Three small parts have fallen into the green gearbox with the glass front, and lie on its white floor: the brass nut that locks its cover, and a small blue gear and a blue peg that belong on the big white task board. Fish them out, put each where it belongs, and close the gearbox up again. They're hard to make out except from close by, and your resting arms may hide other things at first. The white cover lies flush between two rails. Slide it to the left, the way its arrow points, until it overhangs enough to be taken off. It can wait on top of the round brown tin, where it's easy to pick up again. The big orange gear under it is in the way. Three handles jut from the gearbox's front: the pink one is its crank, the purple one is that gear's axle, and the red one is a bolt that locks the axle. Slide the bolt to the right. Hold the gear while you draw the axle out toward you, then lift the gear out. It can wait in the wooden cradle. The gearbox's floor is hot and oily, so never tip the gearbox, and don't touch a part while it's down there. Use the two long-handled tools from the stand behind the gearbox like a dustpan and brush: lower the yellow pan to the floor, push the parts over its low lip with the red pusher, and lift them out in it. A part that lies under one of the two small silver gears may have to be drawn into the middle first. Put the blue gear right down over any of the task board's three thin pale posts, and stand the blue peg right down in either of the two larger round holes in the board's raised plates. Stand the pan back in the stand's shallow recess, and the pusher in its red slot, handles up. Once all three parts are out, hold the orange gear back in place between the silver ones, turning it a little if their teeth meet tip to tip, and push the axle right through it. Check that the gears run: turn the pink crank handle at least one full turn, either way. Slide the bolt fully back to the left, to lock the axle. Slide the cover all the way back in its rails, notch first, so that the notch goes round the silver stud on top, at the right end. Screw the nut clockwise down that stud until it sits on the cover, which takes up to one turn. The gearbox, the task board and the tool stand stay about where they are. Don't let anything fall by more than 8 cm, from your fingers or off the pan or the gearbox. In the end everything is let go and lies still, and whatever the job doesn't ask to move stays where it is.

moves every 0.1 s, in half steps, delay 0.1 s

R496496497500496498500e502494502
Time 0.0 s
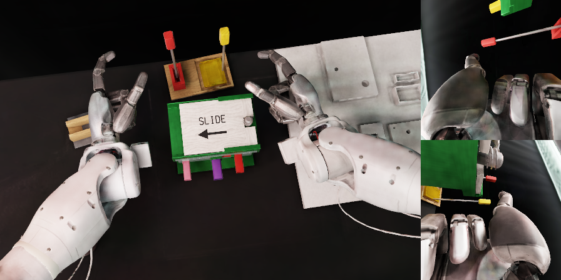C576 R520703333404495529479443420094e610654255 L461700334563491577435546560094e420662220

R483484491504484491500e505480507
R473470480510472482500e507462514
R473466472512462472500e511446514
R480472466512456460500e516434513
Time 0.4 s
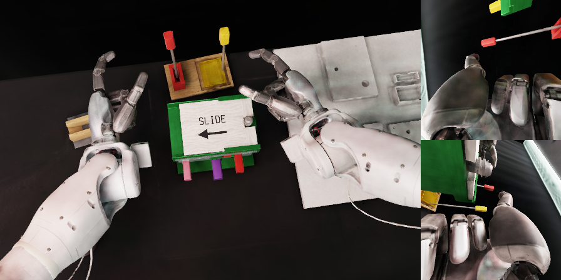C576 R515698329401508509488450414094e612647257 L461700334563491577435546560094e420662220

R499480463516458450500e518426510
R521492465517462444500e520424504
R542500476516468442500e521428498
R554504484516474442500e520436492
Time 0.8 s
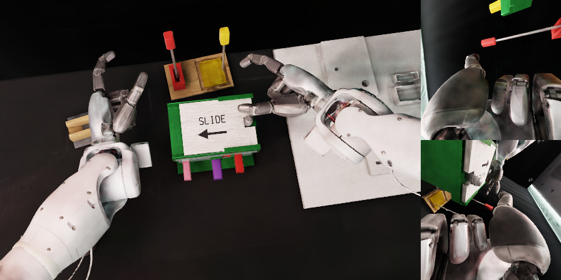C576 R519697322413547484497463407094e616633258 L461700334563491577435546560094e420662220

R560504494514482450500e518446489
R553504500512490462500e514460491
R535502501509494477500e507478493
R514500501504498491500e503492496
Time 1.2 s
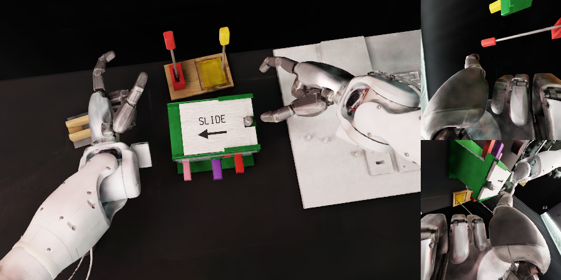C576 R529697321432571482497472404094e619624256 L461700334563491577435546560094e420662220

hold
hold
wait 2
R496504489502496492500e495494503
R488516467508486469500e486478509
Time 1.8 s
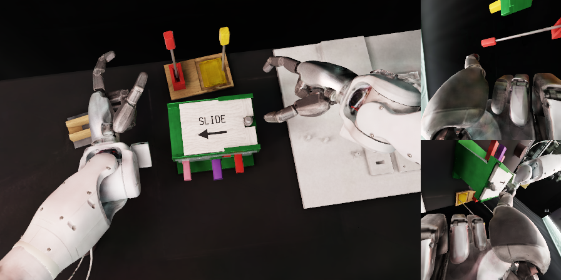C576 R530698320435574482497473404094e618622257 L461700334563491577435546560094e420662220

R489522451520476449500e477462516
R499514455530474441500e473452515
R508504469533478445500e473454511
R509496485525486466500e482468507
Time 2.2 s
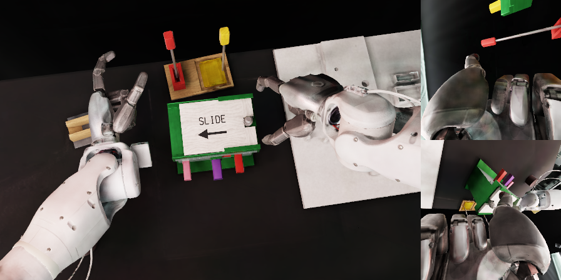C576 R529701312473596491506492401094e614615258 L461700334563491577435546560094e420662220

R503496494511494488500e493488503
R500500500
hold
hold
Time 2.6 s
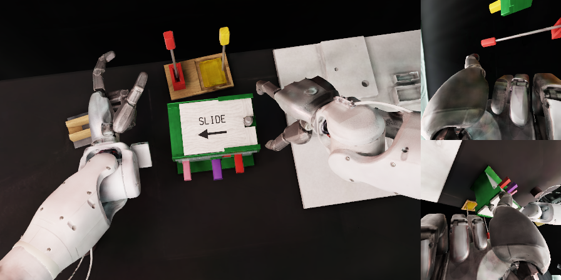C576 R530700311478597495509497400094e613612259 L461700334563491577435546560094e420661220

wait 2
L500502500496502497500e498498500
L500510502489504494500e496492501
L500522502480508488500e491482502
L500530498469514482500e487474504
L502534492461520478500e482468500
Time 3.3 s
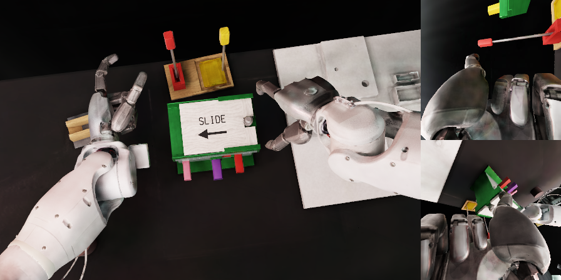C576 R530700311478597495509497400094e613612259 L461704334568496574443561556094e418658220

L503534482458522475500e480462500
L508530471454524475500e478458498
L510524459450526474500e478456496
L510516447452528474500e479456494
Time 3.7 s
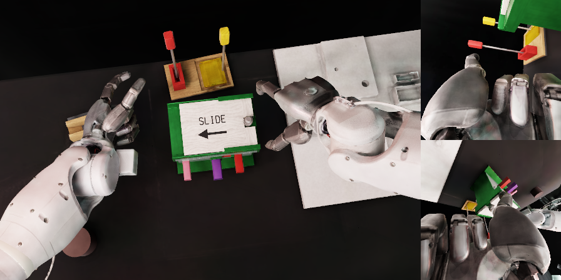C576 R530700311478597495509497400094e613612259 L463711327580505560466586538094e414650220

L510506439456530475500e480458490
L507496432458530475500e482462488
L505488432464528477500e482464488
L505482436469526480500e486468489
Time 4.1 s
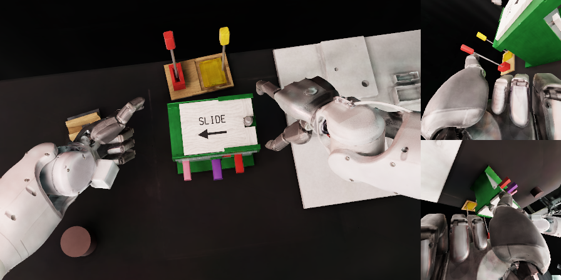C576 R530700311478597495509497400094e613612259 L465711313592505539489599513094e410642218

L503480445476522485500e488474489
L500482457483516491500e492482490
L499488473491510494500e495490493
L500494490496504497500e498496498
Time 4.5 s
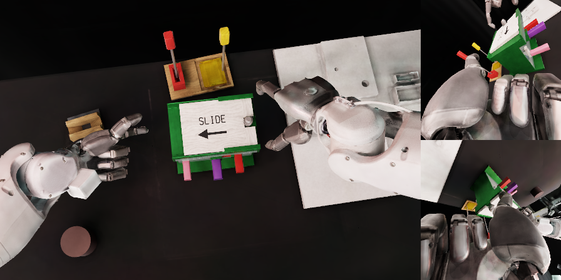C576 R530700311478597495509497400094e613612259 L466708304596502527498600501094e408638216

hold
hold
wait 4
R496502499500500500484 L508500502500500500485
R494506501500500500484 L516500503500500500485
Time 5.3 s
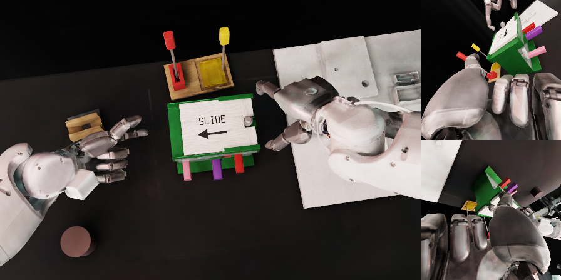C576 R530700311478597495509496400085e612613259 L466708304596502526498600501086e408638216

R493508503500500500477 L520500504500500500479
R492506500500500500485 L522500504500498500486
R492506500500500500478e480486508 L522500504500498500479e509484518
R493508503500500500485e478482510 L520498504500500500486e510480520
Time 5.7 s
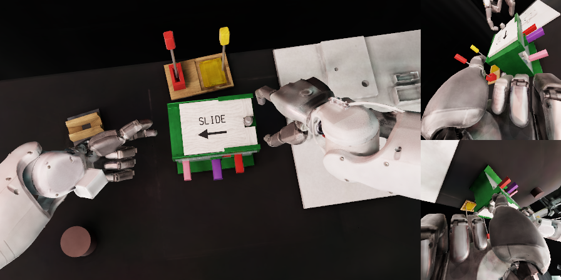C576 R528702311478597494509496400052e610613261 L470708304596502527498600500055e409637218

R489506502500498500483 L521496506502500500479
R488506500500500500490 L522500504500498500486
R482504498 L512500502500500500495
R476504497
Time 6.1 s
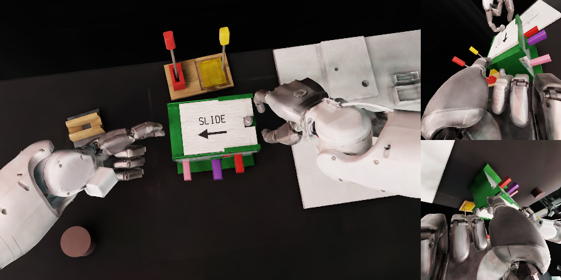C576 R525703311478598495509496400034e606611263 L474708305596501527498600500033e411635221

R474502497e465482513
R474500497e461478513 Le506484509
R474500497 Le508482512
R474502497
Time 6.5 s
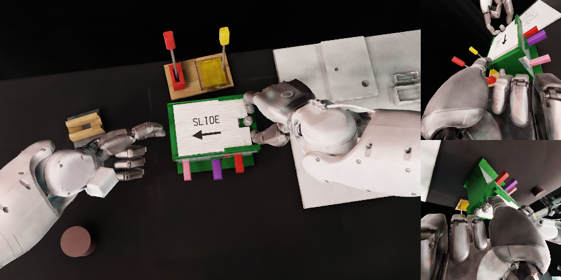C576 R520703311478597495509497400034e599609265 L474707305596502527498600501033e411634222

R474502495
R474502495e462482507
R474502495e456476508
R474500495
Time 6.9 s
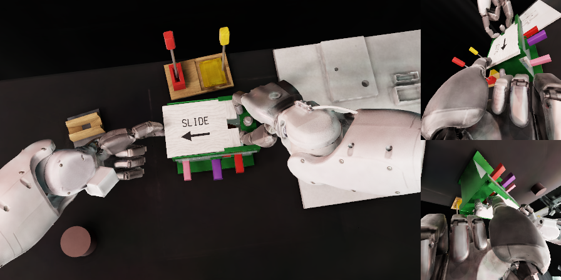C576 R514703310478597495509497400034e594607266 L474708305596502527498600501033e412633222

R474500495 Le506486509
R474502497 Le508484512
R474502497e458482504
R474502495e453476501
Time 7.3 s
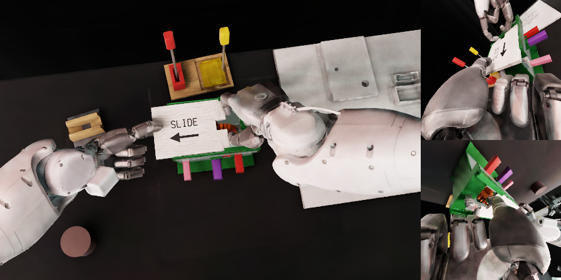C576 R509703310478597495509497400034e588606267 L474707305596501527498600501033e412632223

R493492496 L498502500500500500483
R510484500 L500502500500500500483
R512478502e496468489 L500500500500500500477
R508476502e488462487 L500500500500500500485
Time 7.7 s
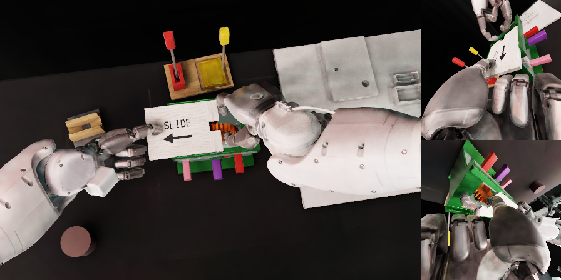C576 R509701309478597494509496400034e585601266 L474708305596501527498600501007e413631223

R506476499 L488500498e503486505
R509482496 L480498498e502486502
R509490498 L486498499
R509494496e486474489 L490492498498500500496
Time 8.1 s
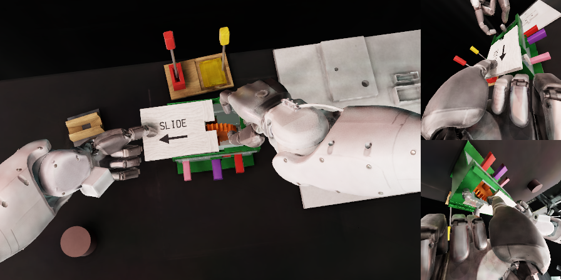C576 R510697309478597495509497400034e584596264 L471707305596501527498600501007e413629223

R512494492e482470488 L488486498496500499496
R509492494 L490486500496500499496
R510496492 L492488500496500499496
R510498490 L492486498496500499496e505478505
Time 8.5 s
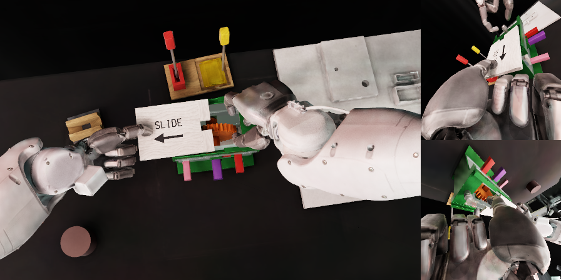C576 R512696307478597494509496401034e582592262 L469705304596502527499600498007e412628223

R510498492e487480491 L492486498496500499496e507474505
R509498494e482478490 L496486501
R505498497 L498494500
R505498497
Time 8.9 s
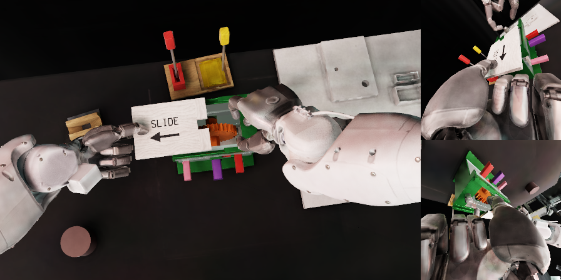C576 R514696305478598495509496400034e581589261 L468703304596502527499600496007e413625223

R505498495
R507498495e489486494 Le510486510
R507498495e485484493 Le512484513
R505498495
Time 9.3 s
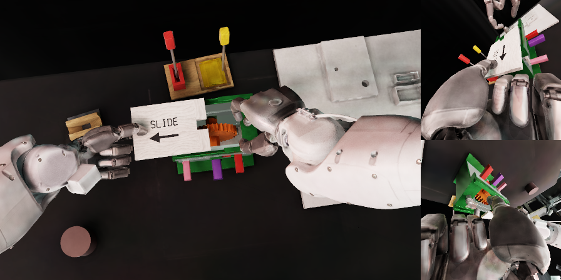C576 R515696304478597494509496400034e580588260 L468702304596502527499600496007e413623224

R505500495
R505500497
R504498499
R505498497e489490494
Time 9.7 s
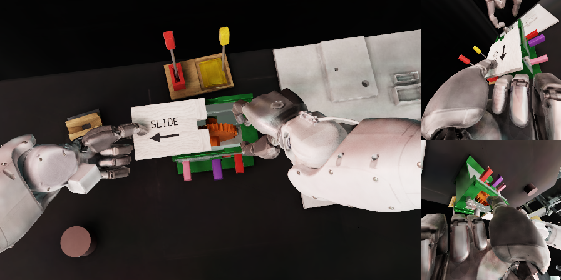C576 R516696303478597494509496401034e580586259 L468703304596502527499600496007e414623225

R505498497e485488493 Le512484513
R505498497 Le514484513
R505500495
R505500495
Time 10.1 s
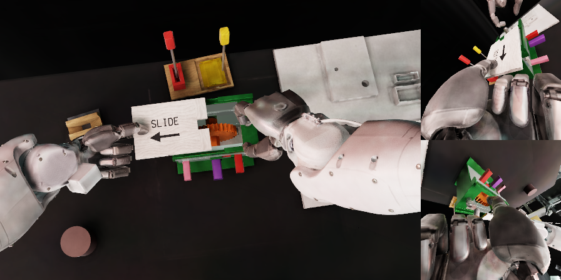C576 R517695302478597494509496401034e578585259 L468702304596502527499600496007e415621226

R505498497
R505498497
R504498499
Le511490508
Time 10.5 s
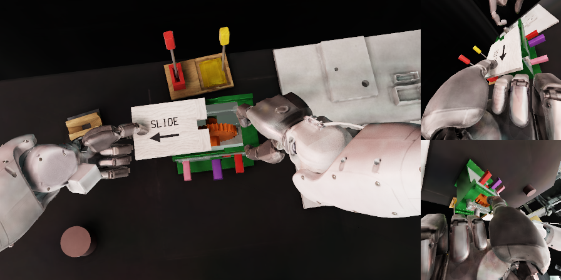C576 R518695302478597494509496401034e579584258 L468703304596502527499600496007e415621226

Re490494498 Le509490508
Re490496498
hold
hold
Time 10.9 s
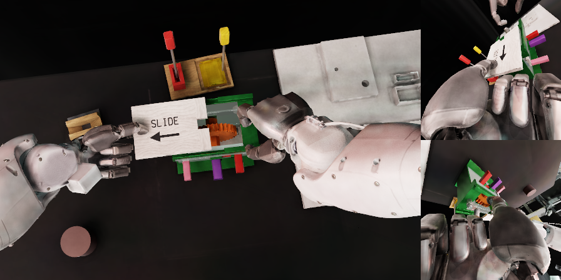C576 R518695302478597495509497400034e578584258 L468702304596502527499600496007e416620227

hold
hold
hold
hold
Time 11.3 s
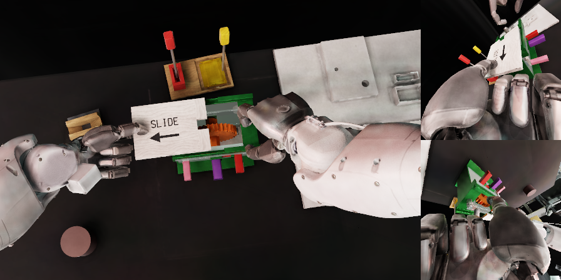C576 R518695302478597495509496400034e578584258 L468703304596502527499600496007e416620226

hold
L501502496499498496496e495506495
L502506482496496487496e479522482
L497508465496492477496e461542460
L485506454498486469496e448558435
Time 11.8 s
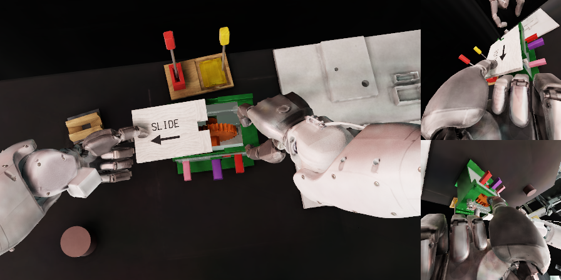C576 R518695302478597495509497400034e578584258 L469703300595493530509599495007e412625221

L467500449501480465496e444564413
L444492444505476466496e446560392
L422484442507472473496e453550377
L402478438508470481496e463532366
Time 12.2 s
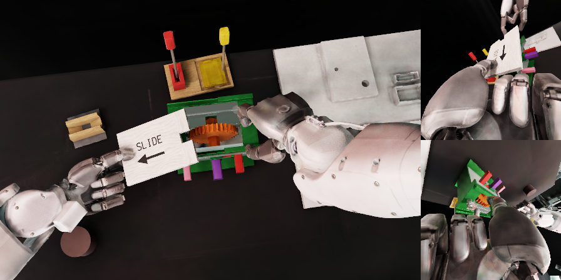C576 R518695302478597495509497400034e578584258 L459701289585470544533595502007e402635201

L390474436510470490496e475512369
L394472436509474498496e487496379
L407472443507478504496e495484399
L428478451505484507496e501480425
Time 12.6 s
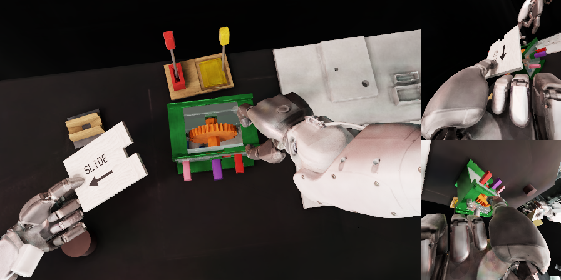C576 R518695302478597495509497400034e578584258 L438695277574463557535593515007e398637178

L457486471503492507496e503484456
L484494489e501494484
hold
hold
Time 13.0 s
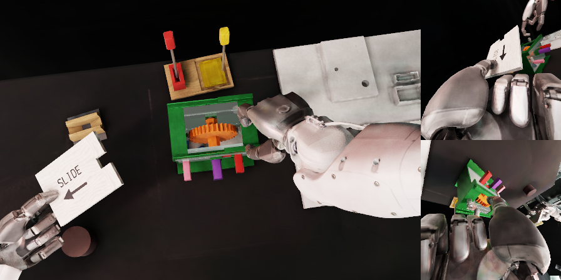C576 R518695302478597495509497400034e578584258 L433693273573465559531593517007e398635170

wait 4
L494518491497498504496e501498496
L476558465487492514496e502496482
L458600433479484526496e505492464
L449620406475482534496e507490454
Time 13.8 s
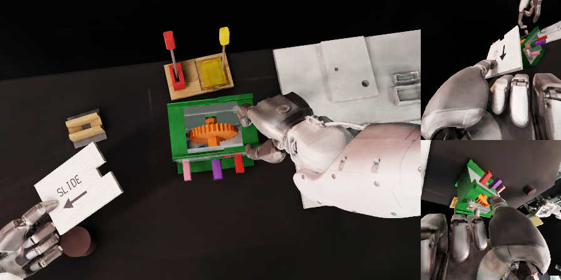C576 R518695302478597495509497400034e578584258 L428705265572478566520597510006e399634167

L453614395475484534496e510494451
L464590405480488527496e510496457
L479554439489492516496e507498473
L492520478495496507496e502500490
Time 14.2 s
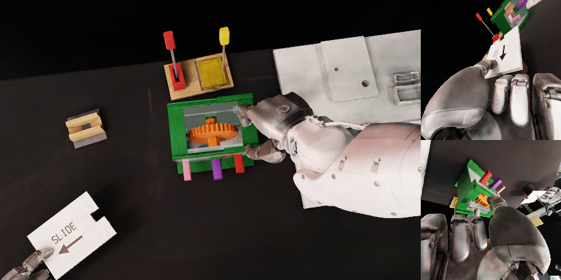C576 R518695302478597495509497400034e578584258 L421724246568503573500600496006e400633159

hold
hold
hold
hold
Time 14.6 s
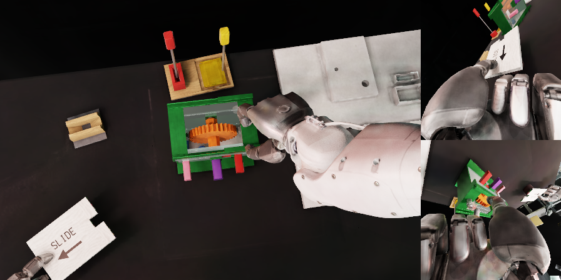C576 R518695302478597495509497400034e580584258 L421725246568504574499600496006e400633159

R506502491488508508500 L500508500
R512504482477518516500 L502518500502500498496
R514506478474522519500 L504520501
R514506478474522519500 L504520501
R514506478474522519500 L502512500500502500522
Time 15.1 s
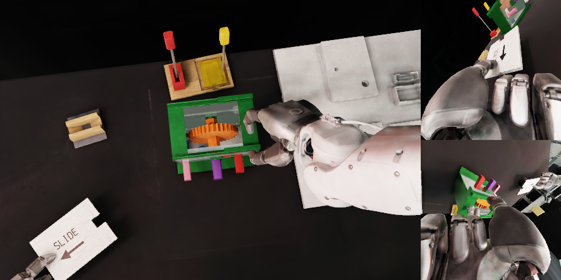C576 R521696297464591481496479402034e588587258 L421729246568503574500600496006e399634162

R514504478474522519500 L500504500500502500522
R516504479474520517500 L491500492500500500515
R516504479474520517500 L483500484
R514508480474522519500 L477502481
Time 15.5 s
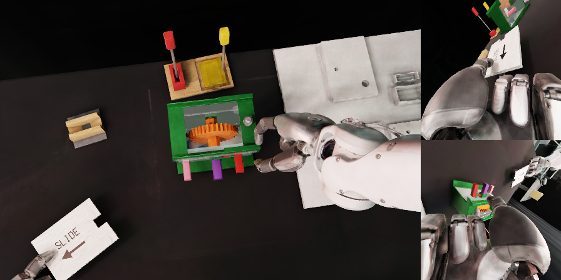C576 R524697293449581472485459410034e599592258 L419729244568502573500600497024e399634163

R512510482474522519500 L479502482
R509514485474522519500 L479502482
R508516489474522519500 L479500482
R507520493474522517500 L481498484500502502500
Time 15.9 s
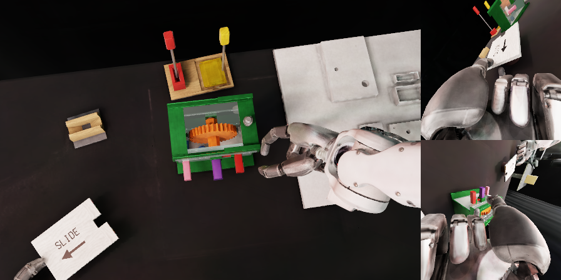C576 R526700289433566467479440423034e607599257 L415729241568502573500600497024e400634161

R505522497474520517500 L481498484502504502500
R505524497474520519500 L486492489504510509500
R505524497474522519500 L491486492507516518500
R502522498474522517500 L496480497510520522500
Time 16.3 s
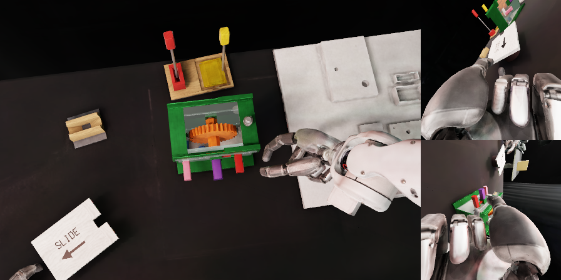C576 R527705288419549467477423440034e612607258 L412727238573505568493600500024e400633158

R500522500474522517500 L498478500511524525500
R499522504474522519500 L498476502511526527500
R497524506474522519500 L500474502511526527500
R495524505474520517500 L500476500511524527500
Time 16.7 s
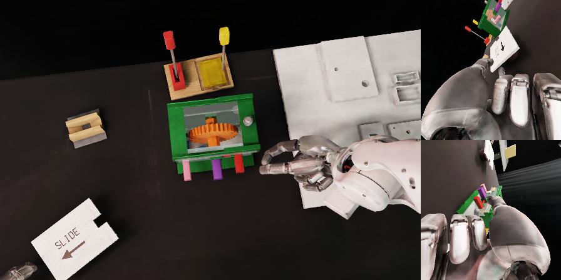C576 R526710289409531474481410460034e614615258 L411722238583516554475596511024e402632154

R495522505476520518500 L498478500509524524500
R497512504486512511500 L498486502506514513500
R498512502486510509500 L500488500506514513500
R495514503483514513500 L500484498509518518500
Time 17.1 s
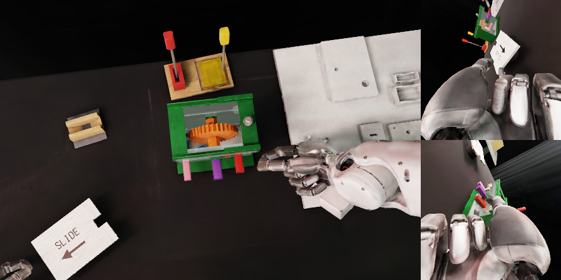C576 R525713290404519481486404475034e615621259 L411719238587525543464591521024e403631151

R495514503484514511500 L500484502509516516500
R497512504486512509500 L500486502507514516500
R495512503486512509500 L500486500505514515500
R495512503486510509500 L498486500506514513500
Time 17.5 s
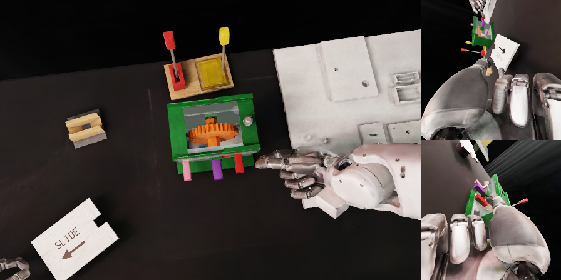C576 R524716291401509490492401488034e615625259 L411716239588533534456585530024e404631150

R498510502488508510500 L500488500506512511500
R498510502490508508500 L500490500506510511500
R497510504491508506500 L500490500504510509500
R498508502491508506500 L500490502504508509500
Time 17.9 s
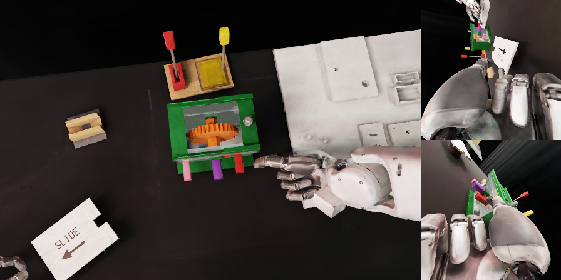C576 R523718291400502495498400496034e614629259 L410713239588539528452580537024e404630148

R498506502491506506500 L500492502504508509500
R498506502493506505500 L500494500503508507500
R498506502493506505500 L500492500503508507500
R498504500495504503500 L500494500503504507500
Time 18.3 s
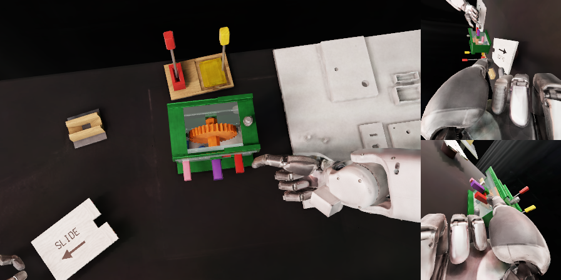C576 R523719292400498500502400502034e614631259 L410712239587544524450576542024e405630148

L500494500503504505500
L498494500503506507500e497490504
L500494500503508507500e497490504
L502496500503508507500
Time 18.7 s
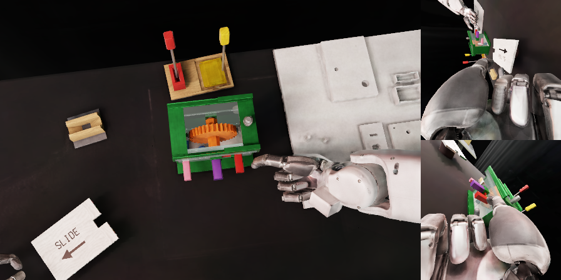C576 R523719291400498501502400502034e614631259 L410711239585547522448573545024e405629147

L500494500503508507500
L500492500503506507500
L500492500505506507500
L500496500503506507500
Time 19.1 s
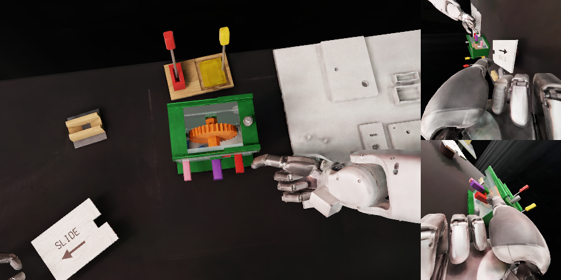C576 R523719291400498501502400502034e614631259 L410709239584551518447569550024e405629147

hold
hold
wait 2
L503500505e497502504
L513504519500506502500e493506517
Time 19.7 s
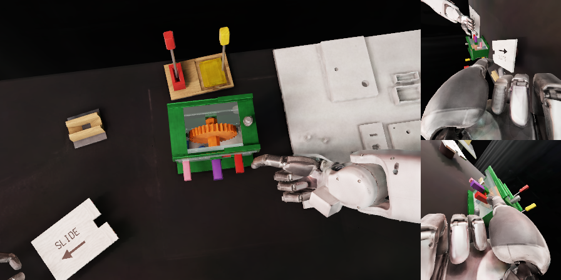C576 R523719291400498501502400502034e614631259 L410709239584552517447568550024e404629148

L527506540501512504500e483514533
L542510557503518507500e478518551
L557508572504524509500e475520566
L569506583504530513500e476520583
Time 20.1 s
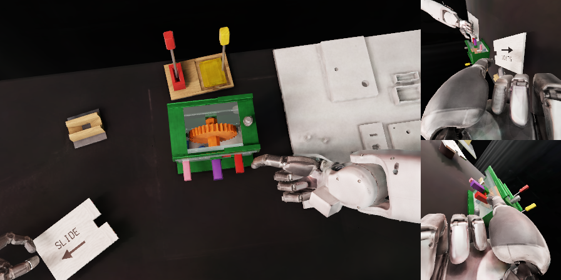C576 R523719291400498501502400502034e614631259 L419711251583556507451565558024e401632158

L580502593505532517500e479516598
L589496599508534520500e485512609
L599492597510536522500e493504617
L603480600513538527500e502490625
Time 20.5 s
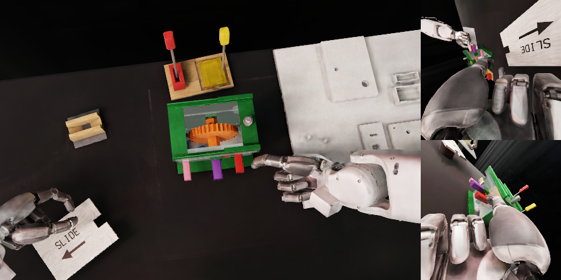C576 R523719291400498501502400502034e614631259 L437710271573567491458555572024e398634180

L605470598516538532500e514480627
L609468591518538534500e526472625
L608464582520536534500e537462621
L606462574522534535500e547456611
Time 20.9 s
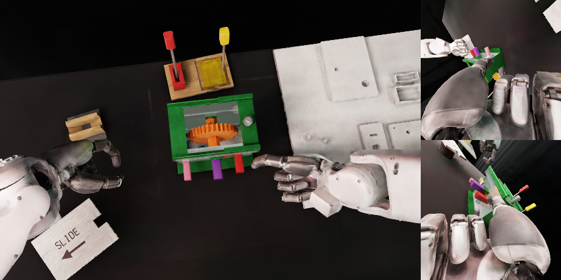C576 R523719291400498501502400502034e614631259 L459703291550585483469535588024e403628205

L601460565524532535500e556450601
L595458555524530533500e560448587
L586460548522526531500e563450574
L578464538521522529500e561452561
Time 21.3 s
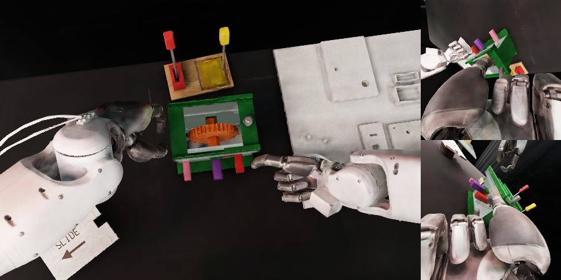C576 R523719291400498501502400502034e614631259 L479694304524597491483513598024e414619223

L568468530520518524500e558458548
L553474523517516520500e548466534
L538482516513512515500e536474523
L523490509509506508500e522486512
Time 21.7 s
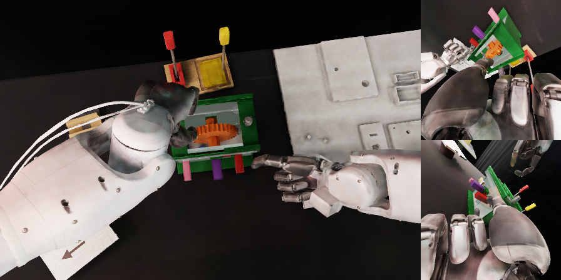C576 R523719291400498501502400502034e614631259 L491688309509600501494499600024e424611232

L510496502e507494504
hold
hold
hold
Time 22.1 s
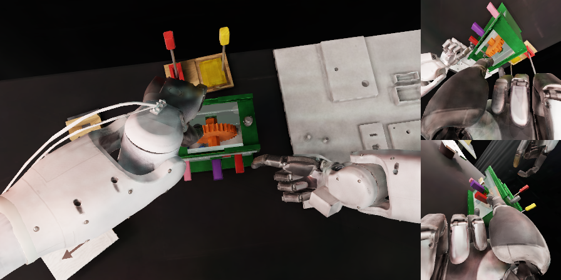C576 R523719291400498501502400502034e613631260 L492688309508600503495498600024e426610233

hold
R492502500 L504510501
R482502500 L510520502
R480502498 L510524502
R480502498 L510522502e524490513
R480502498 L512522502e528484514
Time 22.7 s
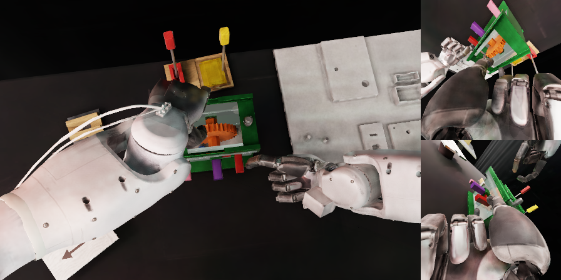C576 R519720291400498501502400503034e611632261 L494693309508600502494498600024e428611235

R478500498 L514520503
R478502500 L512522500
R480502500 L512524500
R490500498500500500486 L512524502e528492514
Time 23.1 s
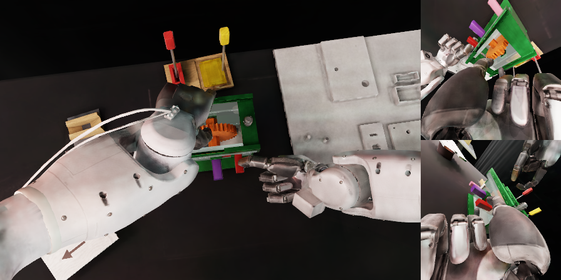C576 R514720291400498501502400503034e609633262 L497697310508600503495498600024e433611238

R498500500500500500486 L512524502e532488514
R500500500500500500482 L512520502
R500500500500500500488 L512522500
R508500502500500502495 L510524500
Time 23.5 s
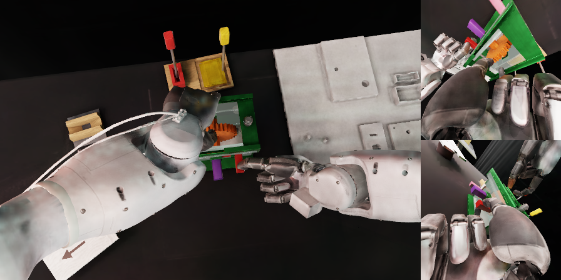C576 R514720291400498501502400502015e609633262 L499702310508600503494498600024e437610240

R516500501500500502495 L506524501e526496511
R520500502500500500495 L502522500e529490510
R520500502 L504520501
R512500500500500500514 L502518500
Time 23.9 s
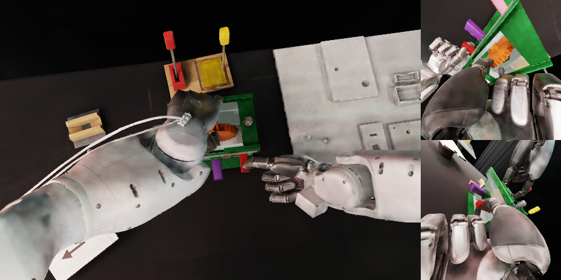C576 R518720291400497501503400503014e610633262 L500707310508600503494498600024e441611242

R504500501500500500508 L500514500
R500500500500500500517 L500508500500500500487e516492503
R500500500500500500514 L500502500500500500487e514490503
R500500500500500500508 L502498500500502500495
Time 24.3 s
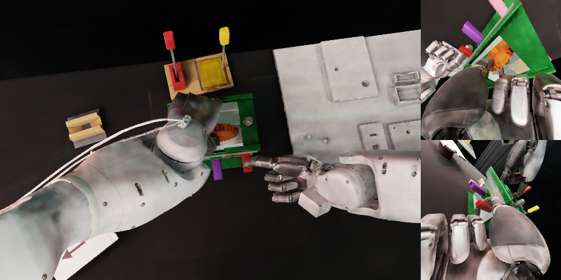C576 R518720291400497501503400503031e611633261 L500709310508600503494498600015e443611243

hold
hold
hold
R491500496500506500500 L500500500500500500487
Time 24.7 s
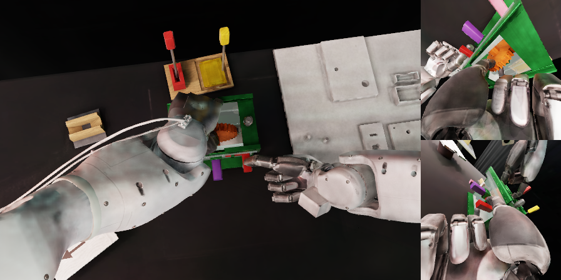C576 R518720291400497501503400503032e611633261 L500709310508600502495498600015e443611243

R481500494500514502500 L500500500500500500487
R477500491500518502500 L500500500500500500487
R477500491500516502500 Le518486502
R487500495500508502500 Le520482502
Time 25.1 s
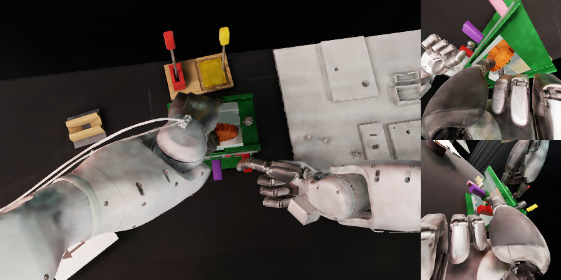C576 R514720290401496513504400502032e610635261 L500709310508600502495498600015e443610243

R489500496500508502500
R485500495500512502500
R485502493498510502500
R487502495498510500500
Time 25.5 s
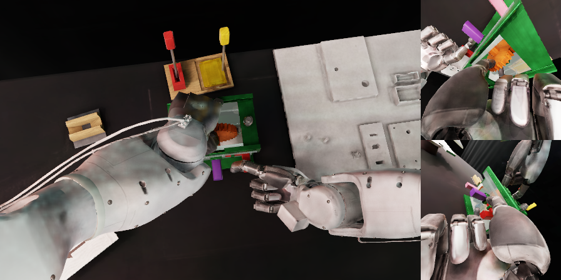C576 R511720289402495520506400503032e609637262 L500709310508600502495498600015e445609243

R487500495500510500500 Le518486502
R487500495500508502500 Le518486502
R489500496500508502500
R491500496500506500500
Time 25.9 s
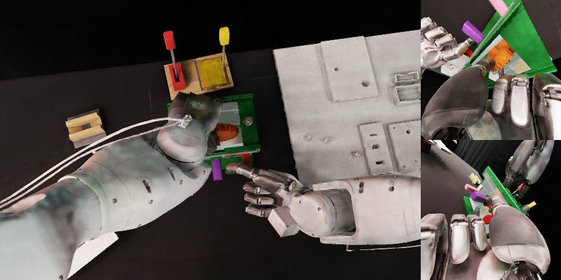C576 R508720288404494526507400502032e608639262 L500709310508600502495498600015e447607243

R493500496500506500500
R492500498500506502500
R493502496500506502500
R492502498e504518493
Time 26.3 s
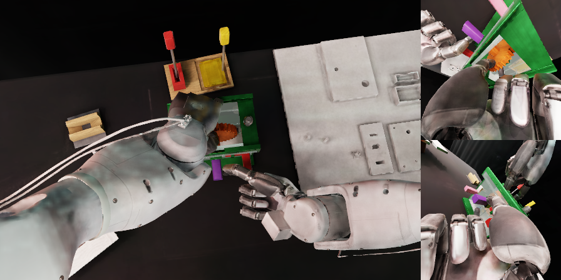C576 R507720288405493531508400502032e607641262 L500709310508600502495498600015e447607243

R493500496500504500500e505518493
hold
R496500499500504500500 Le512492500
R494500499 Le512492500
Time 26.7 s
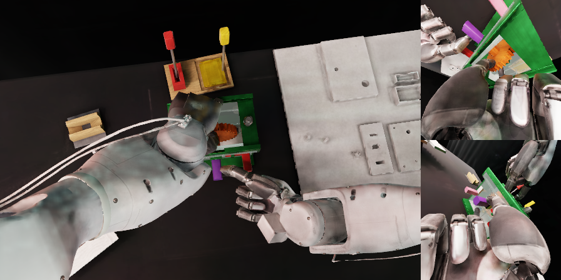C576 R505720288406493533508400502032e607644261 L500709310508600502495498600015e448607243

R493500496500504500500
R494500499500506500500
R494502497e506520491
R494502497500504502500e509522487
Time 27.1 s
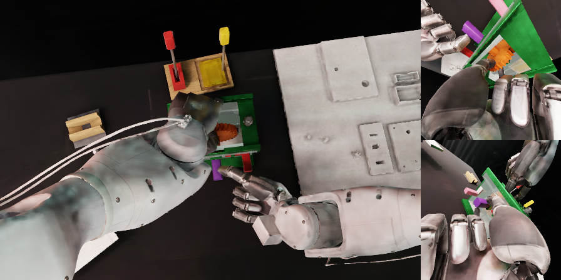C576 R504720287407493536508400501032e606646261 L500709310508600502495498600015e449606243

R494502497498506502500
R494500499
R496500499500502500486
R500500500500500500486
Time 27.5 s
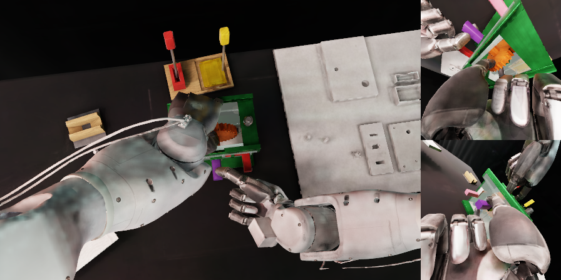C576 R503720287408493539509400502027e607648260 L500709310508600502495498600015e449606243

R500500500500500500494
hold
hold
hold
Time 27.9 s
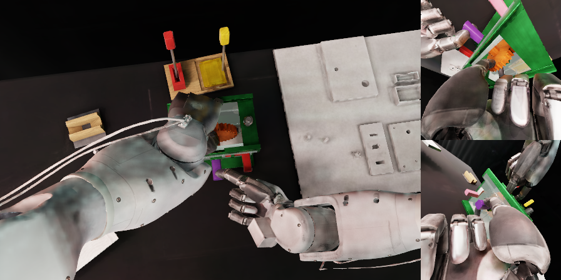C576 R503720287408493538509400502020e607648260 L500709310508600502495498600015e449606243

hold
R500500500500500500488
R500500500500500500488
R500500500500500500492
R500500500500500500492
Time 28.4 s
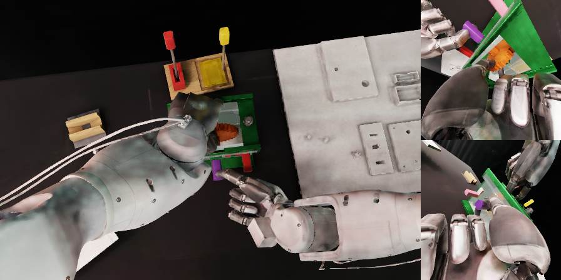C576 R503720287408493539509400502017e607648260 L500709310508600502495498600015e449606243

R500500500500500500492
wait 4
R502500488500496500490
R503500476500490500490
R503500474500488500490
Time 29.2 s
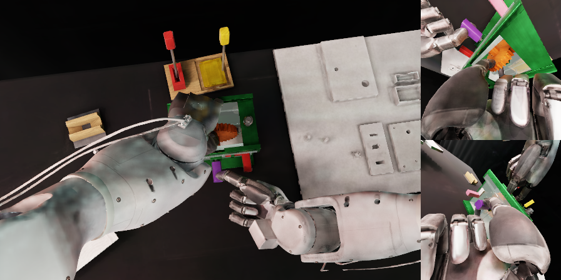C576 R503720284407493535509400502017e608648259 L500709310508600502495498600015e449606243

R503500474500490500490
R503500472500490500490e517506487
R503500474502490500490e519508485
R503500484
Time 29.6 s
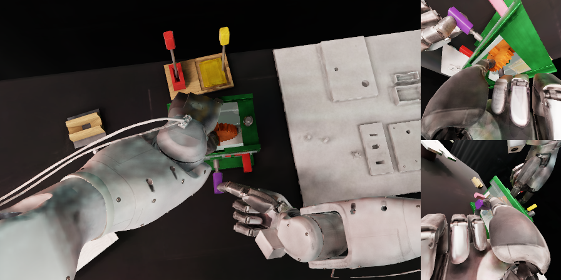C576 R504720279404493528508400502017e610648258 L500709310508600502495498600015e449606243

R503500486500494500490
R503500482500492500490
R501498484500494500490
R501498486500494500490
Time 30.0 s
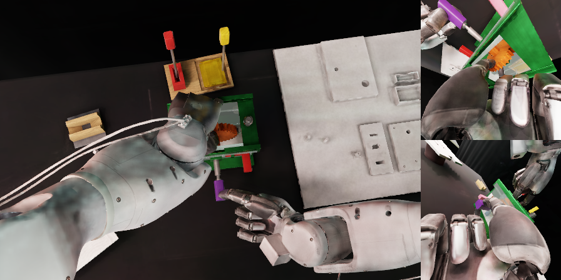C576 R504720275403493524508400503017e611648257 L500709310508600502495498600015e449606243

R501500486500494500490
R503500486500494500490e510506490
R503498486500494500490e512506490
R502500488
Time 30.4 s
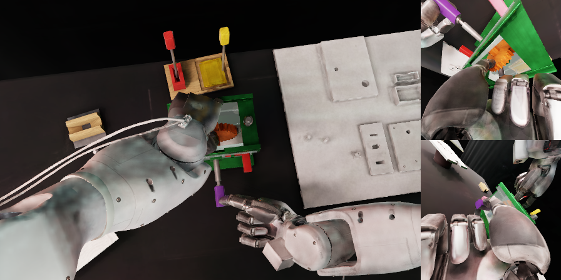C576 R505720272402493520508400503017e612648256 L500709310508600502495498600015e449606243

R500500490502496500490
R500500492
R502498492500496502490
R502498492
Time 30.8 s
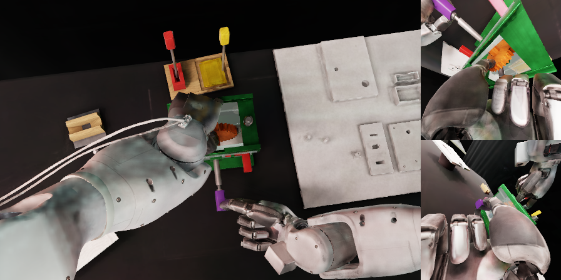C576 R505720270402492517508400503017e613648256 L500709310508600502495498600015e449606243

R501498494500496500490
R499498494
R499498496
R499500494500498500490
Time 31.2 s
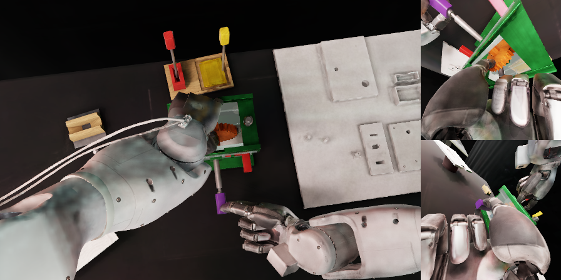C576 R505720269401493516508400503017e614647256 L500709310508600502495498600015e449606243

R502500492
R502498492500496500490
R501498494
R499498494502496502490
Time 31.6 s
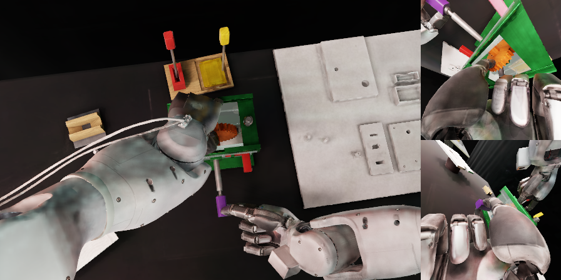C576 R506720268401493514507400503017e614647256 L500709310508600502495498600015e449606243

R499498494
R499498494
R499498494500498500490
hold
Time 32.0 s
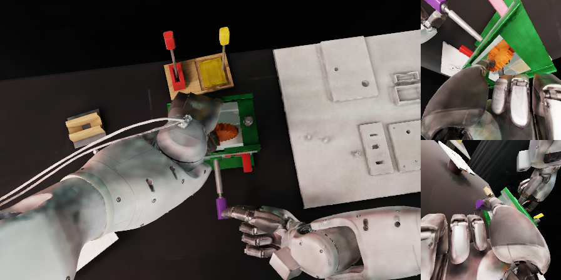C576 R506720267401492512508400503017e614647256 L500709310508600502495498600015e449606243

hold
hold
hold
R500502500500500500514 L500488500
R498506500 L500478500
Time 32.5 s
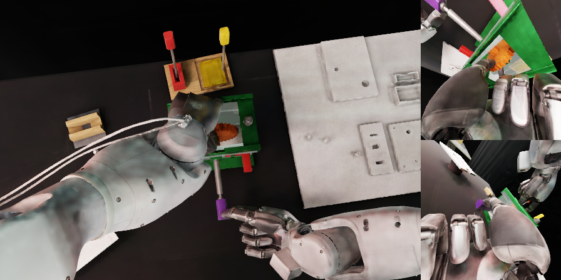C576 R506720266401493512508400503017e614647256 L500708310508600502495498600015e449605243

R498510500500500500507 L500474500
R500510500 L500474500
R500510500500500500510 L500472500
R500510500500500500510 L500472500
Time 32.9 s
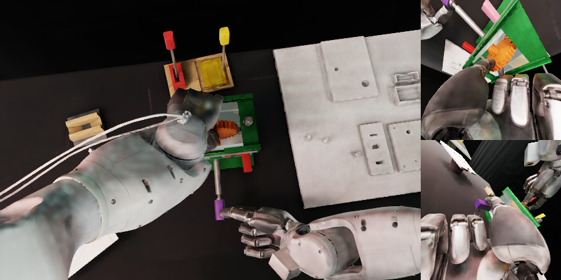C576 R505722266401492511508400503028e613648256 L500702310508600502495498600015e448602241

R512508500500500500506 L500474500
R523504498 L500474500
R527504497 L500474500
R527502497 L500474498
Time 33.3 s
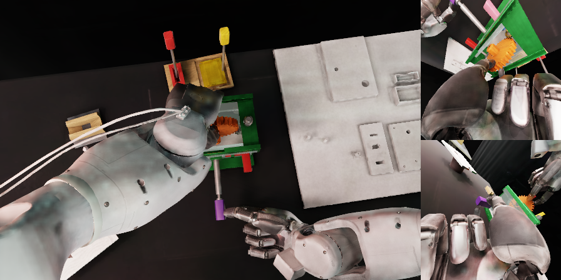C576 R509723266401492511508400503033e615647255 L500697310508600503495498600015e447598239

R523498498502498498500 L500474498e506476489
R519494498505496497500 L500474500e508476489
R510486500510492492500 L500472500
R506480501514488489500 L500474498
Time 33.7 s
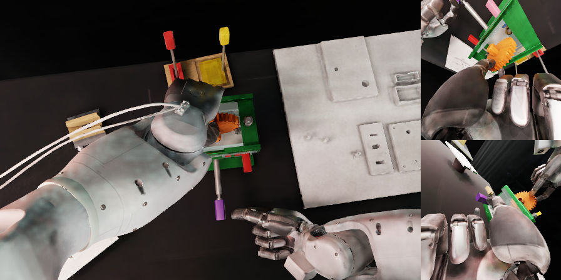C576 R513722265400495507505400499033e618644254 L500691310508600502495498600015e447594237

R504476501516486489500 L500474500
R502476502516486489500 L498474500
R500474502516486489500 L498474500500496500490
R502474500516486489500 L498474500500494500490
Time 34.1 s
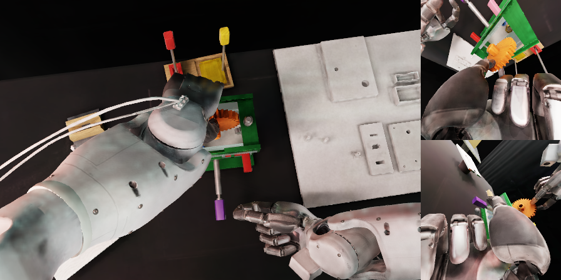C576 R513716265400503496498401486033e619638255 L499685310508600503494498600015e447591235

R502476502517486487500 L494474501500492500490
R502476502517488487500 L492474500500490500490
R502474502516488489500 L492474500500488500490e515474487
R502476502516486489500 L492476500500486500490e519472485
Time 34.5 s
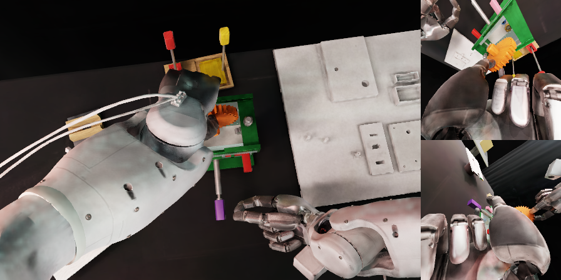C576 R513711265402512487492404473033e619632255 L498680310508600503486498599015e447588232

R500476502516486489500 L494474501500488500490
R500474502517486487500 L492476500500488500490
R502474500517486487500 L490476500500486500490
R502474500516486489500 L490474500500486500490e517478485
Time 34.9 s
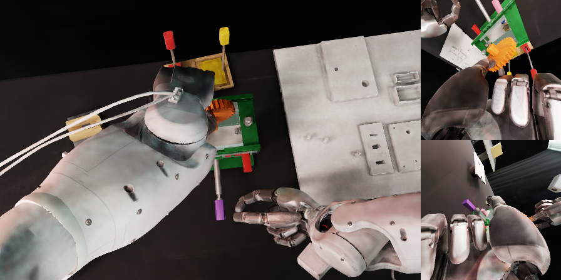C576 R513705265405523478487409460033e619625256 L496675310507600504477498597015e449583230

R502482502512490492500 L496484501500492500490e522480490
R500490502507494495500 L500496502
R500492500505496495500
R500492500505496495500
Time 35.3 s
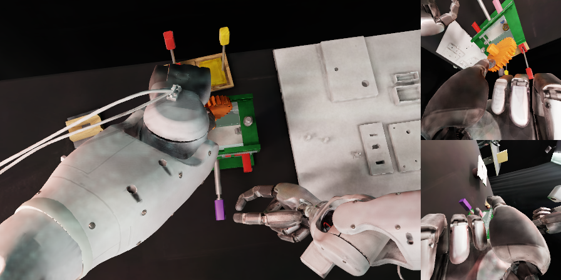C576 R513702266408529474485413453033e619621256 L495673310507600504474498596015e451581228

R500494502505496497500
R502494502505496497500e505500497
R502496500 Le513494498
R500496500502498498500 Le513494498
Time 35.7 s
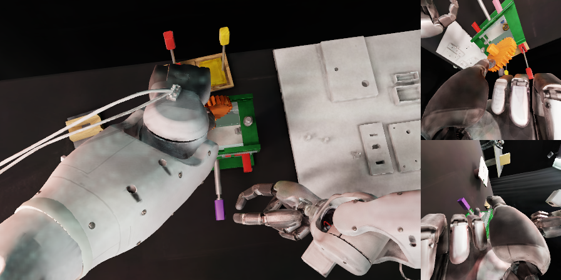C576 R513701266409532472485415450033e619620255 L495673310507600504473498596015e451581228

R500496500505498497500
R502494502505498497500
R502494500505496497500
R500494500503496496500
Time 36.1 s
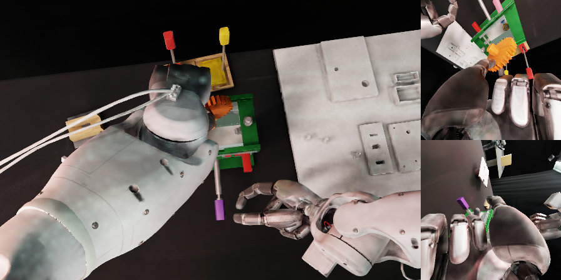C576 R513699266411535471485417447033e619619255 L495673310507600504474498596015e452580228

R500494500503498496500
R500494500505498497500
R500496502505496497500
R500498502
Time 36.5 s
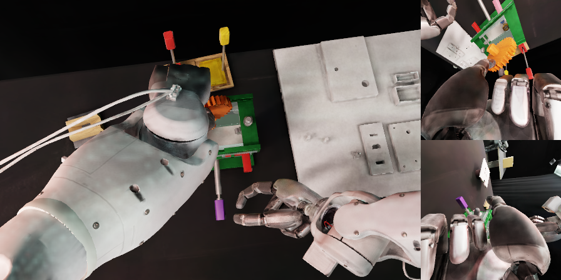C576 R513698266412538470484419444033e619617255 L495673310507600504474498596015e453580228

hold
hold
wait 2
L492502509502500498490e493506503
L469506533505502495490e467522510
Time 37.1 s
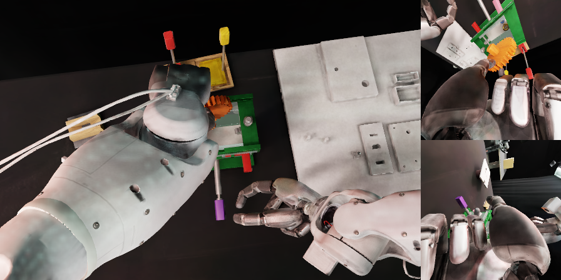C576 R513698266412538470484419444033e619617255 L495673311508600505474497596015e450583229

L430518557508504489490e437546518
L383540569508502489490e413568518
L337570562505498493490e402586511
L306600535500496500490e402596499
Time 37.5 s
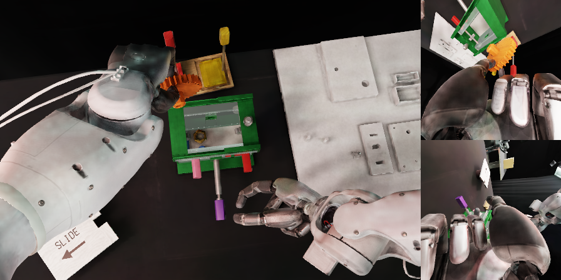C576 R513698266412538470484419444033e619617255 L471681324514598511475493597015e436594230

L290620501497496506490e409596486
L300624469492496509490e423586477
L338606454490496510490e442568474
L401568462493496507490e467540483
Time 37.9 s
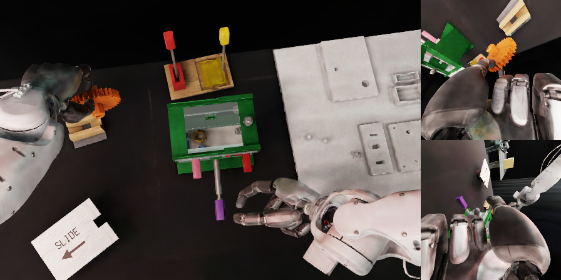C576 R513698266412538470484419444033e619617255 L431705321508599507474495596015e421610228

L463528482e487516493
L494504497
hold
hold
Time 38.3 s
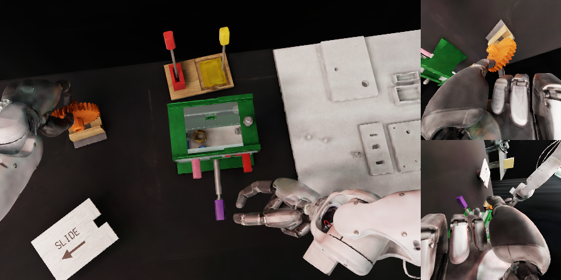C576 R513698266412538470484419444033e619617255 L427708319507600506473496596015e418614227

hold
L500510498
L503520496
L500522498
L500520500
L500520500
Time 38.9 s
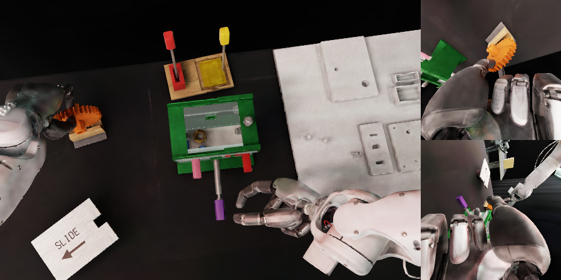C576 R513698266412538470484419444033e619617255 L427712318507600506472496596015e418616228

L500518500
L502510500
L502510500
L500512500
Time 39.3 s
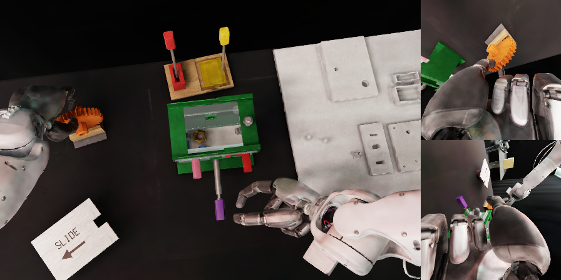C576 R513698266412538470484419444033e619617255 L427715318507600506473496596015e418618229

L500512500
L502506500500502500517
L502502500500502500517
L500500500500500500514
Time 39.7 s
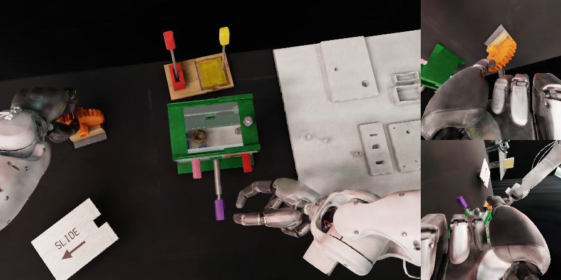C576 R513698266412538470484419444033e619617255 L427716318507600506473496596026e419619229

hold
hold
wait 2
L500492500
L500484500
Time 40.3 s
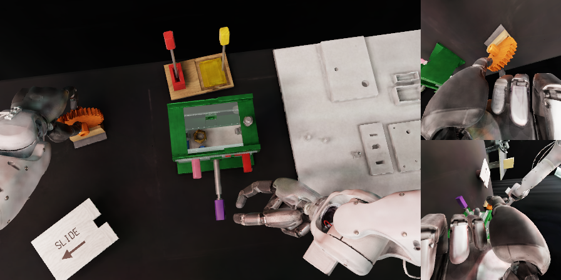C576 R513698266412538470484419444033e619617255 L427716318507600506473496596028e419618229

L500480500
L500480500
L498480500
L498480500
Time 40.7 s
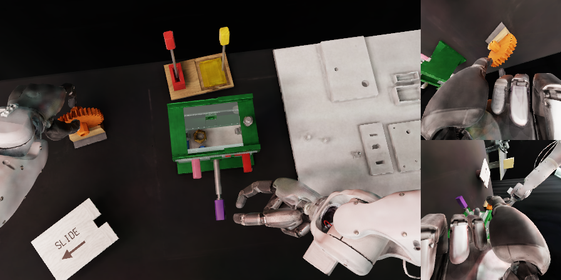C576 R513698266412538470484419444033e619617255 L427712318507600506473496596028e418616228

L500488500
hold
hold
hold
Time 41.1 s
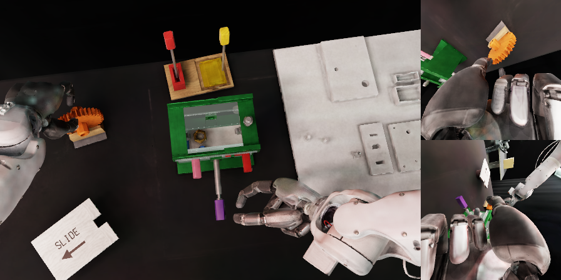C576 R513698266412538470484419444033e617616256 L427710318507600506473496596028e418615227

R496500509506496499500e493496505
R486502538522480492500e472482519
R472500572540462483500e442466534
R462496601554448476500e417450541
R458486620564440466500e397438537
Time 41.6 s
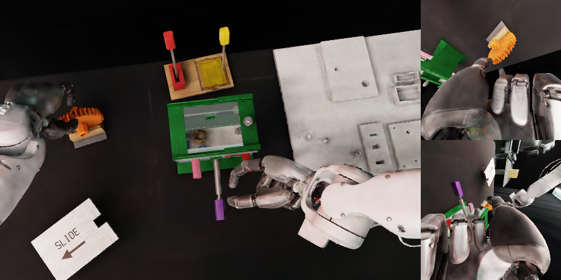C576 R508698281427557462494439421033e607609261 L427710318507600506473496596028e418615227

R457472634570440455500e387434525
R458454639571446451500e386434512
R461442627566456454500e396442500
R468440600552468461500e418456492
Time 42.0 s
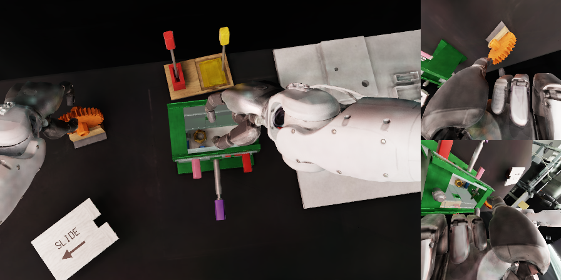C576 R500689311466592480517485403033e587598264 L427710318507600506473496596028e418615227

R480458559531482476500e451474492
R492484521512494490500e482490497
hold
hold
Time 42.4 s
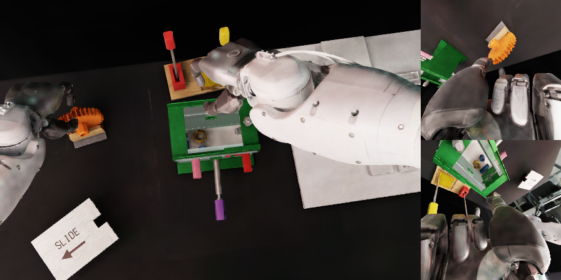C576 R498683318477597491523496403033e578593264 L427710318507600506473496596028e418615227

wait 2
R499500506e500504502
R495498524502498500500e496514507
R491496547504496503500e493526513
R493498566e493538517
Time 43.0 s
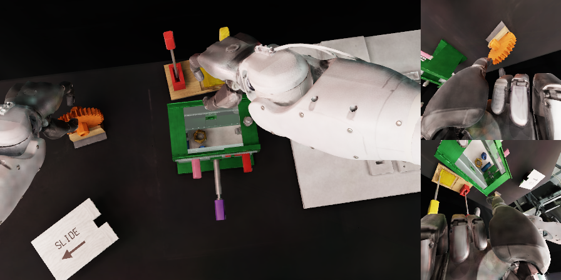C576 R497683324477597492524498403033e577597265 L427710318507600506473496596028e418615227

R499500577502498502500e490548520
R508504581e490552518
R521510582e490556518
R532514578498502498500e491556515
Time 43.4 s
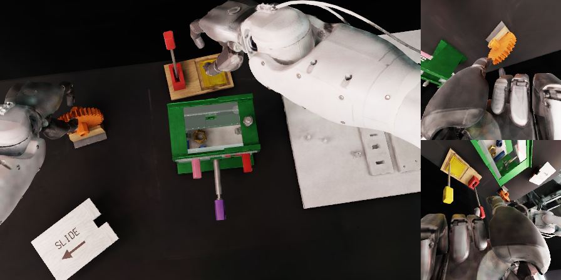C576 R499683341476597493525499403033e576607269 L427710318507600506473496596028e418615227

R538518567498506498500e491552513
R540518555498506500500e494544509
R535516540496504499500e495536505
R522510523e495522503
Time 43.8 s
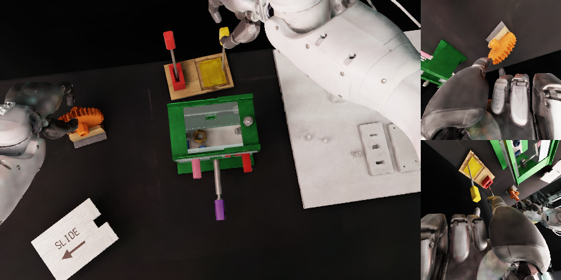C576 R507687353477597492521497402033e574615271 L427710318507600506473496596028e418615227

R507504507e498508502
hold
hold
hold
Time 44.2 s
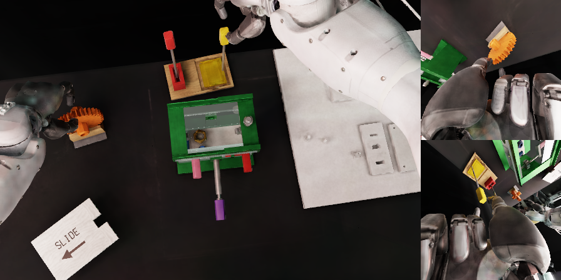C576 R508687354477597491521496402033e574618271 L427710318507600506473496596028e419615228

hold
L512492513500500498500e505502505
L542472543504502493500e515504517
L587446576509504483500e529510530
L626424594511504476500e541514541
L649412594508506469500e548518544
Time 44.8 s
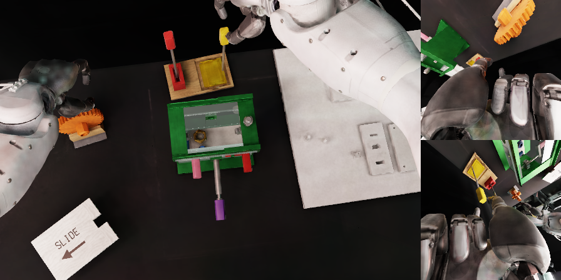C576 R508687354477597491521496402033e574618271 L444699333518598511473494596028e423617233

L655408583507508463500e551522543
L645416563505506462500e548520536
L616432541502506470500e539516528
L573458523500504480500e525512517
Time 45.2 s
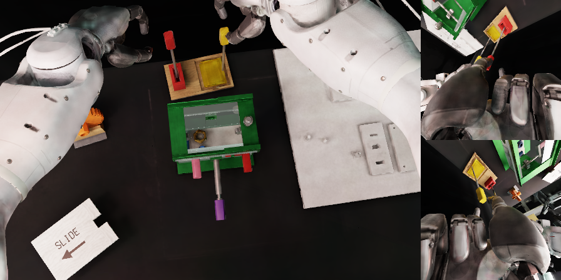C576 R508687354477597491521496402033e574618271 L473682347543589513477497597028e432620240

L527484507500502492500e509506506
L506498501
hold
hold
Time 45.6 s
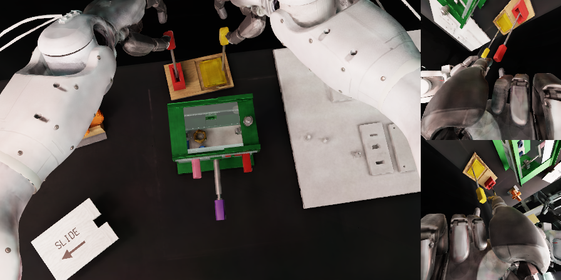C576 R508687354477597491521496402033e574618271 L476680348546588512477498597028e434621241

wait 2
R498506498 L502506500
R496512497 L502514498
R496516499 L504516499
R498516500 L504516499
R498514498 L504516499
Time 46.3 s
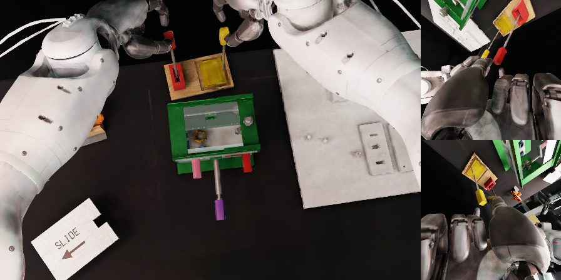C576 R507690354477597491522496402033e573619271 L477683348546588512478498597028e435623242

R496514499 L504516501
R496516499 L504516501
R496514497 L504516499
R498508500502500500465 L502508498502500500470
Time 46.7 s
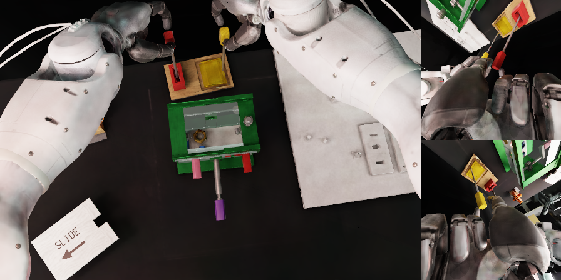C576 R506693353477597491521496402033e572621271 L478686347546588512477498597028e435624242

R500502500502500500465 L500502500502500500470
R502502500500500500487 L498500502500500500486
R502502500500500500487 L500500502500500500486
R502502500500502500487 L500500500500500500486
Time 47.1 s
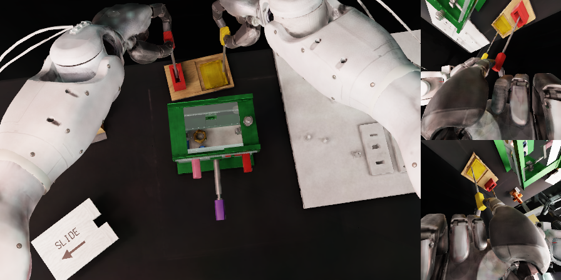C576 R506693353476597492522497402015e573621271 L478686348546588513478498597016e435624242

R502490500 L500490500
R502478502 L500478502
R500472500 L500472502
R499472496 L500472502
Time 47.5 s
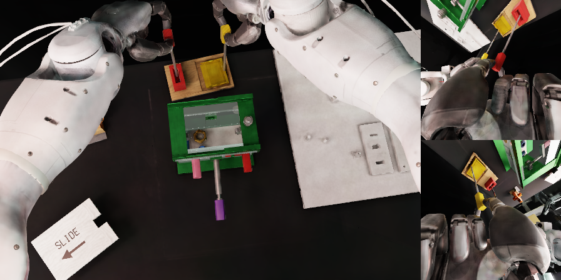C576 R506690353477597492521497402015e574619271 L478683348546588513478497597016e435623242

R501474494 L500472502
R502474490 L500474502
R502474488500502500490 L500474500
R502474490 L500474500
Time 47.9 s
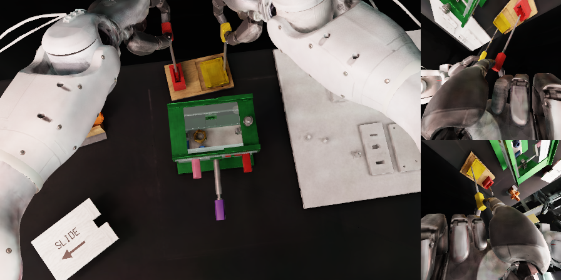C576 R506685351477597492521497402015e576614271 L478677348546588513478497597016e434620241

R500474490500502500490 L505474497
R500474488 L508478491500500502490
R502474488500504500490 L509478487
R502474490 L511480488500502502490
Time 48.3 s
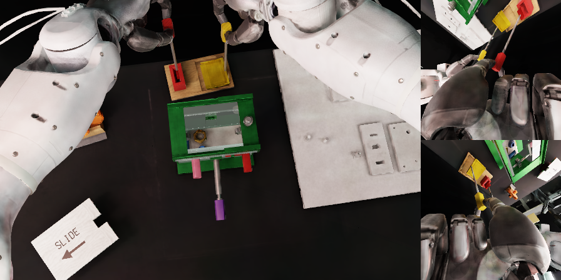C576 R506680348477597492519497402015e579610270 L480672346545588513478497597016e433617240

R500474490 L511480488
R502474488 L511480488
R502474488 L511478488500502502490
R502474490500504502490 L513478486
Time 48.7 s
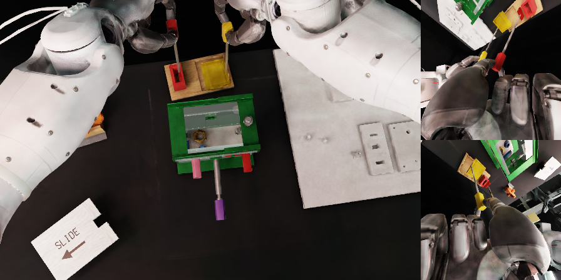C576 R507675346477597492518497402015e582606268 L482668343544589512479497598016e432613238

R500474488 L513480488
R500474488 L511480488500502502490
R500474488 L511480486
R502474488500502500490 L511480488
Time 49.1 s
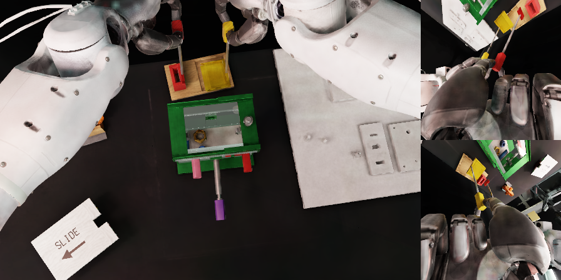C576 R507670343477597492517496402015e584603267 L485664340543589511481497598016e431610237

R502474490 L511480488498502500490
R500474490 L511480488
R500476488500502500490 L511478488500502502490
R502476488 L511480486
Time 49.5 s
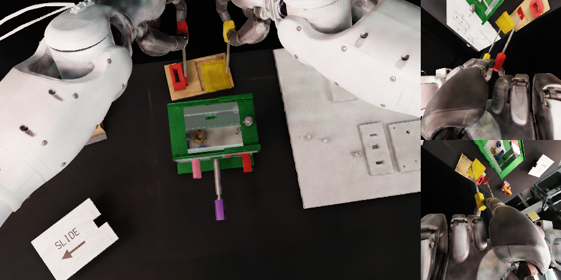C576 R507665340477597493516496401015e586599265 L487660338543590510482498598016e430608235

R502474488500504500490 L513480486500502502490
R500474488 L513480488
R500474488 L513478488
R502474488 L511480486500502502490
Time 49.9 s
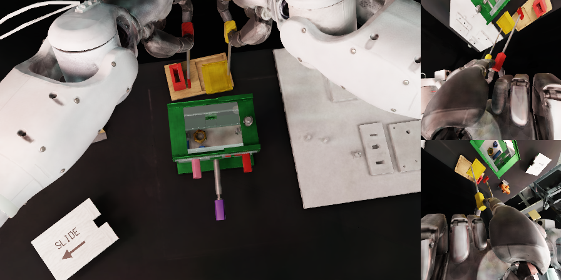C576 R507660338477597493514496401015e588596264 L490656335542590509483498599016e430605234

R501476486 L511480486
R501478486500502500490 L511480488
R501484484 L511480488500502502490
R502488480500502502490 L511480486
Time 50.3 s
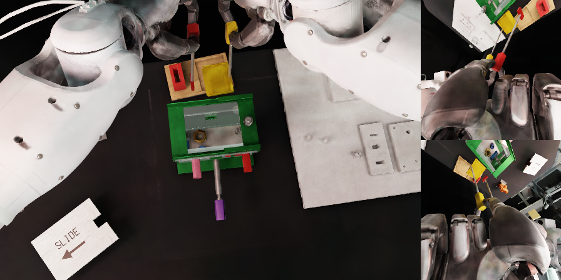C576 R508656334477597493513496401015e591594262 L492652332541591509485498599016e430602232

R502492478 L511482484
R505494476 L509486483500502502490
R503496476502502500490e507478485 L506490481
R503496476e503474484 L504494478
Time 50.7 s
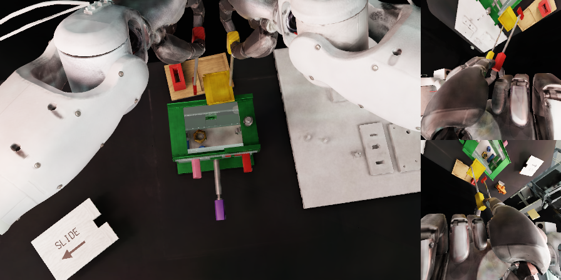C576 R508655329477597493512496401015e593592260 L494649328540592508486498599016e429600230

R503498474 L505496476
R505498474 L503498476500502500490
R503498476500502500490 L503498476
R502498478 L503498476
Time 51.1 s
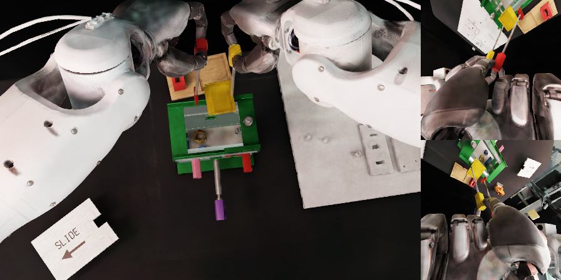C576 R509655323477597494512497401015e595588257 L495648323539592507487498599016e426599228

R503498486e494478487 L501500486
R502498488e491474484 L500500488500500502490
R502498482 L502500482e500486490
R501498484 L501498484
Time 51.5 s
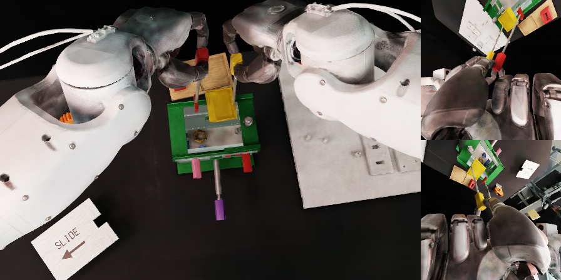C576 R509655319477597494512497401015e595584255 L495648319538592507487498599016e425598226

R503498486500502502490 L503498486
R501498486e494480487 L501500486
R500498488e491476486 L500500488
R500498490 L500498490500502500490
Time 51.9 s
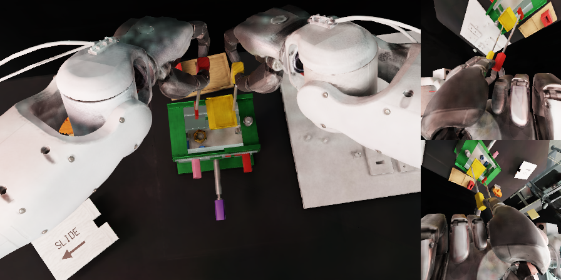C576 R510654317476597494511496401015e595582253 L495648316539592507487498599016e424596224

R502498490 L502498490e504484493
R502498490 L502500490e505482493
R502498492 L502500490
R502498492e494486491 L502500492
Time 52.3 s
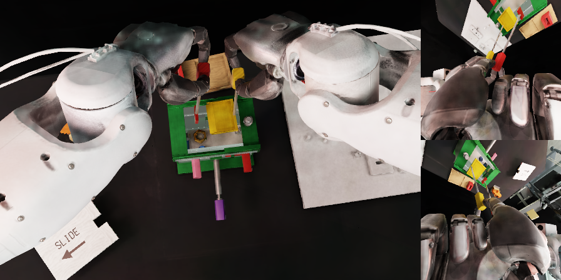C576 R510654314477597494511496401015e595581251 L496648314538592507488497599016e424594222

R501498494e492486490 L501498494
R499498494 L501498494
R499500494500502500490 L501500496
R501500496 L501500496e507486495
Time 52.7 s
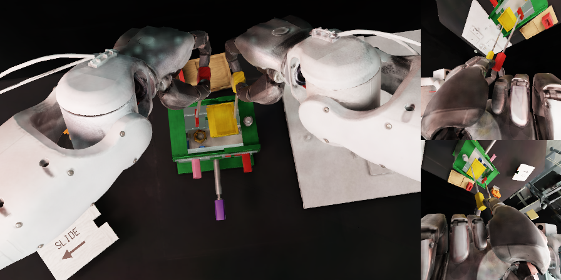C576 R510655313477597494510496401015e595579250 L496648313538592507488497599016e424594222

R501498496 L501500494e507484495
R501498494 L501498494
R499498494 L501500494
R499498494 L501500494
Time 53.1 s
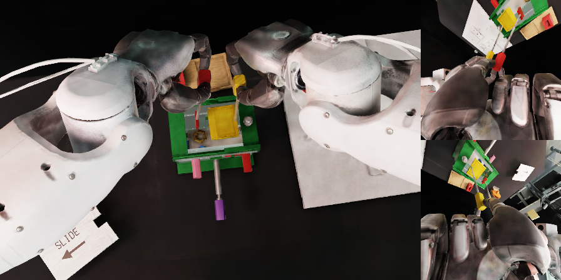C576 R510655312477597494510496401015e595579249 L496648312538592507488497599016e424592221

R501498494 L501500494500500502490
R501498496e495490493 L501498494
R501498496e493490493 L501500494
R499498496 L499500496
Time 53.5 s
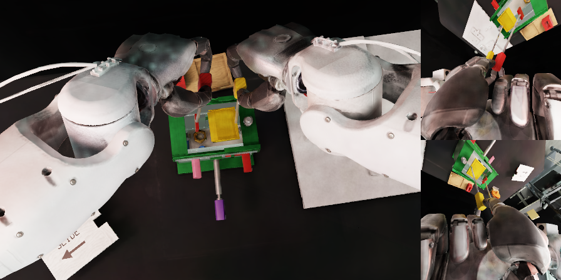C576 R511654310477597494510496401015e595578249 L496648310538592507488497599016e424591220

Le507490497
Le509490498
hold
hold
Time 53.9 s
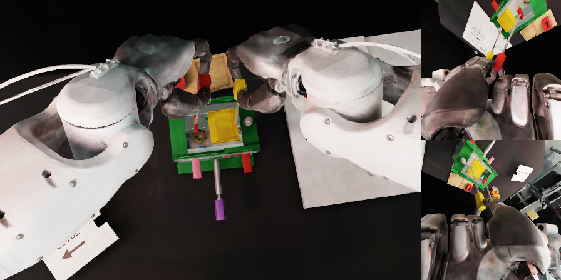C576 R511654310477597494510496401015e595577248 L496648310537592507488497599016e425590220

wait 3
R498510500504502501490 L502512500
R498518500507504504490 L502522500
R500522498 L500526500
R500522500 L500526500
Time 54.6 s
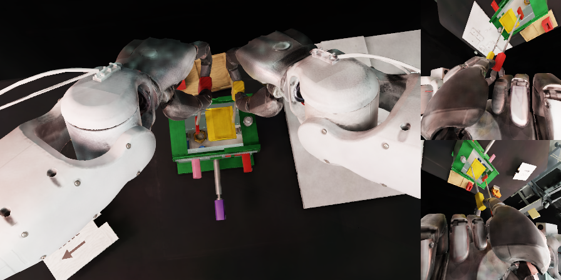C576 R510657310475597498508500400015e594578249 L496652310538592507488498599016e425591221

R500522500 L500528500
R500522500 L500528500
R500514500e486494499 L500526500
R500504500e487490495 L500526500e509498506
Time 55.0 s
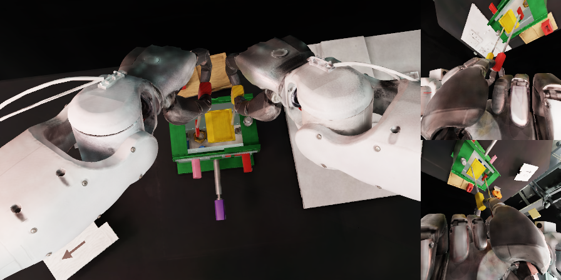C576 R510661310475597498508500400015e593579250 L496657310538592507488498599016e425593222

L502528500e509496506
L502526498
L500526498
L500526500
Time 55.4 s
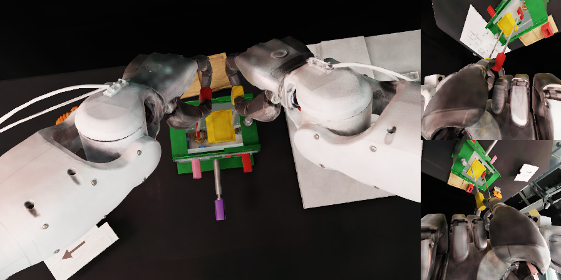C576 R510661310475597498508500400015e592578250 L496663310538592507488498599016e426594224

L500528500502500500490
L500528500
L500526500
Re491492494 L500526500
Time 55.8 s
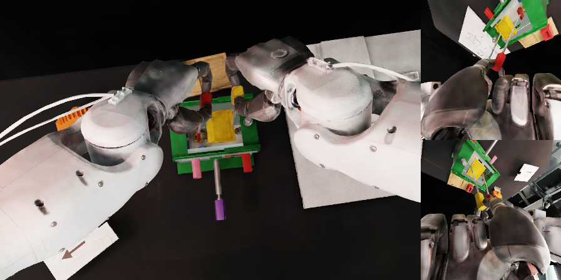C576 R510661310475597498508500400015e592577250 L496668310538592508488497599016e426596226

Re491492494 L500528500
L500528500
L500526500e510500510
L502526500500498500490e512500511
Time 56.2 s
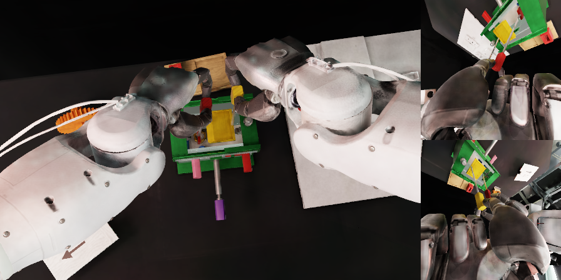C576 R510661310475597498508500400015e591577249 L496674310538592508488497599016e427597228

L502524500502498502490
L500526500501500506490
L500516500
L499512506496498507490
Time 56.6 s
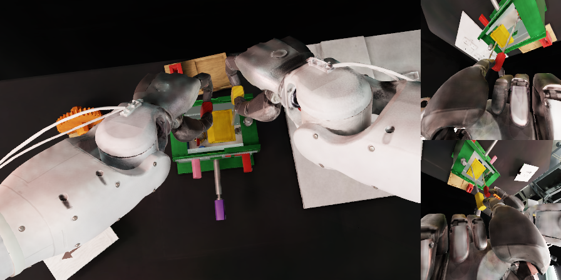C576 R510661310475597498508500400015e591577249 L497679310535593508488496599016e430598230

L498514512494498511490
L501510506495500507490
L498504508493500505490
L497502514491498504490e520492510
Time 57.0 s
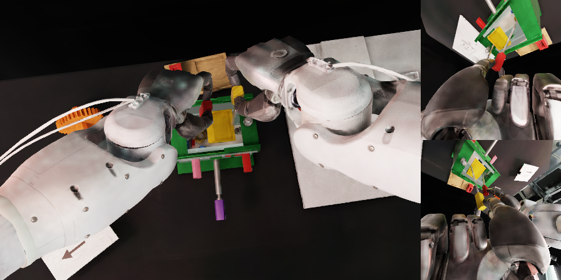C576 R510661310475597498508500400015e591577249 L496681312530595504487500599016e433597232

L499502514493498503490e522492511
L500502510495500503490
L498504508493500503490
L500504508493498503490
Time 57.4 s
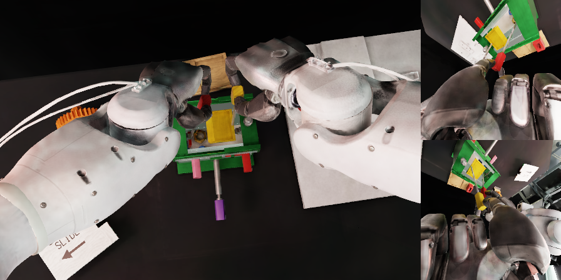C576 R510661310475597498508500400015e591577249 L496681315528596500486505599016e436597233

L500504508495498505490
L498504508495500505490
L498502508
L501502506498500502490
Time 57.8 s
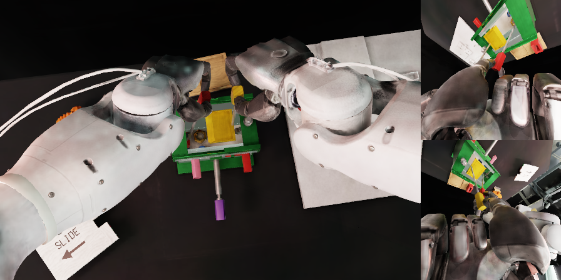C576 R510661310475597498508500400015e591577249 L496681317525597497485507599016e439597235

L504504503497498504490
L504504501497498506490
L504504503498500508490
L506504503498500508490
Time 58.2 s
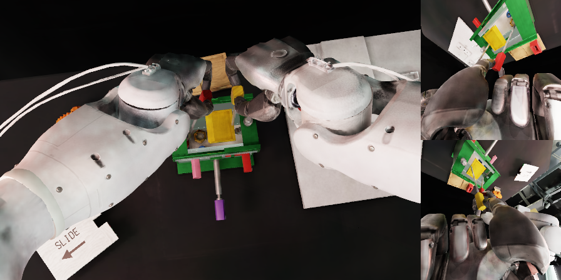C576 R510661310475597498508500400015e591577249 L497682317522597495484509598016e441597236

L506504501499500506490
L504504501499500506490e526488505
L502502502e524488503
L506500501499500504490
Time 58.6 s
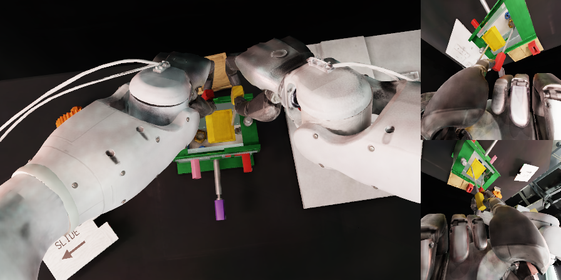C576 R510661310475597498508500400015e591577249 L498683318518598494484509598016e445596237

L506502501499500506490
L504504501
hold
hold
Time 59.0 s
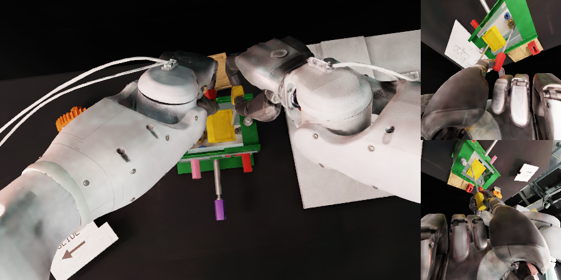C576 R510661310475597498508500400015e591577249 L498683318516599494484509598016e447595238

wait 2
R502512500
R502524500500498498490
R500528500
R500526500
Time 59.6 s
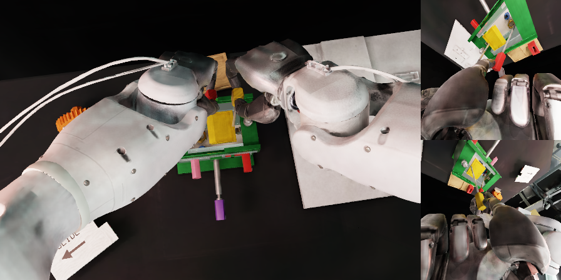C576 R510665310476597498509500400015e590578250 L498683318516599494484509598016e447595238

R502526500
R500528500
R500528500
R500528500
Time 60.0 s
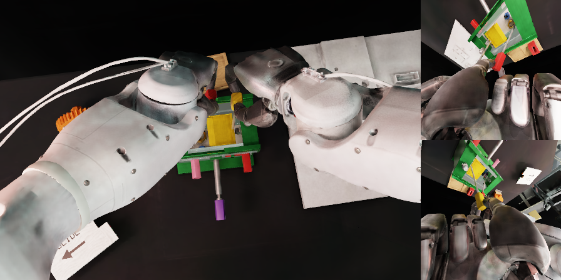C576 R510670310476597498509500400015e588579253 L498683318516599494484509598016e447595238

R500526500e478500506
R502526500e477498504
R500526500
R498528500
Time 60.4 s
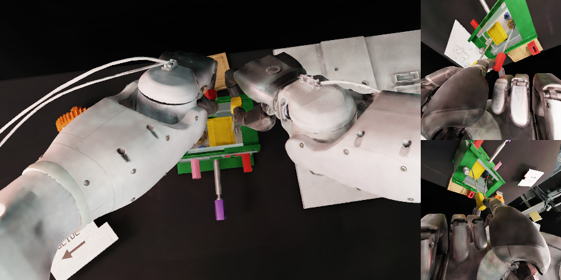C576 R510676310476597498509500400015e585581254 L498683318516599494484509598016e447595238

R498528500
R500526500500500498490
R500516500e476494499
R498514500e472492499
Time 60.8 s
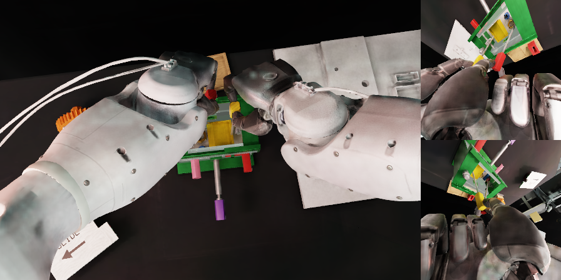C576 R510681310476597498509500400015e582582256 L498683318516599494484509598016e447595238

R498516502501500496490
R498516500
R498516500
R498516500500500498490
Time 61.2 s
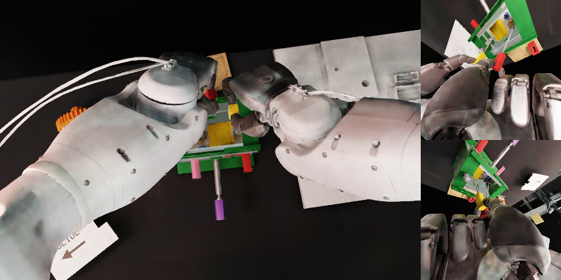C576 R509684310478597498509500400015e578582257 L498683318516599494484509598016e447595238

R500514500
R500512500e478498500
R500512500e476496497
R498510500
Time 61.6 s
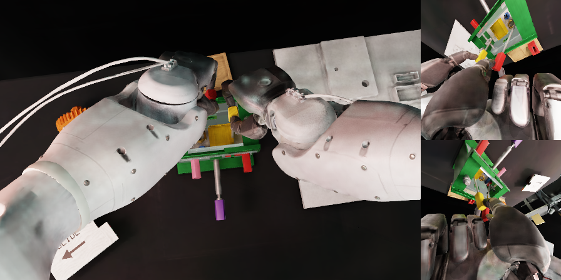C576 R509687310479598498509500400015e575583257 L498683318516599494484509598016e447595238

R498510500500500498490
R500508500
R500508500
R500508500
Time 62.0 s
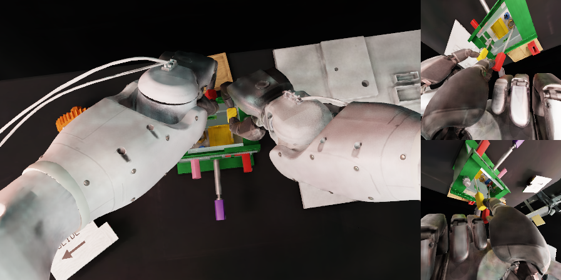C576 R509688310479598498509500400015e573583257 L498683318516599494484509598016e447595238

R500506500
R502506502
R502506502
R502506500
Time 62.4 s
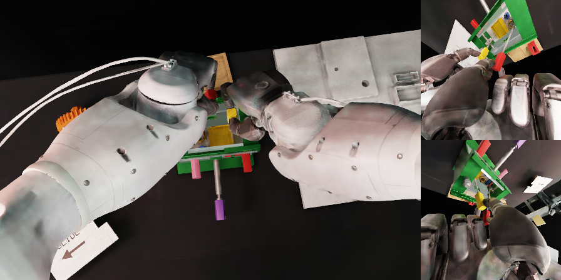C576 R509689310479598498509500400015e573584258 L498683318516599494484509598016e447595238

R502506500500500502490
R502508500
R504508501500500502490
R502506498
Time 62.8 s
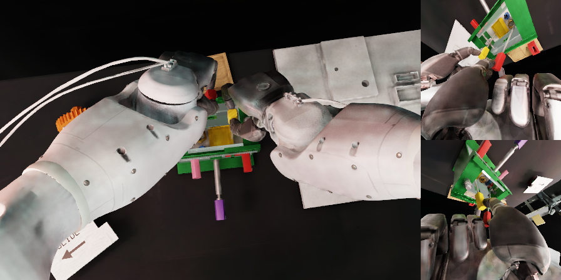C576 R510691310478598498509500400015e573585259 L498683318516599494484509598016e447595238

R502506498500500502490
R502504500
hold
hold
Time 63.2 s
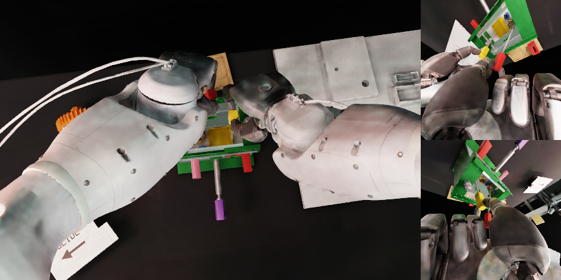C576 R510692310477597498509500400015e574586259 L498683318516599494484509598016e447595238

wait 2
R500502500 L500500500499500504490
R498504502 L500502502499500506490
R498504502
R498506500 L500500498
R498504500 L501506496502502502490
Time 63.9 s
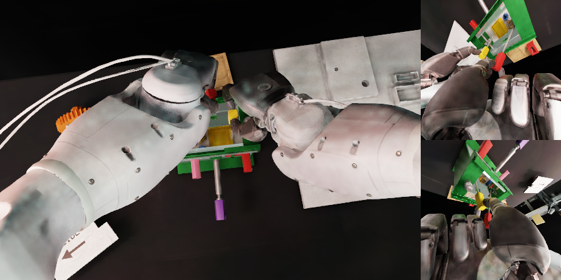C576 R510692311477597498509500400015e574586259 L498683318513599493484509598016e448595238

R498504498 L499514494503502505490
R500504498 L498518491
R500504498 L496520491504502503490
R501504496 L489514492505502497490
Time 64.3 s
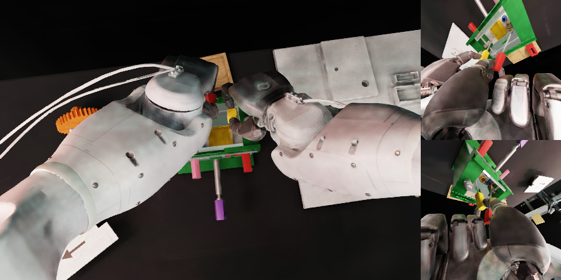C576 R509692311477597498509501400015e574586260 L498687316511599496485506599016e447595238

R501504496 L487508493504500491490
R501504496 L490500498501500486490
R501504496 L496496501499500485490
R501504496 L499494496505500487490
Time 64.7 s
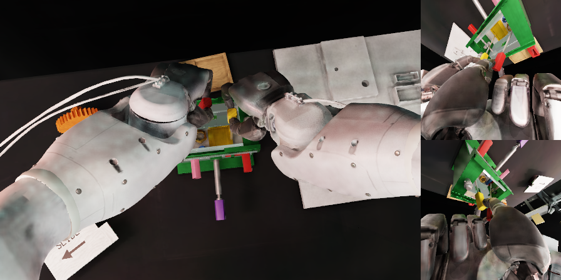C576 R509692311477597499509501400015e573586260 L496687316520598497485506599016e443596237

R501504496 L502494490506502489490
R501504496 L501494484510502492490e486490487
R501504496 L502494478512502492490
R501504496 L502494478512502490490
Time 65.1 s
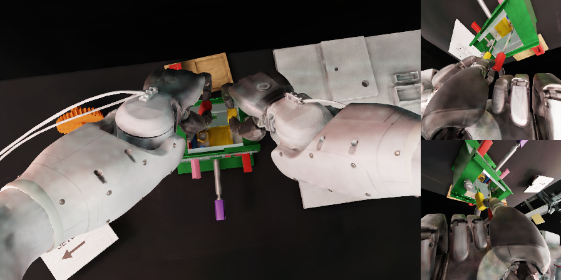C576 R509692311477597499509501400015e573586260 L496686312527596503487500599016e438596234

R500504498 L502494482511502488490
R500504498 L500496490506498489490
R501504496 L501496496504496489490
R503504496 L500498498503488486490
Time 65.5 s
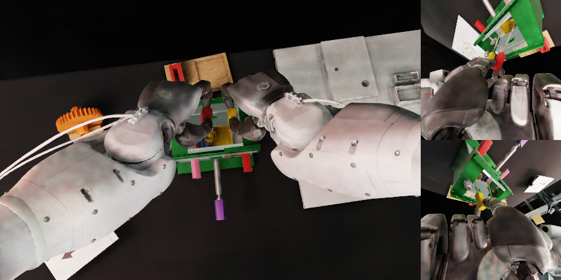C576 R509692311477597498509501400015e573586260 L497685310535593509485496599016e434596232

R503504496 L501498496503480486490
R501504496 L501500496502480490490
R501504496 L502500498502484492490
R500504498 L502500498501486494490
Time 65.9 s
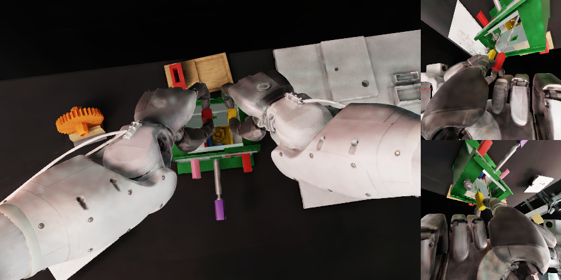C576 R509692311477597499509501400015e573586260 L497685309542590516472496596016e433597232

R500504498 L502500498499488496490e516490503
R501504496 L502496500498494498490e520482502
R503504496 L502490500
R503504496 L500488500
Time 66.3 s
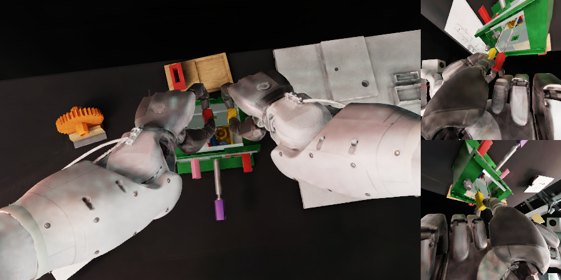C576 R509692311477597499509501400015e573586260 L497684309542589518467497594016e434595232

R501504496 L498486498500500502490
R501504496 L498486498e515478495
R500504498 L500490500e517478495
R500504498 L502490502501504504490
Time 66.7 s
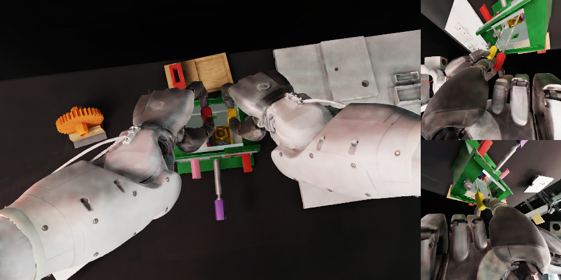C576 R509692311477597499509501400015e573586260 L496682309542589518466497594016e436593231

R503504496 L500490502499508506490
R503504496 L499492504499510504490
R501504496 L501492504499508504490
R501504496 L500494502499506504490
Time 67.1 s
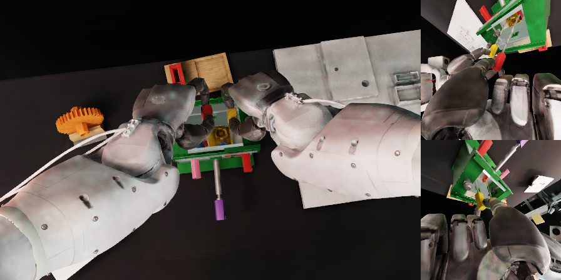C576 R509692311477597499509501400015e573586260 L496680309540590515472496596016e437591230

R501504496 L502494502499506504490
R500504498 L500496502
R500504498 L500496502500506502490
R503504496 L500494502499510504490
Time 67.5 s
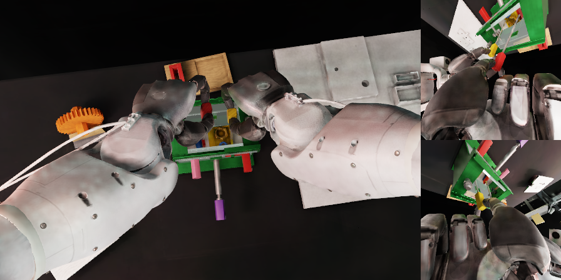C576 R509692311477597498509501400015e573586260 L496679310539591513476496597016e437590230

R503504496 L499494504499510506490
R501504496 L501494504499508506490
R501504496 L502494502499508504490
R500504498 L502494502499510504490
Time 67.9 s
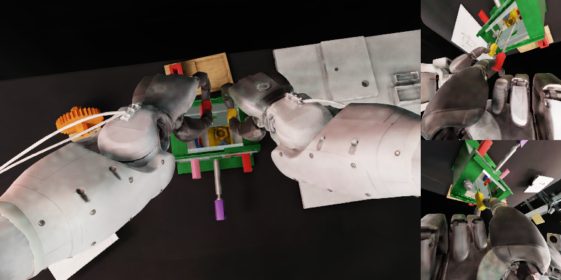C576 R509692311477597499509501400015e573586260 L496678311537593510482496598016e438589229

R500504498 L499496504499510504490
R503504496 L499496504499508504490
R503504496
R501504496
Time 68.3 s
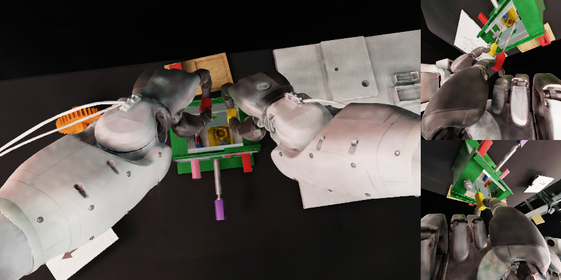C576 R509692311477597499509501400015e573586260 L496677311535593508487496599016e438589229

R501504496
R501504496
R500504498
R500504498
R503504496
R503504496
R501504496
R501504496
R501504496
R500504498
R500504498
R503504496 L499506496502486500490
R503504496 L500512492506472501490
R501504496 L500512490506466503490
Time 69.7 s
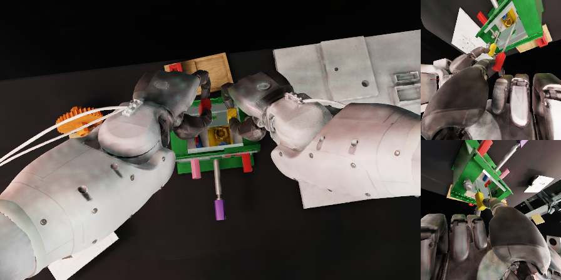C576 R509692311477597499509501400015e573586260 L496678311533593513477494597016e440588230

R501504496 L500512492504466503490
R500504498 L502512488504474503490
R500504498 L503510484504482503490e551474502
R503504496 L502504482501492504490e554468496
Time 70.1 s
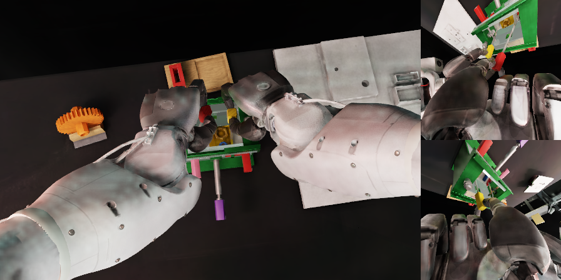C576 R509692311477597498509501400015e573586260 L496680308528593522458491590016e445586230

R503504496 L503502482500500508490
R501504496 L502502490
R501504496 L499502496500498502490
R501504496 L498508498e522494502
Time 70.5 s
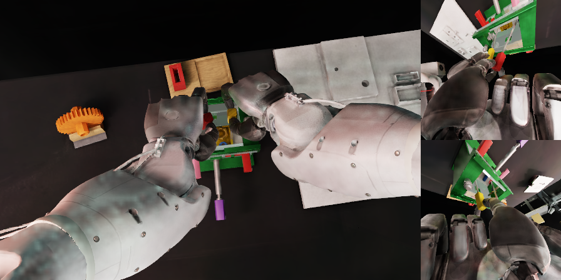C576 R509692311477597499509501400015e573586260 L496681305524594522458489590016e451583230

R500504498 L500514500e526498505
R500504498 L502520500
R503504496 L500524500
R503504496 L500516502500500498490
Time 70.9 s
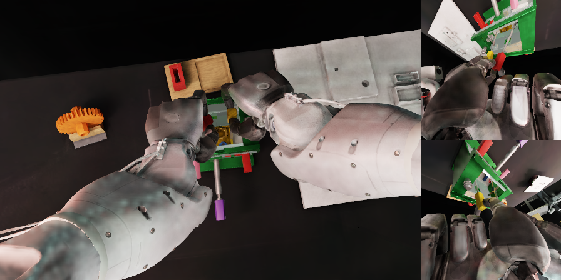C576 R509692311477597498509501400015e573586260 L496685305524594522458490590016e453584231

R501504496 L499508504499500494490
R501504496 L498502508500500490490
R500504498 L498500508502500488490
R500504498 L498498510502500488490
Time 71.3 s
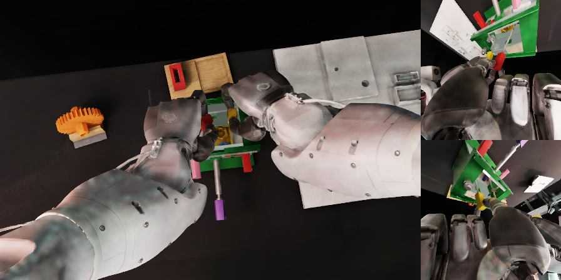C576 R509692311477597498509501400015e573586260 L496685307530593523458492590016e451586233

R503504496 L498498510500500488490
R503504496 L498498508500500488490
R501504496 L498500508500498488490e487508502
R501504496 L498500508502498490490e489508502
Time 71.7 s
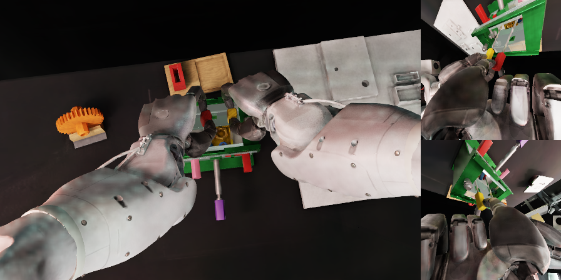C576 R509692311477597499509501400015e573586260 L496685308538589523457495590016e447588233

R500504498 L499500506502500492490
R500504498 L499500506502500492490
R501504496 L499500506502500492490
R503504496 L500496502
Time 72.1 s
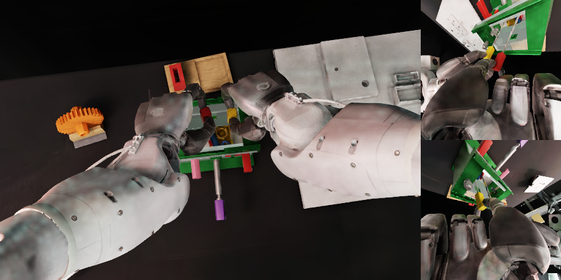C576 R509692311477597498509501400015e573586260 L496685310543587524457496590016e444590233

R503504496 L500490500500500500490
R501504496 L500482500
R501504496 L500476500
R500504498 L500478502500506502490
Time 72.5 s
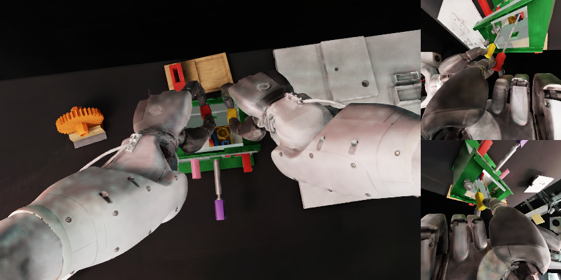C576 R509692311477597499509501400015e573586260 L496682310543587524457496590016e444588232

R500504498 L499480504499512506490
R503504496 L499484504498522510490
R503504496 L501486504497532514490
R501504496 L501488504497534516490
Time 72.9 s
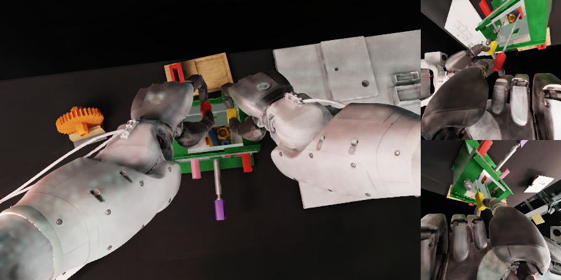C576 R509692311477597499509501400015e573586260 L496678311540590516473495596016e444586230

R501504496 L501488504497532516490
R500504498 L502492502498518510490
R500504498 L500498502
R501504496
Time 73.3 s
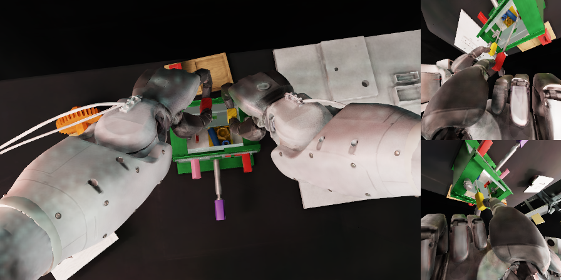C576 R509692311477597498509501400015e574586260 L496677312535593509488495599016e446584229

R503504496
R503504496
R501504496
R501504496
R500504498
R500504498
R503504496
R503504496
R501504496
R501504496
R505500497498500502490 L500488500
R511496498495500505490 L500476500
R508488500497500506490 L502472500500500498490
R504482499499500506490 L500472500
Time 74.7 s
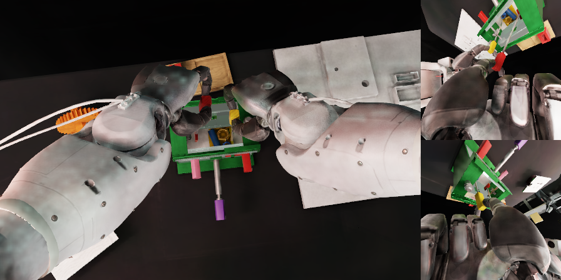C576 R511691311474597496509499400015e576586259 L496673312535593509488495599016e445583228

R502478498 L500472500501498496490
R500476500 L500472500e482498488
R498474502499500504490 L500472500e480498488
R500474500 L500472502
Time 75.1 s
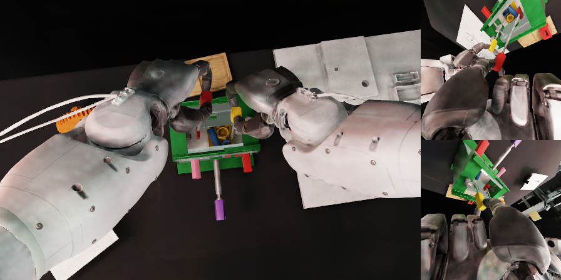C576 R511686311472596496509498400015e579583257 L496667312537592509487495599016e443581225

R500472500 L500472502500500498490
R498472500502500502490 L500472502
R498474500 L500472500
R500474500 L500472500500500498490e478502489
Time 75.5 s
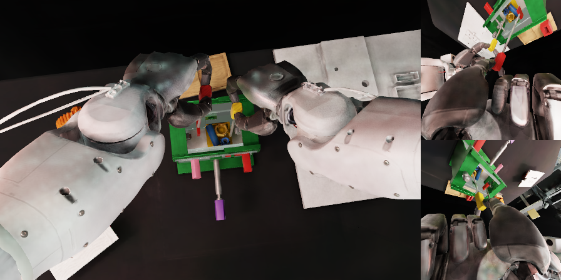C576 R511681311471596496509499400015e581581255 L496661312538592509487495599016e441580223

R500474500 L500472500e473506491
R498474500 L498474502
R498474500500500502490 L498472502500500498490
R500474500e520496492 L498472502
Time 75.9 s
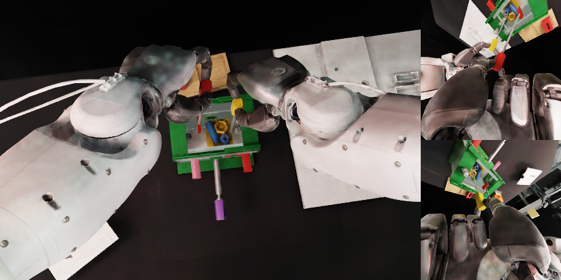C576 R511675311470595496509499400015e583578253 L496656312539592509487495599016e438581220

R500474500 L497474506501500496490
R500472502 L495476507e473514495
R500472502 L488480508501500496490e466520497
R500474500 L484482511501498494490
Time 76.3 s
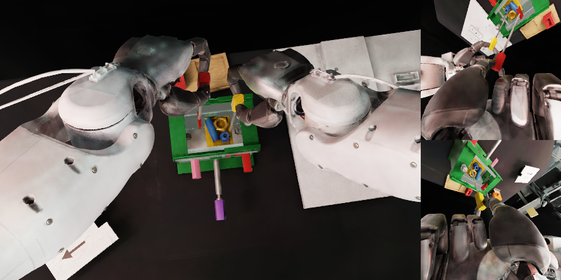C576 R511670311470595496509499400015e587577251 L495651313541591510487495599016e435581219

R498474500e524502494 L486482511501500494490
R498474500e527504497 L483484513499500494490
R500474502500502502490 L483484513
R500472502 L483484513501498496490e478518500
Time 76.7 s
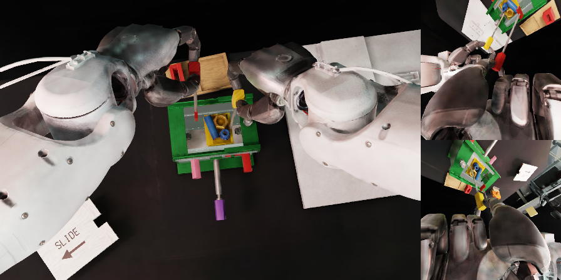C576 R511664311470595496509499400015e590576249 L491647316544589510487495599016e431583218

R500474500 L487480512501494496490e476518497
R500474500 L487480512501490496490
R500474500e521504496 L494476511500488498490
R500472502e525508499 L496474509500484498490
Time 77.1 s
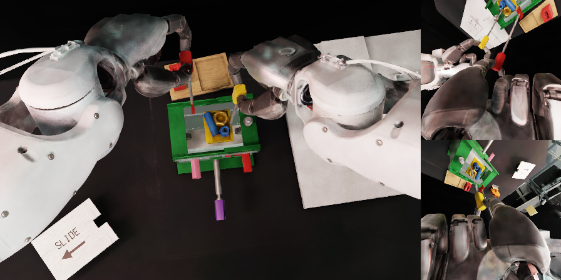C576 R511659310469595496509499400015e592575247 L489643318545588513481495598016e428585218

R500480502 L499486504500490500490
R500488500 Le487514502
R500490500 Le483518503
R500490500
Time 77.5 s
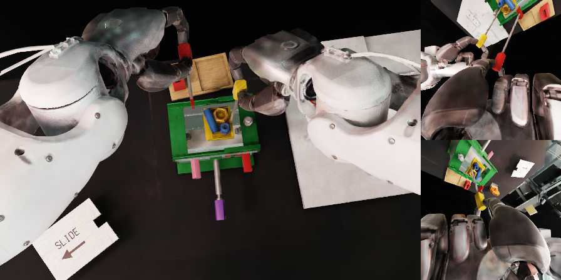C576 R511656311469595496509499400015e595576247 L489641319545588515477495597016e428585217

R500492500e514508503
R500492500e515510505
R500496500
R500494500 Le487516502
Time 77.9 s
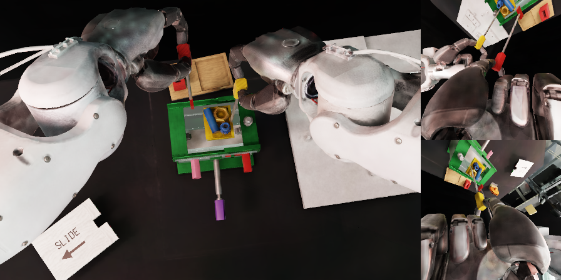C576 R511654311469595496509499400015e596577247 L489641319545588515477495597016e427586218

R500494500 Le485516503
R498492502
R498492502
R500492500e512508502
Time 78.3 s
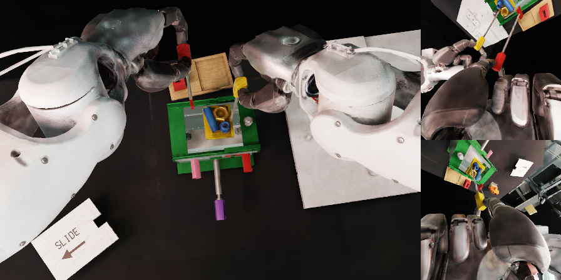C576 R511653311469595496509499400015e597577247 L489641319545588515476495597016e426588218

R500492500e514508503
R500494500
R500494500
R500496500
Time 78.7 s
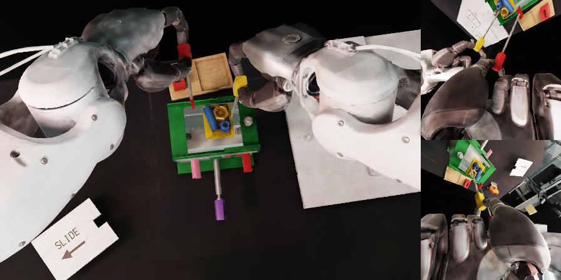C576 R511652311469595496509499400015e598578247 L489641319545588515477495597016e425588218

Le494508501
Le494508501
hold
hold
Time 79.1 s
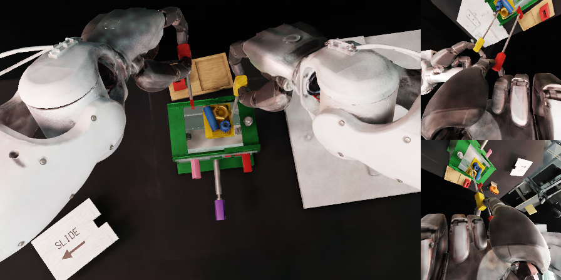C576 R511652311469595496509499400015e598578247 L489641319545588515476495597016e425589218

hold
hold
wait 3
L498504510e501504506
L491516533e506518524
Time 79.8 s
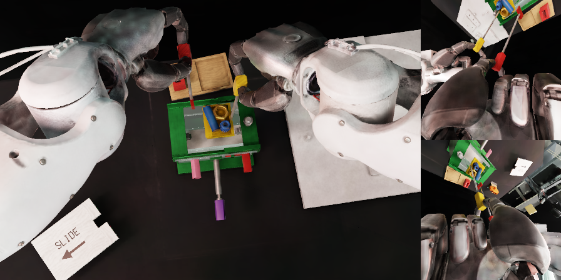C576 R511652311469595496509499400015e598578247 L488642319545588515476495597016e425591220

L486536560502500498490e512534543
L481558578e519550557
L475578585e524564564
L474592580498498498490e526574562
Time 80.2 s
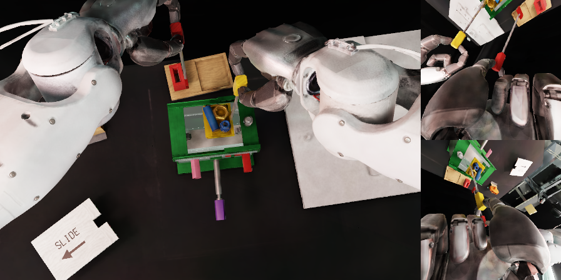C576 R511652311469595496509499400015e598578247 L483652335545588517476494597016e429600229

L476600569e526578556
L477596553498500502490e526574546
L483580535e522560531
L492552519e515538517
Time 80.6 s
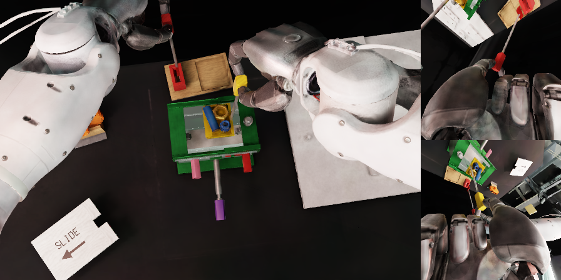C576 R511652311469595496509499400015e598578247 L478671347545588516475495597016e433613239

L499520506e505516507
hold
hold
hold
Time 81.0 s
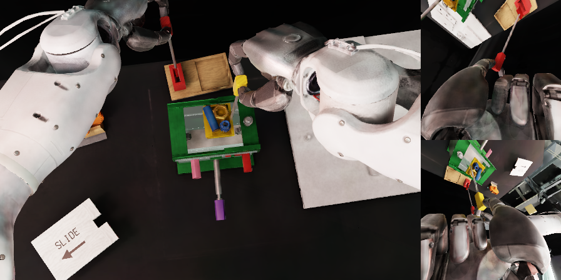C576 R511652311469595496509499400015e598578247 L478674348545588516475495597016e434617240

hold
R494500491500498502490 L500510498
R487500483500496502490 L503520496500498500490
R483500480500494502490 L502522498
R482500478 L500518500
R482500478500496500490 L500518500
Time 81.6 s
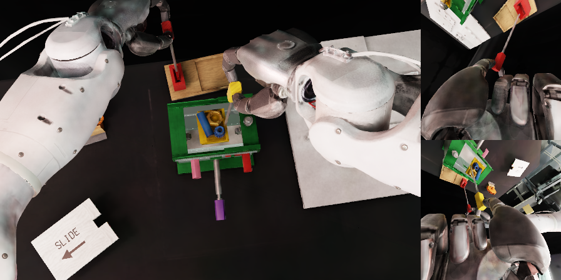C576 R508651307468595495512499401015e598577247 L478678347545588516474495596016e434618241

R484500478500494500490 L500518500
R484500478 L502518500
R484500478500496500490 L502516500
R484502478500496500490 L500516500
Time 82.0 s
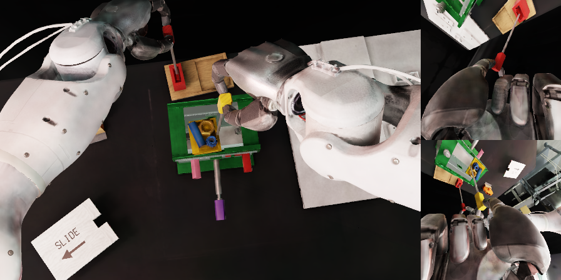C576 R504651302468595494515499401015e596577247 L478682347545588516474495596016e435620241

R484502478500496500490 L500518500
R484500478500494500490 L502518500
R483500480e499504506 L502518500
R483500480498496500490e499504506 L500510500500500500519
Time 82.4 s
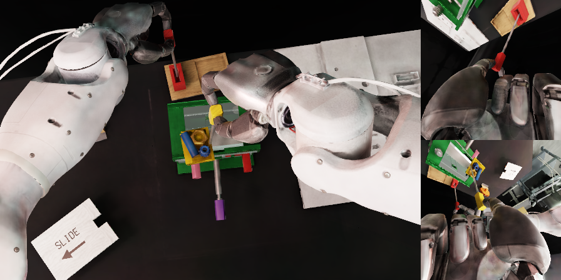C576 R500651298468595493518499402015e595576247 L478686348545588516474495596016e435621242

R484502478498496500490 L500502500500500500519
R484502478500494502490 L494490497500500500514
R484502478 L489482492
R484500478500496500490 L483480491
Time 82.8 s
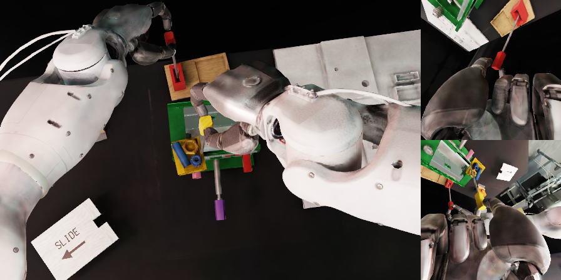C576 R497651294468594492521498402015e594576247 L477684347545588516474495597030e434621241

R484500478500494500490 L483480493
R484502478 L483482491
R482502478500496500490 L484484489
R484502478500496500490 L480488488500498498500
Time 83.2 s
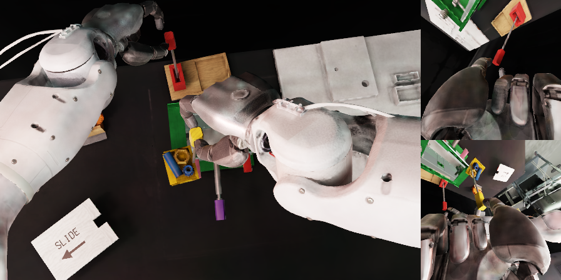C576 R493651289468594491524499403015e593576247 L474680344545588516474495597030e430618238

R484502478500496500490 L480490488
R484500478498494500490 L478492488501498496500
R484500478 L478492488
R484502478500496500490 L478492486501500496500
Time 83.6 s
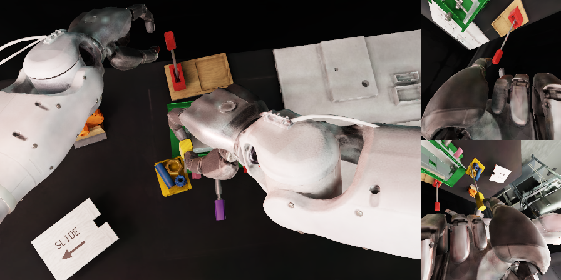C576 R490651285468594489527498404015e590575248 L470679342547587517473496596030e426617235

R484502478500494500490 L478492486
R484502478 L478494486500498498500
R484502478500496500490 L480494486501498496500
R490502488 L485496493
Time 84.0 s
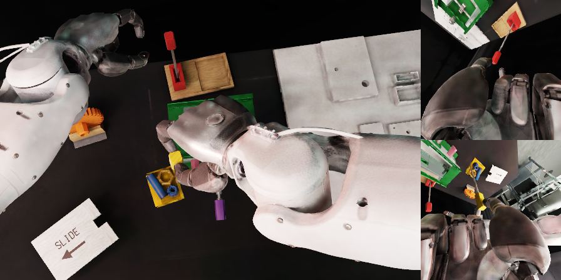C576 R486651280468594488530498405015e588575248 L466678338549586517472496596030e423616232

R497502495 L487496493
L488496489500498498500
L487496491
L487496493
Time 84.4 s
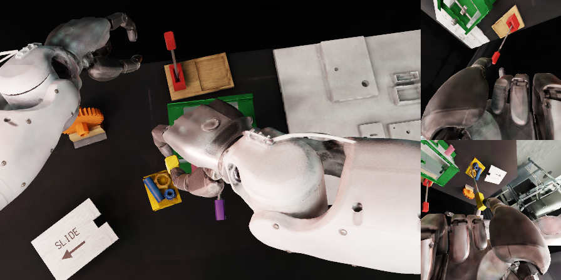C576 R486651280468594488531498405015e588574248 L463677337549585518471496596030e420616230

Re495492493 L487496491
Re495492493 L489496492500500498500
L491498494
L491498494
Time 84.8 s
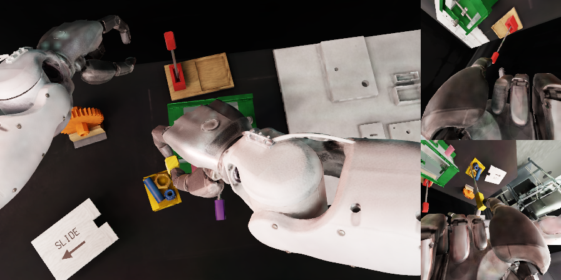C576 R486652280468594488531498405015e587574247 L461676335550585518471497596030e418615228

L493496495500500498500
L493496495
L493498495
L495498495
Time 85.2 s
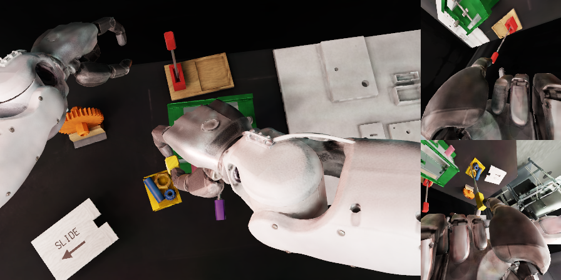C576 R486652280468594488531498405015e587574247 L459676334551584518471497596030e417615226

L495498495500498498500
L496498497
L494498499
L494498497
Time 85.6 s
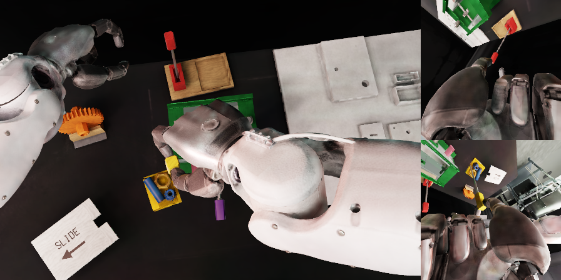C576 R486652280468594488531498405015e587573247 L458676333551584519470497595030e416615225

L495498495
L497498495
L496498497
L494498497
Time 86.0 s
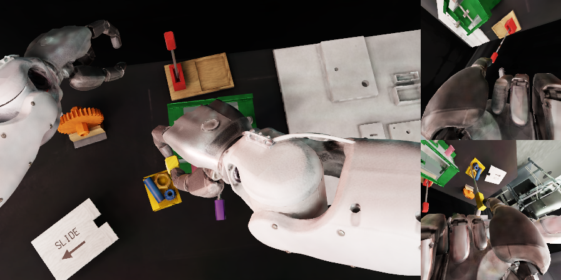C576 R486652280468594488531498405015e587573247 L457675333551584519470497595030e415615224

L494498497500500498500
L495498495
L496500497
hold
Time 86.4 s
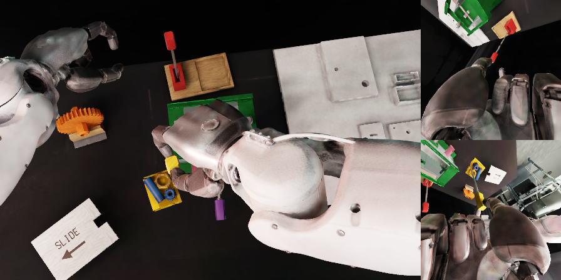C576 R486652280468594488531498405015e587574247 L456675332552583519470497595030e415615224

hold
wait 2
R501518506e494508509
R498568518500504500490e475524532
R498626522e452548556
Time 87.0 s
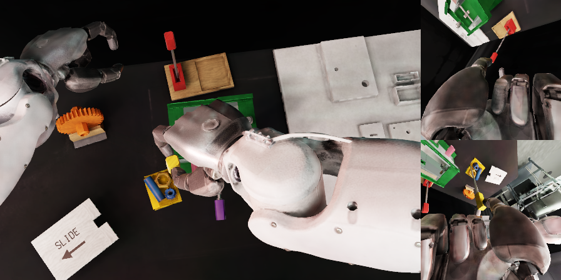C576 R486658282468594489530499405015e584577251 L456675332552583519470497595030e415615224

R500662510e438568565
R502666490e437578563
R501640474498496500490e446574548
R501588476e466550528
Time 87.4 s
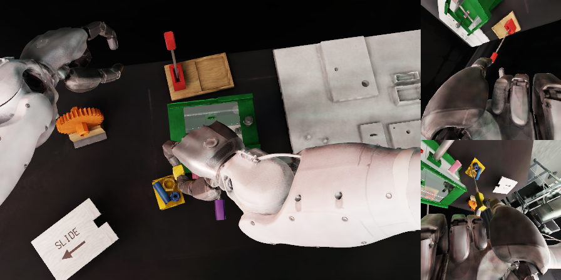C576 R486690281468594488530498405015e574589261 L456675332552583519470497595030e415615224

R500534490e486520509
R500506498
hold
hold
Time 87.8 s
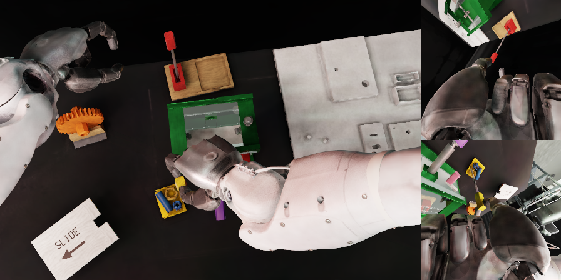C576 R486694280468594488531498405015e571593264 L456675332552583519470497595030e414616223

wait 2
L502518492e496508499
L508566471495500503500e489526494
L514622442490498508500e480550488
L523658413490498510500e474570479
L535668385492500509500e470582466
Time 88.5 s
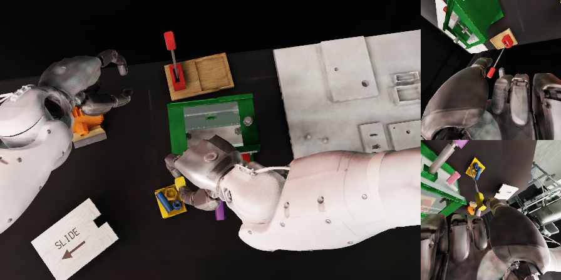C576 R486694280468594488531498405015e571593264 L460698320547587515470500595030e411625220

L545656364495500505500e470584453
L551628353e472580444
L553592356501496496500e476568436
L551560367504494493500e480556435
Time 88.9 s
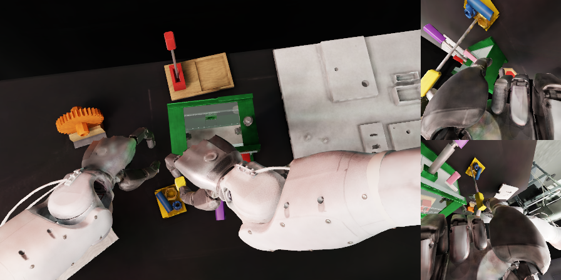C576 R486694280468594488531498405015e571593264 L471725291546587515470500595030e406640210

L542532388504492491500e485542442
L530512418504492493500e489526453
L518504452503496494500e493514472
L505502483e498504489
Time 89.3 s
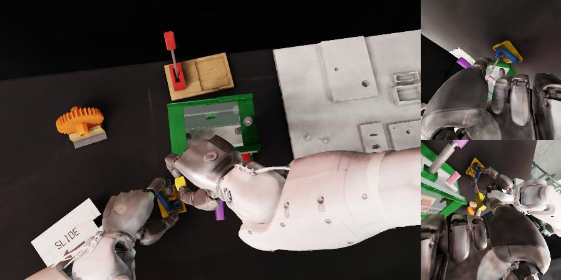C576 R486694280468594488531498405015e571593264 L478729273550584520466499594030e403647201

hold
hold
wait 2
L507506504498500500493
L515512507498500498493
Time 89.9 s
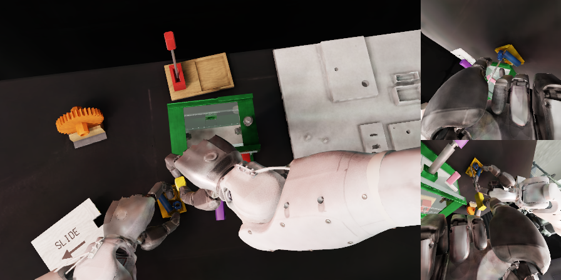C576 R486694280468594488531498405015e571593264 L478730273551584519466499594028e403648201

L511508504
L506512501
L504516503
L506514501
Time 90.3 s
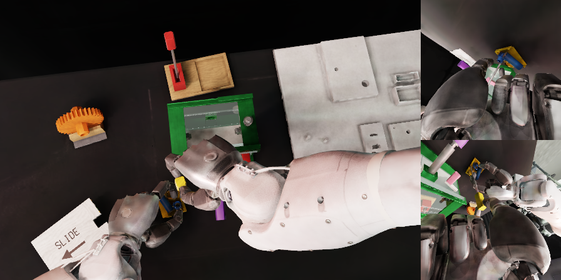C576 R486694280468594488531498405015e571593264 L480732274551584519466499594025e404650203

L504512501
L500514500
L500510500
L500508498
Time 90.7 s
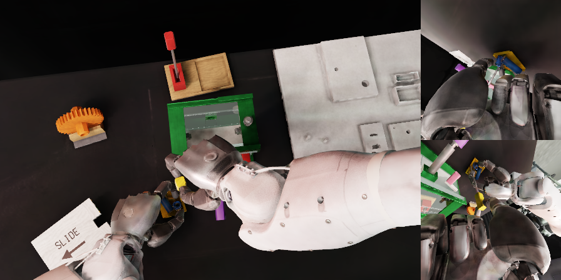C576 R486694280468594488531498405015e571593264 L480735274551584519466499594025e405651204

L500510498
L500508500500500498484
L500504500498500500484
hold
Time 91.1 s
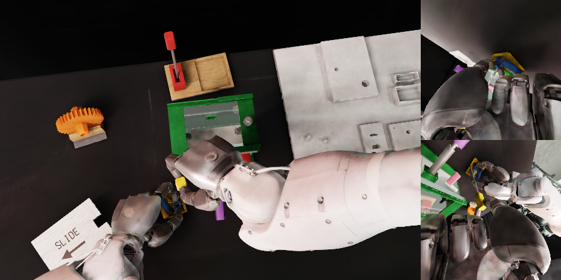C576 R486695279468594488531498405015e571593264 L480736274552583519466499594012e406652204

hold
hold
hold
L500492498
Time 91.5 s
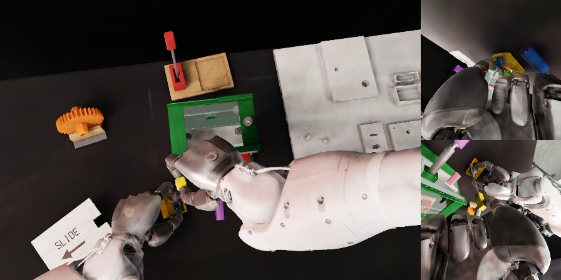C576 R486695279468594488531498405015e571593264 L480736274552583519466500594012e405651204

L500480498
L498472502
L498472502
L500484502
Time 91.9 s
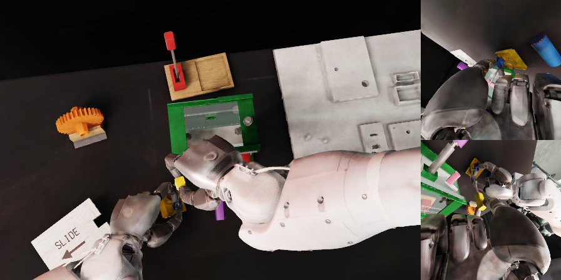C576 R486694280468594488531498405015e571593264 L480731273552584518466501594012e404650203

L500494502
hold
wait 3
L501502474502504498500e494500480
L502506409501516496500e480496437
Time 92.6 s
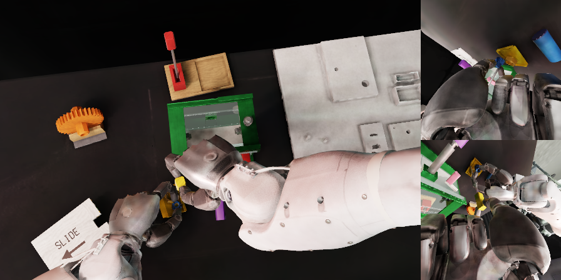C576 R486694280468594488531498405015e571593264 L481731271552583519467500594012e403649199

L501504360499524496500e473486407
L498500384498518498500e481484423
L498498449498506498500e492492466
L500498490
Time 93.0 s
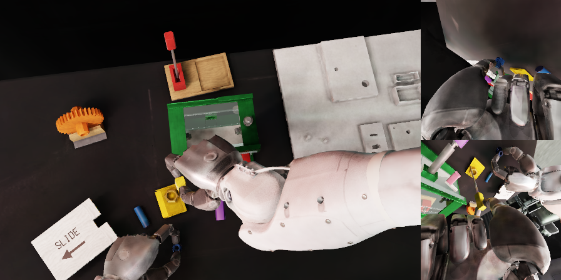C576 R486694280468594488531498405015e571593264 L481731250556582511479501598012e400647188

hold
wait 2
L518504502500506500500e504508513
L565508501500522498500e514530542
L617510497499536494500e529552569
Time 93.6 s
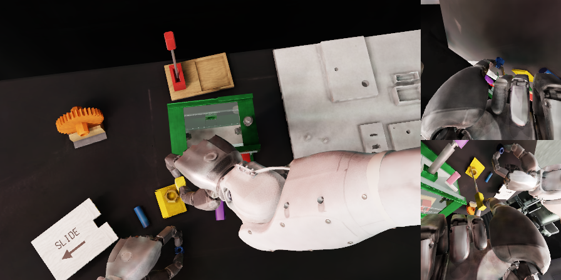C576 R486694280468594488531498405015e571593264 L487732251557582507485501599012e402650192

L646506492500542492500e544564578
L639500489500538492500e550562569
L596496488499524494500e536540544
L540498494501510496500e517516518
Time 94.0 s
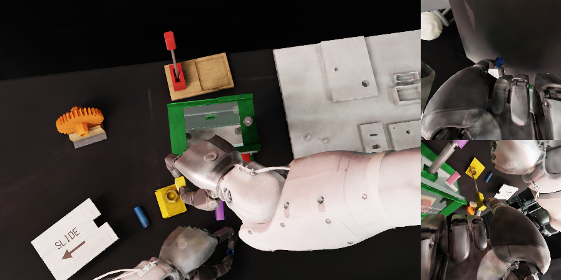C576 R486694280468594488531498405015e571593264 L513732249562578492511502599012e409660203

L508500500
hold
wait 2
L500500500502500502500
L500500498504500503500
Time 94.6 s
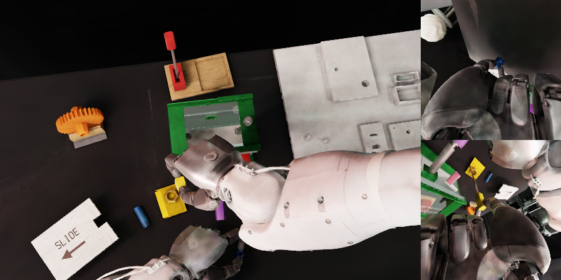C576 R486694280468594488531498405015e570593263 L514732249561578492512501599012e410661205

R498500491502494498490 L500508498
R495500483503490496490e472478486 L500516500
R496500479503488496490e469474484 L500516498
R494498478503488496490 L500514498
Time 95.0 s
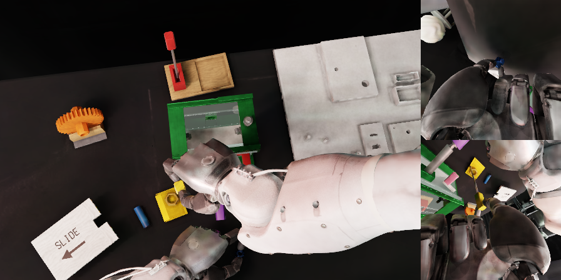C576 R485694277471595487536499407015e567591262 L514735249561579492511501599012e411662205

R494498478503490496490 L500512498
R494498480503490496490 L500510498
R496498487501494496490 L500506500
R498498487501494496490 L502502500502500500517
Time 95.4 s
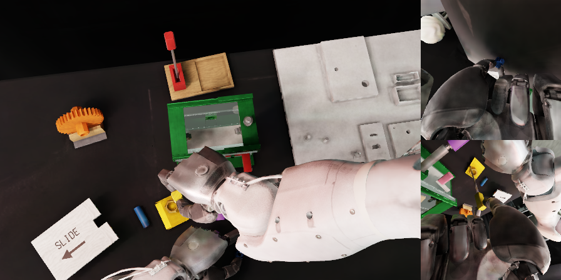C576 R484694273474596487542499409015e565588260 L514737249561579492512501599012e411663205

R496500487503492496490 L502500500502500500517
R494500487502492498490 L500500500500500500510
R498500491 L498494500
L500490500
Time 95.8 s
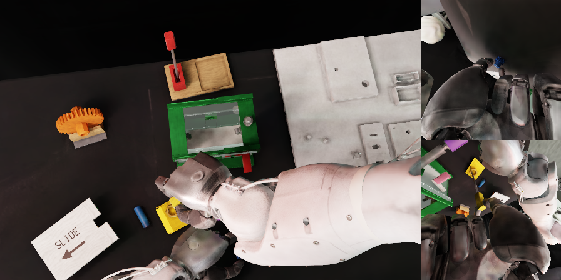C576 R484694271476596487546499411015e564588260 L514736249561579492512500599025e411663205

L500490500
L500492500
L498492500
L498492500
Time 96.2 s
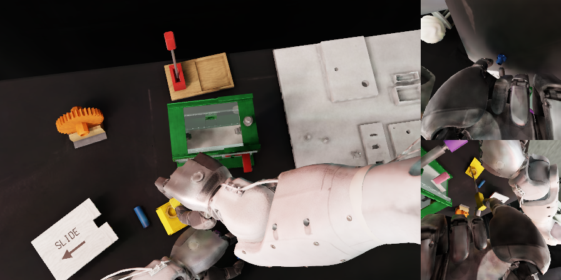C576 R484694271476596487546499411015e563588260 L514734249561579492512500599025e411662205

L500492502
L500494502
L500494500
L500494500
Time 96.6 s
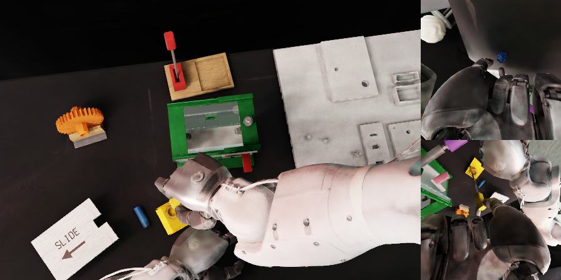C576 R484694271476596487546499411015e563588260 L514733249561579492512500599025e410662205

L500494500
L498494500e498504489
L498494500e498504489
L500494498
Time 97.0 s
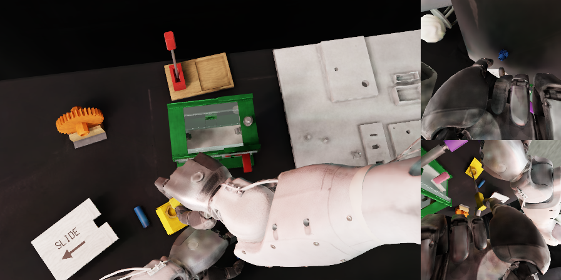C576 R484694271476596487546499411015e563588260 L514731249561579493511500599025e410662204

L500492500
L500494500
L500496500
hold
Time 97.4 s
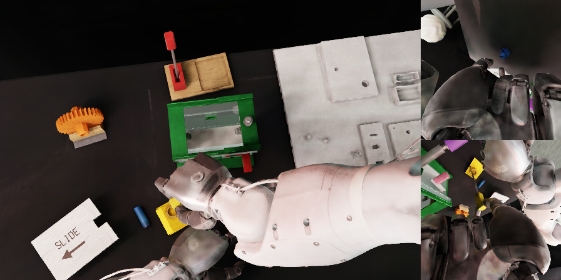C576 R484694271476596487546499411015e563588260 L514730249561579492512500599025e409661203

hold
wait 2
L479500504501496504500e492494488
L426502514506486511500e472476456
L368502519512476521500e457454420
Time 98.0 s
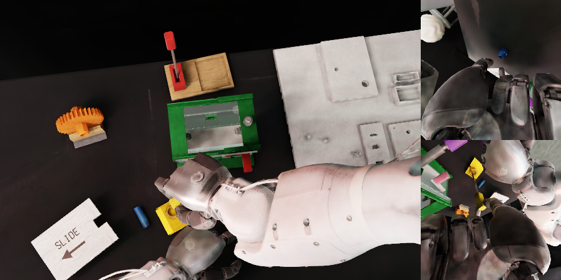C576 R484694271476596487546499411015e563588260 L507730250559581497507499600025e407658198

L340498513515472527500e454440403
L350494505513476527500e467438410
L398492500506484520500e481456439
L460496498502494509500e492480476
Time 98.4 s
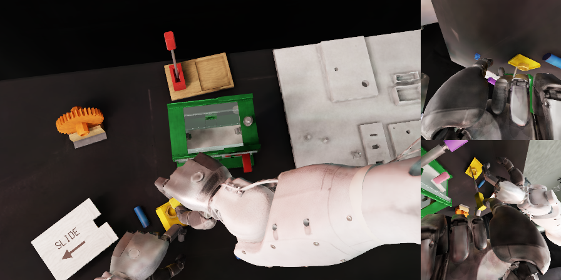C576 R484694271476596487546499411015e563588260 L479728252543590513492490599025e400649184

L492500498
hold
hold
hold
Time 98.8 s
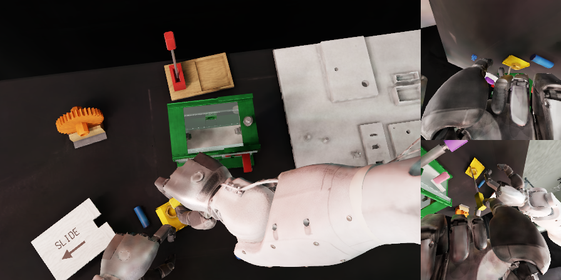C576 R484694271476596487546499411015e563588260 L478728251542590513492489599025e400649183

hold
L494508540503496507500e506518520
L488520614509484516500e521552551
L492516625509482516500e526560556
L503504560503492507500e515530527
L502500511
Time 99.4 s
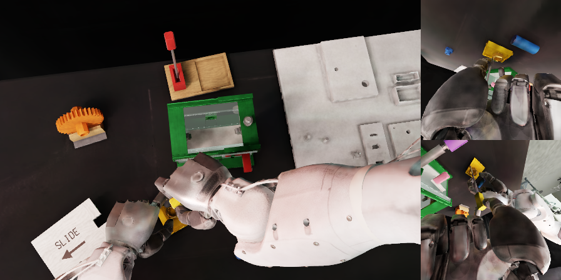C576 R484694271476596487546499411015e563588260 L476731271532593521484483597025e403655189

hold
hold
hold
L504508501500498500513
L508516500498496498513
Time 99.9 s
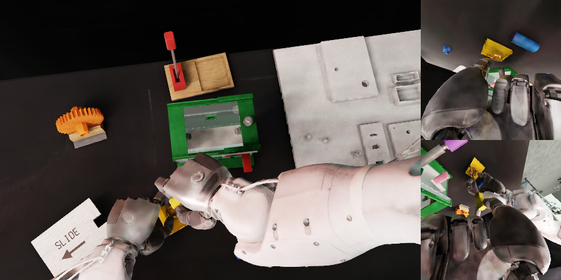C576 R484694271476596487546499411015e563588260 L476732271531593521483484597031e403656190

L508510500500496498507
L504510501
L502514500
L500512500
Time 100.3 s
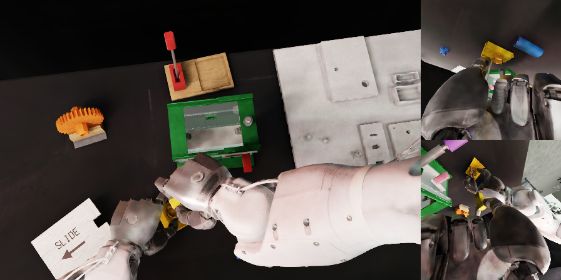C576 R484694271476596487546499411015e563588260 L477734271532592522481484597036e404658191

L500510500
L502510500
L502510500e506514491
L500508500e504514489
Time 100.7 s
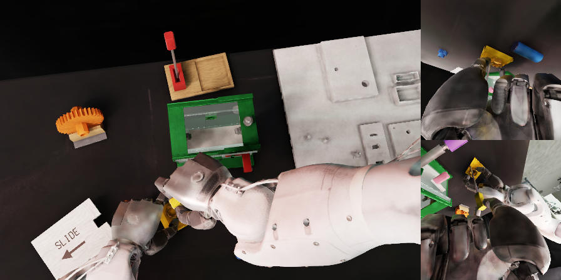C576 R484694271476596487546499411015e563588260 L477736271532592522481484597036e405659191

L501506496498502500481
L502502498500502500481
L500500500500500500492
hold
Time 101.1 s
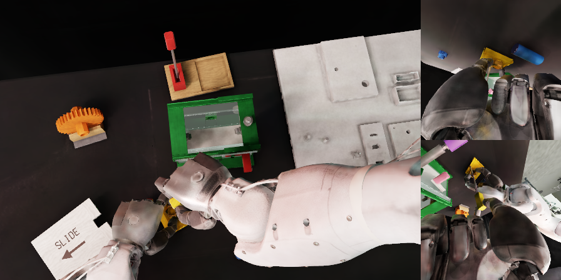C576 R484694271476596487546499411015e563588260 L477737270532592521482484597026e405660190

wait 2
L500490500500500500506
L500478500
L500474502
L500474502
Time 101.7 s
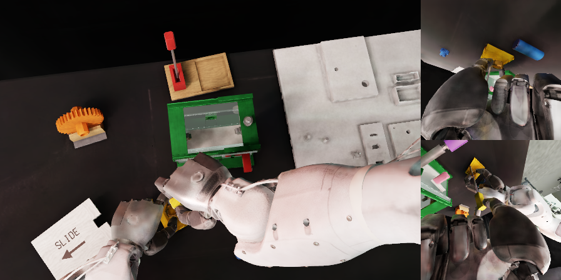C576 R484694271476596487546499411015e563588260 L477734270532592521482484597026e405659190

L500484500
L500496500
hold
hold
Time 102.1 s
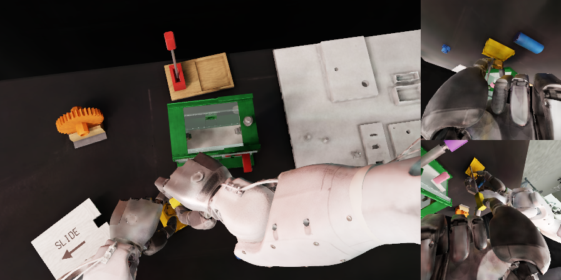C576 R484694271476596487546499411015e563588260 L477732271532592521482484597026e403657187

L497502475e495494483
L492500419e486480446
L491492380e481462423
L493490401e485462440
L496494458e495480475
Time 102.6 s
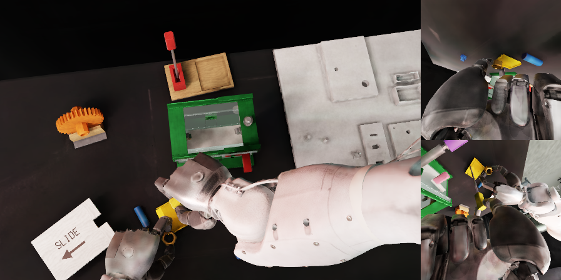C576 R484694271476596487546499411015e563588260 L476730252532592521482484597025e401653179

L497498493
hold
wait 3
R502484511500502498490e509490496
R505442536502506498490e534468484
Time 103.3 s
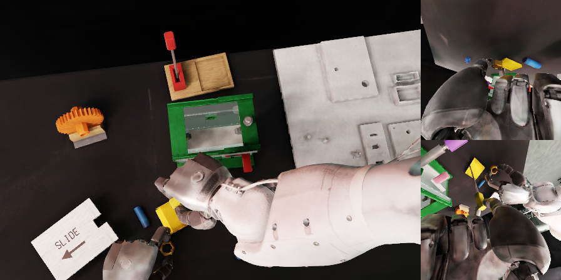C576 R484693271477596487546499411015e566585258 L476730251532592521482484597025e401652176

R509390559502510498490e563448468
R514354562500510498490e580440455
R517342546500508502490e584444447
R517358526499506504490e575458450
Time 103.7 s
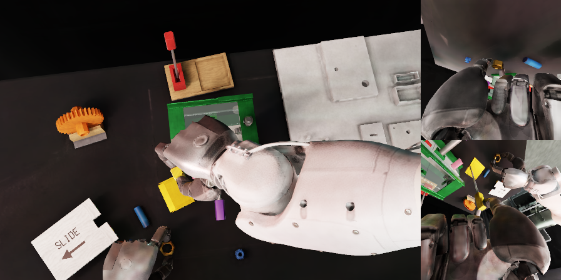C576 R487665282477597489540499408015e578577251 L476730251532592521482484597025e401652176

R513406509e549476467
R506462501e519492485
R502494500
hold
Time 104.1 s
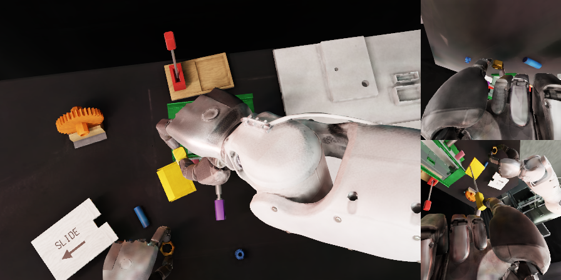C576 R489653283476596489539499408015e585573246 L476730251532592521482484597025e401652176

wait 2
R501498515500502502490e503506505
R504494554499508504490e503514515
R512490602499516504490e501524527
R528492638500522502490e501534535
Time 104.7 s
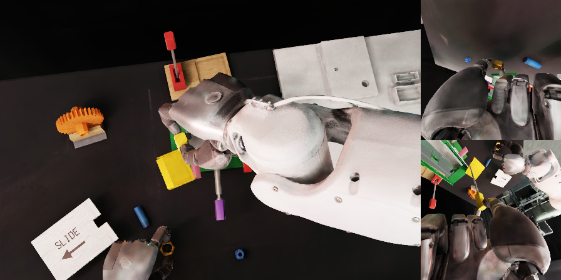C576 R490652295473596490533500406015e586576249 L476730251532592521482484597025e401652176

R547498656500526500490e503540537
R565504657498528500490e503542535
R573510639498526498490e502540531
R567514607501520496490e503532525
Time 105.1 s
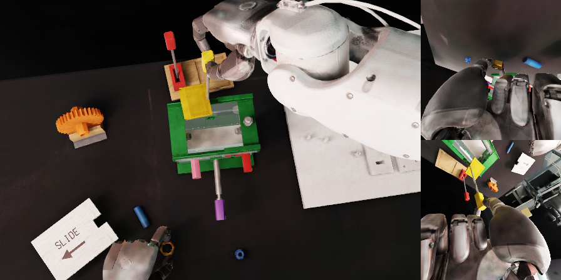C576 R502652327472596495514499401015e586583256 L476730251532592521482484597025e401652176

R545510564500512498490e501520515
R518504522e501508506
hold
hold
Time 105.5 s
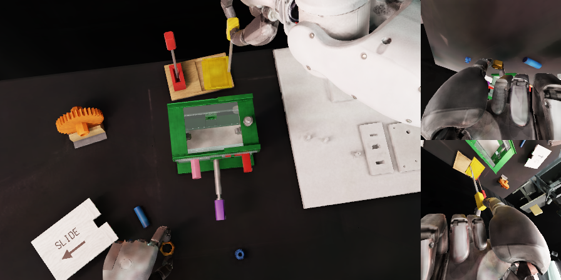C576 R508653335473596497509499400015e586587259 L476730251532592521482484597025e401652176

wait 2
R496508507e495508507
R491526527500496500490e486528522
R485552546502492502490e475554536
R485578556502490502490e469576543
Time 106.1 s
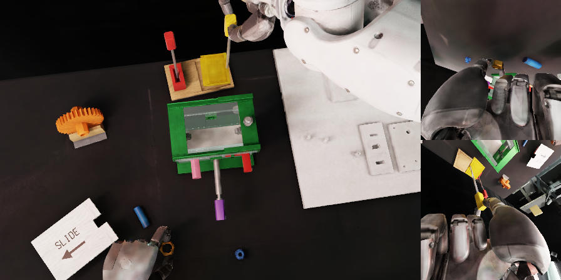C576 R506659341472596497511500401015e584593262 L476730251532592521482484597025e401652176

R489600557500490500490e465592544
R495612548498490500490e464598538
R501610535498492500490e468592526
R504592523498494498490e477576516
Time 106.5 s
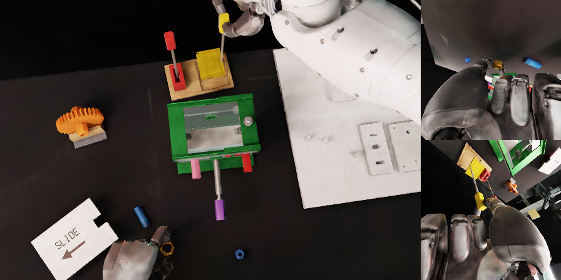C576 R506681352473596495518500402015e578610270 L476730251532592521482484597025e401652176

R504558511e484550509
R502524502e493520503
hold
hold
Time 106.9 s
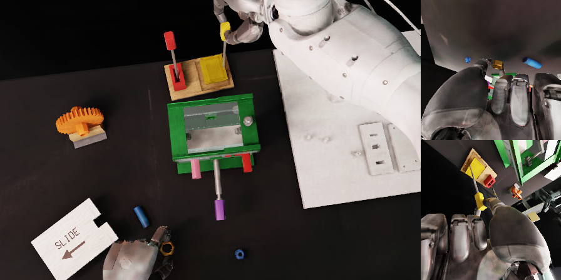C576 R506688353474596494519499402015e575618271 L476730251532592521482484597025e401651176

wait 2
R498510500 L508502500500516500500
R498520498 L516504499500532500500
R498522498 L516504501502534502500
R500520500 L518504503502534502500
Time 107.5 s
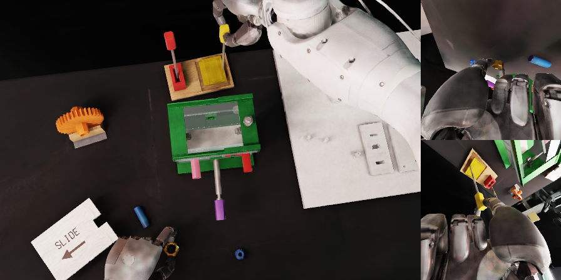C576 R506691353473596494520499402015e575619271 L479731251535592515500484599025e401652178

R500512500500500500514 L518504503500536500500
L518502503500536500500
R500500500500500500516 L518502503502536500500
R500500500500500500508 L518504502502536500500
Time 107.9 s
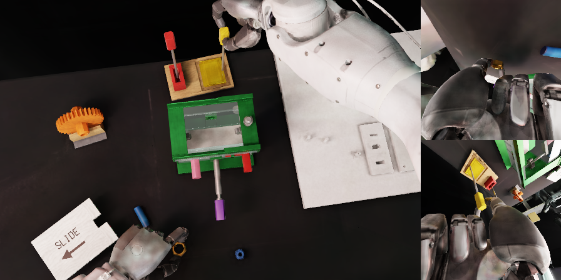C576 R506693353473596494520499402026e575620271 L483731251538592505526484595025e402653181

R506492499 L518504502502536500500
R513484498 L518504503502536500500
R518480500 L518504503502536500500
R518480500 L520502502500536500500
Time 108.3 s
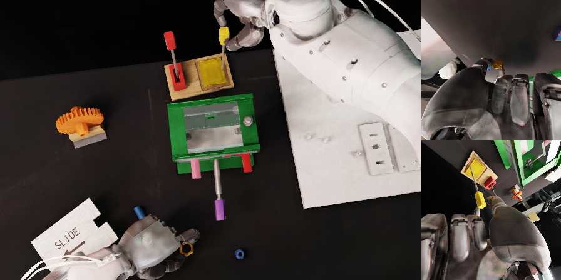C576 R508690353473596494520499402029e577618271 L487732252538592496551483584025e403657187

R517482495500500500500 L520502502500536500500
R514484491500498502500 L520504504502536500500
R514488489499498504500 L520504504502536502500
R513490486499496504500 L520504502502536502500
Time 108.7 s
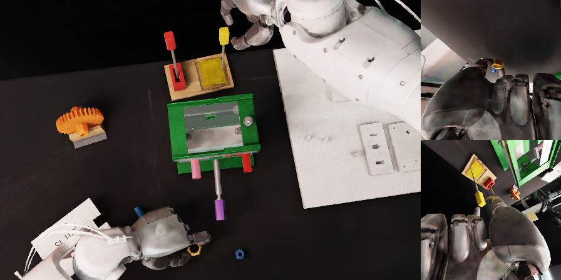C576 R511687351472596493521499402029e582615270 L492733252535593486572483567025e406660195

R512492482501496504500 L520504502500536500500e517496560
R511494478501496506500 L520502502500536500500e519490567
R512496478501496506500 L515504507502530500500
R512494478501496506500 L512510502502524500500
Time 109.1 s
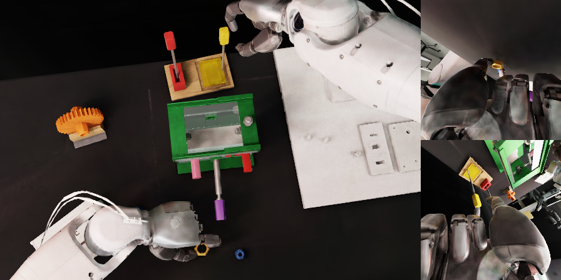C576 R513686346468595493524501403029e587613269 L496734252530593478587483547025e410660206

R512494480499496506500 L506516501502512500500
R510496480499496506500 L501518504
R511496478501496506500 L500518500e507484526
R511494478501496506500 L500514500e506476532
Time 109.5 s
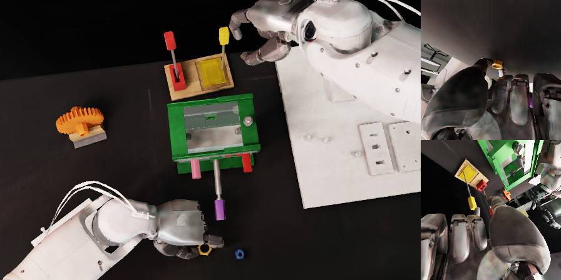C576 R515685341464593491527502404029e593611268 L497738252529593476589483542025e412659212

R512494478501496504500 L499506506500500500514
R510496480501496504500 L502502502500500500507
R506496489
R506498489499498504500 L500500500500500500509e502478519
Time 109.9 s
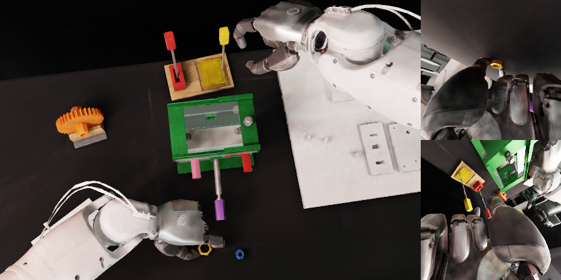C576 R517684338462592491530503405030e598611266 L497738252529593477589482542031e413656215

R507498485499496504500 L498500500500500500510e504474523
R509496485499498504500 L499500504502500500506
R507496487501498504500 L500496500
R506498489 L498492500
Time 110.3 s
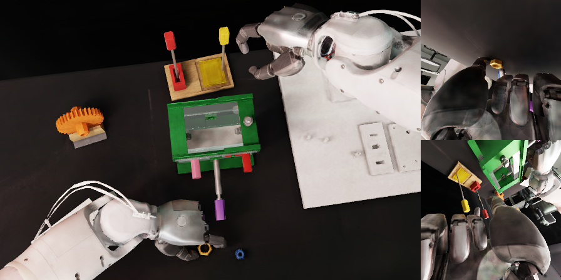C576 R518684334459591490532504405030e601610265 L497738252530593477589482542037e413653217

R504498489500498502500 L498490502e502470521
R506498491 L498490500e504466523
R503498494500498502500 L498492502
L498494500
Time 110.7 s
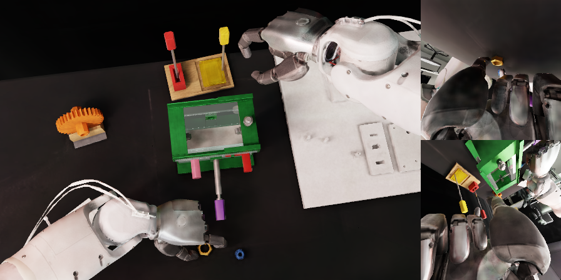C576 R519683332458590489533504406030e603610264 L497736252529593477589482542038e413650219

L498494500
L496494501e503474517
L496494501e504470521
L498492502
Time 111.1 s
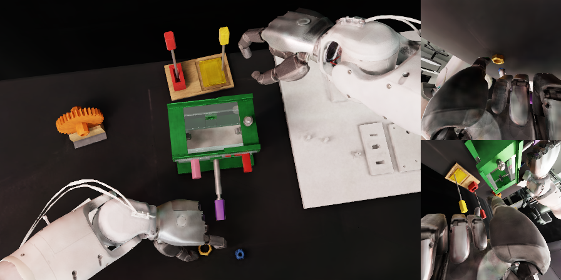C576 R519683332458590489533504406030e603610264 L497734252530593477589482542038e413648220

L496494501
L496498501
L496496501
L496494501e506472520
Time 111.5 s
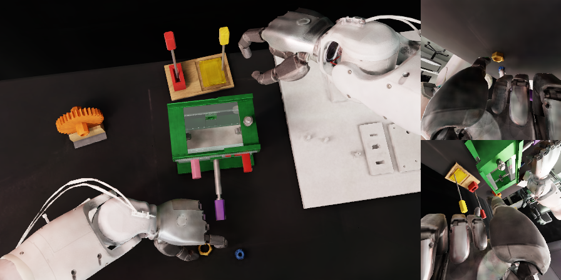C576 R519683333458590489533504406030e603610264 L497733252530593477589482542038e413646221

L494494501e508468522
L495494503
L494496501
L494496501
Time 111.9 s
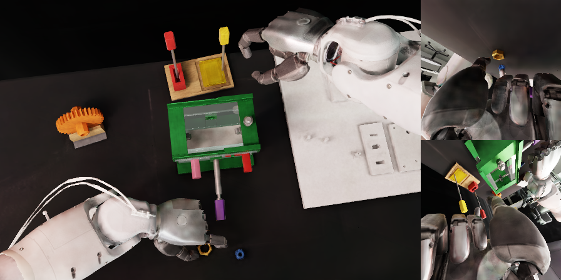C576 R519683333458590489533504406030e603610264 L497732252530593477589482541038e414643223

L494496501
L494498501e506476513
L493500503e507478514
L493500503
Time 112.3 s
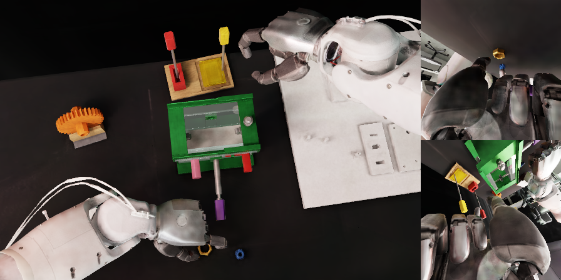C576 R519683333458590489533504406030e603610264 L498731252530593477589482541038e414642223

L491500502
L491500502
L496500501
hold
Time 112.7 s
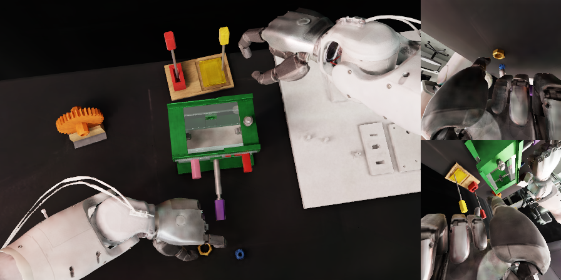C576 R519683333458590489533504406030e603610264 L497731252530593477589482542038e414641224

hold
hold
hold
hold
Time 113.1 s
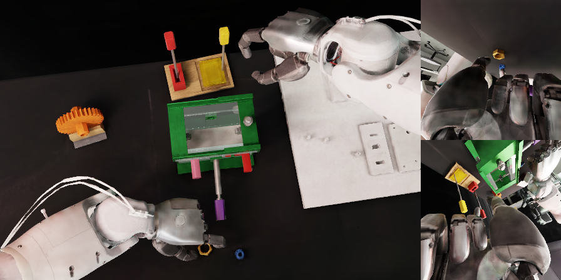C576 R519683333458590489533504406030e603610264 L497731252529593477589482542038e414638224

L458508526506500509500e498484502
L361514587522500531500e492450498
L286500623532498545500e485428491
L319482599526496536500e488440487
L418486543511498516500e495474495
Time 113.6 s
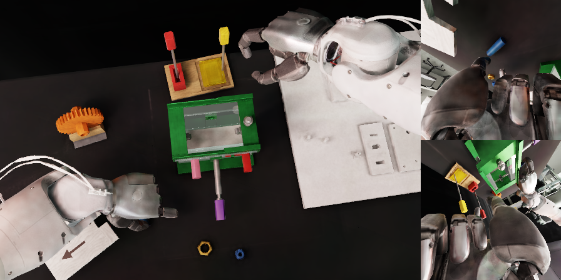C576 R519683333458590489533504406030e603610264 L463731272506600494591497542038e412631223

L484498507
hold
hold
hold
R504500489501498504500 L499510496500502500491
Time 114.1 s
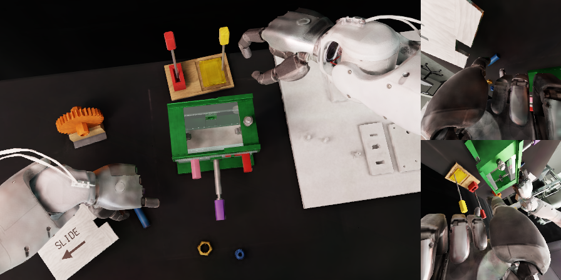C576 R519683333458590489533504406030e604610263 L461731273504600495591498542038e412629223

R506500479501496506500 L502520492500502500491
R507500475499496506500 L503526494500500500493
R507498475501494506500 L500526498e518500522
R509498475500494508500 L500522498e520494524
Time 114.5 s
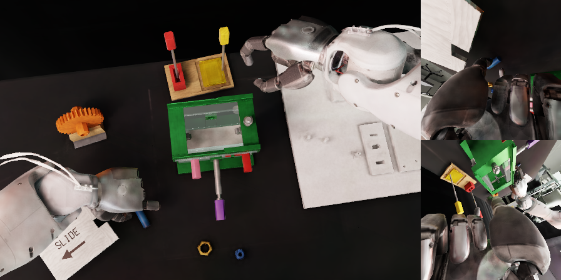C576 R520683327454588488536506407030e607611262 L461736272504600495591498541028e413630224

R507498475500494508500 L502516502
R507500475501494506500 L500514500
R507500475499496506500 L500510500
R507498475498496508500 L500506502500500500489e513492515
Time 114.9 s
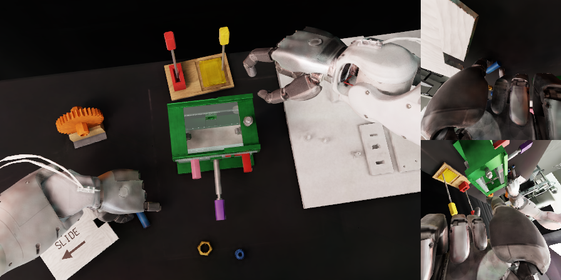C576 R521683322450585486540508409030e611611260 L461739272504600495591499541028e416630227

R507498475500494508500 L500502502500500500489e515488515
R509500475501494506500 L502498502500500500487
R507500475501494506500 L500500500500500500492
R507498475500494508500 L500488500
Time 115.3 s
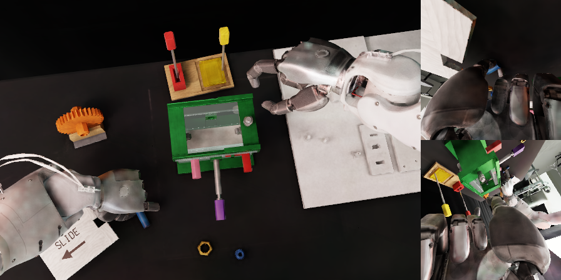C576 R523683317446582484543511411030e615612257 L461739272504600495591499541013e418628229

R507500475498496508500 L500478500e505474505
R505500485 L500486500e510476510
R505500487502498502500 L502486502502500500504
R503500484501496504500 L500482500
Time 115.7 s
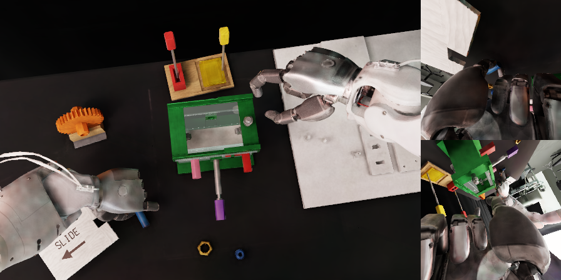C576 R524682313443580482545513412030e618613255 L461736272504600495591498541013e418625230

R503500484499496504500 L498484502
R505500485499496504500 L498486500e509480506
R505500487501496504500 L500486500e513478509
R503500486 L502484502
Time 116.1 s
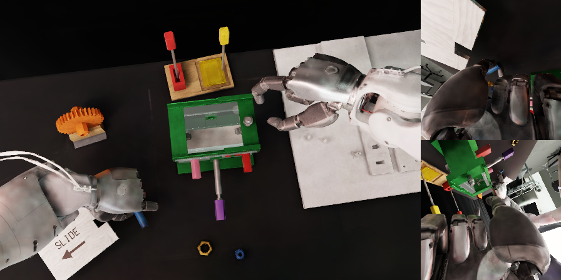C576 R524682310441578481547515413030e620614254 L461732272504600495591499541013e419622230

R502500488499498504500 L500488500
R504500491 L498490500
R504500491500498502500 L500490500
R502500490 L500490500e515482509
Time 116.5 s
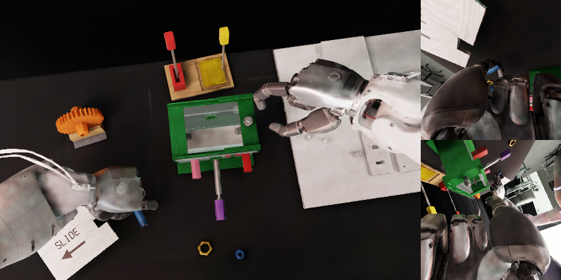C576 R525682307439577480548515414030e621614253 L461730272504600496591498541013e419619230

R502500492500498502500 L498492500e518482512
R503500494 L500492500
R501500494499500504500 L500492500
R501500494 L500494502
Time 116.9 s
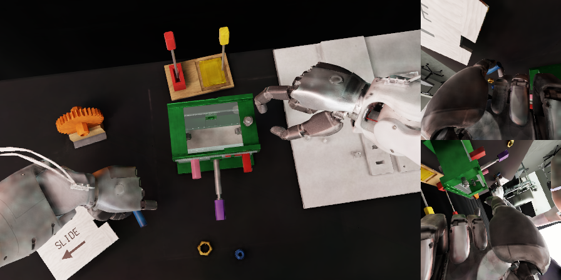C576 R525682306438576479549516414030e622615252 L461728272504600496591498541013e421616231

L500494500
L500494498e513488509
L500494500e515486509
L502492502
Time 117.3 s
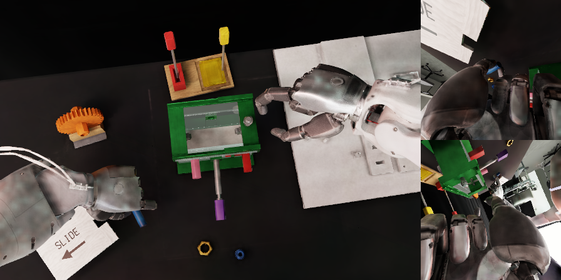C576 R525682305438575479549516414030e622615252 L461727272504600496591499541013e422615231

L500494500
L498494498
L498494498
L500492500
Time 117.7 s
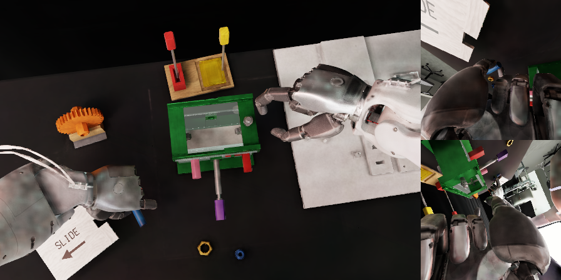C576 R525682305438575479549516414030e622615252 L461726272504600496591498541013e423613231

L500496500e511492506
Le511494508
hold
hold
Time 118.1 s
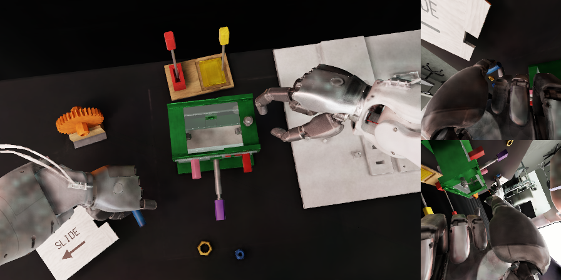C576 R525682305438575479549516414030e622615252 L461725272504600495591499541013e423613231

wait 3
L518502491495490493500e493508496
L561504467484470477500e473524482
L599502444472450464500e455542469
L608490438463440460500e449548457
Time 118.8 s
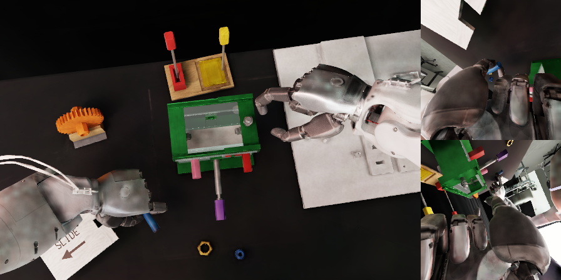C576 R525682305438575479549516414030e622615252 L473726266521597487579491560013e419617228

L592480445462446466500e454542456
L558482465474466479500e471528470
L521492486489488492500e488512487
L503500496
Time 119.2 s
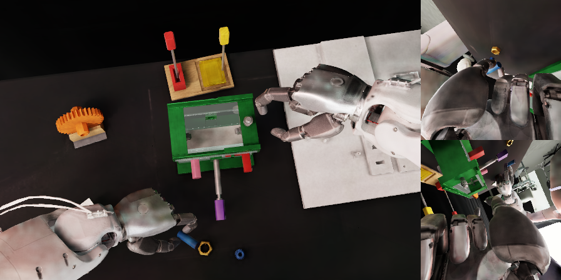C576 R525682305438575479549516414030e622615252 L486723258542588478559493580013e412623222

hold
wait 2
L510502490493492495500e493512493
L532506470473470480500e479542473
L547512450453446468500e465570450
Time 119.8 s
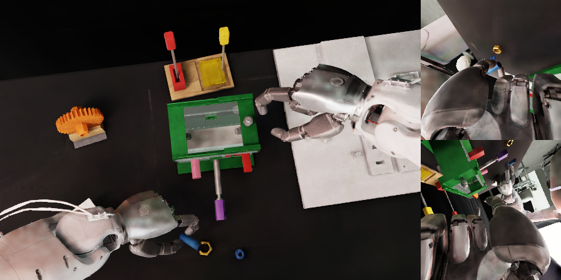C576 R525682305438575479549516414030e622615252 L489724255550583475550496586013e410628219

L542514441441436466500e463578431
L527512446443442470500e469564431
L511508465461462482500e481538449
L501504486483486495500e492514478
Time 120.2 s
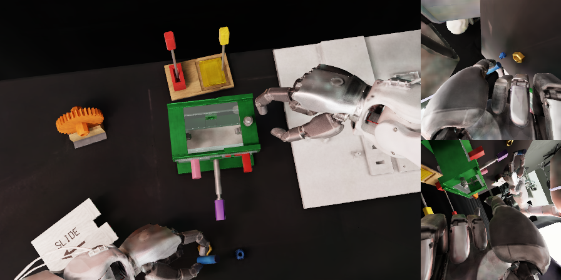C576 R525682305438575479549516414030e622615252 L495727245575560473515525596013e404639209

hold
hold
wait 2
R499504496500498500500e500502502
R493518486500496500500e499512504
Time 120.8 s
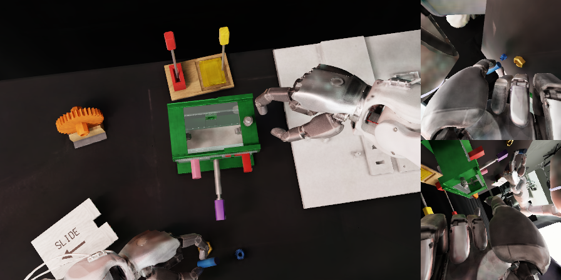C576 R525683305438575479549516414030e622616252 L494727244576559472515526595013e403640207

R485534473500494500500e499524506
R480550457500492500500e498534508
R474560444500490500500e496544507
R470566433498488502500e497554506
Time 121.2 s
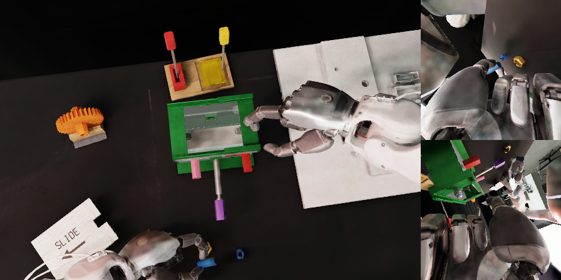C576 R521692297439576476554517418030e622623253 L494727244576559472515526595013e403640207

R468568424497488506500e498562502
R468566416498490508500e501568496
R467560410500490510500e502570488
R469552408500492512500e503570482
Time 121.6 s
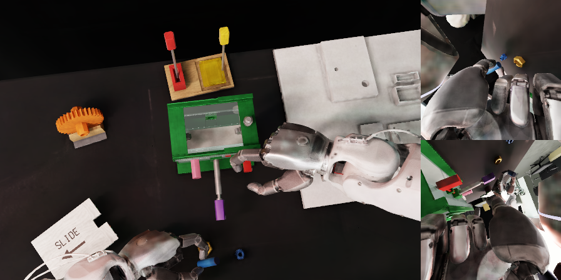C576 R514706279438572470560520422030e622636252 L494727244576559472515526595013e403640207

R471544409498494512500e505568476
R473534411498496512500e506566471
R476526416499498514500e505562466
R480518425499500514500e505554464
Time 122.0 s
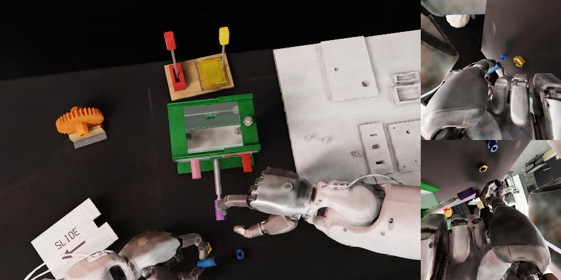C576 R508713261432566468560525424030e623649247 L494727244576559472515526595013e403640207

R484512436500500512500e505548464
R488508447500502512500e507540467
R492504458500502510500e506530471
R494502468499502506500e504520478
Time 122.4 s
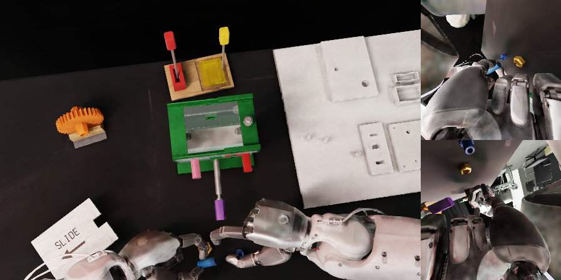C576 R506715249426560468557531424030e624658240 L494727244576559472515526595013e403640207

R497500483e503512486
R499500494e501504494
hold
hold
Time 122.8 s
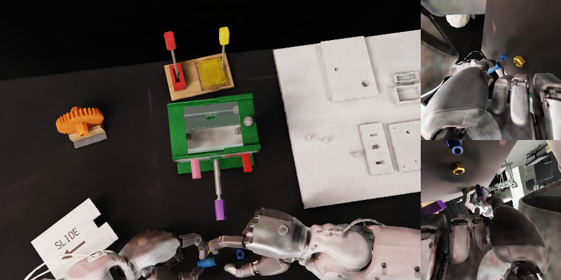C576 R505715247425559468557531423030e624660238 L494727244576559472515526595013e403640207

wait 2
R496510497502500502500
R493516495
R495512493
R493510496
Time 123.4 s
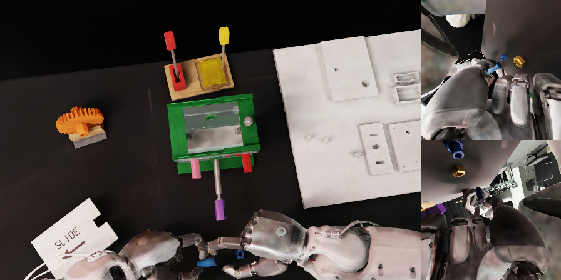C576 R505717246425558469556532424030e623662238 L494727244576559472515526595013e403640207

R489512496
R491508496
R493508496
R492508498
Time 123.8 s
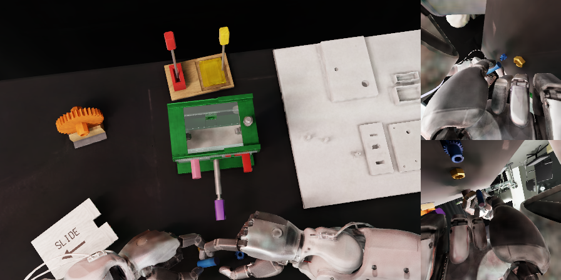C576 R503719245425558469556532424030e621664238 L494727244576559472515526595013e403640207

R490508498
R494506497
R498502498498498502476
R500500500498500500476
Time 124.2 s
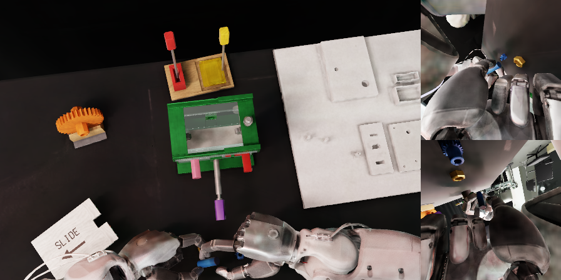C576 R502721245425558468557532424017e620665239 L494727244576559472515526595013e403640207

R500500500500500500491
hold
hold
hold
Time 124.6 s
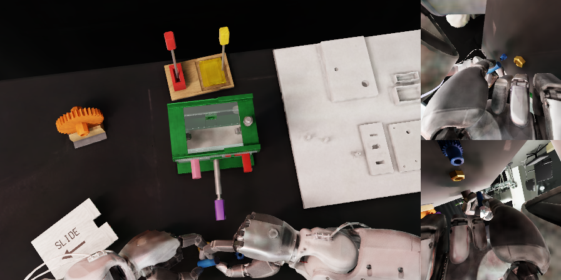C576 R501720245425558468556532424012e620665239 L494727244576559472515526595013e403640207

R500500500500500500504 L500500498500500500516
L500500498500500500516
L500500500500500500510
hold
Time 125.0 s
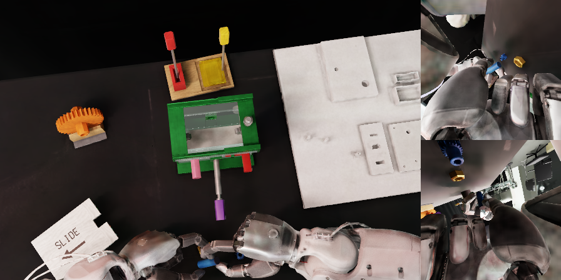C576 R501720245425558468556532424012e620665239 L494727244576559472515526595024e403640206

hold
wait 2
R504498501
R506494501
R506492501
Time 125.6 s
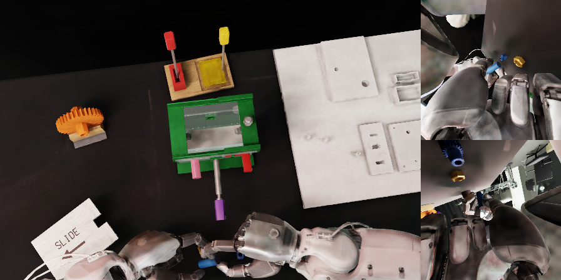C576 R502720245425558468556532424012e621664239 L494727244576559472515526595024e403640206

R506494503
R506494503
R504494501
R502496500
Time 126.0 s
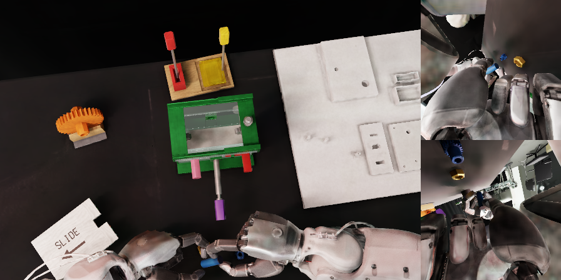C576 R503719245425558468556532424012e622663238 L494727244576559472515526595024e403640206

R504496501
R504494503
R504494503
R504494501
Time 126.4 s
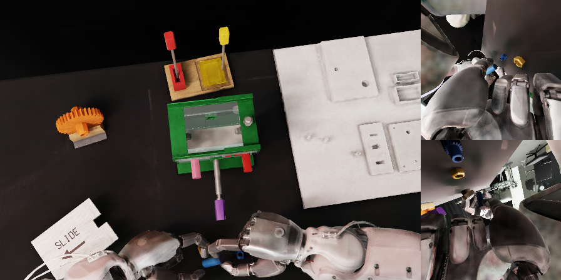C576 R504718246425558468556532424012e622662238 L494727244576559472515526595024e403640206

R504494501
R504494503
R504496503
R504496501
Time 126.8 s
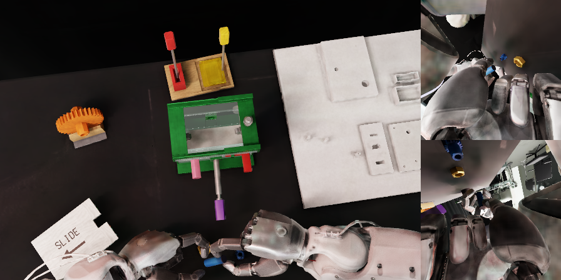C576 R505717246425558468556532424012e623661238 L494727244576559472515526595024e403640206

R504496501
hold
hold
hold
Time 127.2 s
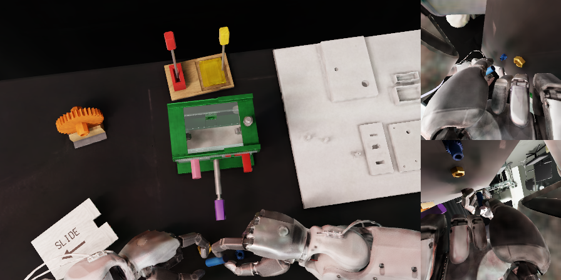C576 R505717246425558468556532424012e625658237 L494727244576559472515526595024e403640206

hold
R518506522502502492500e510486500
R572518581503510472500e533450496
R639516644505522454500e558410485
R688494672504532448500e568386465
R704466663503536452500e563388447
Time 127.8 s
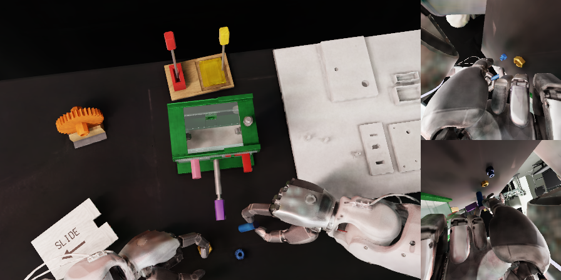C576 R532719272441578479552517416012e633646234 L494727244576559472515526595024e403640206

R681448625501534462500e548408440
R618456572500524478500e527444454
R546480525500510492500e510478482
R507496504
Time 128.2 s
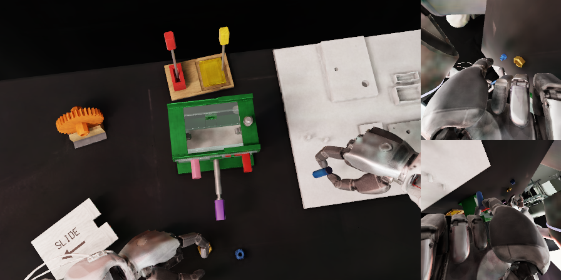C576 R558711289454588488539509409012e641632226 L494727244576559472515526595024e403640206

hold
hold
hold
R506506511e497502504
R519516538499508494500e493510515
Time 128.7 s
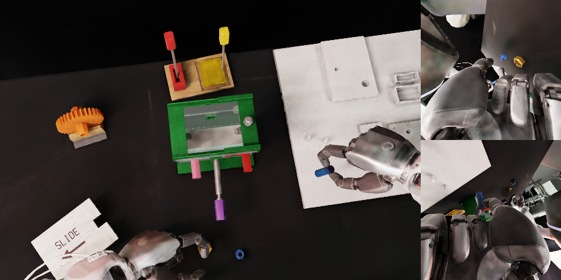C576 R558711290454588488539508408012e640632227 L494727244576559472515526595024e403640206

R535528572498518487500e487516526
R551536602497524483500e480522539
R562538620498528479500e472526548
R566534629498532479500e467526553
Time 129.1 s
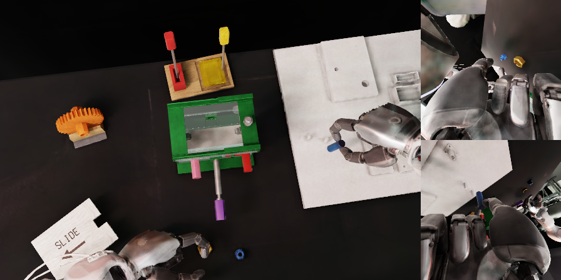C576 R569718310464593494523503403012e636636234 L494727244576559472515526595024e403640206

R569526628496536481500e463524554
R566516619496534481500e461520551
R559508605497532483500e460516547
R548502585498528487500e464512540
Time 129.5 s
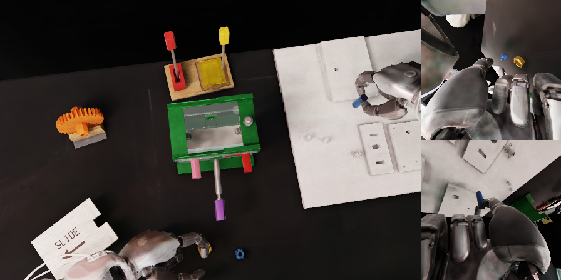C576 R584722336477597499497498400012e629640244 L494727244576559472515526595024e403640206

R537498560498520491500e472508529
R522498535499512496500e482506517
R506498513e493502507
hold
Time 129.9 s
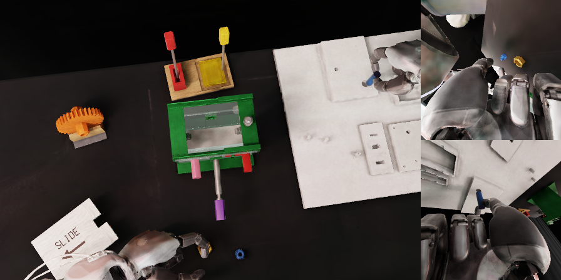C576 R590722344481598500487498401012e625641248 L494727244576559472515526595024e403640206

hold
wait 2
R500504502
R498506502
R498506502498500498500
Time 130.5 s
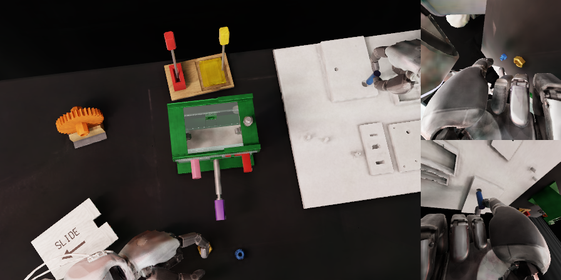C576 R589723344481598500487498401012e624642249 L494727244576559472515526595024e403640206

R498506502
R498504502
R500504502
R500506502
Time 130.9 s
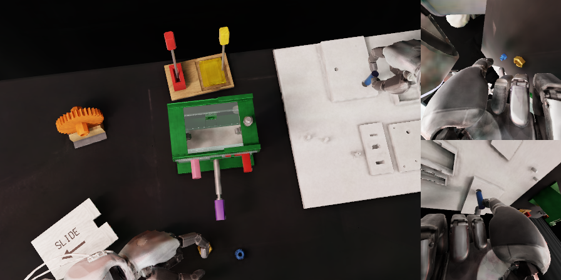C576 R589723345482598500487497401012e623642249 L494727244576559472515526595024e403640206

R498508502
R498508502
R498504502
hold
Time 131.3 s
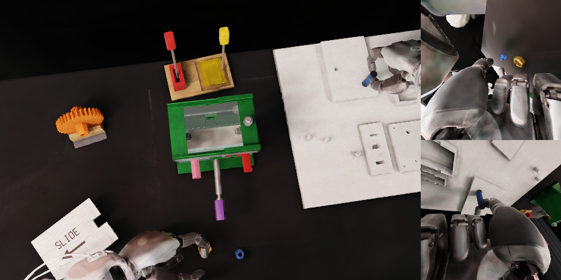C576 R589725345482598500487497401012e623643250 L494727244576559472515526595024e403640206

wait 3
R500502498
R499504496500500502500
R500506498
R500506500
R498504500
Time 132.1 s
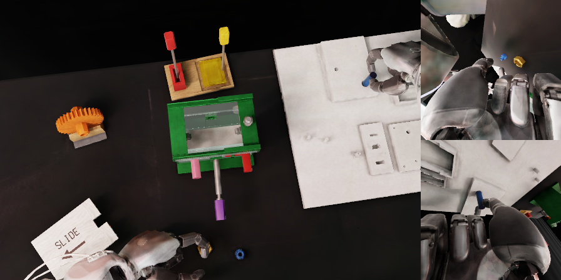C576 R589726345481598500487497401012e622643250 L494727244576559472515526595024e403640206

R500504500
R500506500
R498504500
R500504500
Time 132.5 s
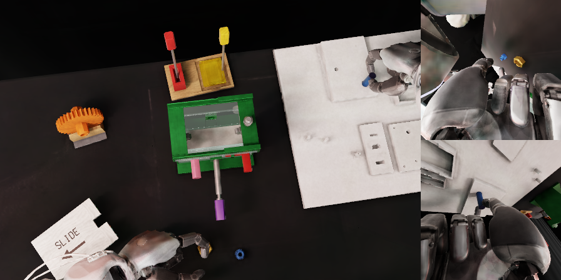C576 R589727345481598500487497401012e622644250 L494727244576559472515526595024e403640206

R500506500
R500508500
R500506500
R500506498
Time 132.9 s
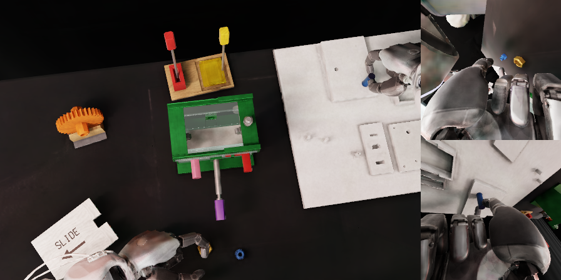C576 R589728345481598500487497401012e622644250 L494727244576559472515526595024e403640206

R498506498
R498504500
hold
hold
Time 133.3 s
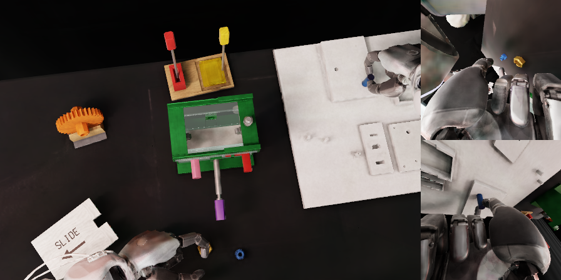C576 R589728345481598500487497401012e621645251 L494727244576559472515526595024e403640206

hold
R500500500500500500514 L498490502
R500500500500500500506 L495480505
L495486505
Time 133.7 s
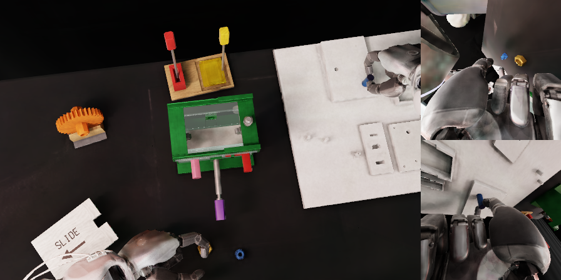C576 R589728345481598500487497401018e621645251 L494724245576559472515526595024e403639206

R500500500500500500510 L495488503
R500500500500500500511 L495484503
R500500500500500500506 L495486503
R500490500 L495482505
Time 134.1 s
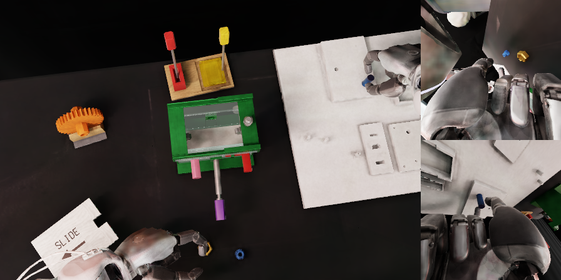C576 R589728345481598500487497401025e622644250 L493722245576559472515526595024e402637203

R500480500 L493478507
R502474500 L493476507
R502474500 L493476507
R502474502 L493476507
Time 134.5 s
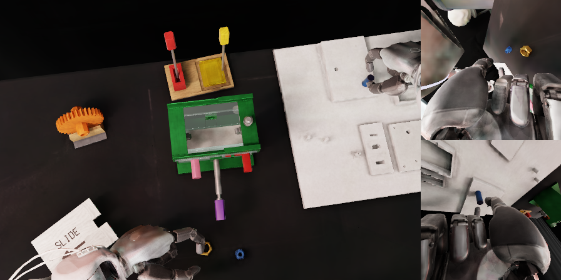C576 R588724344481598500487497401025e623642250 L492717247576559472515526595024e401635200

R502474502 L493476507
R502484500 L495486503
R502494500 L498496502
hold
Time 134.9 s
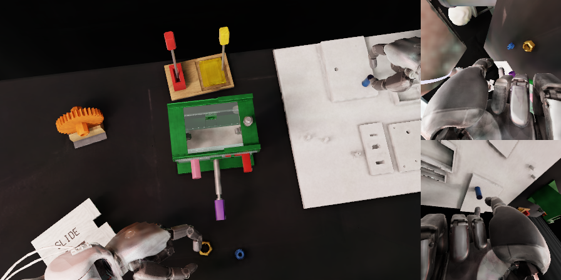C576 R589721344481598500487497401025e624641249 L491713247576559472515526595024e400634198

hold
L492508511501500504500e501500504
L468524539503498515500e503496515
L434542575508496530500e507492526
L405548612512494543500e511488537
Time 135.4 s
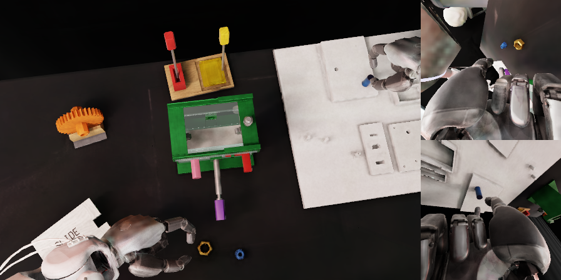C576 R589721345481598500487497401025e624641249 L483718256569568475510525596024e401633201

L380538642512490551500e515484546
L362518662515486556500e521480549
L353492669517484556500e523478549
L355466665518480553500e523478547
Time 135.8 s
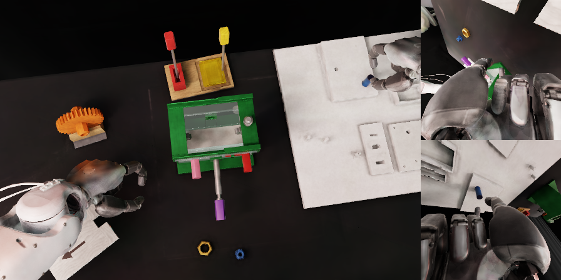C576 R589721345481598500487497401025e624641249 L454722289537592489491515599024e405629210

L366444651517478546500e524478543
L388436623515480540500e522480535
L415442589513484529500e517484526
L451462552509490516500e511490514
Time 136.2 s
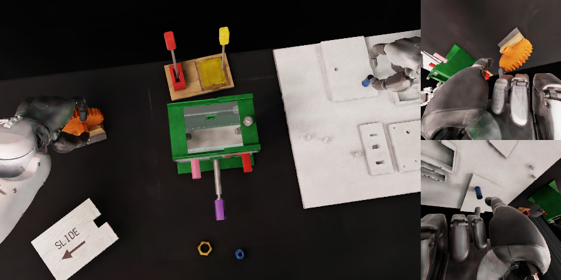C576 R589721345481598500487497401025e624641249 L429710315509599504475499597024e409626218

L482486519503496507500e505496505
L497498504
hold
hold
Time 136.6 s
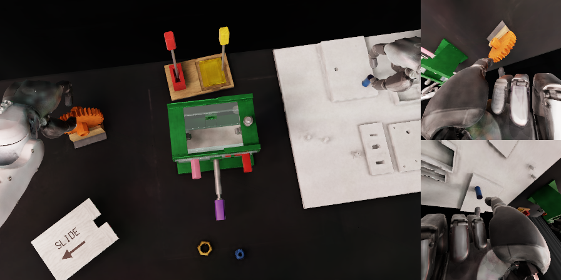C576 R589721345481598500487497401025e625641249 L427708318507600505473497596024e410625219

hold
R495502493498496500500e500500500
R479508473498488498500e505498495
R459516447497478495500e513496488
R446522422495468493500e518494483
R435524397493462493500e521490478
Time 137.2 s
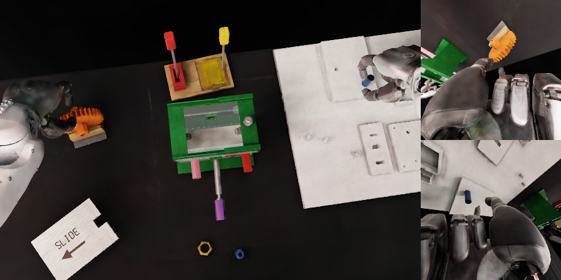C576 R580723334485599495503495400025e627640246 L427708318506600505473497596024e410625219

R428524378493458495500e523490474
R429518364494454497500e526488472
R431512356494454499500e524488470
R434502359496458501500e522488472
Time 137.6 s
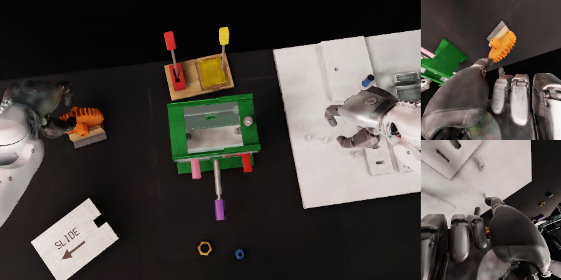C576 R564727306491599486535490407025e632638241 L427708318506600505473497596024e410625219

R443496366496462501500e520488473
R455492385497468504500e517490477
R468492412497476504500e512492482
R482494447498486502500e506496489
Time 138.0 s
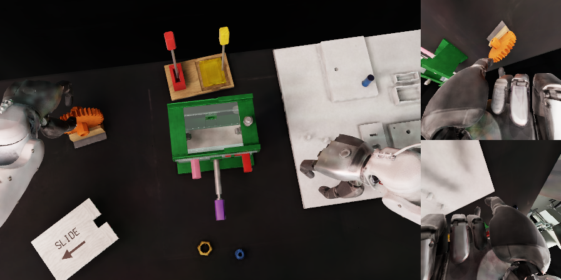C576 R554726282492598482557489418025e635636237 L427708318506600505473497596024e410625219

R494498480e503498496
R499500496
hold
hold
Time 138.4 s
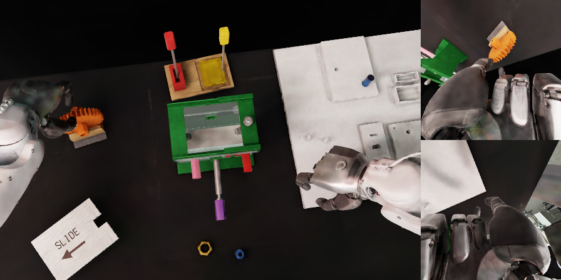C576 R553725279493598481558489420025e634637238 L427708318506600505473497596024e410625219

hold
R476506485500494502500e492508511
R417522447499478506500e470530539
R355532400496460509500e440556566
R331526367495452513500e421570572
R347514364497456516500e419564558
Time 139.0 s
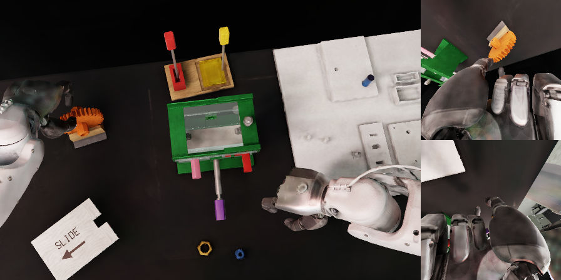C576 R527730261492597477577492437025e626644245 L427708318506600505473497596024e410625219

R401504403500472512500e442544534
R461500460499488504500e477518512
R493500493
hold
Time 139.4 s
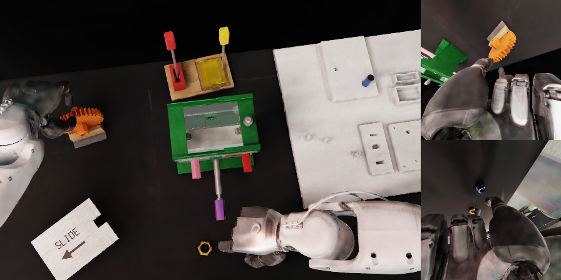C576 R515731249490597476585495447025e617651251 L427708318506600505473497596024e410625219

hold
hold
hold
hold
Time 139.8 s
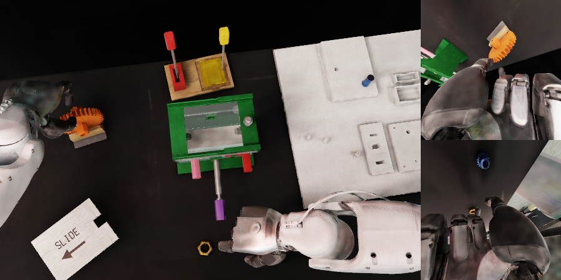C576 R515731249490597476585495447025e618651251 L427708318506600505473497596024e410625219

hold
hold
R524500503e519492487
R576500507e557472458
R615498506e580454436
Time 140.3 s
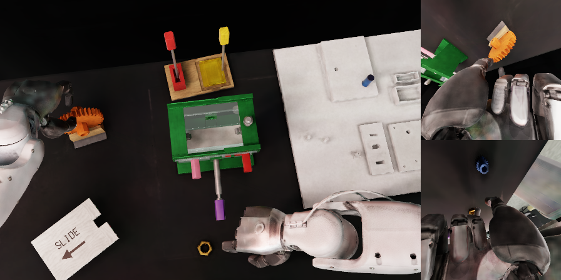C576 R522731249490596475585495448025e622648248 L427708318506600505473497596024e410625219

R597498503e564458443
R543500500e528480473
R508500500
hold
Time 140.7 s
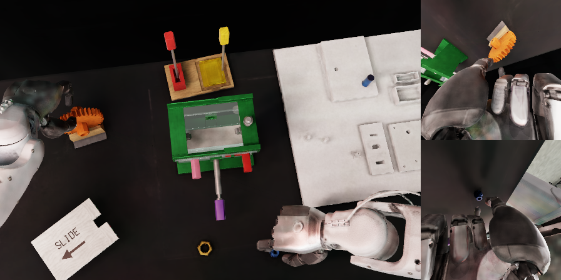C576 R534731250490596475585495447025e630644241 L427708318506600505473497596024e410625219

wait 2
R500508500 L498510502
R500518502 L498522502500496500500
R500520502 L498526502
R500518500 L497524504500496498500
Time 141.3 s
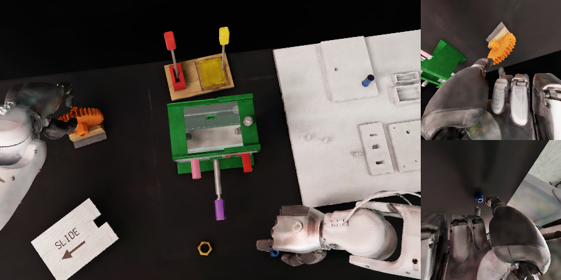C576 R534733250490596476585495447025e630645241 L427711318506600505471497596024e410626220

R500516500 L500520502
R500512500 L502518500
R500510500 L500518500
R500510500 L500518500
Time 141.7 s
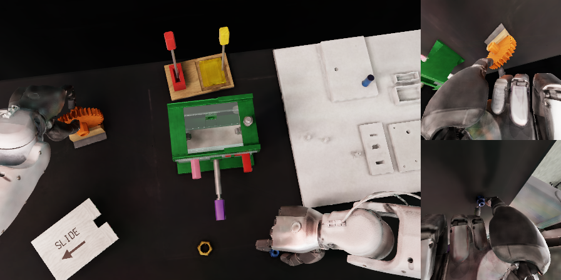C576 R534736250490596476585495447025e629646242 L427715318507600506470497595024e411628222

R500506498500500500490 L500510500500500500489
R500502498500500500490 L502502500500500500489
R500500500502500500495 L500498500500500500495
L500498500
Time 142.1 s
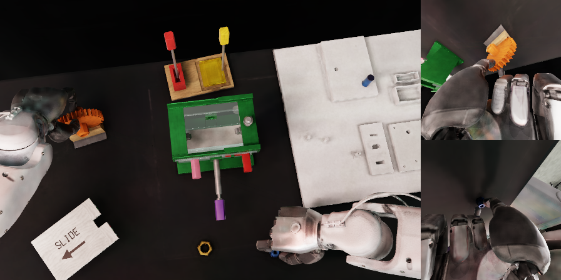C576 R534737250490597476585496447017e628646242 L427717318507600505470497595016e411629222

hold
hold
R500500500500500500491 L500500502500500500485
R500500500500500500491 L500500502500500500485
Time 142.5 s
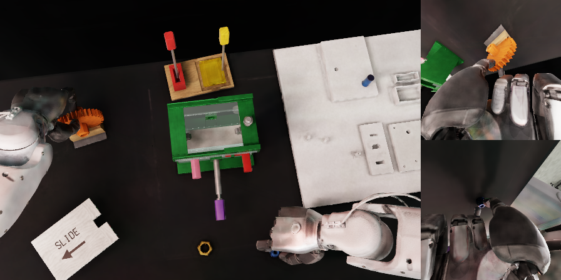C576 R534737250490597476585496447012e629646242 L426717318506600506470497595015e411629222

L500500500500500500487
L500500500500500500488
L500500500500500500488
R500490500 L500492500
R500480500 L500482500
R500476502 L500478500
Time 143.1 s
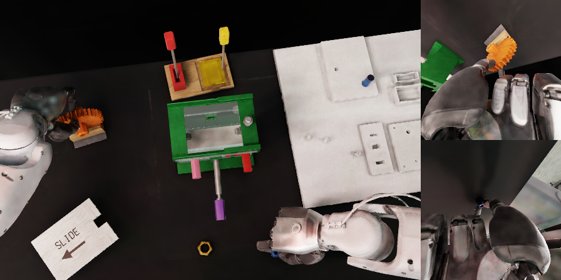C576 R534735250490597476585496447012e629645241 L427715318507600505470497595015e411628222

R500476502 L500478500
R500476502 L498478502
R500476500 L498478502
R500476500 L500478500
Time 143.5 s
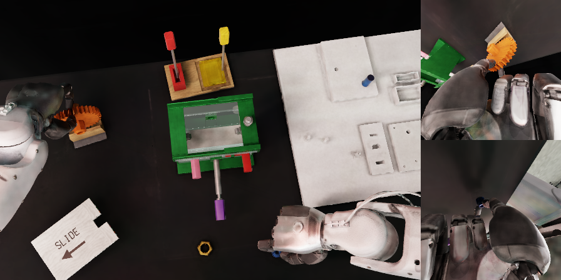C576 R534730250490597476585496447012e631643240 L427710318506600505470497595015e410626220

R500476502 L500478500
R500486502 L498488500
hold
hold
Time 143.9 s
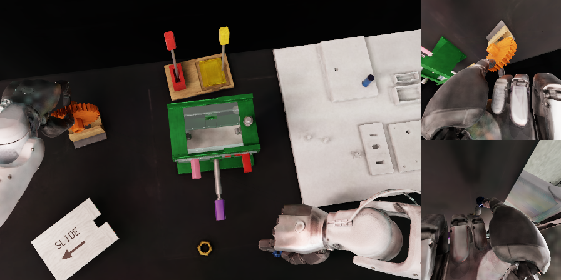C576 R534727250490597476585496447012e632641240 L427708318507600506470497595015e410625219

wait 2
R507504514498508500500e503498496
R530512557496524497500e508494489
R564518608496546497500e516486481
R598516646496562497500e521480474
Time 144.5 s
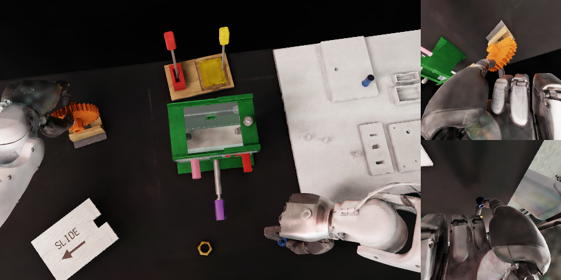C576 R541729262487596476573493432012e633640237 L427708318506600506470497595015e410625219

R627508664498572498500e522478470
R645496663502576498500e522478470
R651486646504570501500e518478471
R631482611506556501500e515482476
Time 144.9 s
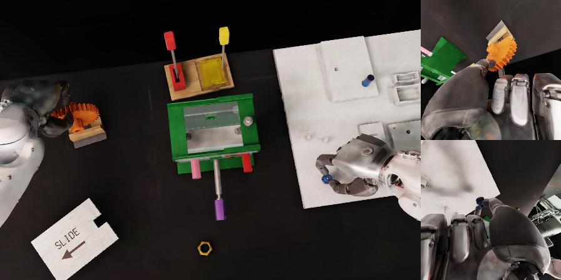C576 R570728296476596486528493404012e637636232 L426708318506600506470497595015e410625219

R585486564504534501500e509490485
R534494523502512500500e503496494
R506498503
hold
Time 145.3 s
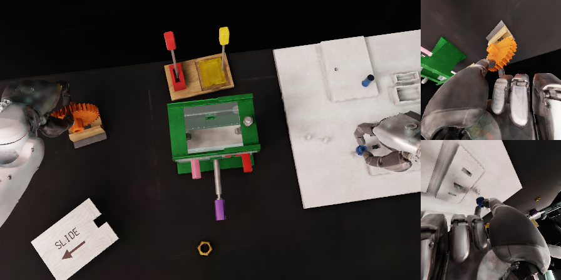C576 R581727303474596492514495401012e639634229 L426708318506600506470497595015e410625219

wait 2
R502508500
R502512498502500498500
R500512498
R502510498504500499500
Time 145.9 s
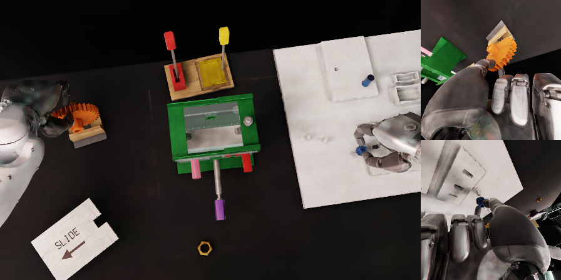C576 R581728303475597493514496401012e639634230 L426708318506600506470497595015e410625219

R502510498
R503510496
R500508498
R500508500
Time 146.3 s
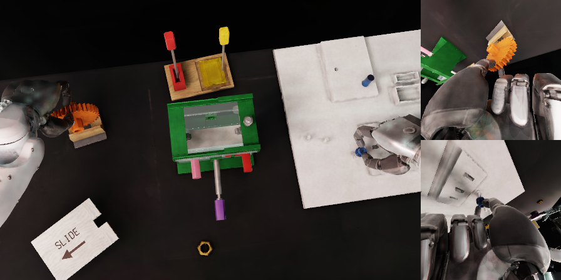C576 R582730303475597494514498401012e639635230 L426708318506600506470497595015e410625219

R500508500
R500508500
R500508500
R500506498
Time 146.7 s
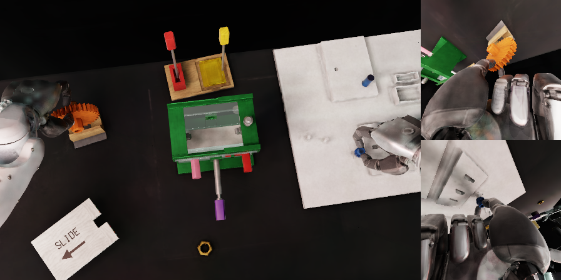C576 R582731303475597494514498401012e638636230 L426708318506600506470497595015e410625219

R500506498
R500510498
R500508500
R500508500
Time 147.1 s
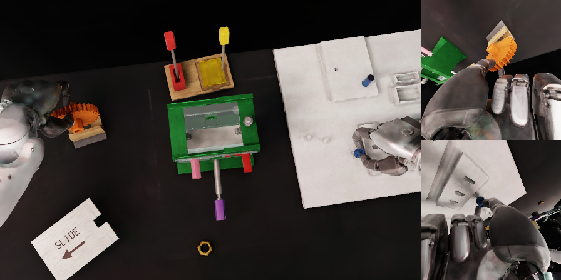C576 R582732303475597494514498401012e638636231 L426708318506600506470497595015e410625219

R500508500
R500506500
R500506500
R500508500
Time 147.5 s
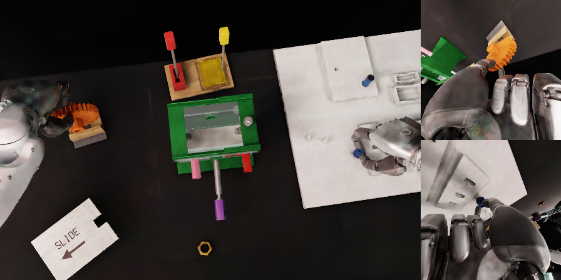C576 R582734303475597494514498401012e638637231 L426708318506600506470497595015e410625219

R500504498
hold
hold
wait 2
R500502500502500500518 L502490500501502496490
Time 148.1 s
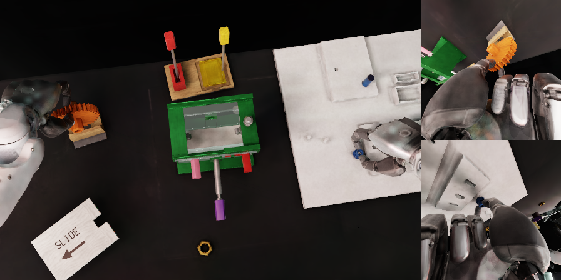C576 R582734303475597495514498401012e638637231 L426708318506600506470497595015e410625219

R500502500502500500518 L504478499502506492490
R500490500500500500510 L507474497502506492490
R500478500 L507476497502506492490
R500472502 L507474497502506490490
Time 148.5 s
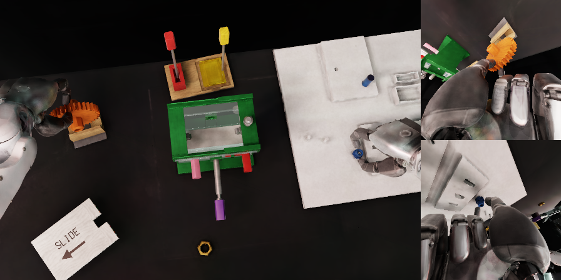C576 R582732303475597495514498401025e638636231 L428703318512599506474497597015e408624217

R500474502 L505474497502506490490
R498476498495506505500 L505474497502506492490
R497478495488512510500 L505476497502506492490
R495482493483516515500 L507474497502506490490
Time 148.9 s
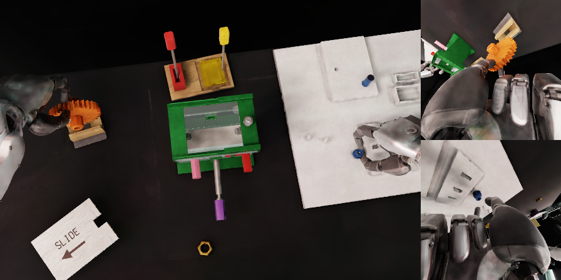C576 R581727302472596491510494401025e639634229 L429698317518598507478497598015e407623215

R494484491478520518500 L507474497502506490490
R494484489478520518500 L504474499504506493490
R494484491478520518500 L504476499504506493490
R494484491478520518500 L505476497502506492490
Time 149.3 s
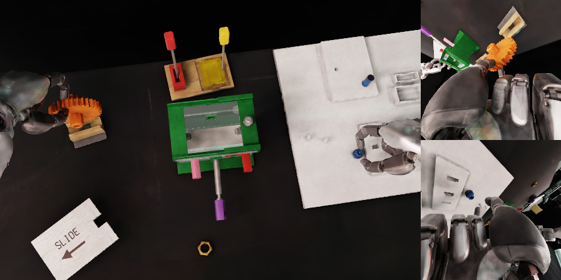C576 R580724299457588481497477403025e640633227 L430693317525597508483496598015e406622213

R494484489478522518500 L505474497502506492490
R494484489476522518500 L507474497502506490490
R494484491476520518500 L507474497502506490490
R494484491478520518500 L504474499502506492490
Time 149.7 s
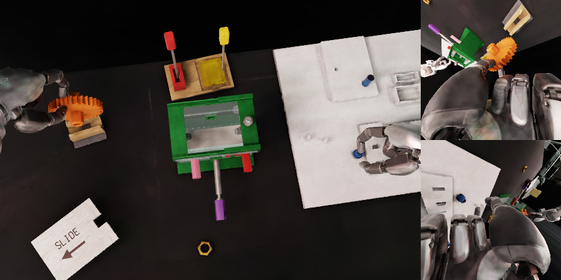C576 R578721297442577474487459410025e641631226 L431688316531595508487496599015e405621212

R494486489478522518500 L504474499502506492490
R494486489478522518500 L507474497502506490490
R496486489478520518500 L505474497502506490490
R499492496487512512500 L502486498501504494490
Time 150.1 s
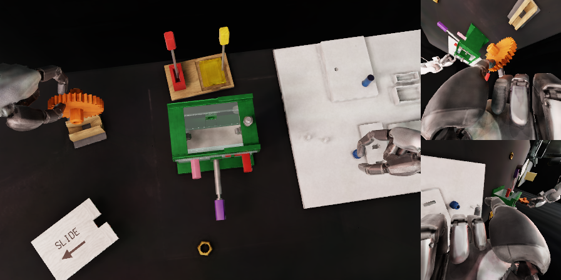C576 R577717294427563472480442421025e641631225 L432683316537593507491496600015e405621211

L502496500
hold
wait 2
R490500500500500502500e500502502
R464500495496504511500e496508509
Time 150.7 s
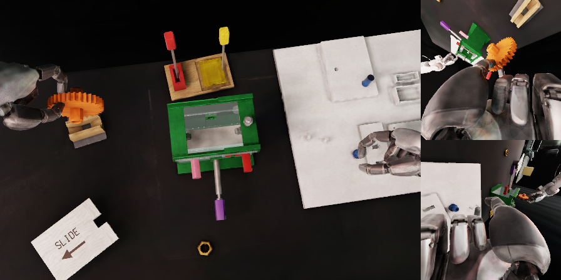C576 R576717294426561472480440422025e641631225 L432682316538592507492496600015e405621211

R435500489491510523500e493518515
R409498486488514530500e490526520
R390498478480518537500e485534526
R381496472473522542500e480542527
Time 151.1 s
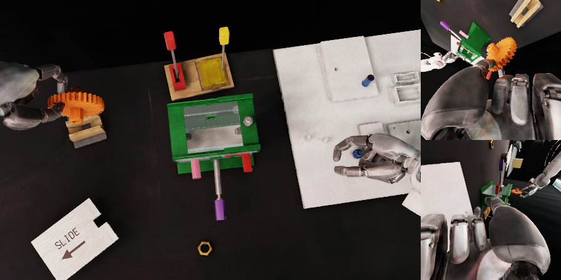C576 R558717291412540476487429431025e639636229 L432682316538592507492496600015e405621211

R380498468469528543500e479548526
R383502463464530540500e475554524
R391508454457532534500e472556519
R402514450451532529500e471556513
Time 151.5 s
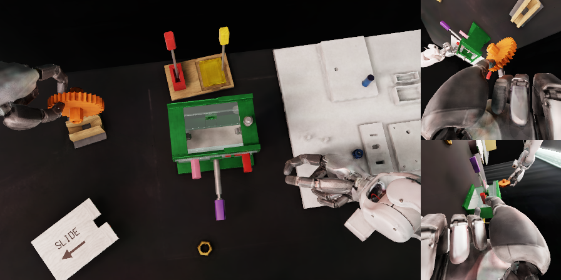C576 R533717283401507492497411455025e634647233 L432682316538592507492496600015e405621211

R413518444450528525500e472556509
R424520440451526519500e473552503
R436520443457522514500e473546501
R449518447461516511500e478538498
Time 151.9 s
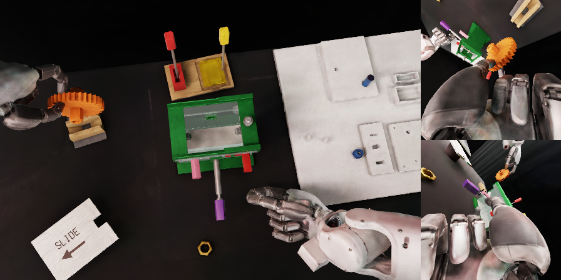C576 R516721271401493513505401489025e629657234 L432682316538592507492496600015e405621211

R464512456470510506500e484528497
R479506473483504503500e490516498
R492502490e496506499
hold
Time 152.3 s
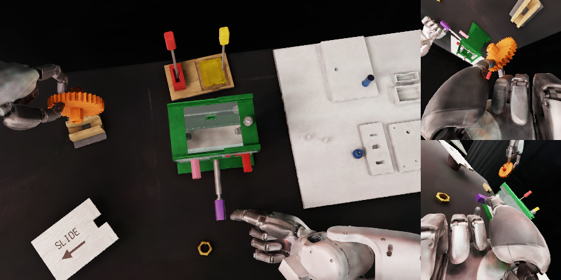C576 R511722265402492518508400503025e626661234 L432682316538592507492496600015e405621211

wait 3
L510498502e500498500
L540494512504500501490e506496509
L582492520506500501490e512490521
L616490523506500501490e519486530
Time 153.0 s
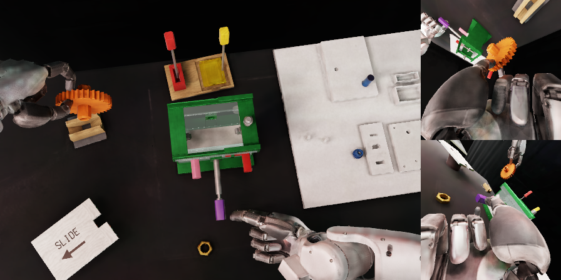C576 R511722265402492518508400503025e626661234 L441681318538592510491493599015e407620213

L638488515506500501490e525484538
L651490501504500499490e529482538
L651494487e531482541
L644500471498498500490e533484539
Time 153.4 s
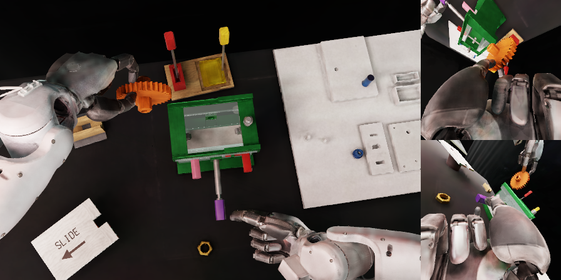C576 R511722265402492518508400503025e626661234 L472679319538591512491490599015e412616221

L626506460496496501490e532484535
L602508457496496501490e529486528
L572508463496498501490e522490521
L542506476e514494513
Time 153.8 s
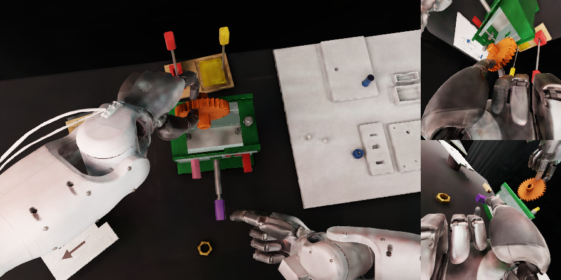C576 R511722265402492518508400503025e626661234 L494681310538592510488494599015e417614226

L516502491e505498505
hold
hold
hold
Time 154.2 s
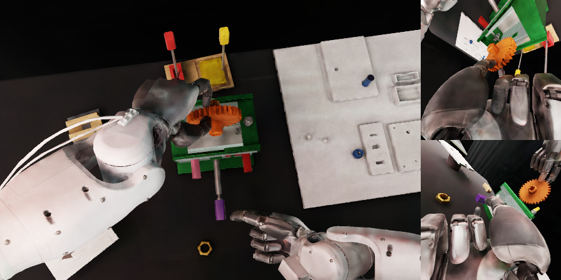C576 R511722265402492518508400503025e625662234 L496681309538592510488494599015e419613228

hold
R490502500500500500509 L498512500500498502490
R482504498500500500509 L496522499
R479502502500500500505 L498526500498498500490
R479500504 L498526500
R479498504 L498528500e512496511
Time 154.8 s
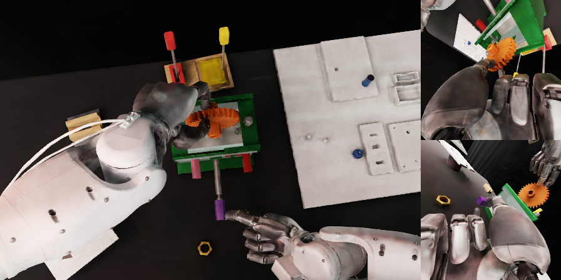C576 R507723265402493518508400503033e623664235 L496686309537592510487495599015e420615229

R481498504 L500528500498500500490e514492511
R489498504500500500491 L502524500
R496500501500500500491 L500526500
R500500502500500500486 L500528500
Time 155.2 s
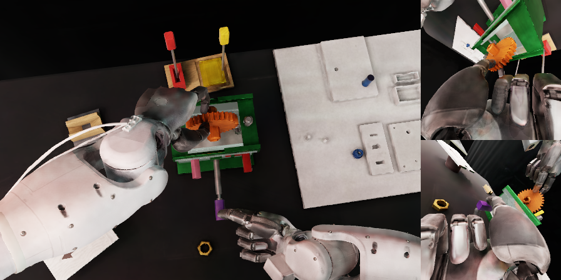C576 R504723266402493518508400503026e621665236 L495692309537592509487496599015e421615231

R500500502502500500491 L502528500
R502500502502500500488 L502526500
R500498500500500500492 L500526498e514498511
R502496500500500500493 L500526498e514496511
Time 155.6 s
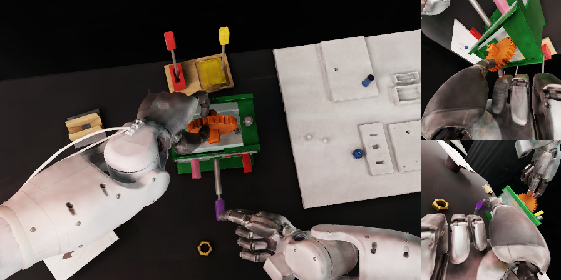C576 R504723266402493518508400503017e621665236 L495698309537592509486496599015e423617232

R502494502500500500493 L502522500
R502494502 L502516500
R502494502 L502514500500500502490
R504492501 L502516500501500506490
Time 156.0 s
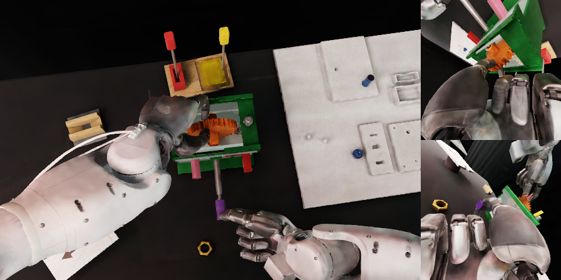C576 R505722266402493518508400503016e622665236 L496701309537593509487496599015e425617234

R502494500 L502512500
R502494502 L506506499498500512490e528478516
R502492502 L508504502498500522490e543464521
R502494502 L512502502497500524490
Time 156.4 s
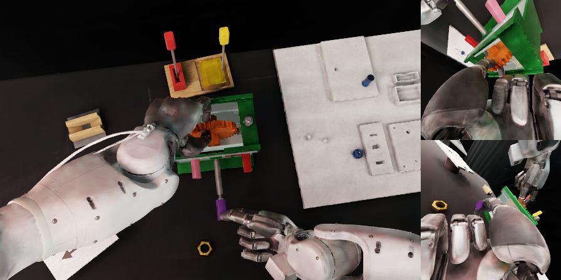C576 R505720266402493518508400504016e622664236 L497703309527596508487495599015e430615237

L510502502497500524490
L510502500497500524490
L510504500497500524490e562462518
L508506502498502520490e566460517
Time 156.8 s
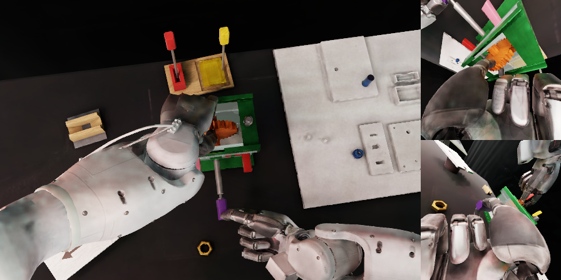C576 R505720266402493518508400504016e623664236 L499704309510599506487496599015e439610241

L507504504499502516490
L506502501498500510490
L502504498
L500506500e524484503
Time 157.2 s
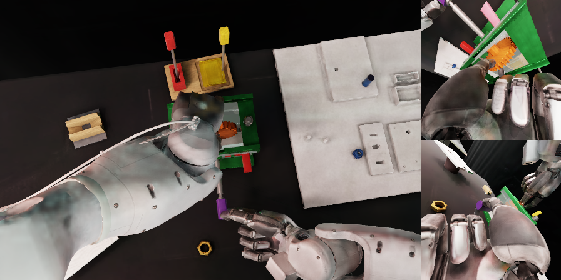C576 R505720266402493518508400503016e623664236 L500705310502600505488496599015e447606243

L500508500e528482501
L502504500
L500506500
L500506500
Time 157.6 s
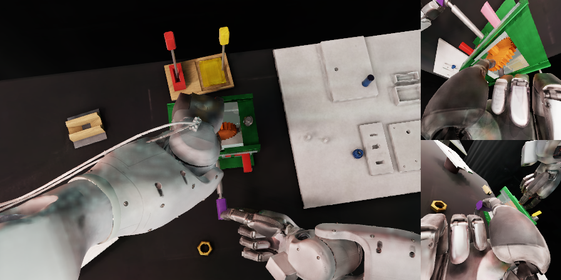C576 R505720266402493518508400503016e623664236 L500706310502600505488496599015e450604243

L500506500500500498490
L500506500e514492501
L500506500e518492502
L500506500
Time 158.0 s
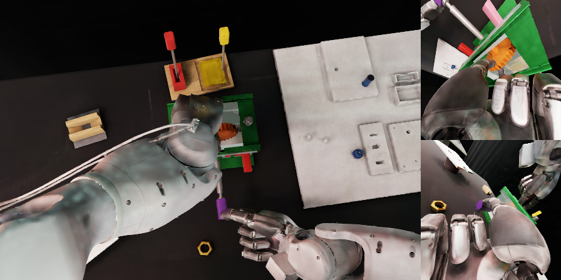C576 R505720266402493518508400503016e623664236 L500707310503600505488496599015e451604244

L500506500
L500506500500502498490
hold
hold
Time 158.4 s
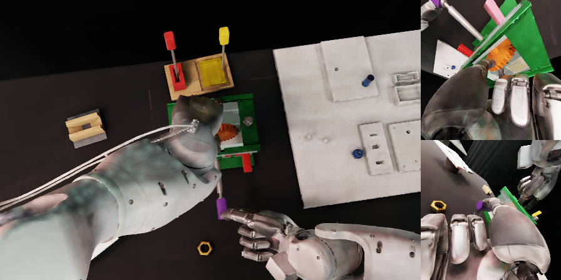C576 R505720266402493518508400503016e623664236 L500708310504600505488496599015e452604244

hold
hold
L500500502502498500490
L501500504
R500500502
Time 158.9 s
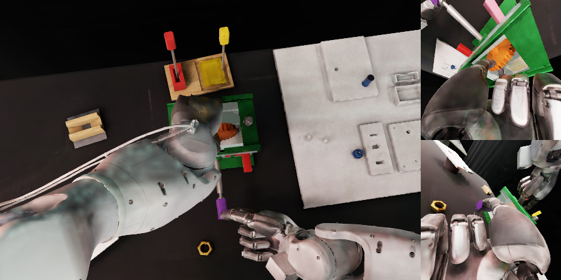C576 R505720266402493518508400503016e623664236 L500708310504600506488495599015e452604244

R499500504
R498500510
R497500514
R497500514 L500500500500500500514e512492500
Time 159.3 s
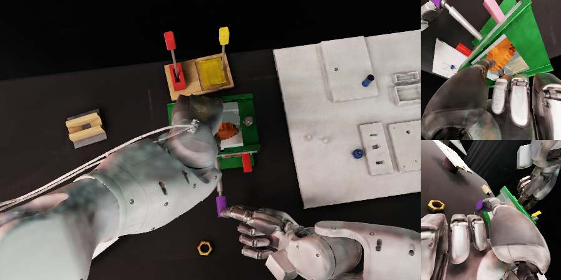C576 R505720268402493518508400503015e622664237 L500708310504600506488495599015e453604244

R497500514 Le512492500
R498500512
R500500512 L500500500500500500492
R500500512 L498500500500500500491
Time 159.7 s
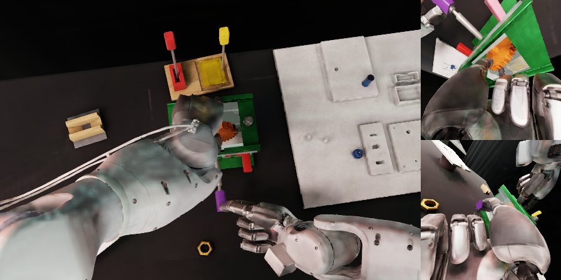C576 R505720271402493518508400503015e622664238 L500708310504600506488495599022e454604244

R498500510
R498500508
R498500508
R498500508
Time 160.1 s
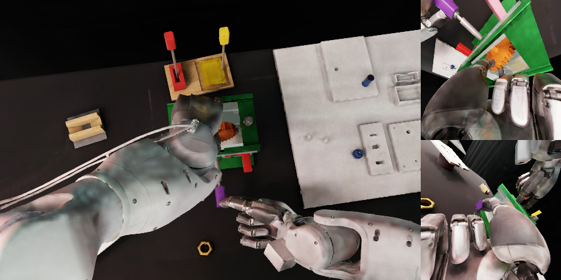C576 R504720273402493518508400503015e621664238 L500708310504600506488494599016e454604244

R499500506
R499500506
R498500508
R498500508
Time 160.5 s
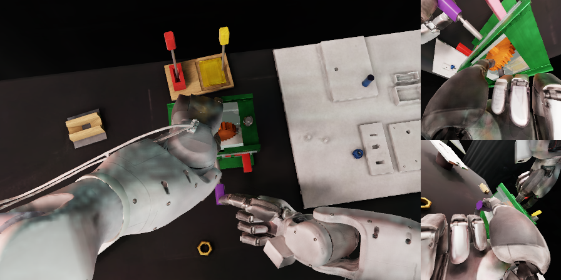C576 R504720274402493518508400503015e621664239 L500708310504600506488494599016e454604244

R499500506
R499502506
R499502506
R499500506
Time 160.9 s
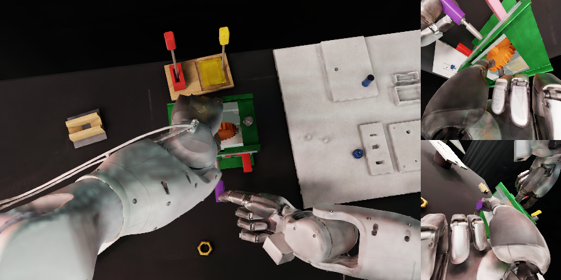C576 R504720275402493518508400503015e620664239 L500708310504600506488495599016e454604244

R501500506
R501500506
R499500504
hold
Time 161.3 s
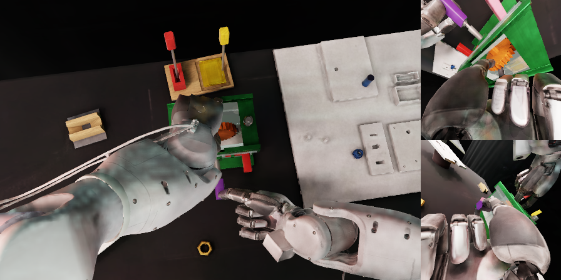C576 R504720276402493518508400503015e620664239 L500708310504600506488495599016e454604244

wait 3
R500502508500508500490
R499502516500512500490
R499500514500512500490
R499500514500510500490
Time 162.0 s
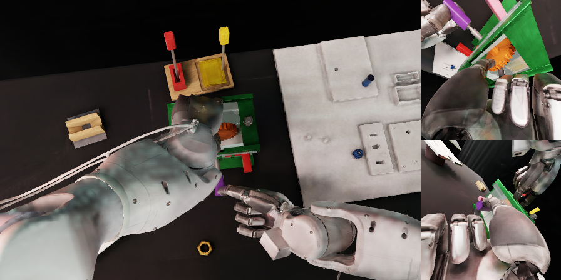C576 R504720279403493524508400503015e619665239 L500708310504600506488495599016e454604244

R499500514500510500490
R500500512500510500490
R498500510500508500490
R498500510500506500490
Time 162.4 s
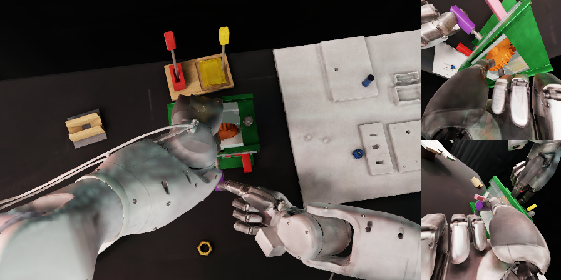C576 R503720281405493531509400502015e618667239 L500708310504600506488495599016e454604244

R500500510500506500490
R500500508
R500500508500504500490
R500500508500506500490
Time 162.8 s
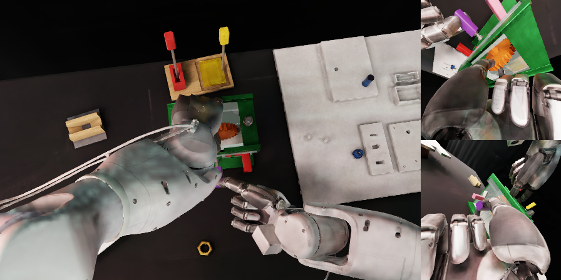C576 R503720283406493534509400503015e617668239 L500708310504600506488495599016e454604244

R500500508
R500500508
R500500508500502500490
R499500506
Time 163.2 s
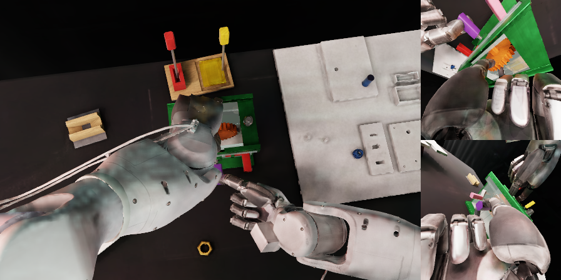C576 R503720284407493536509400503015e617668238 L500708310504600506488495599016e454604244

R499500506500504500490
R501500506
R500500508
R500500508
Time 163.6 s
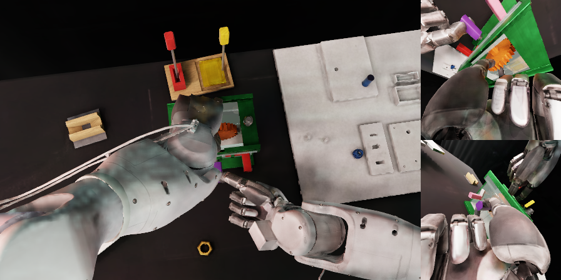C576 R503720285407493537509400503015e616669239 L500708310504600506488495599016e454604244

R500500508500502498490
R501500506
hold
hold
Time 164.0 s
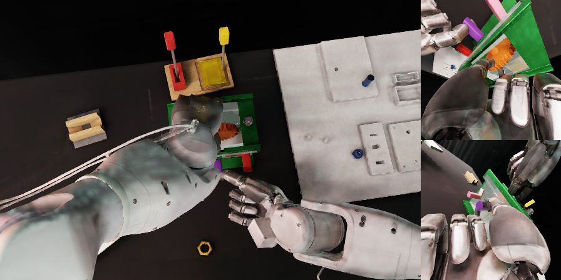C576 R503720286408493538508400503015e616669239 L500708310504600506488495599016e454604244

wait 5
R500500500500502500519 L500500500500500500509
R500500500500502500519 L500500500500500500509
R500500500500500500513
R499504496
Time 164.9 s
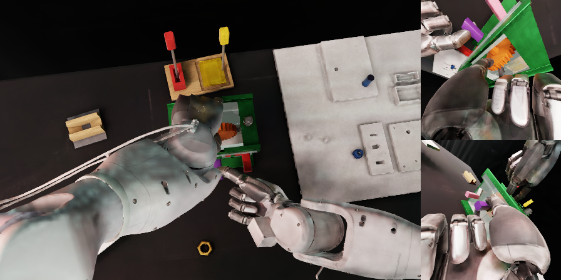C576 R503720287408493539508400502029e616669239 L500708310504600506488495599022e454603244

hold
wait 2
R509500496 L500488500
R520500492500496500500 L500478500
R524502491 L500474500
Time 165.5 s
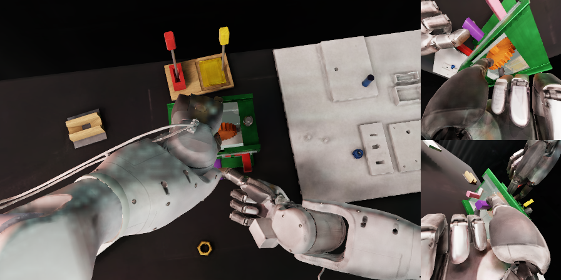C576 R505720286407493537508400502030e617668238 L500706310504600506488495599023e453602243

R524500491 L498476498
R524500491500496500500 L493478496498496498500
R524502492500494500500 L489480494499496496500
R525500497502492500500 L485484491499494494500
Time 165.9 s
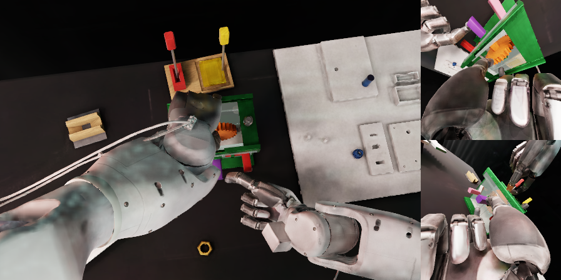C576 R510720284406493535508400503030e622664237 L498702309505600505486495599023e451599241

R527500499502490500500 L482488488497494493500e490482488
R526500501500488500494 L480490486498492491500e493480486
R526500501500488500494 L482492486498490489500
R526500503502488500493 L480494486496488489500
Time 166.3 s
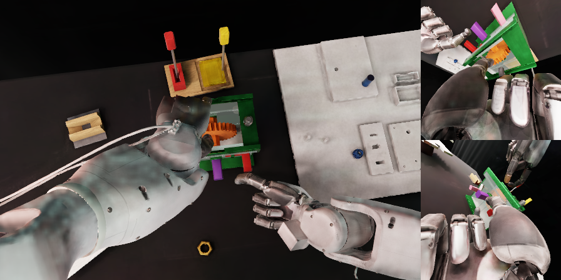C576 R515720283404492526509400503026e625660236 L494700306511599504480498598023e448596238

R526500503500488500500 L478496486494486487500
R526500505500488498494 L478498486493484482500
R525500507502486498500 L481498484493484482500e484490487
R522500512501484496492 L481500484494482480500e490488488
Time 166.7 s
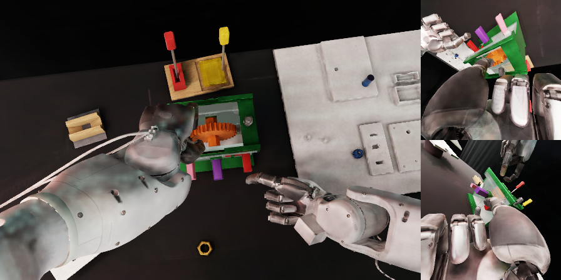C576 R520720284402493517508400503017e628656237 L490699303522598501469506595023e441596236

R519500518501484494494 L480500486494482480500
R516500522501484494495 L478502486494480480500
R514500521501484496500 L479502484494480480500
R508500522500488498500 L479502484492482480505
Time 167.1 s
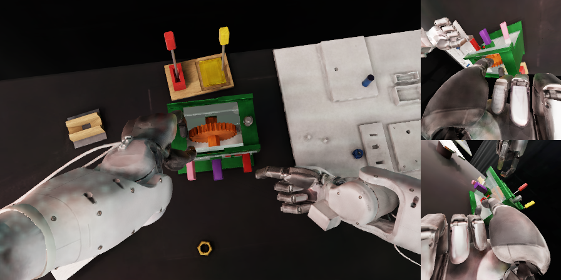C576 R524720288400496505504400503006e628654239 L485700299536593500458516589023e436596233

R504500521500492498500 L479502484492482480505e472504484
R500498522 L479502484492480480500e475502483
R495498526 L480500486494480480500
R495500515 L481502484494480480500
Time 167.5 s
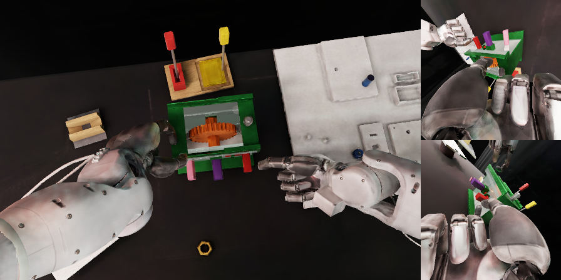C576 R524720293400498501503400503006e626654241 L481701295549587501449528581026e429598229

R497500504 L481504484494480480500
L484506487492480480500
Re498488510 L486508487492480478500
Re498488510 L491510486492480478500
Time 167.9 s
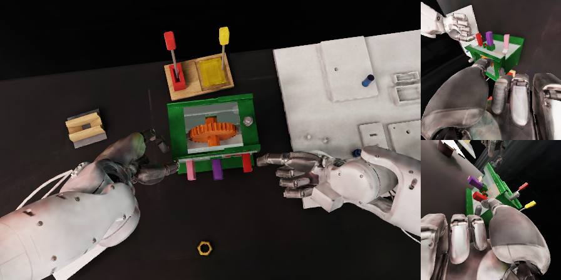C576 R524720293400497501503400504006e625654241 L478702292562579504443541571026e421602225

L492510488492478478500
L494512491491476476500
L496516491491476476500
L500518490491476476500
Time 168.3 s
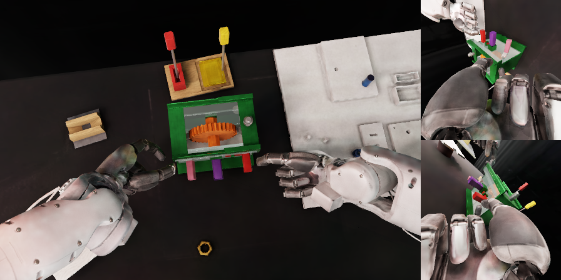C576 R524720293400497501503400503006e625653242 L476705289573568511440555558026e415609221

L504520491491476476500
L505522493491476474500
L505522493491474474500
L505524493491474476500
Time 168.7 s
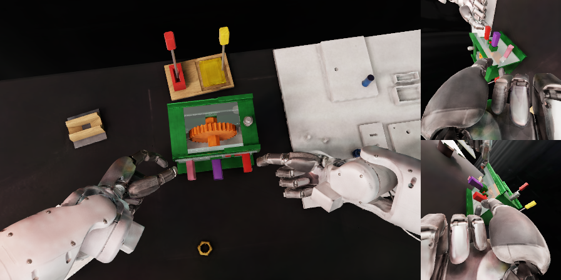C576 R524720294400497501503400503006e625652243 L478710287582554521443570542026e411617219

Re498490508 L507524493491474474500
Re498488510 L505524493491474474500
L505524493491476476500
L503514496493486486500
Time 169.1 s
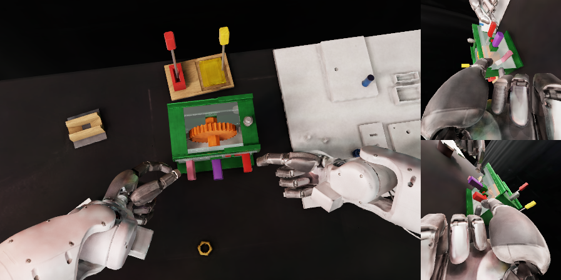C576 R524720294400497501503400503006e625651244 L480715285586539533451583527027e408626217

L503512496494486487500
L505516497493482482500
L503518496493484484500
L503514496495486485500
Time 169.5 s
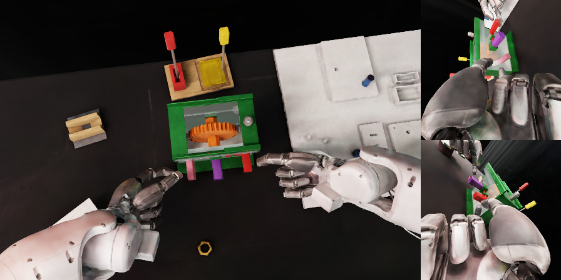C576 R524720294400497501503400503006e625651244 L481718285585532541458589518027e407631216

L503512496495486485500
L503512496494486487500
L503510496496488489500
L503510496496490489500
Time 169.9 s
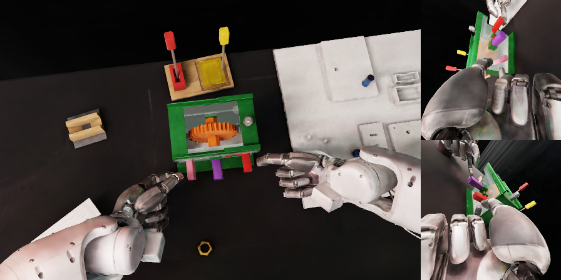C576 R524720294400497501503400503006e625651244 L482720284584525548466593511027e407636215

L502510498496490489500
L502508498498490491500
Re498490508 L502508498497492493500
Re498490508 L500508498497494493500
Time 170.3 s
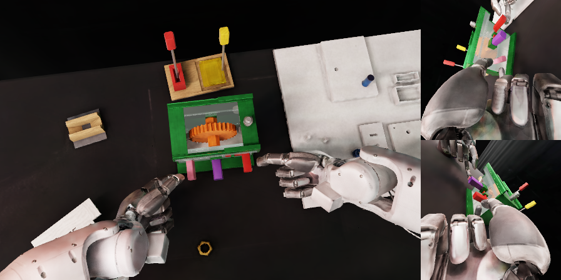C576 R524720293400497501503400503006e625651244 L483722283582521553472596506027e407639214

L500506498497494493500
L500504498497494495500
L502504498499494494500
L502506498499494494500
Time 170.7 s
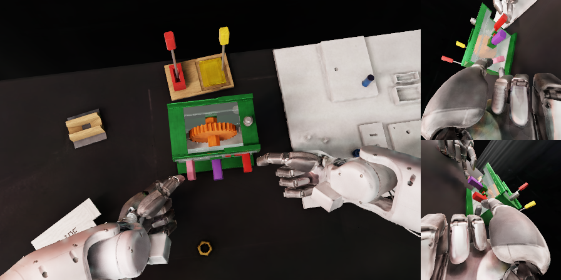C576 R524720293400497501503400503006e625650245 L483723283581518556476597504027e407641213

L500506498497494493500
L500506500497494493500
L500506500497492493500
L502506498497492493500
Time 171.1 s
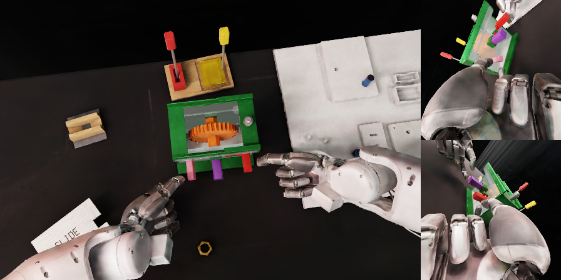C576 R524720294400497501503400503006e625650245 L484725282578515560481598501027e407642213

L502506498497494493500
L502506498497494493500
hold
hold
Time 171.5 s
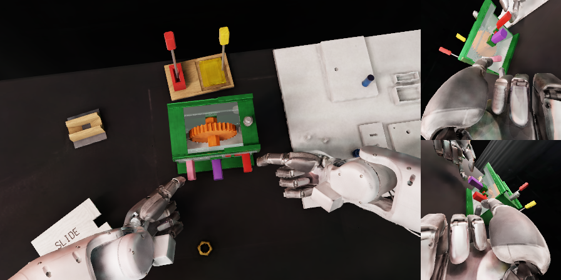C576 R524720294400497501503400503006e625650245 L484726282577513563485599498027e407644213

hold
hold
L507500505
L514502513
L515504515
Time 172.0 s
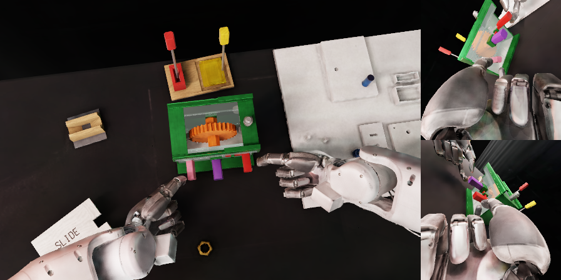C576 R524720294400497501503400503006e625650245 L486726283577513563485599498027e408645214

L516504513
L516504513
L516504513
L509502508500500500491
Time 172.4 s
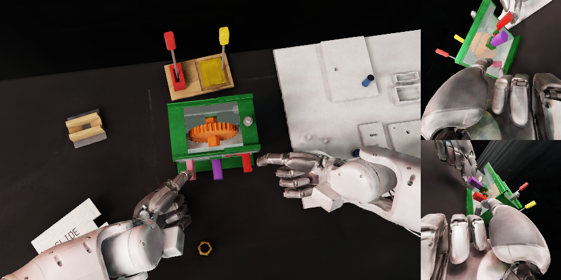C576 R524720294400497501503400503006e625650245 L489727286577513563485599498027e410646217

L504500503500500500491
hold
hold
hold
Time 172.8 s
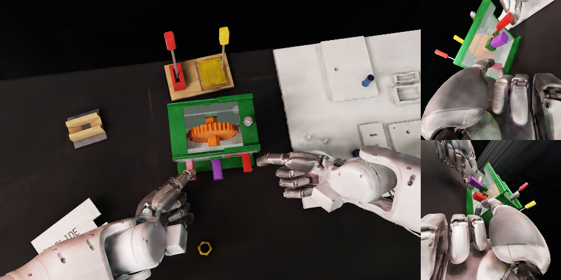C576 R524720294400497501503400503006e625650245 L489727287577513563485599498019e411646218

hold
L498500500500500500489
L498500500500500500489
L500500500500502500495
hold
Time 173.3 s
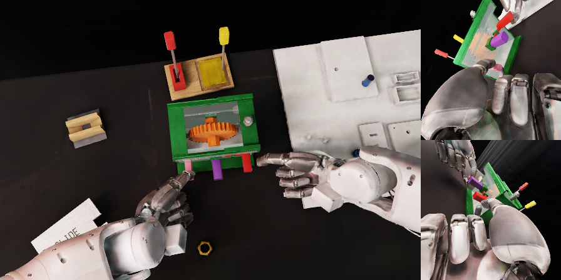C576 R524720294400497501503400503006e625650245 L489727287577513563485599498015e411646218

hold
L492502498
L482504497
L478500496
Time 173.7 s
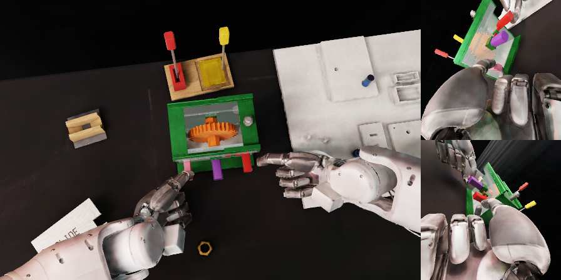C576 R524720294400497501503400503006e625650245 L488727287577512563485599499015e410646217

L476498497
L478492498
L480490496500498502504
L484486497
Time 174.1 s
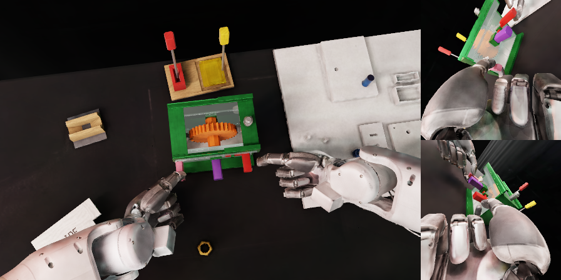C576 R524720294400497501503400503006e625650245 L484725286577512563485599499015e408644214

L486484497
L490482498
L494482499
L500482500
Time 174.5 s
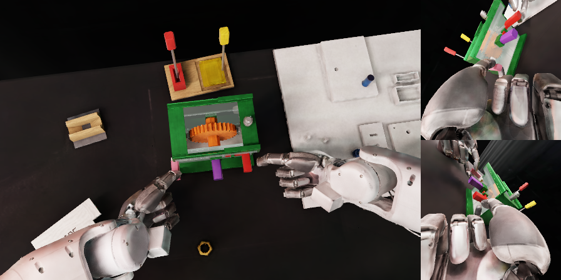C576 R524720294400497501503400503006e625650245 L482720286577512563485599499015e407641212

L506482501
L510484500
L514486501
L518490502
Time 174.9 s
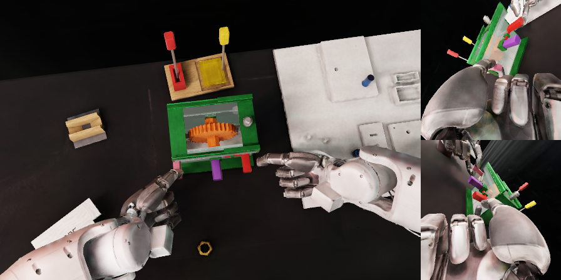C576 R524720294400497501503400503006e625650245 L484717286576513563484599499015e406640213

L522494502
L522500502
L520506502
L518510502
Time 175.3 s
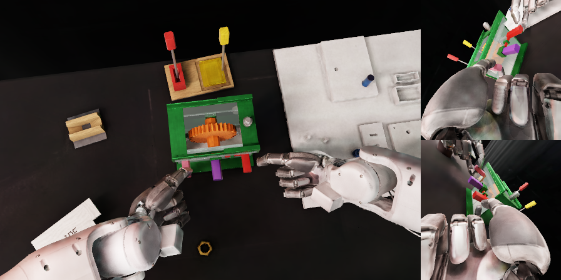C576 R524720294400497501503400503006e625650245 L489716287577512563485599499015e408641215

L516514501
L514520503
L510522502
L504524501
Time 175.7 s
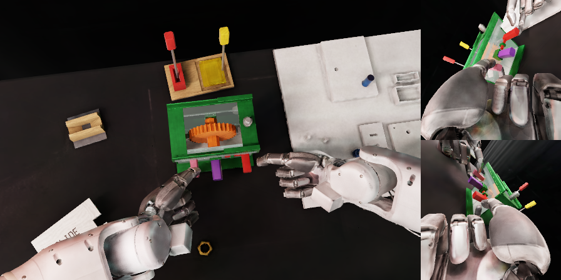C576 R524720294400497501503400503006e625650245 L493719287577512563485599499015e410644218

L500524500
L494524499
L492524498
L494514501
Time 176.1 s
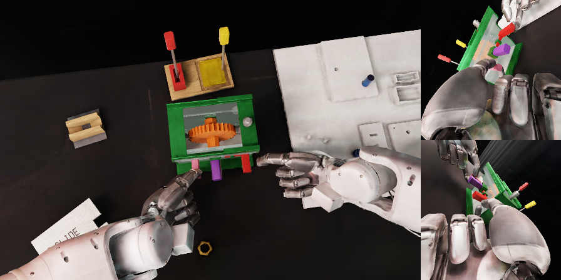C576 R524720294400497501503400503006e625650245 L492724287577513563485599498014e411646219

L492510500
L490510498
L490510498
L488508500
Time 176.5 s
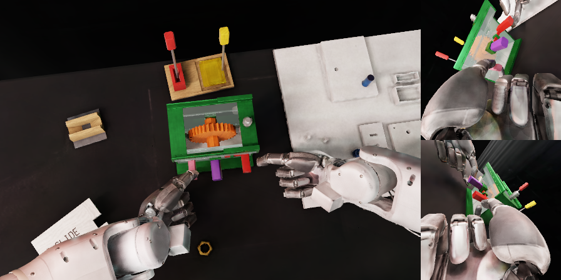C576 R524720294400497501503400503006e625650245 L490726287576513563485599499014e411646218

L488506500
L488506498
L488506498
L488504498
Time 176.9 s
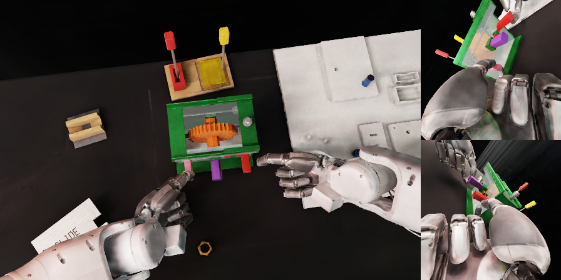C576 R524720294400497501503400503006e625650245 L488727287577512563485599499014e411646218

L490502498
L490502498
L492502498
L492500498
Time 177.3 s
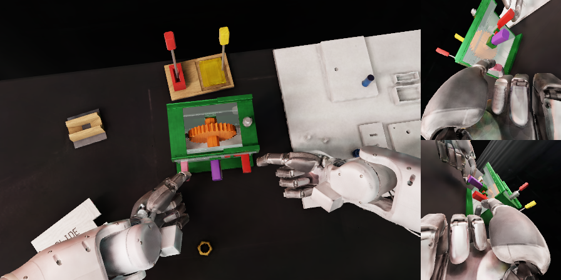C576 R524720294400497501503400503006e625650245 L487727286577512563485599499014e410645217

L490500498
L492500498
L492500498
L492498498
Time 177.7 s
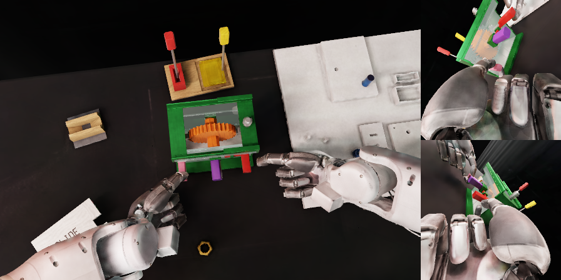C576 R524720294400497501503400503006e625650245 L485726286577513563485599499014e409645216

L492498498
L492498498
L492498498
L494500499
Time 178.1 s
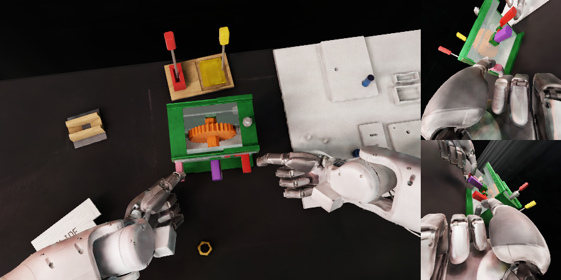C576 R524720294400497501503400503006e625650245 L484726286577513563485599499014e409644215

hold
hold
hold
hold
R490500498 L498502500498500500520
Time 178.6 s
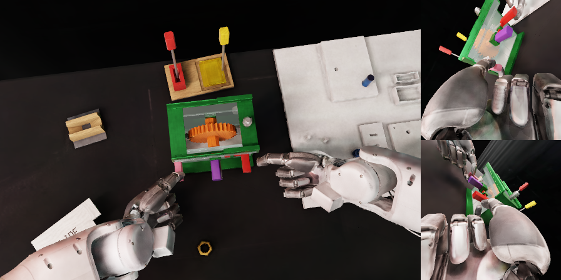C576 R524720294400497501503400503006e624650245 L484725286577513563485599499014e408644215

R480500498 L498502500498500500520
R476500497 L493498493500500500512
R478500498 L491496484
R480500498 L488496479
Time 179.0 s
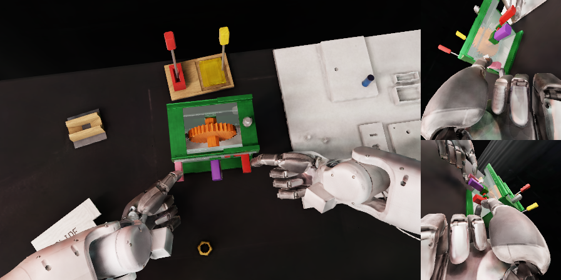C576 R520720293400497501503400503006e623651246 L482726284577514563484599498029e407643213

R482500498 L487494481
R482500498 L489490486
R480500498 L491488486
R497500493500500500509 L492484490500498498500
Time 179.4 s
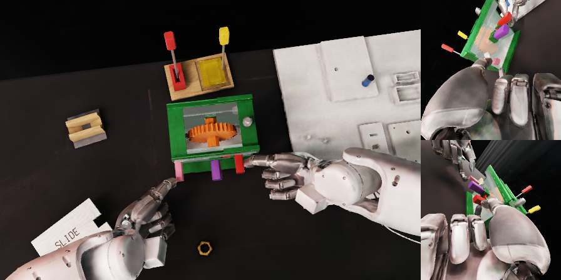C576 R516720293400497501503400503006e622652247 L480724280577513563484599498030e405642209

R515498487500500500509 L491480492
R523500484504498499518 L491476494501498496500
R522500484506496499514 L493476496
R514498480513490498508 L494474497503498496500
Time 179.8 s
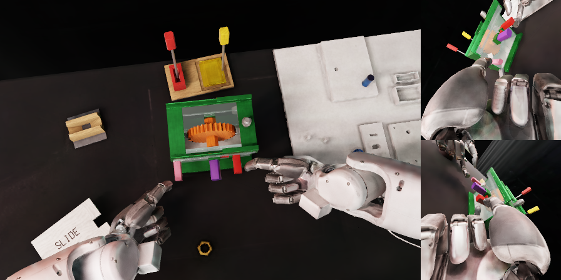C576 R519720290400498499502400501024e623651245 L478720279576512564486599498030e403640205

R507496477521486498500 L493474496
R503494476527482497500 L493476496500496498500
R501496474529478498500 L493476496
R499494473531478498500 L492474498501498496500
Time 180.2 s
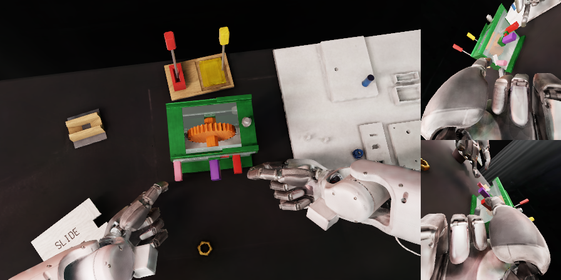C576 R520719284401501485502402482025e625649244 L476715278574510566488599498030e401638201

R499494475529480498500 L493476496
R501496486516488499500 L496484497500498498500
R500498488515488499500 L498486500
R499498484521484498500 L496482499502498498500
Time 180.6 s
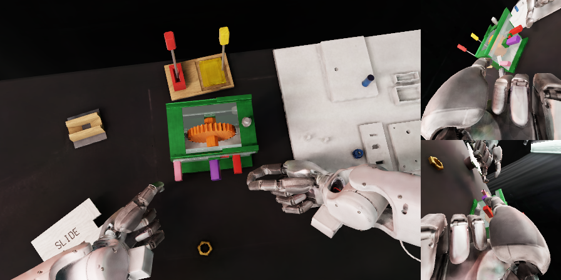C576 R520718281404505474504406466025e626648244 L475712277574509567489599498030e400637198

R499496484521486498500 L496484497
R501496484516488499500 L496484497500498498500
R501498486516488499500 L496484499
R500498488516488499500 L496486499
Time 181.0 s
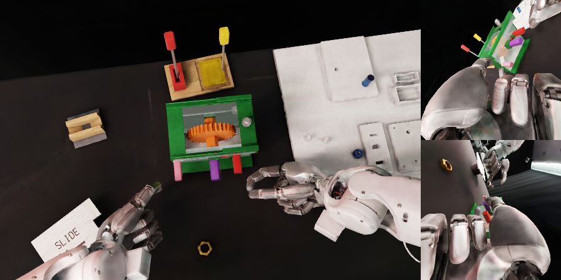C576 R520718277407510466507411454025e626647244 L474708277573508568490599498030e399636195

R500496488515490499500 L498488498500500498500
R500496490513492498500 L498490498
R500498492511492498500 L498490500500498498500
R500498492511492498500 L498490500
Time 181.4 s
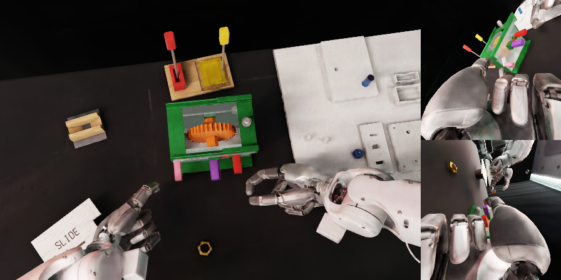C576 R520717275409515460509416446025e627647244 L473707276572508569491600498030e399635193

R502498492510492500500 L498490500
R502500492508494500500 L500492500
R501500494506496499500 L500492500
R499498496506496499500 L500492500
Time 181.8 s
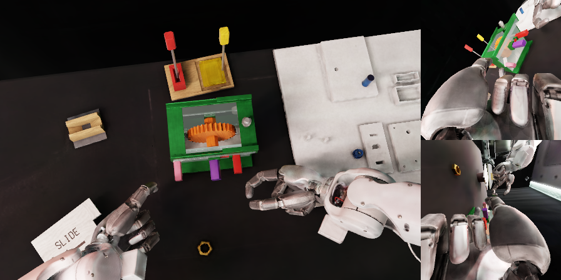C576 R520717273411518457512420442025e627646244 L473705276572508569491600498030e398635192

L500492500502500498500
L500492500
L498492500
L498492498
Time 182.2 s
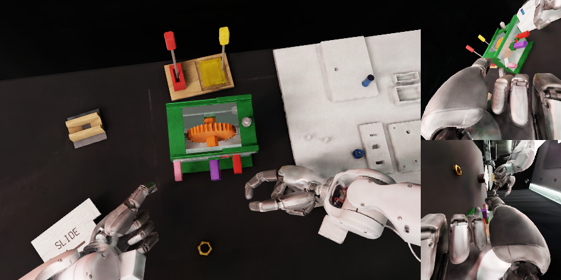C576 R520717273412519457512421441025e627646244 L472704276572507569492600499030e398635190

L500492498500498498500
L500492500
L500492500
L500492500
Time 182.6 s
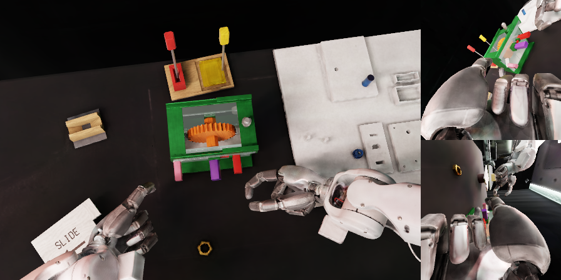C576 R520717273412519457512421440025e627646244 L472703276571506570492600499030e398635189

L500496500
hold
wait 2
L494498501501500496500e499502494
L475502501502496492500e499504475
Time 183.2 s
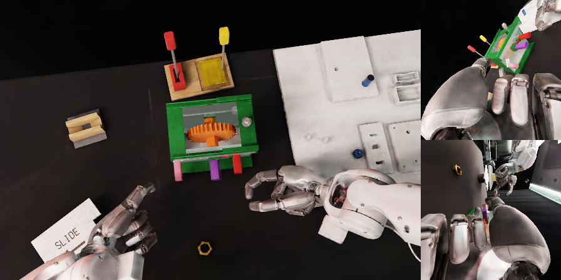C576 R520717273412519457512421440025e627646244 L471702276571505570494600499030e398635186

L445508497502492488500e497508455
L419514488505490485500e497508434
L393518475507490487500e502502419
L374524455504490491500e506494409
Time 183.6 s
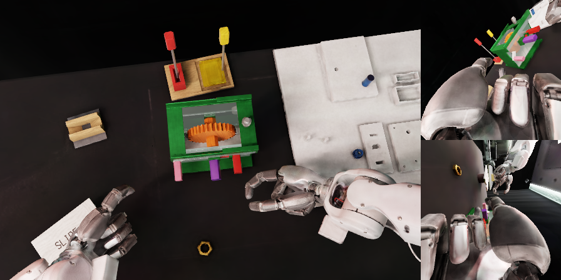C576 R520717273412519457512421440025e627646244 L455704273567496574503600503030e398635175

L364524434503492494500e512482407
L362522412e518472408
L369514397499498504500e523462415
L383510391494502509500e524456427
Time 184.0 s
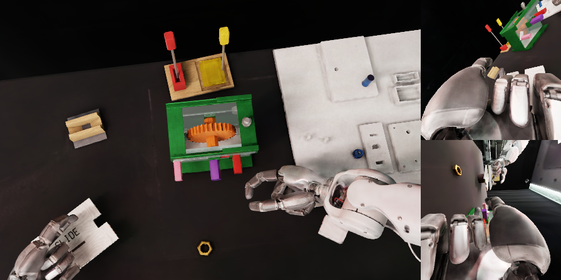C576 R520717273412519457512421440025e627646244 L427709256564494576504600505030e401630157

L406504398492504511500e523458443
L433498417494504509500e520464459
L461498448497502506500e512478478
L486500479e505492493
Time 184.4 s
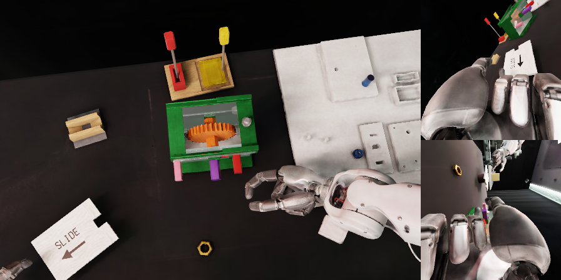C576 R520717273412519457512421440025e627646244 L412709239567501575498600500030e405624148

L496500497
hold
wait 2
R497502493512488500500 L500510500
R494504489524478503500 L500522500
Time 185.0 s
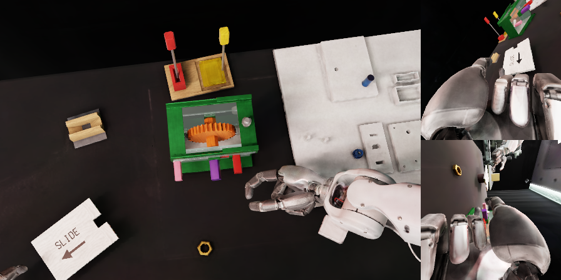C576 R520717273414521454515423438025e626646244 L412710238567501575498600500030e405624148

R490504488526474503500 L502526500
R491504486526474503500 L502526500
R491504486526474503505 L500526500
R491504486526474501505 L500526500
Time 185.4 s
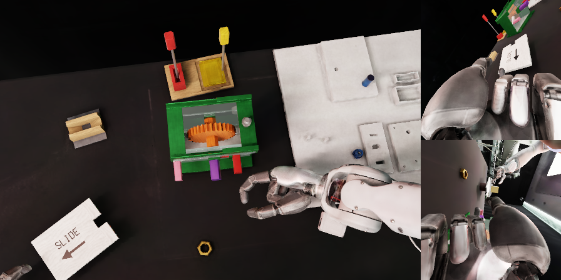C576 R518718270423529443529437428027e624647247 L412715238567501575498600500030e403626151

R490502488526474501505 L500528500
R490504488526474503500 L500528500
R490504488526474503500 L502526500
R491504486526474501500 L504526501
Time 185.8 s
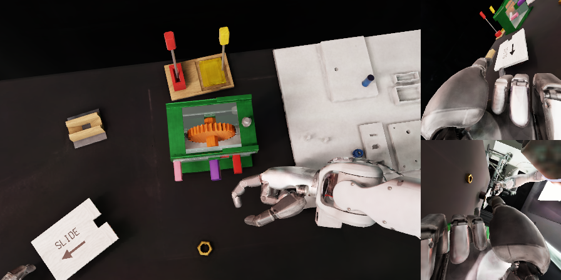C576 R516719268435541436545453424031e621647249 L412721238567501575498600500030e401628156

R491504486526474501500 L506526503
R490502488526474503500 L506526503
R488502487526474503505 L505526505
R488504487526474501505 L505526505
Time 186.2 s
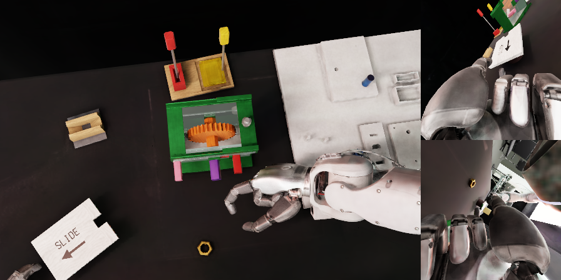C576 R514719265447553434561469427033e618647252 L413727239567501575498600500030e400631160

R490504488524474501505 L504514503
R490504488524474503500
R488506489526472503500
R488506489526472501500
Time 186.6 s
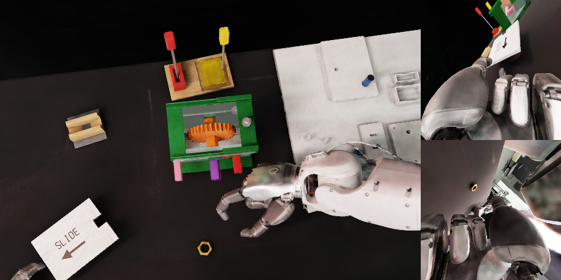C576 R512720263460565436575483436037e614646256 L413729239567501574498600500030e399632162

R486506489524474501500
R486506489524474501500
R486506489524472501500
R486508489524472501500
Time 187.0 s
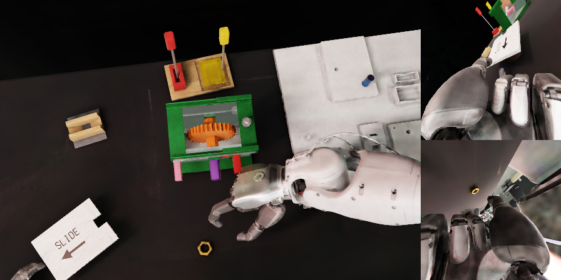C576 R509722260472576442587495451037e609645259 L413729239567501574498600500030e399632162

R484508489524472501500
R484508489524472501500
R484510489524472501500
R483510491524472501500
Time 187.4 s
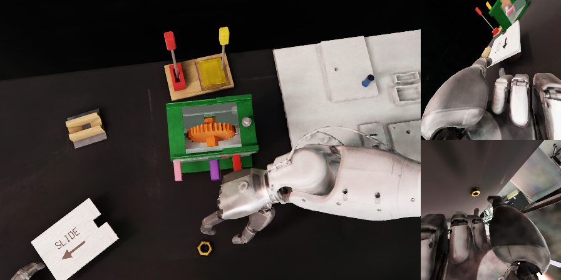C576 R506724258483586452595502470037e603644263 L413729239567501575498600500030e399632162

R483510491522472500500
R482510490523470498500
R482510490523470498500
R482510490523472498500
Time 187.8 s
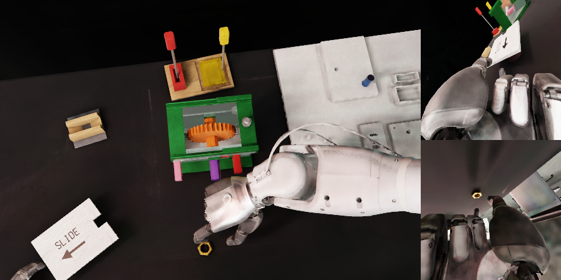C576 R502726256492594466600505492037e596642266 L413729239567501575498600500030e399632162

R489506494515484499500
R489506496512486500500e471480513
R489510494516480499500e462476515
R487506493515482499500
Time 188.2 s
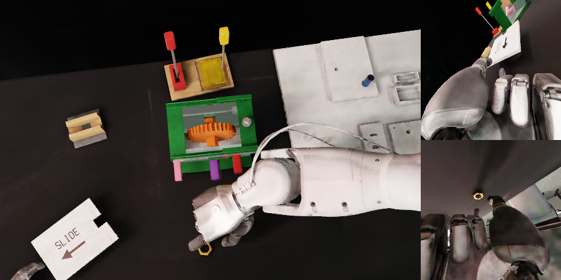C576 R499727255497597476600505507037e590640269 L413729239567501575498600500030e399632162

R489506494512484500500
R489506496514484501500
R489506496513484498500
R491506496511488498500e468480508
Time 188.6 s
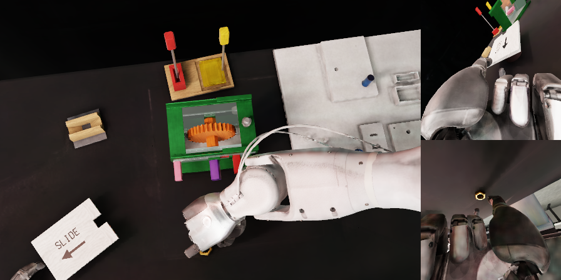C576 R497729253500599486598503519037e584637270 L413729239567501575498600500030e399632162

R494506497508490500500e470478506
R494506497508490500500
R496508499508490500500
R496506499508490500500
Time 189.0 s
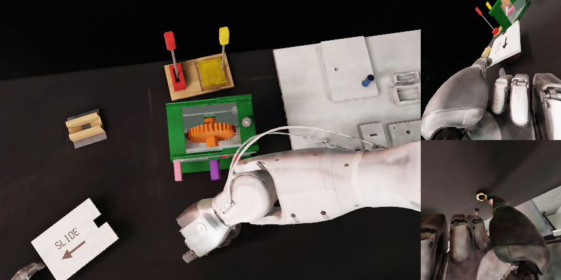C576 R496730253501600492596501527037e579635271 L413729239567501575498600500030e399632162

R496506497506492499500
R496504497504494499500
R498506500504496499500e477482502
R500506500506496499500e475480503
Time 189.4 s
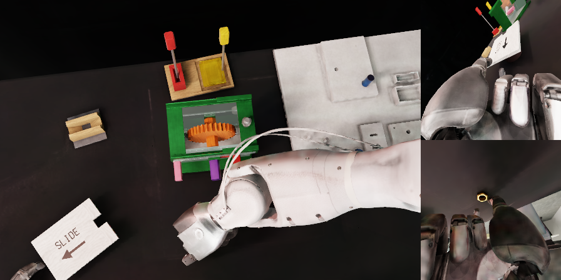C576 R496731252502600496595499532037e576634271 L413729239567501575498600500030e399632162

R498506502506494499500
R498506500504494499500
R500506500504494501500
R500506500504494501500
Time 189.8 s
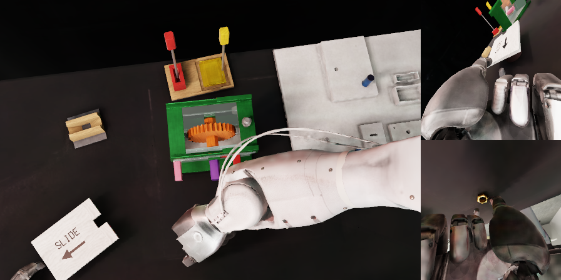C576 R495732252502600500593498536037e573631271 L413729239567501575498600500030e399632162

R500506500504496499500e480486500
R500506500504496499500e476484499
R498504500
hold
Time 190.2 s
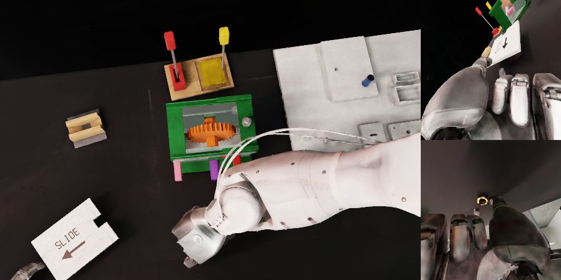C576 R495734252503600502592496539037e570630271 L413729239567501575498600500030e399632162

hold
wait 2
R501510496500502500500 L509502508
R501520494500506500500 L518506514498502500500
R501520496 L521504516
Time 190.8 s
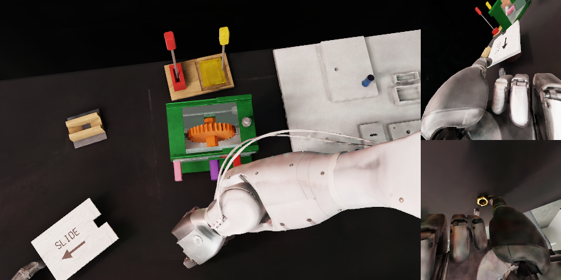C576 R495736252503600502593496537037e570631271 L415729241567501574498600500030e399633163

R502516498 L521502516
R500514500 L521502516
R500512500 L521500518
R500506498500500500492 L521498518
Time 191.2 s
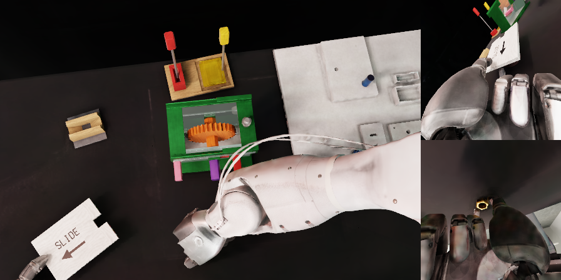C576 R496739252503600503593496536037e569633271 L419729244567502574498600499030e399634164

R500502500500500500492 L521500518
R500500500500500500484 L512500511500500500486
R500500500500500500489 L506500503500500500486
R500500500500500500495 L500500500500500500493
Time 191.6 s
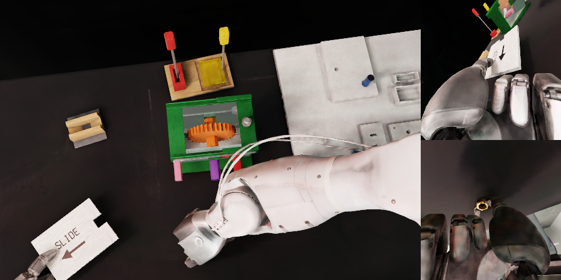C576 R496739252503600503593496536026e569633271 L422729246567501574498600499017e399634165

R500500500500500500495
R500500500500500500495
R500500500500500500505
R500490500 L502500500500500500484
R500478500 L502500500500500500484
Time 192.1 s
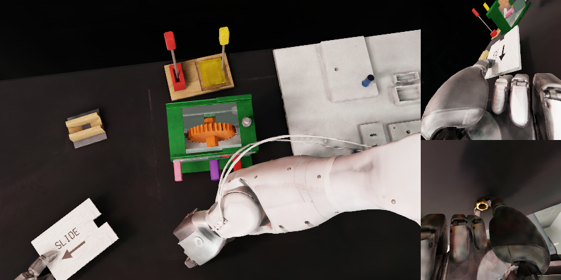C576 R496738252503600503593496536026e570633271 L422729247567501574499600500007e399634165

R500474502 L500490498
R500474500 L500480498
R504476501500504500500 L498472502
R506476503 L500472502502504500496
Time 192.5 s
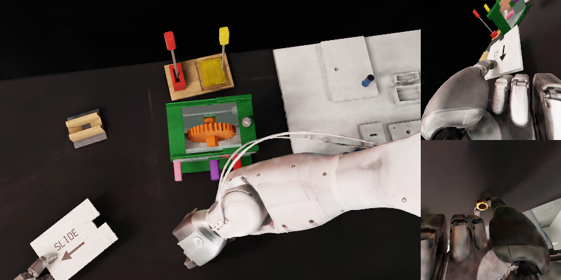C576 R496733252503600502594496535026e572629272 L422726246567502574498600499007e399633163

R507478505500508500500 L500472502502506500496
R511478504500512500500 L500472502500508498496
R513480507500514500500 L500472500500508500496
R515480507500514500500 L500470500502508500496
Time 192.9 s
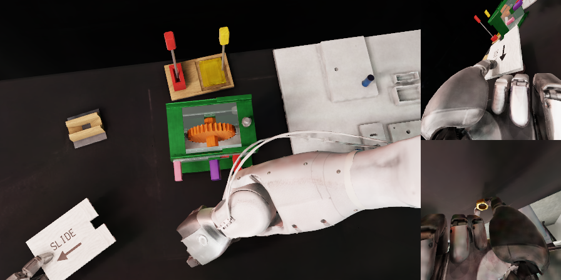C576 R498728253503600502596496528026e576626272 L422720246571502570498600499007e400630159

R515480507500514500500 L498472502502508500496
R515480507500514500500 L500472502500510500496
R515480507500514500500 L502472502500510500496
R515480507500514500500 L500470502502508500496
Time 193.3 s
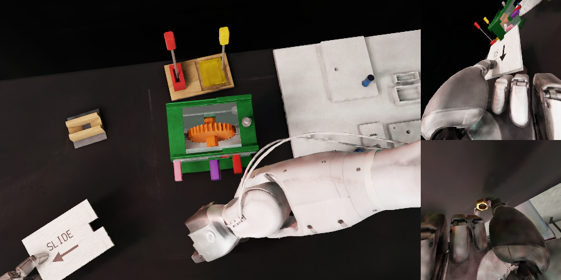C576 R502724254504600502598496518026e582623271 L422715246576502565498600499007e401629156

R515480507500514500500 L500470500502508500496
R515480507500514500500 L500472500500510500496
R515480507500514500500 L500472502500510498496
R515480507500516500500 L500472502502510498496
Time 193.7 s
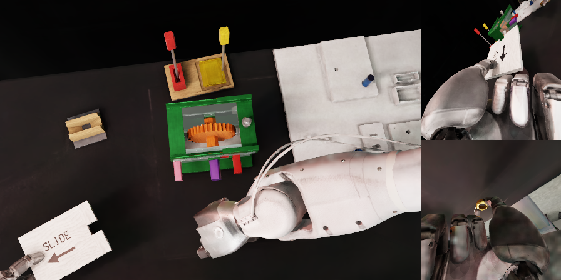C576 R505720255504600501600496508026e588620270 L422709246580501559499600499007e402628154

R517480507502516500500 L500472502502508500496
R517482507502514500500 L500472500500508500496
R509490504500508500500 L500480500500506500496
R502496500 L500488502
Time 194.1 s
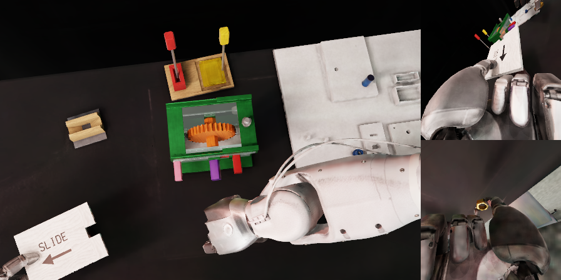C576 R508717256504600502600496499026e592618269 L421704246583502555499600499007e402627153

L502492500502502500496e496488507
L502492500e496488509
L502494500500504498496
L500490502
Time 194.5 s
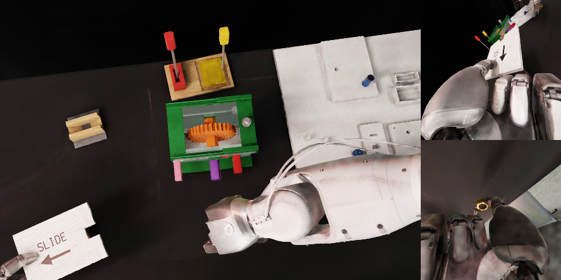C576 R508717256504600502600496499026e593617269 L421703246584501553498600500007e402625153

L500492502
L500492500500502500496
L502494500
L502496502
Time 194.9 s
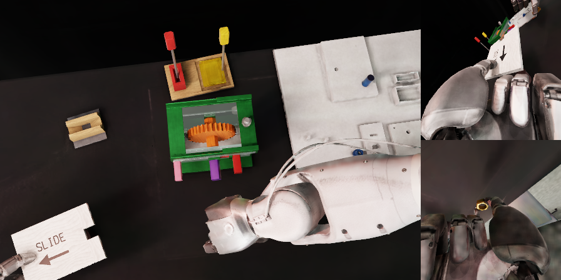C576 R508717256504600502600496499026e593617269 L421702246585501552498600500007e402625153

Le499492506
Le499492506
hold
hold
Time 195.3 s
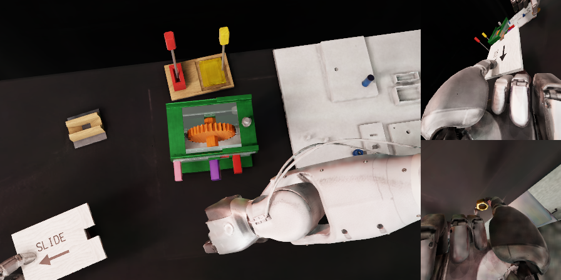C576 R508717256504600502600496499026e593617269 L421702247585501552499600500007e402624154

hold
hold
hold
hold
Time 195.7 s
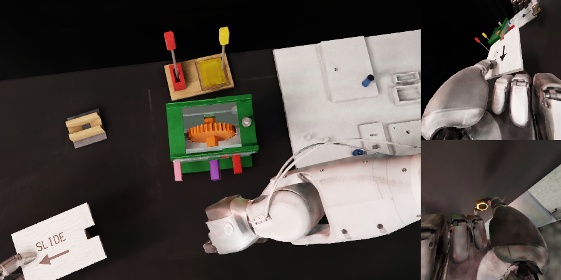C576 R508717256504600502600496499026e593617269 L421701246585501552499600500007e402625154

L505500507e497504506
L515506525501502496496e492518519
L531514549502504490496e486534542
L549518573502506488496e481546564
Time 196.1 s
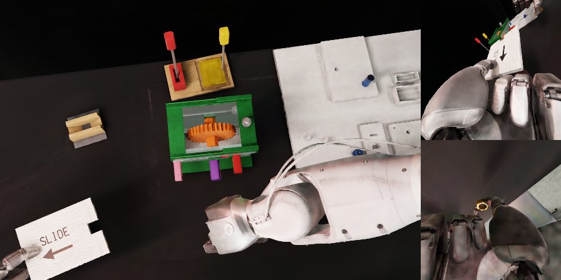C576 R508717256504600502600496499026e593617269 L425703252586498551502600501007e400628159

L565518592502510488496e481550584
L581512606502512488496e486548603
L595510608500516492496e495540617
L600498613498518498496e505522629
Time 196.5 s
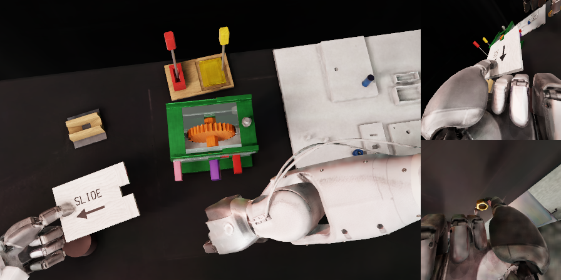C576 R508717256504600502600496499026e593617269 L441706273589491544510599501007e398636179

L602486612500520502496e515506633
L602484602501520506496e526494627
L594480592500520512496e534480617
L580476579501516515496e537472601
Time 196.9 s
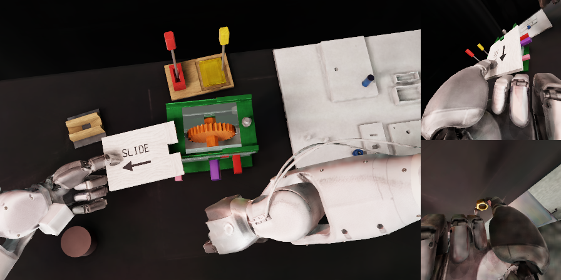C576 R508717256504600502600496499026e593617269 L461703295595495532505600499007e402637204

L565476562503512515496e535470580
L546482544502510513496e530474557
L528488526501506506496e520484534
L510496510e507494514
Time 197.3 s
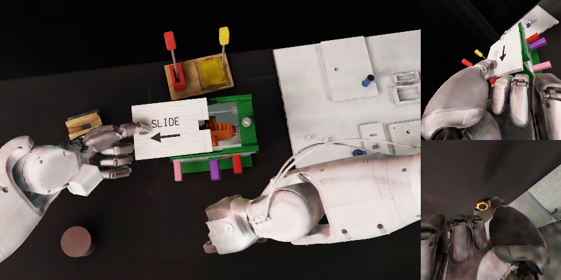C576 R508717256504600502600496499026e593617269 L471699305597503525497600500007e408632217

hold
hold
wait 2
R504494509 L500512500499500506496
R511488516500504500500 L498522500498500510496
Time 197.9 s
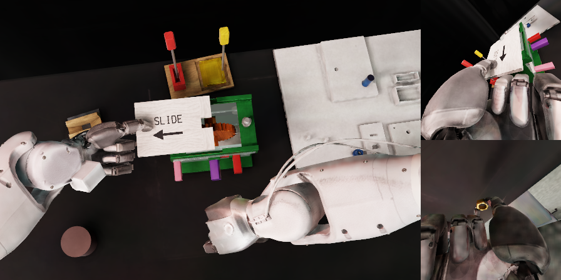C576 R508716257504600502600496499026e594617268 L471700305597504525496600500007e409631219

R512488521500506500500 L498522500498500508496
R513488519500506500500 L498522502e511488516
R513486519500506500500 L500520500e513486519
R513486519500506500500 L502514500
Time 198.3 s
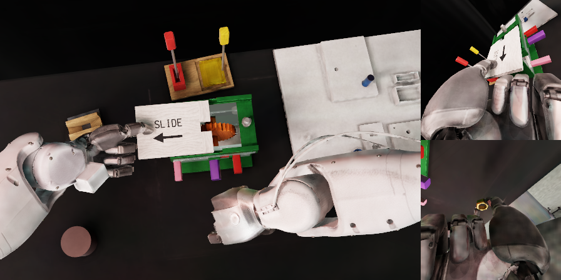C576 R511713261504600502600496494026e597615267 L470705305597508525492600499007e411631221

R513488519 L504514501501500496496
R513488519500504500500 L506514501502500492496
R510486520500506500500 L512508502501500494496
R511486518500506500500 L516504501499500496496e513492517
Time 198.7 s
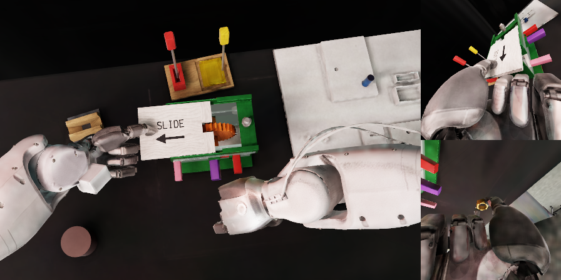C576 R513710265504600501599496490026e600613266 L472707305597504525496600500007e412631223

R513486519500506500500 L520502502e515486519
R513486519500506500500 L522500502
R513488519500506500500 L512500502502500500522
R513488519 L504500501502500500522
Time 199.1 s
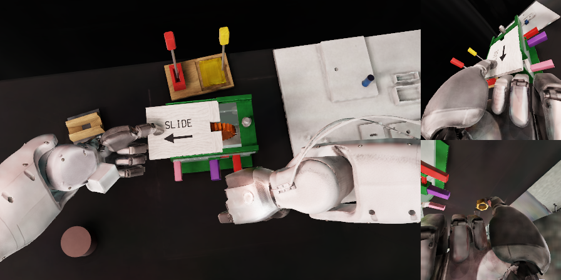C576 R516707269503600501599497486026e603612264 L475707306597503525497600500009e414630225

R512486521500504500500 L488500498500500500515
R512486521500506500500 L476502497
R513488519500506500500 L472502497e500486500
R513488519498506500500 L472502497e502484502
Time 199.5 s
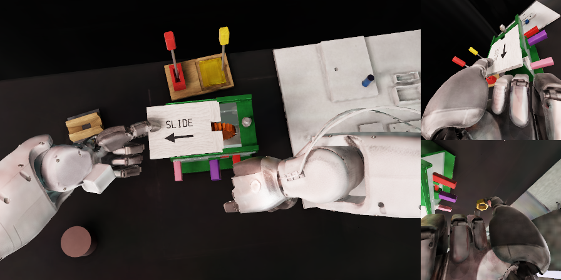C576 R518705273503600501598497482026e606610262 L472708305597503525497600499024e413630224

R513486519498506500500 L474498499
R511486518500506500500 L472500497
R510486520 L480500498509504506500
R512486521500504500500 L488502498520510512500
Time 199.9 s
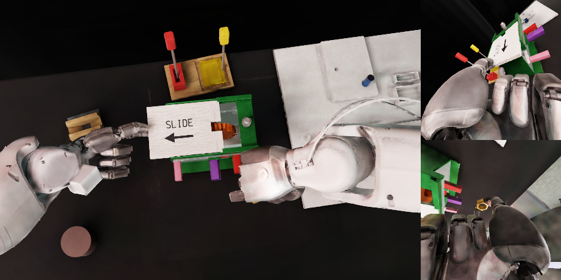C576 R521702277504600501598496479026e609609260 L466707305597504524496600503024e413628224

R513486519500506500500 L494500499528512516500
R513488519500506500500 L496500499529512516500
R513488519500506500500 L498500500531514516500
R513486519500506500500 L498500498531514516500
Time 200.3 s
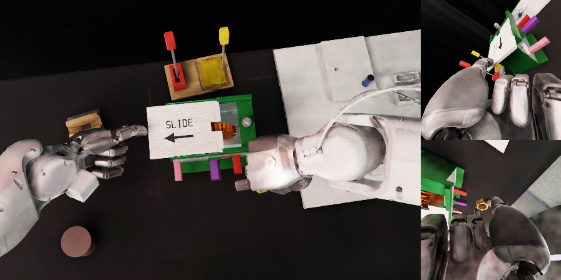C576 R523699281504600500597497474026e611608259 L465708305598511516485596525024e413628223

R513486519500506500500 L498500498531514516500
R512488521 L496500499531514516500
R510488520500504498500 L496500499531512516500
R511486518500506500500 L498500500531512516500
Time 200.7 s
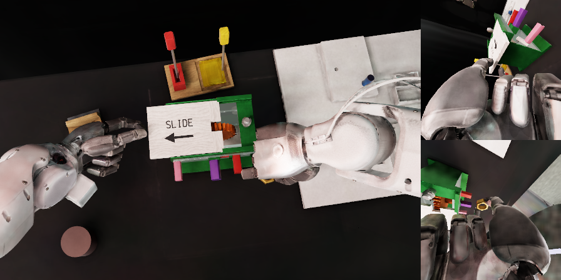C576 R526696286504600500596496471026e613607257 L465708305598520509478584549024e412627223

R506492509 L498500500518508510500
R506492509500504500500 L498500500517508509500
R507490514 L498500500524510513500
R508492512 L500500500520508510500
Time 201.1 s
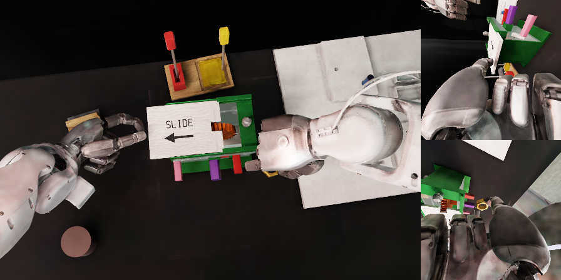C576 R527694288504600500595496468026e614607256 L464707305596527506475573564024e412627223

R506492509500504500500 L500500498517508509500
R508492512 L498500498518508510500
R508492512 L498500500518508510500
R504494509500502500500 L498502500513506507500
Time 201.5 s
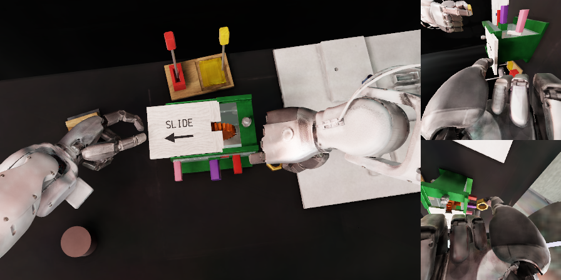C576 R529692290504600500594496466026e615606256 L464707305594533505475562574024e412627223

R505496507 L500500500511504506500
R504494509500502500500 L500500500513504507500
R504494509 L498500500513506507500
R505496507500502500500 L498502500511506506500
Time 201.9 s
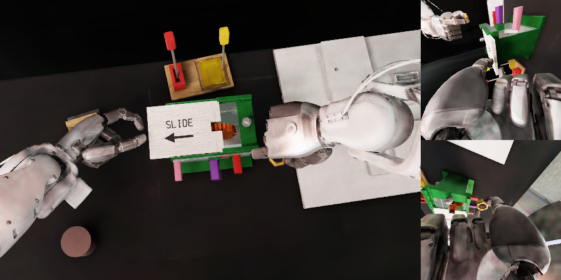C576 R530691292504600500594496465026e615606255 L464707305593536504475554580024e412627223

R503496505 L500500500511504506500
R503496505 L500500500509502506500
R503498505500502500500 L498500500507502504500
R503498505 L498500500507504504500e494512491
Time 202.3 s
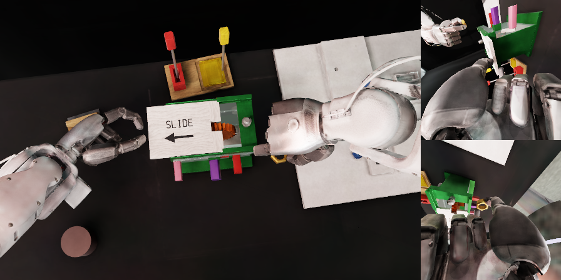C576 R530690293504600500593496464026e615605255 L464707306592539505475548584024e412627223

R503496505e496488499 L498502500507504505500e492514490
R503496505500502500500e496488499 L498502500507502505500
R503496505 L498502500509504504500
R503498505 L500500498509504504500
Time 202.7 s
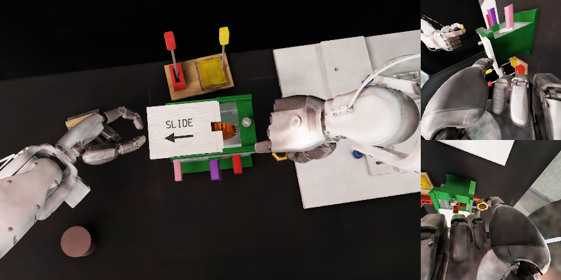C576 R531690294504600500593497462026e615604255 L464707306591542504476542588024e411628222

R503498505 L500500498507504505500
R503496505500502500500 L498500500507504504500
R502498502 L498500502506502503500e492514488
L500502500517506509500e490516488
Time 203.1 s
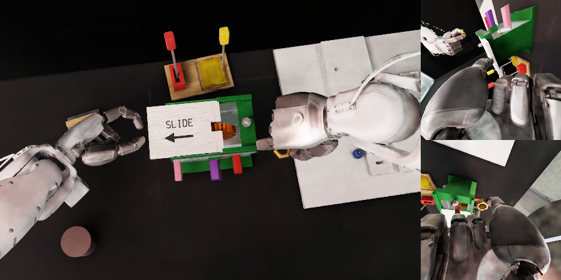C576 R532689295504600500592497462026e615604254 L464707306590544504478536590024e411629222

L496502497528510514500
L498500498531514516500
L496500499531514516500
L498500500531514516500
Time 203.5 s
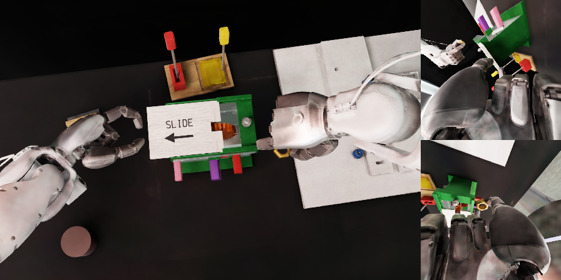C576 R532689295504600500592497462026e615604254 L463706306585553507483513598024e410631220

L498502498531514516500e492518488
L500500500518508510500e493518486
Re494492501 L496502499
Re494492501
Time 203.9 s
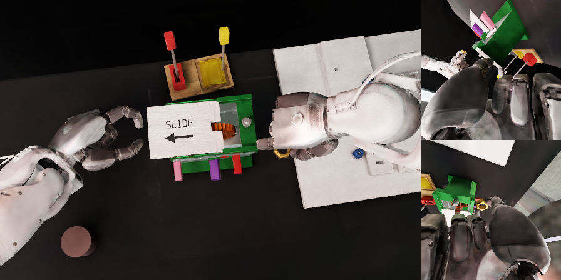C576 R532689295504600500592496461026e615604254 L463706306581558510489498599024e410633219

hold
hold
hold
hold
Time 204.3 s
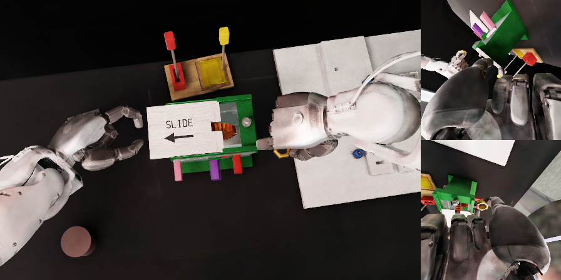C576 R532689295504600500592496462026e615603255 L463706306581558510489498599024e410633219

hold
hold
hold
R492500509 L510500502
R484500517 L522500502
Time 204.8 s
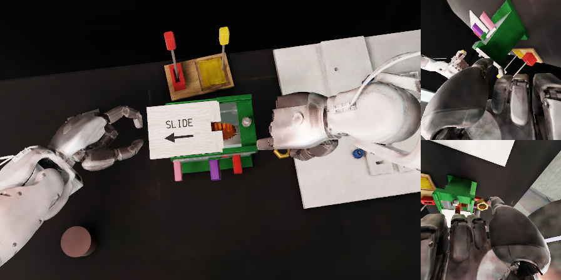C576 R531689296504600500592497461026e614603255 L463706306581558510489498599024e410633220

R482500519 L526498503
R482500519 L526498503
R482502519 L526498503e499514496
R482502519498500500500 L526498503e497516495
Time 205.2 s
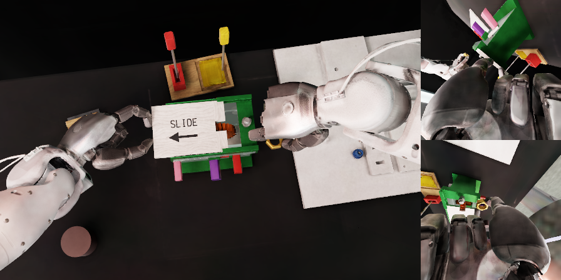C576 R527689300504600500592497461026e609603258 L469706307581558510489498599024e411634221

R482502519 L522502502
R482502519 L526500503
R482500519 L526500503
R480500517 L526498503
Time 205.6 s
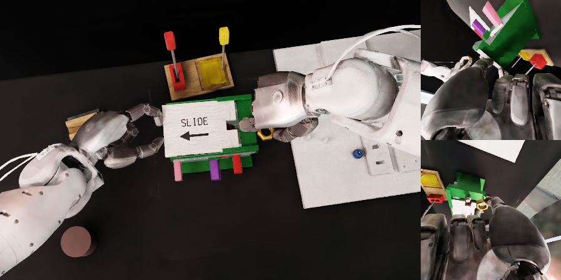C576 R523689304504600500592496461026e605604261 L474706307581558510489498599024e411635221

R480502517498500500500 L524498503
R482502519 L524498503
R482502519 L522500502e502512500
R482500519 L520500502e500512498
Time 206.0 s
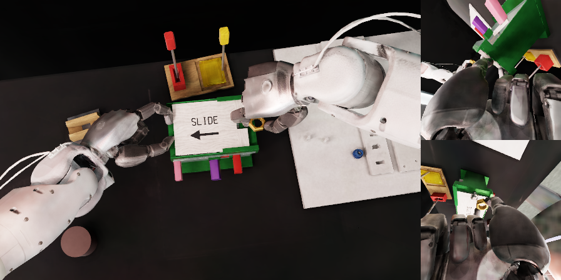C576 R520689308504600499592496461026e600605263 L479706308581558510489498599024e412636223

R490500510 L510502500
R490502508498502502500 L508500500
R487502514 L510500502
R490500510e478494506 L510500502
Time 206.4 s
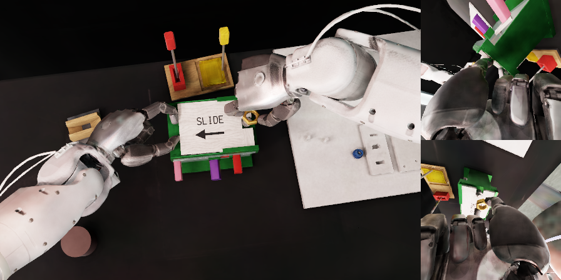C576 R517690311503600498592496460026e597606265 L481706308581558510489498599024e412637223

R495500503e485490501 L502494500
L496488497
L492486498
L492488500
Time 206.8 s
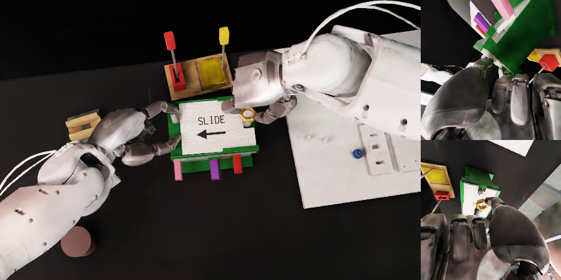C576 R516690312503600498592496460026e595605265 L480704308581558510489498599024e412636222

L494490499
L494490499
L494492499
L494492499
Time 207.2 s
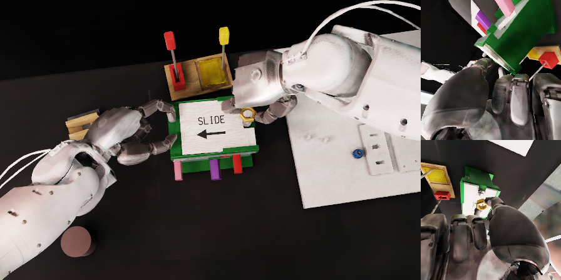C576 R516690312503600498592496460026e595605265 L479702308581558510489498599024e411635221

L494492499
L494492499
L496494499e494506491
L496494499e494506491
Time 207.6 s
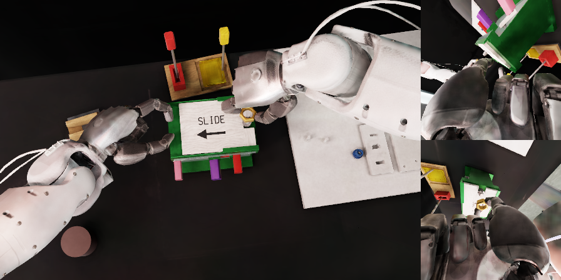C576 R516690312503600498592496460026e595605265 L478701308581558510489498599024e410634220

L496496499
L498496500
L498496500
L496494499
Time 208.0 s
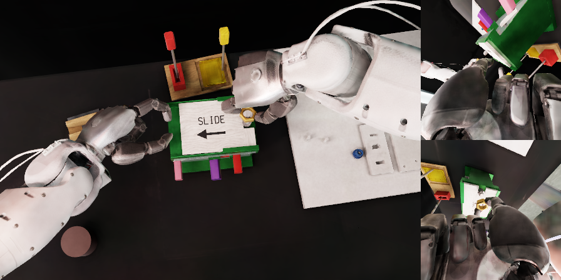C576 R516690312503600498592496460026e595605265 L478700307581558510489498599024e409635219

L496494499
L496494499
Re492492500 L496496499
Re492492500 L496496499
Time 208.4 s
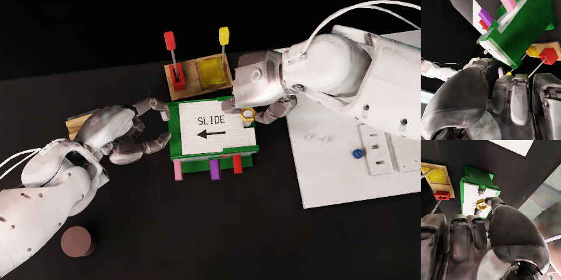C576 R516690312503600498592496460026e595605265 L477699307581558510489498599024e409634218

L496494499
L498496500
hold
hold
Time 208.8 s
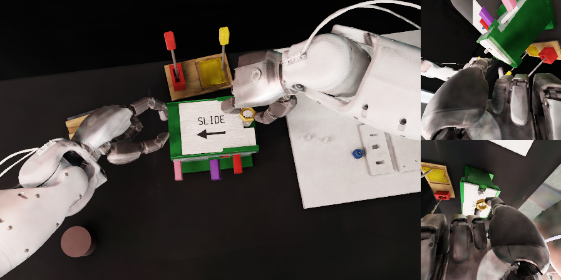C576 R516690312504600498592496460026e594604265 L476698307581558510489498599024e409634218

hold
hold
hold
R500510500
R500518500502500498500
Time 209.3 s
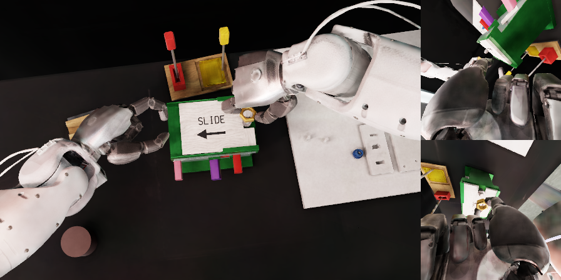C576 R516690312503600498592496460026e594604265 L476698307581558510489498599024e409634218

R502516500
R502512500
R502514500502498500500
R500516500
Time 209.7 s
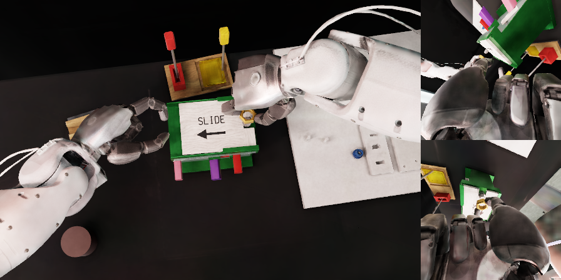C576 R517693312504600500592496461026e594605266 L476698307581558510489498599024e409634218

R500510498
R502510500
R502512500
R500512500
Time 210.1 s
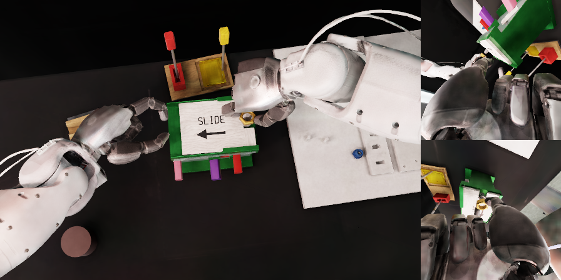C576 R517696312504600500592496461026e593606266 L476698307581558510489498599024e409634218

R500508500
R502508500
R502510500
R500508500
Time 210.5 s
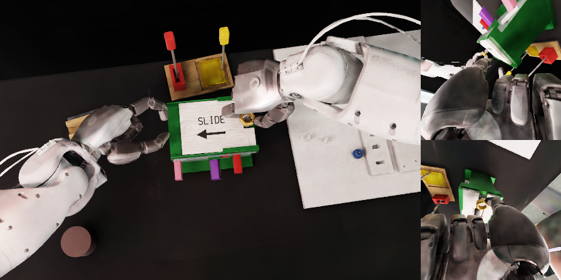C576 R517697312504600500592496461026e593607267 L476698307581558510489498599024e409634218

R500506500
R500506500
R500506500
R500508500
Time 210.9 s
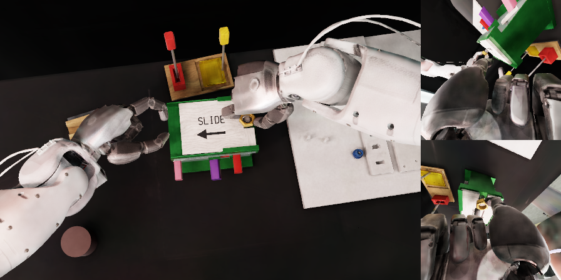C576 R517698312504600500592496461026e593608267 L476698307581558510489498599024e409634218

R500508500
R502506498502516500500
R502506498502530498500e509488494
R504506499500534498500e507488495
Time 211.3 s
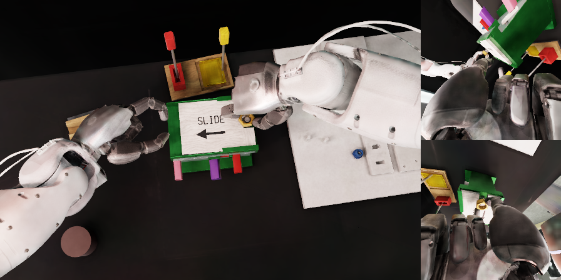C576 R516699312503600500587497451026e594607266 L476698307581558510489498599024e409634218

R504506499500534498500
R504506499500536498500
R504504499500536500500
R502504498500534500500
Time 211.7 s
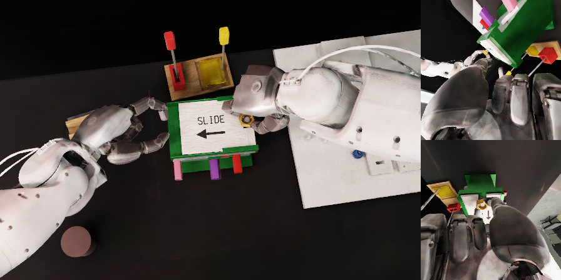C576 R517699312503600500571497430026e595606265 L476698307581558510489498599024e409634218

R502502498500534500500
R502502498500534500500
R502502498500534500500
R502502498500534498500
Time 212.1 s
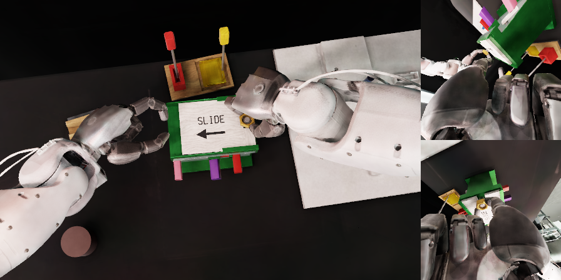C576 R517699311503600499551498414026e596607265 L476698307581558510489498599024e409634218

R502502498498534498500
R502502498498534500500
R502502498500534500500
R502502498500534498500
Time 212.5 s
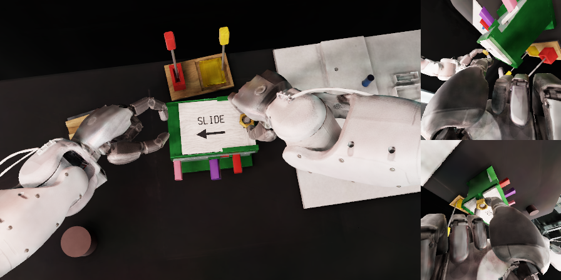C576 R517699311502600498527498404026e594606266 L476698307581558510489498599024e409634218

R502504498500534498500e435444497
R502504498500520500521e442442497
R504500499501502496521
R502500498500500500512
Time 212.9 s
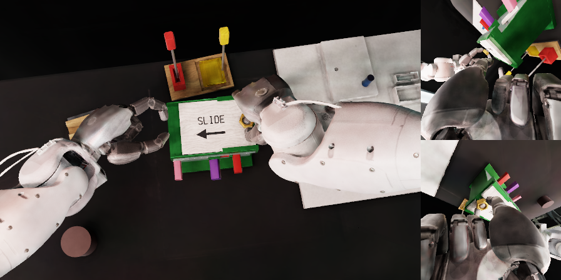C576 R518700311503600498512497401040e587601266 L476698307581558510489498599024e409634218

hold
hold
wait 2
R500500500500484500500
R498500500500468500500
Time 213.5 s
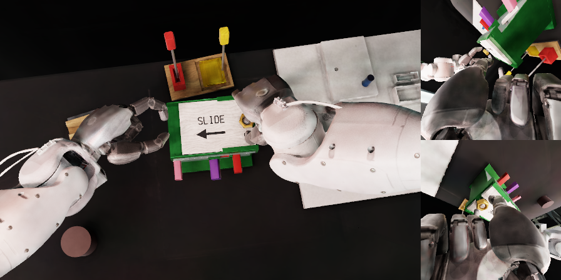C576 R518700310502600498517498401041e588600265 L476698307581558510489498599024e409634218

R500500502500464500500e495482493
R500500500498464500500e491482494
R498498500500464498500
R500500500500466500500
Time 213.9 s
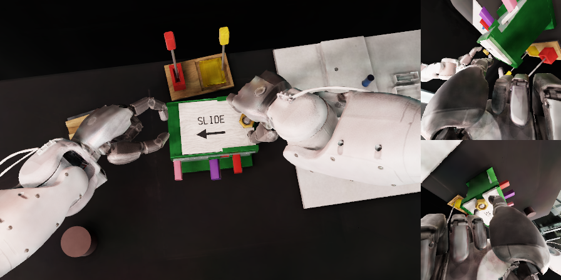C576 R517700311503600498543497410041e588598265 L476698307581558510489498599024e409634218

R500500500500466500500
R500500502500464500500
R498498502500464500500
R500500500500466500500
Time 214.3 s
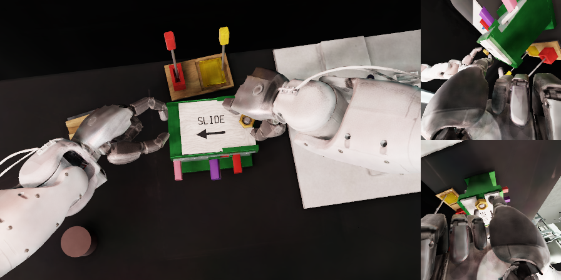C576 R517700311504600499566497425041e588598265 L476698307581558510489498599024e409634218

R500500500500464500500
R498500500498464500500
R498500500498464500500
R498502498500464500500
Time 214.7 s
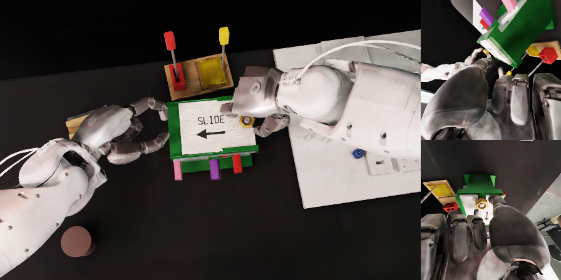C576 R517700311504600500583496445041e586600266 L476698307581558510489498599024e409634218

R498502498500464500500
R498500500500464500500
R500500500500480500500
hold
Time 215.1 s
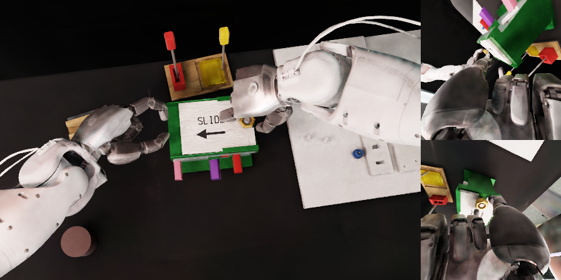C576 R516700311504600501593496465041e584601267 L476698307581558510489498599024e409634218

hold
hold
R498502498500502502493
R496504497500502502493
R498502500500502500481
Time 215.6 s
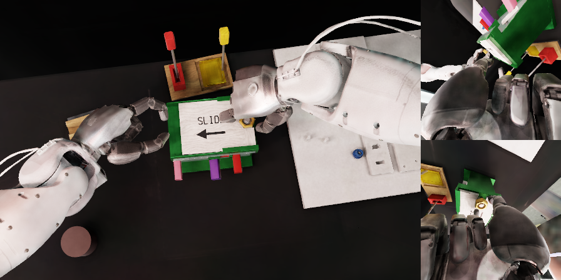C576 R516700311504600500593497464037e584602267 L476698307581558510489498599024e409634218

R498500500500502500485
R500500500500500500494
hold
hold
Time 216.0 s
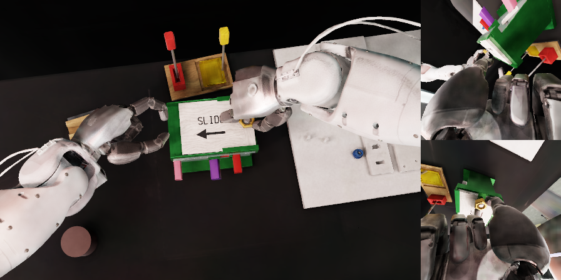C576 R516700311504600500593496464026e584601267 L476698307581558510489498599024e409634218

hold
R498500502500516500507
R498500502500530500500
R500498502500534500500
R500498500500534500500
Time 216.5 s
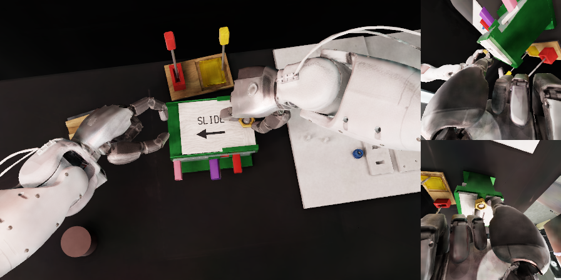C576 R516700311504600499585496448026e585600266 L476698307581558510489498599024e409634218

R500500500500534500500
R500500500500534500500
R500500500500534500500
R500498500500534500500
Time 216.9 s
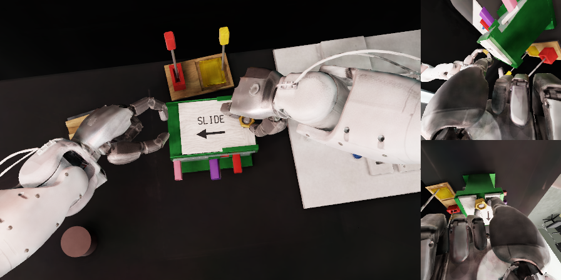C576 R516701311504600499569496428026e587599265 L476698307581558510489498599024e409634218

R500498502500534500500
R500500502500534500500
R500500500502534500500
R500500500502534500500
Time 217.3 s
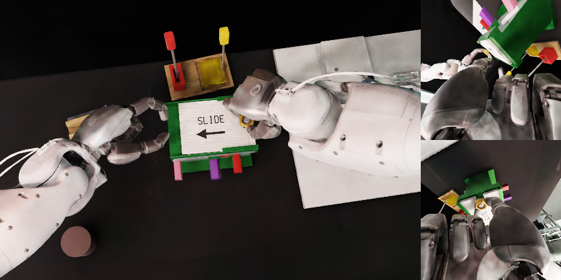C576 R516700311503600498548497412026e587599265 L476698307581558510489498599024e409634218

R500500502500532500500
R500500502500532500500
R500500500500534500500
R500500500500534500500
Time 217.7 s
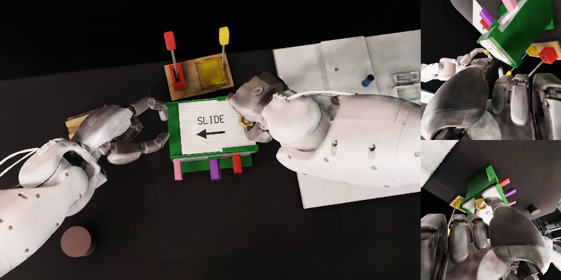C576 R516700311502600498524497403026e586599265 L476698307581558510489498599024e409634218

R500500500500518498520e474488499
R500500500500504498520e478486498
R498500500500500500511
hold
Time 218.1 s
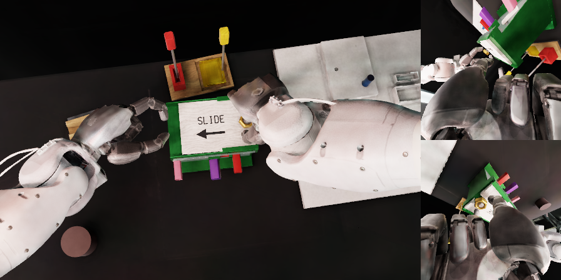C576 R516700311503600498516497401041e583598265 L476698307581558510489498599024e409634218

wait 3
R500500500500484500500
R500500500500470500500
R502500500500466500500
R502500500500466500500e495488495
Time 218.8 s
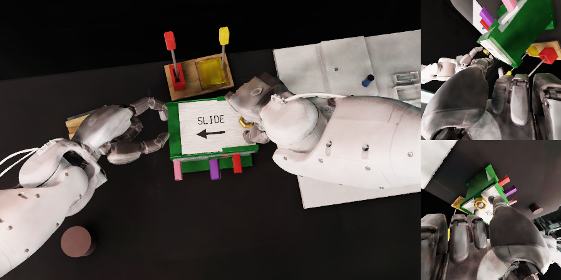C576 R516701311503600498534497406041e584597265 L476698307581558510489498599024e409634218

R504500501500466500500e493488496
R500500500500466500500
R500500500500466500500
R502500500500466500500
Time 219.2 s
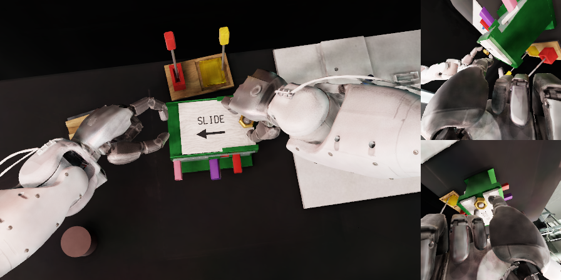C576 R516701311503600498557497418041e583596264 L476698307581558510489498599024e409634218

R502500500500466500500
R502502500500466500500
R502502498500466500500
R500502498500466498500
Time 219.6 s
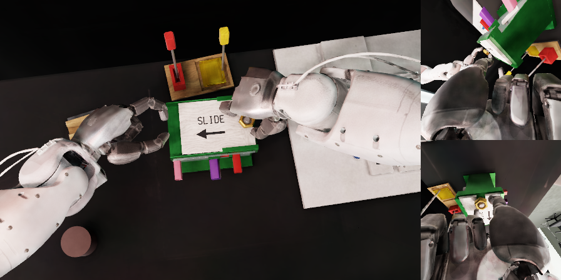C576 R516701311503600499576497435041e583597265 L476698307581558510489498599024e409634218

R500502500500466498500
R500502500500466500500
R502500498500466500500
R502500498500466500500
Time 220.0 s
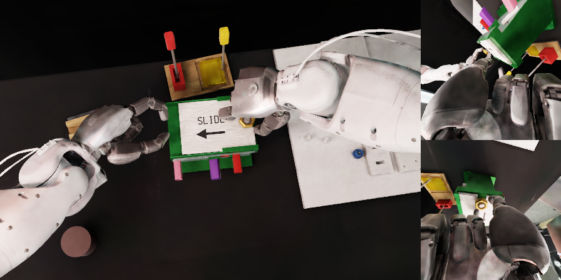C576 R516701311504600500590497457041e582599266 L476698307581558510489498599024e409634218

R500502500500480500500
hold
hold
hold
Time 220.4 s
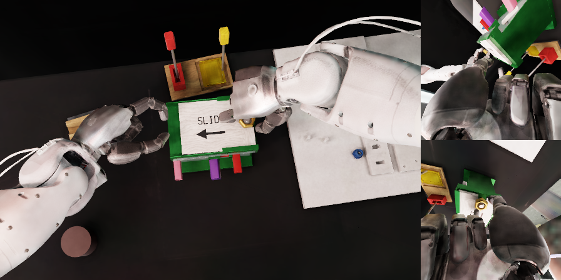C576 R516701311504600501593497465041e581600267 L476698307581558510489498599024e409634218

hold
R498500500500502500491
R498500500500502500491
R500500500500502500483
R500500500500502500487
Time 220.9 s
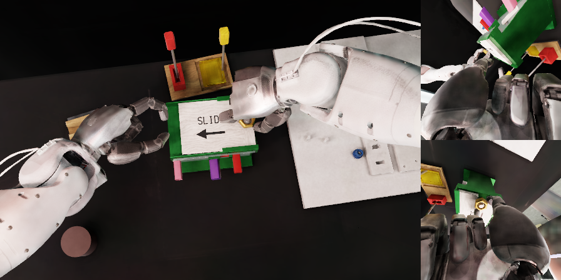C576 R516701311504600501593496464027e581600267 L476698307581558510489498599024e409634218

hold
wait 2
R500500502500500500507
R500500502500516500500
R500500502500530500500
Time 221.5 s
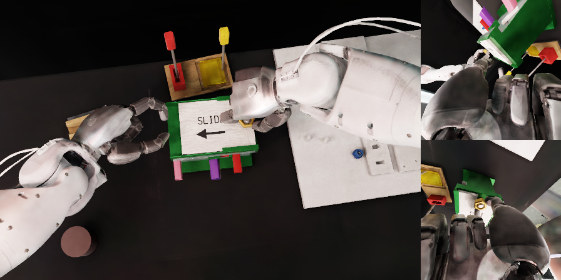C576 R516701311504600500591496459026e581600266 L476698307581558510489498599024e409634218

R500500500500534500500
R500500500500534500500
R500498502500532500500
R500498502500532500500
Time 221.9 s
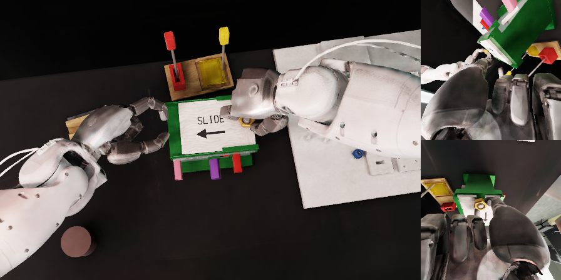C576 R516701311504600499578496437026e583598265 L476698307581558510489498599024e409634218

R500500500500534500500
R500500500500534500500
R500500500500534500500
R500500502500534500500
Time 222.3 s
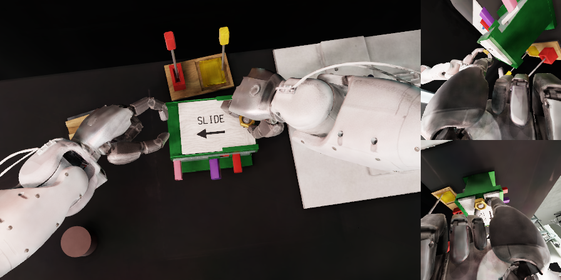C576 R516701311503600498559497419026e583597265 L476698307581558510489498599024e409634218

R500500502500532500500
R500500500502532498500
R500500500502534498500
R500500502500534500500
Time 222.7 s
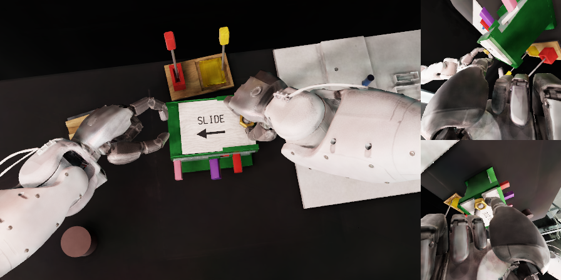C576 R516701311503600498536497407026e583596265 L476698307581558510489498599024e409634218

R498500502500532500500
R498498502500532500500
R498498500500518500520
R498498500502504500520e484488497
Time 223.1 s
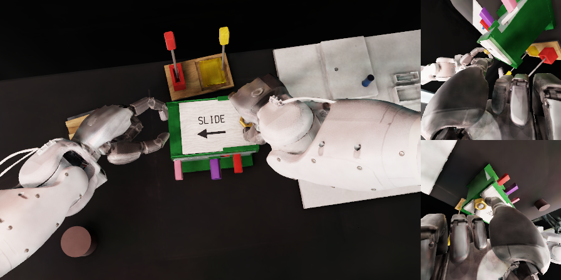C576 R516701311503600497516497401031e581597265 L476698307581558510489498599024e409634218

R498500500500500500511e484488497
hold
hold
hold
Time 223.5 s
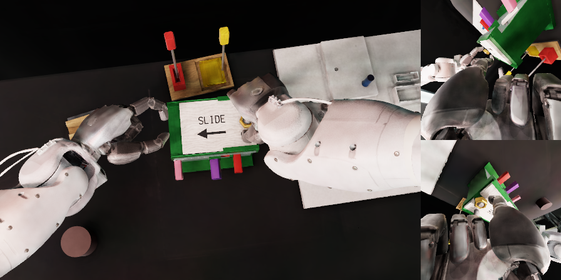C576 R516701311503600498516497401041e580595265 L476698307581558510489498599024e409634218

hold
R500502498500484500500
R502502498500470500500
R504500503500466500500
R502500502500466500500e497490495
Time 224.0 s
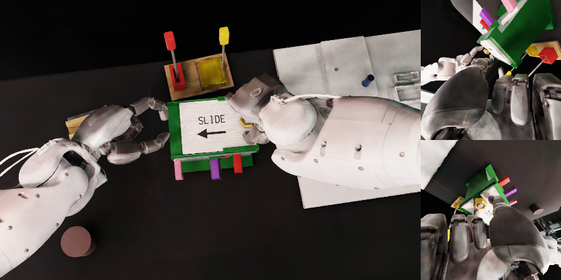C576 R516701311503600498534497406041e580595264 L476698307581558510489498599024e409634218

R502500500500466500500e494492497
R500498500500466500500
R502500500500466500500
R502500500500466500500
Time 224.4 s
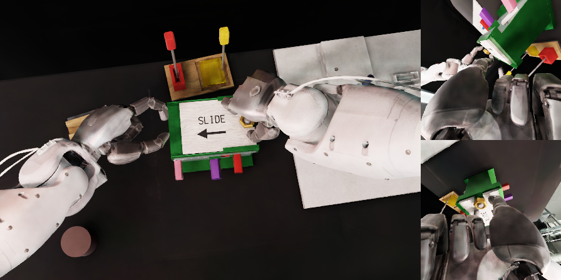C576 R516701311504600499557497418041e580595264 L476698307581558510489498599024e409634218

R502500500500466500500
R502500500500466500500
R500502500498466500500
R500502500498466500500
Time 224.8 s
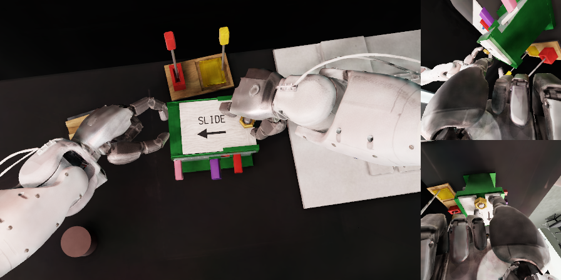C576 R516701311504600499576497435041e580596265 L476698307581558510489498599024e409634218

R502500500500466500500
R502500500500466500500
R500502500500466500500
R500502498500466500500
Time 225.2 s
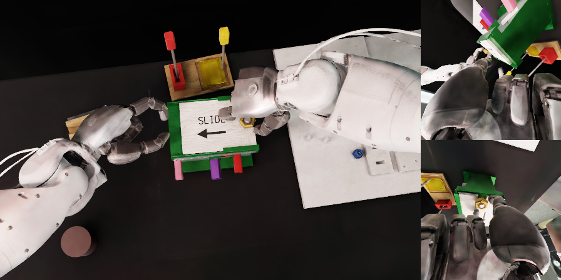C576 R516701311504600500590497457041e579598266 L476698307581558510489498599024e409634218

R500500498500482500500
hold
hold
hold
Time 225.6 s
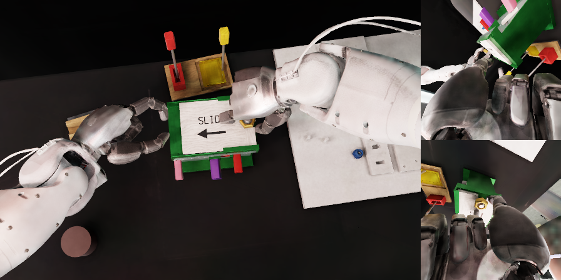C576 R516701311504600500593496465041e579599266 L476698307581558510489498599024e409634218

hold
R502500502500508500496
R502500502500518500500
R502500500500512500480
R502500500500502500482
R500500502500516500494
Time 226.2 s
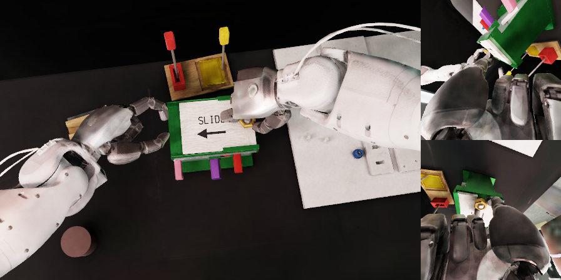C576 R516702311504600500591496458026e579598266 L476698307581558510489498599024e409634218

R500498502500532500500
R500498502502536500500
R500498502502536500500
R500498502500538500507
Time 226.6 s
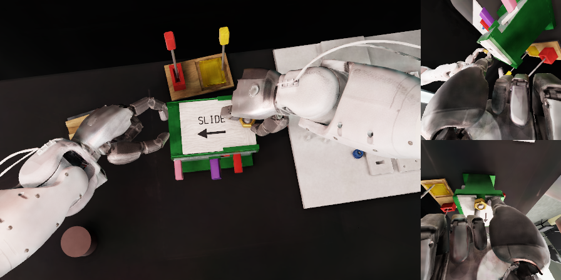C576 R516702311504600499577497436026e580596265 L476698307581558510489498599024e409634218

R500498502500536500500
R500498502500536500500
R500498502500538500500
R499498504502536500500
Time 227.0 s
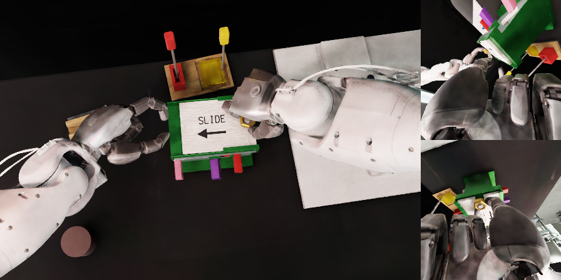C576 R516702311503600498556496417026e581595264 L476698307581558510489498599024e409634218

R501498504502536500500
R502498502500538500500
R500498502500538500500
R497498504502536500500
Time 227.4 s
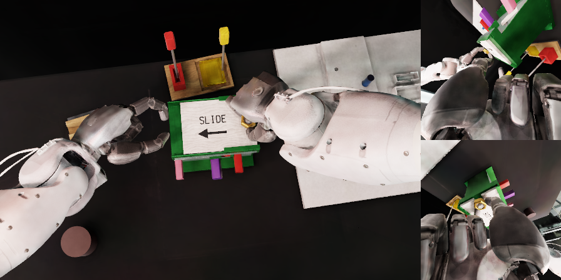C576 R517702311503600497531496405026e580595264 L476698307581558510489498599024e409634218

R497498504502536500500
R497496504502520500520
R498496502502504500520e486492497
R500498502500500500511e489492496
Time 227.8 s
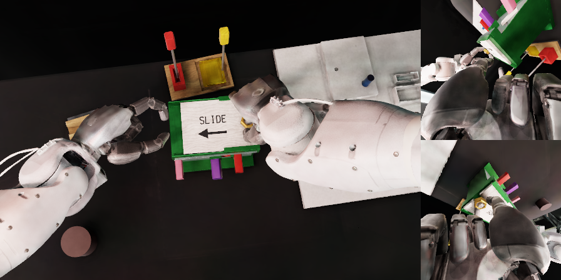C576 R517701311502600498516497401040e578595264 L476698307581558510489498599024e409634218

R500500500
hold
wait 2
R500502500500484500500
R500502500500470500500
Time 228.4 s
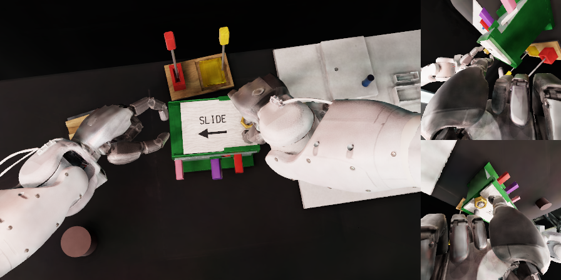C576 R516701311503600498521497402041e578594264 L476698307581558510489498599024e409634218

R502500500500466500500
R502498500500466500500e499492496
R502500500500466500500e496494497
R500500500500466500500
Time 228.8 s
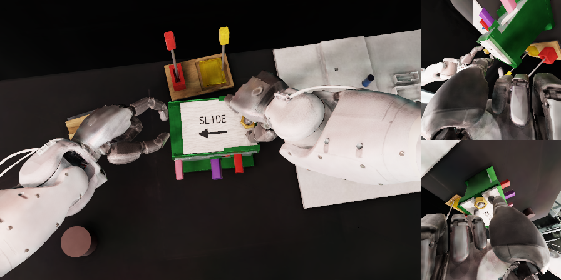C576 R516701311503600498546497411041e578593264 L476698307581558510489498599024e409634218

R502500500500466500500
R502500500500466500500
R502500500500466500500
R502500500500466500500
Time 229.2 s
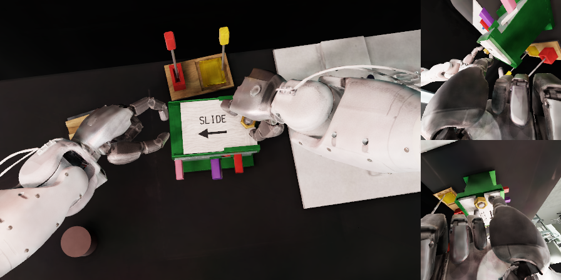C576 R516701311504600499567497426041e578594264 L476698307581558510489498599024e409634218

R502502500498466500500
R500502500498466500500
R500500498500466500500
R500500498500466500500
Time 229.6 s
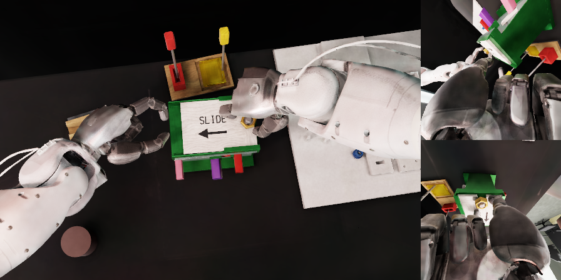C576 R516701311504600500584497446041e578596265 L476698307581558510489498599024e409634218

R502502500500466500500
R502502500500466500500
R500500500500482500500
hold
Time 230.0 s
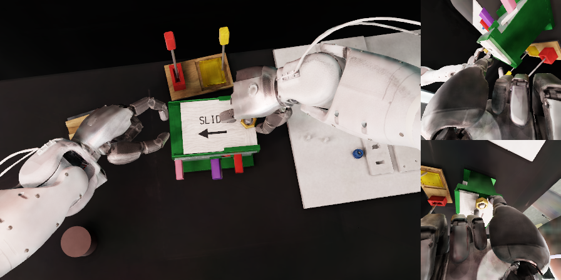C576 R517702311504600500593496464041e577598266 L476698307581558510489498599024e409634218

hold
hold
R500500500500498500492
R502500498500496500492
R502502498500496500482
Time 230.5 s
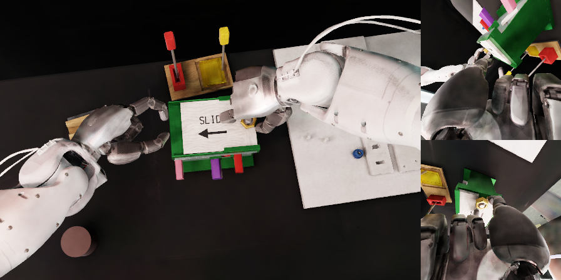C576 R516701311504600501594497466035e577598266 L476698307581558510489498599024e409634218

R502502500500498500486
R500498502500500500495
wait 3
R500500502502516500506
R500500502502532500500
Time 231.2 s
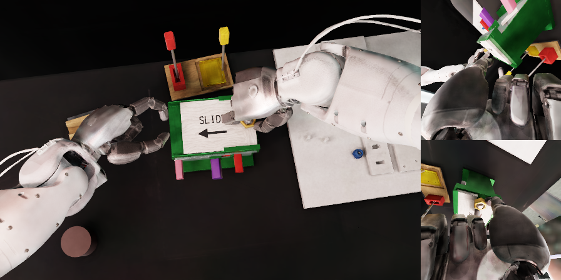C576 R517702311504600500592496462026e577598266 L476698307581558510489498599024e409634218

R500498502500538500500
R500498502500538500500
R500498502500536500500
R500498502500536500500
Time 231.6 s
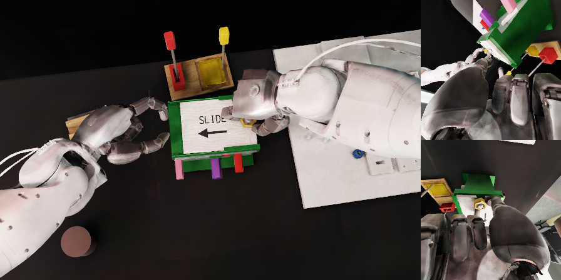C576 R517702311504600499578496438026e578595265 L476698307581558510489498599024e409634218

R500498502500536500500
R500498502502536500500
R500498500502536500500
R500498500500536500500
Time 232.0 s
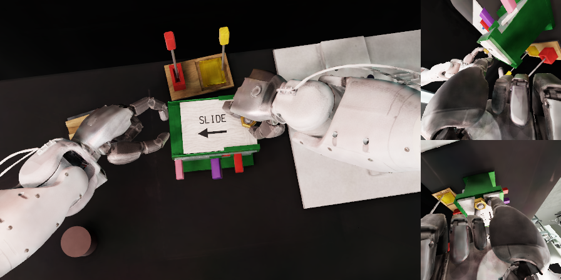C576 R517702311504600499558497419026e579594264 L476698307581558510489498599024e409634218

R500498502500538500500
R500498502500536500500
R500496502500536500500
R498496502502536500500
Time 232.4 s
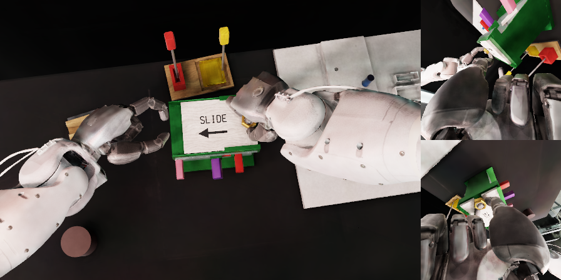C576 R517702311503600497533496406026e578593264 L476698307581558510489498599024e409634218

R498498502502536500500
R496498501502536500500
R496496501502536500500
R496496501500536502500e455484491
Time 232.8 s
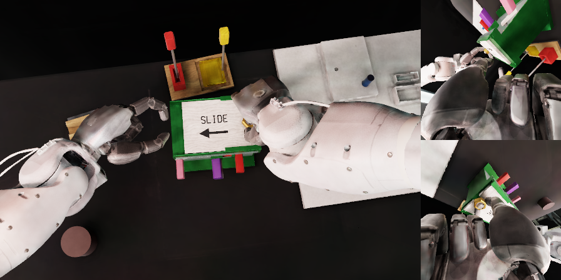C576 R517702311503600497506497400026e574593264 L476698307581558510489498599024e409634218

R495496503500536502500e445480487
R495496503502534500500
R495496503502518500517
R495496503502502500517e479492492
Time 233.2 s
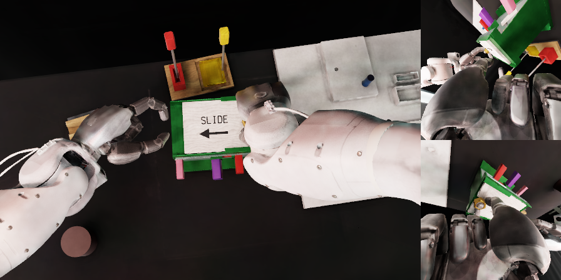C576 R517701311502600496483497402030e566591262 L476698307581558510489498599024e409634218

R498498500502500500510e489494494
hold
hold
hold
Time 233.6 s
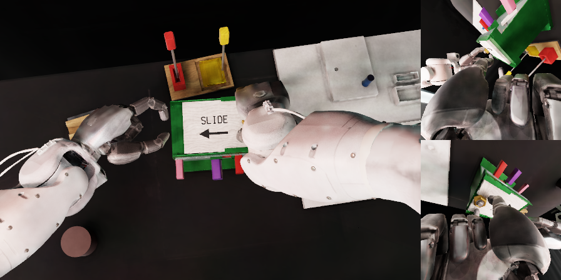C576 R517701311501600498483498402038e564590261 L476698307581558510489498599024e409634218

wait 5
R500490500
R500480500
R502478502500494500500e486472479
R504478501500488500500e482470476
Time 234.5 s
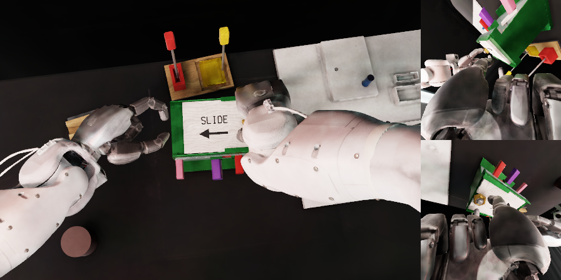C576 R517698311501600497485497401038e565587260 L476698307581558510489498599024e409634218

R506478501500480500500
R510480502500474500500
R512478502500472500500
R512478500500470500500
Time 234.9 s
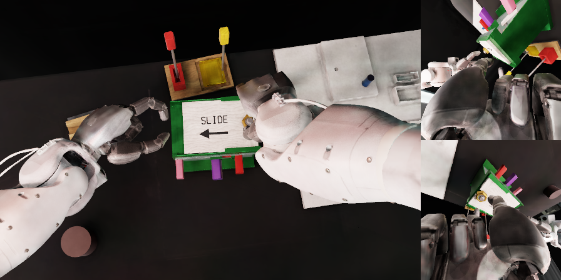C576 R519694311502600497503497400038e566582256 L476698307581558510489498599024e409634218

R514480503500470500500
R514480503500470500500
R512480502500470500500
R512480500500470500500
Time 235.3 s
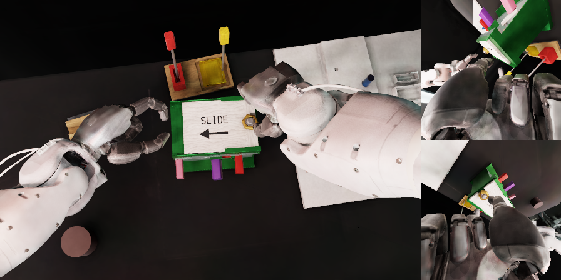C576 R521690311503600497526497403038e570580255 L476698307581558510489498599025e409634218

R508488502500484500500e527498499
R504496503e520504504
hold
hold
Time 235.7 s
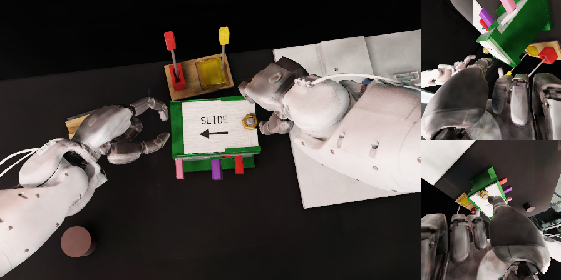C576 R522688312503600498533497406038e574579254 L476698307581558510489498599025e409634218

hold
hold
hold
hold
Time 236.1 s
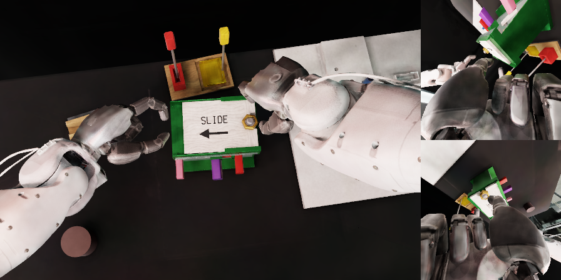C576 R522688312503600498533497406038e574579254 L476698307581558510489498599025e409634218

hold
hold
hold
hold
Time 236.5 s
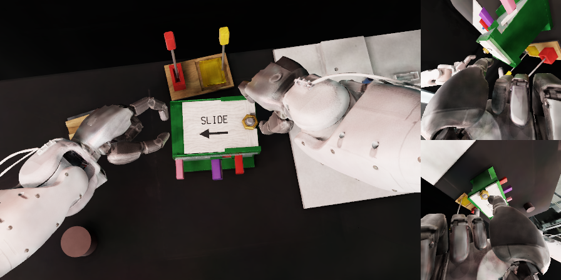C576 R522688312503600498533497406038e574579254 L476698307581558510489498599025e409634218

hold
hold
hold
hold
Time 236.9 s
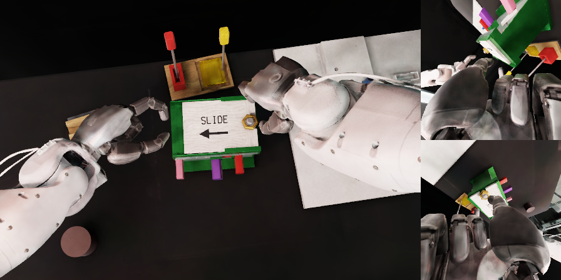C576 R522688312503600498533497406038e574579254 L476698307581558510489498599025e409634218

done
